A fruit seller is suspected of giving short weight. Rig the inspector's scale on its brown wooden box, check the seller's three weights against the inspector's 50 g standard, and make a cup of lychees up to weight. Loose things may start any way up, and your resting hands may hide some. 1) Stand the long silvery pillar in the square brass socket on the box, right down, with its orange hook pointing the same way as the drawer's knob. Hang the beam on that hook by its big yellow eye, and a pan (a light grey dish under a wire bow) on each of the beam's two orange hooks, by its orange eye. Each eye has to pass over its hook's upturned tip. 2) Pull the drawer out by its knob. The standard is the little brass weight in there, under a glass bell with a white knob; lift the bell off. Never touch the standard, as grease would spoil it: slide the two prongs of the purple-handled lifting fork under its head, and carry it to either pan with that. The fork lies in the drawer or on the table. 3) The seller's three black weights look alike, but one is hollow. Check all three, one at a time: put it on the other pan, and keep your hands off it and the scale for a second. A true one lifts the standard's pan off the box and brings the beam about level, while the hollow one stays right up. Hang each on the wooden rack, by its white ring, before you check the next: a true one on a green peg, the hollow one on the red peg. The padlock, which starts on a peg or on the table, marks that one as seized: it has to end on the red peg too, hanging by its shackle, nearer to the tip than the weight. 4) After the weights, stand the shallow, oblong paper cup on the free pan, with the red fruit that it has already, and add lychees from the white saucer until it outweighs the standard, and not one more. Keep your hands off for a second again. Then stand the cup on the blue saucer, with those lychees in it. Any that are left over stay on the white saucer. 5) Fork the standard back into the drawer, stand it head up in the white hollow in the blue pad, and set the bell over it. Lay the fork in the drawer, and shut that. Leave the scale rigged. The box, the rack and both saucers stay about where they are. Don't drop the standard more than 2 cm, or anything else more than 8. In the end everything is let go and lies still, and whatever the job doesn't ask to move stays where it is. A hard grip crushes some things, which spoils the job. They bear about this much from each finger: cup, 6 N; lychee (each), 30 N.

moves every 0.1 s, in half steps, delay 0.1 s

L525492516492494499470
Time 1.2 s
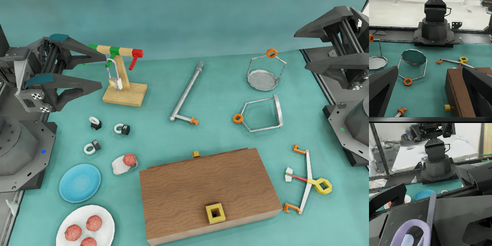C554 R548569336400495496496488599066 L464574332599508507507495400066

L550482532486486501470
L567468543482480499483
L570472551480476498500
L570484555480474500500
L566490555482474501500
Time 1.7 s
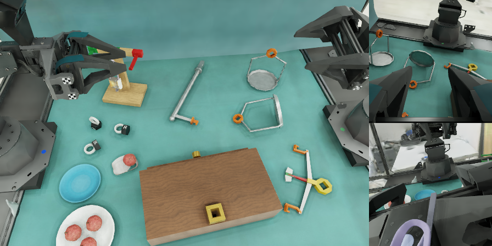C554 R548569336400495496496488599066 L476573339597513518520484403036

L562500559484474503500
L559506563486472503500
L552508560488474503500
L548516558490472505500
L546522560489472507500
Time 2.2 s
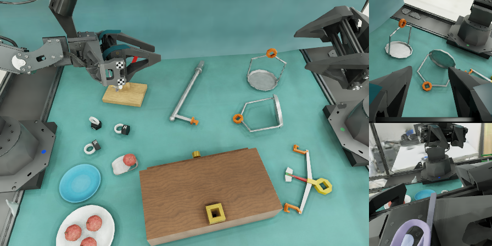C554 R548569336400495496496488599066 L488579350591522534539476411036

L540522553489474507500
L534526553491474507500
L534532555491472509500
L528530550491476509500
L524534548491476511500
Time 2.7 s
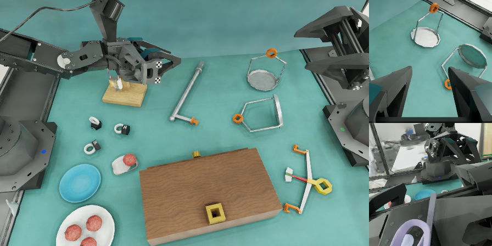C554 R548569336400495496496488599066 L495591360580536548558475423036

L522540548491474511500
L519538544493476512500
L515540539493478512500
L513546539491478513500
L511542537491478511500
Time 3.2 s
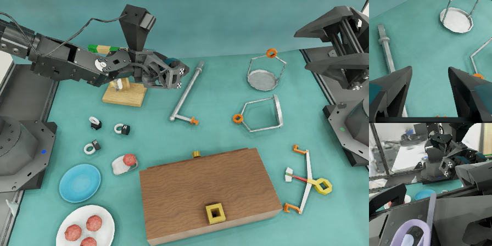C554 R548569336400495496496488599066 L498606367565550557573479435036

L510544533493478514500
L506548531491478515500
L506544527491482513500
L502546524491482513500
L500546524491482513500
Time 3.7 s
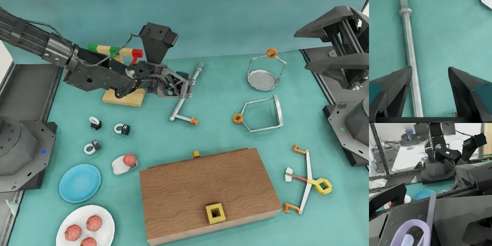C554 R548569336400495496496488599066 L498621371547564561584487448036

L500542520493484514500
L503520516496488506500
L505512518498492502500
L507508519498494502500
L506508521498494502500
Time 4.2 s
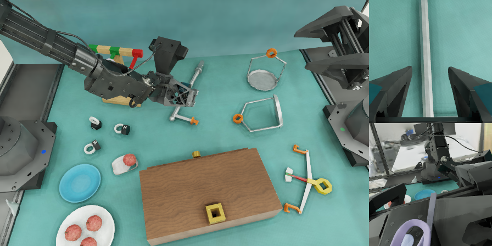C554 R548569336400495496496488599066 L497633373535571561589494456036

L506502521
L509496517500496498500
L509494517
L509492515500498498500
L507492517
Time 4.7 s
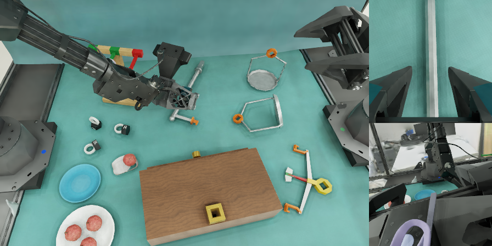C554 R548569336400495496496488599066 L496638374531573561591497458036

L509492517500496496500
L511486517
L511480513
L509476513
L509476511
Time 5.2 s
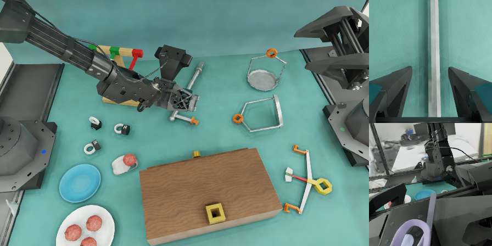C554 R548569336400495496496488599066 L496639375529574561591498459036

L509476511
L509476511
L509476511
L510480507
L508484503
L504490502
L502494500
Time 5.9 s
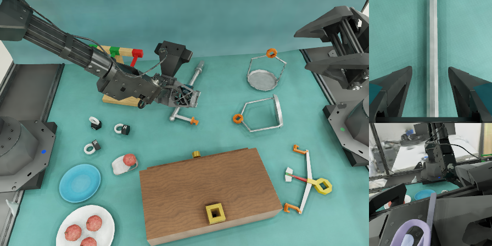C554 R548569336400495496496488599066 L497637376531573561591496459036

hold
hold
hold
L505514510
L510522521
L510532527498498502500
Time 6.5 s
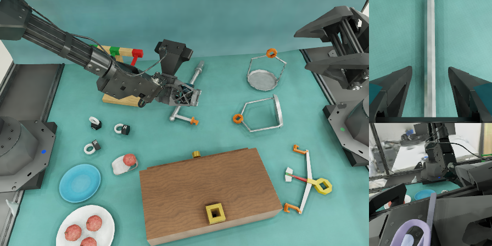C554 R548569336400495496496488599066 L499637378532572561591494459036

L506534523
L505532516
L505528512
L505524512
L503524510
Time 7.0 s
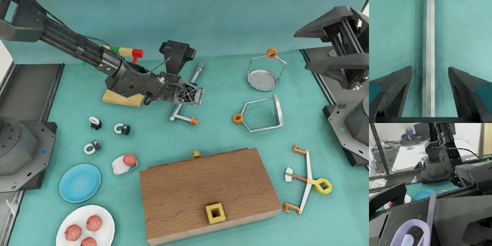C554 R548569336400495496496488599066 L500641382532573561591494460036

L503524510
L503524510
L499522508
L498516504
L498514500
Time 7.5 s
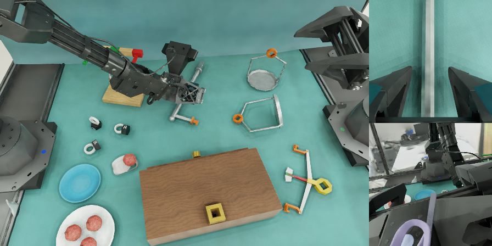C554 R548569336400495496496488599066 L501643384532573561591494460036

L498512500
L496514500
L496514500
L498510500
L498506500
hold
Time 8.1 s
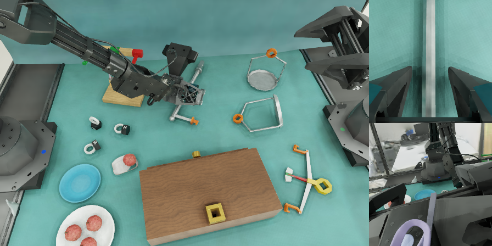C554 R548569336400495496496488599066 L501644383531573561591495460036

hold
hold
L500500500500500500464
L500500500500500500464
L500500500500500500479
L500502500500500500488
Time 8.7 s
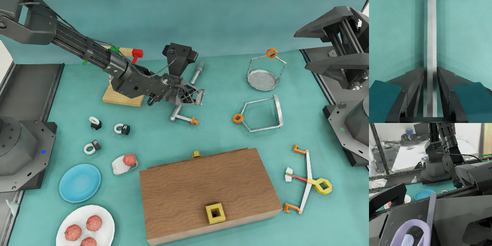C554 R548569336400495496496488599066 L501644384531573561591495460012

L500502500500500500488
L500502500500500500488
L508468473498496494490
L516434447495492486490
L531422434492486473490
L543426433489484465490
L541438441485478463490
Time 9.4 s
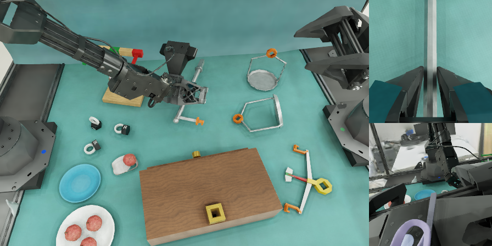C554 R548569336400495496496488599066 L504637375533573560594483469012

L540440447483478461490
L538440445483478461490
L538440443483480463490
L537440441481480464490
L535440438481480462490
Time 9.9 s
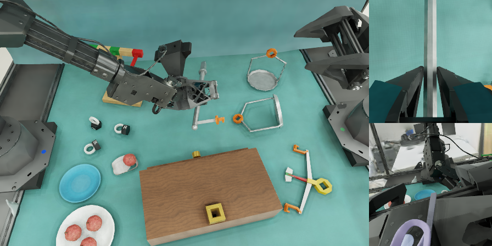C554 R548569336400495496496488599066 L511629364541571557589456492012

L533438436479480462490
L531438436479480464490
L529436434477482464490
L527438434477482464490
L525438434475482466490
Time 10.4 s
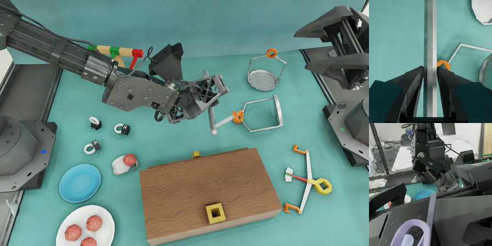C554 R548569336400495496496488599066 L517620352548570553574435518012

L523440432475482466490
L519438431473482466490
L517436429472482468490
L515438429472482470490
L513438429470482470490
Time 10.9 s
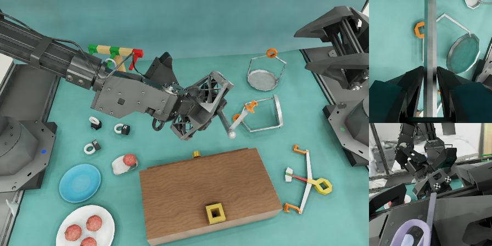C554 R548569336400495496496488599066 L520611339554569548553428544012

L511438429470482470490
L510438427468482469490
L506438426468484471490
L504438424468484471490
L502438426466484473490
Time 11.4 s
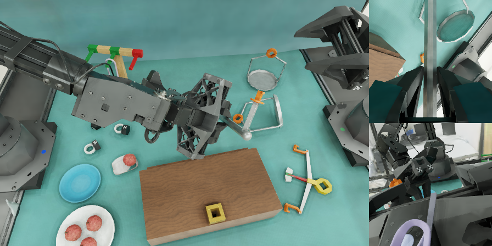C554 R548569336400495496496488599066 L521603325560568541529433569012

L500438424466484475490
L498436426464484475490
L494438425464484475490
L492438423462484477490
L490438423461484479490
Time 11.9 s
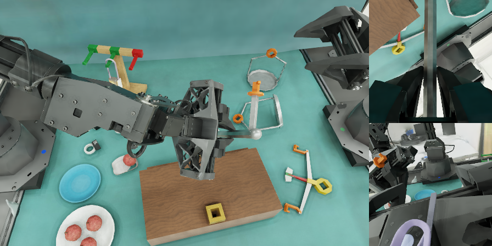C554 R548569336400495496496488599066 L520595311565569533507452587012

L488436423459484479490
L486436423459484479490
L482440422459486481490
L480442424461486483490
L486454445473492488490
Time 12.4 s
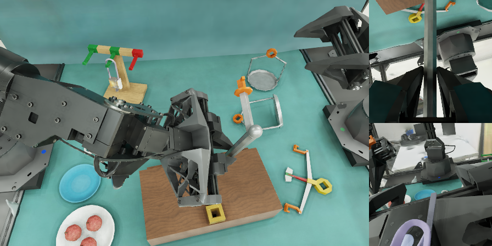C554 R548569336400495496496488599066 L517586296569569523488479597012

L486462451475494492490
L486466453475492492490
L486468451475492490490
L489470459481496492490
L492482473488500493490
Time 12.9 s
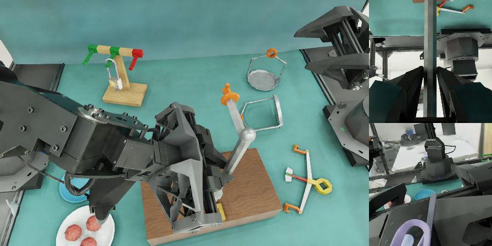C554 R548569336400495496496488599066 L514584288569570517481495598012

L495492486492502493490
L497496488494502494490
L493504489
L493506489
L493508489
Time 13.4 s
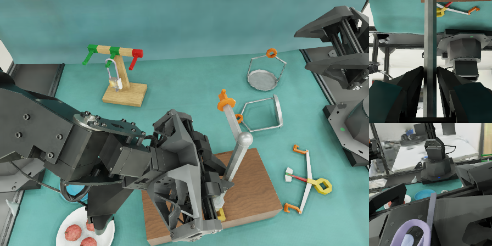C554 R548569336400495496496488599066 L514586287570569516479498598012

L493508489496502498490
L493506487
L493500489
L493498489
L493496489
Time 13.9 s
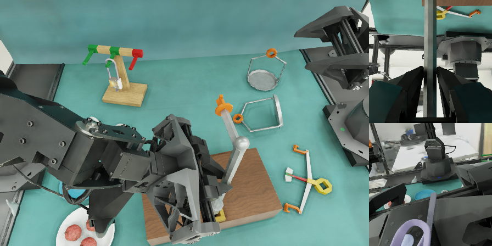C554 R548569336400495496496488599066 L514587287570569516479499598012

L495496490
L495496490
L495496492
L496496496
L498496500
L500494500
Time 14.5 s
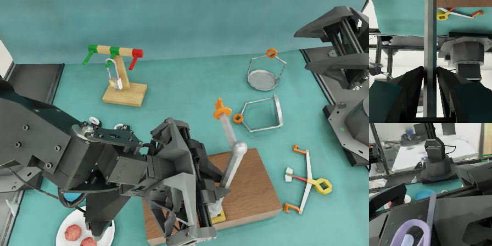C554 R548569336400495496496488599066 L514587286571569515480500598012

hold
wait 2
L504498502500498498490
L506496506500496494490
L506496504
L502498502
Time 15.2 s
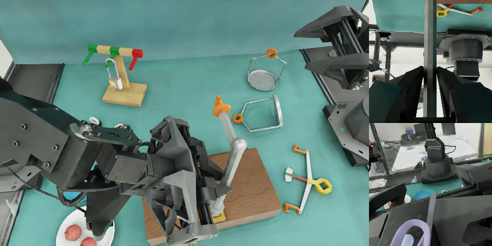C554 R548569336400495496496488599066 L514586286572567516479500598012

L502500500
hold
hold
L500506500
L500510500502500502490
L502512498
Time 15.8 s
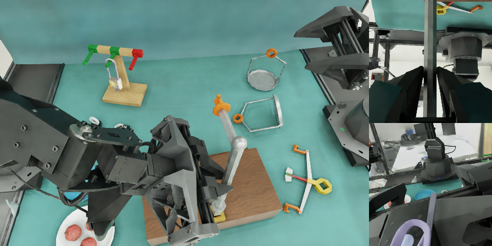C554 R548569336400495496496488599066 L514586287573567516478500598012

L504516500
L502520498502502504490
L502524498504500506490
L502522498504500506490
L502518498
L504512498
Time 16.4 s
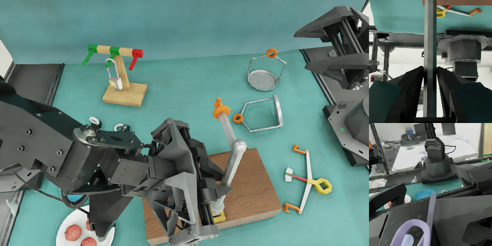C554 R548569336400495496496488599066 L514588287572568516478500598012

L504512496
L504512498
L504510498
L504508498
L502506498
hold
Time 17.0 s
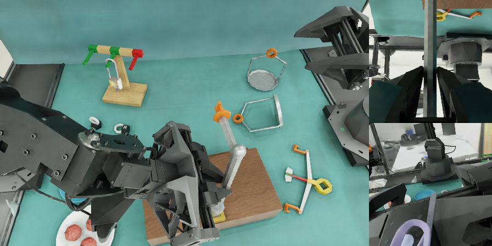C554 R548569336400495496496488599066 L514590286571569517479498598012

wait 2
L502496500
L500510504498500500490
L498522506496500500490
L497532508
L496534506
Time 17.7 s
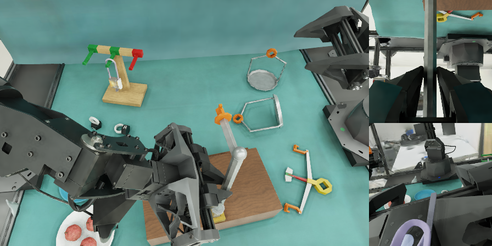C554 R548569336400495496496488599066 L515592286571568515480499598013

L496532506
L496526504
L498524504
L498526506
L498528504
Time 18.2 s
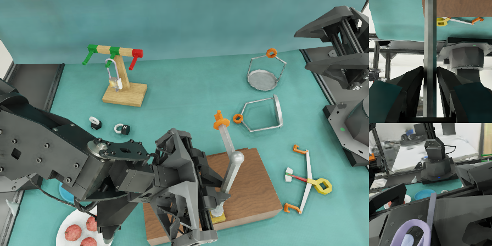C554 R548569336400495496496488599066 L515595286571568515480500598013

L498530506
L498524506
L496518506
L496514504
L496514504
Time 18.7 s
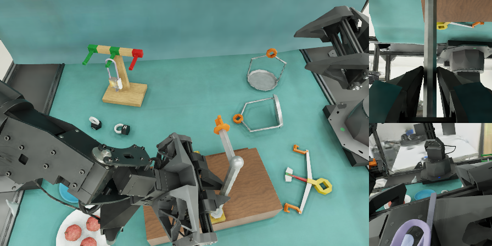C554 R548569336400495496496488599066 L515597286571568515480499598013

L496510506
L496512506
L496510504
L498506504
L498504502
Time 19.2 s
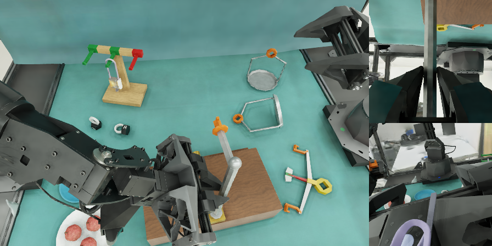C554 R548569336400495496496488599066 L515598287571568515479500598013

L498504502
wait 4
R500500500500500500489 L498502502500500500524
R500500500500500500489 L498502502500500500524
R500500500500500500492 L500500500500500500518
L502496500
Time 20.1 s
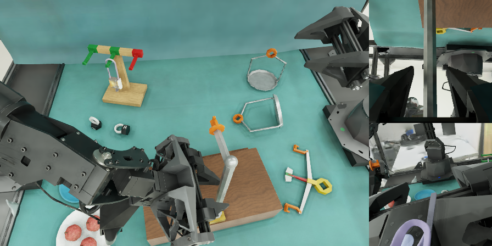C554 R548569336400495496496488599057 L514599287571569515479500598035

L504494500
L504494500
L504494500
R502512520500508494500 L484472501498500498500
R507524539499516486500 L466448499
R508530551499520482500 L454434498496500496500
R510538549498520480500 L454446519496500494500
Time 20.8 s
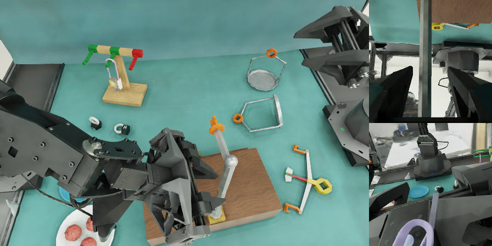C554 R549572341400501502502488599057 L511593288571568516477502597035

R511542545496518478500 L457460543494498494500
R513546541496518476500 L459468561494496494500
R510534527497512482500 L474480548496496496500
R512534521495510482500 L474486550496496494500
R517540519492508479500 L466490556496496494500
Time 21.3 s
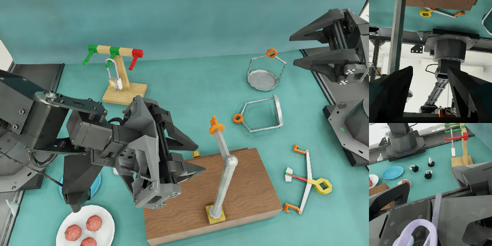C554 R552580348402516513511488599057 L503586298574566515475506597035

R520548524490510475500 L461486569495496492500
R515534519493506481500 L474490552496496494500
R515534507489500483500 L470496550496496496500
R520536498483496483500 L460502553496496496500
R523540494477496480500 L453500565495494492500
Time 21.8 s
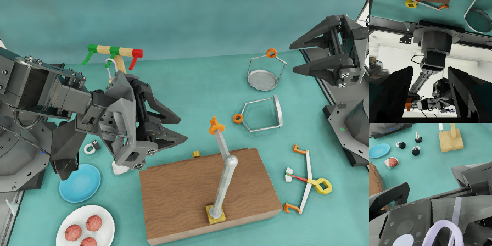C554 R556588351406532514512490599057 L496583310577562515471512595035

R516528495479500486500 L466502548498496494500
R511514481479494492500 L465506543498496496500
R508506469478486494500 L454512547498496494500
R509504465476484494500 L445512558497494492500
R506498476482490499500 L463512543498496496500
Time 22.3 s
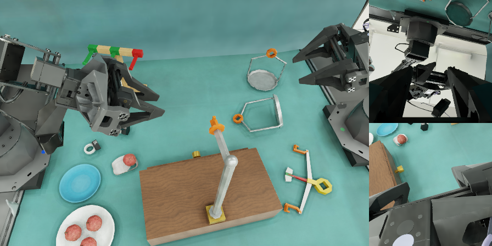C554 R559593347409542503505504600057 L486582323581556517468518593035

R502492470482488501500 L459518537496494496500
R499488464480484500500 L451526538496494494500
R499486458476480500500 L440526548497492492500
R496486470482486501500 L459522537498494496500
R496488472482488497500 L458528531498494496500
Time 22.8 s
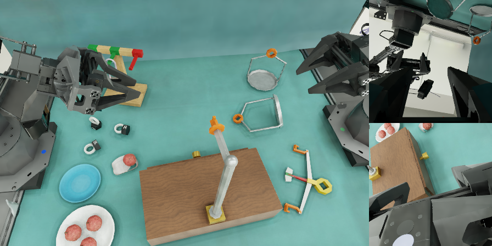C554 R560592339410542487494517598057 L475583332584550521464523590035

R497490466480486494500 L448536530496496494500
R499492458477484492500 L437540537497492492500
R499492466482488495500 L458534527498494496500
R498496468483488491500 L458542521498494498500
R501502466481488487500 L450550520496494496500
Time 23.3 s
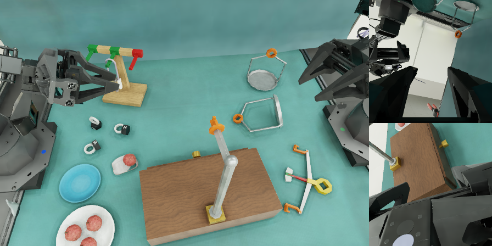C554 R561592333414545475488529595057 L464587339586544524462527588035

R501506464481488483500 L442558528496492496500
R500504472487490487500 L458548521498494498500
R505510466486490479500 L479534510
R507520460482490469500 L496522500
R512528453483488463500 L500516496
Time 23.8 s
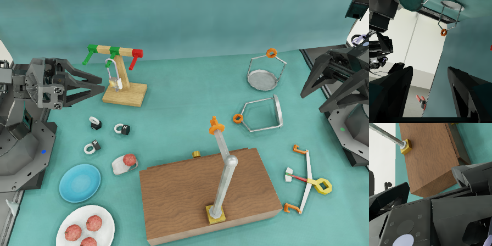C554 R563596326424554464488544589057 L456593343587540527459530586035

R515534455485490459500 L502516496
R517534459489492457500 L502516498
R519536459491492457500 L502516498
R521536461495494458500 L502516498
R525536462499496456500 L502512498
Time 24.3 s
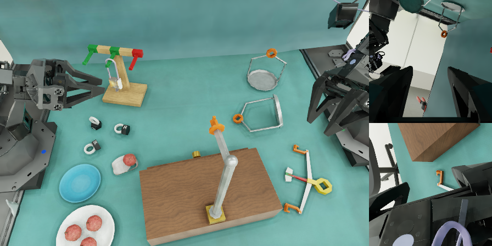C554 R567605318448572455502554584057 L456594343587542527459530586035

R527536464503498456500 L502506498
R527536466507498456500
R528536470511498459500
R528536472515500461500
R528536476521502463500
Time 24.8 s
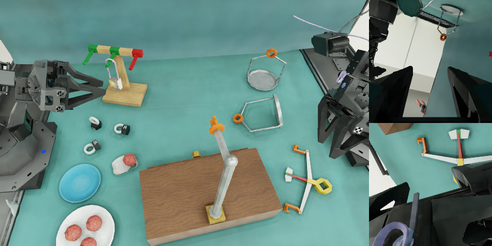C554 R574614311475588460522545586057 L456595343586542527459529586035

R528536476525502464500
R526536478529504468500
R526536480532506472500
R519528485529504482500
R515520489525502490500
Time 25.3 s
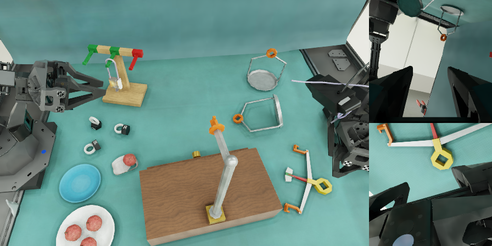C554 R580623306497598481537519591057 L456595343587542527459529586035

R513518493523504492500
R513516493523504494500
R509518493518502495500
R505518492514500499500
R499514492510500501500
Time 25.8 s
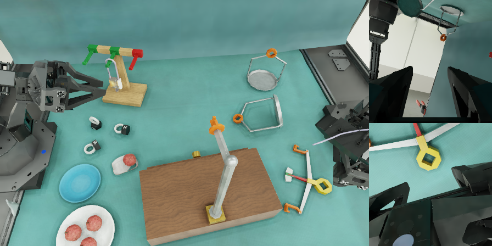C554 R583629306502600496541502591057 L456595343586543527459529586035

R499512492508500503500
R499510492506500502500
R501510492506500502500
R501512492506502502500
R500508494
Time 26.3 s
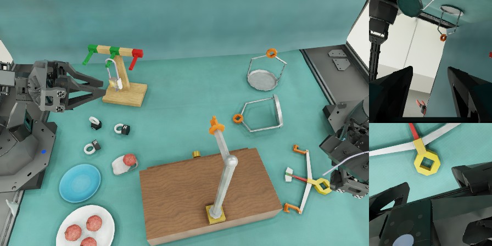C554 R583633305502600502543497590057 L456595343586543527459529586035

R500502496
R504498494
R504498494
R504498494
R504498494
R504498494
R504498494
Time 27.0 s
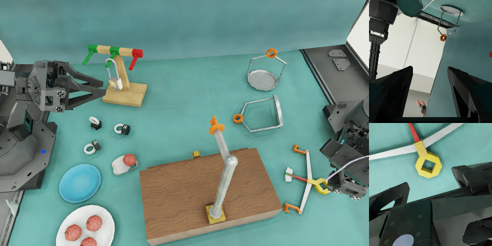C554 R582633305501600503544497590057 L456595343586543527459529586035

R504498494
R504500494
R504500496
R502498494
R502500494
R502500496
R502500496
R502500496
R502500496
R502500496
R504518496502496498500
R508534495
R510542495502496496500
R514552497502498494500
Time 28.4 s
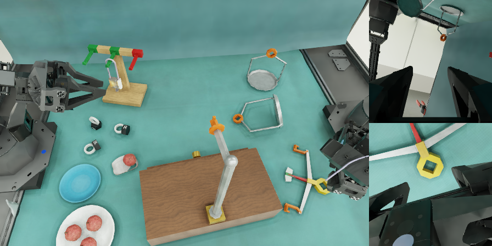C554 R582633304500600502544498590057 L456595343586543527459529586035

R516560497502498494500
R516560497503498492500
R514566495502498494500
R514572495502498494500
R512578495502498494500
R513584493502498494500
R511590493502498494500
R511590493502498494500
R511590493502498494500
R511590493502498494500
R511590493502498494500
R511590493502498494500
R511590493502498494500
R511590493502498494500
R511590493502498494500
R511590493502498494500
R511590493502498494500
R511590493502498494500
R511590493502498494500
R511590493502498494500
R500500500500500500500
hold
R500500502
R500500504
R498500506
R498502506
R495500508
R493500510
R493500512
R495490512
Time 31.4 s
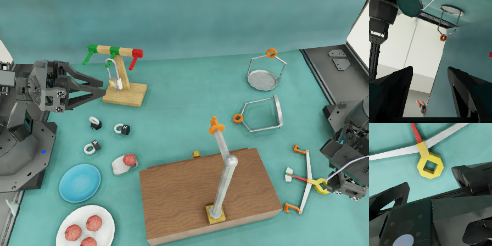C554 R582633304500600502543498590057 L456595343586543527459529586035

R497482514
R495482512
R489486507
R488490503498506504500
R488490503498506504500
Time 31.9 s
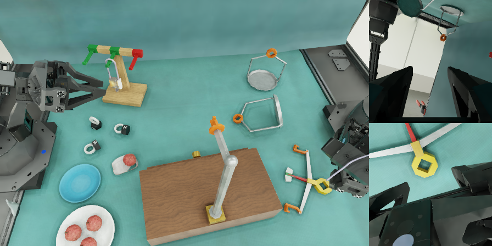C554 R583633306502600504542496591057 L456595343586543527459529586035

R488490503496506504500
R488490503496506502500
R490494505
R491498507
R493500508
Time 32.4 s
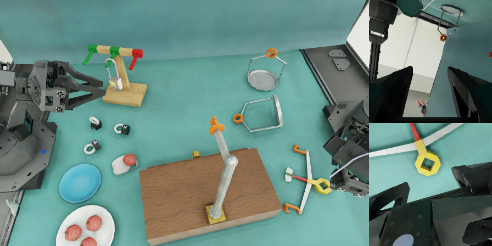C554 R582631305500600502542498591057 L456595343586543527459529586035

R493502510
R495502510
R497502508
R498502504
hold
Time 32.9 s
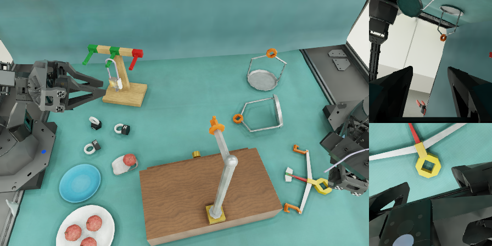C554 R581631306500600502544498590057 L456595343586543527459529586035

hold
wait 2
R496500498497500492500
R492498493491500483500
R490498493491502481500
R496500498490504475500
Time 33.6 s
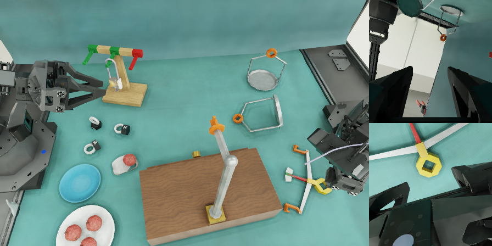C554 R580631305508600499543497590057 L456595343586543527459529586035

R500502498488502469500
R502502498492504477500
R500500498495504490500
R502500496
hold
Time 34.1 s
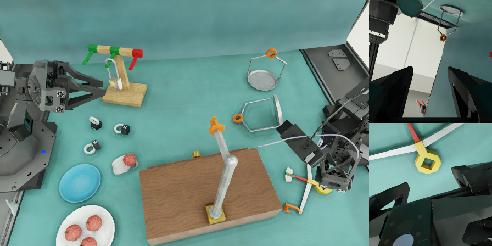C554 R580631306521598494544496590057 L456595343586543527459529586035

hold
hold
R510520497502498498500
R514536497
R518544497
R522534500
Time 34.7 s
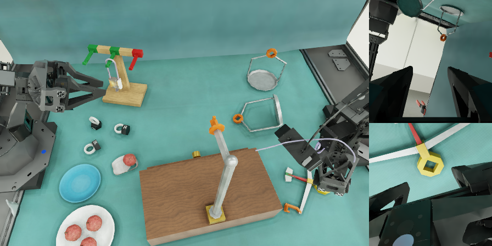C554 R580635305521598494544496590057 L456595343586543527459529586035

R520530500
R518528499502496496500
R518526499
R518524499
R516518501
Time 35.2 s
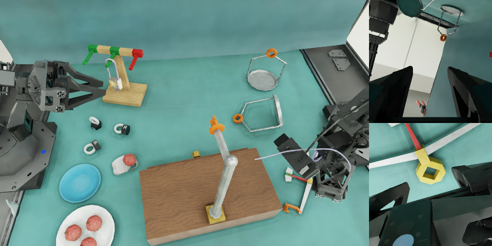C554 R581640304521598495543496590057 L456595343586543527459529586035

R514516501
R514518501
R514520501
R514518501
R514512501
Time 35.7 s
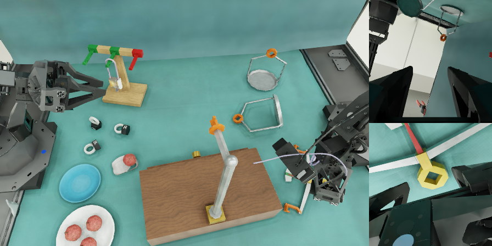C554 R581643303521598494543496590057 L456595343586543527459529586035

R514508503
R514506503
R514504503
R514504503
R514504503
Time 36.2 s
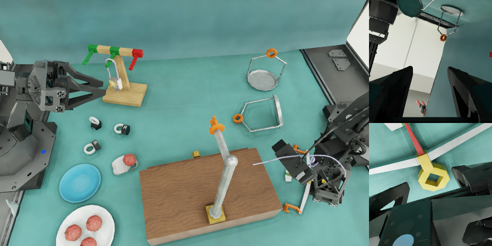C554 R582644303522597495543495590057 L456595343586543527459529586035

R512504503
R506502502
hold
hold
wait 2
R500500500500500502460
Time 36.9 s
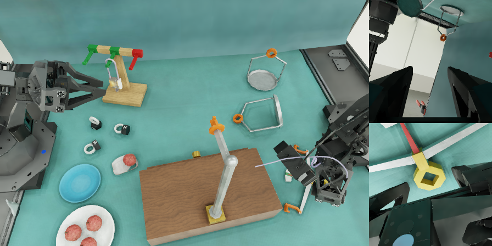C554 R583644304522597495542495590057 L456595343586543527459529586035

R500500500500500502460
R500500500500500502460
R498498500500500502465
R500498500500500502465
R500498500500500500465
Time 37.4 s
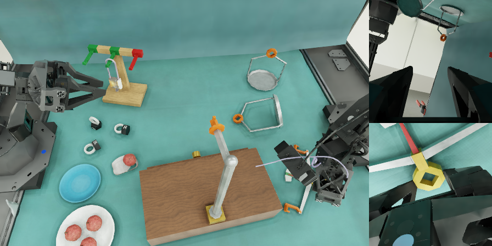C554 R583645304522597495542495591036 L456595343586543527459529586035

R493458508498506498490
R489416515496512498490
R487412535491524489490
R488428551489532483490
R492440556486538477490
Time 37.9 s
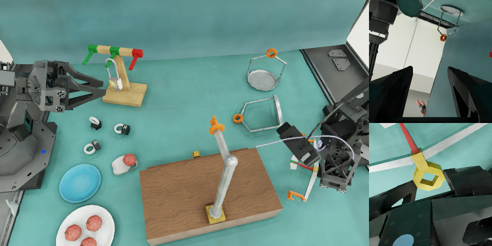C554 R583632310528595490551494586036 L456595343586543527459529586035

R494440548484538479490
R488444531480536478490
R483446519478536478490
R464446497473534480490
R449444484471534482490
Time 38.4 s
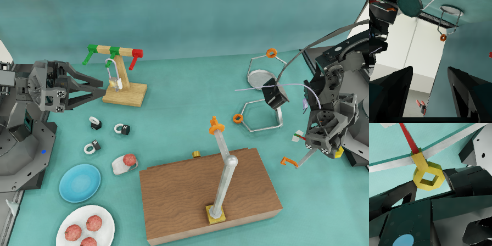C554 R581621317539586468572493569036 L456595343586543527459529586035

R434448471471530484490
R427452464473528486490
R436462469479524488490
R434462471479522488490
R426460472477524488490
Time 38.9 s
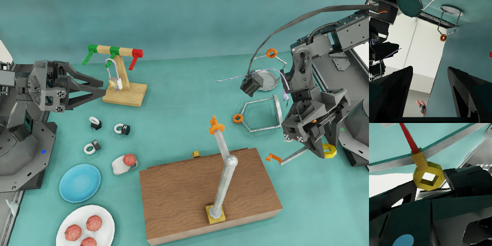C554 R569612310541574447583495556036 L456595343586543527459529586035

R432462475477520490490
R429460479477520490490
R423456478475522490490
R427458480475520490490
R425458484475518490490
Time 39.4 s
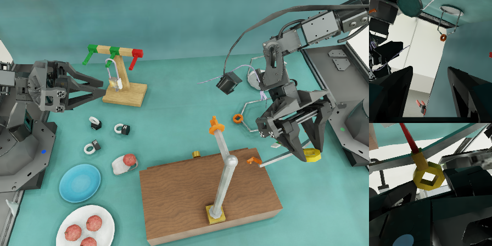C554 R555605305538560430590495544036 L456595343586543527459529586035

R421454486473518490490
R427456488475518492490
R424454494473518492490
R420450496469518492490
R426452500472516494490
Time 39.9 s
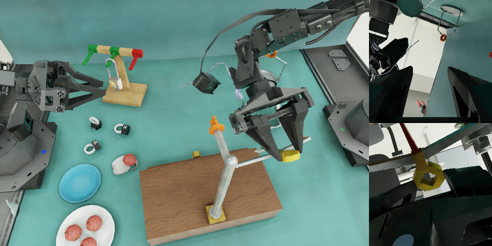C554 R541598302534542416594493534036 L456595343586543527459529586035

R425452504470514494490
R421448508466514493490
R429452511470512496490
R429450517468512498490
R424446520464512497490
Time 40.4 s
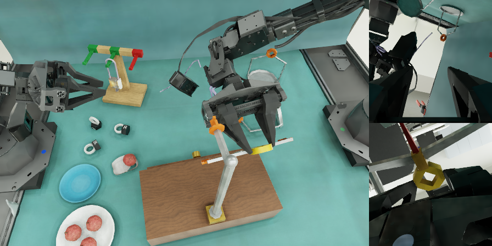C554 R527591303529522407596491528036 L456595343586543527459529586035

R434452521470510498490
R433450531468510500490
R431448537464510499490
R443452536468508500490
R449454538470506504490
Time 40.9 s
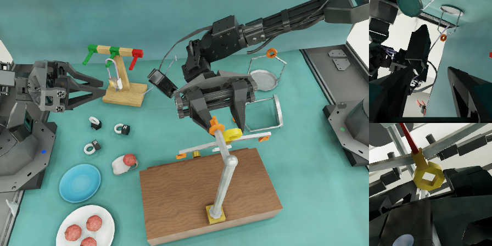C554 R513585308524498403597491524036 L456595343586543527459529586035

R455456537470506504490
R459458537471506506490
R467460534475504506490
R481464517483504507490
R492468499490502505490
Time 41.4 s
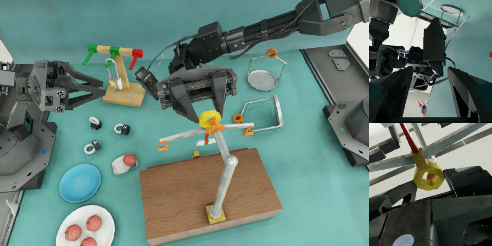C554 R506581313521482404597493523036 L456595343586543527459529586035

R497470492494502506490
R499472490496502506490
R501472484496500506490
R503472484494500506490
R505470484494500506490
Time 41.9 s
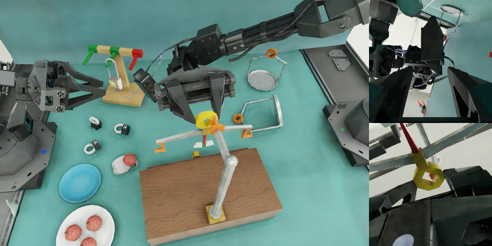C554 R505580310520480404597493522036 L456595343586543527459529586035

R505470490496502506490
R504470496495502508490
R504468502497502508490
R504468502497500508490
R504466502497500508490
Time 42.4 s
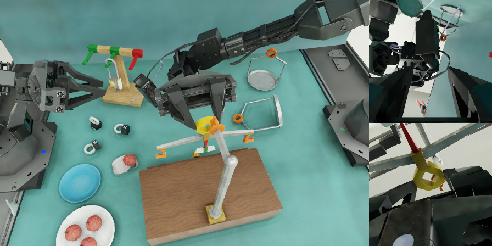C554 R505581309520479404597491522036 L456595343586543527459529586035

R504466502497500510490
R504472502497500508490
R502480502498500506490
R500488502
R498494502
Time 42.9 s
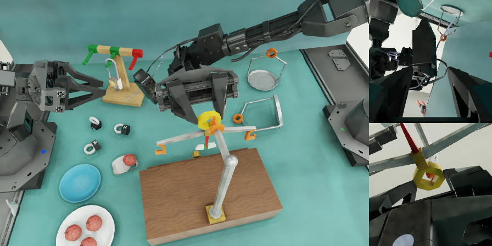C554 R506577309521478405597495522036 L456595343586543527459529586035

R498496500
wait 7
R500498500
R498496500
R502486496502498502490
R503476490502496502490
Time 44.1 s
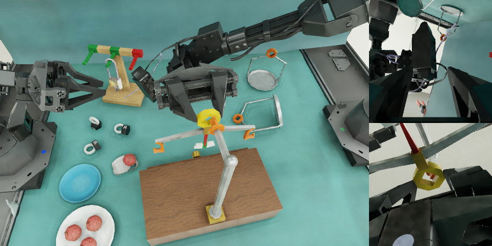C554 R505576309521478405597496522036 L456595343586543527459529586035

R505468486502494500490
R507468485502492500490
R507482488
R504494494500498498490
hold
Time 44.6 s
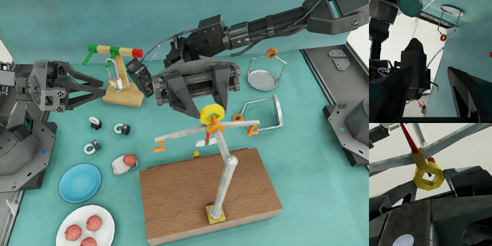C554 R506571307524480405597496525036 L456595343586543527459529586035

hold
hold
hold
hold
hold
hold
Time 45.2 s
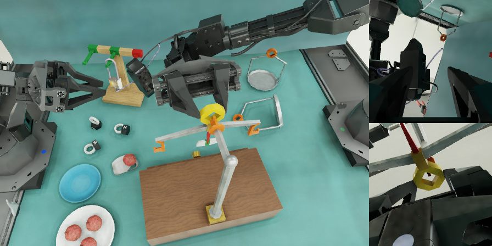C554 R506571307524479405597496525036 L456595343586543527459529586035

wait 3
R500500494
R503500486
R503500488
R503498484
R503498484
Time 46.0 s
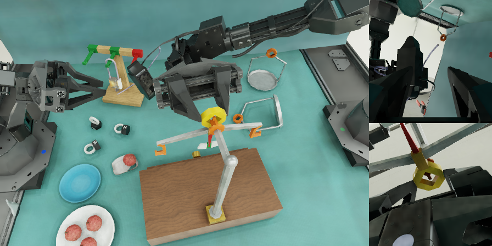C554 R507571305524479405597495525036 L456595343586543527459529586035

R503500488
R503498486
R503500486
R503500488
R501500492
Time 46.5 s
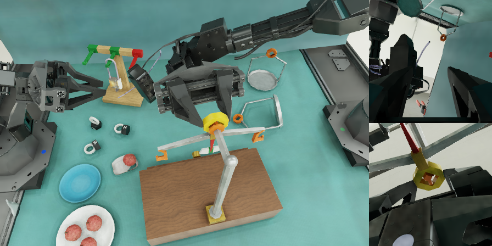C554 R507571302524479405597494526036 L456595343586543527459529586035

hold
hold
hold
R500506498
R500514498
R498518498
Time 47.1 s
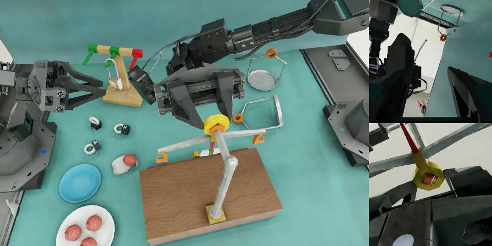C554 R507571302524479405597496525036 L456595343586543527459529586035

R500518498
R498516498
R498516498
R498514498
R498514498
R498514500
R498514500
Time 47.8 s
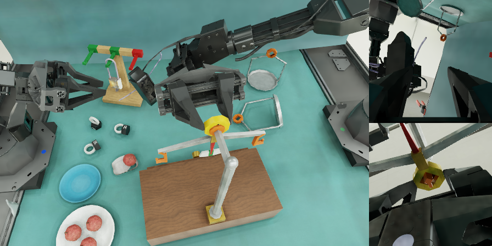C554 R507572302524480405597496525036 L456595343586543527459529586035

R498512500
R498506500
hold
hold
hold
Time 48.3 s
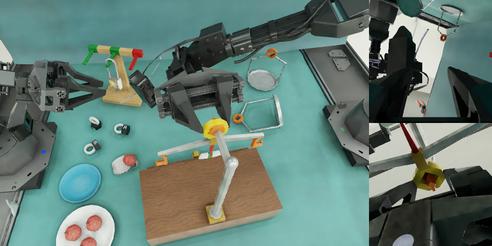C554 R507573302524479405597495525036 L456595343586543527459529586035

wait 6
R500500498500500500515 L500500500500500500511
R500500500500500500515 L498500500500500500511
R500500500500500500513 L500500500500500500506
L500498500
hold
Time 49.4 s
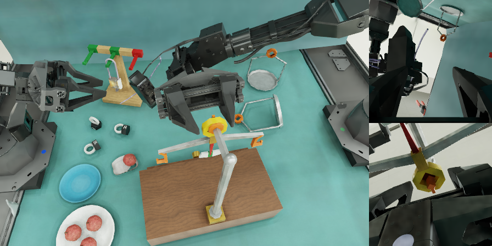C554 R507573302524479405597495525048 L456595343586543527459529586045

hold
hold
R492498529502504500500
R484498557504506502500
R484498555502506502500
R492474525508518501500
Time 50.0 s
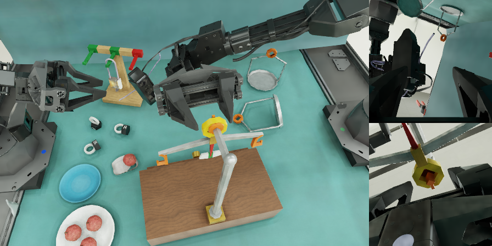C554 R506573306523480405597495524048 L456595343586543527459529586045

R503450486514528501500
R510440471514526503500
R519442467514524503500 L528490504504502502500
R521452467512524501500 L555480510510506505500
R521454467514526499500 L573470514514508505500
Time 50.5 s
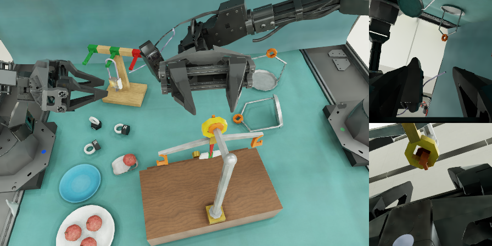C554 R507565303504490401600494504048 L460594343587543526461527588045

R524460472514528499500 L581474518514508503500
R528464476514528501500 L583480518514508503500
R530470480514528501500 L581484518512508505500
R531476484512528501500 L581490518512508505500
R533482488512528499500 L583496520512510503500
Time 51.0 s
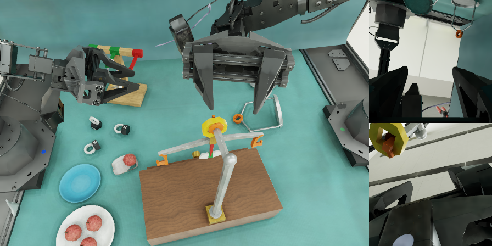C554 R512557298482500402598495482048 L477591345586545523467516593045

R535486491512528499500 L583502522512510503500
R536492497512528501500 L581508522510510503500
R538498501512528501500 L579514522508510505500
R538502505512530499500 L578516524508510505500
R539510509512530499500 L574520524508512503500
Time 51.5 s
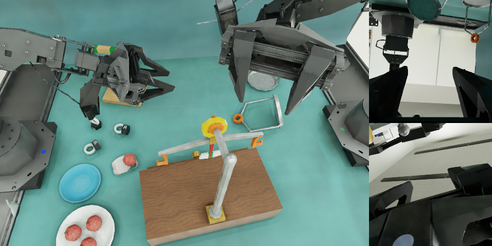C554 R521554298462508408592499461048 L495596348586548518475508597045

R539516511512528499500 L570526523508512505500
R539520515512528499500 L570530523508512505500
R523518512508518499500 L545514517506506500500
R525524516508520497500 L541518519504506500500
R531532520508524497500 L546526522504508502500
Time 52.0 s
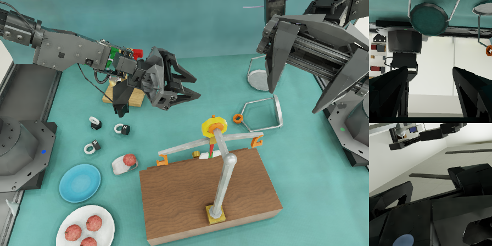C554 R529556301446513417584504446048 L508605351585552512484503599045

R538536525510528497500 L556536524504510504500
R540542529510528497500 L554542524504512504500
R540548533510530497500 L550544524504512504500
R539552537510530497500 L546548526502510504500
R522540526508520497500 L531522520
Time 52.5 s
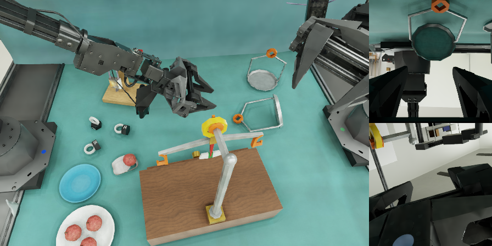C554 R540561308429517432570509429048 L519620353582558504495501600045

R520546528508520495500 L527522520502506500500
R524558532509522493500 L529528518502506500500
R525560536509524493500 L530536522502508502500
R520554532509520493500 L525526520502506500500
R509540519505512492500 L523514518502504498500
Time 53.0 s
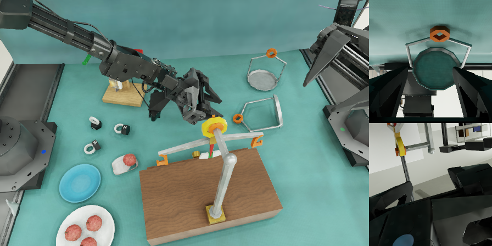C554 R547568314419520445558512419048 L524631355579561498502501600045

R499528508504504494500 L523506516
R496522502502500494500 L521500516502500496500
R494518502502500494500 L519494513500500496500
R494518504502502494500 L515490513
R494518504502502494500 L515486513502500496500
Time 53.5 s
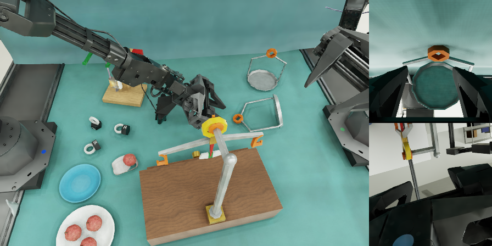C554 R548570315418520446557512419048 L527637355578562496504501600045

R494516504502502494500 L513488513
R496512500 L515486513
R498508500 L513484513502500496500
L511480511
L507474513
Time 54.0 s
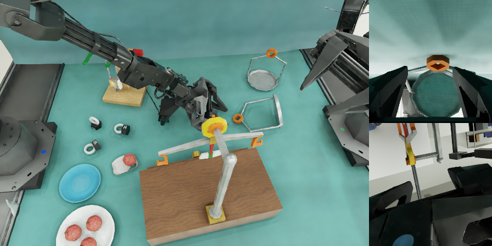C554 R547572315418523447556512418048 L529640355577563495506501600045

L505472512500498494500
L505472512500496494500
L505472512500496494500
L505474510500496494500
L505474508
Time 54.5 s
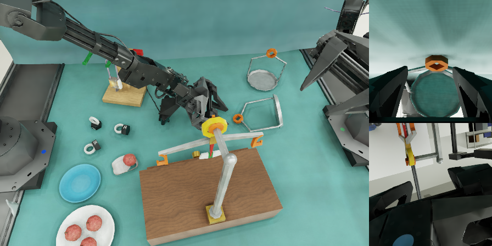C554 R547572315418523447556512418048 L529639356578563495505501600045

L504480506
L502490504
L502494500
hold
hold
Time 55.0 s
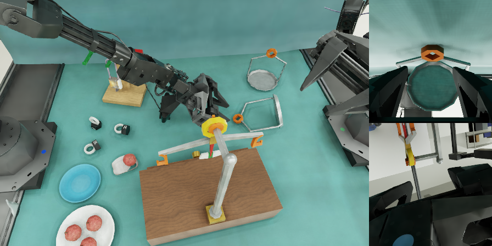C554 R547572315418523447556512418048 L529637357579561496504501600045

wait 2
L514510501
L526518502
L528530498502500500500
L522536496
L517536491
L515532487
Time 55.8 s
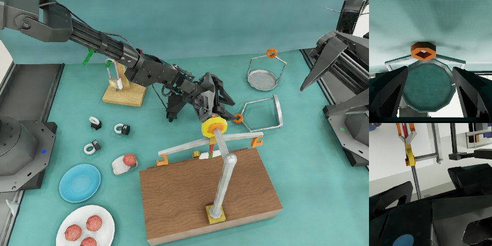C554 R547572315418523447556512418048 L535638359580559498503499600045

L513532487
L513528487
L513530487
L513528487
L507526488
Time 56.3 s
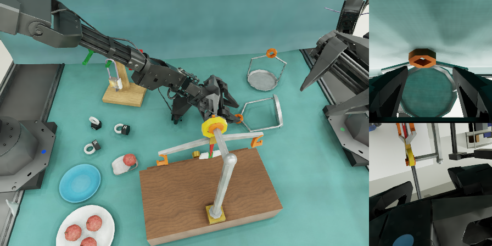C554 R547572315418523447556512418048 L538641359580559498503498600045

L503520486
L499520488
L499518488
L499518488
L497520488
L499514490
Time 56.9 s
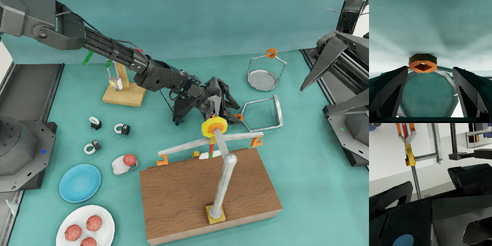C554 R547572315418523447556512418048 L538642358580560498503499600045

L498508494
L500504496
hold
hold
hold
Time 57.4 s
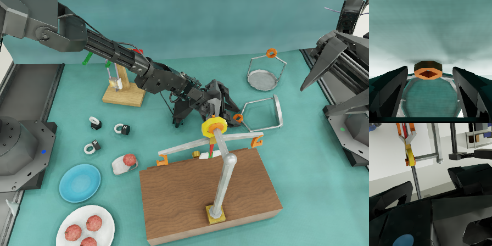C554 R547572315418523447556512418048 L538643358579561497504499600045

hold
L500498500500500500460
L500498500500500500460
L500500500500500500469
L500500500500500500473
L500498500500500500473
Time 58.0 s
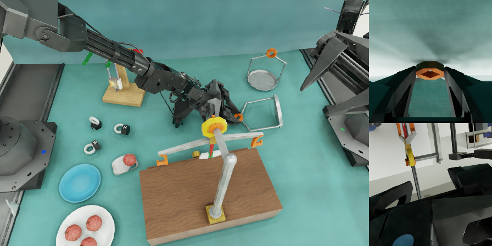C554 R547572315418523447556512418048 L538643358579561497504499600027

L500500500500500500473
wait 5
L494460498508502499490
L490418495516506497490
L485398489529512494490
L479404484539518493490
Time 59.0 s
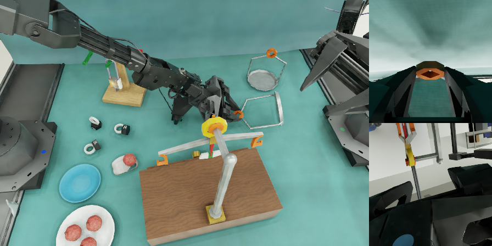C554 R547572315418523447556512418048 L537635357580560500506492599027

L473418484542518495490
L469426484544516497490
L465428485544516497490
L461430485544516497490
L459432487544516499490
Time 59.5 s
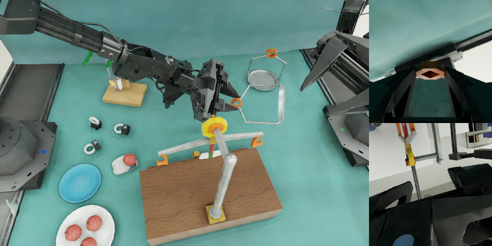C554 R547572315418523447556512418048 L531620353582557508520460589027

L457436489544514499490
L453438488544516501490
L451440488546516502490
L449444490546516503490
L444448492546514505490
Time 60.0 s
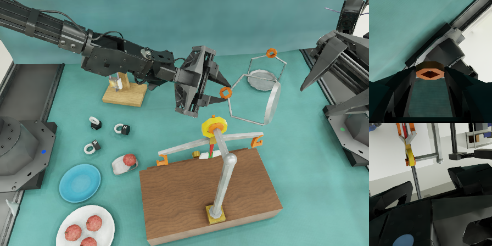C554 R547572315418523447556512418048 L522607350583553516530433568027

L442452492544514507490
L440454491544512507490
L436462493542510507490
L436464493543512509490
L434468495545514511490
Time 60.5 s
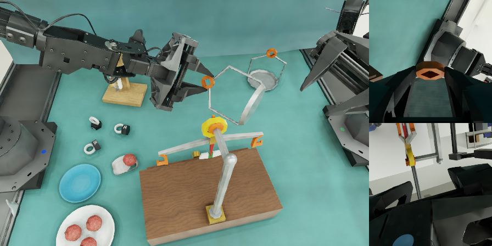C554 R547572315418523447556512418048 L510596348583550525539417539028

L432472497545512513490
L432478497543512513490
L432482497543512515490
L434488493543514515490
L437494489543514517490
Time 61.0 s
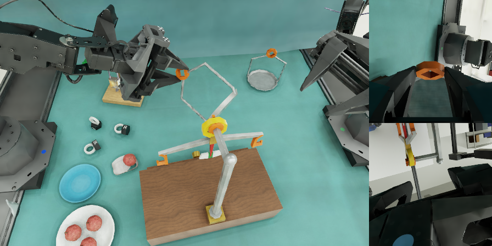C554 R547572315418523447556512418048 L496589347582548533548413506028

L443500484543516519490
L447504480543518521490
L452508476541518521490
L456510473539520521490
L462514467539522521490
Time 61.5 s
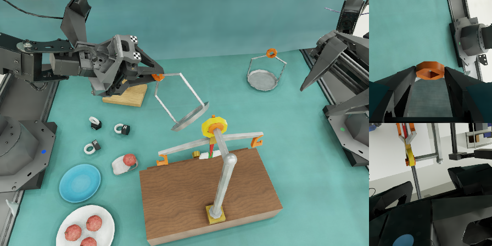C554 R547572315418523447556512418048 L484586342581547535557422474028

L467516463539524521490
L471518458539526521490
L473520456537526521490
L478520452537528521490
L480520448537528521490
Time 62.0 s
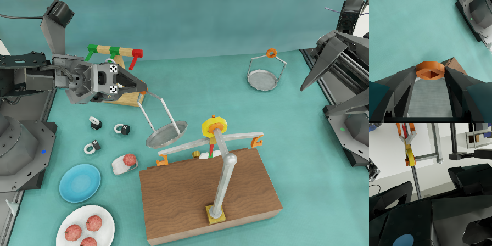C554 R547572315418523447556512418048 L478587332582548531557440444028

L480522444537530521490
L480522442537530519490
L480522444537530519490
L480522444537532517490
L478520446537532517490
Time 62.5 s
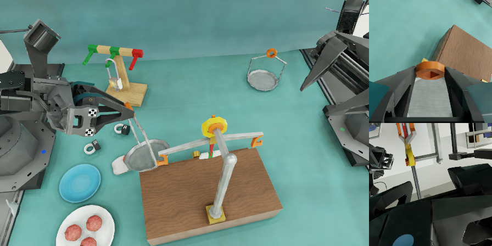C554 R547572315418523447556512418048 L473589319583551524546463419028

L476520448537532515490
L476520450537530515490
L476520452537530513490
L496522444535528513490
L517524435533526511490
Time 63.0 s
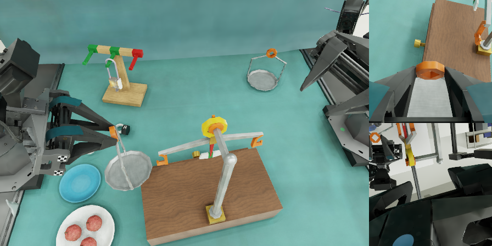C554 R547572315418523447556512418048 L468591307583553516527487405028

L524516454523516508490
L537508465514508503490
L544504471508502501490
L548506474506502498490
L541504483
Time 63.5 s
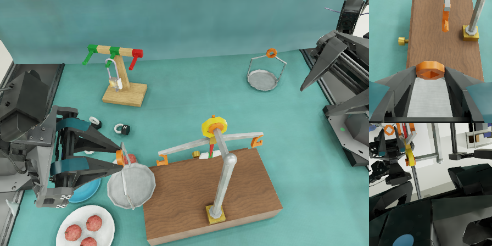C554 R547572315418523447556512418048 L474594298582555514520496402028

L539502493
L534502499
L532504502
L530502502
L528502504
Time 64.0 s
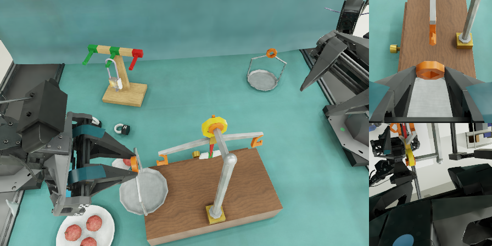C554 R547572315418523447556512418048 L479594296583555514519496402028

L528502502
L526502504
L522502502
L516502503
L512500503
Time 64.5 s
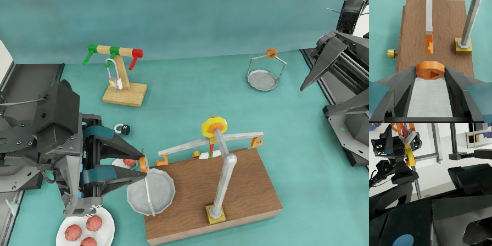C554 R547572315418523447556512418048 L482595296583555514519496402028

L510500505
L510500505
L510500505
L508502503
L506500502
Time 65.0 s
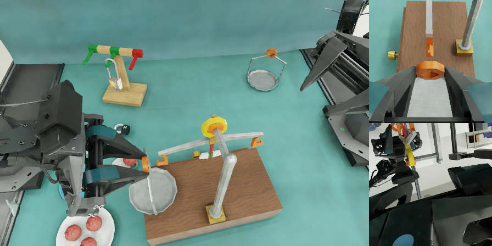C554 R547572315418523447556512418048 L483595296583554515519497402028

L502500502
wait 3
L504500500
L508502503
L512502505
L514500505
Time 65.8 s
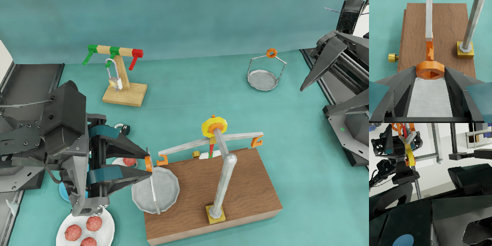C554 R547572315418523447556512418048 L484595297583554515520498402028

L510500503
L504500500
hold
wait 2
L508500501
L514500503
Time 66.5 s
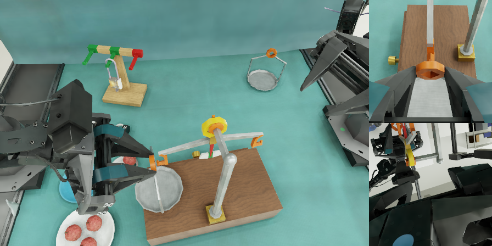C554 R547572315418523447556512418048 L486595297583554515520497402028

L520498504
L520500506
L520498506
L520498506
L514498503
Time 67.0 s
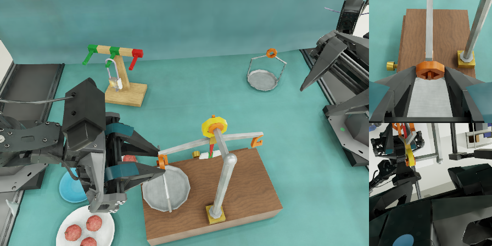C554 R547572315418523447556512418048 L490595298583554515520497402028

L506498502
L502508500
L502514500
L500518500
L496520502
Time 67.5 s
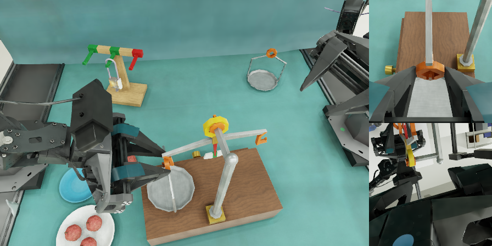C554 R547572315418523447556512418048 L492596298583553515520497402028

L492522503504502502490
L488528503504502504490
L488528503
L490522501
L490518501
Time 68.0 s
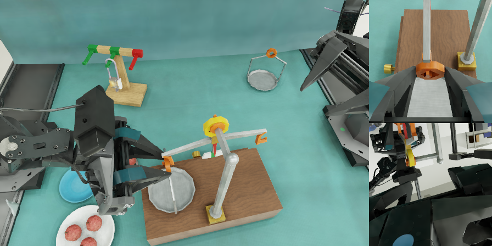C554 R547572315418523447556512418048 L491598298583553515519498402028

L490514501
L492512501
L492512501
L490512501
L492510501
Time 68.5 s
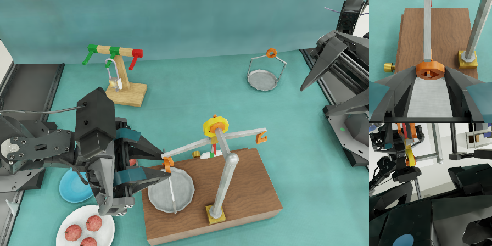C554 R547572315418523447556512418048 L491599298583554515519498402028

L496504500
hold
hold
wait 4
L500498500500500500519
L500498500500500500519
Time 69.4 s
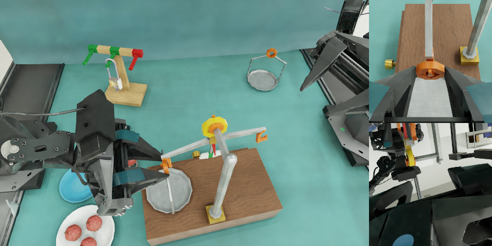C554 R547572315418523447556512418048 L490600298582554515519498402029

L500498500500500500515
hold
hold
hold
hold
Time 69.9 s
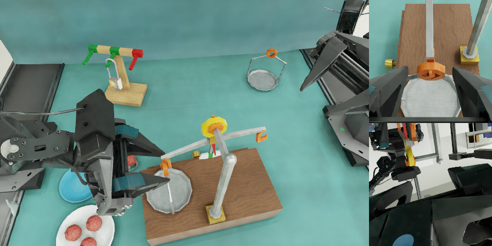C554 R547572315418523447556512418048 L490600298582555515519498402045

R494510498512494499500 L476484500
R490518497522488496500 L450466500498500498500
R488516497522486496500 L444466500
R488512505522488498500 L458476529494494498500
R489512507524490498500 L471488562490490497500
R489516509526490496500 L478490581488486497500
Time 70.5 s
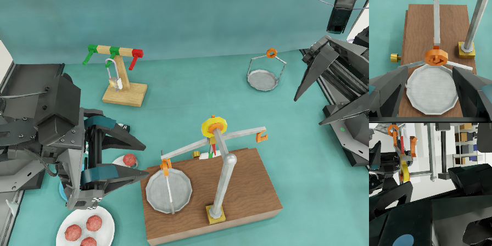C554 R546577314425536444565522427048 L481593301584553514520494402045

R491518511526490496500 L479492587488484495500
R493518514527490494500 L478496585490486493500
R493520517525490494500 L476498584490486493500
R493508514516494497500 L486502557494490496500
R495510518516494497500 L480502555492490495500
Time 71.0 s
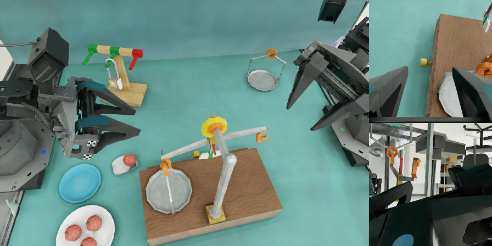C554 R545584315433550445573529438048 L477589319585549519530484406045

R494512520520492496500 L472504558492490493500
R494518526525492494500 L464502575489484491500
R494510520516496497500 L478506554492488495500
R494510524516496495500 L472508550492488495500
R496514528521496494500 L462508553493488491500
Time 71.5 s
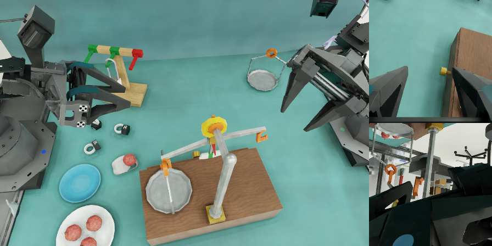C554 R545589317440561449578533447048 L471587330587544522535476409045

R495518534525494492500 L453510567491484489500
R494506524516496495500 L470512548494490496500
R496508530516498495500 L467514544494488494500
R497514536521496492500 L456514547493488489500
R499518540525496490500 L448516556493484487500
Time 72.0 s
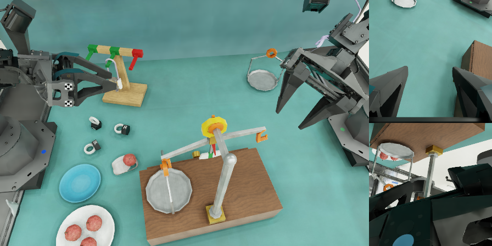C554 R546595322448573456584533456048 L462587341589536527540467414045

R502522552529496486500 L465514539494488494500
R503526562533494484500 L487516517498494500500
R504526575535494483500 L500514500
R506524579538496481500 L502514498
R508520583538498479500 L502514498
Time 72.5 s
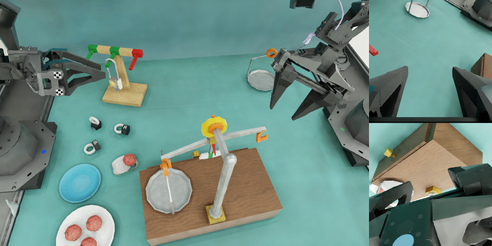C554 R548603334463589473590528468048 L457587346589532532543464417045

R510518585538498479500 L504512498
R509512591538498481500 L504512500
R511508593538500481500 L502508500
R505498565527502488500 L502506500
R507496565527502488500 L500504500
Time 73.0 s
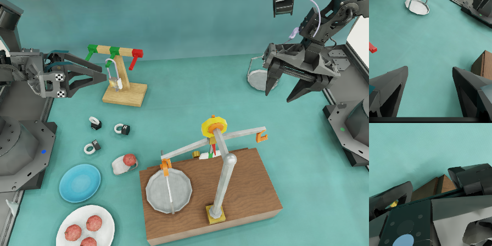C554 R551610350481598496595518475048 L457588346589534532543464417045

R508494577529500486500
R505492563523502490500
R507488569525504490500
R510486577531502486500
R509486565525502490500
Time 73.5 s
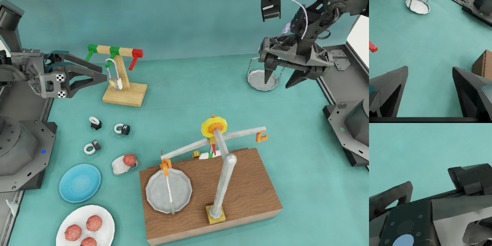C554 R554611363493599515597510478048 L457589346588534532544464417045

R509482569527504490500
R510478579531504486500
R507480567525504490500
R509478563525504492500
R513478563525504490500
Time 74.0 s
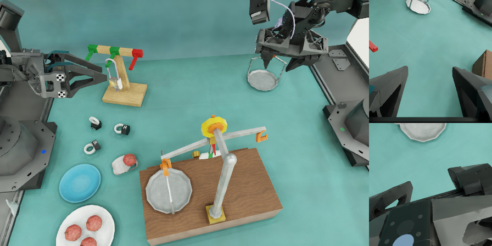C554 R556610375505595531598502478048 L457589346588534532544464418045

R511476561525504490500
R508478547519504493500
R505482540516504497500
R503486536514502501500
R503486536512502501500
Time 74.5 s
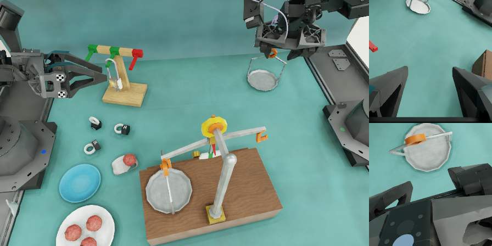C554 R559610384513590542597497477048 L457589346588534532544464418045

R504488532512502503500
R504488530510502503500
R502488528510502503500
R506490527510502501500
R504490524508502501500
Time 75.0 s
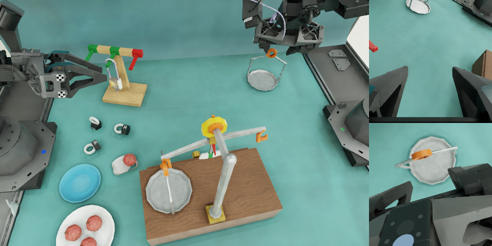C554 R559609388514587547597498476048 L457589346588534532544464418045

R503490518506502502500
R503490514506502502500
R501488510506502502500
R501490508
R501490508
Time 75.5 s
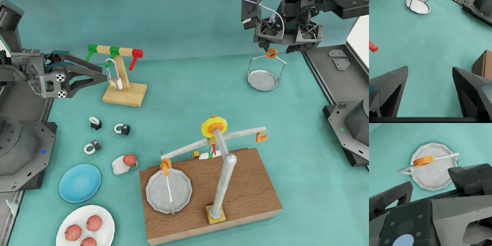C554 R560610390515587548597497475048 L457589346588534532544464418045

R501488508
R502490506
R502492504
R502494502
R502496502
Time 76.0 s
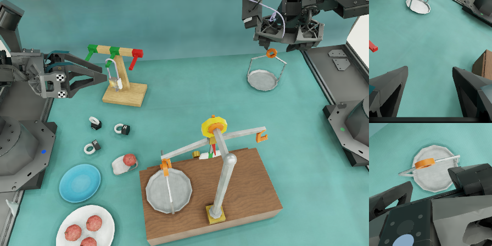C554 R560609391514586549597498475048 L457589346588534532544464418045

hold
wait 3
R497516510498504502500
R497528518500506502500
R496534520498508500500
R499532516
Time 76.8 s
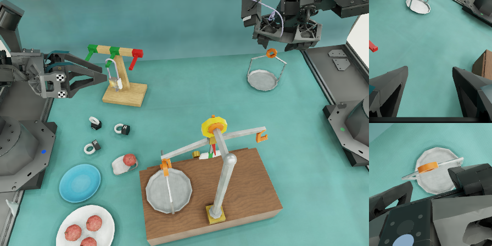C554 R559611393514586549596500472048 L457589346588534532544464418045

R501528512
R503524508
R506526506
R506524506500502498500
R506524506
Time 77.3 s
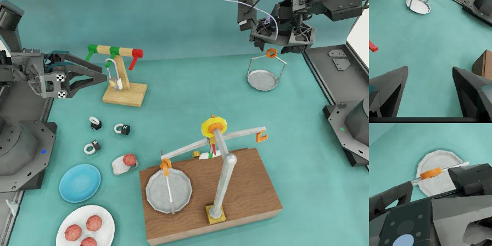C554 R559615396514586549596501470048 L457589346588534532544464418045

R506524506
R506520502
R504514500
R504510498
R504510498
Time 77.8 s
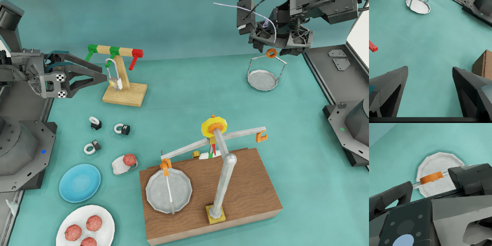C554 R559617397515586549595501470048 L457589346588534532544464418045

R504508498
R504508498
R502506496
R502506498
hold
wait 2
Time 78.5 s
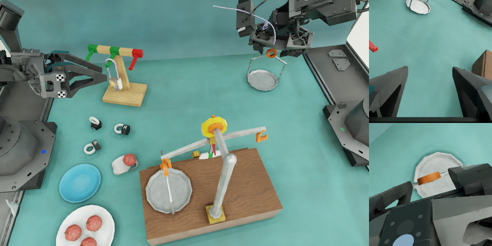C554 R560618397515586548595500470048 L457589346588534532544464417045

hold
R500500498500500500460
R500500498500500500460
R500500500500500500465
R500498500500500500473
R500498500500500500473
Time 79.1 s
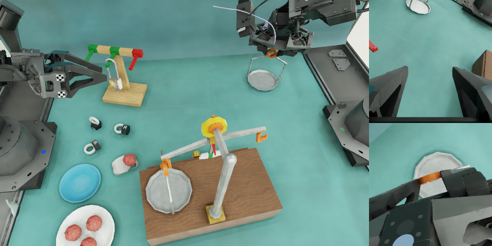C554 R560618397515586548595500470028 L457589346588534532544464417045

R498498500500500502473
R487464491498492504490
R475430482498482504490
R458432467496470504490
R446450452494460504490
R444468442492456503490
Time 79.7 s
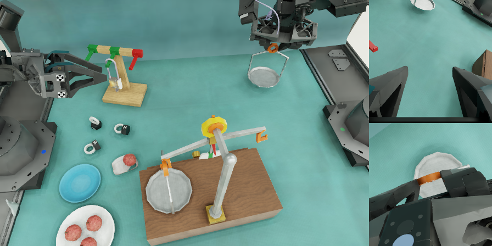C554 R556610391510588547599497485028 L457589346588534532544464417045

R447472438494456504490
R447472438494456504490
R449470436494454504490
R453470434494454504490
R455470434494454504490
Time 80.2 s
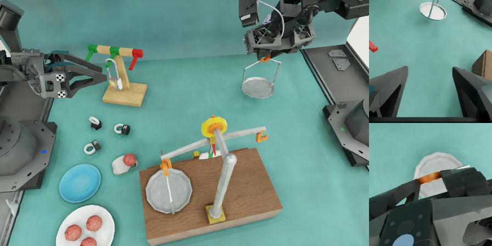C554 R548607377496591542598495519028 L457589346588534532544464417045

R457470433494456504490
R459470431496456504490
R463468429496454504490
R465468427496454506490
R467466427496454506490
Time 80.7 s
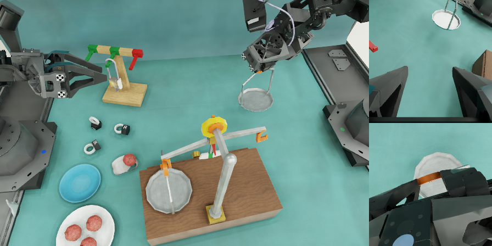C554 R543604363486592536588495548028 L457589346588534532544464417045

R470466425494454506490
R472464426493454508490
R476466424495454508490
R480466422495454508490
R480464420495454508490
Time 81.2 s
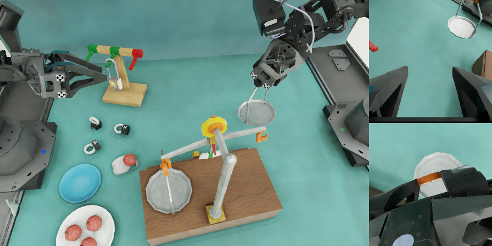C554 R540600346474593525563497577028 L457589346588534532544464417045

R484462421495454508490
R486462421495454508490
R490462421495454510490
R494462421495454510490
R496462421495454510490
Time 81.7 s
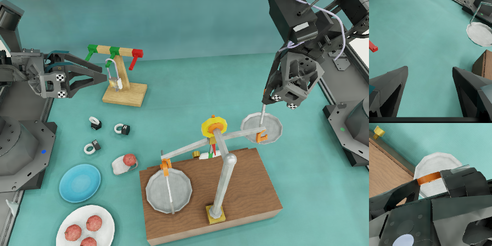C554 R541596331467593513533499594028 L457589346588534532544464417045

R498462420495454510490
R500460420493456510490
R504460420493456510490
R506460426493458512490
R505464434495462512490
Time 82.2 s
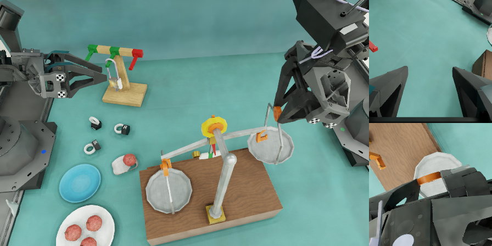C554 R544591316462592499500501600028 L457589346588534532544464417045

R502466442495468510490
R497474462495480508490
R488484473496490506490
R479492480496494504490
R475494480498496504490
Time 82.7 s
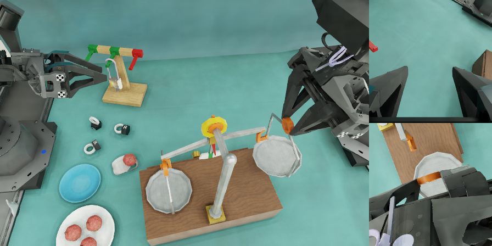C554 R544590310461592493486502599028 L457589346588534532544464417045

R475496482498496504490
R477494484
R477494482498496504490
R477494484498496504490
R479494486498496504490
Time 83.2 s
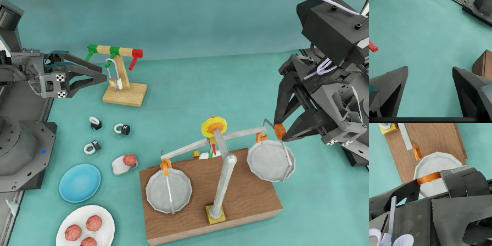C554 R541592308462592493485501599028 L457589346588534532544464417045

R485490487498496504490
R489488489496498504490
R491486489496498506490
R491486491496498504490
R491486491
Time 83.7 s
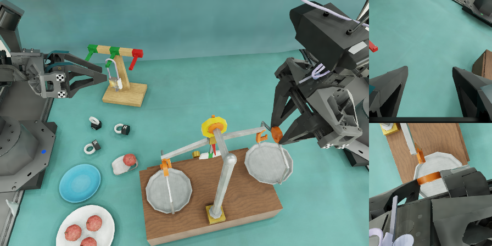C554 R540592307462592492484502599028 L457589346588534532544464417045

R492488493
R496494496
R496496498
hold
hold
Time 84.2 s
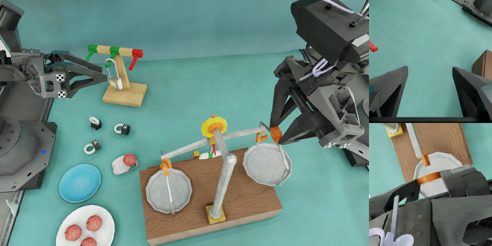C554 R539591306461592491483503599028 L457589346588534532544464417045

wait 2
R496502502
R492504503
R488502501
R488502503
R492502501
R496502502
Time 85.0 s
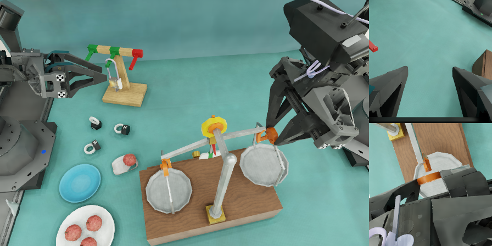C554 R537591306461592491483503598028 L457589346588534532544464417045

hold
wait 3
R494500502
R486502499
R482502499
R480504496
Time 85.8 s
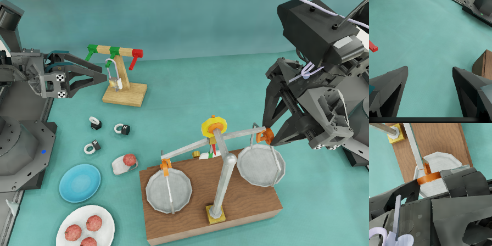C554 R535591306461592491483503598028 L457589346588534532544464417045

R480502496
R480502496
R486500499
R494498500
R498508500
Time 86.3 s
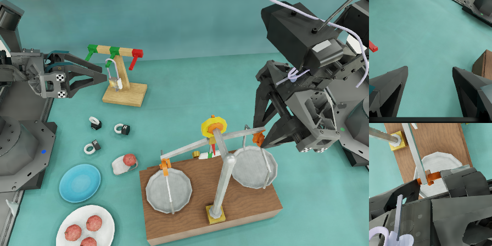C554 R532592306461592491483503599028 L457589346588534532544464417045

R500514500
R500516500
R506522502502502504490
R508526503503502508490
R508520501503502508490
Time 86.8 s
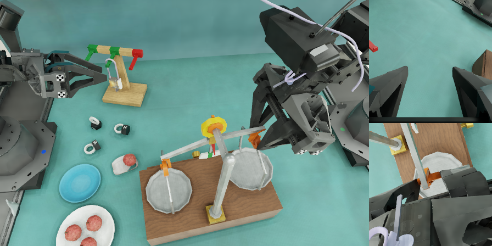C554 R530594306458590492484502599028 L457589346588534532544464417045

R510516497503502510490
R512516497503504514490
R512512497501502510490
R510508497
R510506499
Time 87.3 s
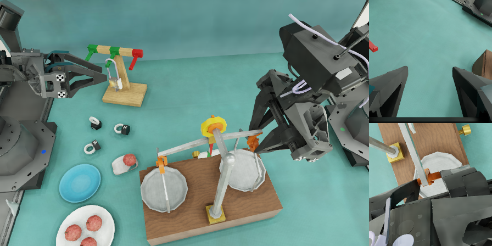C554 R530597306450587493486500599028 L457589346588534532544464417045

R512504499
R510504499
R508504497
R506502498
R504502500
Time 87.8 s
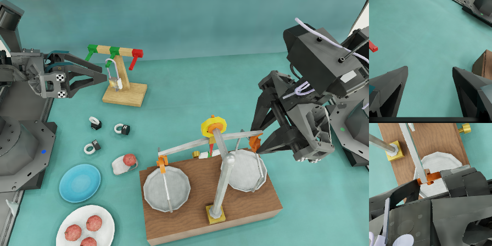C554 R532597306451587493486500599028 L457589346588534532544464417045

hold
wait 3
R500500500500500500519 L500500500500500500495
R500500500500500500519 L502500500500500500495
R500500500500500500516
hold
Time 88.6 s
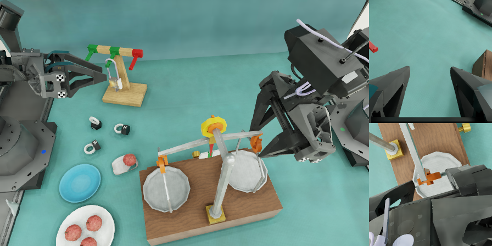C554 R532597306451587493486500599043 L457588346589534532544465417041

hold
hold
hold
R510472503500500504500 L523488490506510502500
R520444506497498508500 L544474481512520503500
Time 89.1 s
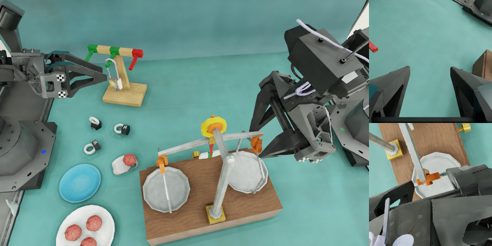C554 R532596306450587494486499599043 L458589345589535531543465416041

R526428506497498510500 L554458476516524501500
R517444517495498518500 L562454475518526499500
R506454527492498529500 L566454471520530500500
R502476526492498523500 L552462478516522499500
R497482534494500528500 L554462478518524499500
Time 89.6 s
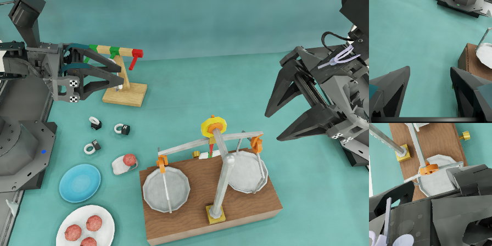C554 R537585309439578488484502599043 L470583339592535517525479406041

R495482540493500534500 L562462471520530502500
R494486530494500526500 L546466477514522499500
R495484534496502528500 L546470479516524501500
R499484538496502532500 L554470474518530503500
R502478546497504540500 L564478471524536506500
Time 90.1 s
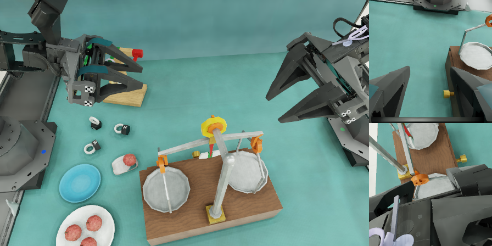C554 R537581315423561484482503598043 L482580333593536502506490401041

R506476549497504542500 L564482471528538506500
R510476547499504542500 L562488475526538504500
R514478549499506542500 L560490474524538504500
R516480549501508540500 L556496478520538504500
R520482550501510540500 L552500480520538504500
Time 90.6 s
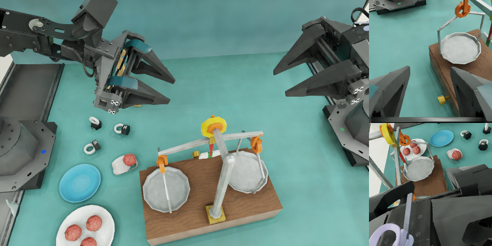C554 R540574325406532486484498599043 L495584326587545481475508404041

R524482548503512540500 L547506484520538506500
R528484548505512538500 L543508487518538505500
R531490546507514537500 L539516491518538505500
R533496545509514535500 L537518493515538507500
R520504532504510520500 L530524496514538507500
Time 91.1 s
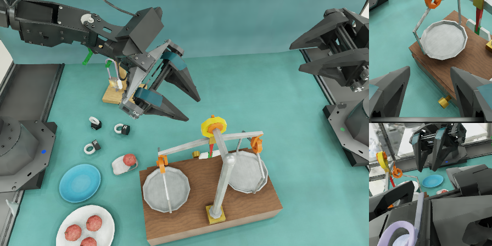C554 R547570334400501493493491599043 L504593322573557462445516418041

R505506516501506508500 L526524500514538507500
R495508508 L522530506513538509500
R494508506 L517530509511536509500
R494510506 L511536513511538511500
R494510506 L507536517509538511500
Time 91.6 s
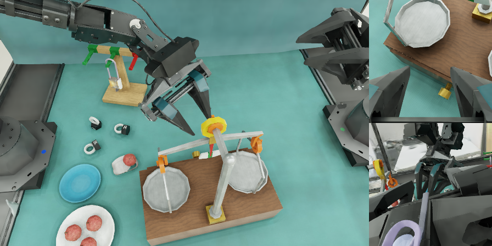C554 R549570335400496495495490599043 L507607322550570449420514441041

R494510506 L502538520507538511500
R496508504 L498540524507538511500
R498504502 L494534526505534510500
L494524526503528508500
L496510522502522506500
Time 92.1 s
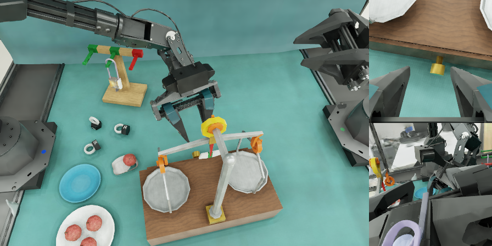C554 R548571336400497496496490599043 L505622327523578441406503467041

L501496516500514500500
L503490508500510498500
L504488504500508496500
L504486500500506494500
L506484500500506494500
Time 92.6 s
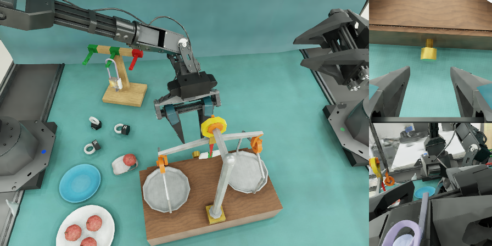C554 R548571336400497496496490599043 L503629329513579440403497476041

L506484498500506494500
L506482498500506494500
L506482498500504494500
L508478499500504494500
L510472497501502492500
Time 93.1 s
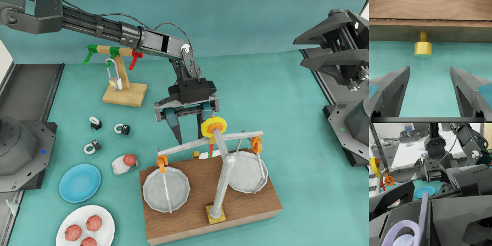C554 R548571336400497496496490599043 L501632329508580440402495480041

L510468497499502490500
L512466497499500490500
L512466497499500490500
L512464495499500490500
L510468499499500492500
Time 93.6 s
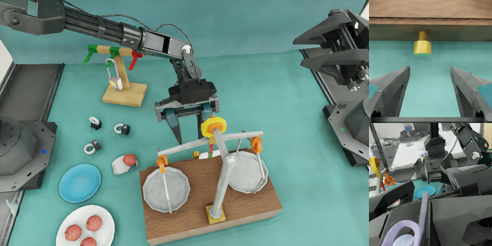C554 R548571336400497496496490599043 L502632329509579440402496480041

L508472499500500494500
L506482498
L502492500
L500496498
hold
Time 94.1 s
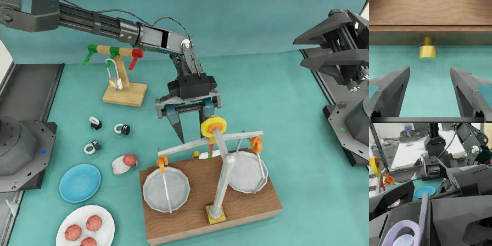C554 R548571336400497496496490599043 L503628329511579440402499480041

hold
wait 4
L503516490
L507526483
L508532477
L504538478
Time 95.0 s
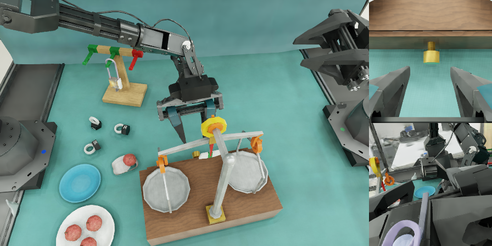C554 R548571336400497496496490599043 L505629326512579440402500480041

L497532486
L495532490
L495532490
L495534488
L493532485
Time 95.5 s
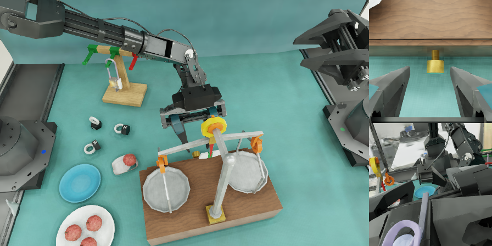C554 R548571336400497496496490599043 L506632324513579441402501480041

L493532485
L493534487500500504500
L493528491
L490524495
L490522497
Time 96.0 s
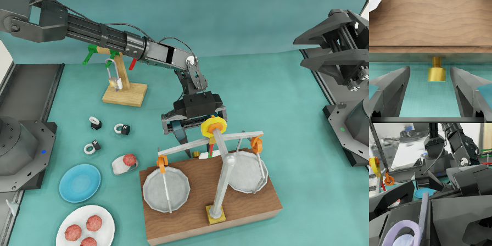C554 R548571336400497496496490599043 L507634322513580441402501480041

L490520497
L490520497
L490520497
L492514497
L494510498
L496504500
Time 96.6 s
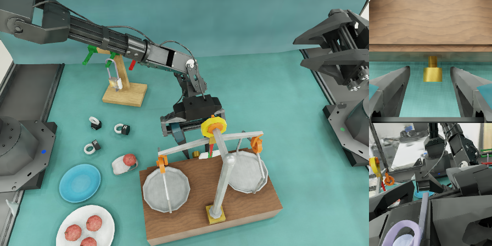C554 R548571336400497496496490599043 L506636322512579440402499480041

hold
hold
hold
L500500500498500500460
L500500500498500500460
L500500500500500500474
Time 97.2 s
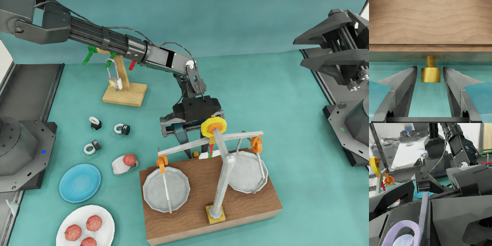C554 R548571336400497496496490599043 L505637322511579440402499480019

L502500502500500500482
L502500502500500500482
L502500502500500500482
L498498528
L496496554500500498490
L490496573
L487498585
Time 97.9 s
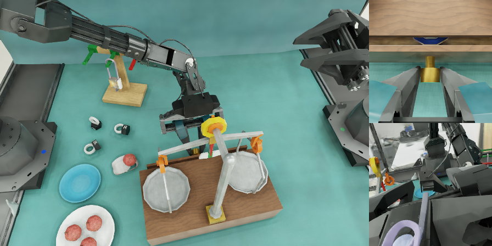C554 R548571336400497496496490599044 L504637327511579439402499480019

L487496585
L488496579
L493496560
L494496552
L496496548
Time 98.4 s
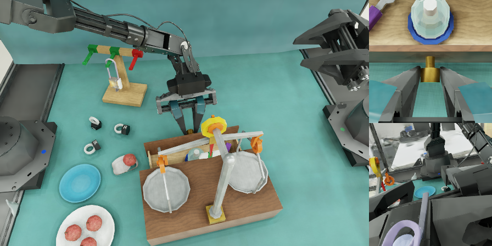C554 R548571336400497496496490599044 L502637339511578439402499480019

L495496546
L495496544
L499496536
L498498532
L496498532
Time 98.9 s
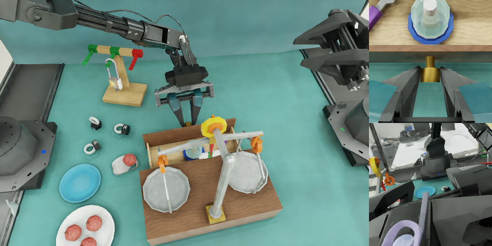C554 R548571336400497496496490599044 L500637345511578439402499480019

L494498532
L493500534
L492500529
L494500524
L497500518
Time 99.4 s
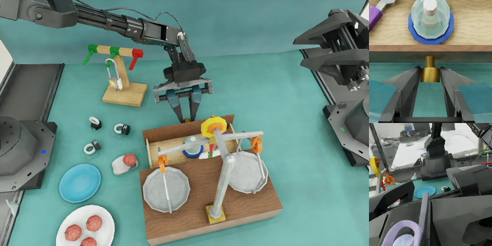C554 R548571336400497496496490599044 L500637347512578439402500480019

L497500518
L497500518
L497500516
L497500512
L499500508
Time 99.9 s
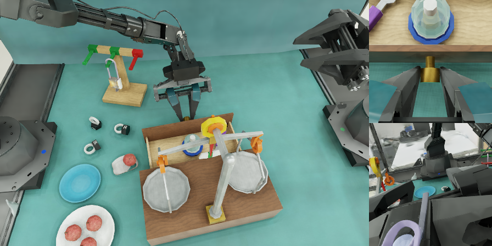C554 R548571336400497496496490599044 L500637349512579439402500480019

hold
hold
hold
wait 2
L500500500500500502518
L500500500500500502518
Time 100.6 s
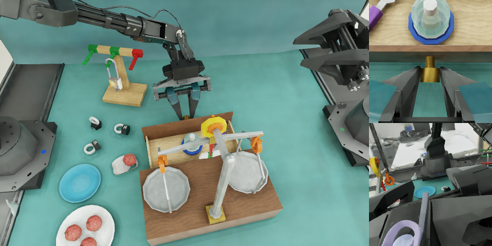C554 R548571336400497496496490599044 L499637350512579440402500480021

L500498498500500500514
L504494496
L504494496
L504494496
L504494496
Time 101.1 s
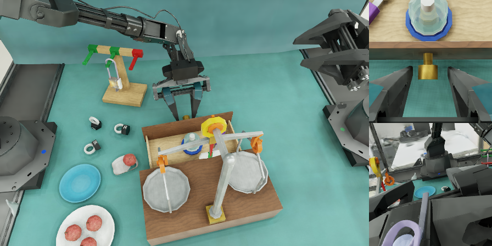C554 R548571336400497496496490599044 L499637350511579440402499481035

L501458516502500500500
L499422536504500498500
L502408500514500501500
L505416458522498506500
L511454439520500506500
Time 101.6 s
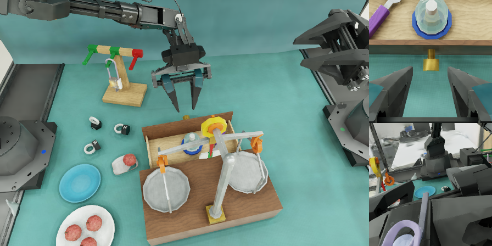C554 R548571336400497496496490599044 L499625352511583445402499478035

L507490436514504503500
L501512460510502503500
L498514478508500503500
L498512480506500502500
L498510478
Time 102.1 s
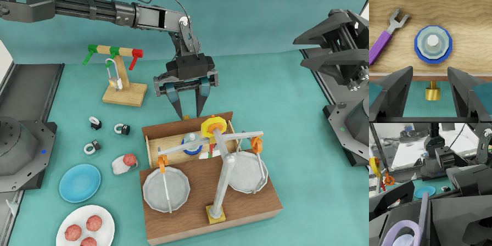C554 R548571336400497496496490599044 L502625343509587451402499480035

L498508478504500502500
L500506480
L498508480506500502500
L497506484
L495504488
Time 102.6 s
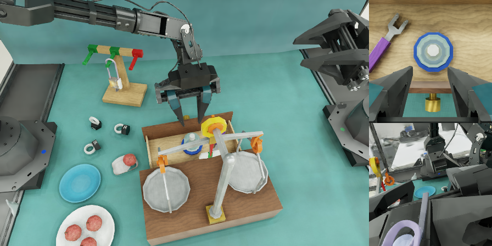C554 R548571336400497496496490599044 L502627339509588454402499480035

L494500494
L494498496
L494500496
L494500496
L496498496
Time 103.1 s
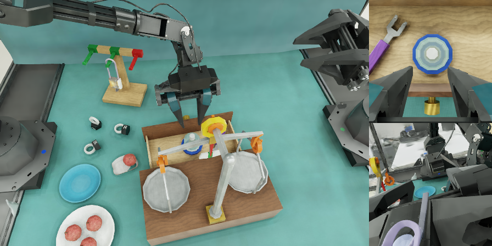C554 R548571336400497496496490599044 L502627339509589454402499480035

hold
hold
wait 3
L503512492
L503522486
L503524484
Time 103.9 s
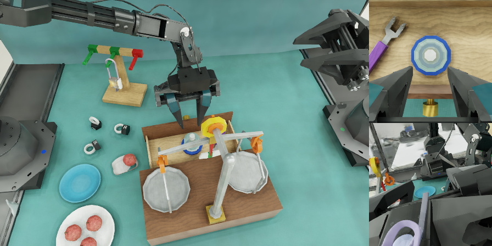C554 R548571336400497496496490599044 L502627338509589455402500480035

L503526486
L501522490
L501524492
L501528490
L501530488
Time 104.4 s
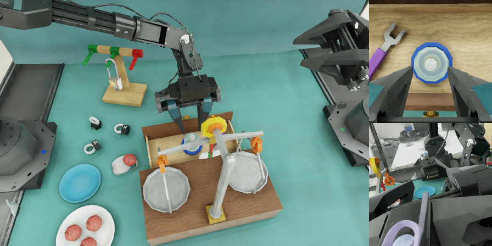C554 R548571336400497496496490599044 L502630336510589455402500480035

L501528488
L499526492
L498520496
L498518498
L498514498
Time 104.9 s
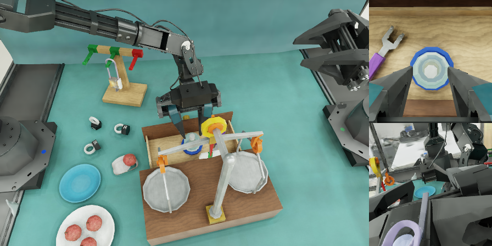C554 R548571336400497496496490599044 L503632334510589455402500479035

L498516498
L498516498
L498512500
L500504500
hold
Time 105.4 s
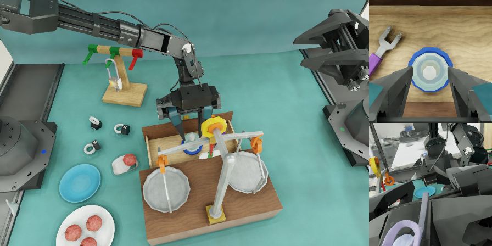C554 R548571336400497496496490599044 L503633334508589455402499480035

hold
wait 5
L502500500500500498465
L502500500500500498465
L502498502500500500480
L500500502500500500488
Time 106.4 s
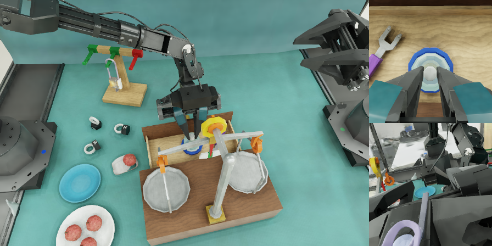C554 R548571336400497496496490599044 L503634334508589454402499480012

L500500502500500500489
L500500500500500500489
L504468502502500498490
L508436503502500494490
L510416503502500494490
L510410503503500492490
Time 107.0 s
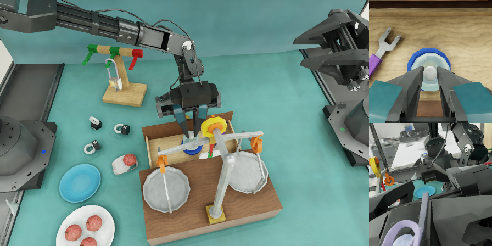C554 R548571336400497496496490599044 L502628334508589454402499480012

L478438498
L452462496502498496490
L428488493
L422504494
L444504498
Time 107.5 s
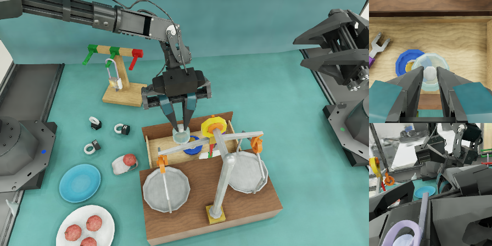C554 R548571336400497496496490599044 L492622332509589455402500481012

L460518499
L468530498
L474530498
L484528501
L492524501498498500490
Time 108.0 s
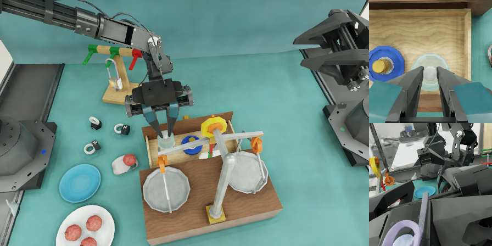C554 R548571336400497496496490599044 L486628332509589455402501480012

L496522504
L496526504
L494526502
L494524502
L494524502
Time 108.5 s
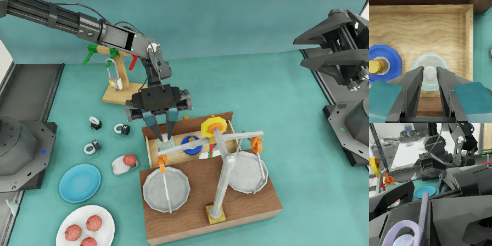C554 R548571336400497496496490599044 L486632332510589455402501480012

L494524502500500504490
L494518502
L494512502
L496508502
L496508502
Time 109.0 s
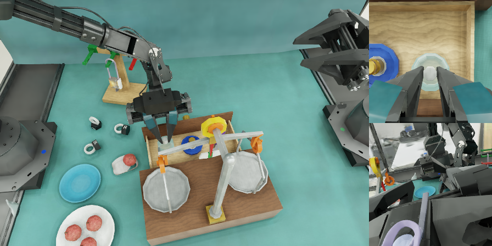C554 R548571336400497496496490599044 L486634332509589455402500480012

L496506500
L498502502
hold
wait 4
R500502500500500498483 L500500500498500500523
R500500500500500500483 L500500500498500500523
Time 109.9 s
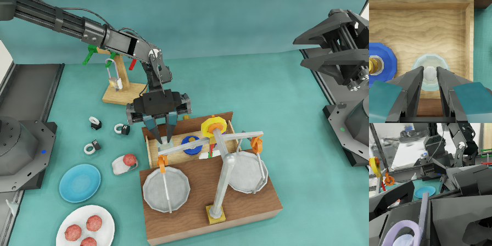C554 R548571336400498496496490599039 L485635332509589455402499480016

R500500500500500500489 L500500500500500500517
hold
hold
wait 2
R484510503507502490500 L503472508500498496500
R470520504513502481500 L506444523502496494500
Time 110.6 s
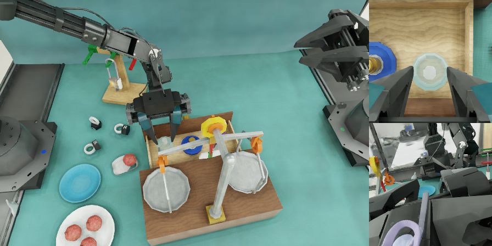C554 R547572336400499496496489599030 L485634332509589454402499480033

R462522505516502475500 L508424529503496490500
R458528505518500471500 L528426504502486480500
R455534507523500466500 L544436475500478472500
R469522508518500477500 L536458471500482478500
R469526508518500477500 L535462459498482478500
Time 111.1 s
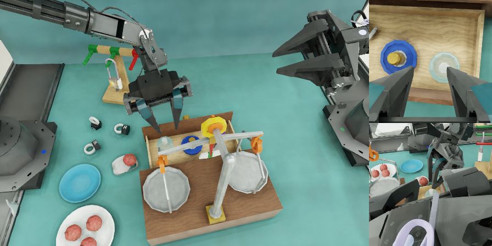C554 R539579337402522498492477597030 L490623332523587456405511471033

R463530507522498472500 L540456451496476474500
R459542507525494466500 L544446445494468467500
R461542507525492464500 L540442445492466467500
R465544505521490463500 L534442452490466471500
R468544504519490463500 L529440460488466471500
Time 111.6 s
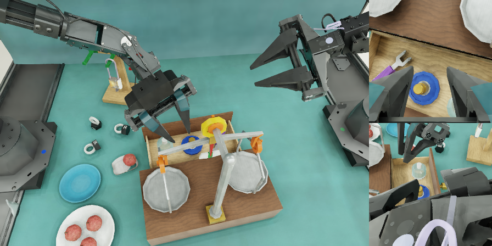C554 R532590339412547499479463590030 L498613322550578461418527450033

R470544502517488465500 L519444465488464473500
R472546502519486465500 L514444471488462475500
R476546502517484465500 L508446477486462477500
R478546502515482465500 L503450482486462479500
R480544500513482465500 L495454490483460481500
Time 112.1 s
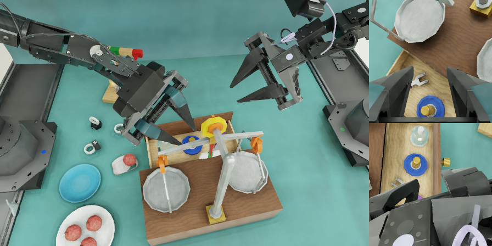C554 R526603339430571498457460581030 L500603316572564472441534427033

R484544499513480465500 L488458493483460483500
R486542497511478465500 L482462501483460485500
R488542497509478467500 L477466506483460485500
R492542497507478466500 L471474512485460487500
R494542496505476466500 L465478515485460489500
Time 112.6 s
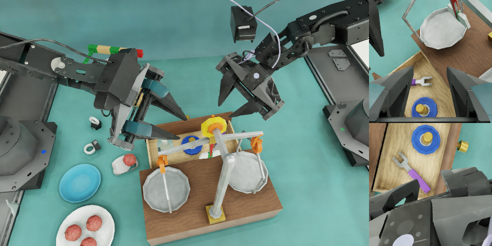C554 R524616339455589495433470568030 L496595316585552489471528409033

R496540496503474466500 L464486519485464491500
R498518498500484480500 L473494516490474497500
R500516498499484482500 L467498518488472499500
R500524496498478476500 L456506523484464501500
R503534492496474470500 L448510526484460501500
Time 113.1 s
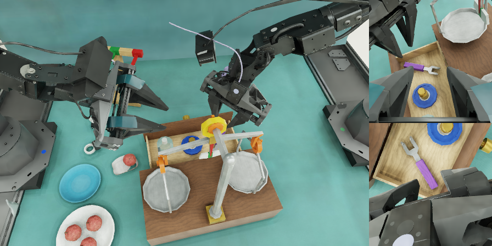C554 R524626338478597491418486555030 L488593321587548506496519402033

R507540492496476474500 L448526524484460503500
R509542491496480478500 L450536520486460505500
R504522494497488490500 L459552509489460507500
R500498498498494498500 L468564500493460510500
R496482498 L484568479498460502500
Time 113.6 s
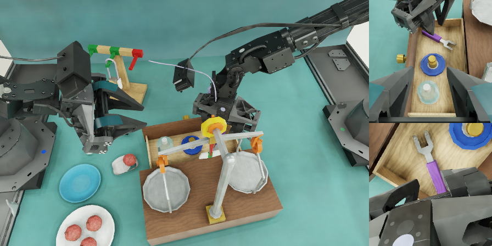C554 R525636337496599487410502544030 L477602325580554527528507404033

R496480500 L495562463502460494500
R498480500 L500546452511472485500
R498480500 L506526450514484479500
R498480500 L509510455512490477500
R496482500 L511502467508494481500
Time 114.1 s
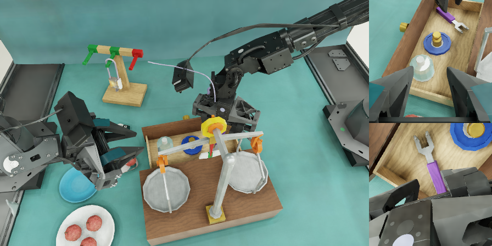C554 R525635337496599487410502544030 L475613318575547546550505414033

R498486500 L508498471507498483500
R498492502 L508496471505500482500
L506496468505502484500
L506494472505504486500
L506494472505504486500
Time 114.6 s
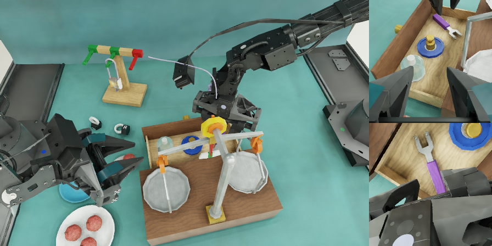C554 R525633337494599487410501543030 L474614313578538549553502415033

L506496474505502486500
L506496472505502486500
L506496478503502488500
L507494485503504492500
L507492486502504494500
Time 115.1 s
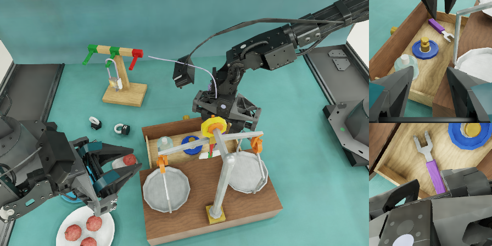C554 R525633337494599487410501544030 L474614311580532550553500415033

L507492488502504494500
L507494488502504496500
L507494490
L507494492
L504496496
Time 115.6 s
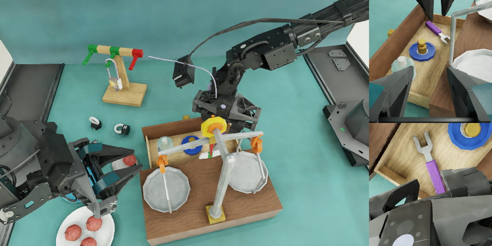C554 R525633337494599487410501544030 L475614310581531550552500415033

L502498496
hold
hold
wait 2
R502516498
R504528496502502500500
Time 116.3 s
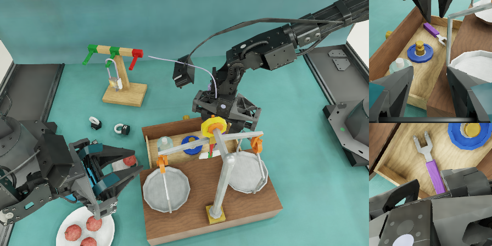C554 R524633337494599487410500544030 L475614309582530549552500414033

R504526498
R508532497
R508536495500502496500
R510534495
R509532493
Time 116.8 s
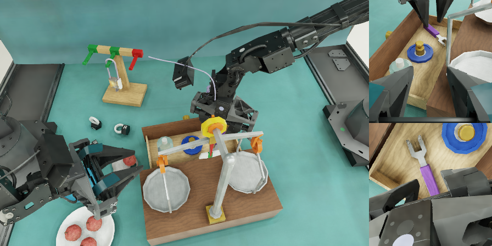C554 R523636338490599488411497545030 L475614309582530549552500414033

R511532493
R511530493
R511528493
R511530493
R511530491
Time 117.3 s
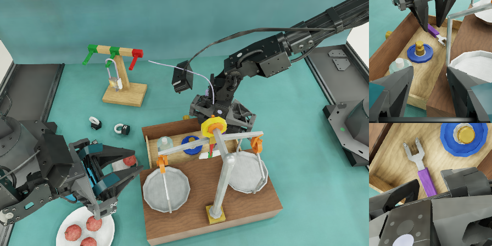C554 R522639338490599488411497545030 L475614309582530549552500414033

R511530491
R513528491
R513522491
R515520493
R513518493
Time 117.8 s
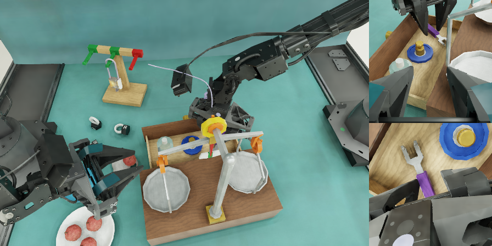C554 R522641337491599488411497545030 L475614309582530549552500414033

R513518493
R513518493
R513518493
R511516493
R510516495
R510514495
R510514495
R510514495
R510510497
R506506502
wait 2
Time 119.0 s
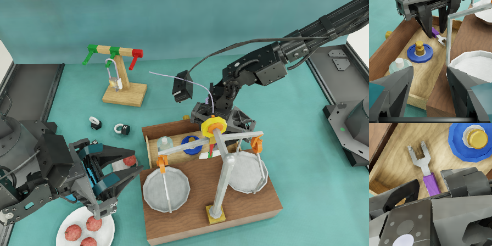C554 R524643336493599487410500545030 L475614309582530549552500414033

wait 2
R498498500500500502495
R498498500500502502495
R500498500500500500490
R500498500500500500490
R500498500500500500490
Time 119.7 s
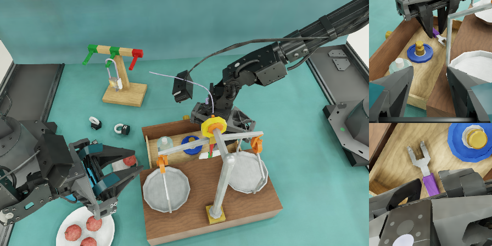C554 R523643336493599488411499545020 L475614309582530549552500414033

R498498500500500502490
R498498500500500502491
R500498500500500500493
R500498500500500500494
R500498500500500500495
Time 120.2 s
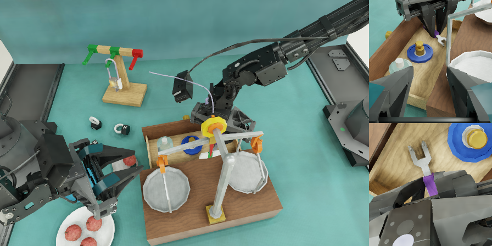C554 R523643336493599488411499545013 L475614309582530549552500414033

R500498500500500500495
R494472500500500504505
R490448499500500506500
R488436499
R484436501502502506500
R470446502502516502500
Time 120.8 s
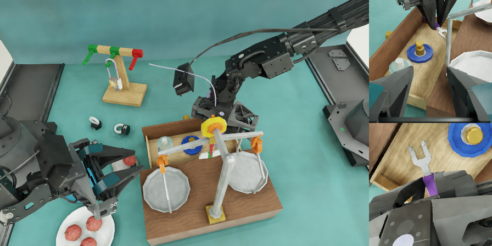C554 R523635336492599488411498545013 L475614309582530549552500414033

R456454503500528500500
R442460504500536502500
R438468503500538502500
R446476504500540502500
R454480504500540502500
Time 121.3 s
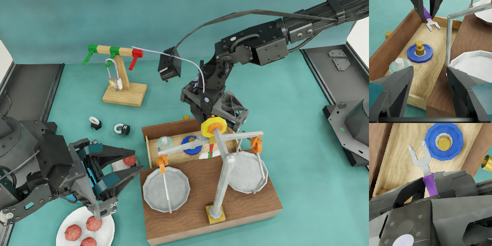C554 R514627336489599490427498568013 L475614309582530549552500414033

R471484506500540504500
R487486507500540504500
R505496508500540504500
R519502509500542504500
R529508512500542504500
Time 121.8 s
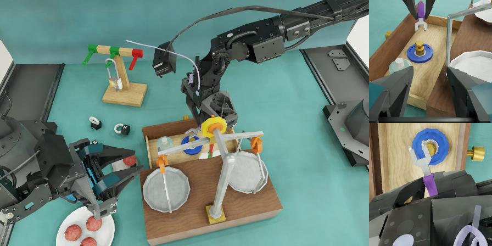C554 R513626336485599494454499589013 L475614309582530549552500414033

R537512511500540504500
R531522510500530504500
R521528510500522504500
R510520507500514502500
R504518506500506500500
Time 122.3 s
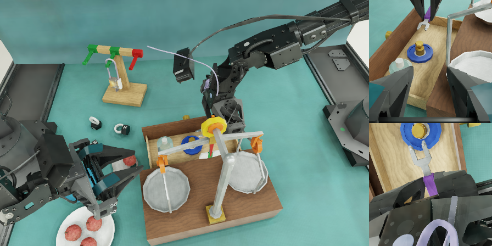C554 R519632337483599496475499597013 L475614309582530549552500414033

R500520506
R500524504
R502526504
R502522504
R500522504
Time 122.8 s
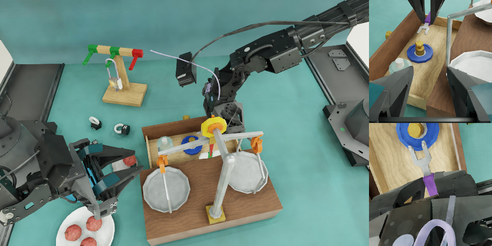C554 R519634337483598497475499597013 L475614309582530549552500414033

R498524502
R498526504
R500524502
R500518502
R500514502
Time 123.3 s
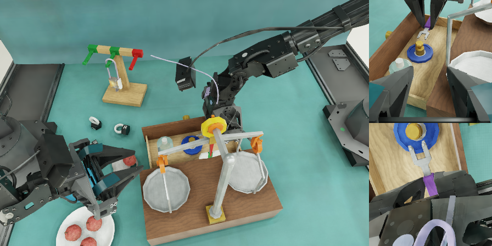C554 R519637337483598497476499597013 L475614309582530549552500414033

R500510502
R500510502
R500510502
R500506502
R500504504
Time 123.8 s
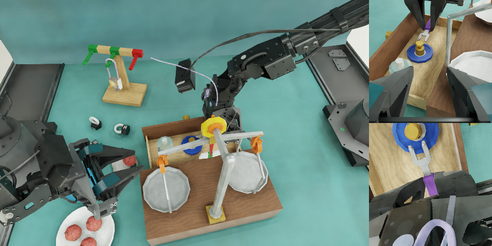C554 R519638337483599497476499597013 L475614309582530549552500414033

hold
hold
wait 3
R496500498
R492504495
R488502495
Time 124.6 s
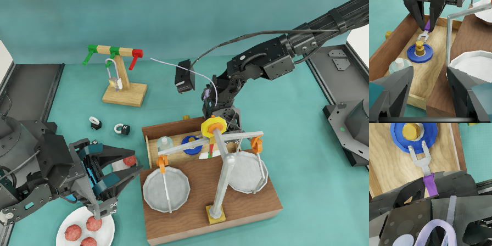C554 R519639337484599497476499597013 L475614309582530549552500414033

R486498495
R484496497
R482496497
R484494497
R488494497
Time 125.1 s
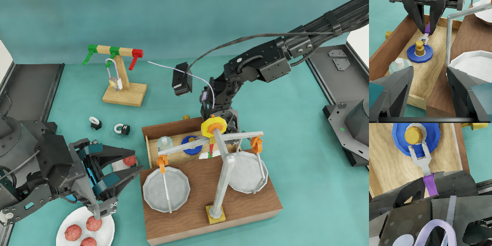C554 R518640337484599496475500597013 L475614309582530549552500414033

R490494497
R492494497
R492494497
R492494497
R492496499
R494496500
R496498500
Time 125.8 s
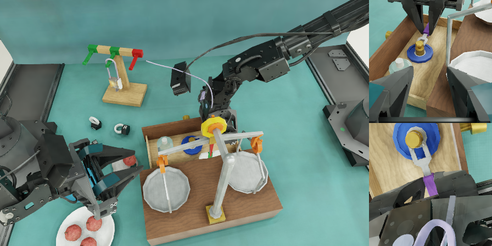C554 R517639337484599497476499597013 L475614309582530549552500414033

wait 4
R496500498
R490500495
R488500493
R486500493
R486500493
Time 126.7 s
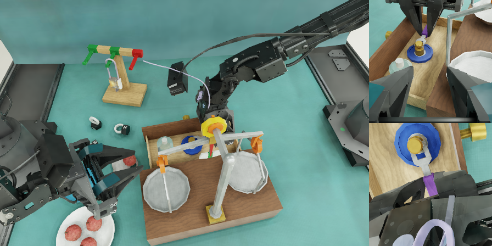C554 R515639336483599497476499597013 L475614309582530549552500414033

R487500491
R493500491
R496500494
R500500494
R502500496
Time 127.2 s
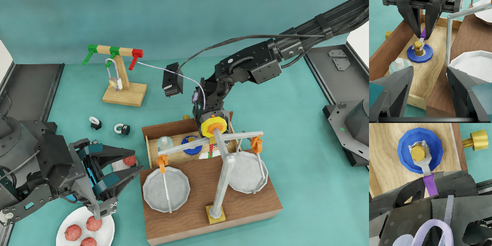C554 R513639336483599497476499597013 L475614309582530549552500414033

R500500496
R500500496
R500500496
R500498496
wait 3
R498486498
R496472500500500502500
R496458500
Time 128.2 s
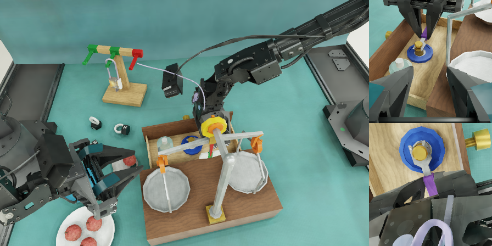C554 R513639335484599497476499597013 L475614309582530549552500414033

R496446500
R500432502
R502424504
R527434512
R552446522
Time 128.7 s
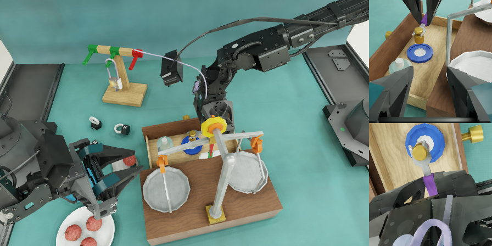C554 R514627335484599497475499597013 L475614309582530549552500414033

R552464522500502502500
R562472529
R570474531
R560480527
R565480517500504500500
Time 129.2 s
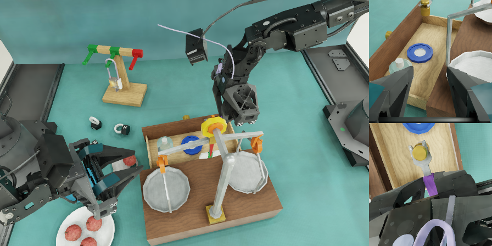C554 R526620339482598497476499597013 L475614309582530549552500414033

R576480508
R564484505
R563490491500504500500
R568496473
R556498472500504498500
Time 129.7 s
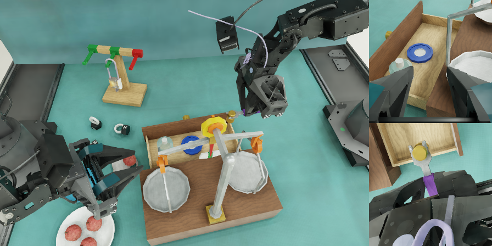C554 R539615338481598497478499598013 L475614309582530549552500414033

R551502460
R554504452500502498500
R545506457
R548508453500500500500
R550508450502504500500
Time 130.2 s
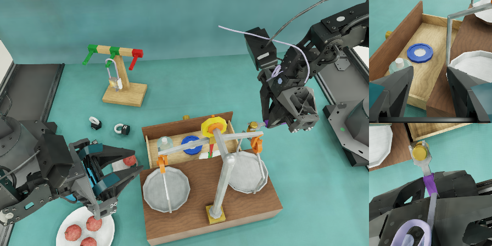C554 R547614328480598497480499598013 L475614309582530549552500414033

R543508457
R546508455
R550508452500502498500
R541508459
R513512461
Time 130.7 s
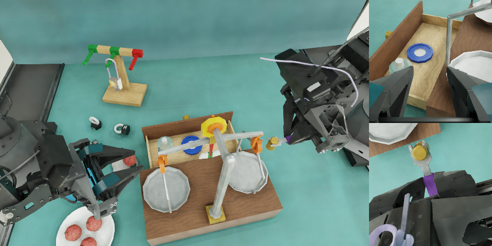C554 R557613315479598496482500598013 L475614309582530549552500414033

R487516461504502496500
R458516469
R442514475
R433512485
R434512491
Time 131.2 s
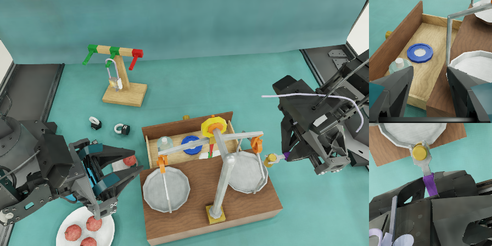C554 R550615308480598497483499598013 L475614309582530549552500414033

R450510498
R462518503
R472526504
R478524504
R486522505
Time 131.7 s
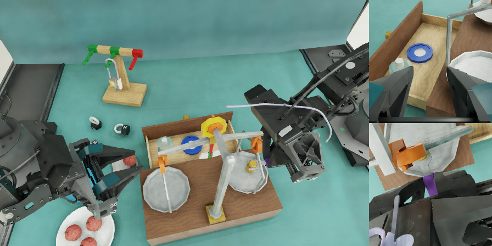C554 R542618307480598498483499598013 L475614309582530549552500414033

R491524507
R493524508
R495524508
R495526510
R497522510
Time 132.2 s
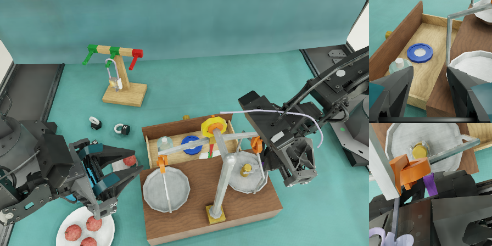C554 R540620306479598497482499598013 L475614309582530549552500414033

R499522512
R501522510
R503520512
R505516512
R505516512
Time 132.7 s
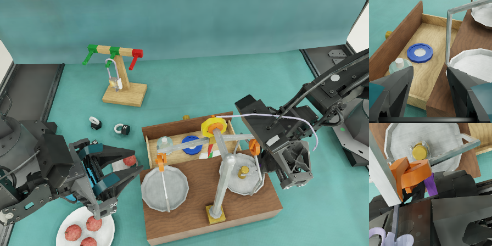C554 R540622306478598497483499598013 L475614309582530549552500414033

R505516512
R505516512
R505510510
R504506506
hold
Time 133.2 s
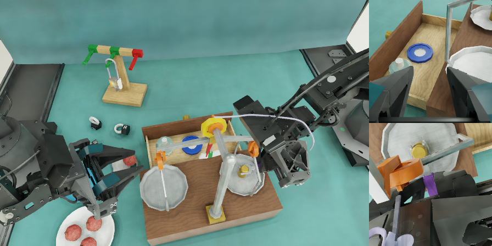C554 R540623307480598498483499599013 L475614309582530549552500414033

hold
hold
hold
hold
hold
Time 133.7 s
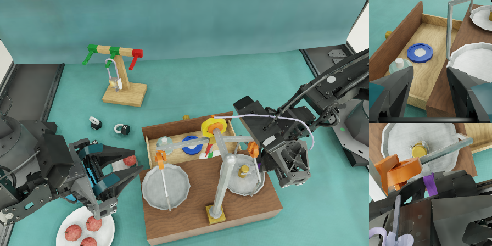C554 R540624307480598498483499599013 L475614309582530549552500414033

hold
hold
hold
hold
R500502500
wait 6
R498494500498500502500
R494490498
R500488500
R504490500500500500500
R506488500500500498500
R508488501500498496500
R506486498
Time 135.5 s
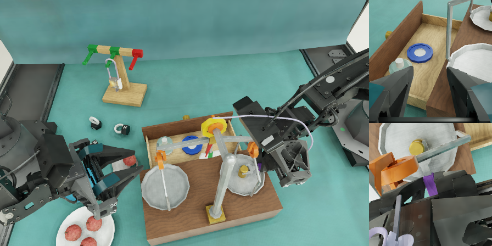C554 R542624308483599498483499598013 L475614309582530549552500414033

R506486498498500498500
R504492498500500498500
R504498500
hold
hold
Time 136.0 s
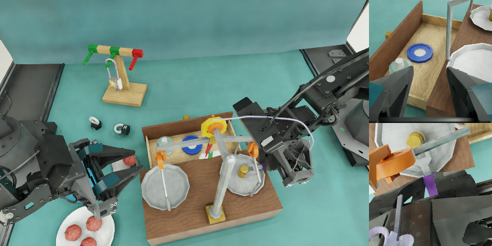C554 R543624308485599499483499598013 L475614309582530549552500414033

hold
hold
hold
hold
R500496500
R500496500
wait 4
R504498500500500496500 L488500529498490506514
R508500501 L476502556495482512514
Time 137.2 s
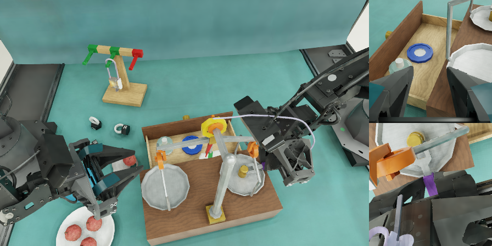C554 R544624308485599499483499598013 L475614310581531550553500415040

R510498503500500494500 L468502580493476515508
R520500504500500494500 L459508587491472517500
R530498506500500494500 L456512583491472519500
R531500508 L456514573491476517500
R539498509500500494500 L450516570489476519500
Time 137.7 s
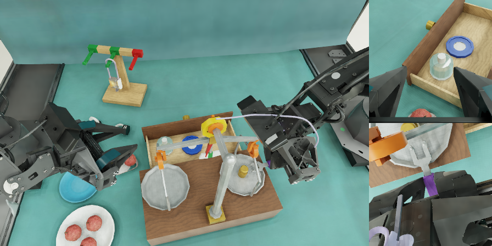C554 R548623309489599499483499598014 L467615326566543561567502426047

R545494509 L445520570487474519500
R543494509 L447520562487476517500
R547490516 L444522556485478517500
R552488522 L436526553483478519500
R546488522 L442524548483480517500
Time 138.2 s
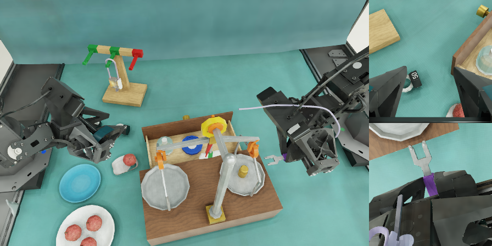C554 R558621313490599499483499598014 L456618338549558565579504438047

R544482523 L437528543481480517500
R546478528 L431532539477478516500
R538484525 L442528530479482514500
R521494516 L444528522479482510500
R510502507 L447528516479486510500
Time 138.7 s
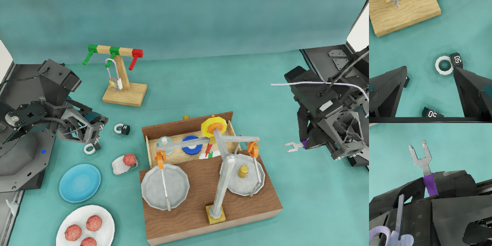C554 R566616317489599499482499598014 L444623345533572561586503449047

R504506504 L449528514479486510500
R502506502 L459524511483488509500
R502508502 L469526508486492505500
R500506502 L477526508488494503500
R500506502 L483524507490494503500
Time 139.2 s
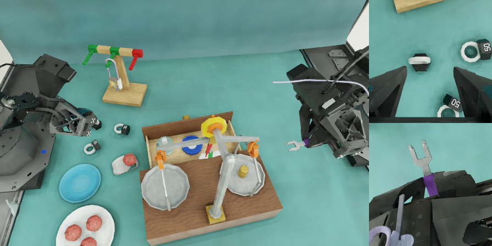C554 R566616318490599499482499598014 L436627347526580554590500456047

R502506502 L485522507492496503500
L485522507492496503500
L487522507492496503500
L487520507492496503500
L488516505496498504500
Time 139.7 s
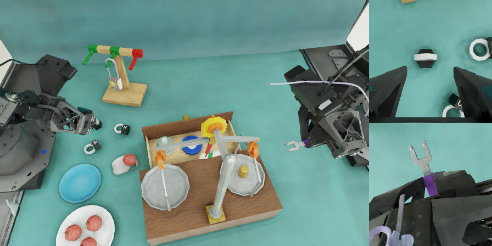C554 R566616318491600499483499598014 L434630348524583549591498459047

L492512501
L494508500
L496508500
L496508500
L496508500
L496506500
L496504500
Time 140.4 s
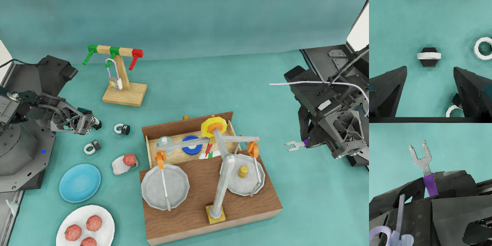C554 R566617318491600499483499598014 L433631349523584549591498459047

hold
hold
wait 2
L502516506
L503528512500498502500
L505532514
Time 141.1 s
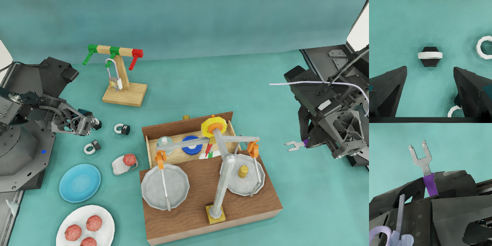C554 R566617318491600499483499598014 L434634349523584549591499459047

L503528514
L501518508
L503512508
L503512510
L503512512
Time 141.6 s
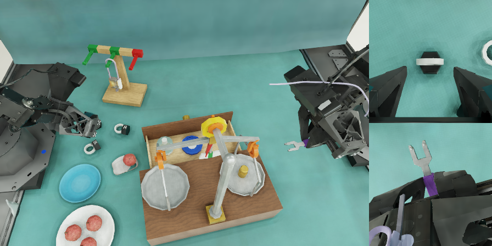C554 R566617318491600499483499598014 L434638351522584549591499460047

L503512512
L503512510498498498500
L503510508
L502504506
hold
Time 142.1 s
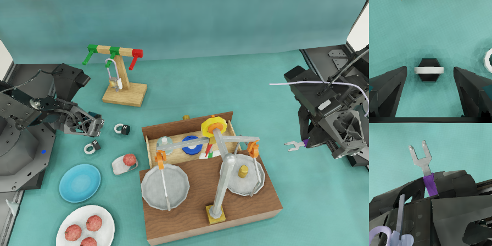C554 R566617318491600499483499598014 L435641353522585548592499460047

hold
hold
hold
L500498502500500500460
L500498502500500500460
L500498500500500500467
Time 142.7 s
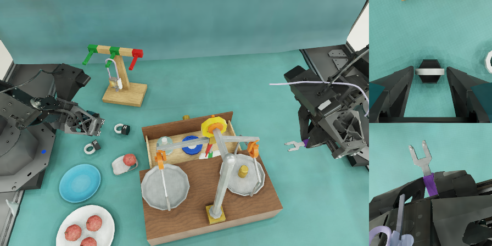C554 R566617318491600499483499598014 L435641353522585548592499461028

L500500500500500500472
L500500500500502500472
L500500500500502500472
L510458497502504496490
L521418494502506494490
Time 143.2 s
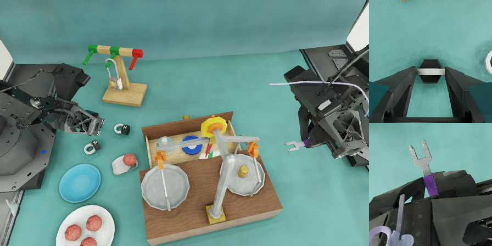C554 R566617318491600499483499598014 L435639353522585549591500459028

L546422477503514492490
L567446459501524492490
L568466455500528494490
L568468451502528494490
L568468447502530494490
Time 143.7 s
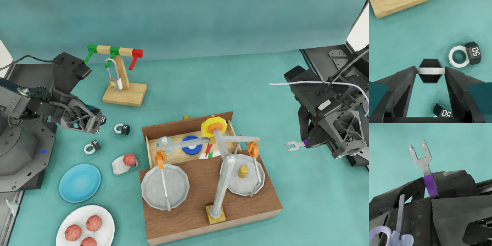C554 R566617318491600499483499598014 L444628347532583546584498446028

L566470445502530494490
L565468441502532494490
L563466435503532492490
L563464433503532492490
L559466430503532492490
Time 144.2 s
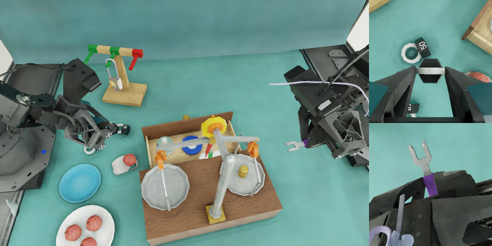C554 R566617318491600499483499598014 L454624337542581540571498430028

L556464426503532492490
L552464424503532492490
L548462419503532490490
L547462415503532490490
L545462413503532490490
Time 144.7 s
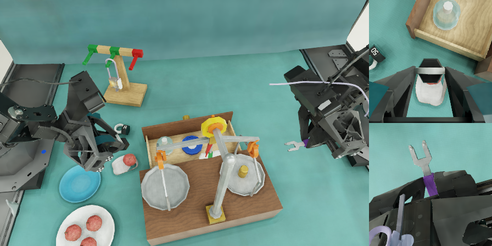C554 R566617318491600499483499598014 L464619320553579531551498414028

L539460411503532490490
L533460410501532490490
L531460408501532490490
L525468434499522492490
L533468434499520492490
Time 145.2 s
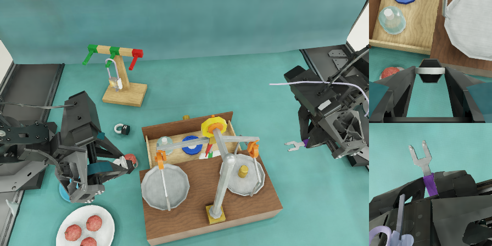C554 R566617318491600499483499598014 L468614304561576520532499405028

L540466429501524492490
L540466427499524492490
L554474454497516492490
L566484481497508492490
L564488497496504494490
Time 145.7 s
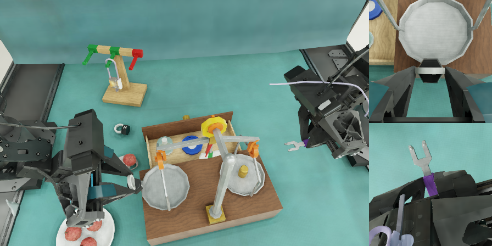C554 R566617318491600499483499598014 L476612295565575513520500402028

L558492502498502494490
L548494498496502494490
L542494497496502494490
L537492495496502496490
L532488496496500496490
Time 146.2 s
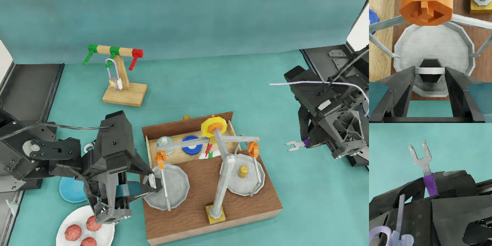C554 R566617318491600499483499598014 L484615297565575514520501402028

L529488494496500494490
L523490494496500494490
L517492491496502494490
L515494493496500494490
L511494493496500496490
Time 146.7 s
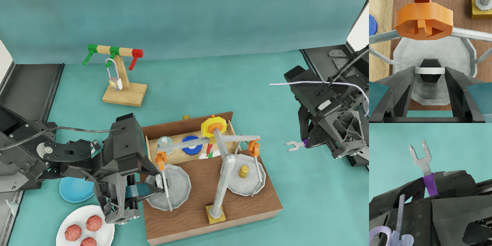C554 R566617318491600499483499598014 L486617298565575514520501402028

L508490495
L509488493496500496490
L508488495496500496490
L508486495496500496490
L508488495496500496490
L506488494
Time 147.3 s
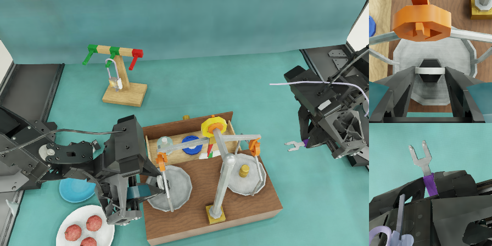C554 R566617318491600499483499598014 L487617297565575514519501402028

L506488494
L506488496
L504490498
L502494498
hold
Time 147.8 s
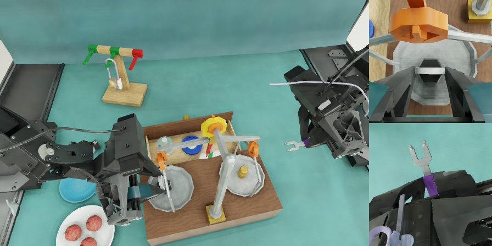C554 R566617318491600499483499598014 L487616297566574513520500402028

hold
L500498500500500500518
L500500500500500500518
L500500500500500500515
hold
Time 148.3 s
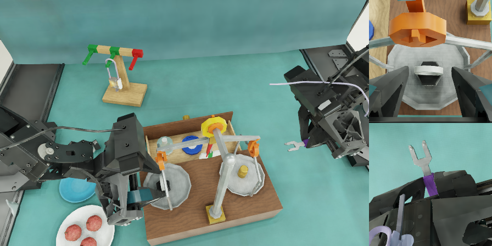C554 R566617318491600499483499598014 L488616297566574513520500402045

hold
hold
hold
L480478496
L458456493
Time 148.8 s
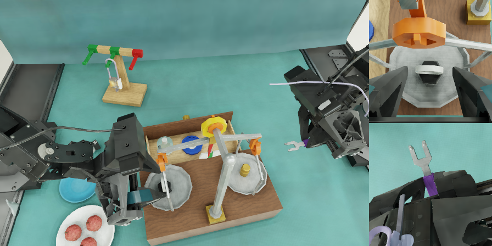C554 R566617318491600499483499598014 L487614297566574513520499402045

L463466491
L477492492
L486510497
L490512501
L490512499
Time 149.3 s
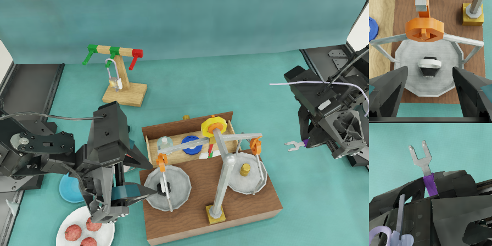C554 R566617318491600499483499598014 L484608296567573513521498402045

L490514499
L492512499
L494508500
L496506502
hold
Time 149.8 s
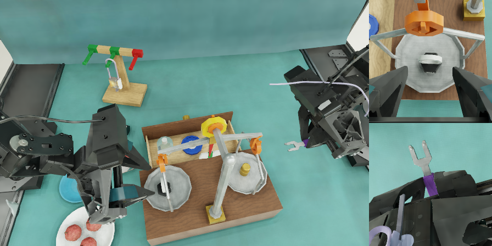C554 R566617318491600499483499598014 L483610296566574513520499402045

hold
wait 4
L508516501500502498500
L512528503498504498500
L514534505500504498500
L513530509500504498500
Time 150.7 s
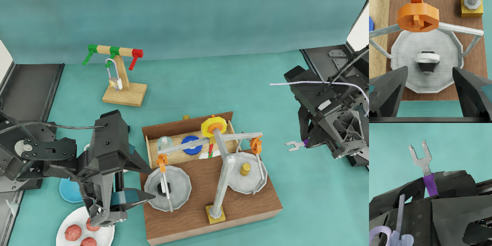C554 R566617318491600499483499598014 L484613295567573511517499401045

L511526509
L507516509
L509512509
L513510509498498498500
L517510509
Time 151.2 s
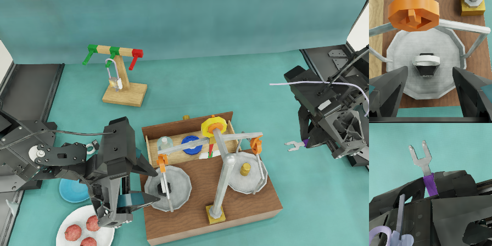C554 R566617318491600499483499598014 L486617295568572509515498401045

L517510509
L515508509
L511504509
L510498505
L508496505
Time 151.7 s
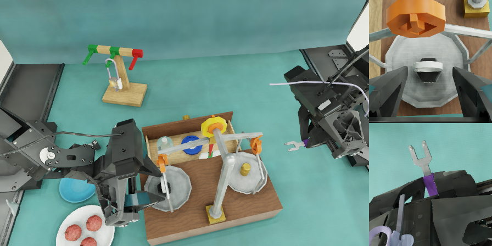C554 R566617318491600499483499598014 L487619296568573509515499401045

L508494505
L508494505
L508494505
L508494503
L506496500
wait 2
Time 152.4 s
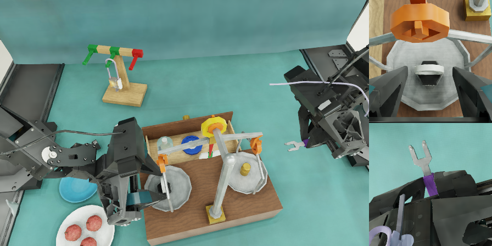C554 R566617318491600499483499598014 L488619297568572509516498401045

hold
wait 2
L500500502500500498460
L500500502500500498460
L498500502500502500469
L496502502500500500472
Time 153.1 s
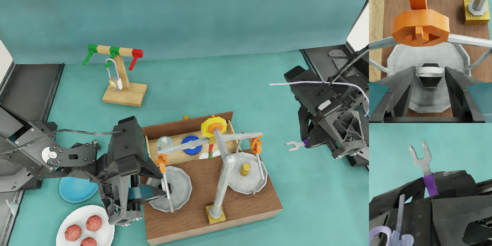C554 R566617318491600499483499598014 L488618297569571509516497401028

L496502502500500500472
L496502500500502500472
L494470500
L492436501498500498490
L466442497
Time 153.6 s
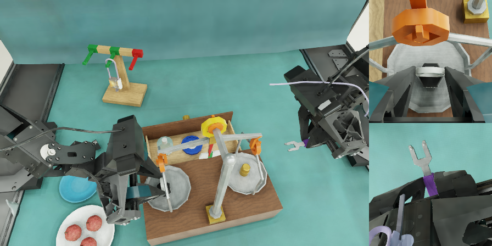C554 R566617318491600499483499598014 L487615297569572509515498401028

L443464490496498498490
L428482499500496500490
L423490510500490502490
L446492544500480500490
L469496566500472502490
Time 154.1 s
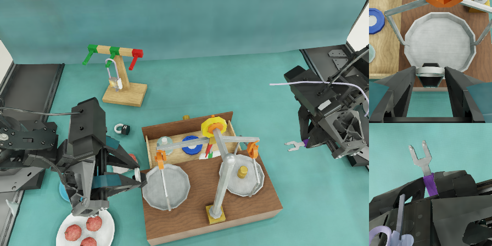C554 R566617318491600499483499598014 L475608300569571513522497402028

L484500575500470502490
L484500581500468502490
L480500583500468502490
L480500577500470502490
L476500576502468502490
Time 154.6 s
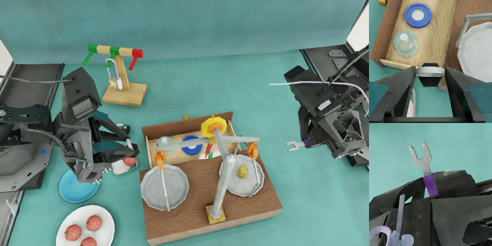C554 R566617318491600499483499598014 L471607317564571528544497410028

L470500578502466502490
L471502570500470502490
L467504570500468502490
L460504571500466502490
L461502565500470502490
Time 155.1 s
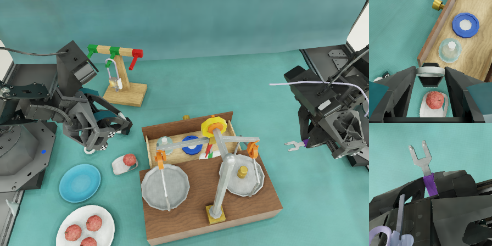C554 R566617318491600499483499598014 L464606333555572543564496424028

L457504565500468504490
L453504565500466504490
L456506557500470504490
L452508556500468504490
L445508558500466504490
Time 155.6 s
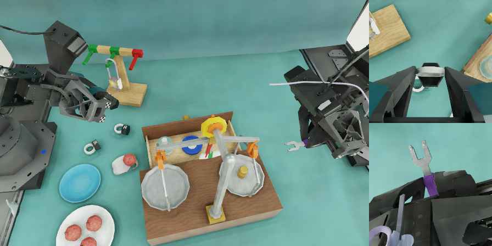C554 R566617318491600499483499598014 L455605346543573554581496441028

L450508550500470504490
L444508548500468504490
L438510549500466504490
L443510542500470506490
L443510540500470506490
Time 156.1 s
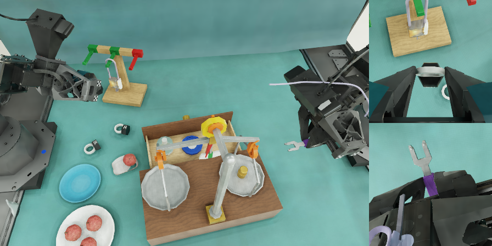C554 R566617318491600499483499598014 L443606357528573562593496463028

L443510536500470506490
L447508534498472504490
L462508525500480504490
L482508527500490504490
L494508528502496506490
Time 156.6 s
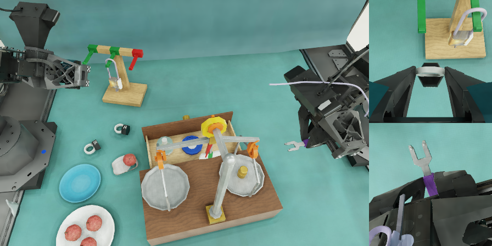C554 R566617318491600499483499598014 L434606364517574565598496479028

L498508530502496506490
L500508526502498506490
L504506522
L506504521
L506502521
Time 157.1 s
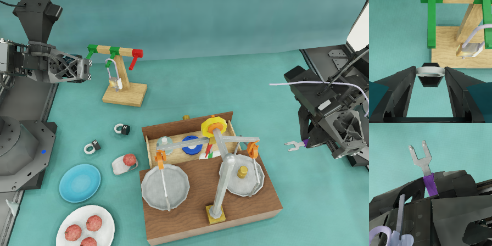C554 R566617318491600499483499598014 L433607369515575565598497482028

L506500521
L507498517502500504490
L507500511
L510498507
L510496505
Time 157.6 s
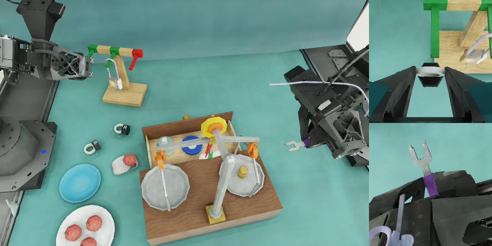C554 R566617318491600499483499598014 L433607371514575565598498482028

L510496505
L510498505
L506498502
L504500502
hold
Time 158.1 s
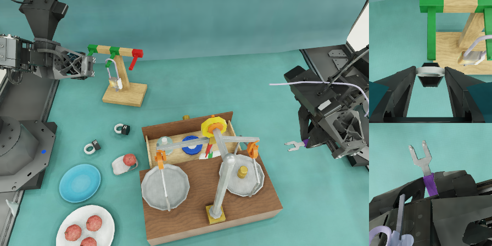C554 R566617318491600499483499598014 L434607371513574565598499482028

hold
hold
hold
L501500508
L503498518
L504498524
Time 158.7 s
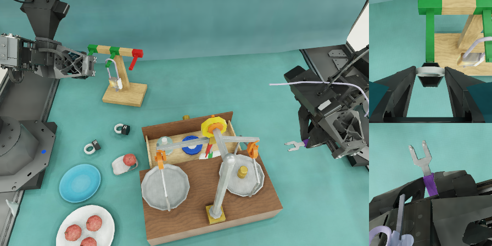C554 R566617318491600499483499598014 L434607373513574566598499481028

L504498526
L506498531
L505500535
L506500525
L506500521
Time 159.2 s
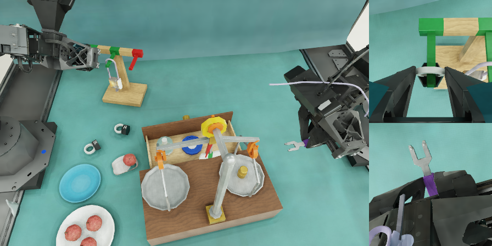C554 R566617318491600499483499598014 L435607379512574566598499482028

L507500519
L504498520
L505500518
L505504514
L505506512
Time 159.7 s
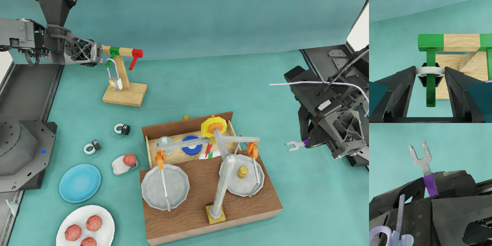C554 R566617318491600499483499598014 L436607383513575565598499482028

L503508510
L503506508
L502504502
hold
hold
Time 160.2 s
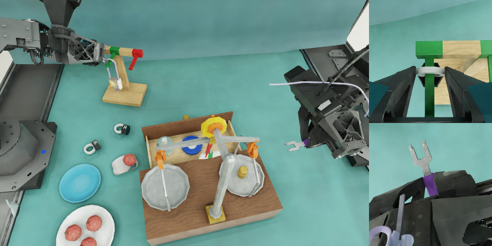C554 R566617318491600499483499598014 L437609385513574566598500481028

hold
L500500498500498498515
L498500498500498498515
L500500498500500500513
hold
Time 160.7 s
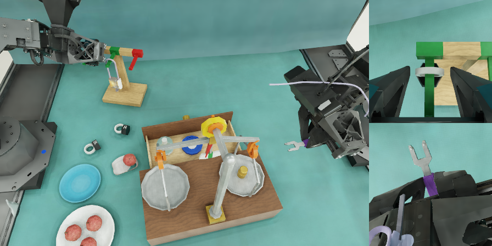C554 R566617318491600499483499598014 L437609385513574566598499482042

hold
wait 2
L496478478500500498500
L491454457
L495458439503500492500
L499470434505498486500
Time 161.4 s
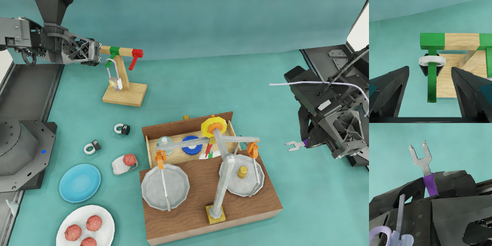C554 R566617318491600499483499598014 L435603379514574566598497483042

L515474461510496473500
L527474494515496467500
L533468515515494461500
L539466515515498461500
L541464509513502461500
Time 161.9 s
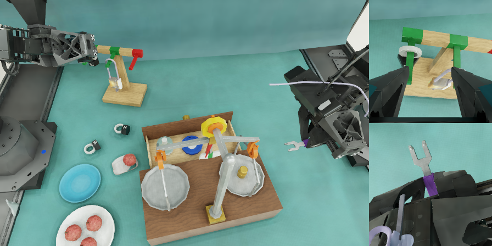C554 R566617318491600499483499598014 L442596376529561573595471487042

L546464505511504461500
L546464500509506459500
L546464496507508458500
L547466490505512460500
L547466486503514460500
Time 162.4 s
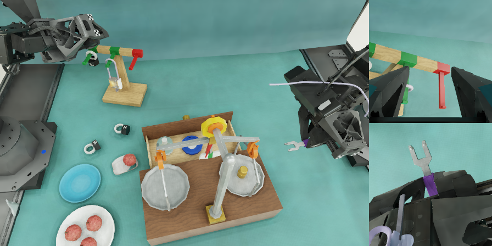C554 R566617318491600499483499598014 L452586376550544575578440483042

L546468479499516462500
L546470473497518464500
L545472467495520465500
L545476463492522467500
L541480457488524469500
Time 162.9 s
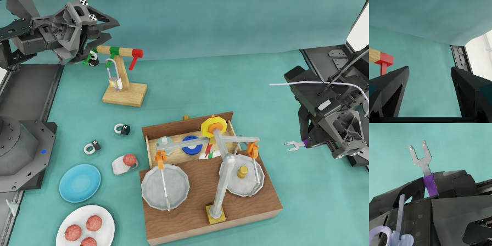C554 R566617318491600499483499598014 L463578370570528566551417480042

L540482455486526471500
L538488449482526475500
L534492446482528477500
L530500444479528482500
L524506452483524489500
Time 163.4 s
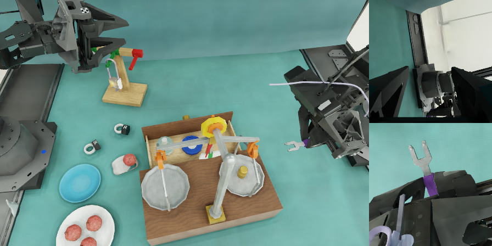C554 R566617318491600499483499598014 L471574359587519546526404489042

L517506459486520493500
L510506475492512497500
L506508480494510500500
L506510480492508499500
L504512480492508501500
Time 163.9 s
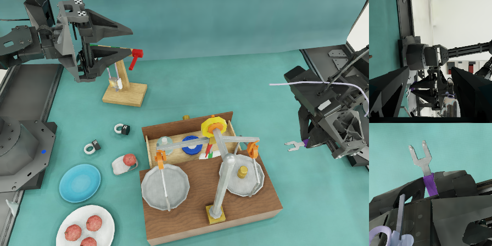C554 R566617318491600499483499598014 L474574352592518535521402497042

L503510482494508502500
L503508484492508499500
L503510484492506499500
L503510484494506502500
L503510490
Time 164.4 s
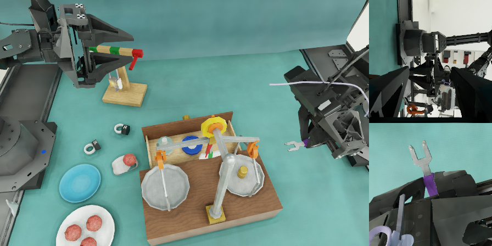C554 R566617318491600499483499598014 L474575348594520529519402503042

L500508496
L500506500
L500504502
L500504502
L500504502
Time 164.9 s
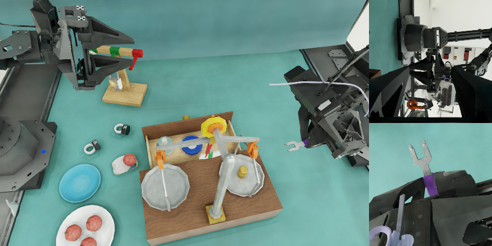C554 R566617318491600499483499598014 L475576347594520527520402504042

L500504502
L500504502
hold
hold
L502512478486508501500
L503524456472516502500
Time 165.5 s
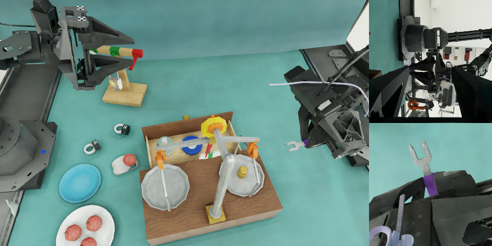C554 R566617318491600499483499598014 L475576347594521526520402506042

L500534444463520507500
L496538442463520511500
L488544447461514517500
L482548452460510519500
L475552462460502523500
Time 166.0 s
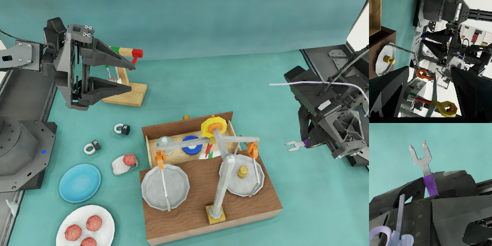C554 R566617318491600499483499598014 L473585335594535507531410531042

L472554472462496527500
L467556485469488532500
L462556495477486532500
L466548503488486527500
L471542510492486523500
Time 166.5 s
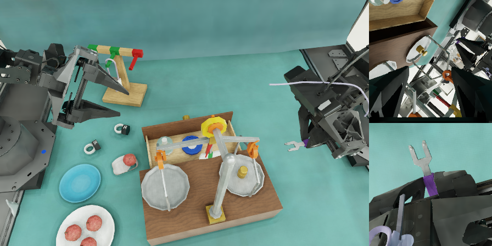C554 R566617318491600499483499598014 L467598332583555503544431557042

L477534510492488519500
L479534510491488517500
L468544522488478523500
L459554533486470529500
L453560541486468531500
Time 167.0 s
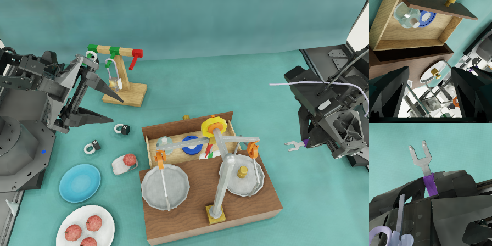C554 R566617318491600499483499598014 L461606336573568508547442567042

L449564542485468533500
L464544529488478523500
L462546523486480523500
L456554523482480527500
L462548519484484523500
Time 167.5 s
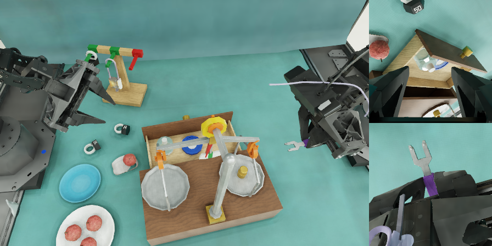C554 R566617318491600499483499598014 L452617342556582512545458579042

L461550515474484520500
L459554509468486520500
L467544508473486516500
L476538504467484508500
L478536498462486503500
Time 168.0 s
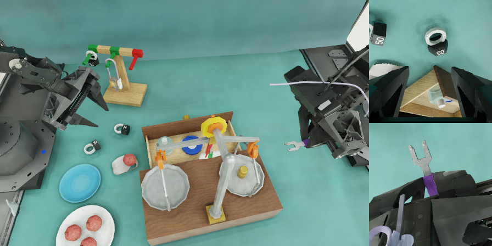C554 R566617318491600499483499598014 L446627345545589501545477587042

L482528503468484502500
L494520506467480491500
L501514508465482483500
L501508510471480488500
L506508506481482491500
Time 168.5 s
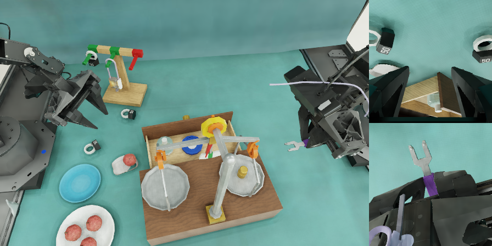C554 R566617318491600499483499598014 L444631348550586486535495594042

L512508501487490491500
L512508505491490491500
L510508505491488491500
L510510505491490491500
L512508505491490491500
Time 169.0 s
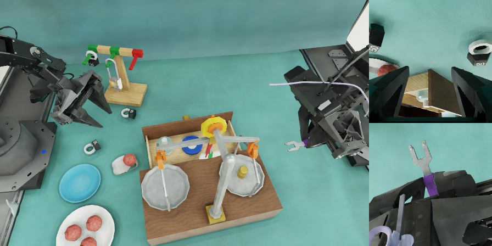C554 R566617318491600499483499598014 L447633350556582484532497595042

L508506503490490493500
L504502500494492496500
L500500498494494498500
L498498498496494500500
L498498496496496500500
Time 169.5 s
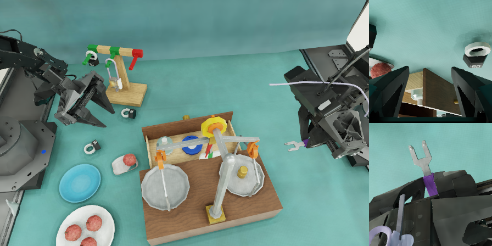C554 R566617318491600499483499598014 L448634350558580484529498596042

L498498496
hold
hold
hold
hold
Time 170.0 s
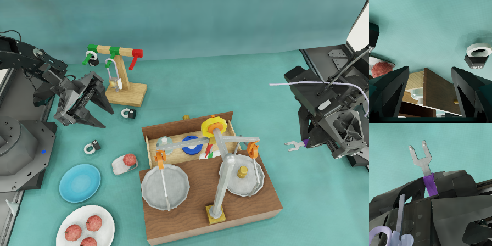C554 R566617318491600499483499598014 L447634350558580483528499596042

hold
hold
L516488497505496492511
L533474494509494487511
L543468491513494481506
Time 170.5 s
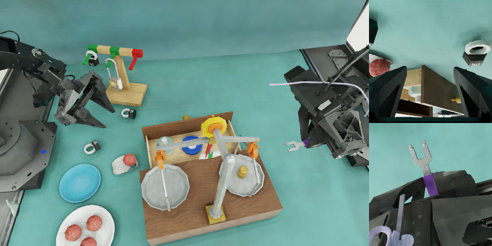C554 R566617318491600499483499598014 L449632350562578487525496597052

L545466487513494481500
L552452480514486473500
L559438468515482467500
L553436464508476469500
L543440463502470474500
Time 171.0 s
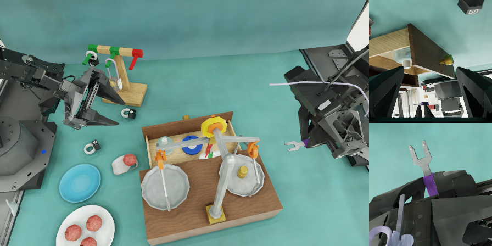C554 R566617318491600499483499598014 L461620346577564503510483598053

L526456472493462485500
L516470477488460493500
L507488488490466501500
L504498496493476508500
L508500503495478508500
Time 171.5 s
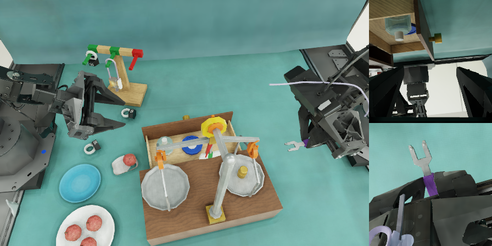C554 R566617318491600499483499598014 L462616342576562520483489598053

L508504501493478510500
L508506501495476514500
L508510505495468518500
L508510507496464522500
L505512508500464522500
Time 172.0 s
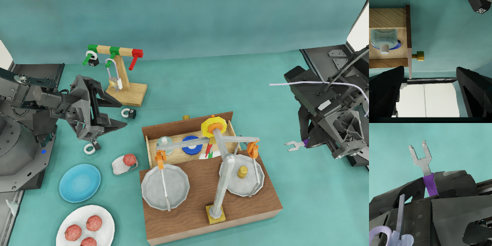C554 R566617318491600499483499598014 L461620344561572533461491592053

L503510508500464522500
L501510508500462520500
L499510510499462518500
L497510510495462516500
L499510512491460513500
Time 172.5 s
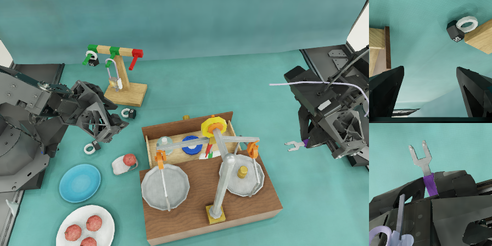C554 R566617318491600499483499598014 L458625347536581546438484576053

L499512516489458511500
L500512522485458507500
L502512526484460503500
L506510533480460496500
L509508535480460494500
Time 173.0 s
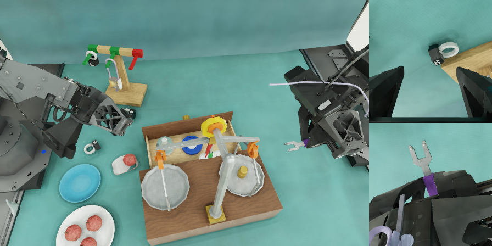C554 R566617318491600499483499598014 L455630351515589544417487555053

L509508537481462492500
L510508533483466491500
L510504525486476493500
L513502519490484493500
L515504515494490496500
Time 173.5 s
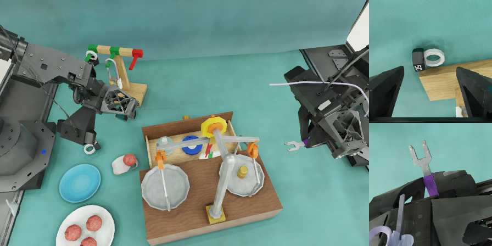C554 R566617318491600499483499598014 L454633357508593535406496533053

L515504515496492496500
L515502515496492496500
L513502515496492494500
L513502515496492494500
L513500513498494496500
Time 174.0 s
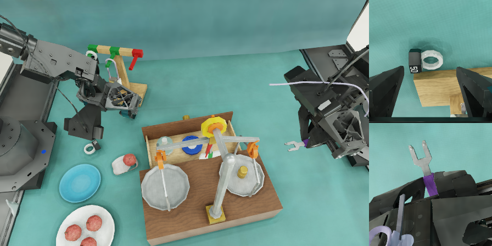C554 R566617318491600499483499598014 L454636359507594532403499526053

L513496509
L514492505
L512492503
L512492505
L510494505
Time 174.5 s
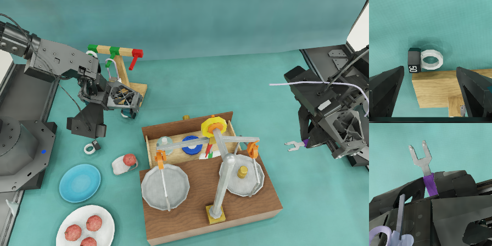C554 R566617318491600499483499598014 L455636360507595532403499524053

L506496502
L504498500
hold
hold
L502512504
L503522508502498500500
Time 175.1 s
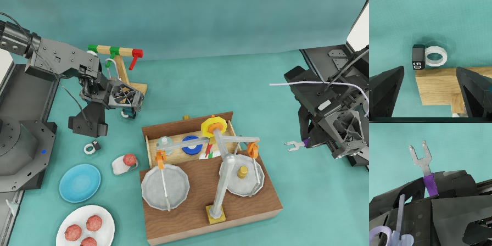C554 R566617318491600499483499598014 L456636360508594532403500525053

L501528508
L500524506500496500500
L496520504
L494518504
L494520504
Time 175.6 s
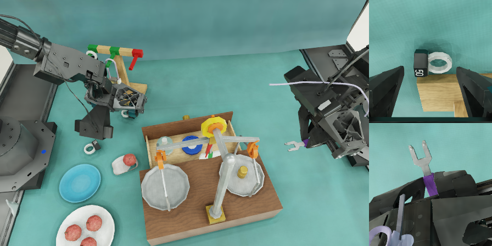C554 R566617318491600499483499598014 L457640362509594533403501523053

L492522503
L492520503
L490516501
L490510499
L488506497
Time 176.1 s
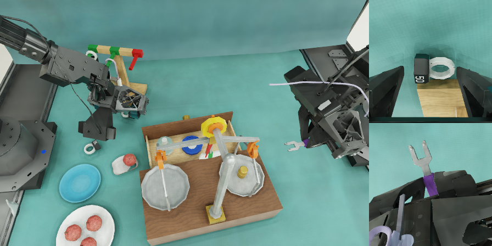C554 R566617318491600499483499598014 L458642363509594533403501523053

L488506497
L488506497
L488506497
L490506497
L492504497
L496502500
hold
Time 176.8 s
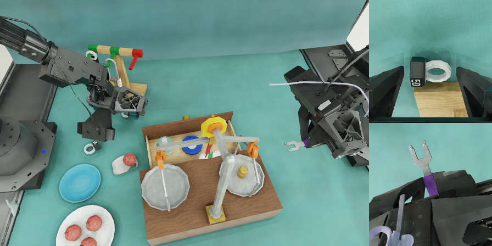C554 R566617318491600499483499598014 L457643363508594533403500523053

hold
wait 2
L500500500500500500460
L500500500500500500460
L500500500500500500461
L500500500500500500462
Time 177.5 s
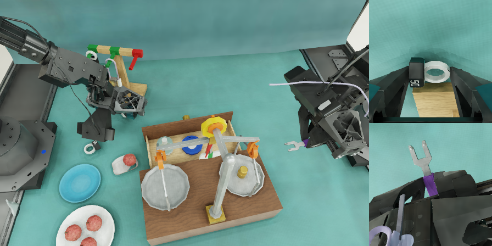C554 R566617318491600499483499598014 L457643363508594533403500523039

L500500500500500500462
L500500500500500500462
L502478494
L505454488502502496490
L499458464502510496490
L494474445500516496490
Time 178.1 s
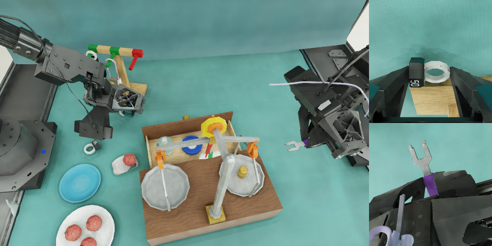C554 R566617318491600499483499598014 L456639361508594533403501523039

L492490453500514498490
L489496459500514500490
L487498461500512500490
L487498457500514498490
L492498469500510498490
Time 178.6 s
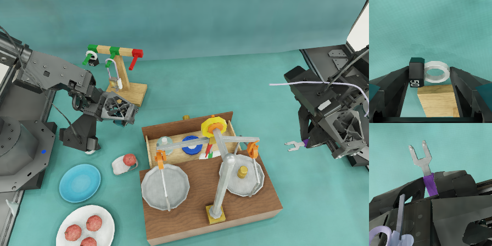C554 R566617318491600499483499598014 L452638352511594532405501532039

L496506480500508500490
L497512488
L497516488
L497516490
L499516488500506502490
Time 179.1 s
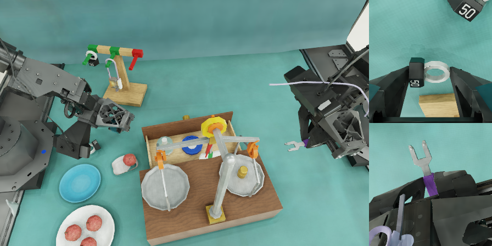C554 R566617318491600499483499598014 L451640350512594532406501534039

L499516492
L501518492
L500512494
L502506494
L502502494
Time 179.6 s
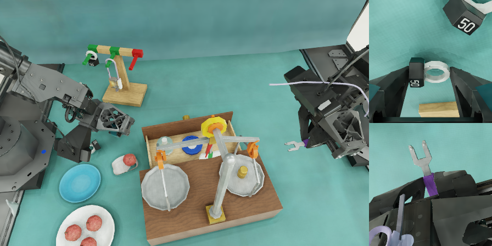C554 R566617318491600499483499598014 L451643349512594532406500535039

L502502494
L502502494
L502500494
hold
hold
hold
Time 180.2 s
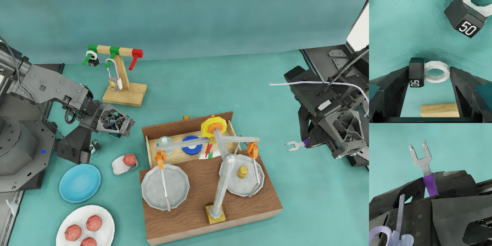C554 R566617318491600499483499598014 L451643349512594532407500536039

hold
hold
L498500502500500500516
L500500500500500500516
L500500500500500500514
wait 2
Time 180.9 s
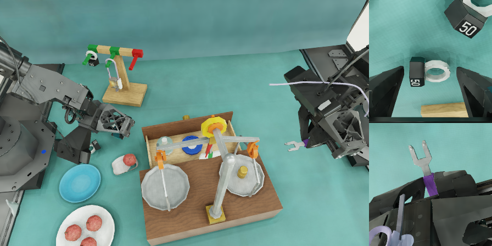C554 R566617318491600499483499598014 L451643349512594531407500536053

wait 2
L510464505502506494500
L519428509505512490500
L521442516507524486500
L523470520509532485500
L523492520511536485500
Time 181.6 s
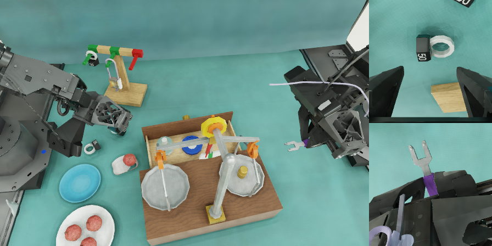C554 R566617318491600499483499598014 L454635350523592532413504550053

L519498517511538485500
L519496513511540485500
L517496509513542487500
L514496503513542487500
L512496499513542487500
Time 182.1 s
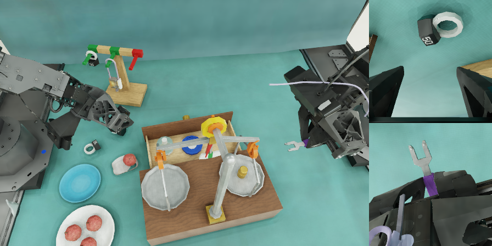C554 R566617318491600499483499598014 L459634352542585530434506575053

L512496497513540487500
L511496493511540487500
L507496486513542489500
L505496484511542489500
L504496480511542489500
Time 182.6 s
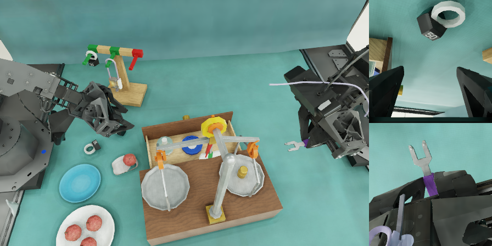C554 R566617318491600499483499598014 L462633349559578521462503593053

L502494478511542489500
L500494476511542487500
L498494476513542487500
L495498482511542489500
L495502490509540493500
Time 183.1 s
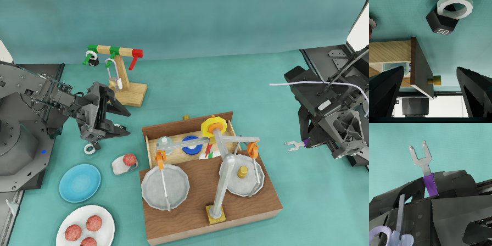C554 R566617318491600499483499598014 L462631344571570506495496600053

L490504505508540497500
L483504513508542501500
L468510524503538508500
L462514527501532514500
L472512522499522512500
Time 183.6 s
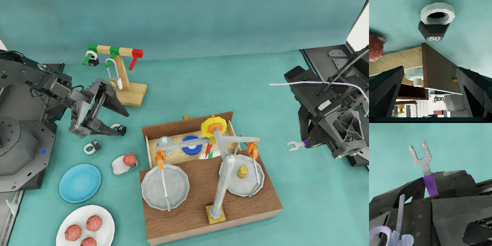C554 R566617318491600499483499598014 L457633345568572488524493597053

L475510516499514512500
L475508514497510510500
L475508516497508510500
L479508516497504508500
L485506515500504506500
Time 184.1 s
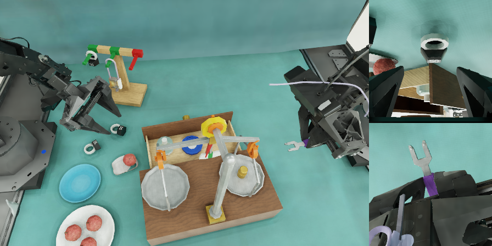C554 R566617318491600499483499598014 L451635347561577481533497594053

L487504513498502506500
L489502513498502506500
L489502513
L489502513500502504500
L493502512
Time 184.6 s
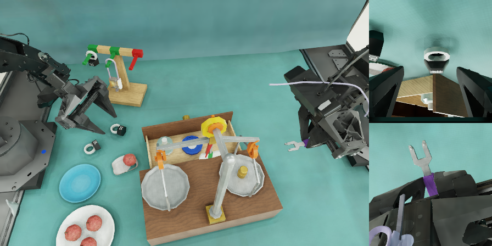C554 R566617318491600499483499598014 L447637348557580479536499593053

L499500510
L503498508
L503498508
L505496508
L505496508
L504498506
L502500504
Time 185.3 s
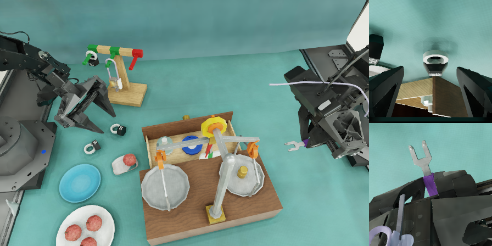C554 R566617318491600499483499598014 L447637349556580478536500593053

hold
hold
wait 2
L506510500498506500492
L512518501498510498492
L514518501498510498495
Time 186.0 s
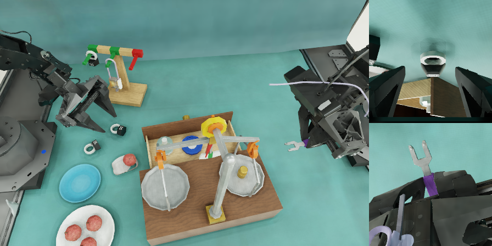C554 R566617318491600499483499598014 L448638349556579476538500592047

L512514501500506498500
L510512499
L510512495
L511512493
L511512491
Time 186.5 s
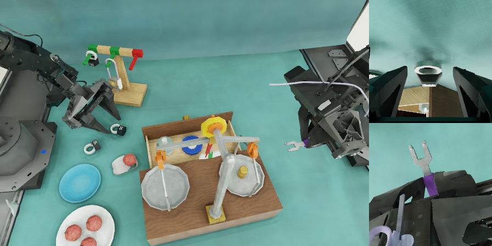C554 R566617318491600499483499598014 L450642349556579475540500592046

L509510493
L504506494
L502502496
L500500496
L500500494
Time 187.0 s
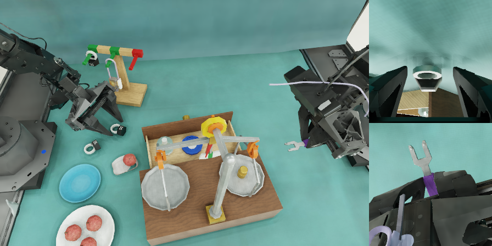C554 R566617318491600499483499598014 L451643349556579475540500592046

L500500494
L500500496
hold
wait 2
L498500498498502500460
L498500498500502500460
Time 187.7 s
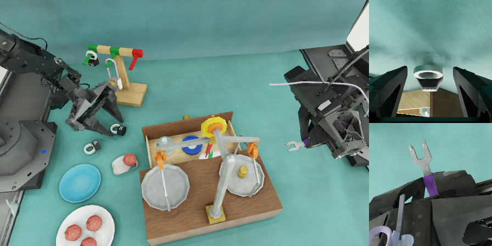C554 R566617318491600499483499598014 L451643349556579475541500591032

L500500500500500500469
L500500502500500500472
L500500502500500500472
L500500502500500500472
L513462487
L528426474504502498490
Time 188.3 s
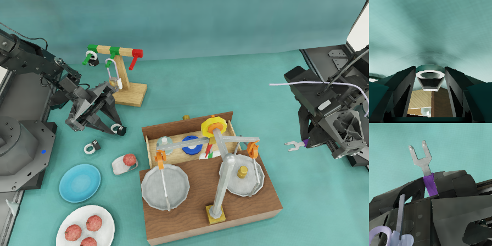C554 R566617318491600499483499598014 L451642348556579475541501591028

L523428456518516497490
L510450443528528498490
L500468448532532496490
L494478449533532494490
L496480454531530490490
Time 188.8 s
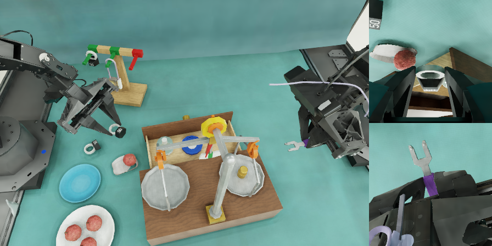C554 R566617318491600499483499598014 L454629338554582480556483581028

L497480458531528488490
L505478462529528484490
L509476465529528482490
L515474467528528480490
L521472465526530478490
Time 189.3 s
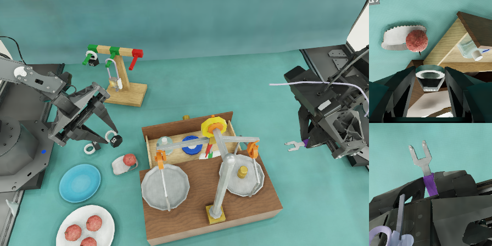C554 R566617318491600499483499598014 L456623329561578485567458561028

L529470468526530476490
L536466471526528474490
L540470473526528476490
L540476475526528480490
L546474477528526480490
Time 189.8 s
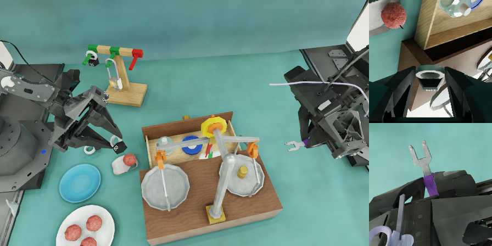C554 R566617318491600499483499598014 L462617322570569484570437534028

L548470476530526478490
L548466476532526476490
L546466475532524476490
L538470481525518482490
L529478486519512487490
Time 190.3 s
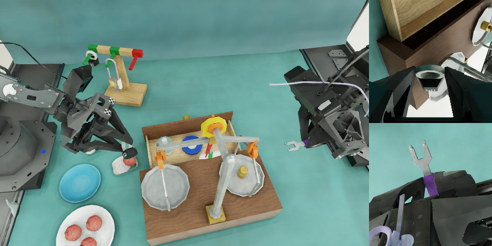C554 R566617318491600499483499598014 L470612316577562485563423506028

L523482492515508489490
L521482492515510489490
L523480490517510489490
L521484492515508491490
L514486495509504493490
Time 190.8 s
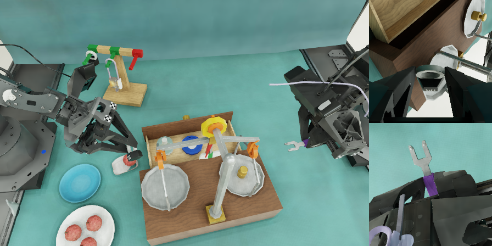C554 R566617318491600499483499598014 L472611314579559485559420495028

L512488499504502494490
L510488499
L510488499
L510488499
L508492499
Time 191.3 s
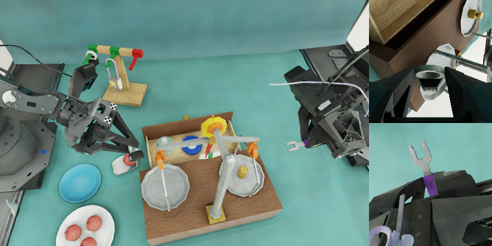C554 R566617318491600499483499598014 L473610314580558486558419493028

L504496500
hold
hold
hold
L511492491514508495490
L519486481527514490490
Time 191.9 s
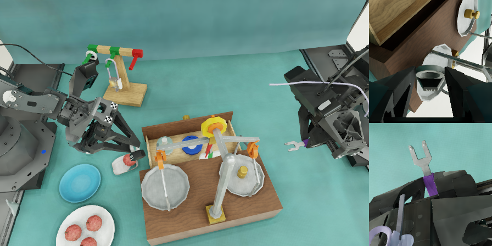C554 R566617318491600499483499598014 L474609314581557486556418489028

L522482474535518489490
L520484473535516489490
L516488473533512492490
L514488475535512493490
L512490475535512495490
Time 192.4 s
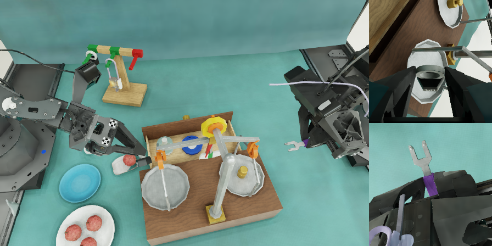C554 R566617318491600499483499598014 L479606308584554491545422455028

L508494475537512495490
L504496474538512497490
L502496474538512499490
L498498476538512501490
L496500476538512503490
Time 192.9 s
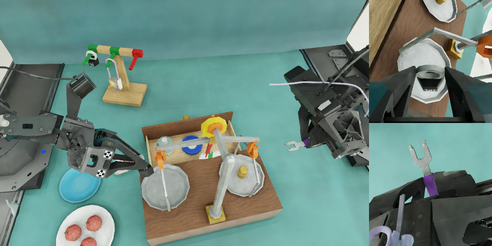C554 R566617318491600499483499598014 L480605302584554498536441428028

L492504477538512505490
L490506477538512505490
L488506479538512507490
L484508479537514509490
L482510479537512511490
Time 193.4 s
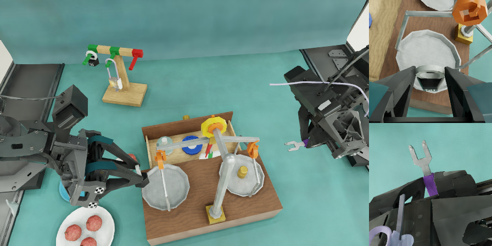C554 R566617318491600499483499598014 L477607298582557507529469409028

L479510480537512511490
L487512483535514513490
L499514486535514513490
L530514498521508508490
L550510508508502503490
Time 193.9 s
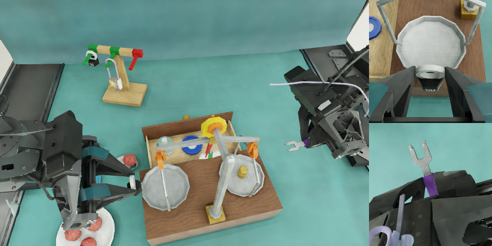C554 R566617318491600499483499598014 L476610294578561515519499402028

L553506514
L547506518
L537508511
L531508508
L525508508
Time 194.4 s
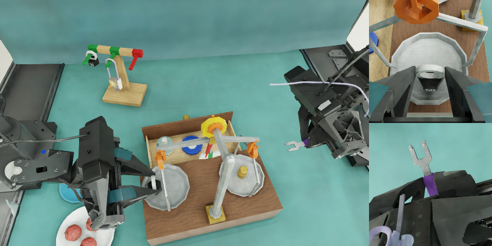C554 R566617318491600499483499598014 L486612296577562515518501402028

L521504508
L519502508
L513500509
L510502507
L504508504
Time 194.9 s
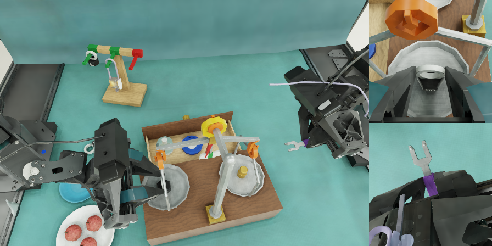C554 R566617318491600499483499598014 L489614296577562515518501402028

L502510504
L502506506
L500502506
L497500508
L497500508
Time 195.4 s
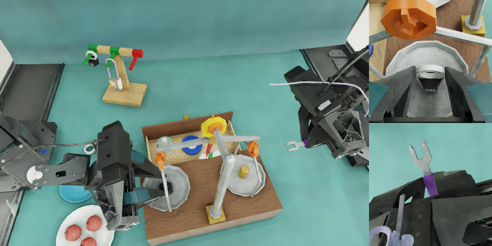C554 R566617318491600499483499598014 L490615296578561515518501402028

L497500508
L497500508
L497500508
L498500506
L496500504
L496500502
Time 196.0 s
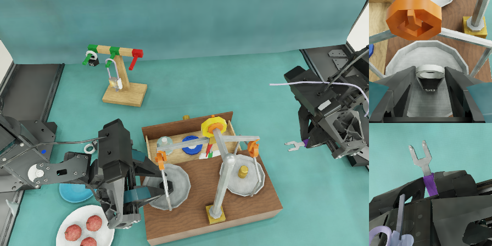C554 R566617318491600499483499598014 L490615297578561515519499402028

L498500502
hold
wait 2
L500500500500500502518
L500500500500500502518
L500500500500500500515
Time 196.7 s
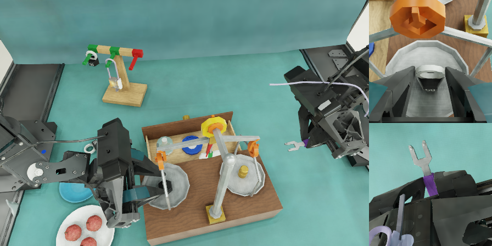C554 R566617318491600499483499598014 L489615297577562515520499402043

hold
hold
hold
hold
L476482494
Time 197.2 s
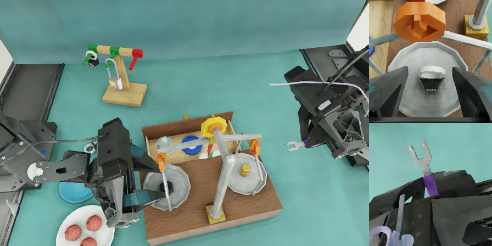C554 R566617318491600499483499598014 L489615297577562515519499402045

L453464490
L459472487
L477490490
L492504497
L496506498
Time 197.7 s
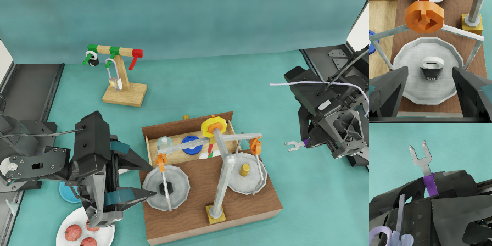C554 R566617318491600499483499598014 L484610296578561515520498402045

L496506498
L496506498
L498506498
L498504498
L500504498
L500504498
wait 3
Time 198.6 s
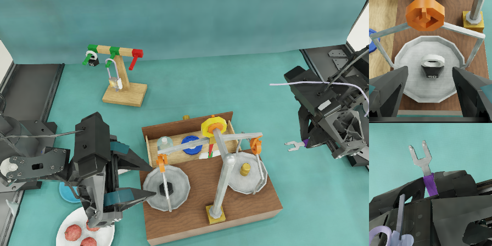C554 R566617318491600499483499598014 L483611296577561515520499402045

hold
L498496500497500510500
L496492500494500520500
L504490500491500517500
L514492503489498511500
L516496503489498507500
L518500501492498505500
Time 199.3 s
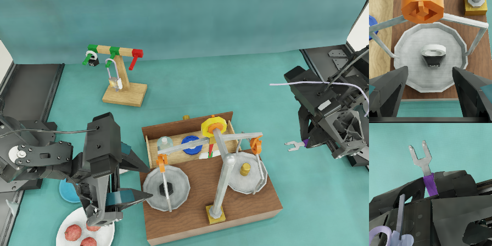C554 R566617318491600499483499598014 L482613296569572512517500401045

L516498499494498504500
L514492499494498500500
L512488499
L510488499
L510488499
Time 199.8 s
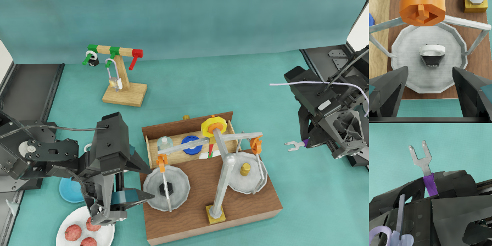C554 R566617318491600499483499598014 L482614296567574511517499401045

L510488499
L508490501
L506494500
L504496500
hold
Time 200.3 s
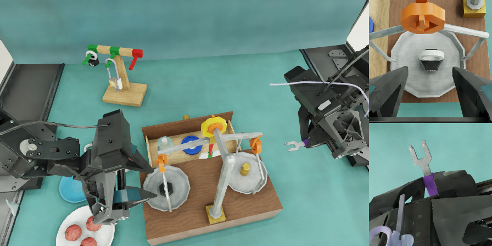C554 R566617318491600499483499598014 L484613296567573510518498402045

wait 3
L508508503
L516514501
L518518503502500502500
L516516503
L514514503
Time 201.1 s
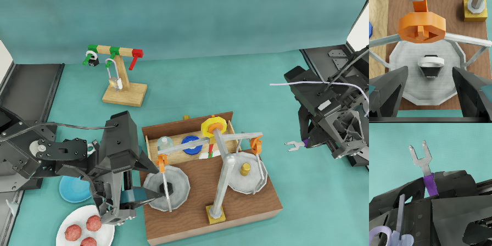C554 R566617318491600499483499598014 L486615296567573511518498402045

L514514503
L512514501
L512514503
L510510501
L504506500
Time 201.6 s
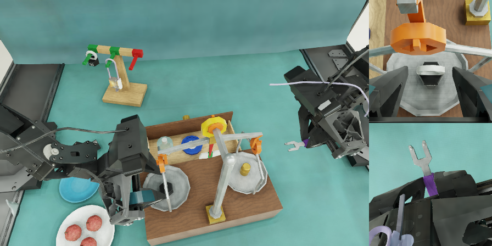C554 R566617318491600499483499598014 L489618297567573511518499402045

hold
hold
hold
L500502500500500500460
L500502500500500500460
L500502500500500500470
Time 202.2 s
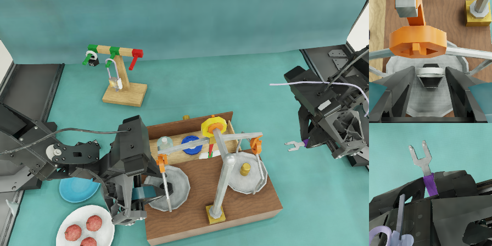C554 R566617318491600499483499598014 L489618297567573511518499402028

L500500500500500500472
L500502500500500500472
L500502500500500500472
L496470500
L492438501498500498490
L466440495
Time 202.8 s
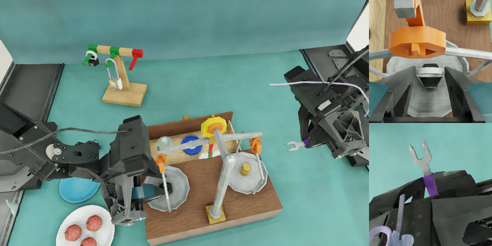C554 R566617318491600499483499598014 L489616297566574511517499402028

L441464489496498498490
L422484498500496500490
L419492514502490502490
L442494548502480502490
L462498571502474502490
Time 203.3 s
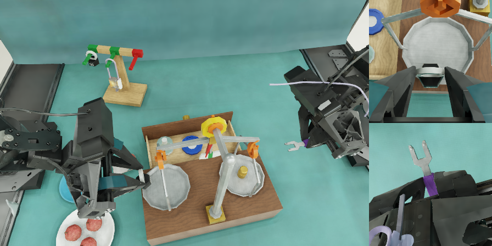C554 R566617318491600499483499598014 L477608299567573515524497403028

L476500580502472502490
L475500586502468502490
L471502586502468502490
L472502580502470502490
L468504580502470502490
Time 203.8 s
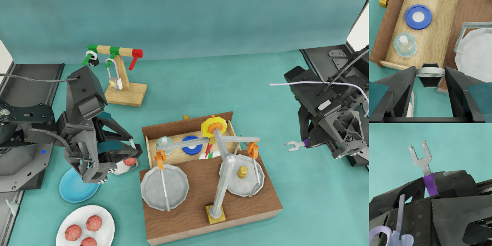C554 R566617318491600499483499598014 L473606317562572530546497411028

L462504581502468502490
L462504575502470502490
L458506575502470504490
L454508575502468504490
L455508569502468504490
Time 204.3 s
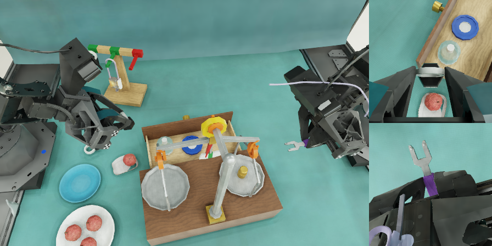C554 R566617318491600499483499598014 L466605333554572543565497424028

L449508566500468504490
L445510568500468504490
L447510560502470504490
L443510558502470504490
L437510559502468504490
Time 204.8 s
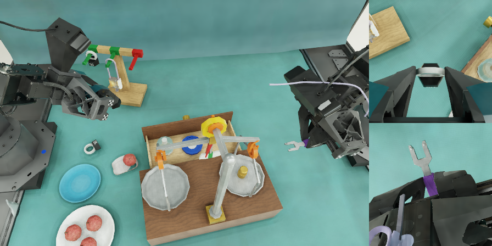C554 R566617318491600499483499598014 L456604346542572554581496442028

L442512554502470504490
L438512551502468504490
L432512549500468506490
L437512543500470506490
L435514543500470506490
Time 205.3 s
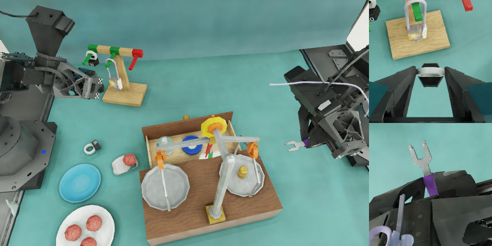C554 R566617318491600499483499598014 L444604358528573563593495463028

L437514539502472506490
L441514536502474506490
L456512527500480506490
L474512526500488506490
L486512529502494506490
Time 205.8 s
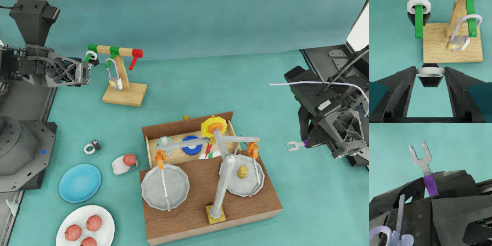C554 R566617318491600499483499598014 L435604365517573566598495480028

L494512528502498506490
L496512524501500508490
L496510522501502508490
L498508520501502508490
L501508518502500506490
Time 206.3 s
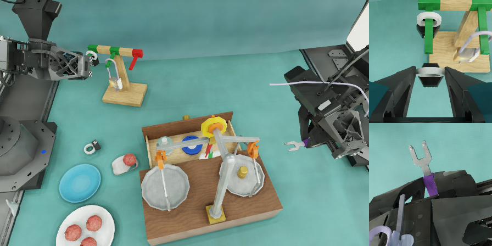C554 R566617318491600499483499598014 L434605370515573566598496482028

L501508518
L501504514
L501502510
L504502506
L504502504
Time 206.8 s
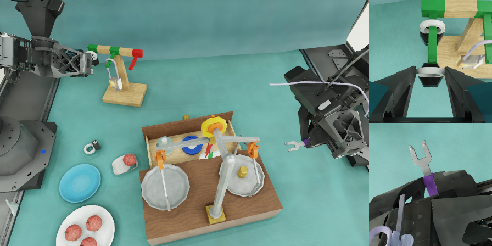C554 R566617318491600499483499598014 L434606372514573567598497483028

L502502502
hold
hold
hold
hold
hold
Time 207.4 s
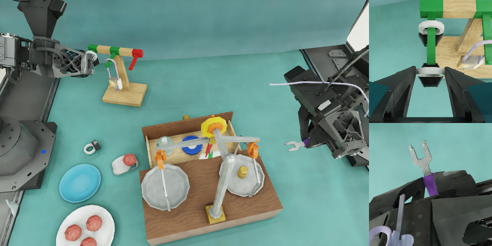C554 R566617318491600499483499598014 L434606372514573567598498482028

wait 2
L503500508
L505502516
L504502522
L504500520
L503500514
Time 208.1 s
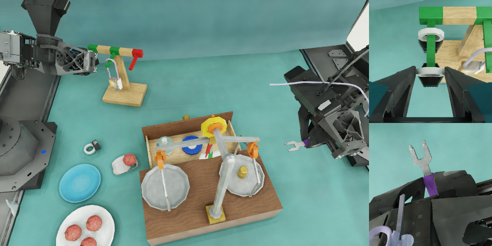C554 R566617318491600499483499598014 L435606375513573567598499482028

L503498508
L502500502
L502504504
L502508506
L501514508
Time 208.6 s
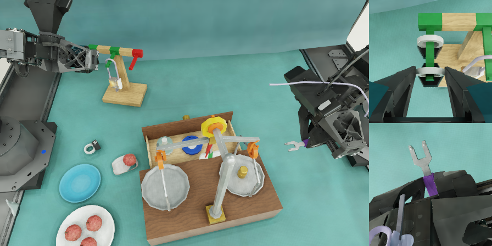C554 R566617318491600499483499598014 L435606377514573567598499481028

L499514508
L498512504
L496510500
L494510498
L494508498
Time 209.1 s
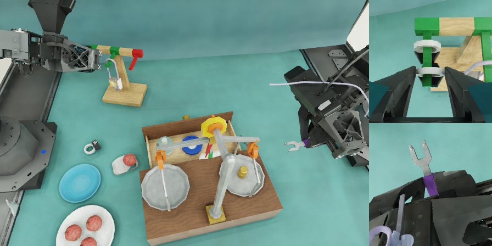C554 R566617318491600499483499598014 L436607378514573567598498481028

L494508498
L494506498
L494504498
L496504500
hold
hold
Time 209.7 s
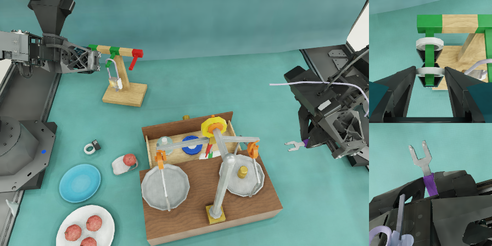C554 R566617318491600499483499598014 L435608378513573567598499482028

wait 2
L500500498500500500515
L500500498500500500515
L502498498500500500513
L502500500
hold
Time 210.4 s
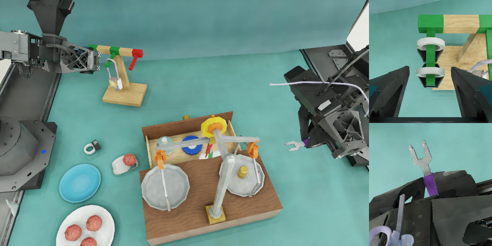C554 R566617318491600499483499598014 L435608378513573567598499482042

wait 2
L498478478
L493456457502500496500
L495466435500506498500
L498490426498510500500
L497504438496510502500
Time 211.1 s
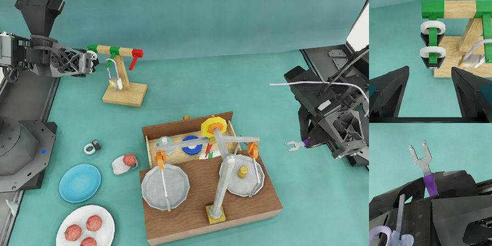C554 R566617318491600499483499598014 L434604368515573566598498480043

L500528442492520505500
L508546444487530509500
L509536461489524507500
L509538459489528509500
L506548450487532511500
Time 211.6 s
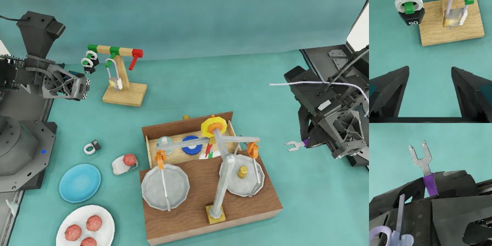C554 R566617318491600499483499598014 L435611357522579558593501464043

L505536458489526507500
L503538454489528507500
L500546448487534509500
L501536458491528507500
L498536454489528507500
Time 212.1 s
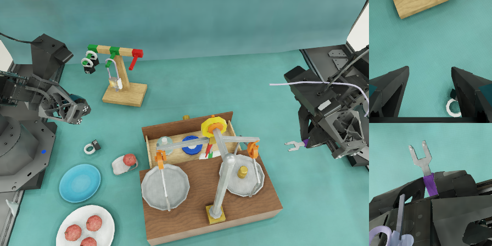C554 R566617318491600499483499598014 L435620347529585545583502444043

L494544445487534509500
L495534458489526507500
L491532459490526505500
L489532459490526505500
L489534457490526505500
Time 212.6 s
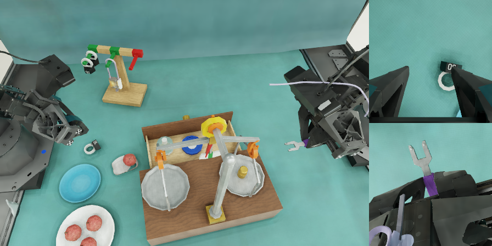C554 R566617318491600499483499598014 L434627337532589532570501428043

L492524469494518504500
L496522480496514504500
L497524484498512504500
L499526488498510504500
L497524490498510506500
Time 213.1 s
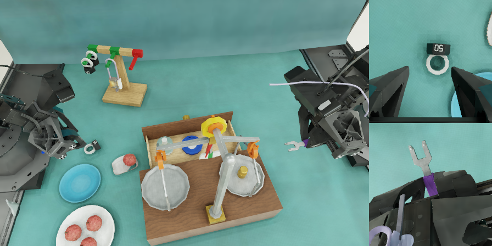C554 R566617318491600499483499598014 L433632332534591525561499421043

L499522490498508504500
L499520492498508504500
L497520492498508504500
L496518494498506504500
L496514498
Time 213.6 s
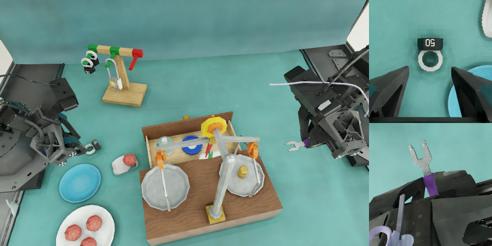C554 R566617318491600499483499598014 L433635330534592521557498418043

L496508500
L496506502
L496504502
L496504502
L496504502
L496504502
L498502502
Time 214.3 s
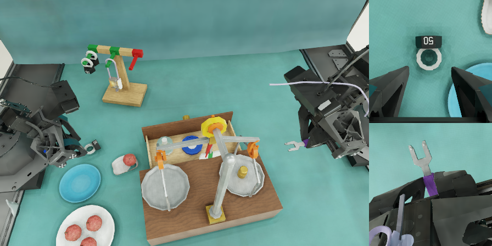C554 R566617318491600499483499598014 L433636330533592521556498417043

hold
hold
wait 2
L504512502500498500505
L508520505500498500505
L510522507
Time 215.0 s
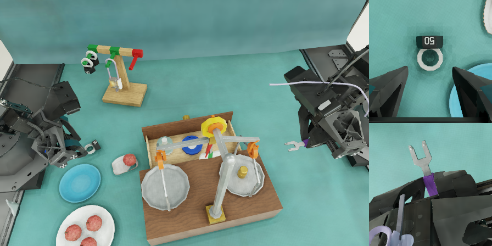C554 R566617318491600499483499598014 L433638330533592521556499417047

L508516505500496500500
L508514505
L506514504
L506514504
L506514504
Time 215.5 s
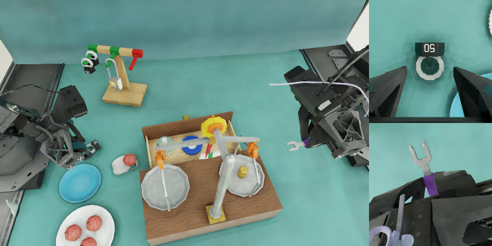C554 R566617318491600499483499598014 L435642331532592522558499418047

L506512504
L504506502
hold
hold
hold
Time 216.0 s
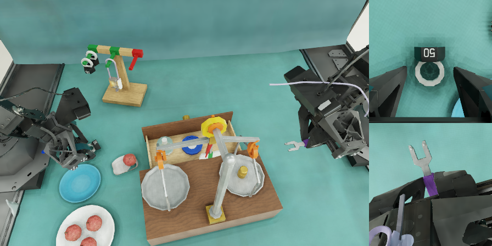C554 R566617318491600499483499598014 L435643332532592522557499418047

hold
L500500500498500500460
L500500500500500500460
L500500502500500500467
L500500500500500500472
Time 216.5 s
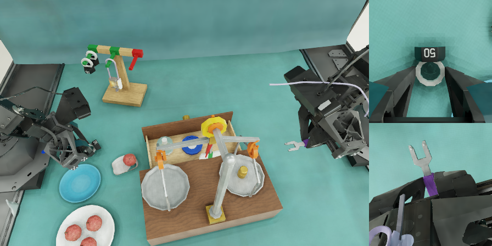C554 R566617318491600499483499598014 L436643332532592522558499419028

L502498500500500498472
L502498500500500498472
L508460503498498494490
L514422503497494492490
L523426516493478483490
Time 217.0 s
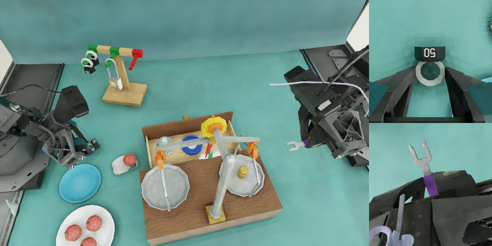C554 R566617318491600499483499598014 L436638333533592522558498418028

L528450524490466479490
L530472532490462479490
L529482536490460479490
L531482534490462477490
L532480532492464477490
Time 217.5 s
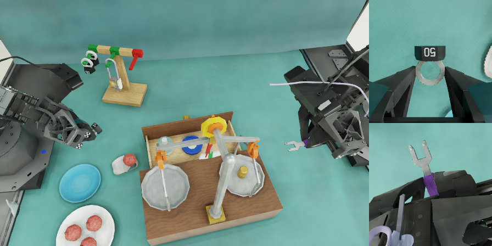C554 R566617318491600499483499598014 L439633339539589525578483439028

L532480527490464477490
L530480522490464477490
L531480514490466475490
L531480508488466477490
L534480501488468477490
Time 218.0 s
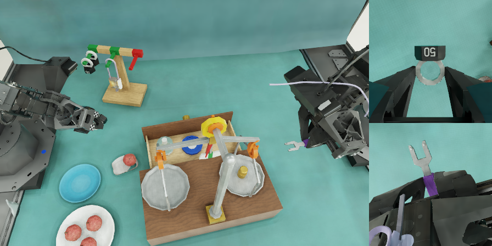C554 R566617318491600499483499598014 L443631344544585530588465468028

L537480493488470477490
L537480485488472475490
L535480483486472475490
L537478483486474475490
L537478483486474475490
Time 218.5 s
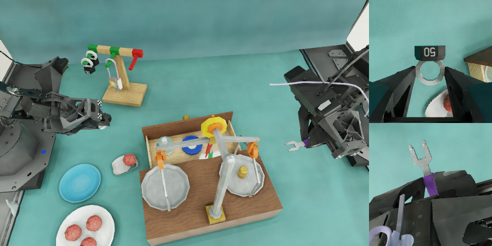C554 R566617318491600499483499598014 L448628341551580532585447498028

L538478479484476473490
L538478477484476473490
L536478477484478475490
L534480480486484477490
L529482482489488481490
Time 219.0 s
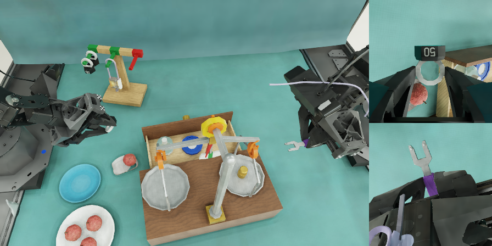C554 R566617318491600499483499598014 L454625338558574533571434524028

L527482484491490483490
L525482484493492485490
L523482486493492485490
L523482484491492485490
L521484486493494487490
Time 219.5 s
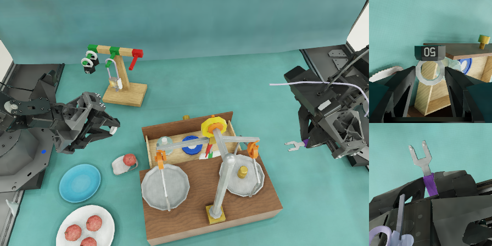C554 R566617318491600499483499598014 L457624335562571533561430536028

L517486489497498492490
L515488493
L512490497
L512490497
L512490497
L512490497
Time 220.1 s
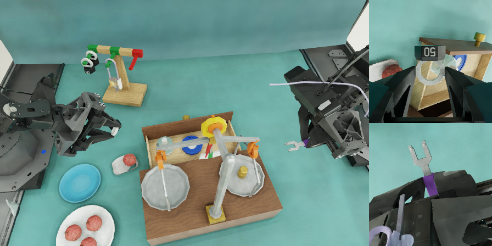C554 R566617318491600499483499598014 L458623334564570532559429538028

L508492497
L504496498
L502496498
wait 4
L509496489491494491490
L518490477481486481490
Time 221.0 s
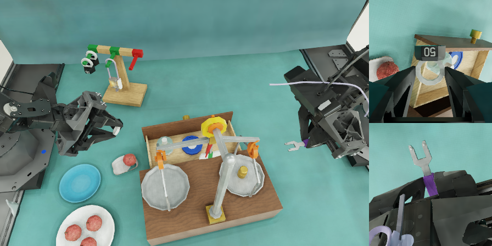C554 R566617318491600499483499598014 L459622334565569532556428540028

L524486470476482474490
L525484466474482474490
L525484466474484474490
L523484466472484474490
L521484463472486476490
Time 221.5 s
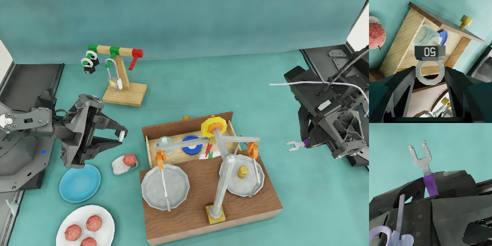C554 R566617318491600499483499598014 L464618326574561529533430564028

L521482461470488476490
L519482459468488475490
L519482459468488475490
L517482457468490477490
L517484457466492477490
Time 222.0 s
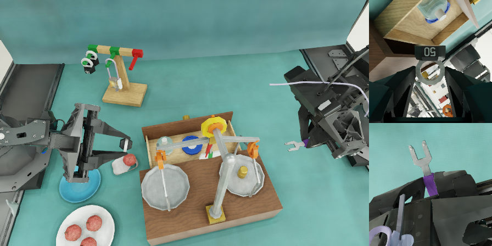C554 R566617318491600499483499598014 L469615318582553522513445583028

L515482455463492479490
L513482455463492479490
L512482453463494481490
L512480451461496481490
L510480451461496483490
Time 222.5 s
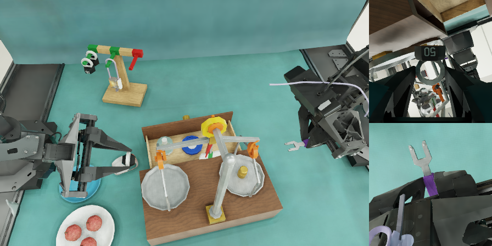C554 R566617318491600499483499598014 L471611308588545513501471596028

L508482450459496483490
L520484451461498485490
L532484452463498487490
L552492472477500492490
L561498491488500495490
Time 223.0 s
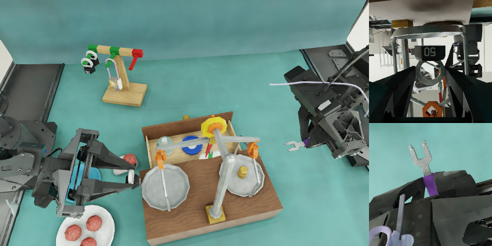C554 R566617318491600499483499598014 L476609296592539502498499600028

L558502506
L545506509
L536508507
L529510508
L525506508
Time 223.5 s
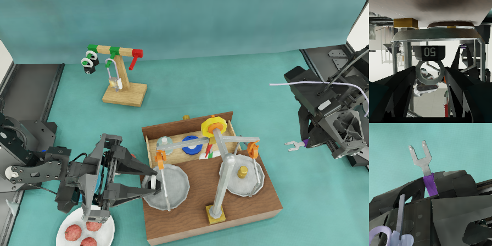C554 R566617318491600499483499598014 L486612297592539502498499600028

L521504510
L519502509498496500490
L513500509
L508502507
L503506508
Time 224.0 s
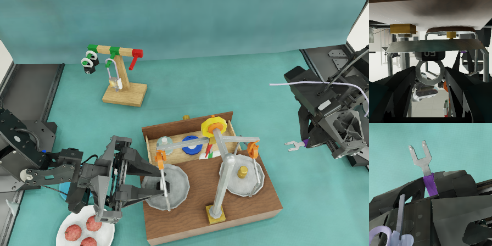C554 R566617318491600499483499598014 L489614297592539502498499600028

L503506508
L501504510
L499500510
L499496510
L499496510
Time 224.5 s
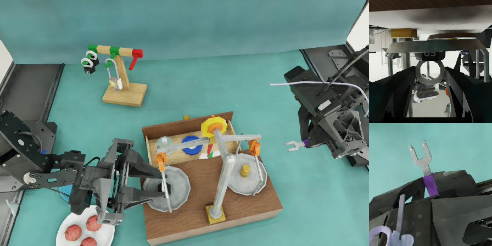C554 R566617318491600499483499598014 L489615297592539502498499600028

L499496510
L499498508
L498498506
L498498504
hold
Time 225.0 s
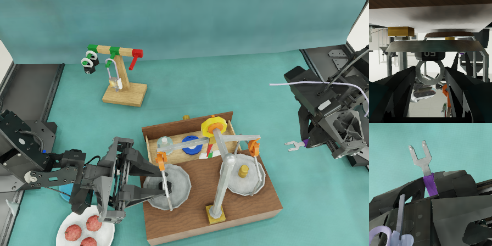C554 R566617318491600499483499598014 L490615298592539503497500600028

hold
hold
L500502502500500500518
L500500502500500500518
L500500500500500500516
hold
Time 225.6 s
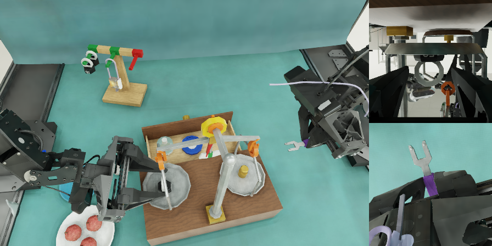C554 R566617318491600499483499598014 L489615298592538503497500600045

hold
hold
hold
L488494499
L480490498
L478488496
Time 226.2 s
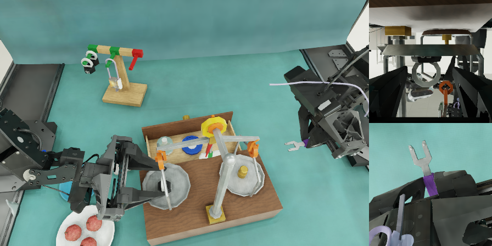C554 R566617318491600499483499598014 L488614299592539504496501600046

L481490492
L481492492
L482492495
L482492495
L482494495
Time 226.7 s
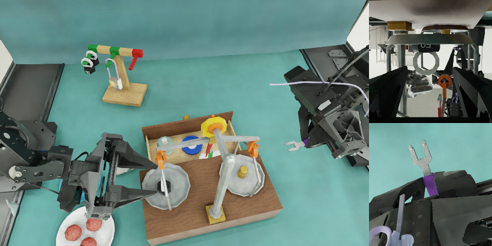C554 R566617318491600499483499598014 L484612299592539504496501600046

L488496493
L494500494
L496502494
L498500494
L498500494
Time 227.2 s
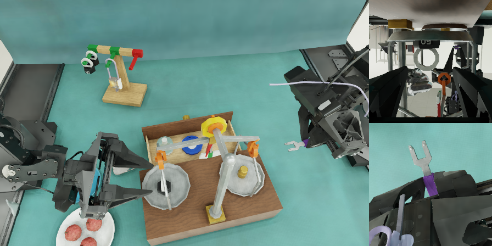C554 R566617318491600499483499598014 L483611299592538504495501600046

L498502496
L498500494
L498502496
hold
hold
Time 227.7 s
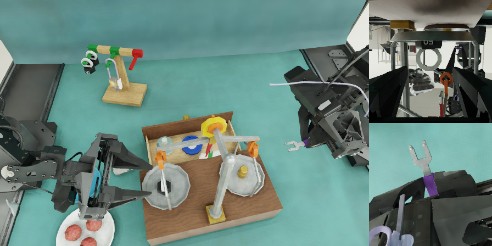C554 R566617318491600499483499598014 L482612298592539503496500600046

hold
L512504501
L520508502500498498500
L526508502
L528502502498494496500
L528498500498494496500
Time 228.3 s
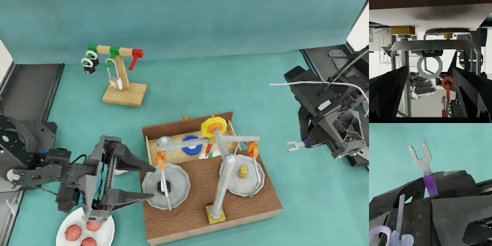C554 R566617318491600499483499598014 L484614298592539503497499600046

L526498500498494496500
L526498502498494496500
L526498502498494496500
L520494504498496496500
L516492501
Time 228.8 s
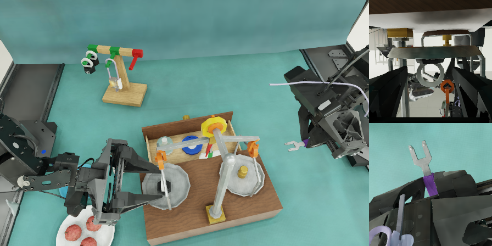C554 R566617318491600499483499598014 L487615297592538506495498600046

L512492503
L512492503
L512492503496496498500
L512492503
L508496503
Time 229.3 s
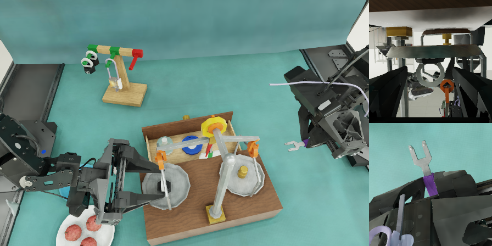C554 R566617318491600499483499598014 L488614298593537506494499600046

L504496500
hold
hold
hold
L500500500500500500460
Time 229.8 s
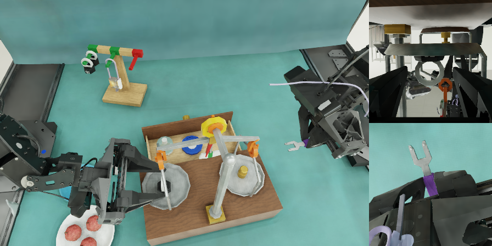C554 R566617318491600499483499598014 L489614298593537507493500600046

L500500500500500500460
L500500500500500500469
L500500500500500500472
L500500500500500500472
L500500500500500500472
L486480501
L472460502
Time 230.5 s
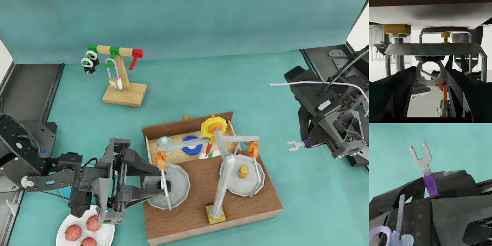C554 R566617318491600499483499598014 L489613298593537507492500600028

L448464498
L430484495
L435496513498492500490
L449496536498482500490
L479496561500470500490
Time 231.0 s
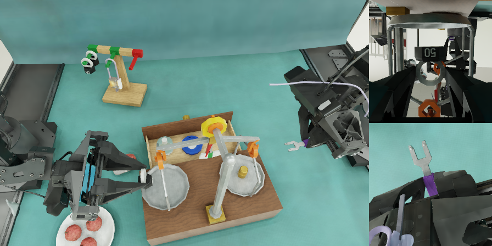C554 R566617318491600499483499598014 L479607300593535511487503599028

L503500570500464500490
L510502579500458500490
L514496583498456498490
L508496583498458500490
L504496583498458500490
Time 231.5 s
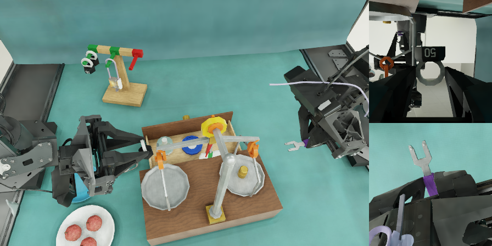C554 R566617318491600499483499598014 L479605317586535538457505590028

L498498580500458500490
L494498580500456502490
L490498577500456502490
L486500577500456502490
L480500575500458502490
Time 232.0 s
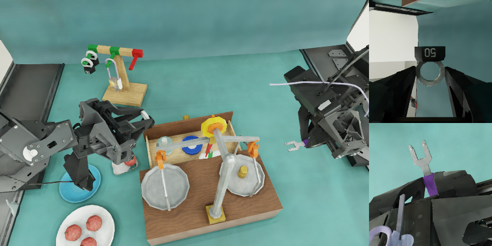C554 R566617318491600499483499598014 L478605335568535564430506571028

L476502572500458504490
L471502568500458504490
L467502566500456506490
L463504561500456506490
L461504559500458506490
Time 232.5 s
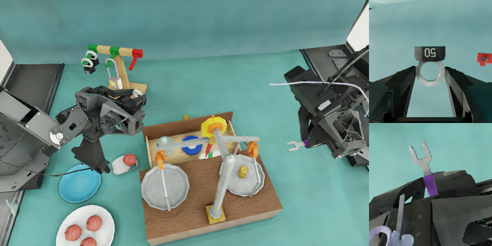C554 R566617318491600499483499598014 L471605350542537583410504543028

L462504557500460506490
L464502551500464506490
L471504542500472506490
L485502535500484506490
L498502530500494504490
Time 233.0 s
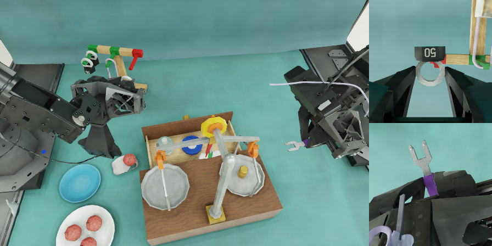C554 R566617318491600499483499598014 L463605360519539590402501520028

L502502528
L504502524
L504500520502500502490
L503500518
L503500518
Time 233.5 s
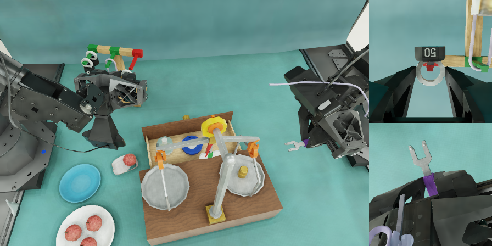C554 R566617318491600499483499598014 L463605365516539590402501517028

L505500518
L503500512
L501500508
hold
hold
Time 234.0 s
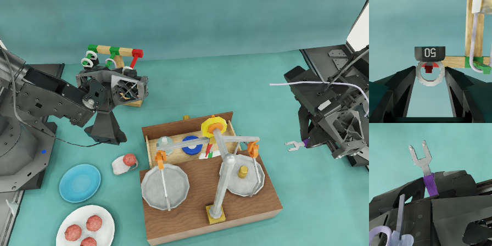C554 R566617318491600499483499598014 L464605368516539590402501517028

hold
L503500510
L505500516
L504500522
L506498523
L508500529
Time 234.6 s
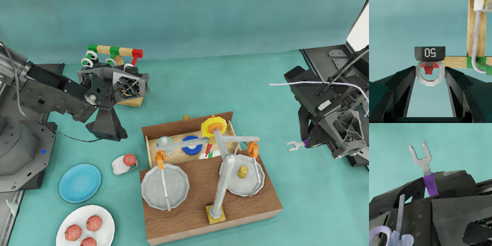C554 R566617318491600499483499598014 L464605371517539591402500518028

L510500531
L508500531
L508500525
L507500515
L505502510
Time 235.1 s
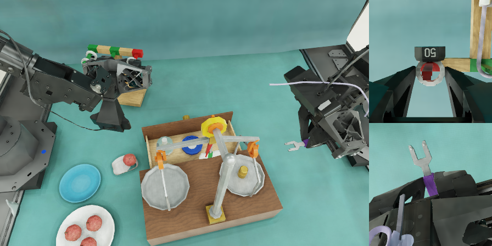C554 R566617318491600499483499598014 L465605377516539591402500518028

L505506510
L505508512
L505508514
L505508512
L503506508
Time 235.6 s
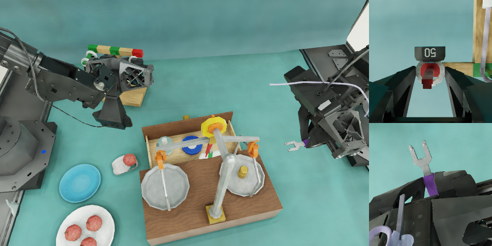C554 R566617318491600499483499598014 L466607379517539590402499518028

L502502504
hold
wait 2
L502500500500498498515
L502500500500498498515
L502500500500498498513
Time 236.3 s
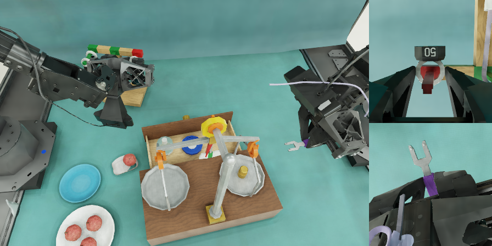C554 R566617318491600499483499598014 L466607380517539591402500518040

hold
hold
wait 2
L494484473
L488470447
L494474451
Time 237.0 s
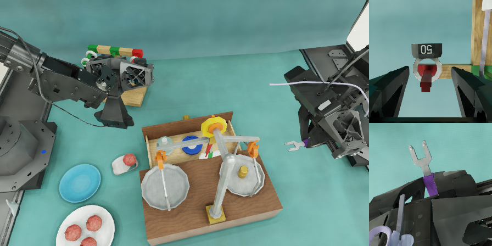C554 R566617318491600499483499598014 L465605377515539591401501516042

L492488445501510512500
L484498443504512524500
L486502449504512522500
L486508469504512522500
L487514491504510524500
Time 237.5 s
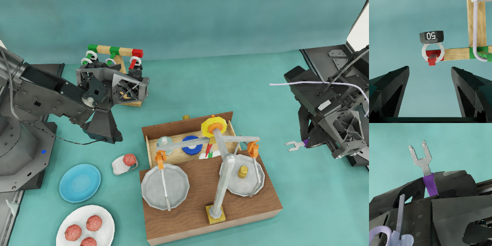C554 R566617318491600499483499598014 L464604366517539591403490523042

L486516497506510527500
L486518497506510527500
L488520495509514535500
L488520497511516543500
L486520497511518545500
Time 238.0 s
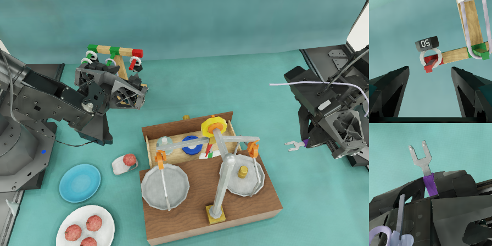C554 R566617318491600499483499598014 L463606366516538591410469529042

L486520499510518547500
L484520499510520547500
L484520499512520547500
L484520499512520547500
L484520499512520547500
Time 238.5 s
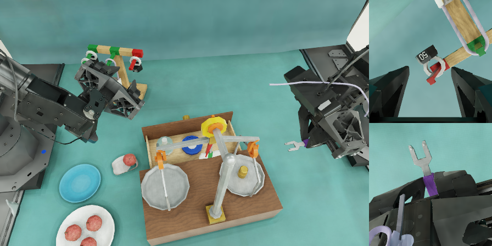C554 R566617318491600499483499598014 L461609367516536592429440536042

L486518499510518547500
L484518499510518547500
L484518499510518549500
L482518499512518549500
L484518497512520549500
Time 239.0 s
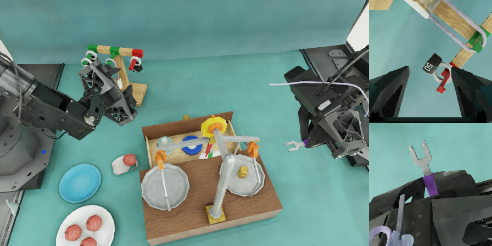C554 R566617318491600499483499598014 L460611367516535592453420538042

L482518499512518549500
L486514499507512535500
L488508497505508518500
L490506497503504510500
L490506497503504510500
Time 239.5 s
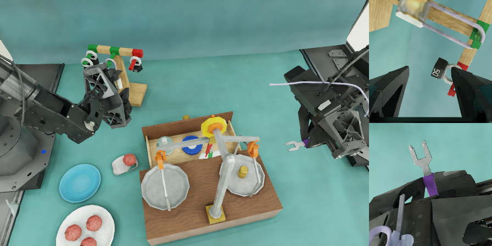C554 R566617318491600499483499598014 L459613367516534593474411537042

L492506497501504508500
L492506497501504508500
L494504498502502506500
L496504500
L496502500
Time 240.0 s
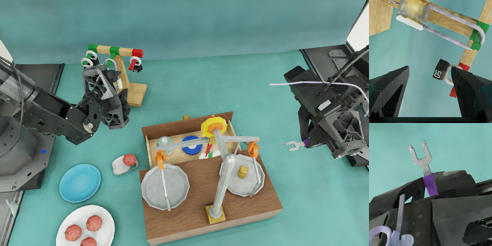C554 R566617318491600499483499598014 L458613367516533593478410536042

hold
hold
L498502500503506514500
L494506502506512531500
L492510501509514539500
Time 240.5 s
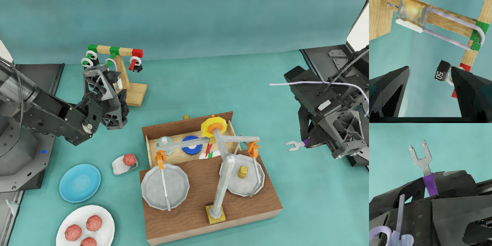C554 R566617318491600499483499598014 L458614367516533593488407535042

L492510501509514541500
L492510499511514541500
L490510501511514541500
L490510501511514543500
L490510501509512543500
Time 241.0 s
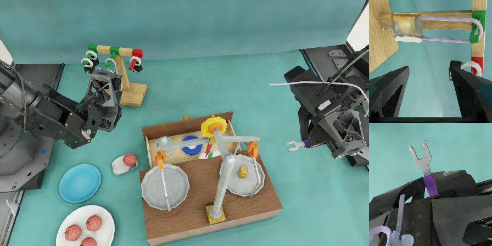C554 R566617318491600499483499598014 L456616367516532593523407528042

L490508501509512541500
L490510501509512541500
L490508501511512541500
L490508501511512543500
L490508501511512543500
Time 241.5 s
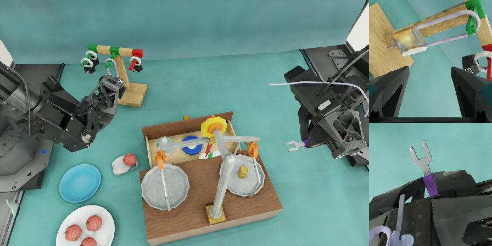C554 R566617318491600499483499598014 L454618367516530594555418517042

L490508501509512541500
L488508501509512541500
L490508501509512541500
L490506501511512543500
L488506503511512543500
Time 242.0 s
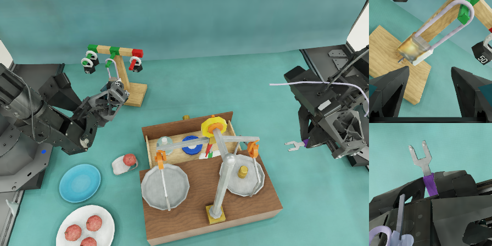C554 R566617318491600499483499598014 L453620367515529595580441505042

L488506503511512541500
L488506503509512541500
L488506501509510541500
L488506501511510541500
L490506501511510541500
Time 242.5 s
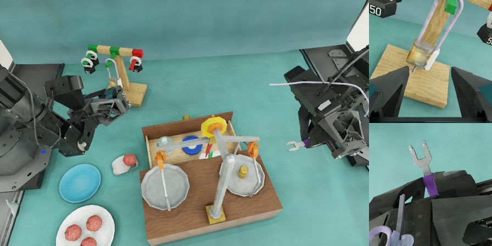C554 R566617318491600499483499598014 L450622367516527595595471492042

L492506501511510541500
L492504501509510541500
L492504501509510539500
L492502501506506525500
L494502502503500508500
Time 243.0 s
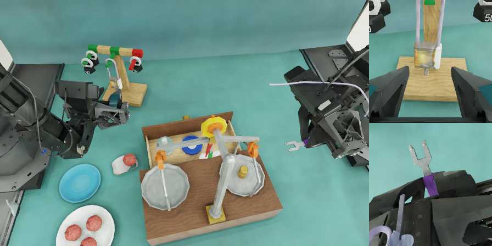C554 R566617318491600499483499598014 L449623367516525596599502483042

L496500502
L496500502
L496500502
hold
hold
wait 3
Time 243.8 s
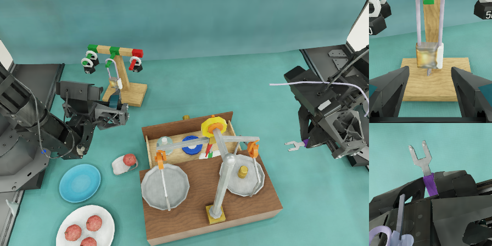C554 R566617318491600499483499598014 L449623367515524596599503484042

hold
L503504516500500502507
L504508530500498502507
L501510538
L504508532500498504500
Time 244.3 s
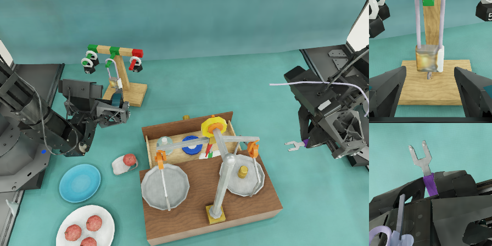C554 R566617318491600499483499598014 L449624371514524596599504485049

L504506526
L506504521
L507504519
L507504519
L507504519
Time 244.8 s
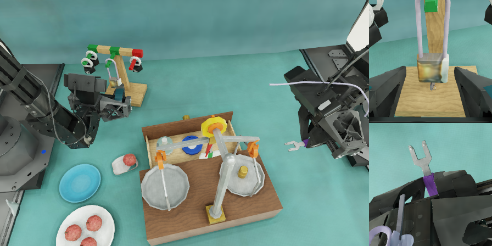C554 R566617318491600499483499598014 L449625376513524596599506485049

L507502519
L507502513
L508500507
L508500503
L508500503
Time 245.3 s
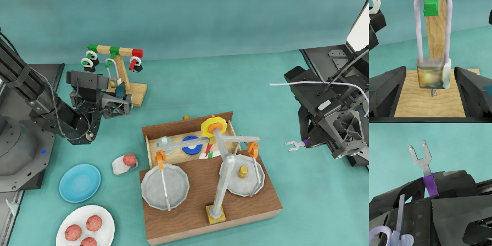C554 R566617318491600499483499598014 L449625378513524596599507485049

L508498503
L508498503
L504498502
hold
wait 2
L502500500500500498460
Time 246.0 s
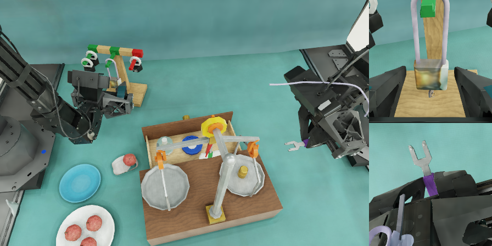C554 R566617318491600499483499598014 L450625378513524596599506485049

L502498500500500498460
L500498500500500500465
L500498500500500500468
L500500500500500500468
L500498500500500500468
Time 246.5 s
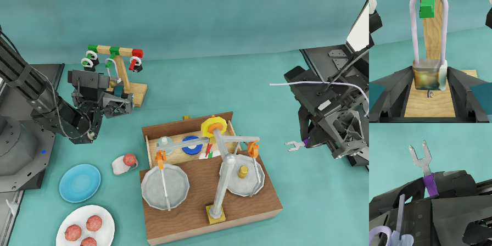C554 R566617318491600499483499598014 L450625378514525596599505485032

L498478498500500500490
L496458498500500498490
L492468479
L485488461
L490502445
L492506443502502506490
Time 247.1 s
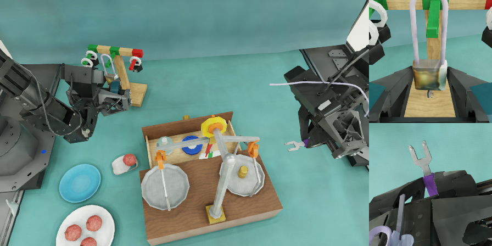C554 R566617318491600499483499598014 L450620373514525596599502486032

L514506449502502504490
L536506453504504500490
L553504466504506496490
L554504476504506496490
L549504486
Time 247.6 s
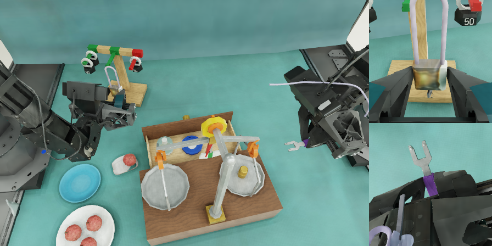C554 R566617318491600499483499598014 L456621365516523596599500484032

L543502487502504498490
L529502492
L520502502
L515502509
L515502513
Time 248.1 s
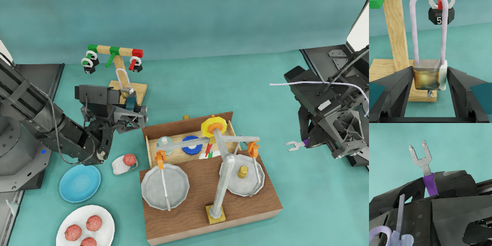C554 R566617318491600499483499598014 L462621364517522596598498483032

L513502513
L513502513502504500490
L513502513
L511502511
L508504507
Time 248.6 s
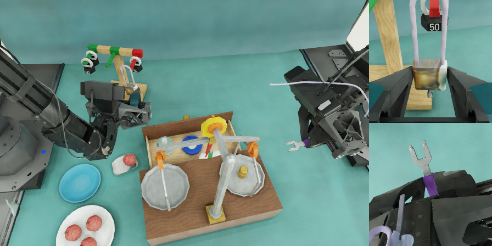C554 R566617318491600499483499598014 L464621367518522596598499482032

L506502500
L504502498
L504502498
L504502498
L504504498
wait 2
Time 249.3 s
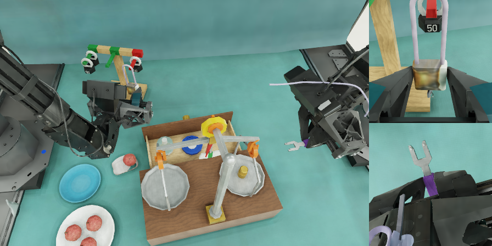C554 R566617318491600499483499598014 L465621367519521596598499481032

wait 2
L501500508
L505500518
L504500524
L504500528
L501500518
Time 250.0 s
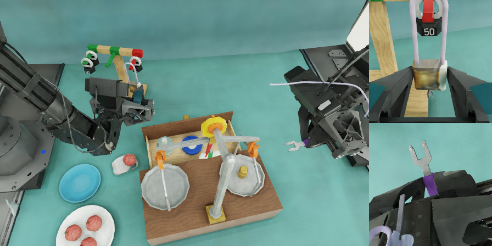C554 R566617318491600499483499598014 L466621370519521596598499481032

L499500510
L500506506
L501512510
L501514512
L499516510
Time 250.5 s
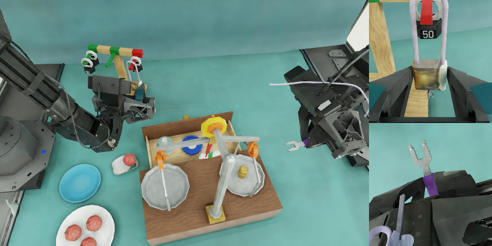C554 R566617318491600499483499598014 L466622372519521596598500480032

L498516506
L498516504
L498510504
L498506504
hold
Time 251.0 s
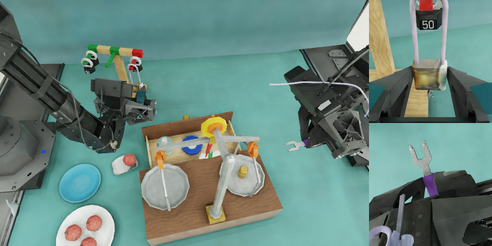C554 R566617318491600499483499598014 L466625373519521596598500480032

hold
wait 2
L498500502500498500516
L498500502500498500516
L498500502500498500514
hold
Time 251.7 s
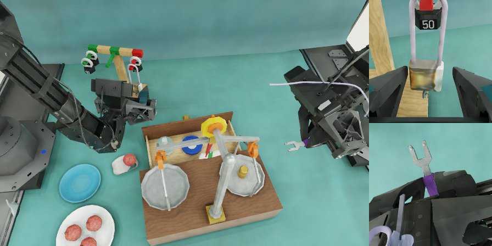C554 R566617318491600499483499598014 L466625373519521596598499481047

hold
hold
hold
L492484475
L488468451
L485460429498506500500
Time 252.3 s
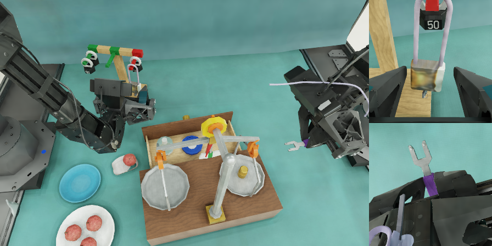C554 R566617318491600499483499598014 L465623370517521596599499483047

L480460420496510502500
L479468436496510502500
L485486437492522503500
L489500431489532507500
L490510425485542509500
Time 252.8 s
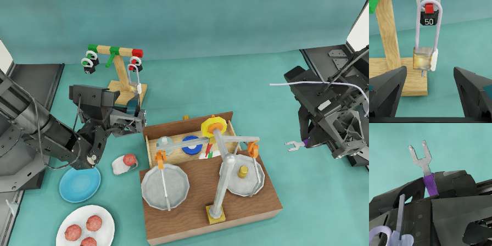C554 R566617318491600499483499598014 L463618355528526592596497471047

L490514423485544511500
L486514427485544511500
L481516428487544511500
L475518432487544513500
L473522432487546513500
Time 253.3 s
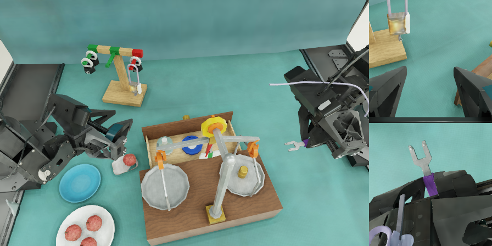C554 R566617318491600499483499598014 L461620339553539575582498443047

L469524435489546513500
L467524435491546513500
L465532439491546515500
L462538443493546515500
L461548455495540516500
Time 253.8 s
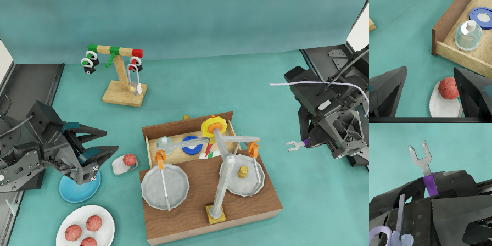C554 R566617318491600499483499598014 L454625325570550550560497420047

L463550465497534516500
L466548477499528514500
L471540484501522512500
L481538492503516510500
L488534497503512508500
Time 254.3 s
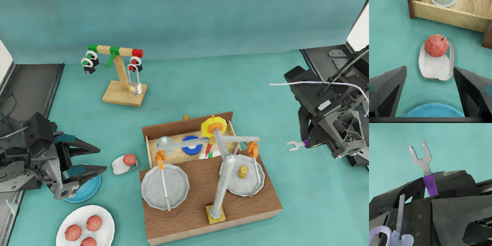C554 R566617318491600499483499598014 L449633318574557535545497411047

L492530501503510508500
L492528501501510508500
L492526505502508506500
L491524507504506506500
L491524507504506506500
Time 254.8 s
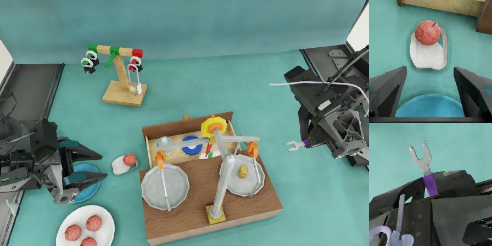C554 R566617318491600499483499598014 L449638316575559530539497408047

L491520509504506506500
L489514511504502506500
L489510511504502504500
L489508511
L489508513504500504500
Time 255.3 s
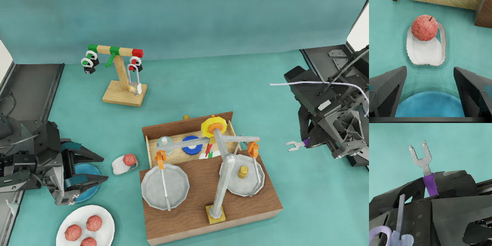C554 R566617318491600499483499598014 L449639316575560528537496407047

L489506511504500504500
L493506510
L496504506
L498502502
hold
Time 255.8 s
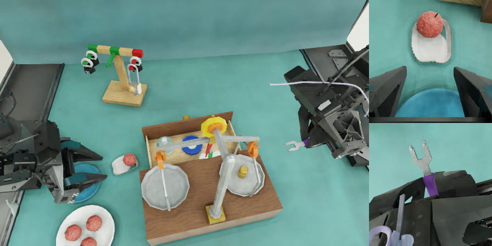C554 R566617318491600499483499598014 L448640317574561529537498407047

hold
hold
L500500500500500500518
L500500502500500500518
L500500500500500500509
hold
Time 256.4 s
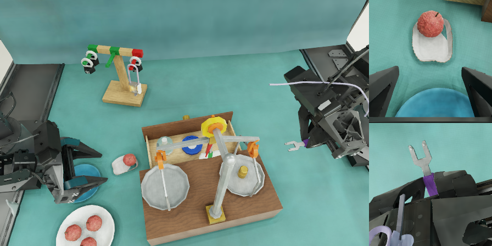C554 R566617318491600499483499598014 L448640318574561529537499407064

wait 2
L524502504
L542506507
L543504509498500498500
L542502503
L540502501
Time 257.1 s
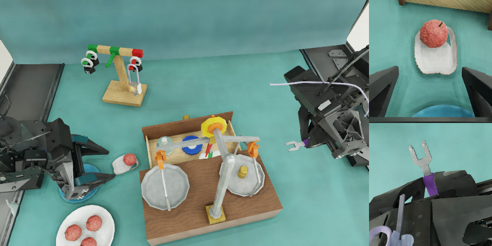C554 R566617318491600499483499598014 L453642320574561529537500407064

L538502503
L528500500
L524498498
L522498498
L524500500
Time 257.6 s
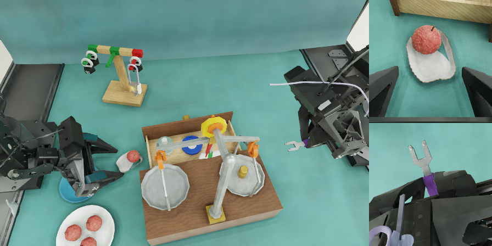C554 R566617318491600499483499598014 L458643322574561529536500407064

L524500502498500498500
L524500502
L522498502
L516496497
L512496495
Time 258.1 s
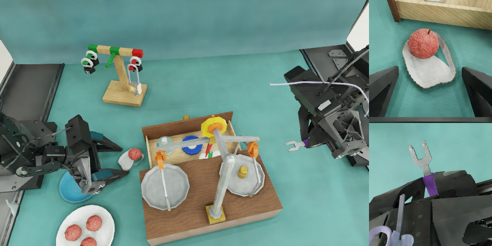C554 R566617318491600499483499598014 L460644324573562529536500407064

L513494493
L512494495
L510496495
L508496495
L504496498
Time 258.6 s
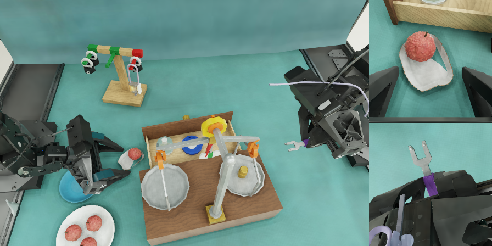C554 R566617318491600499483499598014 L461643323574561528536499407064

L504498498
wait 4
L473492492
L445488482
L447490480
L445494486
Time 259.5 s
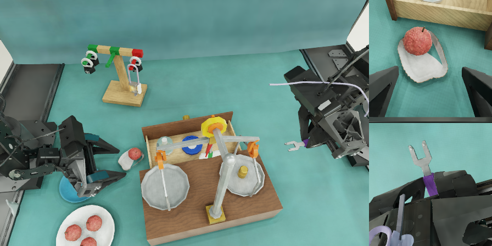C554 R566617318491600499483499598014 L457641319575560527536497407064

L446494492
L451496490
L474496496504486502500
L494494502506472500500
L508492499504464498500
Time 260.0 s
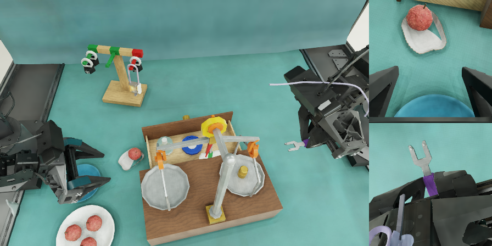C554 R566617318491600499483499598014 L450639318572560534544498410064

L510492495502464500500
L506496498502476500500
L506502502500486502500
L508506507502490502500
L511510509502490504500
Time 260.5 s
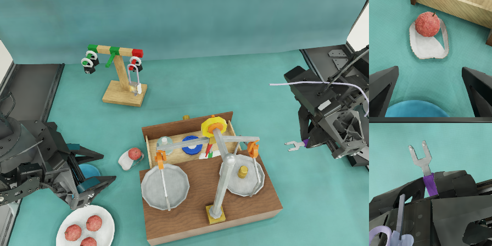C554 R566617318491600499483499598014 L453639317566559546559497420064

L511510509502490504500
L511510509500490504500
L506508504
L502506502
hold
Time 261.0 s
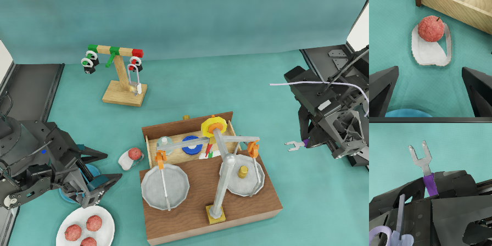C554 R566617318491600499483499598014 L455640319562560550565497424064

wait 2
L517504515502504502500
L532506529
L530506528
L526506524
L525506518
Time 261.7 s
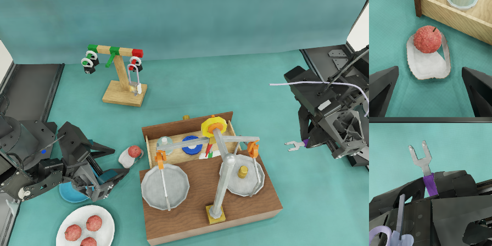C554 R566617318491600499483499598014 L459641323562561550564499423064

L525506518
L515504509
L514502507
L514502507
L513502509
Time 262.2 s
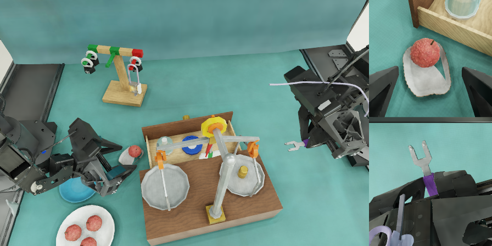C554 R566617318491600499483499598014 L463642326562561550563500423064

L515502509
L515502507
L514502507
L510500503
L508498499
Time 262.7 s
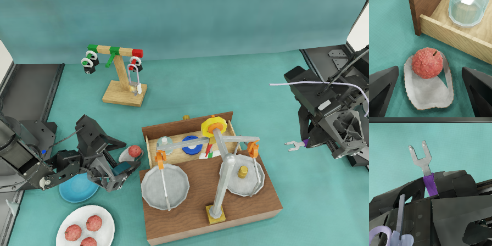C554 R566617318491600499483499598014 L465643328561561550564500423064

L506498494
L506498494
L506498494
L506498494
L504498494
L504498494
L504498496
hold
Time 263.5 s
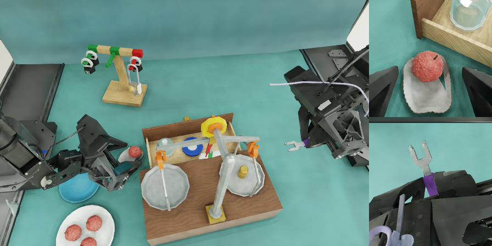C554 R566617318491600499483499598014 L466643328562561550564499423065

hold
hold
L496500502
L496500504
L496502504
L496500502
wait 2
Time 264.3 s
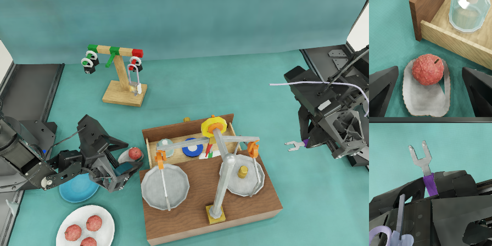C554 R566617318491600499483499598014 L466642328562561550564498423065

hold
hold
L498500502502500500490
L498500502502500500490
L498502500502502500494
hold
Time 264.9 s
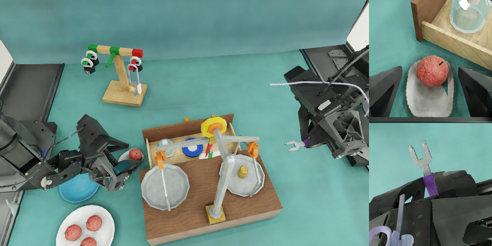C554 R566617318491600499483499598014 L466642328562560550564498423057

hold
hold
hold
hold
hold
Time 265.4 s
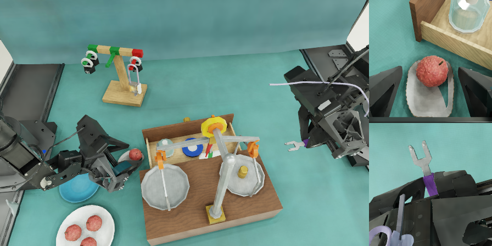C554 R566617318491600499483499598014 L466642328563560550563499422057

hold
L500474500
L502446498498500498500
L504426480496506496500
L503422462496512496500
L502424444498520498500
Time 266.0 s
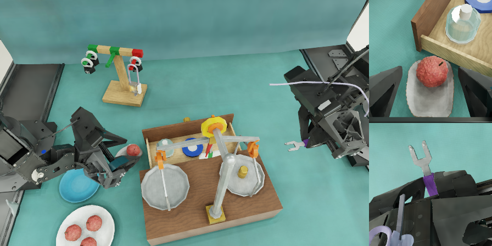C554 R566617318491600499483499598014 L466632325564560548560499420057

L503422434498524498500
L508422426496526496500
L510422421494526494500
L510434417494528496500
L511444413496530496500
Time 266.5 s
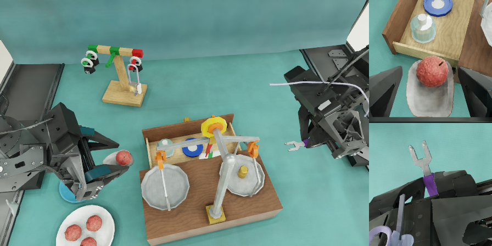C554 R566617318491600499483499598014 L465619311572560534543500410057

L511460431496524496500
L514470427496526498500
L518476417498530498500
L515478429498524498500
L538482455498518498500
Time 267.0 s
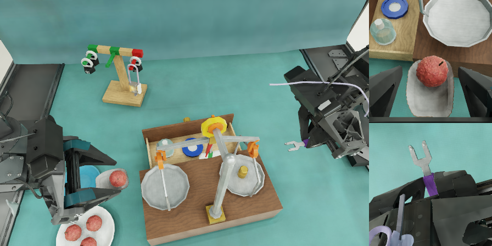C554 R566617318491600499483499598014 L465615297577560520525500403057

L562484475498512498500
L577486492498506496500
L582486500
L580488504
L576486504
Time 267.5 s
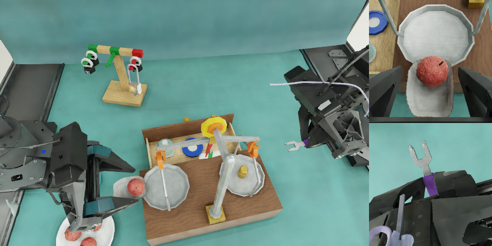C554 R566617318491600499483499598014 L477615296578561516520500402057

L560484501
L552486498
L546488498
L542488497
L538486499
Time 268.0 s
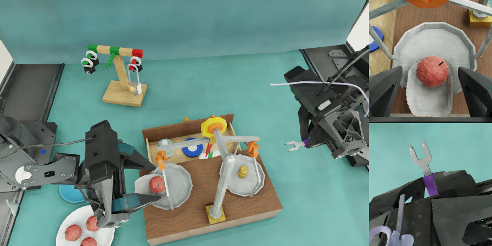C554 R566617318491600499483499598014 L486617298578561516520501402057

L534486497
L530484496
L524484496496500496500
L518484495496500496500
L516490495496500494500
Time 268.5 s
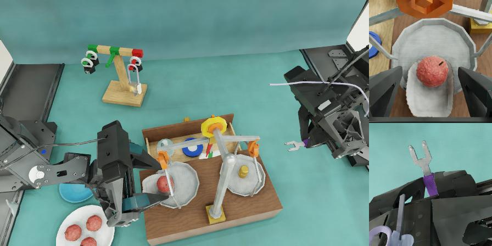C554 R566617318491600499483499598014 L488618298577561516520501402057

L517494493496500494500
L514496495
L512492497
L510490497
L510488499
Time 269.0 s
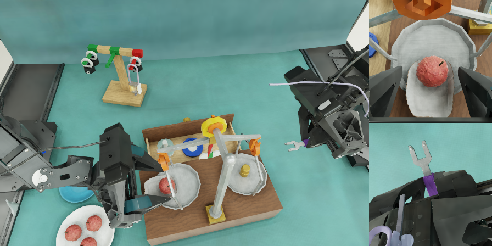C554 R566617318491600499483499598014 L489619298578560516519500402057

L508488499
L508488499
L508488497
L508488499
L508488499
L508490499
L506490496
L502494498
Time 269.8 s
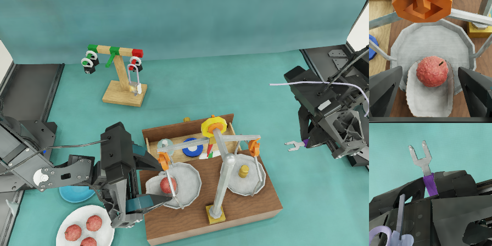C554 R566617318491600499483499598014 L490618298579560516520500402057

L502496500
hold
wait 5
L500490498
L502482498498500498500
L502482500
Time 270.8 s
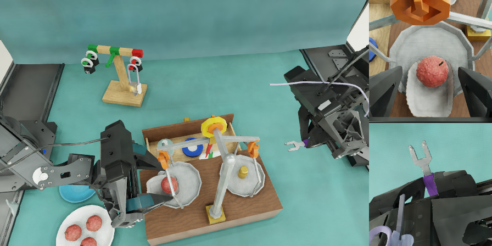C554 R566617318491600499483499598014 L491616297579559515520498402057

L500486500
L498494502
L498498504502500502500
hold
L498498502
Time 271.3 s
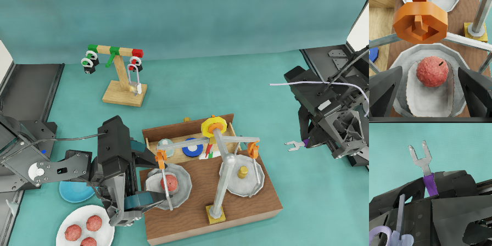C554 R566617318491600499483499598014 L490614297579559515520498402057

L500494502
L500492502
L500494502
hold
hold
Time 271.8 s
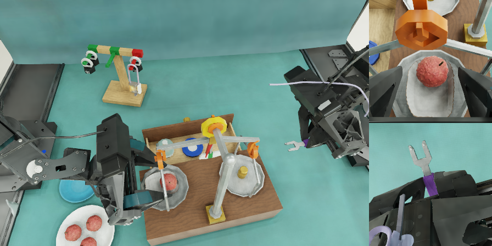C554 R566617318491600499483499598014 L490613297579559515520498402057

hold
hold
hold
hold
L500510502502500502500
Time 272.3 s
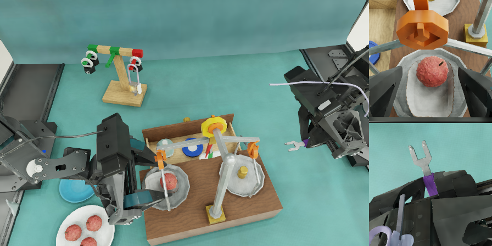C554 R566617318491600499483499598014 L490613298579559515520499402057

L498516502
L498522502502500504500
L496524502
L498518502
L498514500500500500500
L498518500
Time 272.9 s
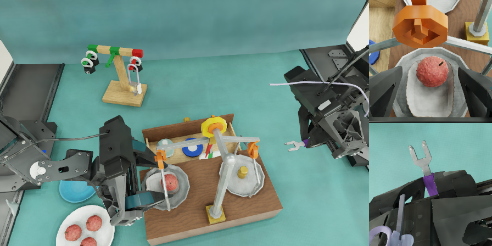C554 R566617318491600499483499598014 L491614298579559515520499402057

L496524502
L494524502
L492520503
L492518503
L492518503
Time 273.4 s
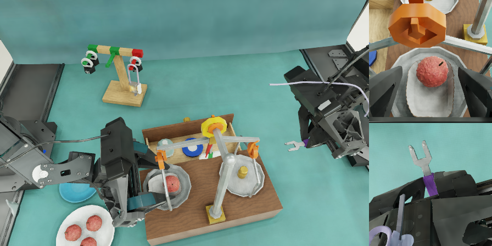C554 R566617318491600499483499598014 L492615297580558515519498402057

L490518505
L490518505
L492514503
L496508502
L498504500
hold
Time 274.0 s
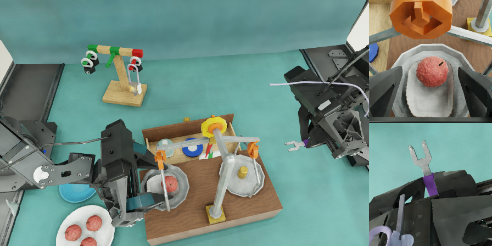C554 R566617318491600499483499598014 L491617298579560515520499402057

hold
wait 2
L498500500500500500509
L500500500500500500509
L500500500500500500506
hold
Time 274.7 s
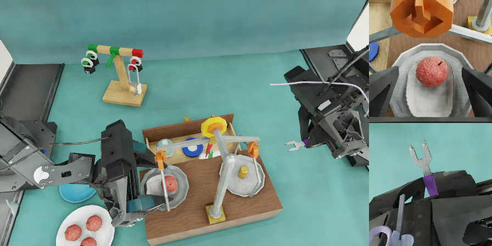C554 R566617318491600499483499598014 L491617298579560515520499402064

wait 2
L482490495498500498500
L463480491
L447476484
L441478483
L431486479
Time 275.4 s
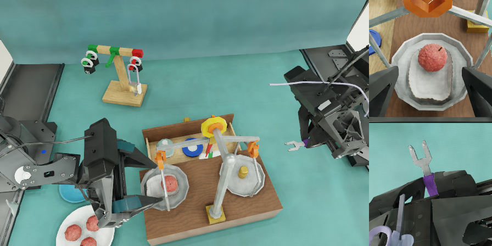C554 R566617318491600499483499598014 L483614296579559515520498402064

L424490476498502504500
L435494479
L440510475497504512500
L438526471497506518500
L431534463496508522500
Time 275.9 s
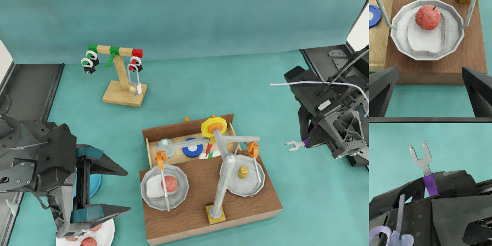C554 R566617318491600499483499598014 L469615291576564512519497402064

L448526470497506516500
L446526474497506516500
L438528475496506520500
L426532468498508524500
L444524476499506518500
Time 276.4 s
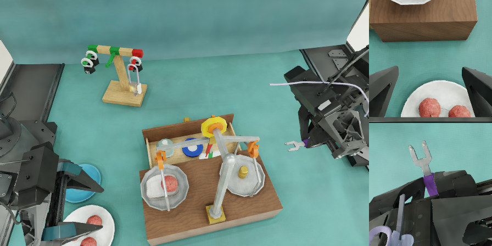C554 R566617318491600499483499598014 L455621285566575507515496401064

L441526481499506518500
L437526483498508520500
L431526481500510520500
L441522481499508518500
L453526488501506516500
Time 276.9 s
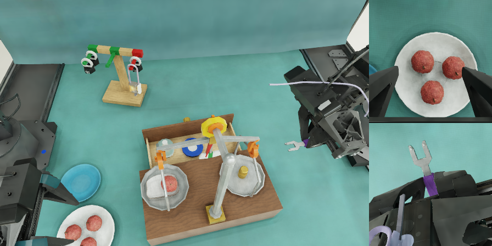C554 R566617318491600499483499598014 L442626281556583503511496401064

L466528493501506512500
L472528496503506510500
L478524496503504508500
L482522497503504508500
L482520499501504508500
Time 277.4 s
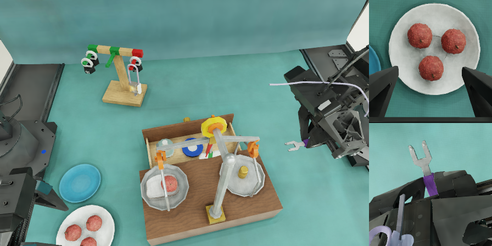C554 R566617318491600499483499598014 L437630280550586503509497400064

L484520499502504506500
L484518499504504506500
L484518497504504506500
L488514499502502504500
L492508497
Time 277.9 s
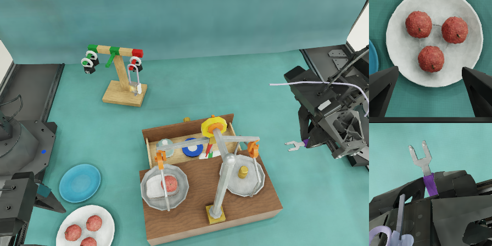C554 R566617318491600499483499598014 L435633280548588502508498400064

L494506500
L494506500
L496506502
L496504500
L496504500
L498504500
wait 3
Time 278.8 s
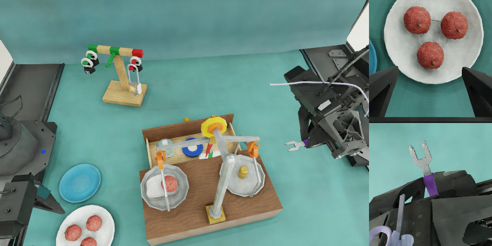C554 R566617318491600499483499598014 L434634280547588502507499400064

hold
L508512501500500500481
L514524501500502502481
L518528503500500502490
L517524507
L512516507
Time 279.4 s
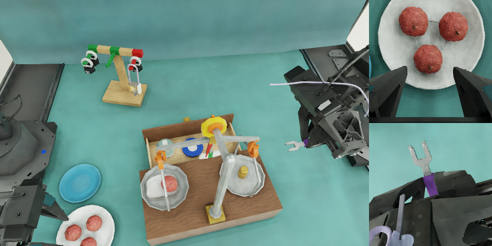C554 R566617318491600499483499598014 L436638279546589502506498400047

L512512505
L512512503
L512514505
L512514505
L512514503
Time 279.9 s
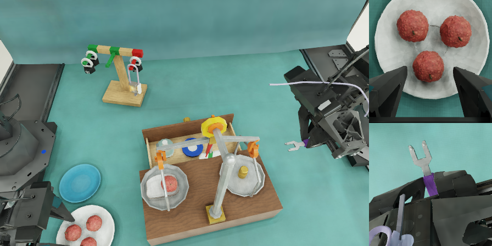C554 R566617318491600499483499598014 L438641279546589502506498400047

L510510505
L508502505
L506500504
L504498504
L504500504
L504500504
L504498504
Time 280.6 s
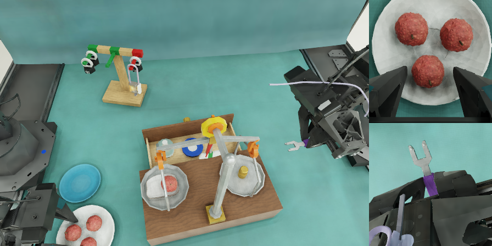C554 R566617318491600499483499598014 L439642279546589502506498400047

hold
hold
hold
hold
L500500500500500500473
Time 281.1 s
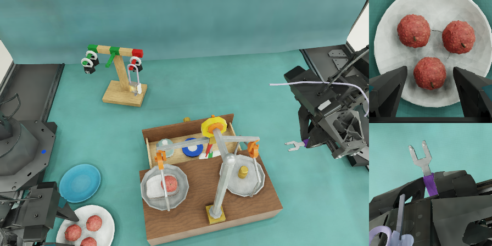C554 R566617318491600499483499598014 L439642280546589502507498400047

L500500500502500500473
L500500500502500500486
hold
hold
hold
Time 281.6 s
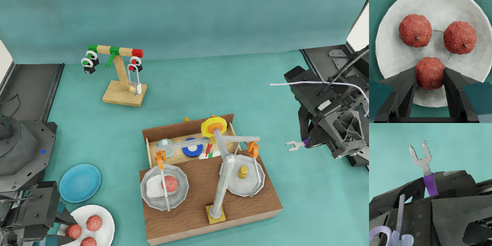C554 R566617318491600499483499598014 L439642280546589503508499400023

L504460494498500498500
L511420491494500496500
L542400497492494495500
L569402509494486496500
L586408527496480498500
L588408533496482498500
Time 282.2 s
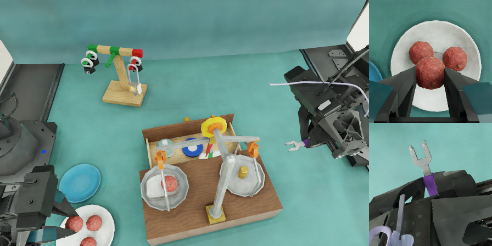C554 R566617318491600499483499598014 L448625283547588505511500401023

L583406540494484498500
L581404546494486496500
L579424544496488496500
L577444536496492498500
L559464521
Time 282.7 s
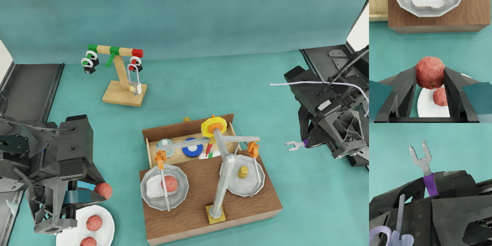C554 R566617318491600499483499598014 L462611292546588509518500402023

L563478513
L572486507
L560488503496498496500
L556488504496498494500
L552486500498502494500
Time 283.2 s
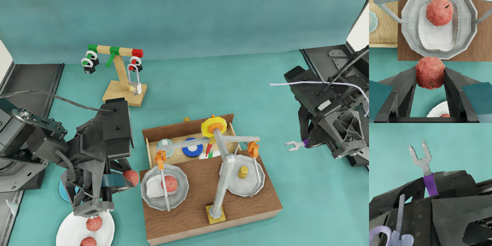C554 R566617318491600499483499598014 L475610296545589509520500402023

L554486502498500494500
L548486502496500494500
L532494498
L520500496496500496500
L514502495
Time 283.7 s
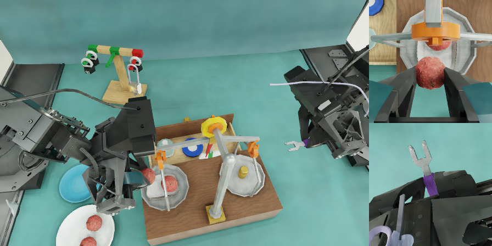C554 R566617318491600499483499598014 L481611298545589509520500402023

L512502497
L512500497
L512506499
L512508499
L508506501
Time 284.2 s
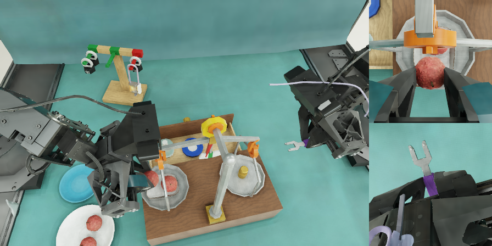C554 R566617318491600499483499598014 L482613297546589509519500402023

L506500500
L504498500
L504496498
L504496498
L504496498
L502496498
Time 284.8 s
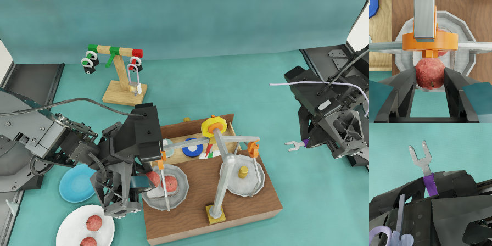C554 R566617318491600499483499598014 L483613297546588509520499402023

L502496500
hold
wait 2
L500498500500500500512
L500498500500500500512
L502498500500500500507
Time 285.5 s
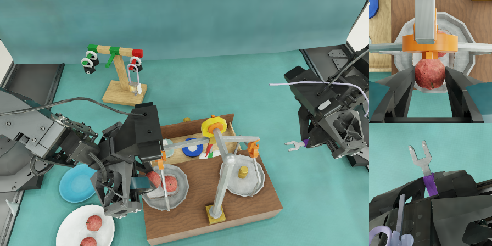C554 R566617318491600499483499598014 L483613297546588509520499402033

hold
hold
hold
L488480497
L476462494498500498500
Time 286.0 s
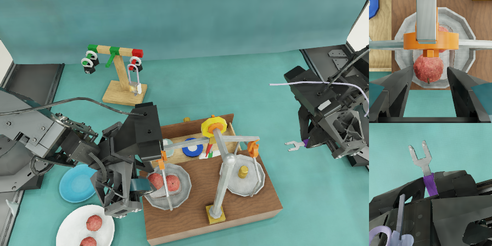C554 R566617318491600499483499598014 L483613298546588509521499402034

L477464492
L479478488
L479490488
L481494491502502502500
L481496492
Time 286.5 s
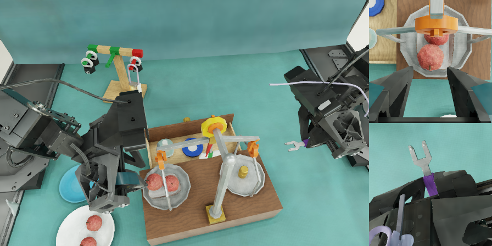C554 R566617318491600499483499598014 L479607297547588509521498402034

L486500493
L490502495
L492504495
L494504496
L494506496
L494506496
L494504496
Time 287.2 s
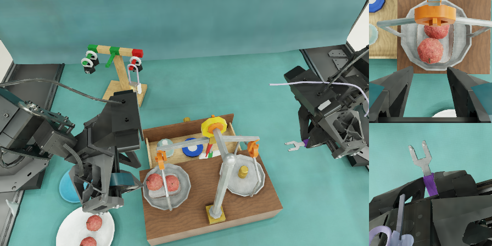C554 R566617318491600499483499598014 L477606297547588509520499402034

L498502498
hold
hold
hold
L483522487495490508512
L466544473491480515512
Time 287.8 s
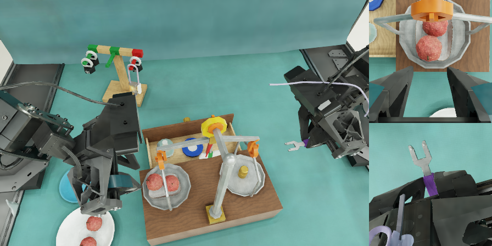C554 R566617318491600499483499598014 L477607296546588509523498403039

L466542473493482514506
L460542471491480513500
L452546470489472515500
L442554468491468519500
L436554469492466519500
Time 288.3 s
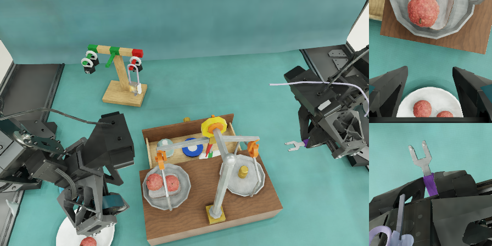C554 R566617318491600499483499598014 L467616289534593509543493410045

L434550471495466518500
L436548477497468516500
L455534487499478512500
L461530491501480510500
L460528493501478510500
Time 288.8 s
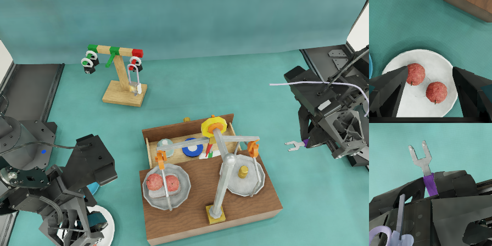C554 R566617318491600499483499598014 L456624284524596512563494422045

L458528495501480510500
L466524495501486508500
L476522500502488506500
L482524501502490506500
L484524503504492506500
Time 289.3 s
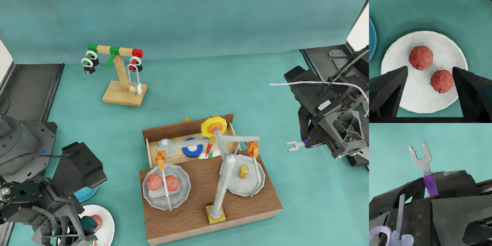C554 R566617318491600499483499598014 L450628283518597514572497430045

L484522503502492504500
L484520503502494504500
L486520501502494504500
L488520501502494504500
L490514503
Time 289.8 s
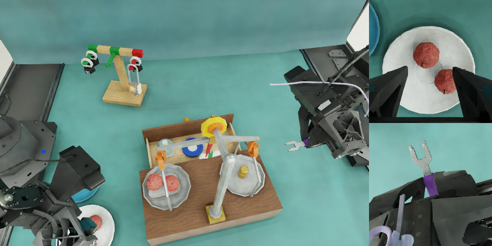C554 R566617318491600499483499598014 L448631283517597515575497434045

L492510503
L494508504
L494508504
L494506504
L494506504
L496504504
L498502502
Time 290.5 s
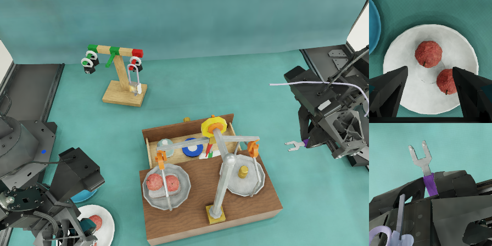C554 R566617318491600499483499598014 L447632283516598515576498435045

L498502502
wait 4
L504514502
L508526505
L508532507
L509528509
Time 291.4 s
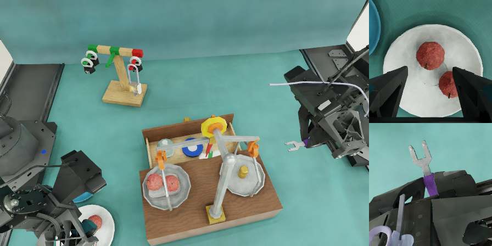C554 R566617318491600499483499598014 L447636283515598516575499434045

L507518509
L507514509
L507514509
L507518509
L507518509
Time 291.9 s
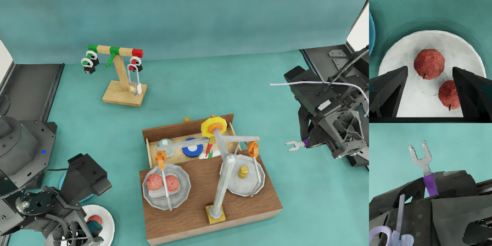C554 R566617318491600499483499598014 L448640284515598516575499434045

L505518508
L505512508
L504506506
L504502506
L504502506
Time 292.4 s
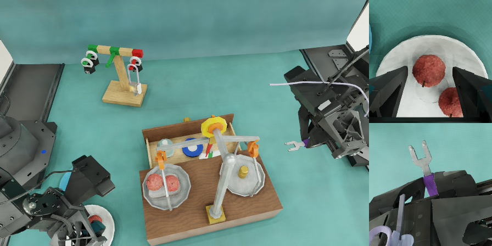C554 R566617318491600499483499598014 L449642284515598516575499434045

L504502506
L502500506
L502500502
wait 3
L502498500500500500475
L502498500500500500475
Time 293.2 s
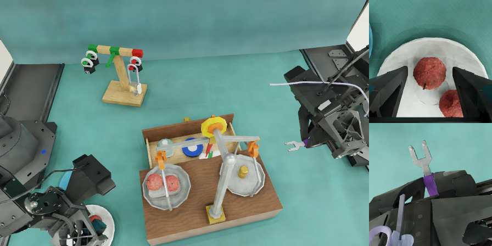C554 R566617318491600499483499598014 L449642285515598516576499434034

L502500500500500500486
hold
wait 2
L508458499498504494500
L514414499499506490507
L528410506503516482500
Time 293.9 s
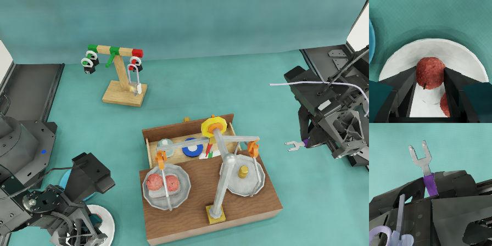C554 R566617318491600499483499598014 L449637286517597516575498434023

L537430515510526475500
L543446517514532471500
L543450517514534471500
L541450513516536471500
L537450511516536471500
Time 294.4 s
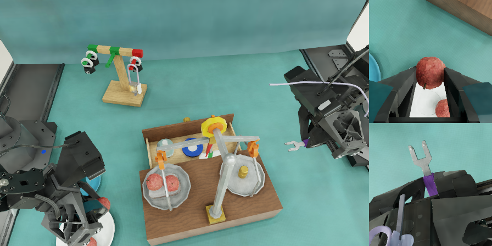C554 R566617318491600499483499598014 L459624290539590519559492419023

L538446507516536471500
L534446503518536471500
L532444500520536469500
L530442498520536469500
L542438497518536469500
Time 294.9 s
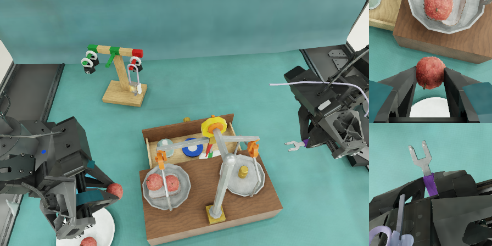C554 R566617318491600499483499598014 L467613293562576518535493407023

L552436496518534471500
L568460503513522481500
L573486512509510491500
L564494507502504496500
L556494504
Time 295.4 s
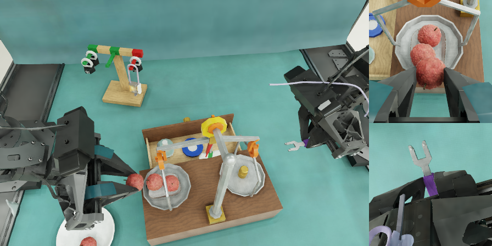C554 R566617318491600499483499598014 L479607295572568515521499402023

L550492502
L546492502
L542492501500502498500
L534490499
L525494494
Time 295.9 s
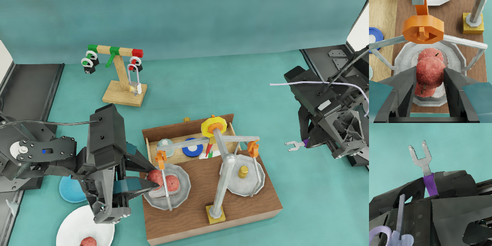C554 R566617318491600499483499598014 L487608297572568514520500402023

L518500495
L515502493
L515504493
L512506495
L510504495
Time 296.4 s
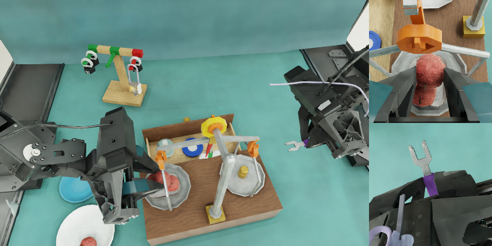C554 R566617318491600499483499598014 L489611296572568514520499402023

L508498497
L506496496
L504494496
L504494496
L504494496
L504494496
L504496498
L502496498
L502496498
L502496498
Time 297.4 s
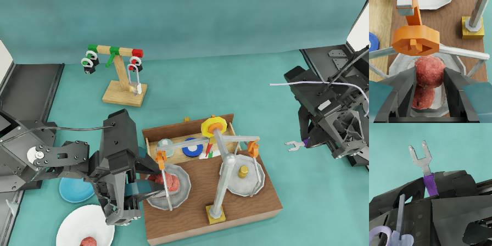C554 R566617318491600499483499598014 L489611296573567514519499402023

L502496498
hold
hold
L500500500502500500514
L500500500502500500512
L500500498502500500506
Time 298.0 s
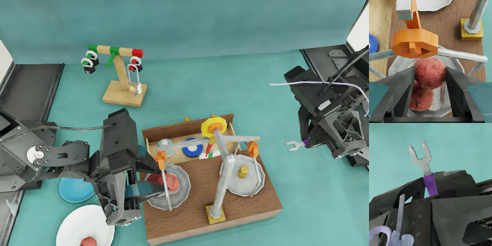C554 R566617318491600499483499598014 L490611296573567514520499402034

hold
hold
hold
L486484495498500498500
L472466494
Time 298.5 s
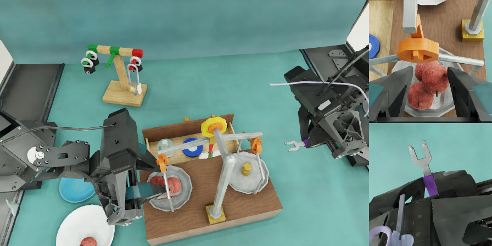C554 R566617318491600499483499598014 L490610296573567514520499402034

L468468494
L472484498
L476496500
L476500500502500504500
L476502502
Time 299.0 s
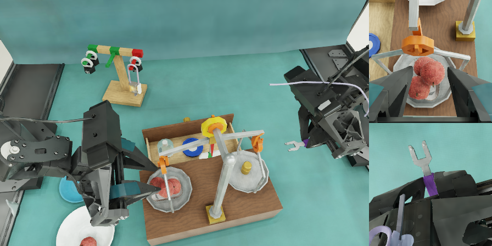C554 R566617318491600499483499598014 L486604294574566514520497402034

L482506503
L486506503
L490508505
L490508505
L492508505
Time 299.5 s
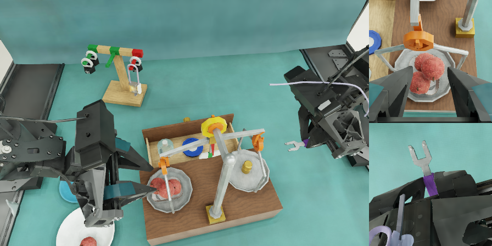C554 R566617318491600499483499598014 L484604294574566514521497402034

L492508505
L494506504
L496504502
hold
hold
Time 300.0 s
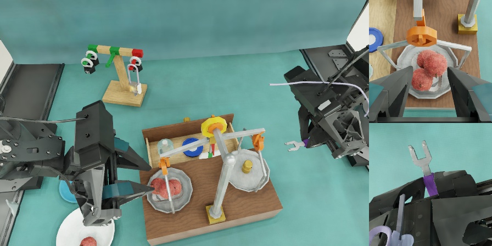C554 R566617318491600499483499598014 L483605295573567514520498402034

hold
L482526503499502512531
L465546505496504522531
L462552505494504524518
L471540506494500520500
L481536507495498514500
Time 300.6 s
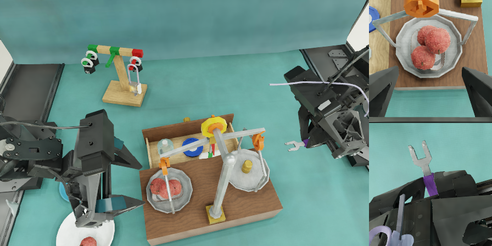C554 R566617318491600499483499598014 L477612295565576511517500401064

L490534505495498512500
L491532507495500510500
L493530508497500510500
L496528506497498508500
L498526506497498508500
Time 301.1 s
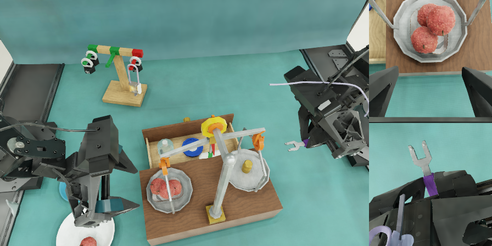C554 R566617318491600499483499598014 L475617295560580508516498401064

L498524506497498508500
L498524506500498506500
L498522506500498506500
L498516506
L500510504
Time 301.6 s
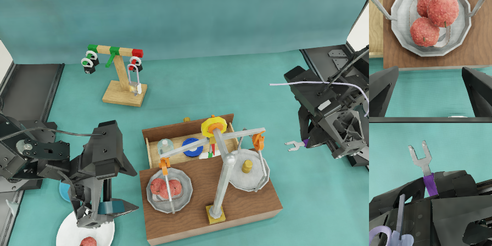C554 R566617318491600499483499598014 L474621295557582507516498401064

L502508506
L502506506
L502506506
L502504504
hold
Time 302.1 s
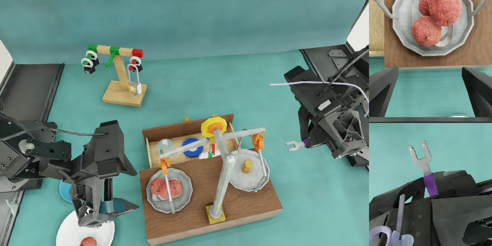C554 R566617318491600499483499598014 L474621296556582508517498401064

hold
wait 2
L524502502498502498500
L546502503
L552498504496500496500
L550494502496500496500
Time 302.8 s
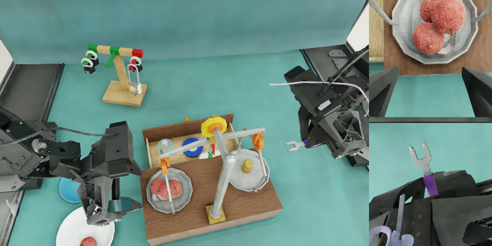C554 R566617318491600499483499598014 L478623297556583507516497401064

L544494499
L540492499
L528490496
L524492496
L524494498
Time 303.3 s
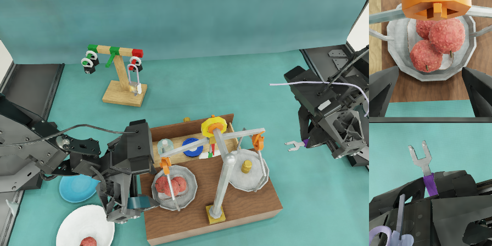C554 R566617318491600499483499598014 L484624298556583506516497401065

L526494500
L526492500
L524494500
L520492498500500498500
L516490497
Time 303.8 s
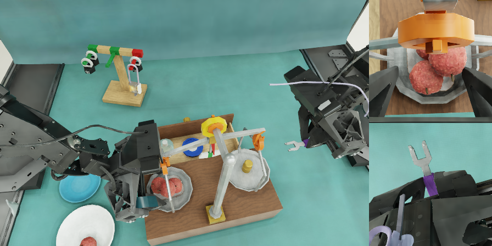C554 R566617318491600499483499598014 L487626298555583507516497401065

L512488497
L510486495
L510488495
L510488495
L506492496
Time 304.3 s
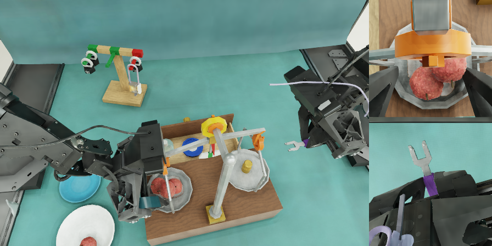C554 R566617318491600499483499598014 L488625298556583507516497401065

L504494498
L502496498
L502496498
hold
hold
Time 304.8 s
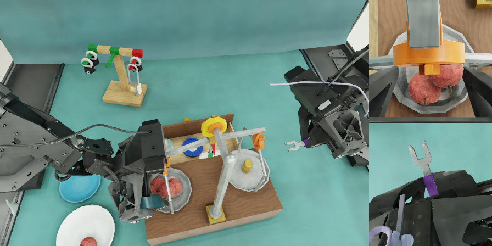C554 R566617318491600499483499598014 L489624298556582506516497401065

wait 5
L500500500500500500490
L500498500498500500490
L500500500500500500494
hold
hold
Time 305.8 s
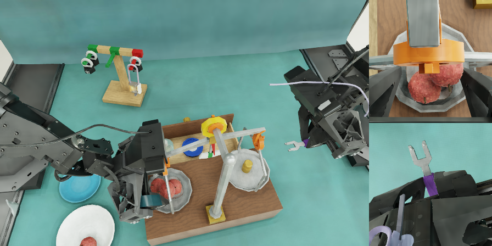C554 R566617318491600499483499598014 L489624298556582506516497401058

hold
L500500502500500500507
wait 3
L498474500498500498500
L496448500
L494438500
L492440497
L472466496
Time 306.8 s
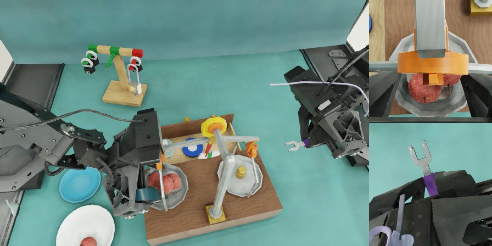C554 R566617318491600499483499598014 L488615298557582506516496401058

L454486493
L443500488
L437510487
L436512491
L438512491
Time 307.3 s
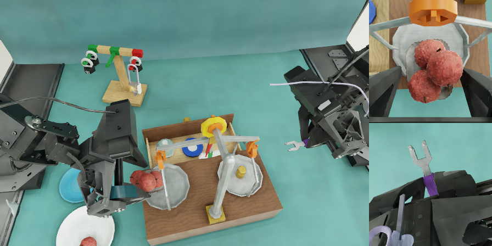C554 R566617318491600499483499598014 L478611296558581505516494402058

L438512493
L436512493
L434520499502492504500
L429532507502482504500
L432548519506470506500
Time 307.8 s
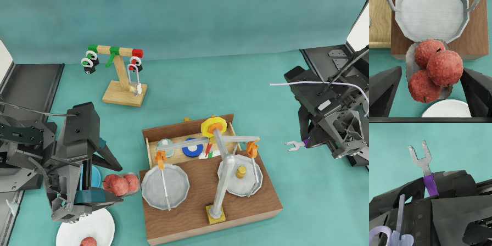C554 R566617318491600499483499598014 L466612295558581507523492403058

L436558525509464509500
L439560531509462509500
L441558534509460509500
L441554536509460509500
L441552538509458509500
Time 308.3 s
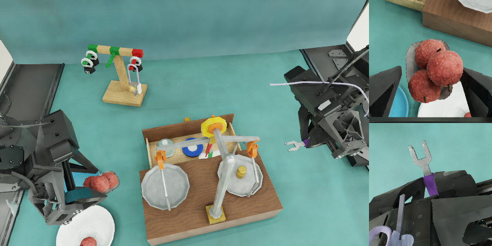C554 R566617318491600499483499598014 L454620300550583524552493415058

L439552537509458509500
L437552537509458509500
L437552539510458507500
L435552539509458509500
L437550539509460509500
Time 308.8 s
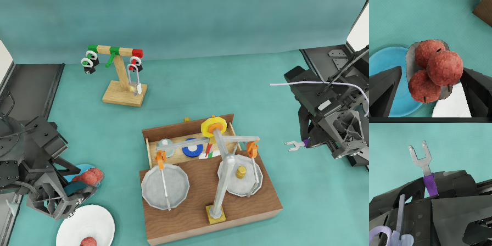C554 R566617318491600499483499598014 L443629305538584540578494438058

L443546538509464509500
L451538534510472507500
L466538525510484507500
L476538520510492507500
L481536517508496507500
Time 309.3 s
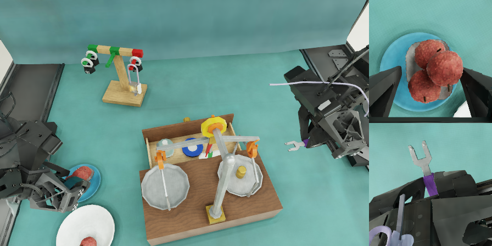C554 R566617318491600499483499598014 L437636308528584546589496454058

L483532517508498505500
L485530519508498505500
L485528519508498505500
L485522519508498505500
L484516521510500505500
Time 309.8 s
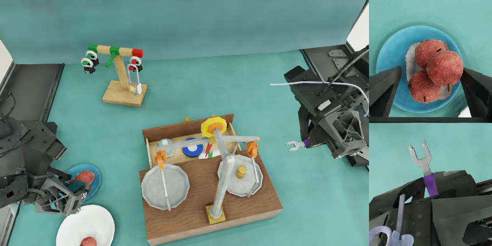C554 R566617318491600499483499598014 L437640307527585546590495457058

L484514521510500507500
L485516519510500507500
L485520519510500505500
L487516519508500505500
L485512519508500505500
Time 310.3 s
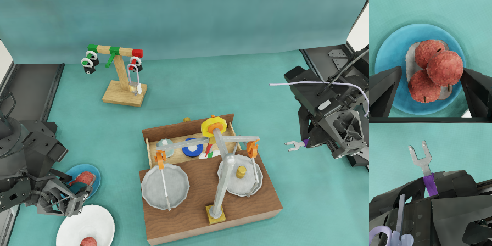C554 R566617318491600499483499598014 L437641307527585546590495457058

L484510521508500505500
L484510523510500505500
L484508521510502505500
L484510521510502507500
L487506517508500505500
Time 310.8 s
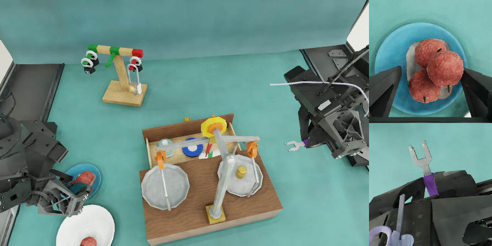C554 R566617318491600499483499598014 L436642308527584547590496456058

L491506511
L493504508
L496502504
hold
hold
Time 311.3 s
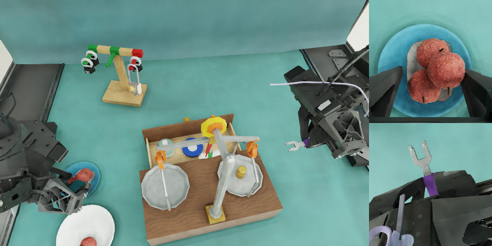C554 R566617318491600499483499598014 L435643310525583549590499456056

hold
hold
L502498498498500500514
L502498500498500500509
L502498498498500500506
hold
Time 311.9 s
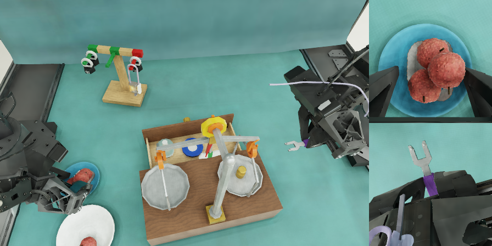C554 R566617318491600499483499598014 L435643310525583549590499457064

hold
hold
L495494482
L491488463498500498500
L488474447
L486462441494502496500
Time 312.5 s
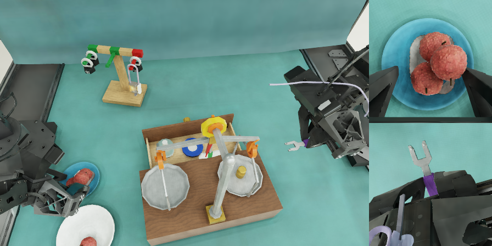C554 R566617318491600499483499598014 L433641306525583550590499456064

R475512484498500506500 L486446449494500496500
R452522472495500510500 L487436459
R452520472495500510500 L492448471
R446520466495500512500 L508450479508504495500
R439522459495500514500 L521444482519508489500
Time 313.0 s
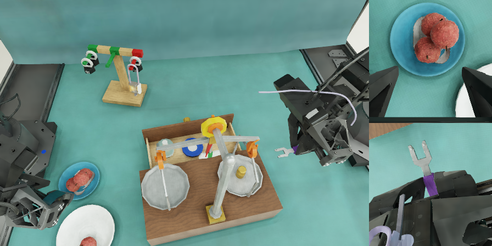C554 R559621315486599498483500599014 L430630301526583550590498456064

R435520463495500514500 L539450485527512482500
R438514469497498510500 L553460490530514476500
R445504480498498506500 L561466493530516472500
R449498484 L561468493530516472500
R467496489 L560472497530518472500
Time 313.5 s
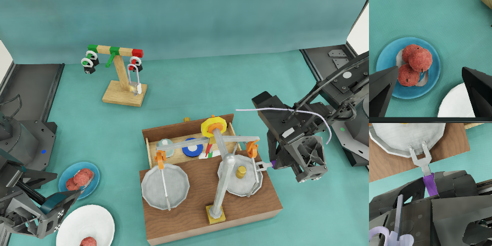C554 R547625309481598496482501598014 L440622301543564564584497447064

R480494494 L560474501528518470500
R490492499 L560478503528520470500
R492492499 L560480509528520472500
R492492499 L559484513528522474500
R494494500 L555486514526522476500
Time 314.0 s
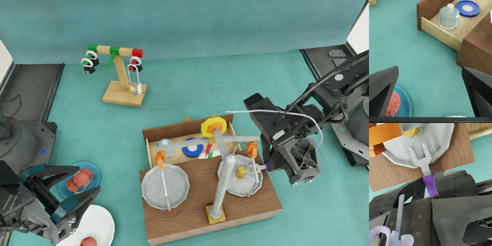C554 R545625308481598495482501598014 L452618302564539567574493433064

R498496500 L537492509517516483500
L532494504515518487500
L530494502515518487500
L530496502515518487500
L522496502511512491500
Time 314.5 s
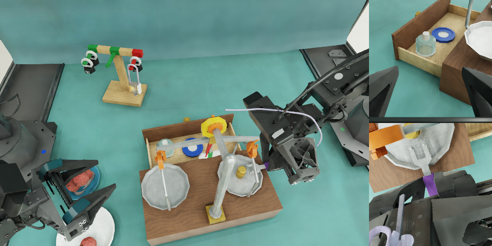C554 R545624308481598495482501598014 L460617304576523561563495423064

L518498501509512493500
L518498499509512493500
L518500499509514493500
L518500499511514493500
L516500497509514493500
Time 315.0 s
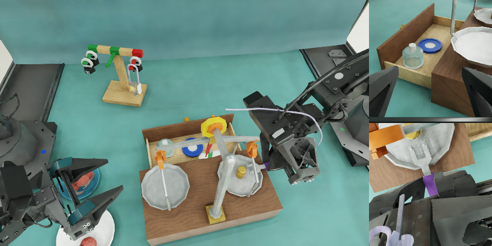C554 R545624308480598495482501598014 L464617303583516554555498416064

L510498499504508494500
L506498500
hold
hold
hold
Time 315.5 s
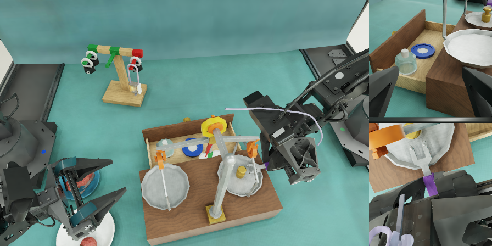C554 R545624308480598495482501598014 L465617303585514551551499414064

hold
R496502500
R492504497
R490502497
R488502497
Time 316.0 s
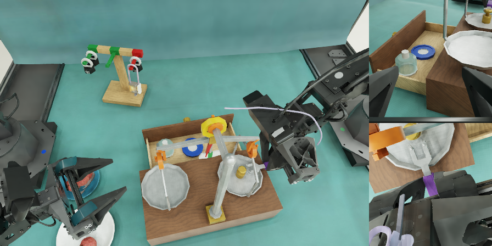C554 R544624308480598495482502598014 L465617303585513551552499414064

R486504495
R486504495
R490504497
R494504500
R498504500
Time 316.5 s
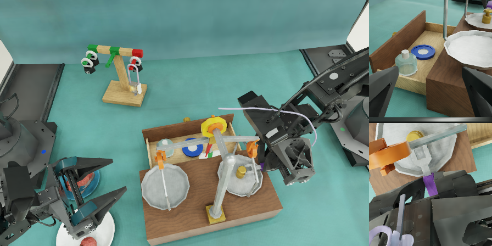C554 R542624308480598495482502598014 L465617303585513551552499414064

R498504498
R498504498
R498504498
hold
hold
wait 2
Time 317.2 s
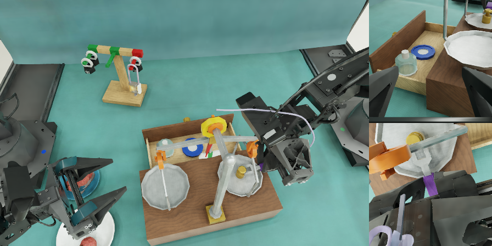C554 R542624308480598495482501598014 L465617303585513551552499414065

hold
R496500498
R490500497
R486500497
R486500497
R484500499
R484500499
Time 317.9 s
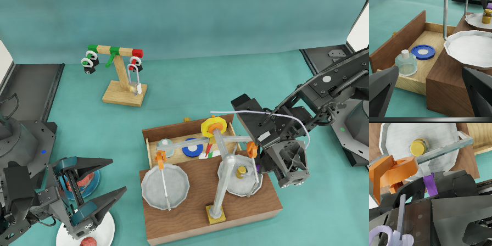C554 R540624307480598495482501598014 L465617303585513551552499414065

R490498501
R496498502
hold
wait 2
R500486502500502502500
R500474502500502504500
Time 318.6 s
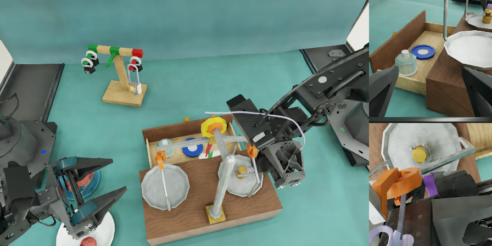C554 R539624307481598495482501598014 L465617303585513551552499414065

R510464503
R520460506
R539464509
R555470512
R571482515500500498500
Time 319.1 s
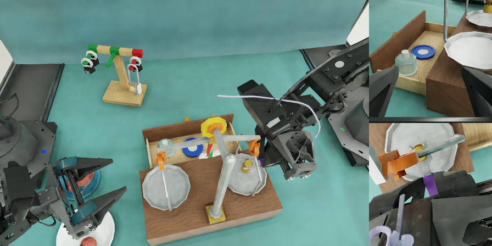C554 R543617309478597495483502599014 L465617303585513551552499414065

R581490516
R547488536502496498500
R508480553502492498500
R492486548
R476490552500498496500
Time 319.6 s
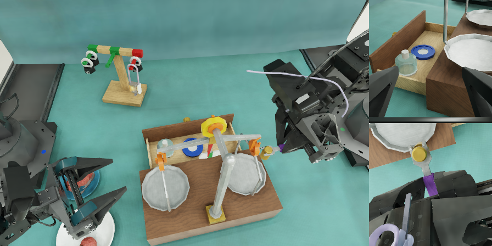C554 R550614317480598496480501598014 L465617303585513551552499414065

R462490553502496496500
R464494547502498496500
R458496549500498496500
R450496550500494498500
R456498545
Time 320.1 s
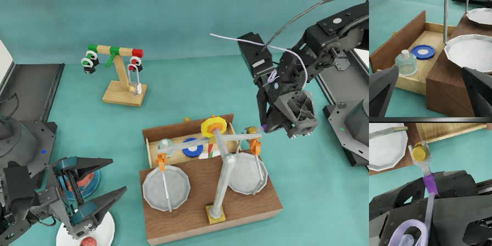C554 R542613328483598496475500597014 L465617303585513551552499414065

R452504545500498498500
R446508544500496496500
R453508539
R447514536500498498500
R439518531
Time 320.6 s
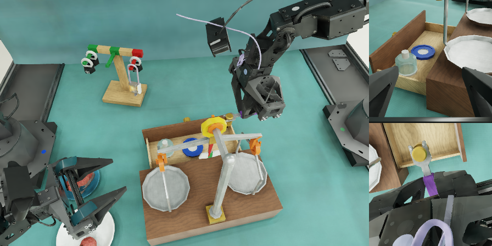C554 R532614337485599496473500596014 L465617303585513551552499414065

R446516526502498500500
R445524514
R438532501500498500500
R446528496
R445530486
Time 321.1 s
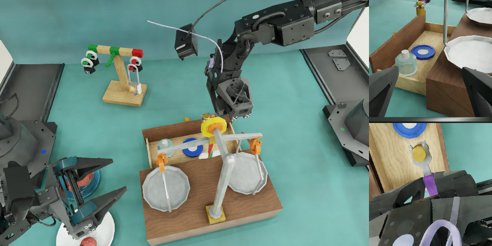C554 R519621341487599497472500596014 L465617303585513551552499414065

R440534477
R448528476
R462528469
R472528468
R478526468
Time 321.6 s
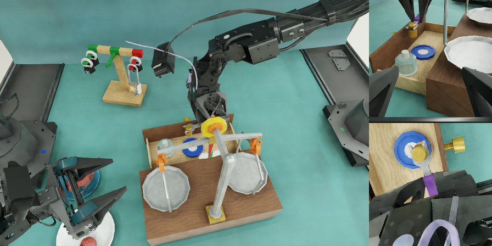C554 R510630338487599497472500596014 L465617303585513551552499414065

R490522473
R498516478
R504514480
R509516483500500498500
R513516483
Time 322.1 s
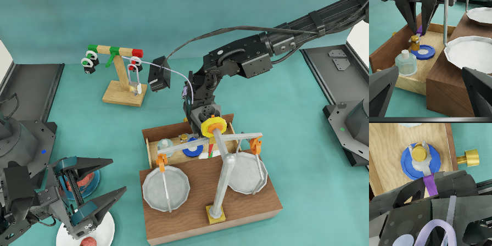C554 R508634335486599497472499596014 L465617303585513551552499414065

R511510485
R515506491
R518506495500498502500
R518504497
R512498497
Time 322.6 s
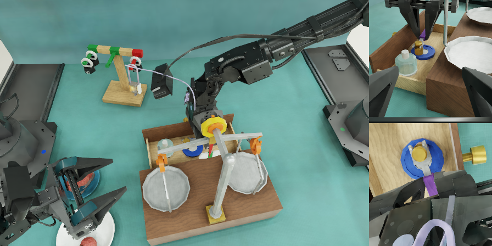C554 R510638334487599497472500596014 L465617303585513551552499414065

R506490496
R504486494
R506486496
R506486496
R502488496
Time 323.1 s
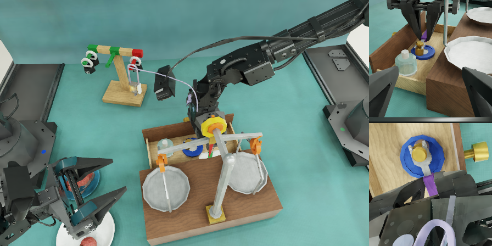C554 R511638334487599496472500596014 L465617303585513551552499414065

R500492496
R500496496
R500498496
R500498496
hold
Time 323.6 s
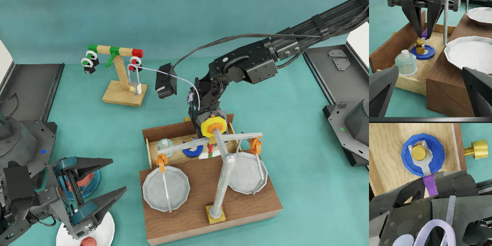C554 R511637334486599496472499596014 L465617303585513551552499414065

hold
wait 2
R504502500
R506504500
R510504503
R510506503
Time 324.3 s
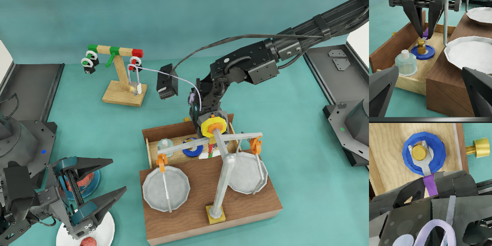C554 R512637334486599496471499596014 L465617303585513551552499414065

R510508503
R510508505
R510510505
R510512507
R508510507
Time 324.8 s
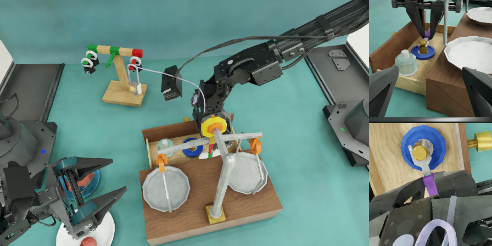C554 R514639334485599496471499596014 L465617303585513551552499414065

R506506506
R504504506
R502502506
R502504506
R502504504
R502504504
R502502504
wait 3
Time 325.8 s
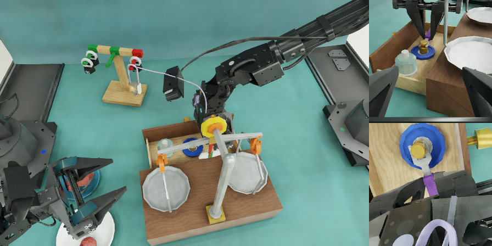C554 R514639334485599496471499596014 L465617303585513551552499414065

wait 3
R504502500
R510500501
R514498503
R514498503
R508498503
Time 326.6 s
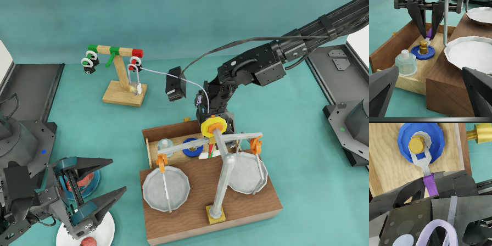C554 R517640334486599496471499596014 L465617303585513551552499414065

hold
hold
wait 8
R504500502
R512500505
R515500507
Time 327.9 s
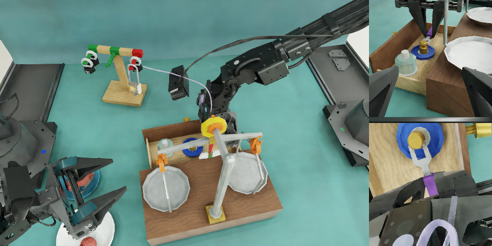C554 R518639335486599496471499596014 L465617303585513551552499414065

R514500507
R512500505
R510500503
R504486502
R500472502502500498500
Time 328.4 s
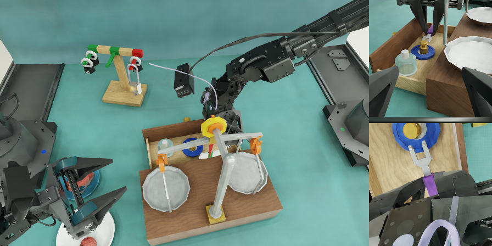C554 R520638336486599496471499596014 L465617303585513551552499414065

R500458506502486498500
R493446508502470500500
R493442510500462502500
R495442512500460500500
R495444512500460500500
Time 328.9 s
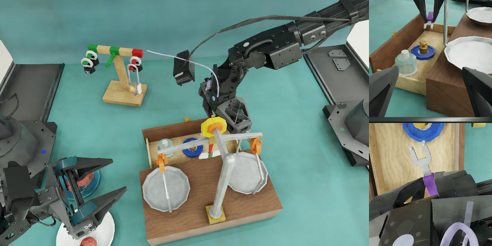C554 R522629338488599495450499587014 L465617303585513551552499414065

R495444510500458500500
R496468502500458500500
R494490494498460498500
R498516480498460498500
R500534470498458496500
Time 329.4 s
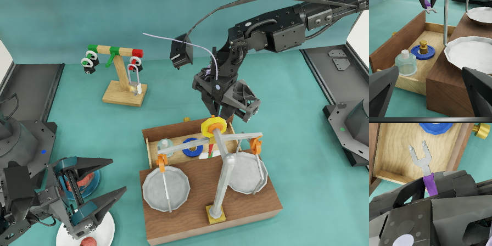C554 R522623339491599492425499566014 L465617303585513551552499414065

R501544462500456496500
R501548456500456496500
R507556464500466494500
R512564477500476494500
R513560487498484494500
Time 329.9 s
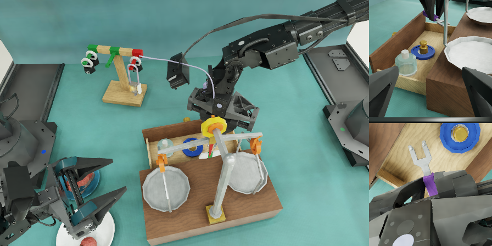C554 R522631335494599490409499542014 L465617303585513551552499414065

R511552491498490496500
R511544493500496496500
R510538495
R508536495
R508532495
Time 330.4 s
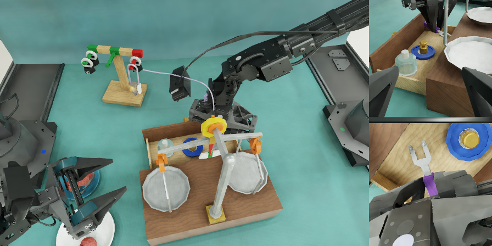C554 R523637334494599490408499539014 L465617303585513551552499414065

R506530494
R506530494500498496500
R506532494
R506526494
R509522493
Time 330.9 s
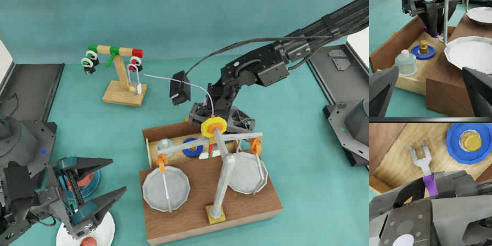C554 R522640335494599490408498539014 L465617303585513551552499414065

R507516492
R509518493
R509516493
R509516493
R506512494
R504506496
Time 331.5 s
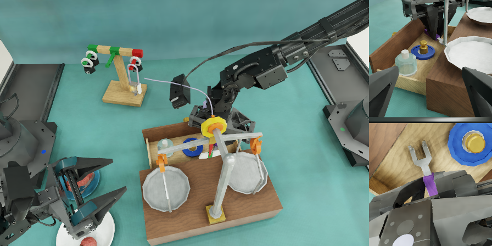C554 R523642334495599490408500538014 L465617303585513551552499414065

R502504498
hold
hold
hold
hold
R500498500500500502514
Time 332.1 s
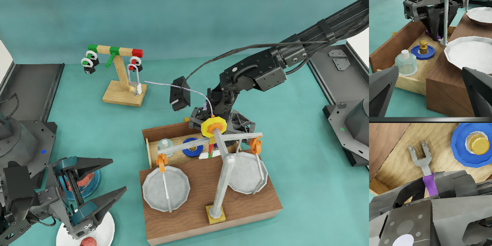C554 R523643334496599490408500538014 L465617303585513551552499414065

R500498500500500502511
R500500500500500502507
hold
hold
R498496500
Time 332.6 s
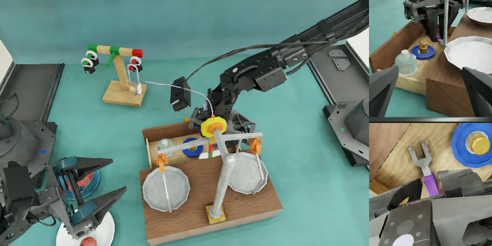C554 R523643334496599490408500538022 L465617303585513551552499414065

R494460502500500504500
R488422503500500506500
R480402502498498506500
R472398504498496506500
R447424506496488502500
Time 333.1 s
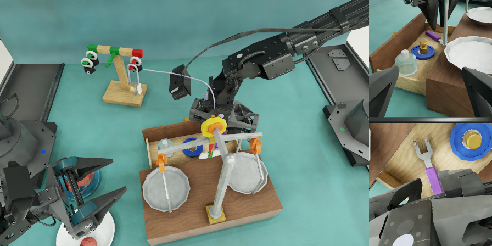C554 R522631333495599489407500536022 L465617303585513551552499414065

R425448504494482500500
R435476507496488500500
R433488509494486500500
R421488508492480501500
R437490507492486501500
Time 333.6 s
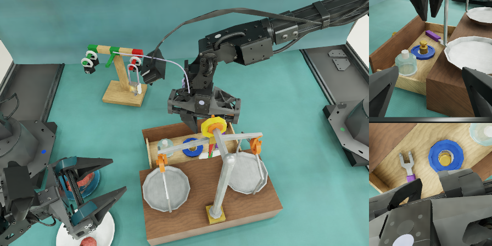C554 R508624333498599484402501521022 L465617303585513551552499414065

R437490511492484501500
R431490509492480501500
R445492510494486502500
R453494510494486504500
R453492512492484503500
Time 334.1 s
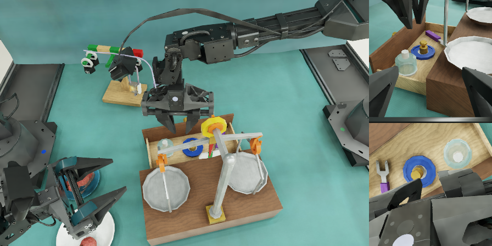C554 R497624334501598479400502507022 L465617303585513551552499414065

R455494513492484503500
R467494514496490504500
R477500510496494504500
R481504507498496502500
R483508509498496502500
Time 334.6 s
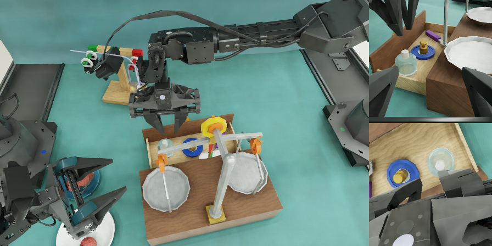C554 R491625334503597475400502496022 L465617303585513551552499414065

R483506509498496502500
R483506509496496502500
R483506509496496502500
R487502509498496504500
R489496509
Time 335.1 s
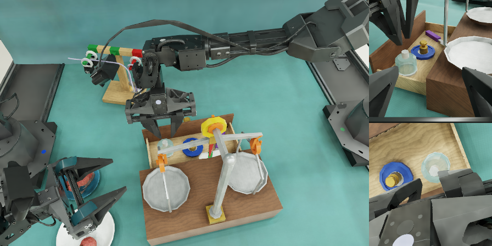C554 R489628334505596474400502491022 L465617303585513551552499414065

R491494509
R491492509
R493492510
R493492510
R493492508
R496496506
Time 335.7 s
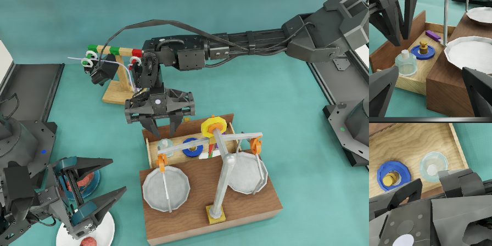C554 R489628335503596474400501491022 L465617303585513551552499414065

R498498504
hold
hold
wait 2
R502512496500498498512
R502524494500498498512
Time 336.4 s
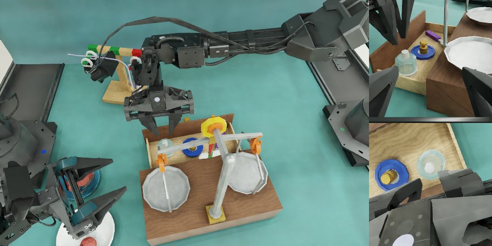C554 R488628335503596474400501491026 L465617303585513551552499414065

R503528492500498498508
R505528492
R509526493
R509524491500496498500
R507526488
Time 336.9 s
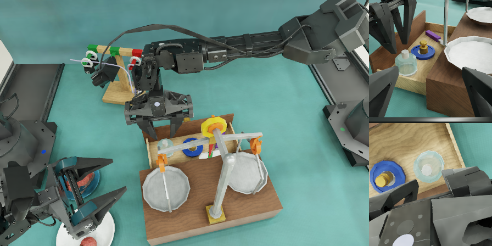C554 R488632335502596474400500491032 L465617303585513551552499414065

R507526488
R507526486
R507520486
R509516487
R509512487
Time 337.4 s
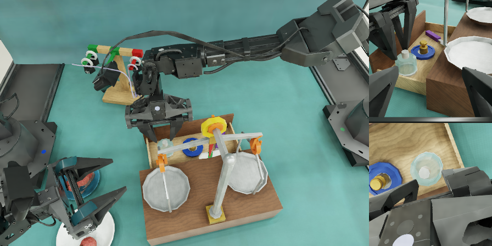C554 R487635335502596474400500490032 L465617303585513551552499414065

R509508489
R509508489
R507506490
R503504492
R502502496
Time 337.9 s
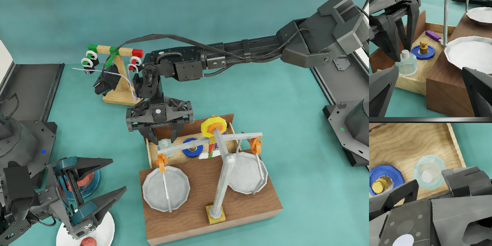C554 R488635334503596474401501490032 L465617303585513551552499414065

R502502496
R502502496
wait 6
R502502494
R503506490
R503504490
R502504494
hold
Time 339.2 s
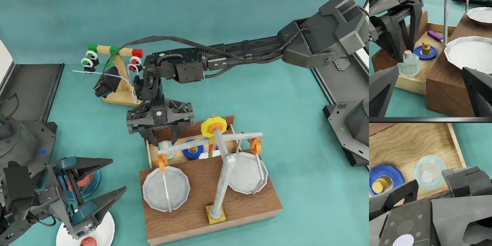C554 R489635332503596474401500489032 L465617303585513551552499414065

hold
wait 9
R500498500500502502500
R498494500
R496490500
R496486502
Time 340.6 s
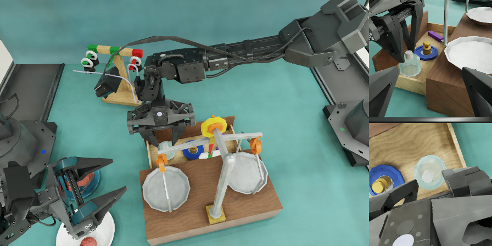C554 R489635332503596473401500489032 L465617303585513551552499414065

R500490496
R501494492
R503498492
R502496494
R502500498
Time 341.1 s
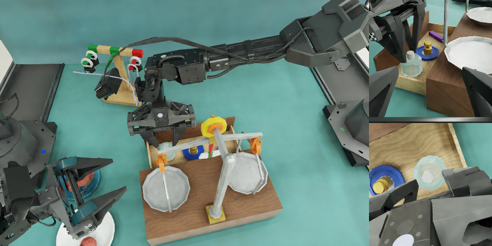C554 R489635331503596473401500489032 L465617303585513551552499414065

hold
hold
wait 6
R498490502
R494480502
R496478502
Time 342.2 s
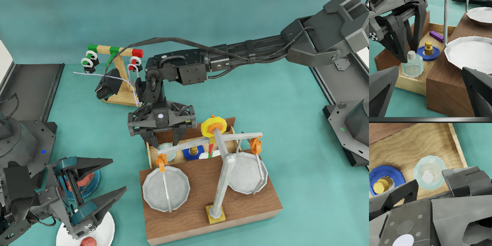C554 R490635331504596473401501490033 L465617303585513551552499414065

R494476504
R492478505
R489480507
R490482503
R490484499
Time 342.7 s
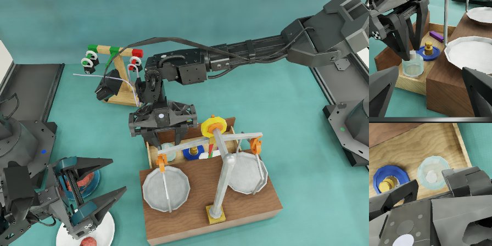C554 R491635330505596473401502489033 L465617303585513551552499414065

R492484497
R494486496
R494484498
R494484500
R494484502
R494484502
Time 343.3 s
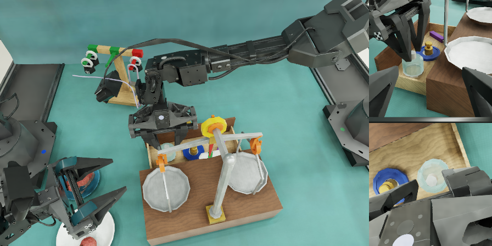C554 R490635329505596473401502489033 L465617303585513551552499414065

R494484502
R494484502
R494484504
R494488504
R494490504
R496494504
R496494504
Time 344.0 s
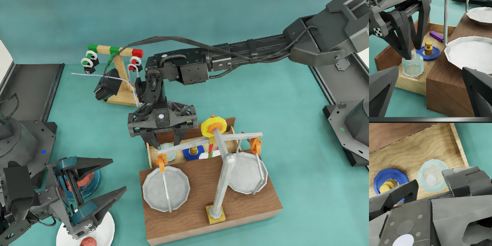C554 R490633329503596473401501489033 L465617303585513551552499414065

R496496504
R498498504
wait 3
R500502500
R500506500
R500510500
R502514502
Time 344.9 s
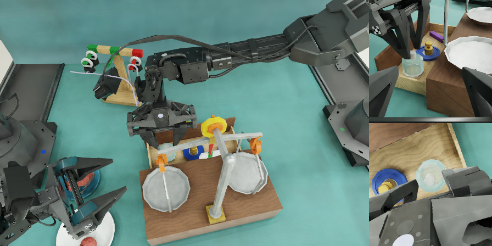C554 R489633329502596473401499489033 L465617303585513551552499414065

R504514502
R506514500
R506514500
R508514501
R508514501
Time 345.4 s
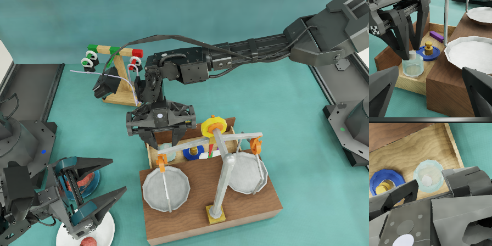C554 R489633329501596473401498490033 L465617303585513551552499414065

R508514501
R508512501
R504508500
R502508500
R502504500
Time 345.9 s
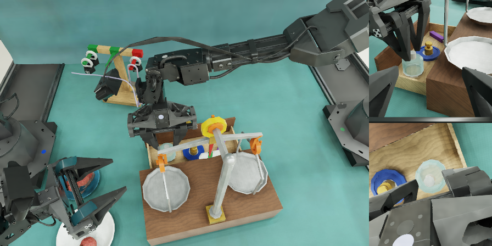C554 R490634329502596473401499489033 L465617303585513551552499414065

R502504500
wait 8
R500506502500500498467
R500508502500500498467
R500506502500500498480
R498502502500500500488
R494462502500500502489
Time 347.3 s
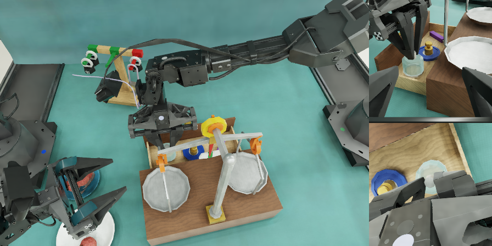C554 R490635329503596473401500489013 L465617303585513551552499414065

R490424501500500506489
R502412504502500506490
R516410503502500506490
R537428509502500506490
R557452510500498504490
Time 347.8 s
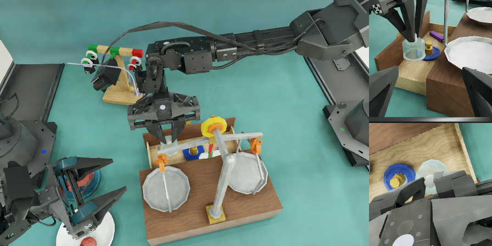C554 R494624329505596474401501488013 L465617303585513551552499414065

R567466511
R569472513500498504490
R548476508
R524498504
R512518503
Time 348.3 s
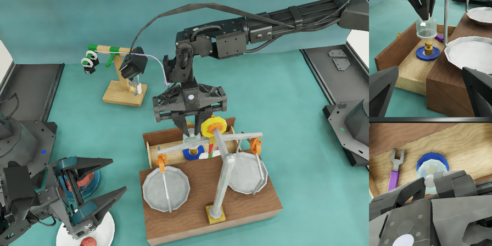C554 R506622331505596473401501486013 L465617303585513551552499414065

R508524503500500502490
R502520502
R500516502
R498516502
R500512502
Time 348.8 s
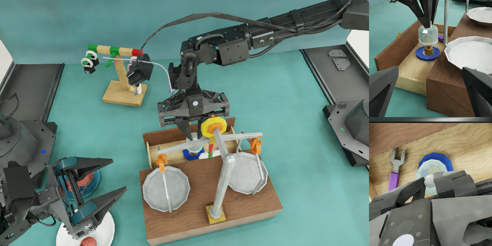C554 R507627331504596473401500485013 L465617303585513551552499414065

R500514502
R500518502
R500522502
R500522502
R500516502
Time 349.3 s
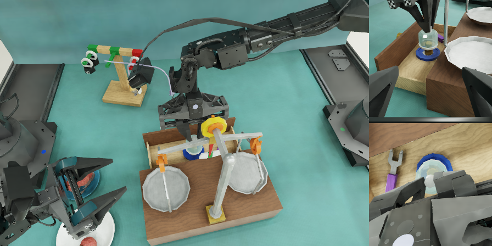C554 R507630331504596473401500485013 L465617303585513551552499414065

R500510502
R500506502
R500504502
R500504502
hold
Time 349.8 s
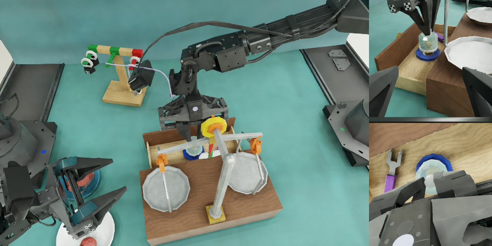C554 R507631331504596473401500485013 L465617303585513551552499414065

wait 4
R500504500
R500508500
R500510502
R500512502
R500512502
R500512500
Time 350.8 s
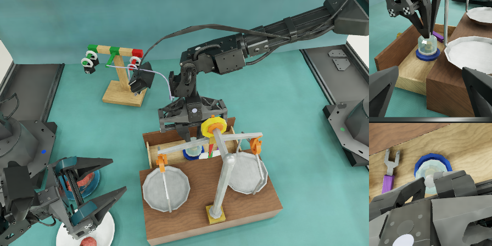C554 R507633332504596473401500486013 L465617303585513551552499414065

R502510500
R502506500
hold
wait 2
R500502500500500498523
R500502500500500498523
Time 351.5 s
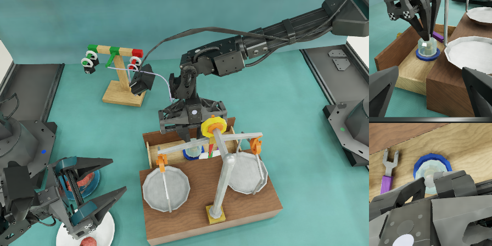C554 R507634332504596473401500486016 L465617303585513551552499414065

R500500500500500500518
hold
hold
hold
hold
R493460514502498502500
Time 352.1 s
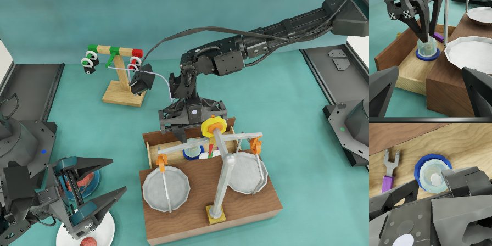C554 R507633332504596473401500486032 L465617303585513551552499414065

R486418527502500504500
R476422552498500504500
R473444566494500506500
R477468568492500503500
R482484557494500502500
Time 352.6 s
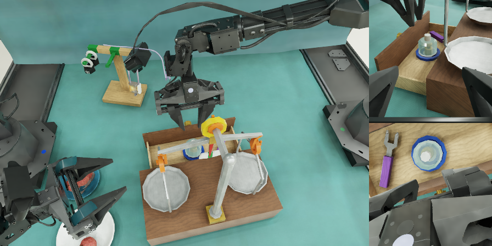C554 R504625342505595470401501485032 L465617303585513551552499414065

R486490531
R489496519498500502500
R491502515496498502500
R493504517
R492502521
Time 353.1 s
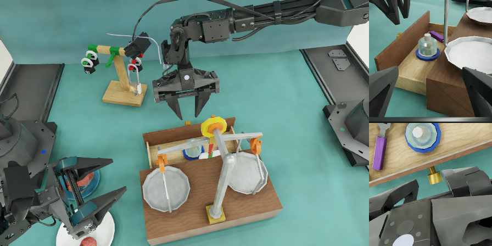C554 R504626348506594468401501485032 L465617303585513551552499414065

R491498519498500502500
R491498513
R491498513498500502500
R493498514498500502500
R493496512
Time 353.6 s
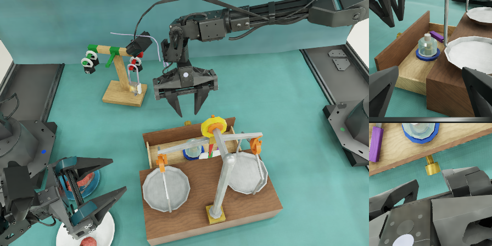C554 R503628351507594466401502485032 L465617303585513551552499414065

R494492506
R492492503
R492490499
R492490499
R492488499
R494490500
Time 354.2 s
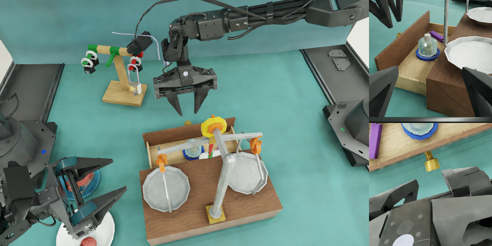C554 R503629352507594466401502485032 L465617303585513551552499414065

R494492500
R496494500
R498496500
hold
hold
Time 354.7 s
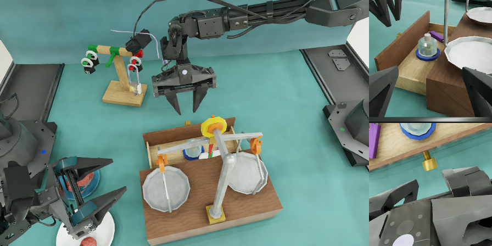C554 R503628352506594466401501485032 L465617303585513551552499414065

R503516492500500500508
R505528488500500500508
R509538487498500498505
R511538483
R511532483
R509528483
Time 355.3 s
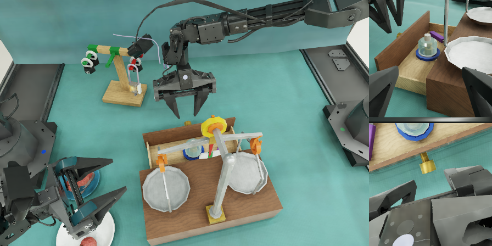C554 R502632351505594465401500486038 L465617303585513551552499414065

R509528485
R507528485
R507528486
R507528485
R509526487
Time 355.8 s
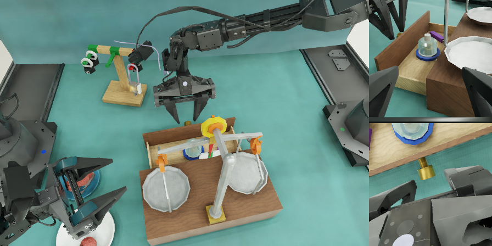C554 R502636350505594465401500486038 L465617303585513551552499414065

R509520487
R509514491
R509512491
R509512491
R509512491
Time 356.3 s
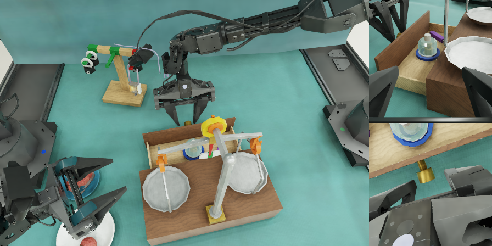C554 R502637349505594465401500485038 L465617303585513551552499414065

R507508492
R504504496
R502504498
hold
hold
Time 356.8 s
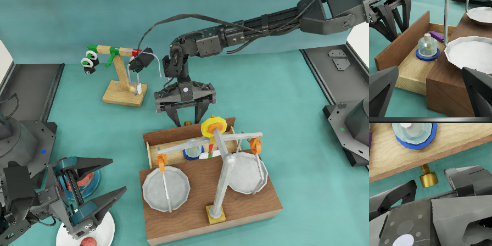C554 R503638348507593465401501485038 L465617303585513551552499414065

hold
hold
R500500500502500502462
R500500500502500502462
R500498500500498500475
R500496500500498500483
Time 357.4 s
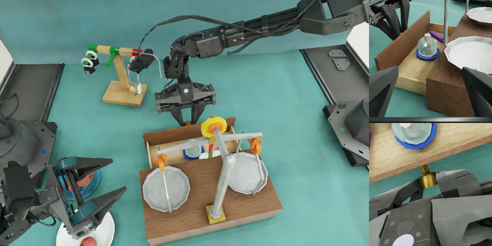C554 R503639348506594465401501485018 L465617303585513551552499414065

R498494502500500502483
R498496502500500502483
R501490482
R505482462502498504490
R508484442
R511484435
R511488433
R511488437
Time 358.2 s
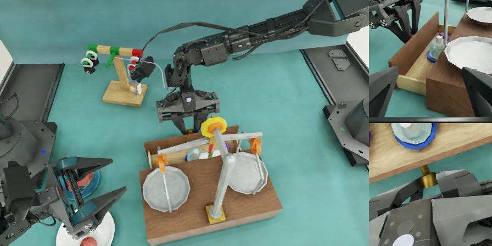C554 R505639339506594466401501485018 L465617303585513551552499414065

R507490454500500502490
R507492460
R507494464498500500490
R507496462
R507496466
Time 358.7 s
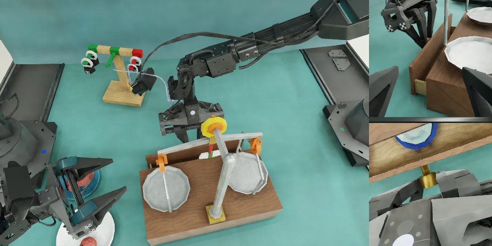C554 R507639332506594466401501484018 L465617303585513551552499414065

R506496474
R504496478
R506496478
R504494474
R504494474
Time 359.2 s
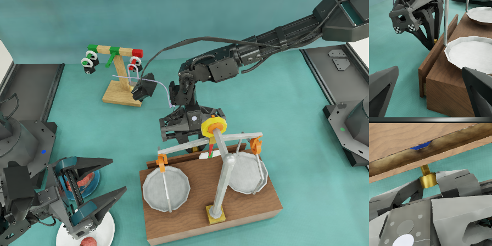C554 R508639328506594466401501484018 L465617303585513551552499414065

R506496476
R506496480
R503496486
R501496492
R503496492
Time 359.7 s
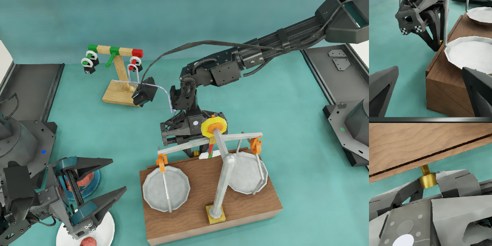C554 R508639326506594466401501484018 L465617303585513551552499414065

R503496492
R503496492
R500496494
R500496496
R500496496
R500496496
R500496496
R500496496
R500496498
R500496498
R500496498
R500496498
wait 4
R500498498500500500519 L485486489
R500498498500500500519 L471470480496500498500
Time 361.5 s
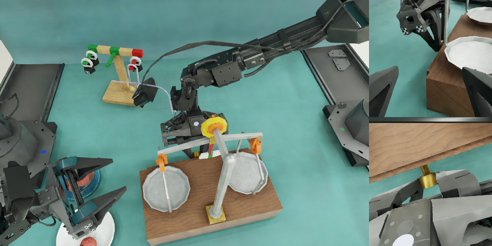C554 R508639325506594466401501485020 L465616303585513552552499415065

R495472510500500500516 L464464471
R490454531 L466468471
R485442541 L472474476
R484434553 L476476476
R487436561502504504500 L476474476
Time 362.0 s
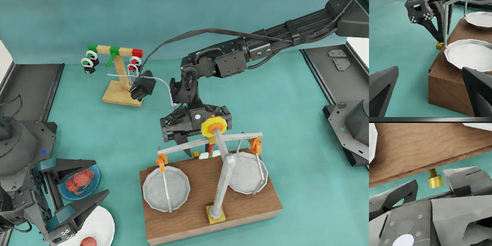C554 R509628325508593465402502482034 L458610299585513551552498415065

R489440563504504504500 L476476476
R490458553504502504500 L481482481
R490468547 L485486483
R491472543 L487488485
R491474543 L487490485500500500500
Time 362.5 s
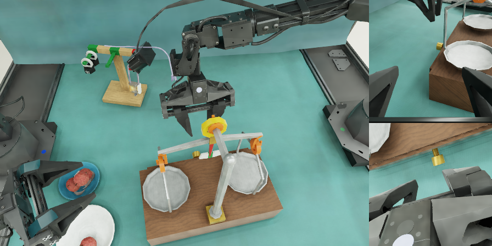C554 R510617331508593465401502483034 L453607297585513552552498415065

R491478541 L489490485
R491482539 L491490487
R491486537 L493492487
R489488537 L495492488
R489490535 L495494488500500502500
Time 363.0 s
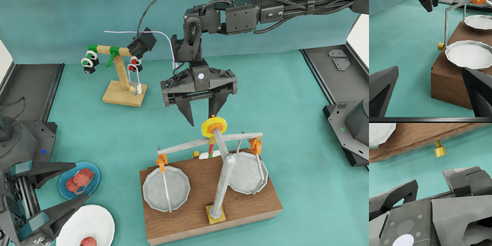C554 R510612333508593465401502483034 L451606296585512552552499415065

R489490535502502502500 L495492488
R489492535 L495492488
R488496531 L497494488
R488502529 L499496490
R488504527 L501496490
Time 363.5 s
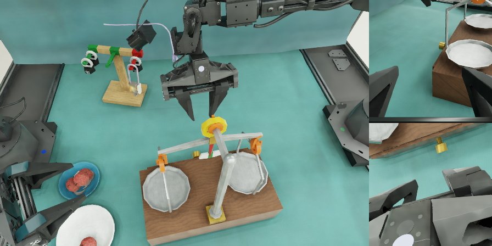C554 R510610335508593465402502483034 L450606295584513552553500415065

R488504527 L501496490
R488504527 L501496490
R490506523 L498496494
R495508514 L500498496
R498508504
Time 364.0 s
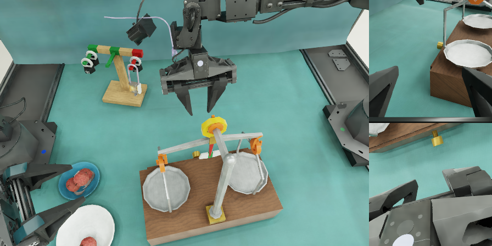C554 R509610338506594465401500484034 L450605294584513552552500415065

R498508500
R500508500
R500506500
hold
hold
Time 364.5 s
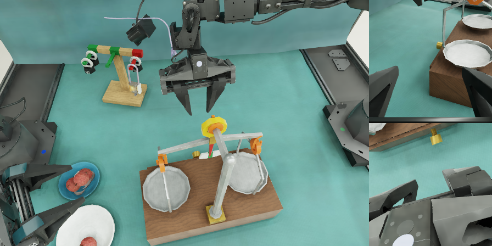C554 R509610338507594466401501484034 L450605294584513552552499415065

hold
hold
hold
hold
hold
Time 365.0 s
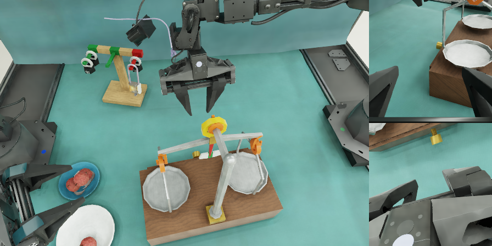C554 R509611338507594466401501484034 L451605294585513552552499415065

hold
hold
hold
hold
hold
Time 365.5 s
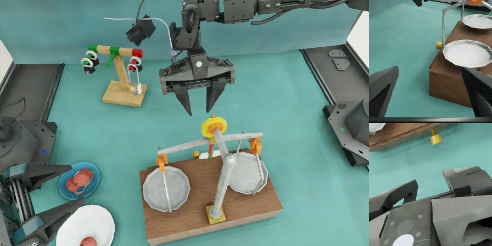C554 R509611338507594466401501484034 L451605294585513552552499415065

hold
hold
hold
hold
hold
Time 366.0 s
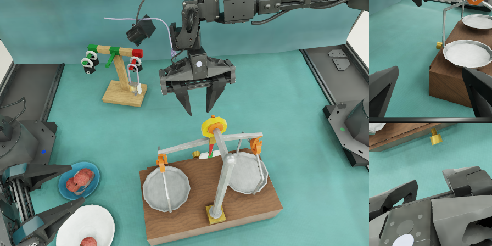C554 R509611338507594466401501484034 L451605294585513552552499415065

done
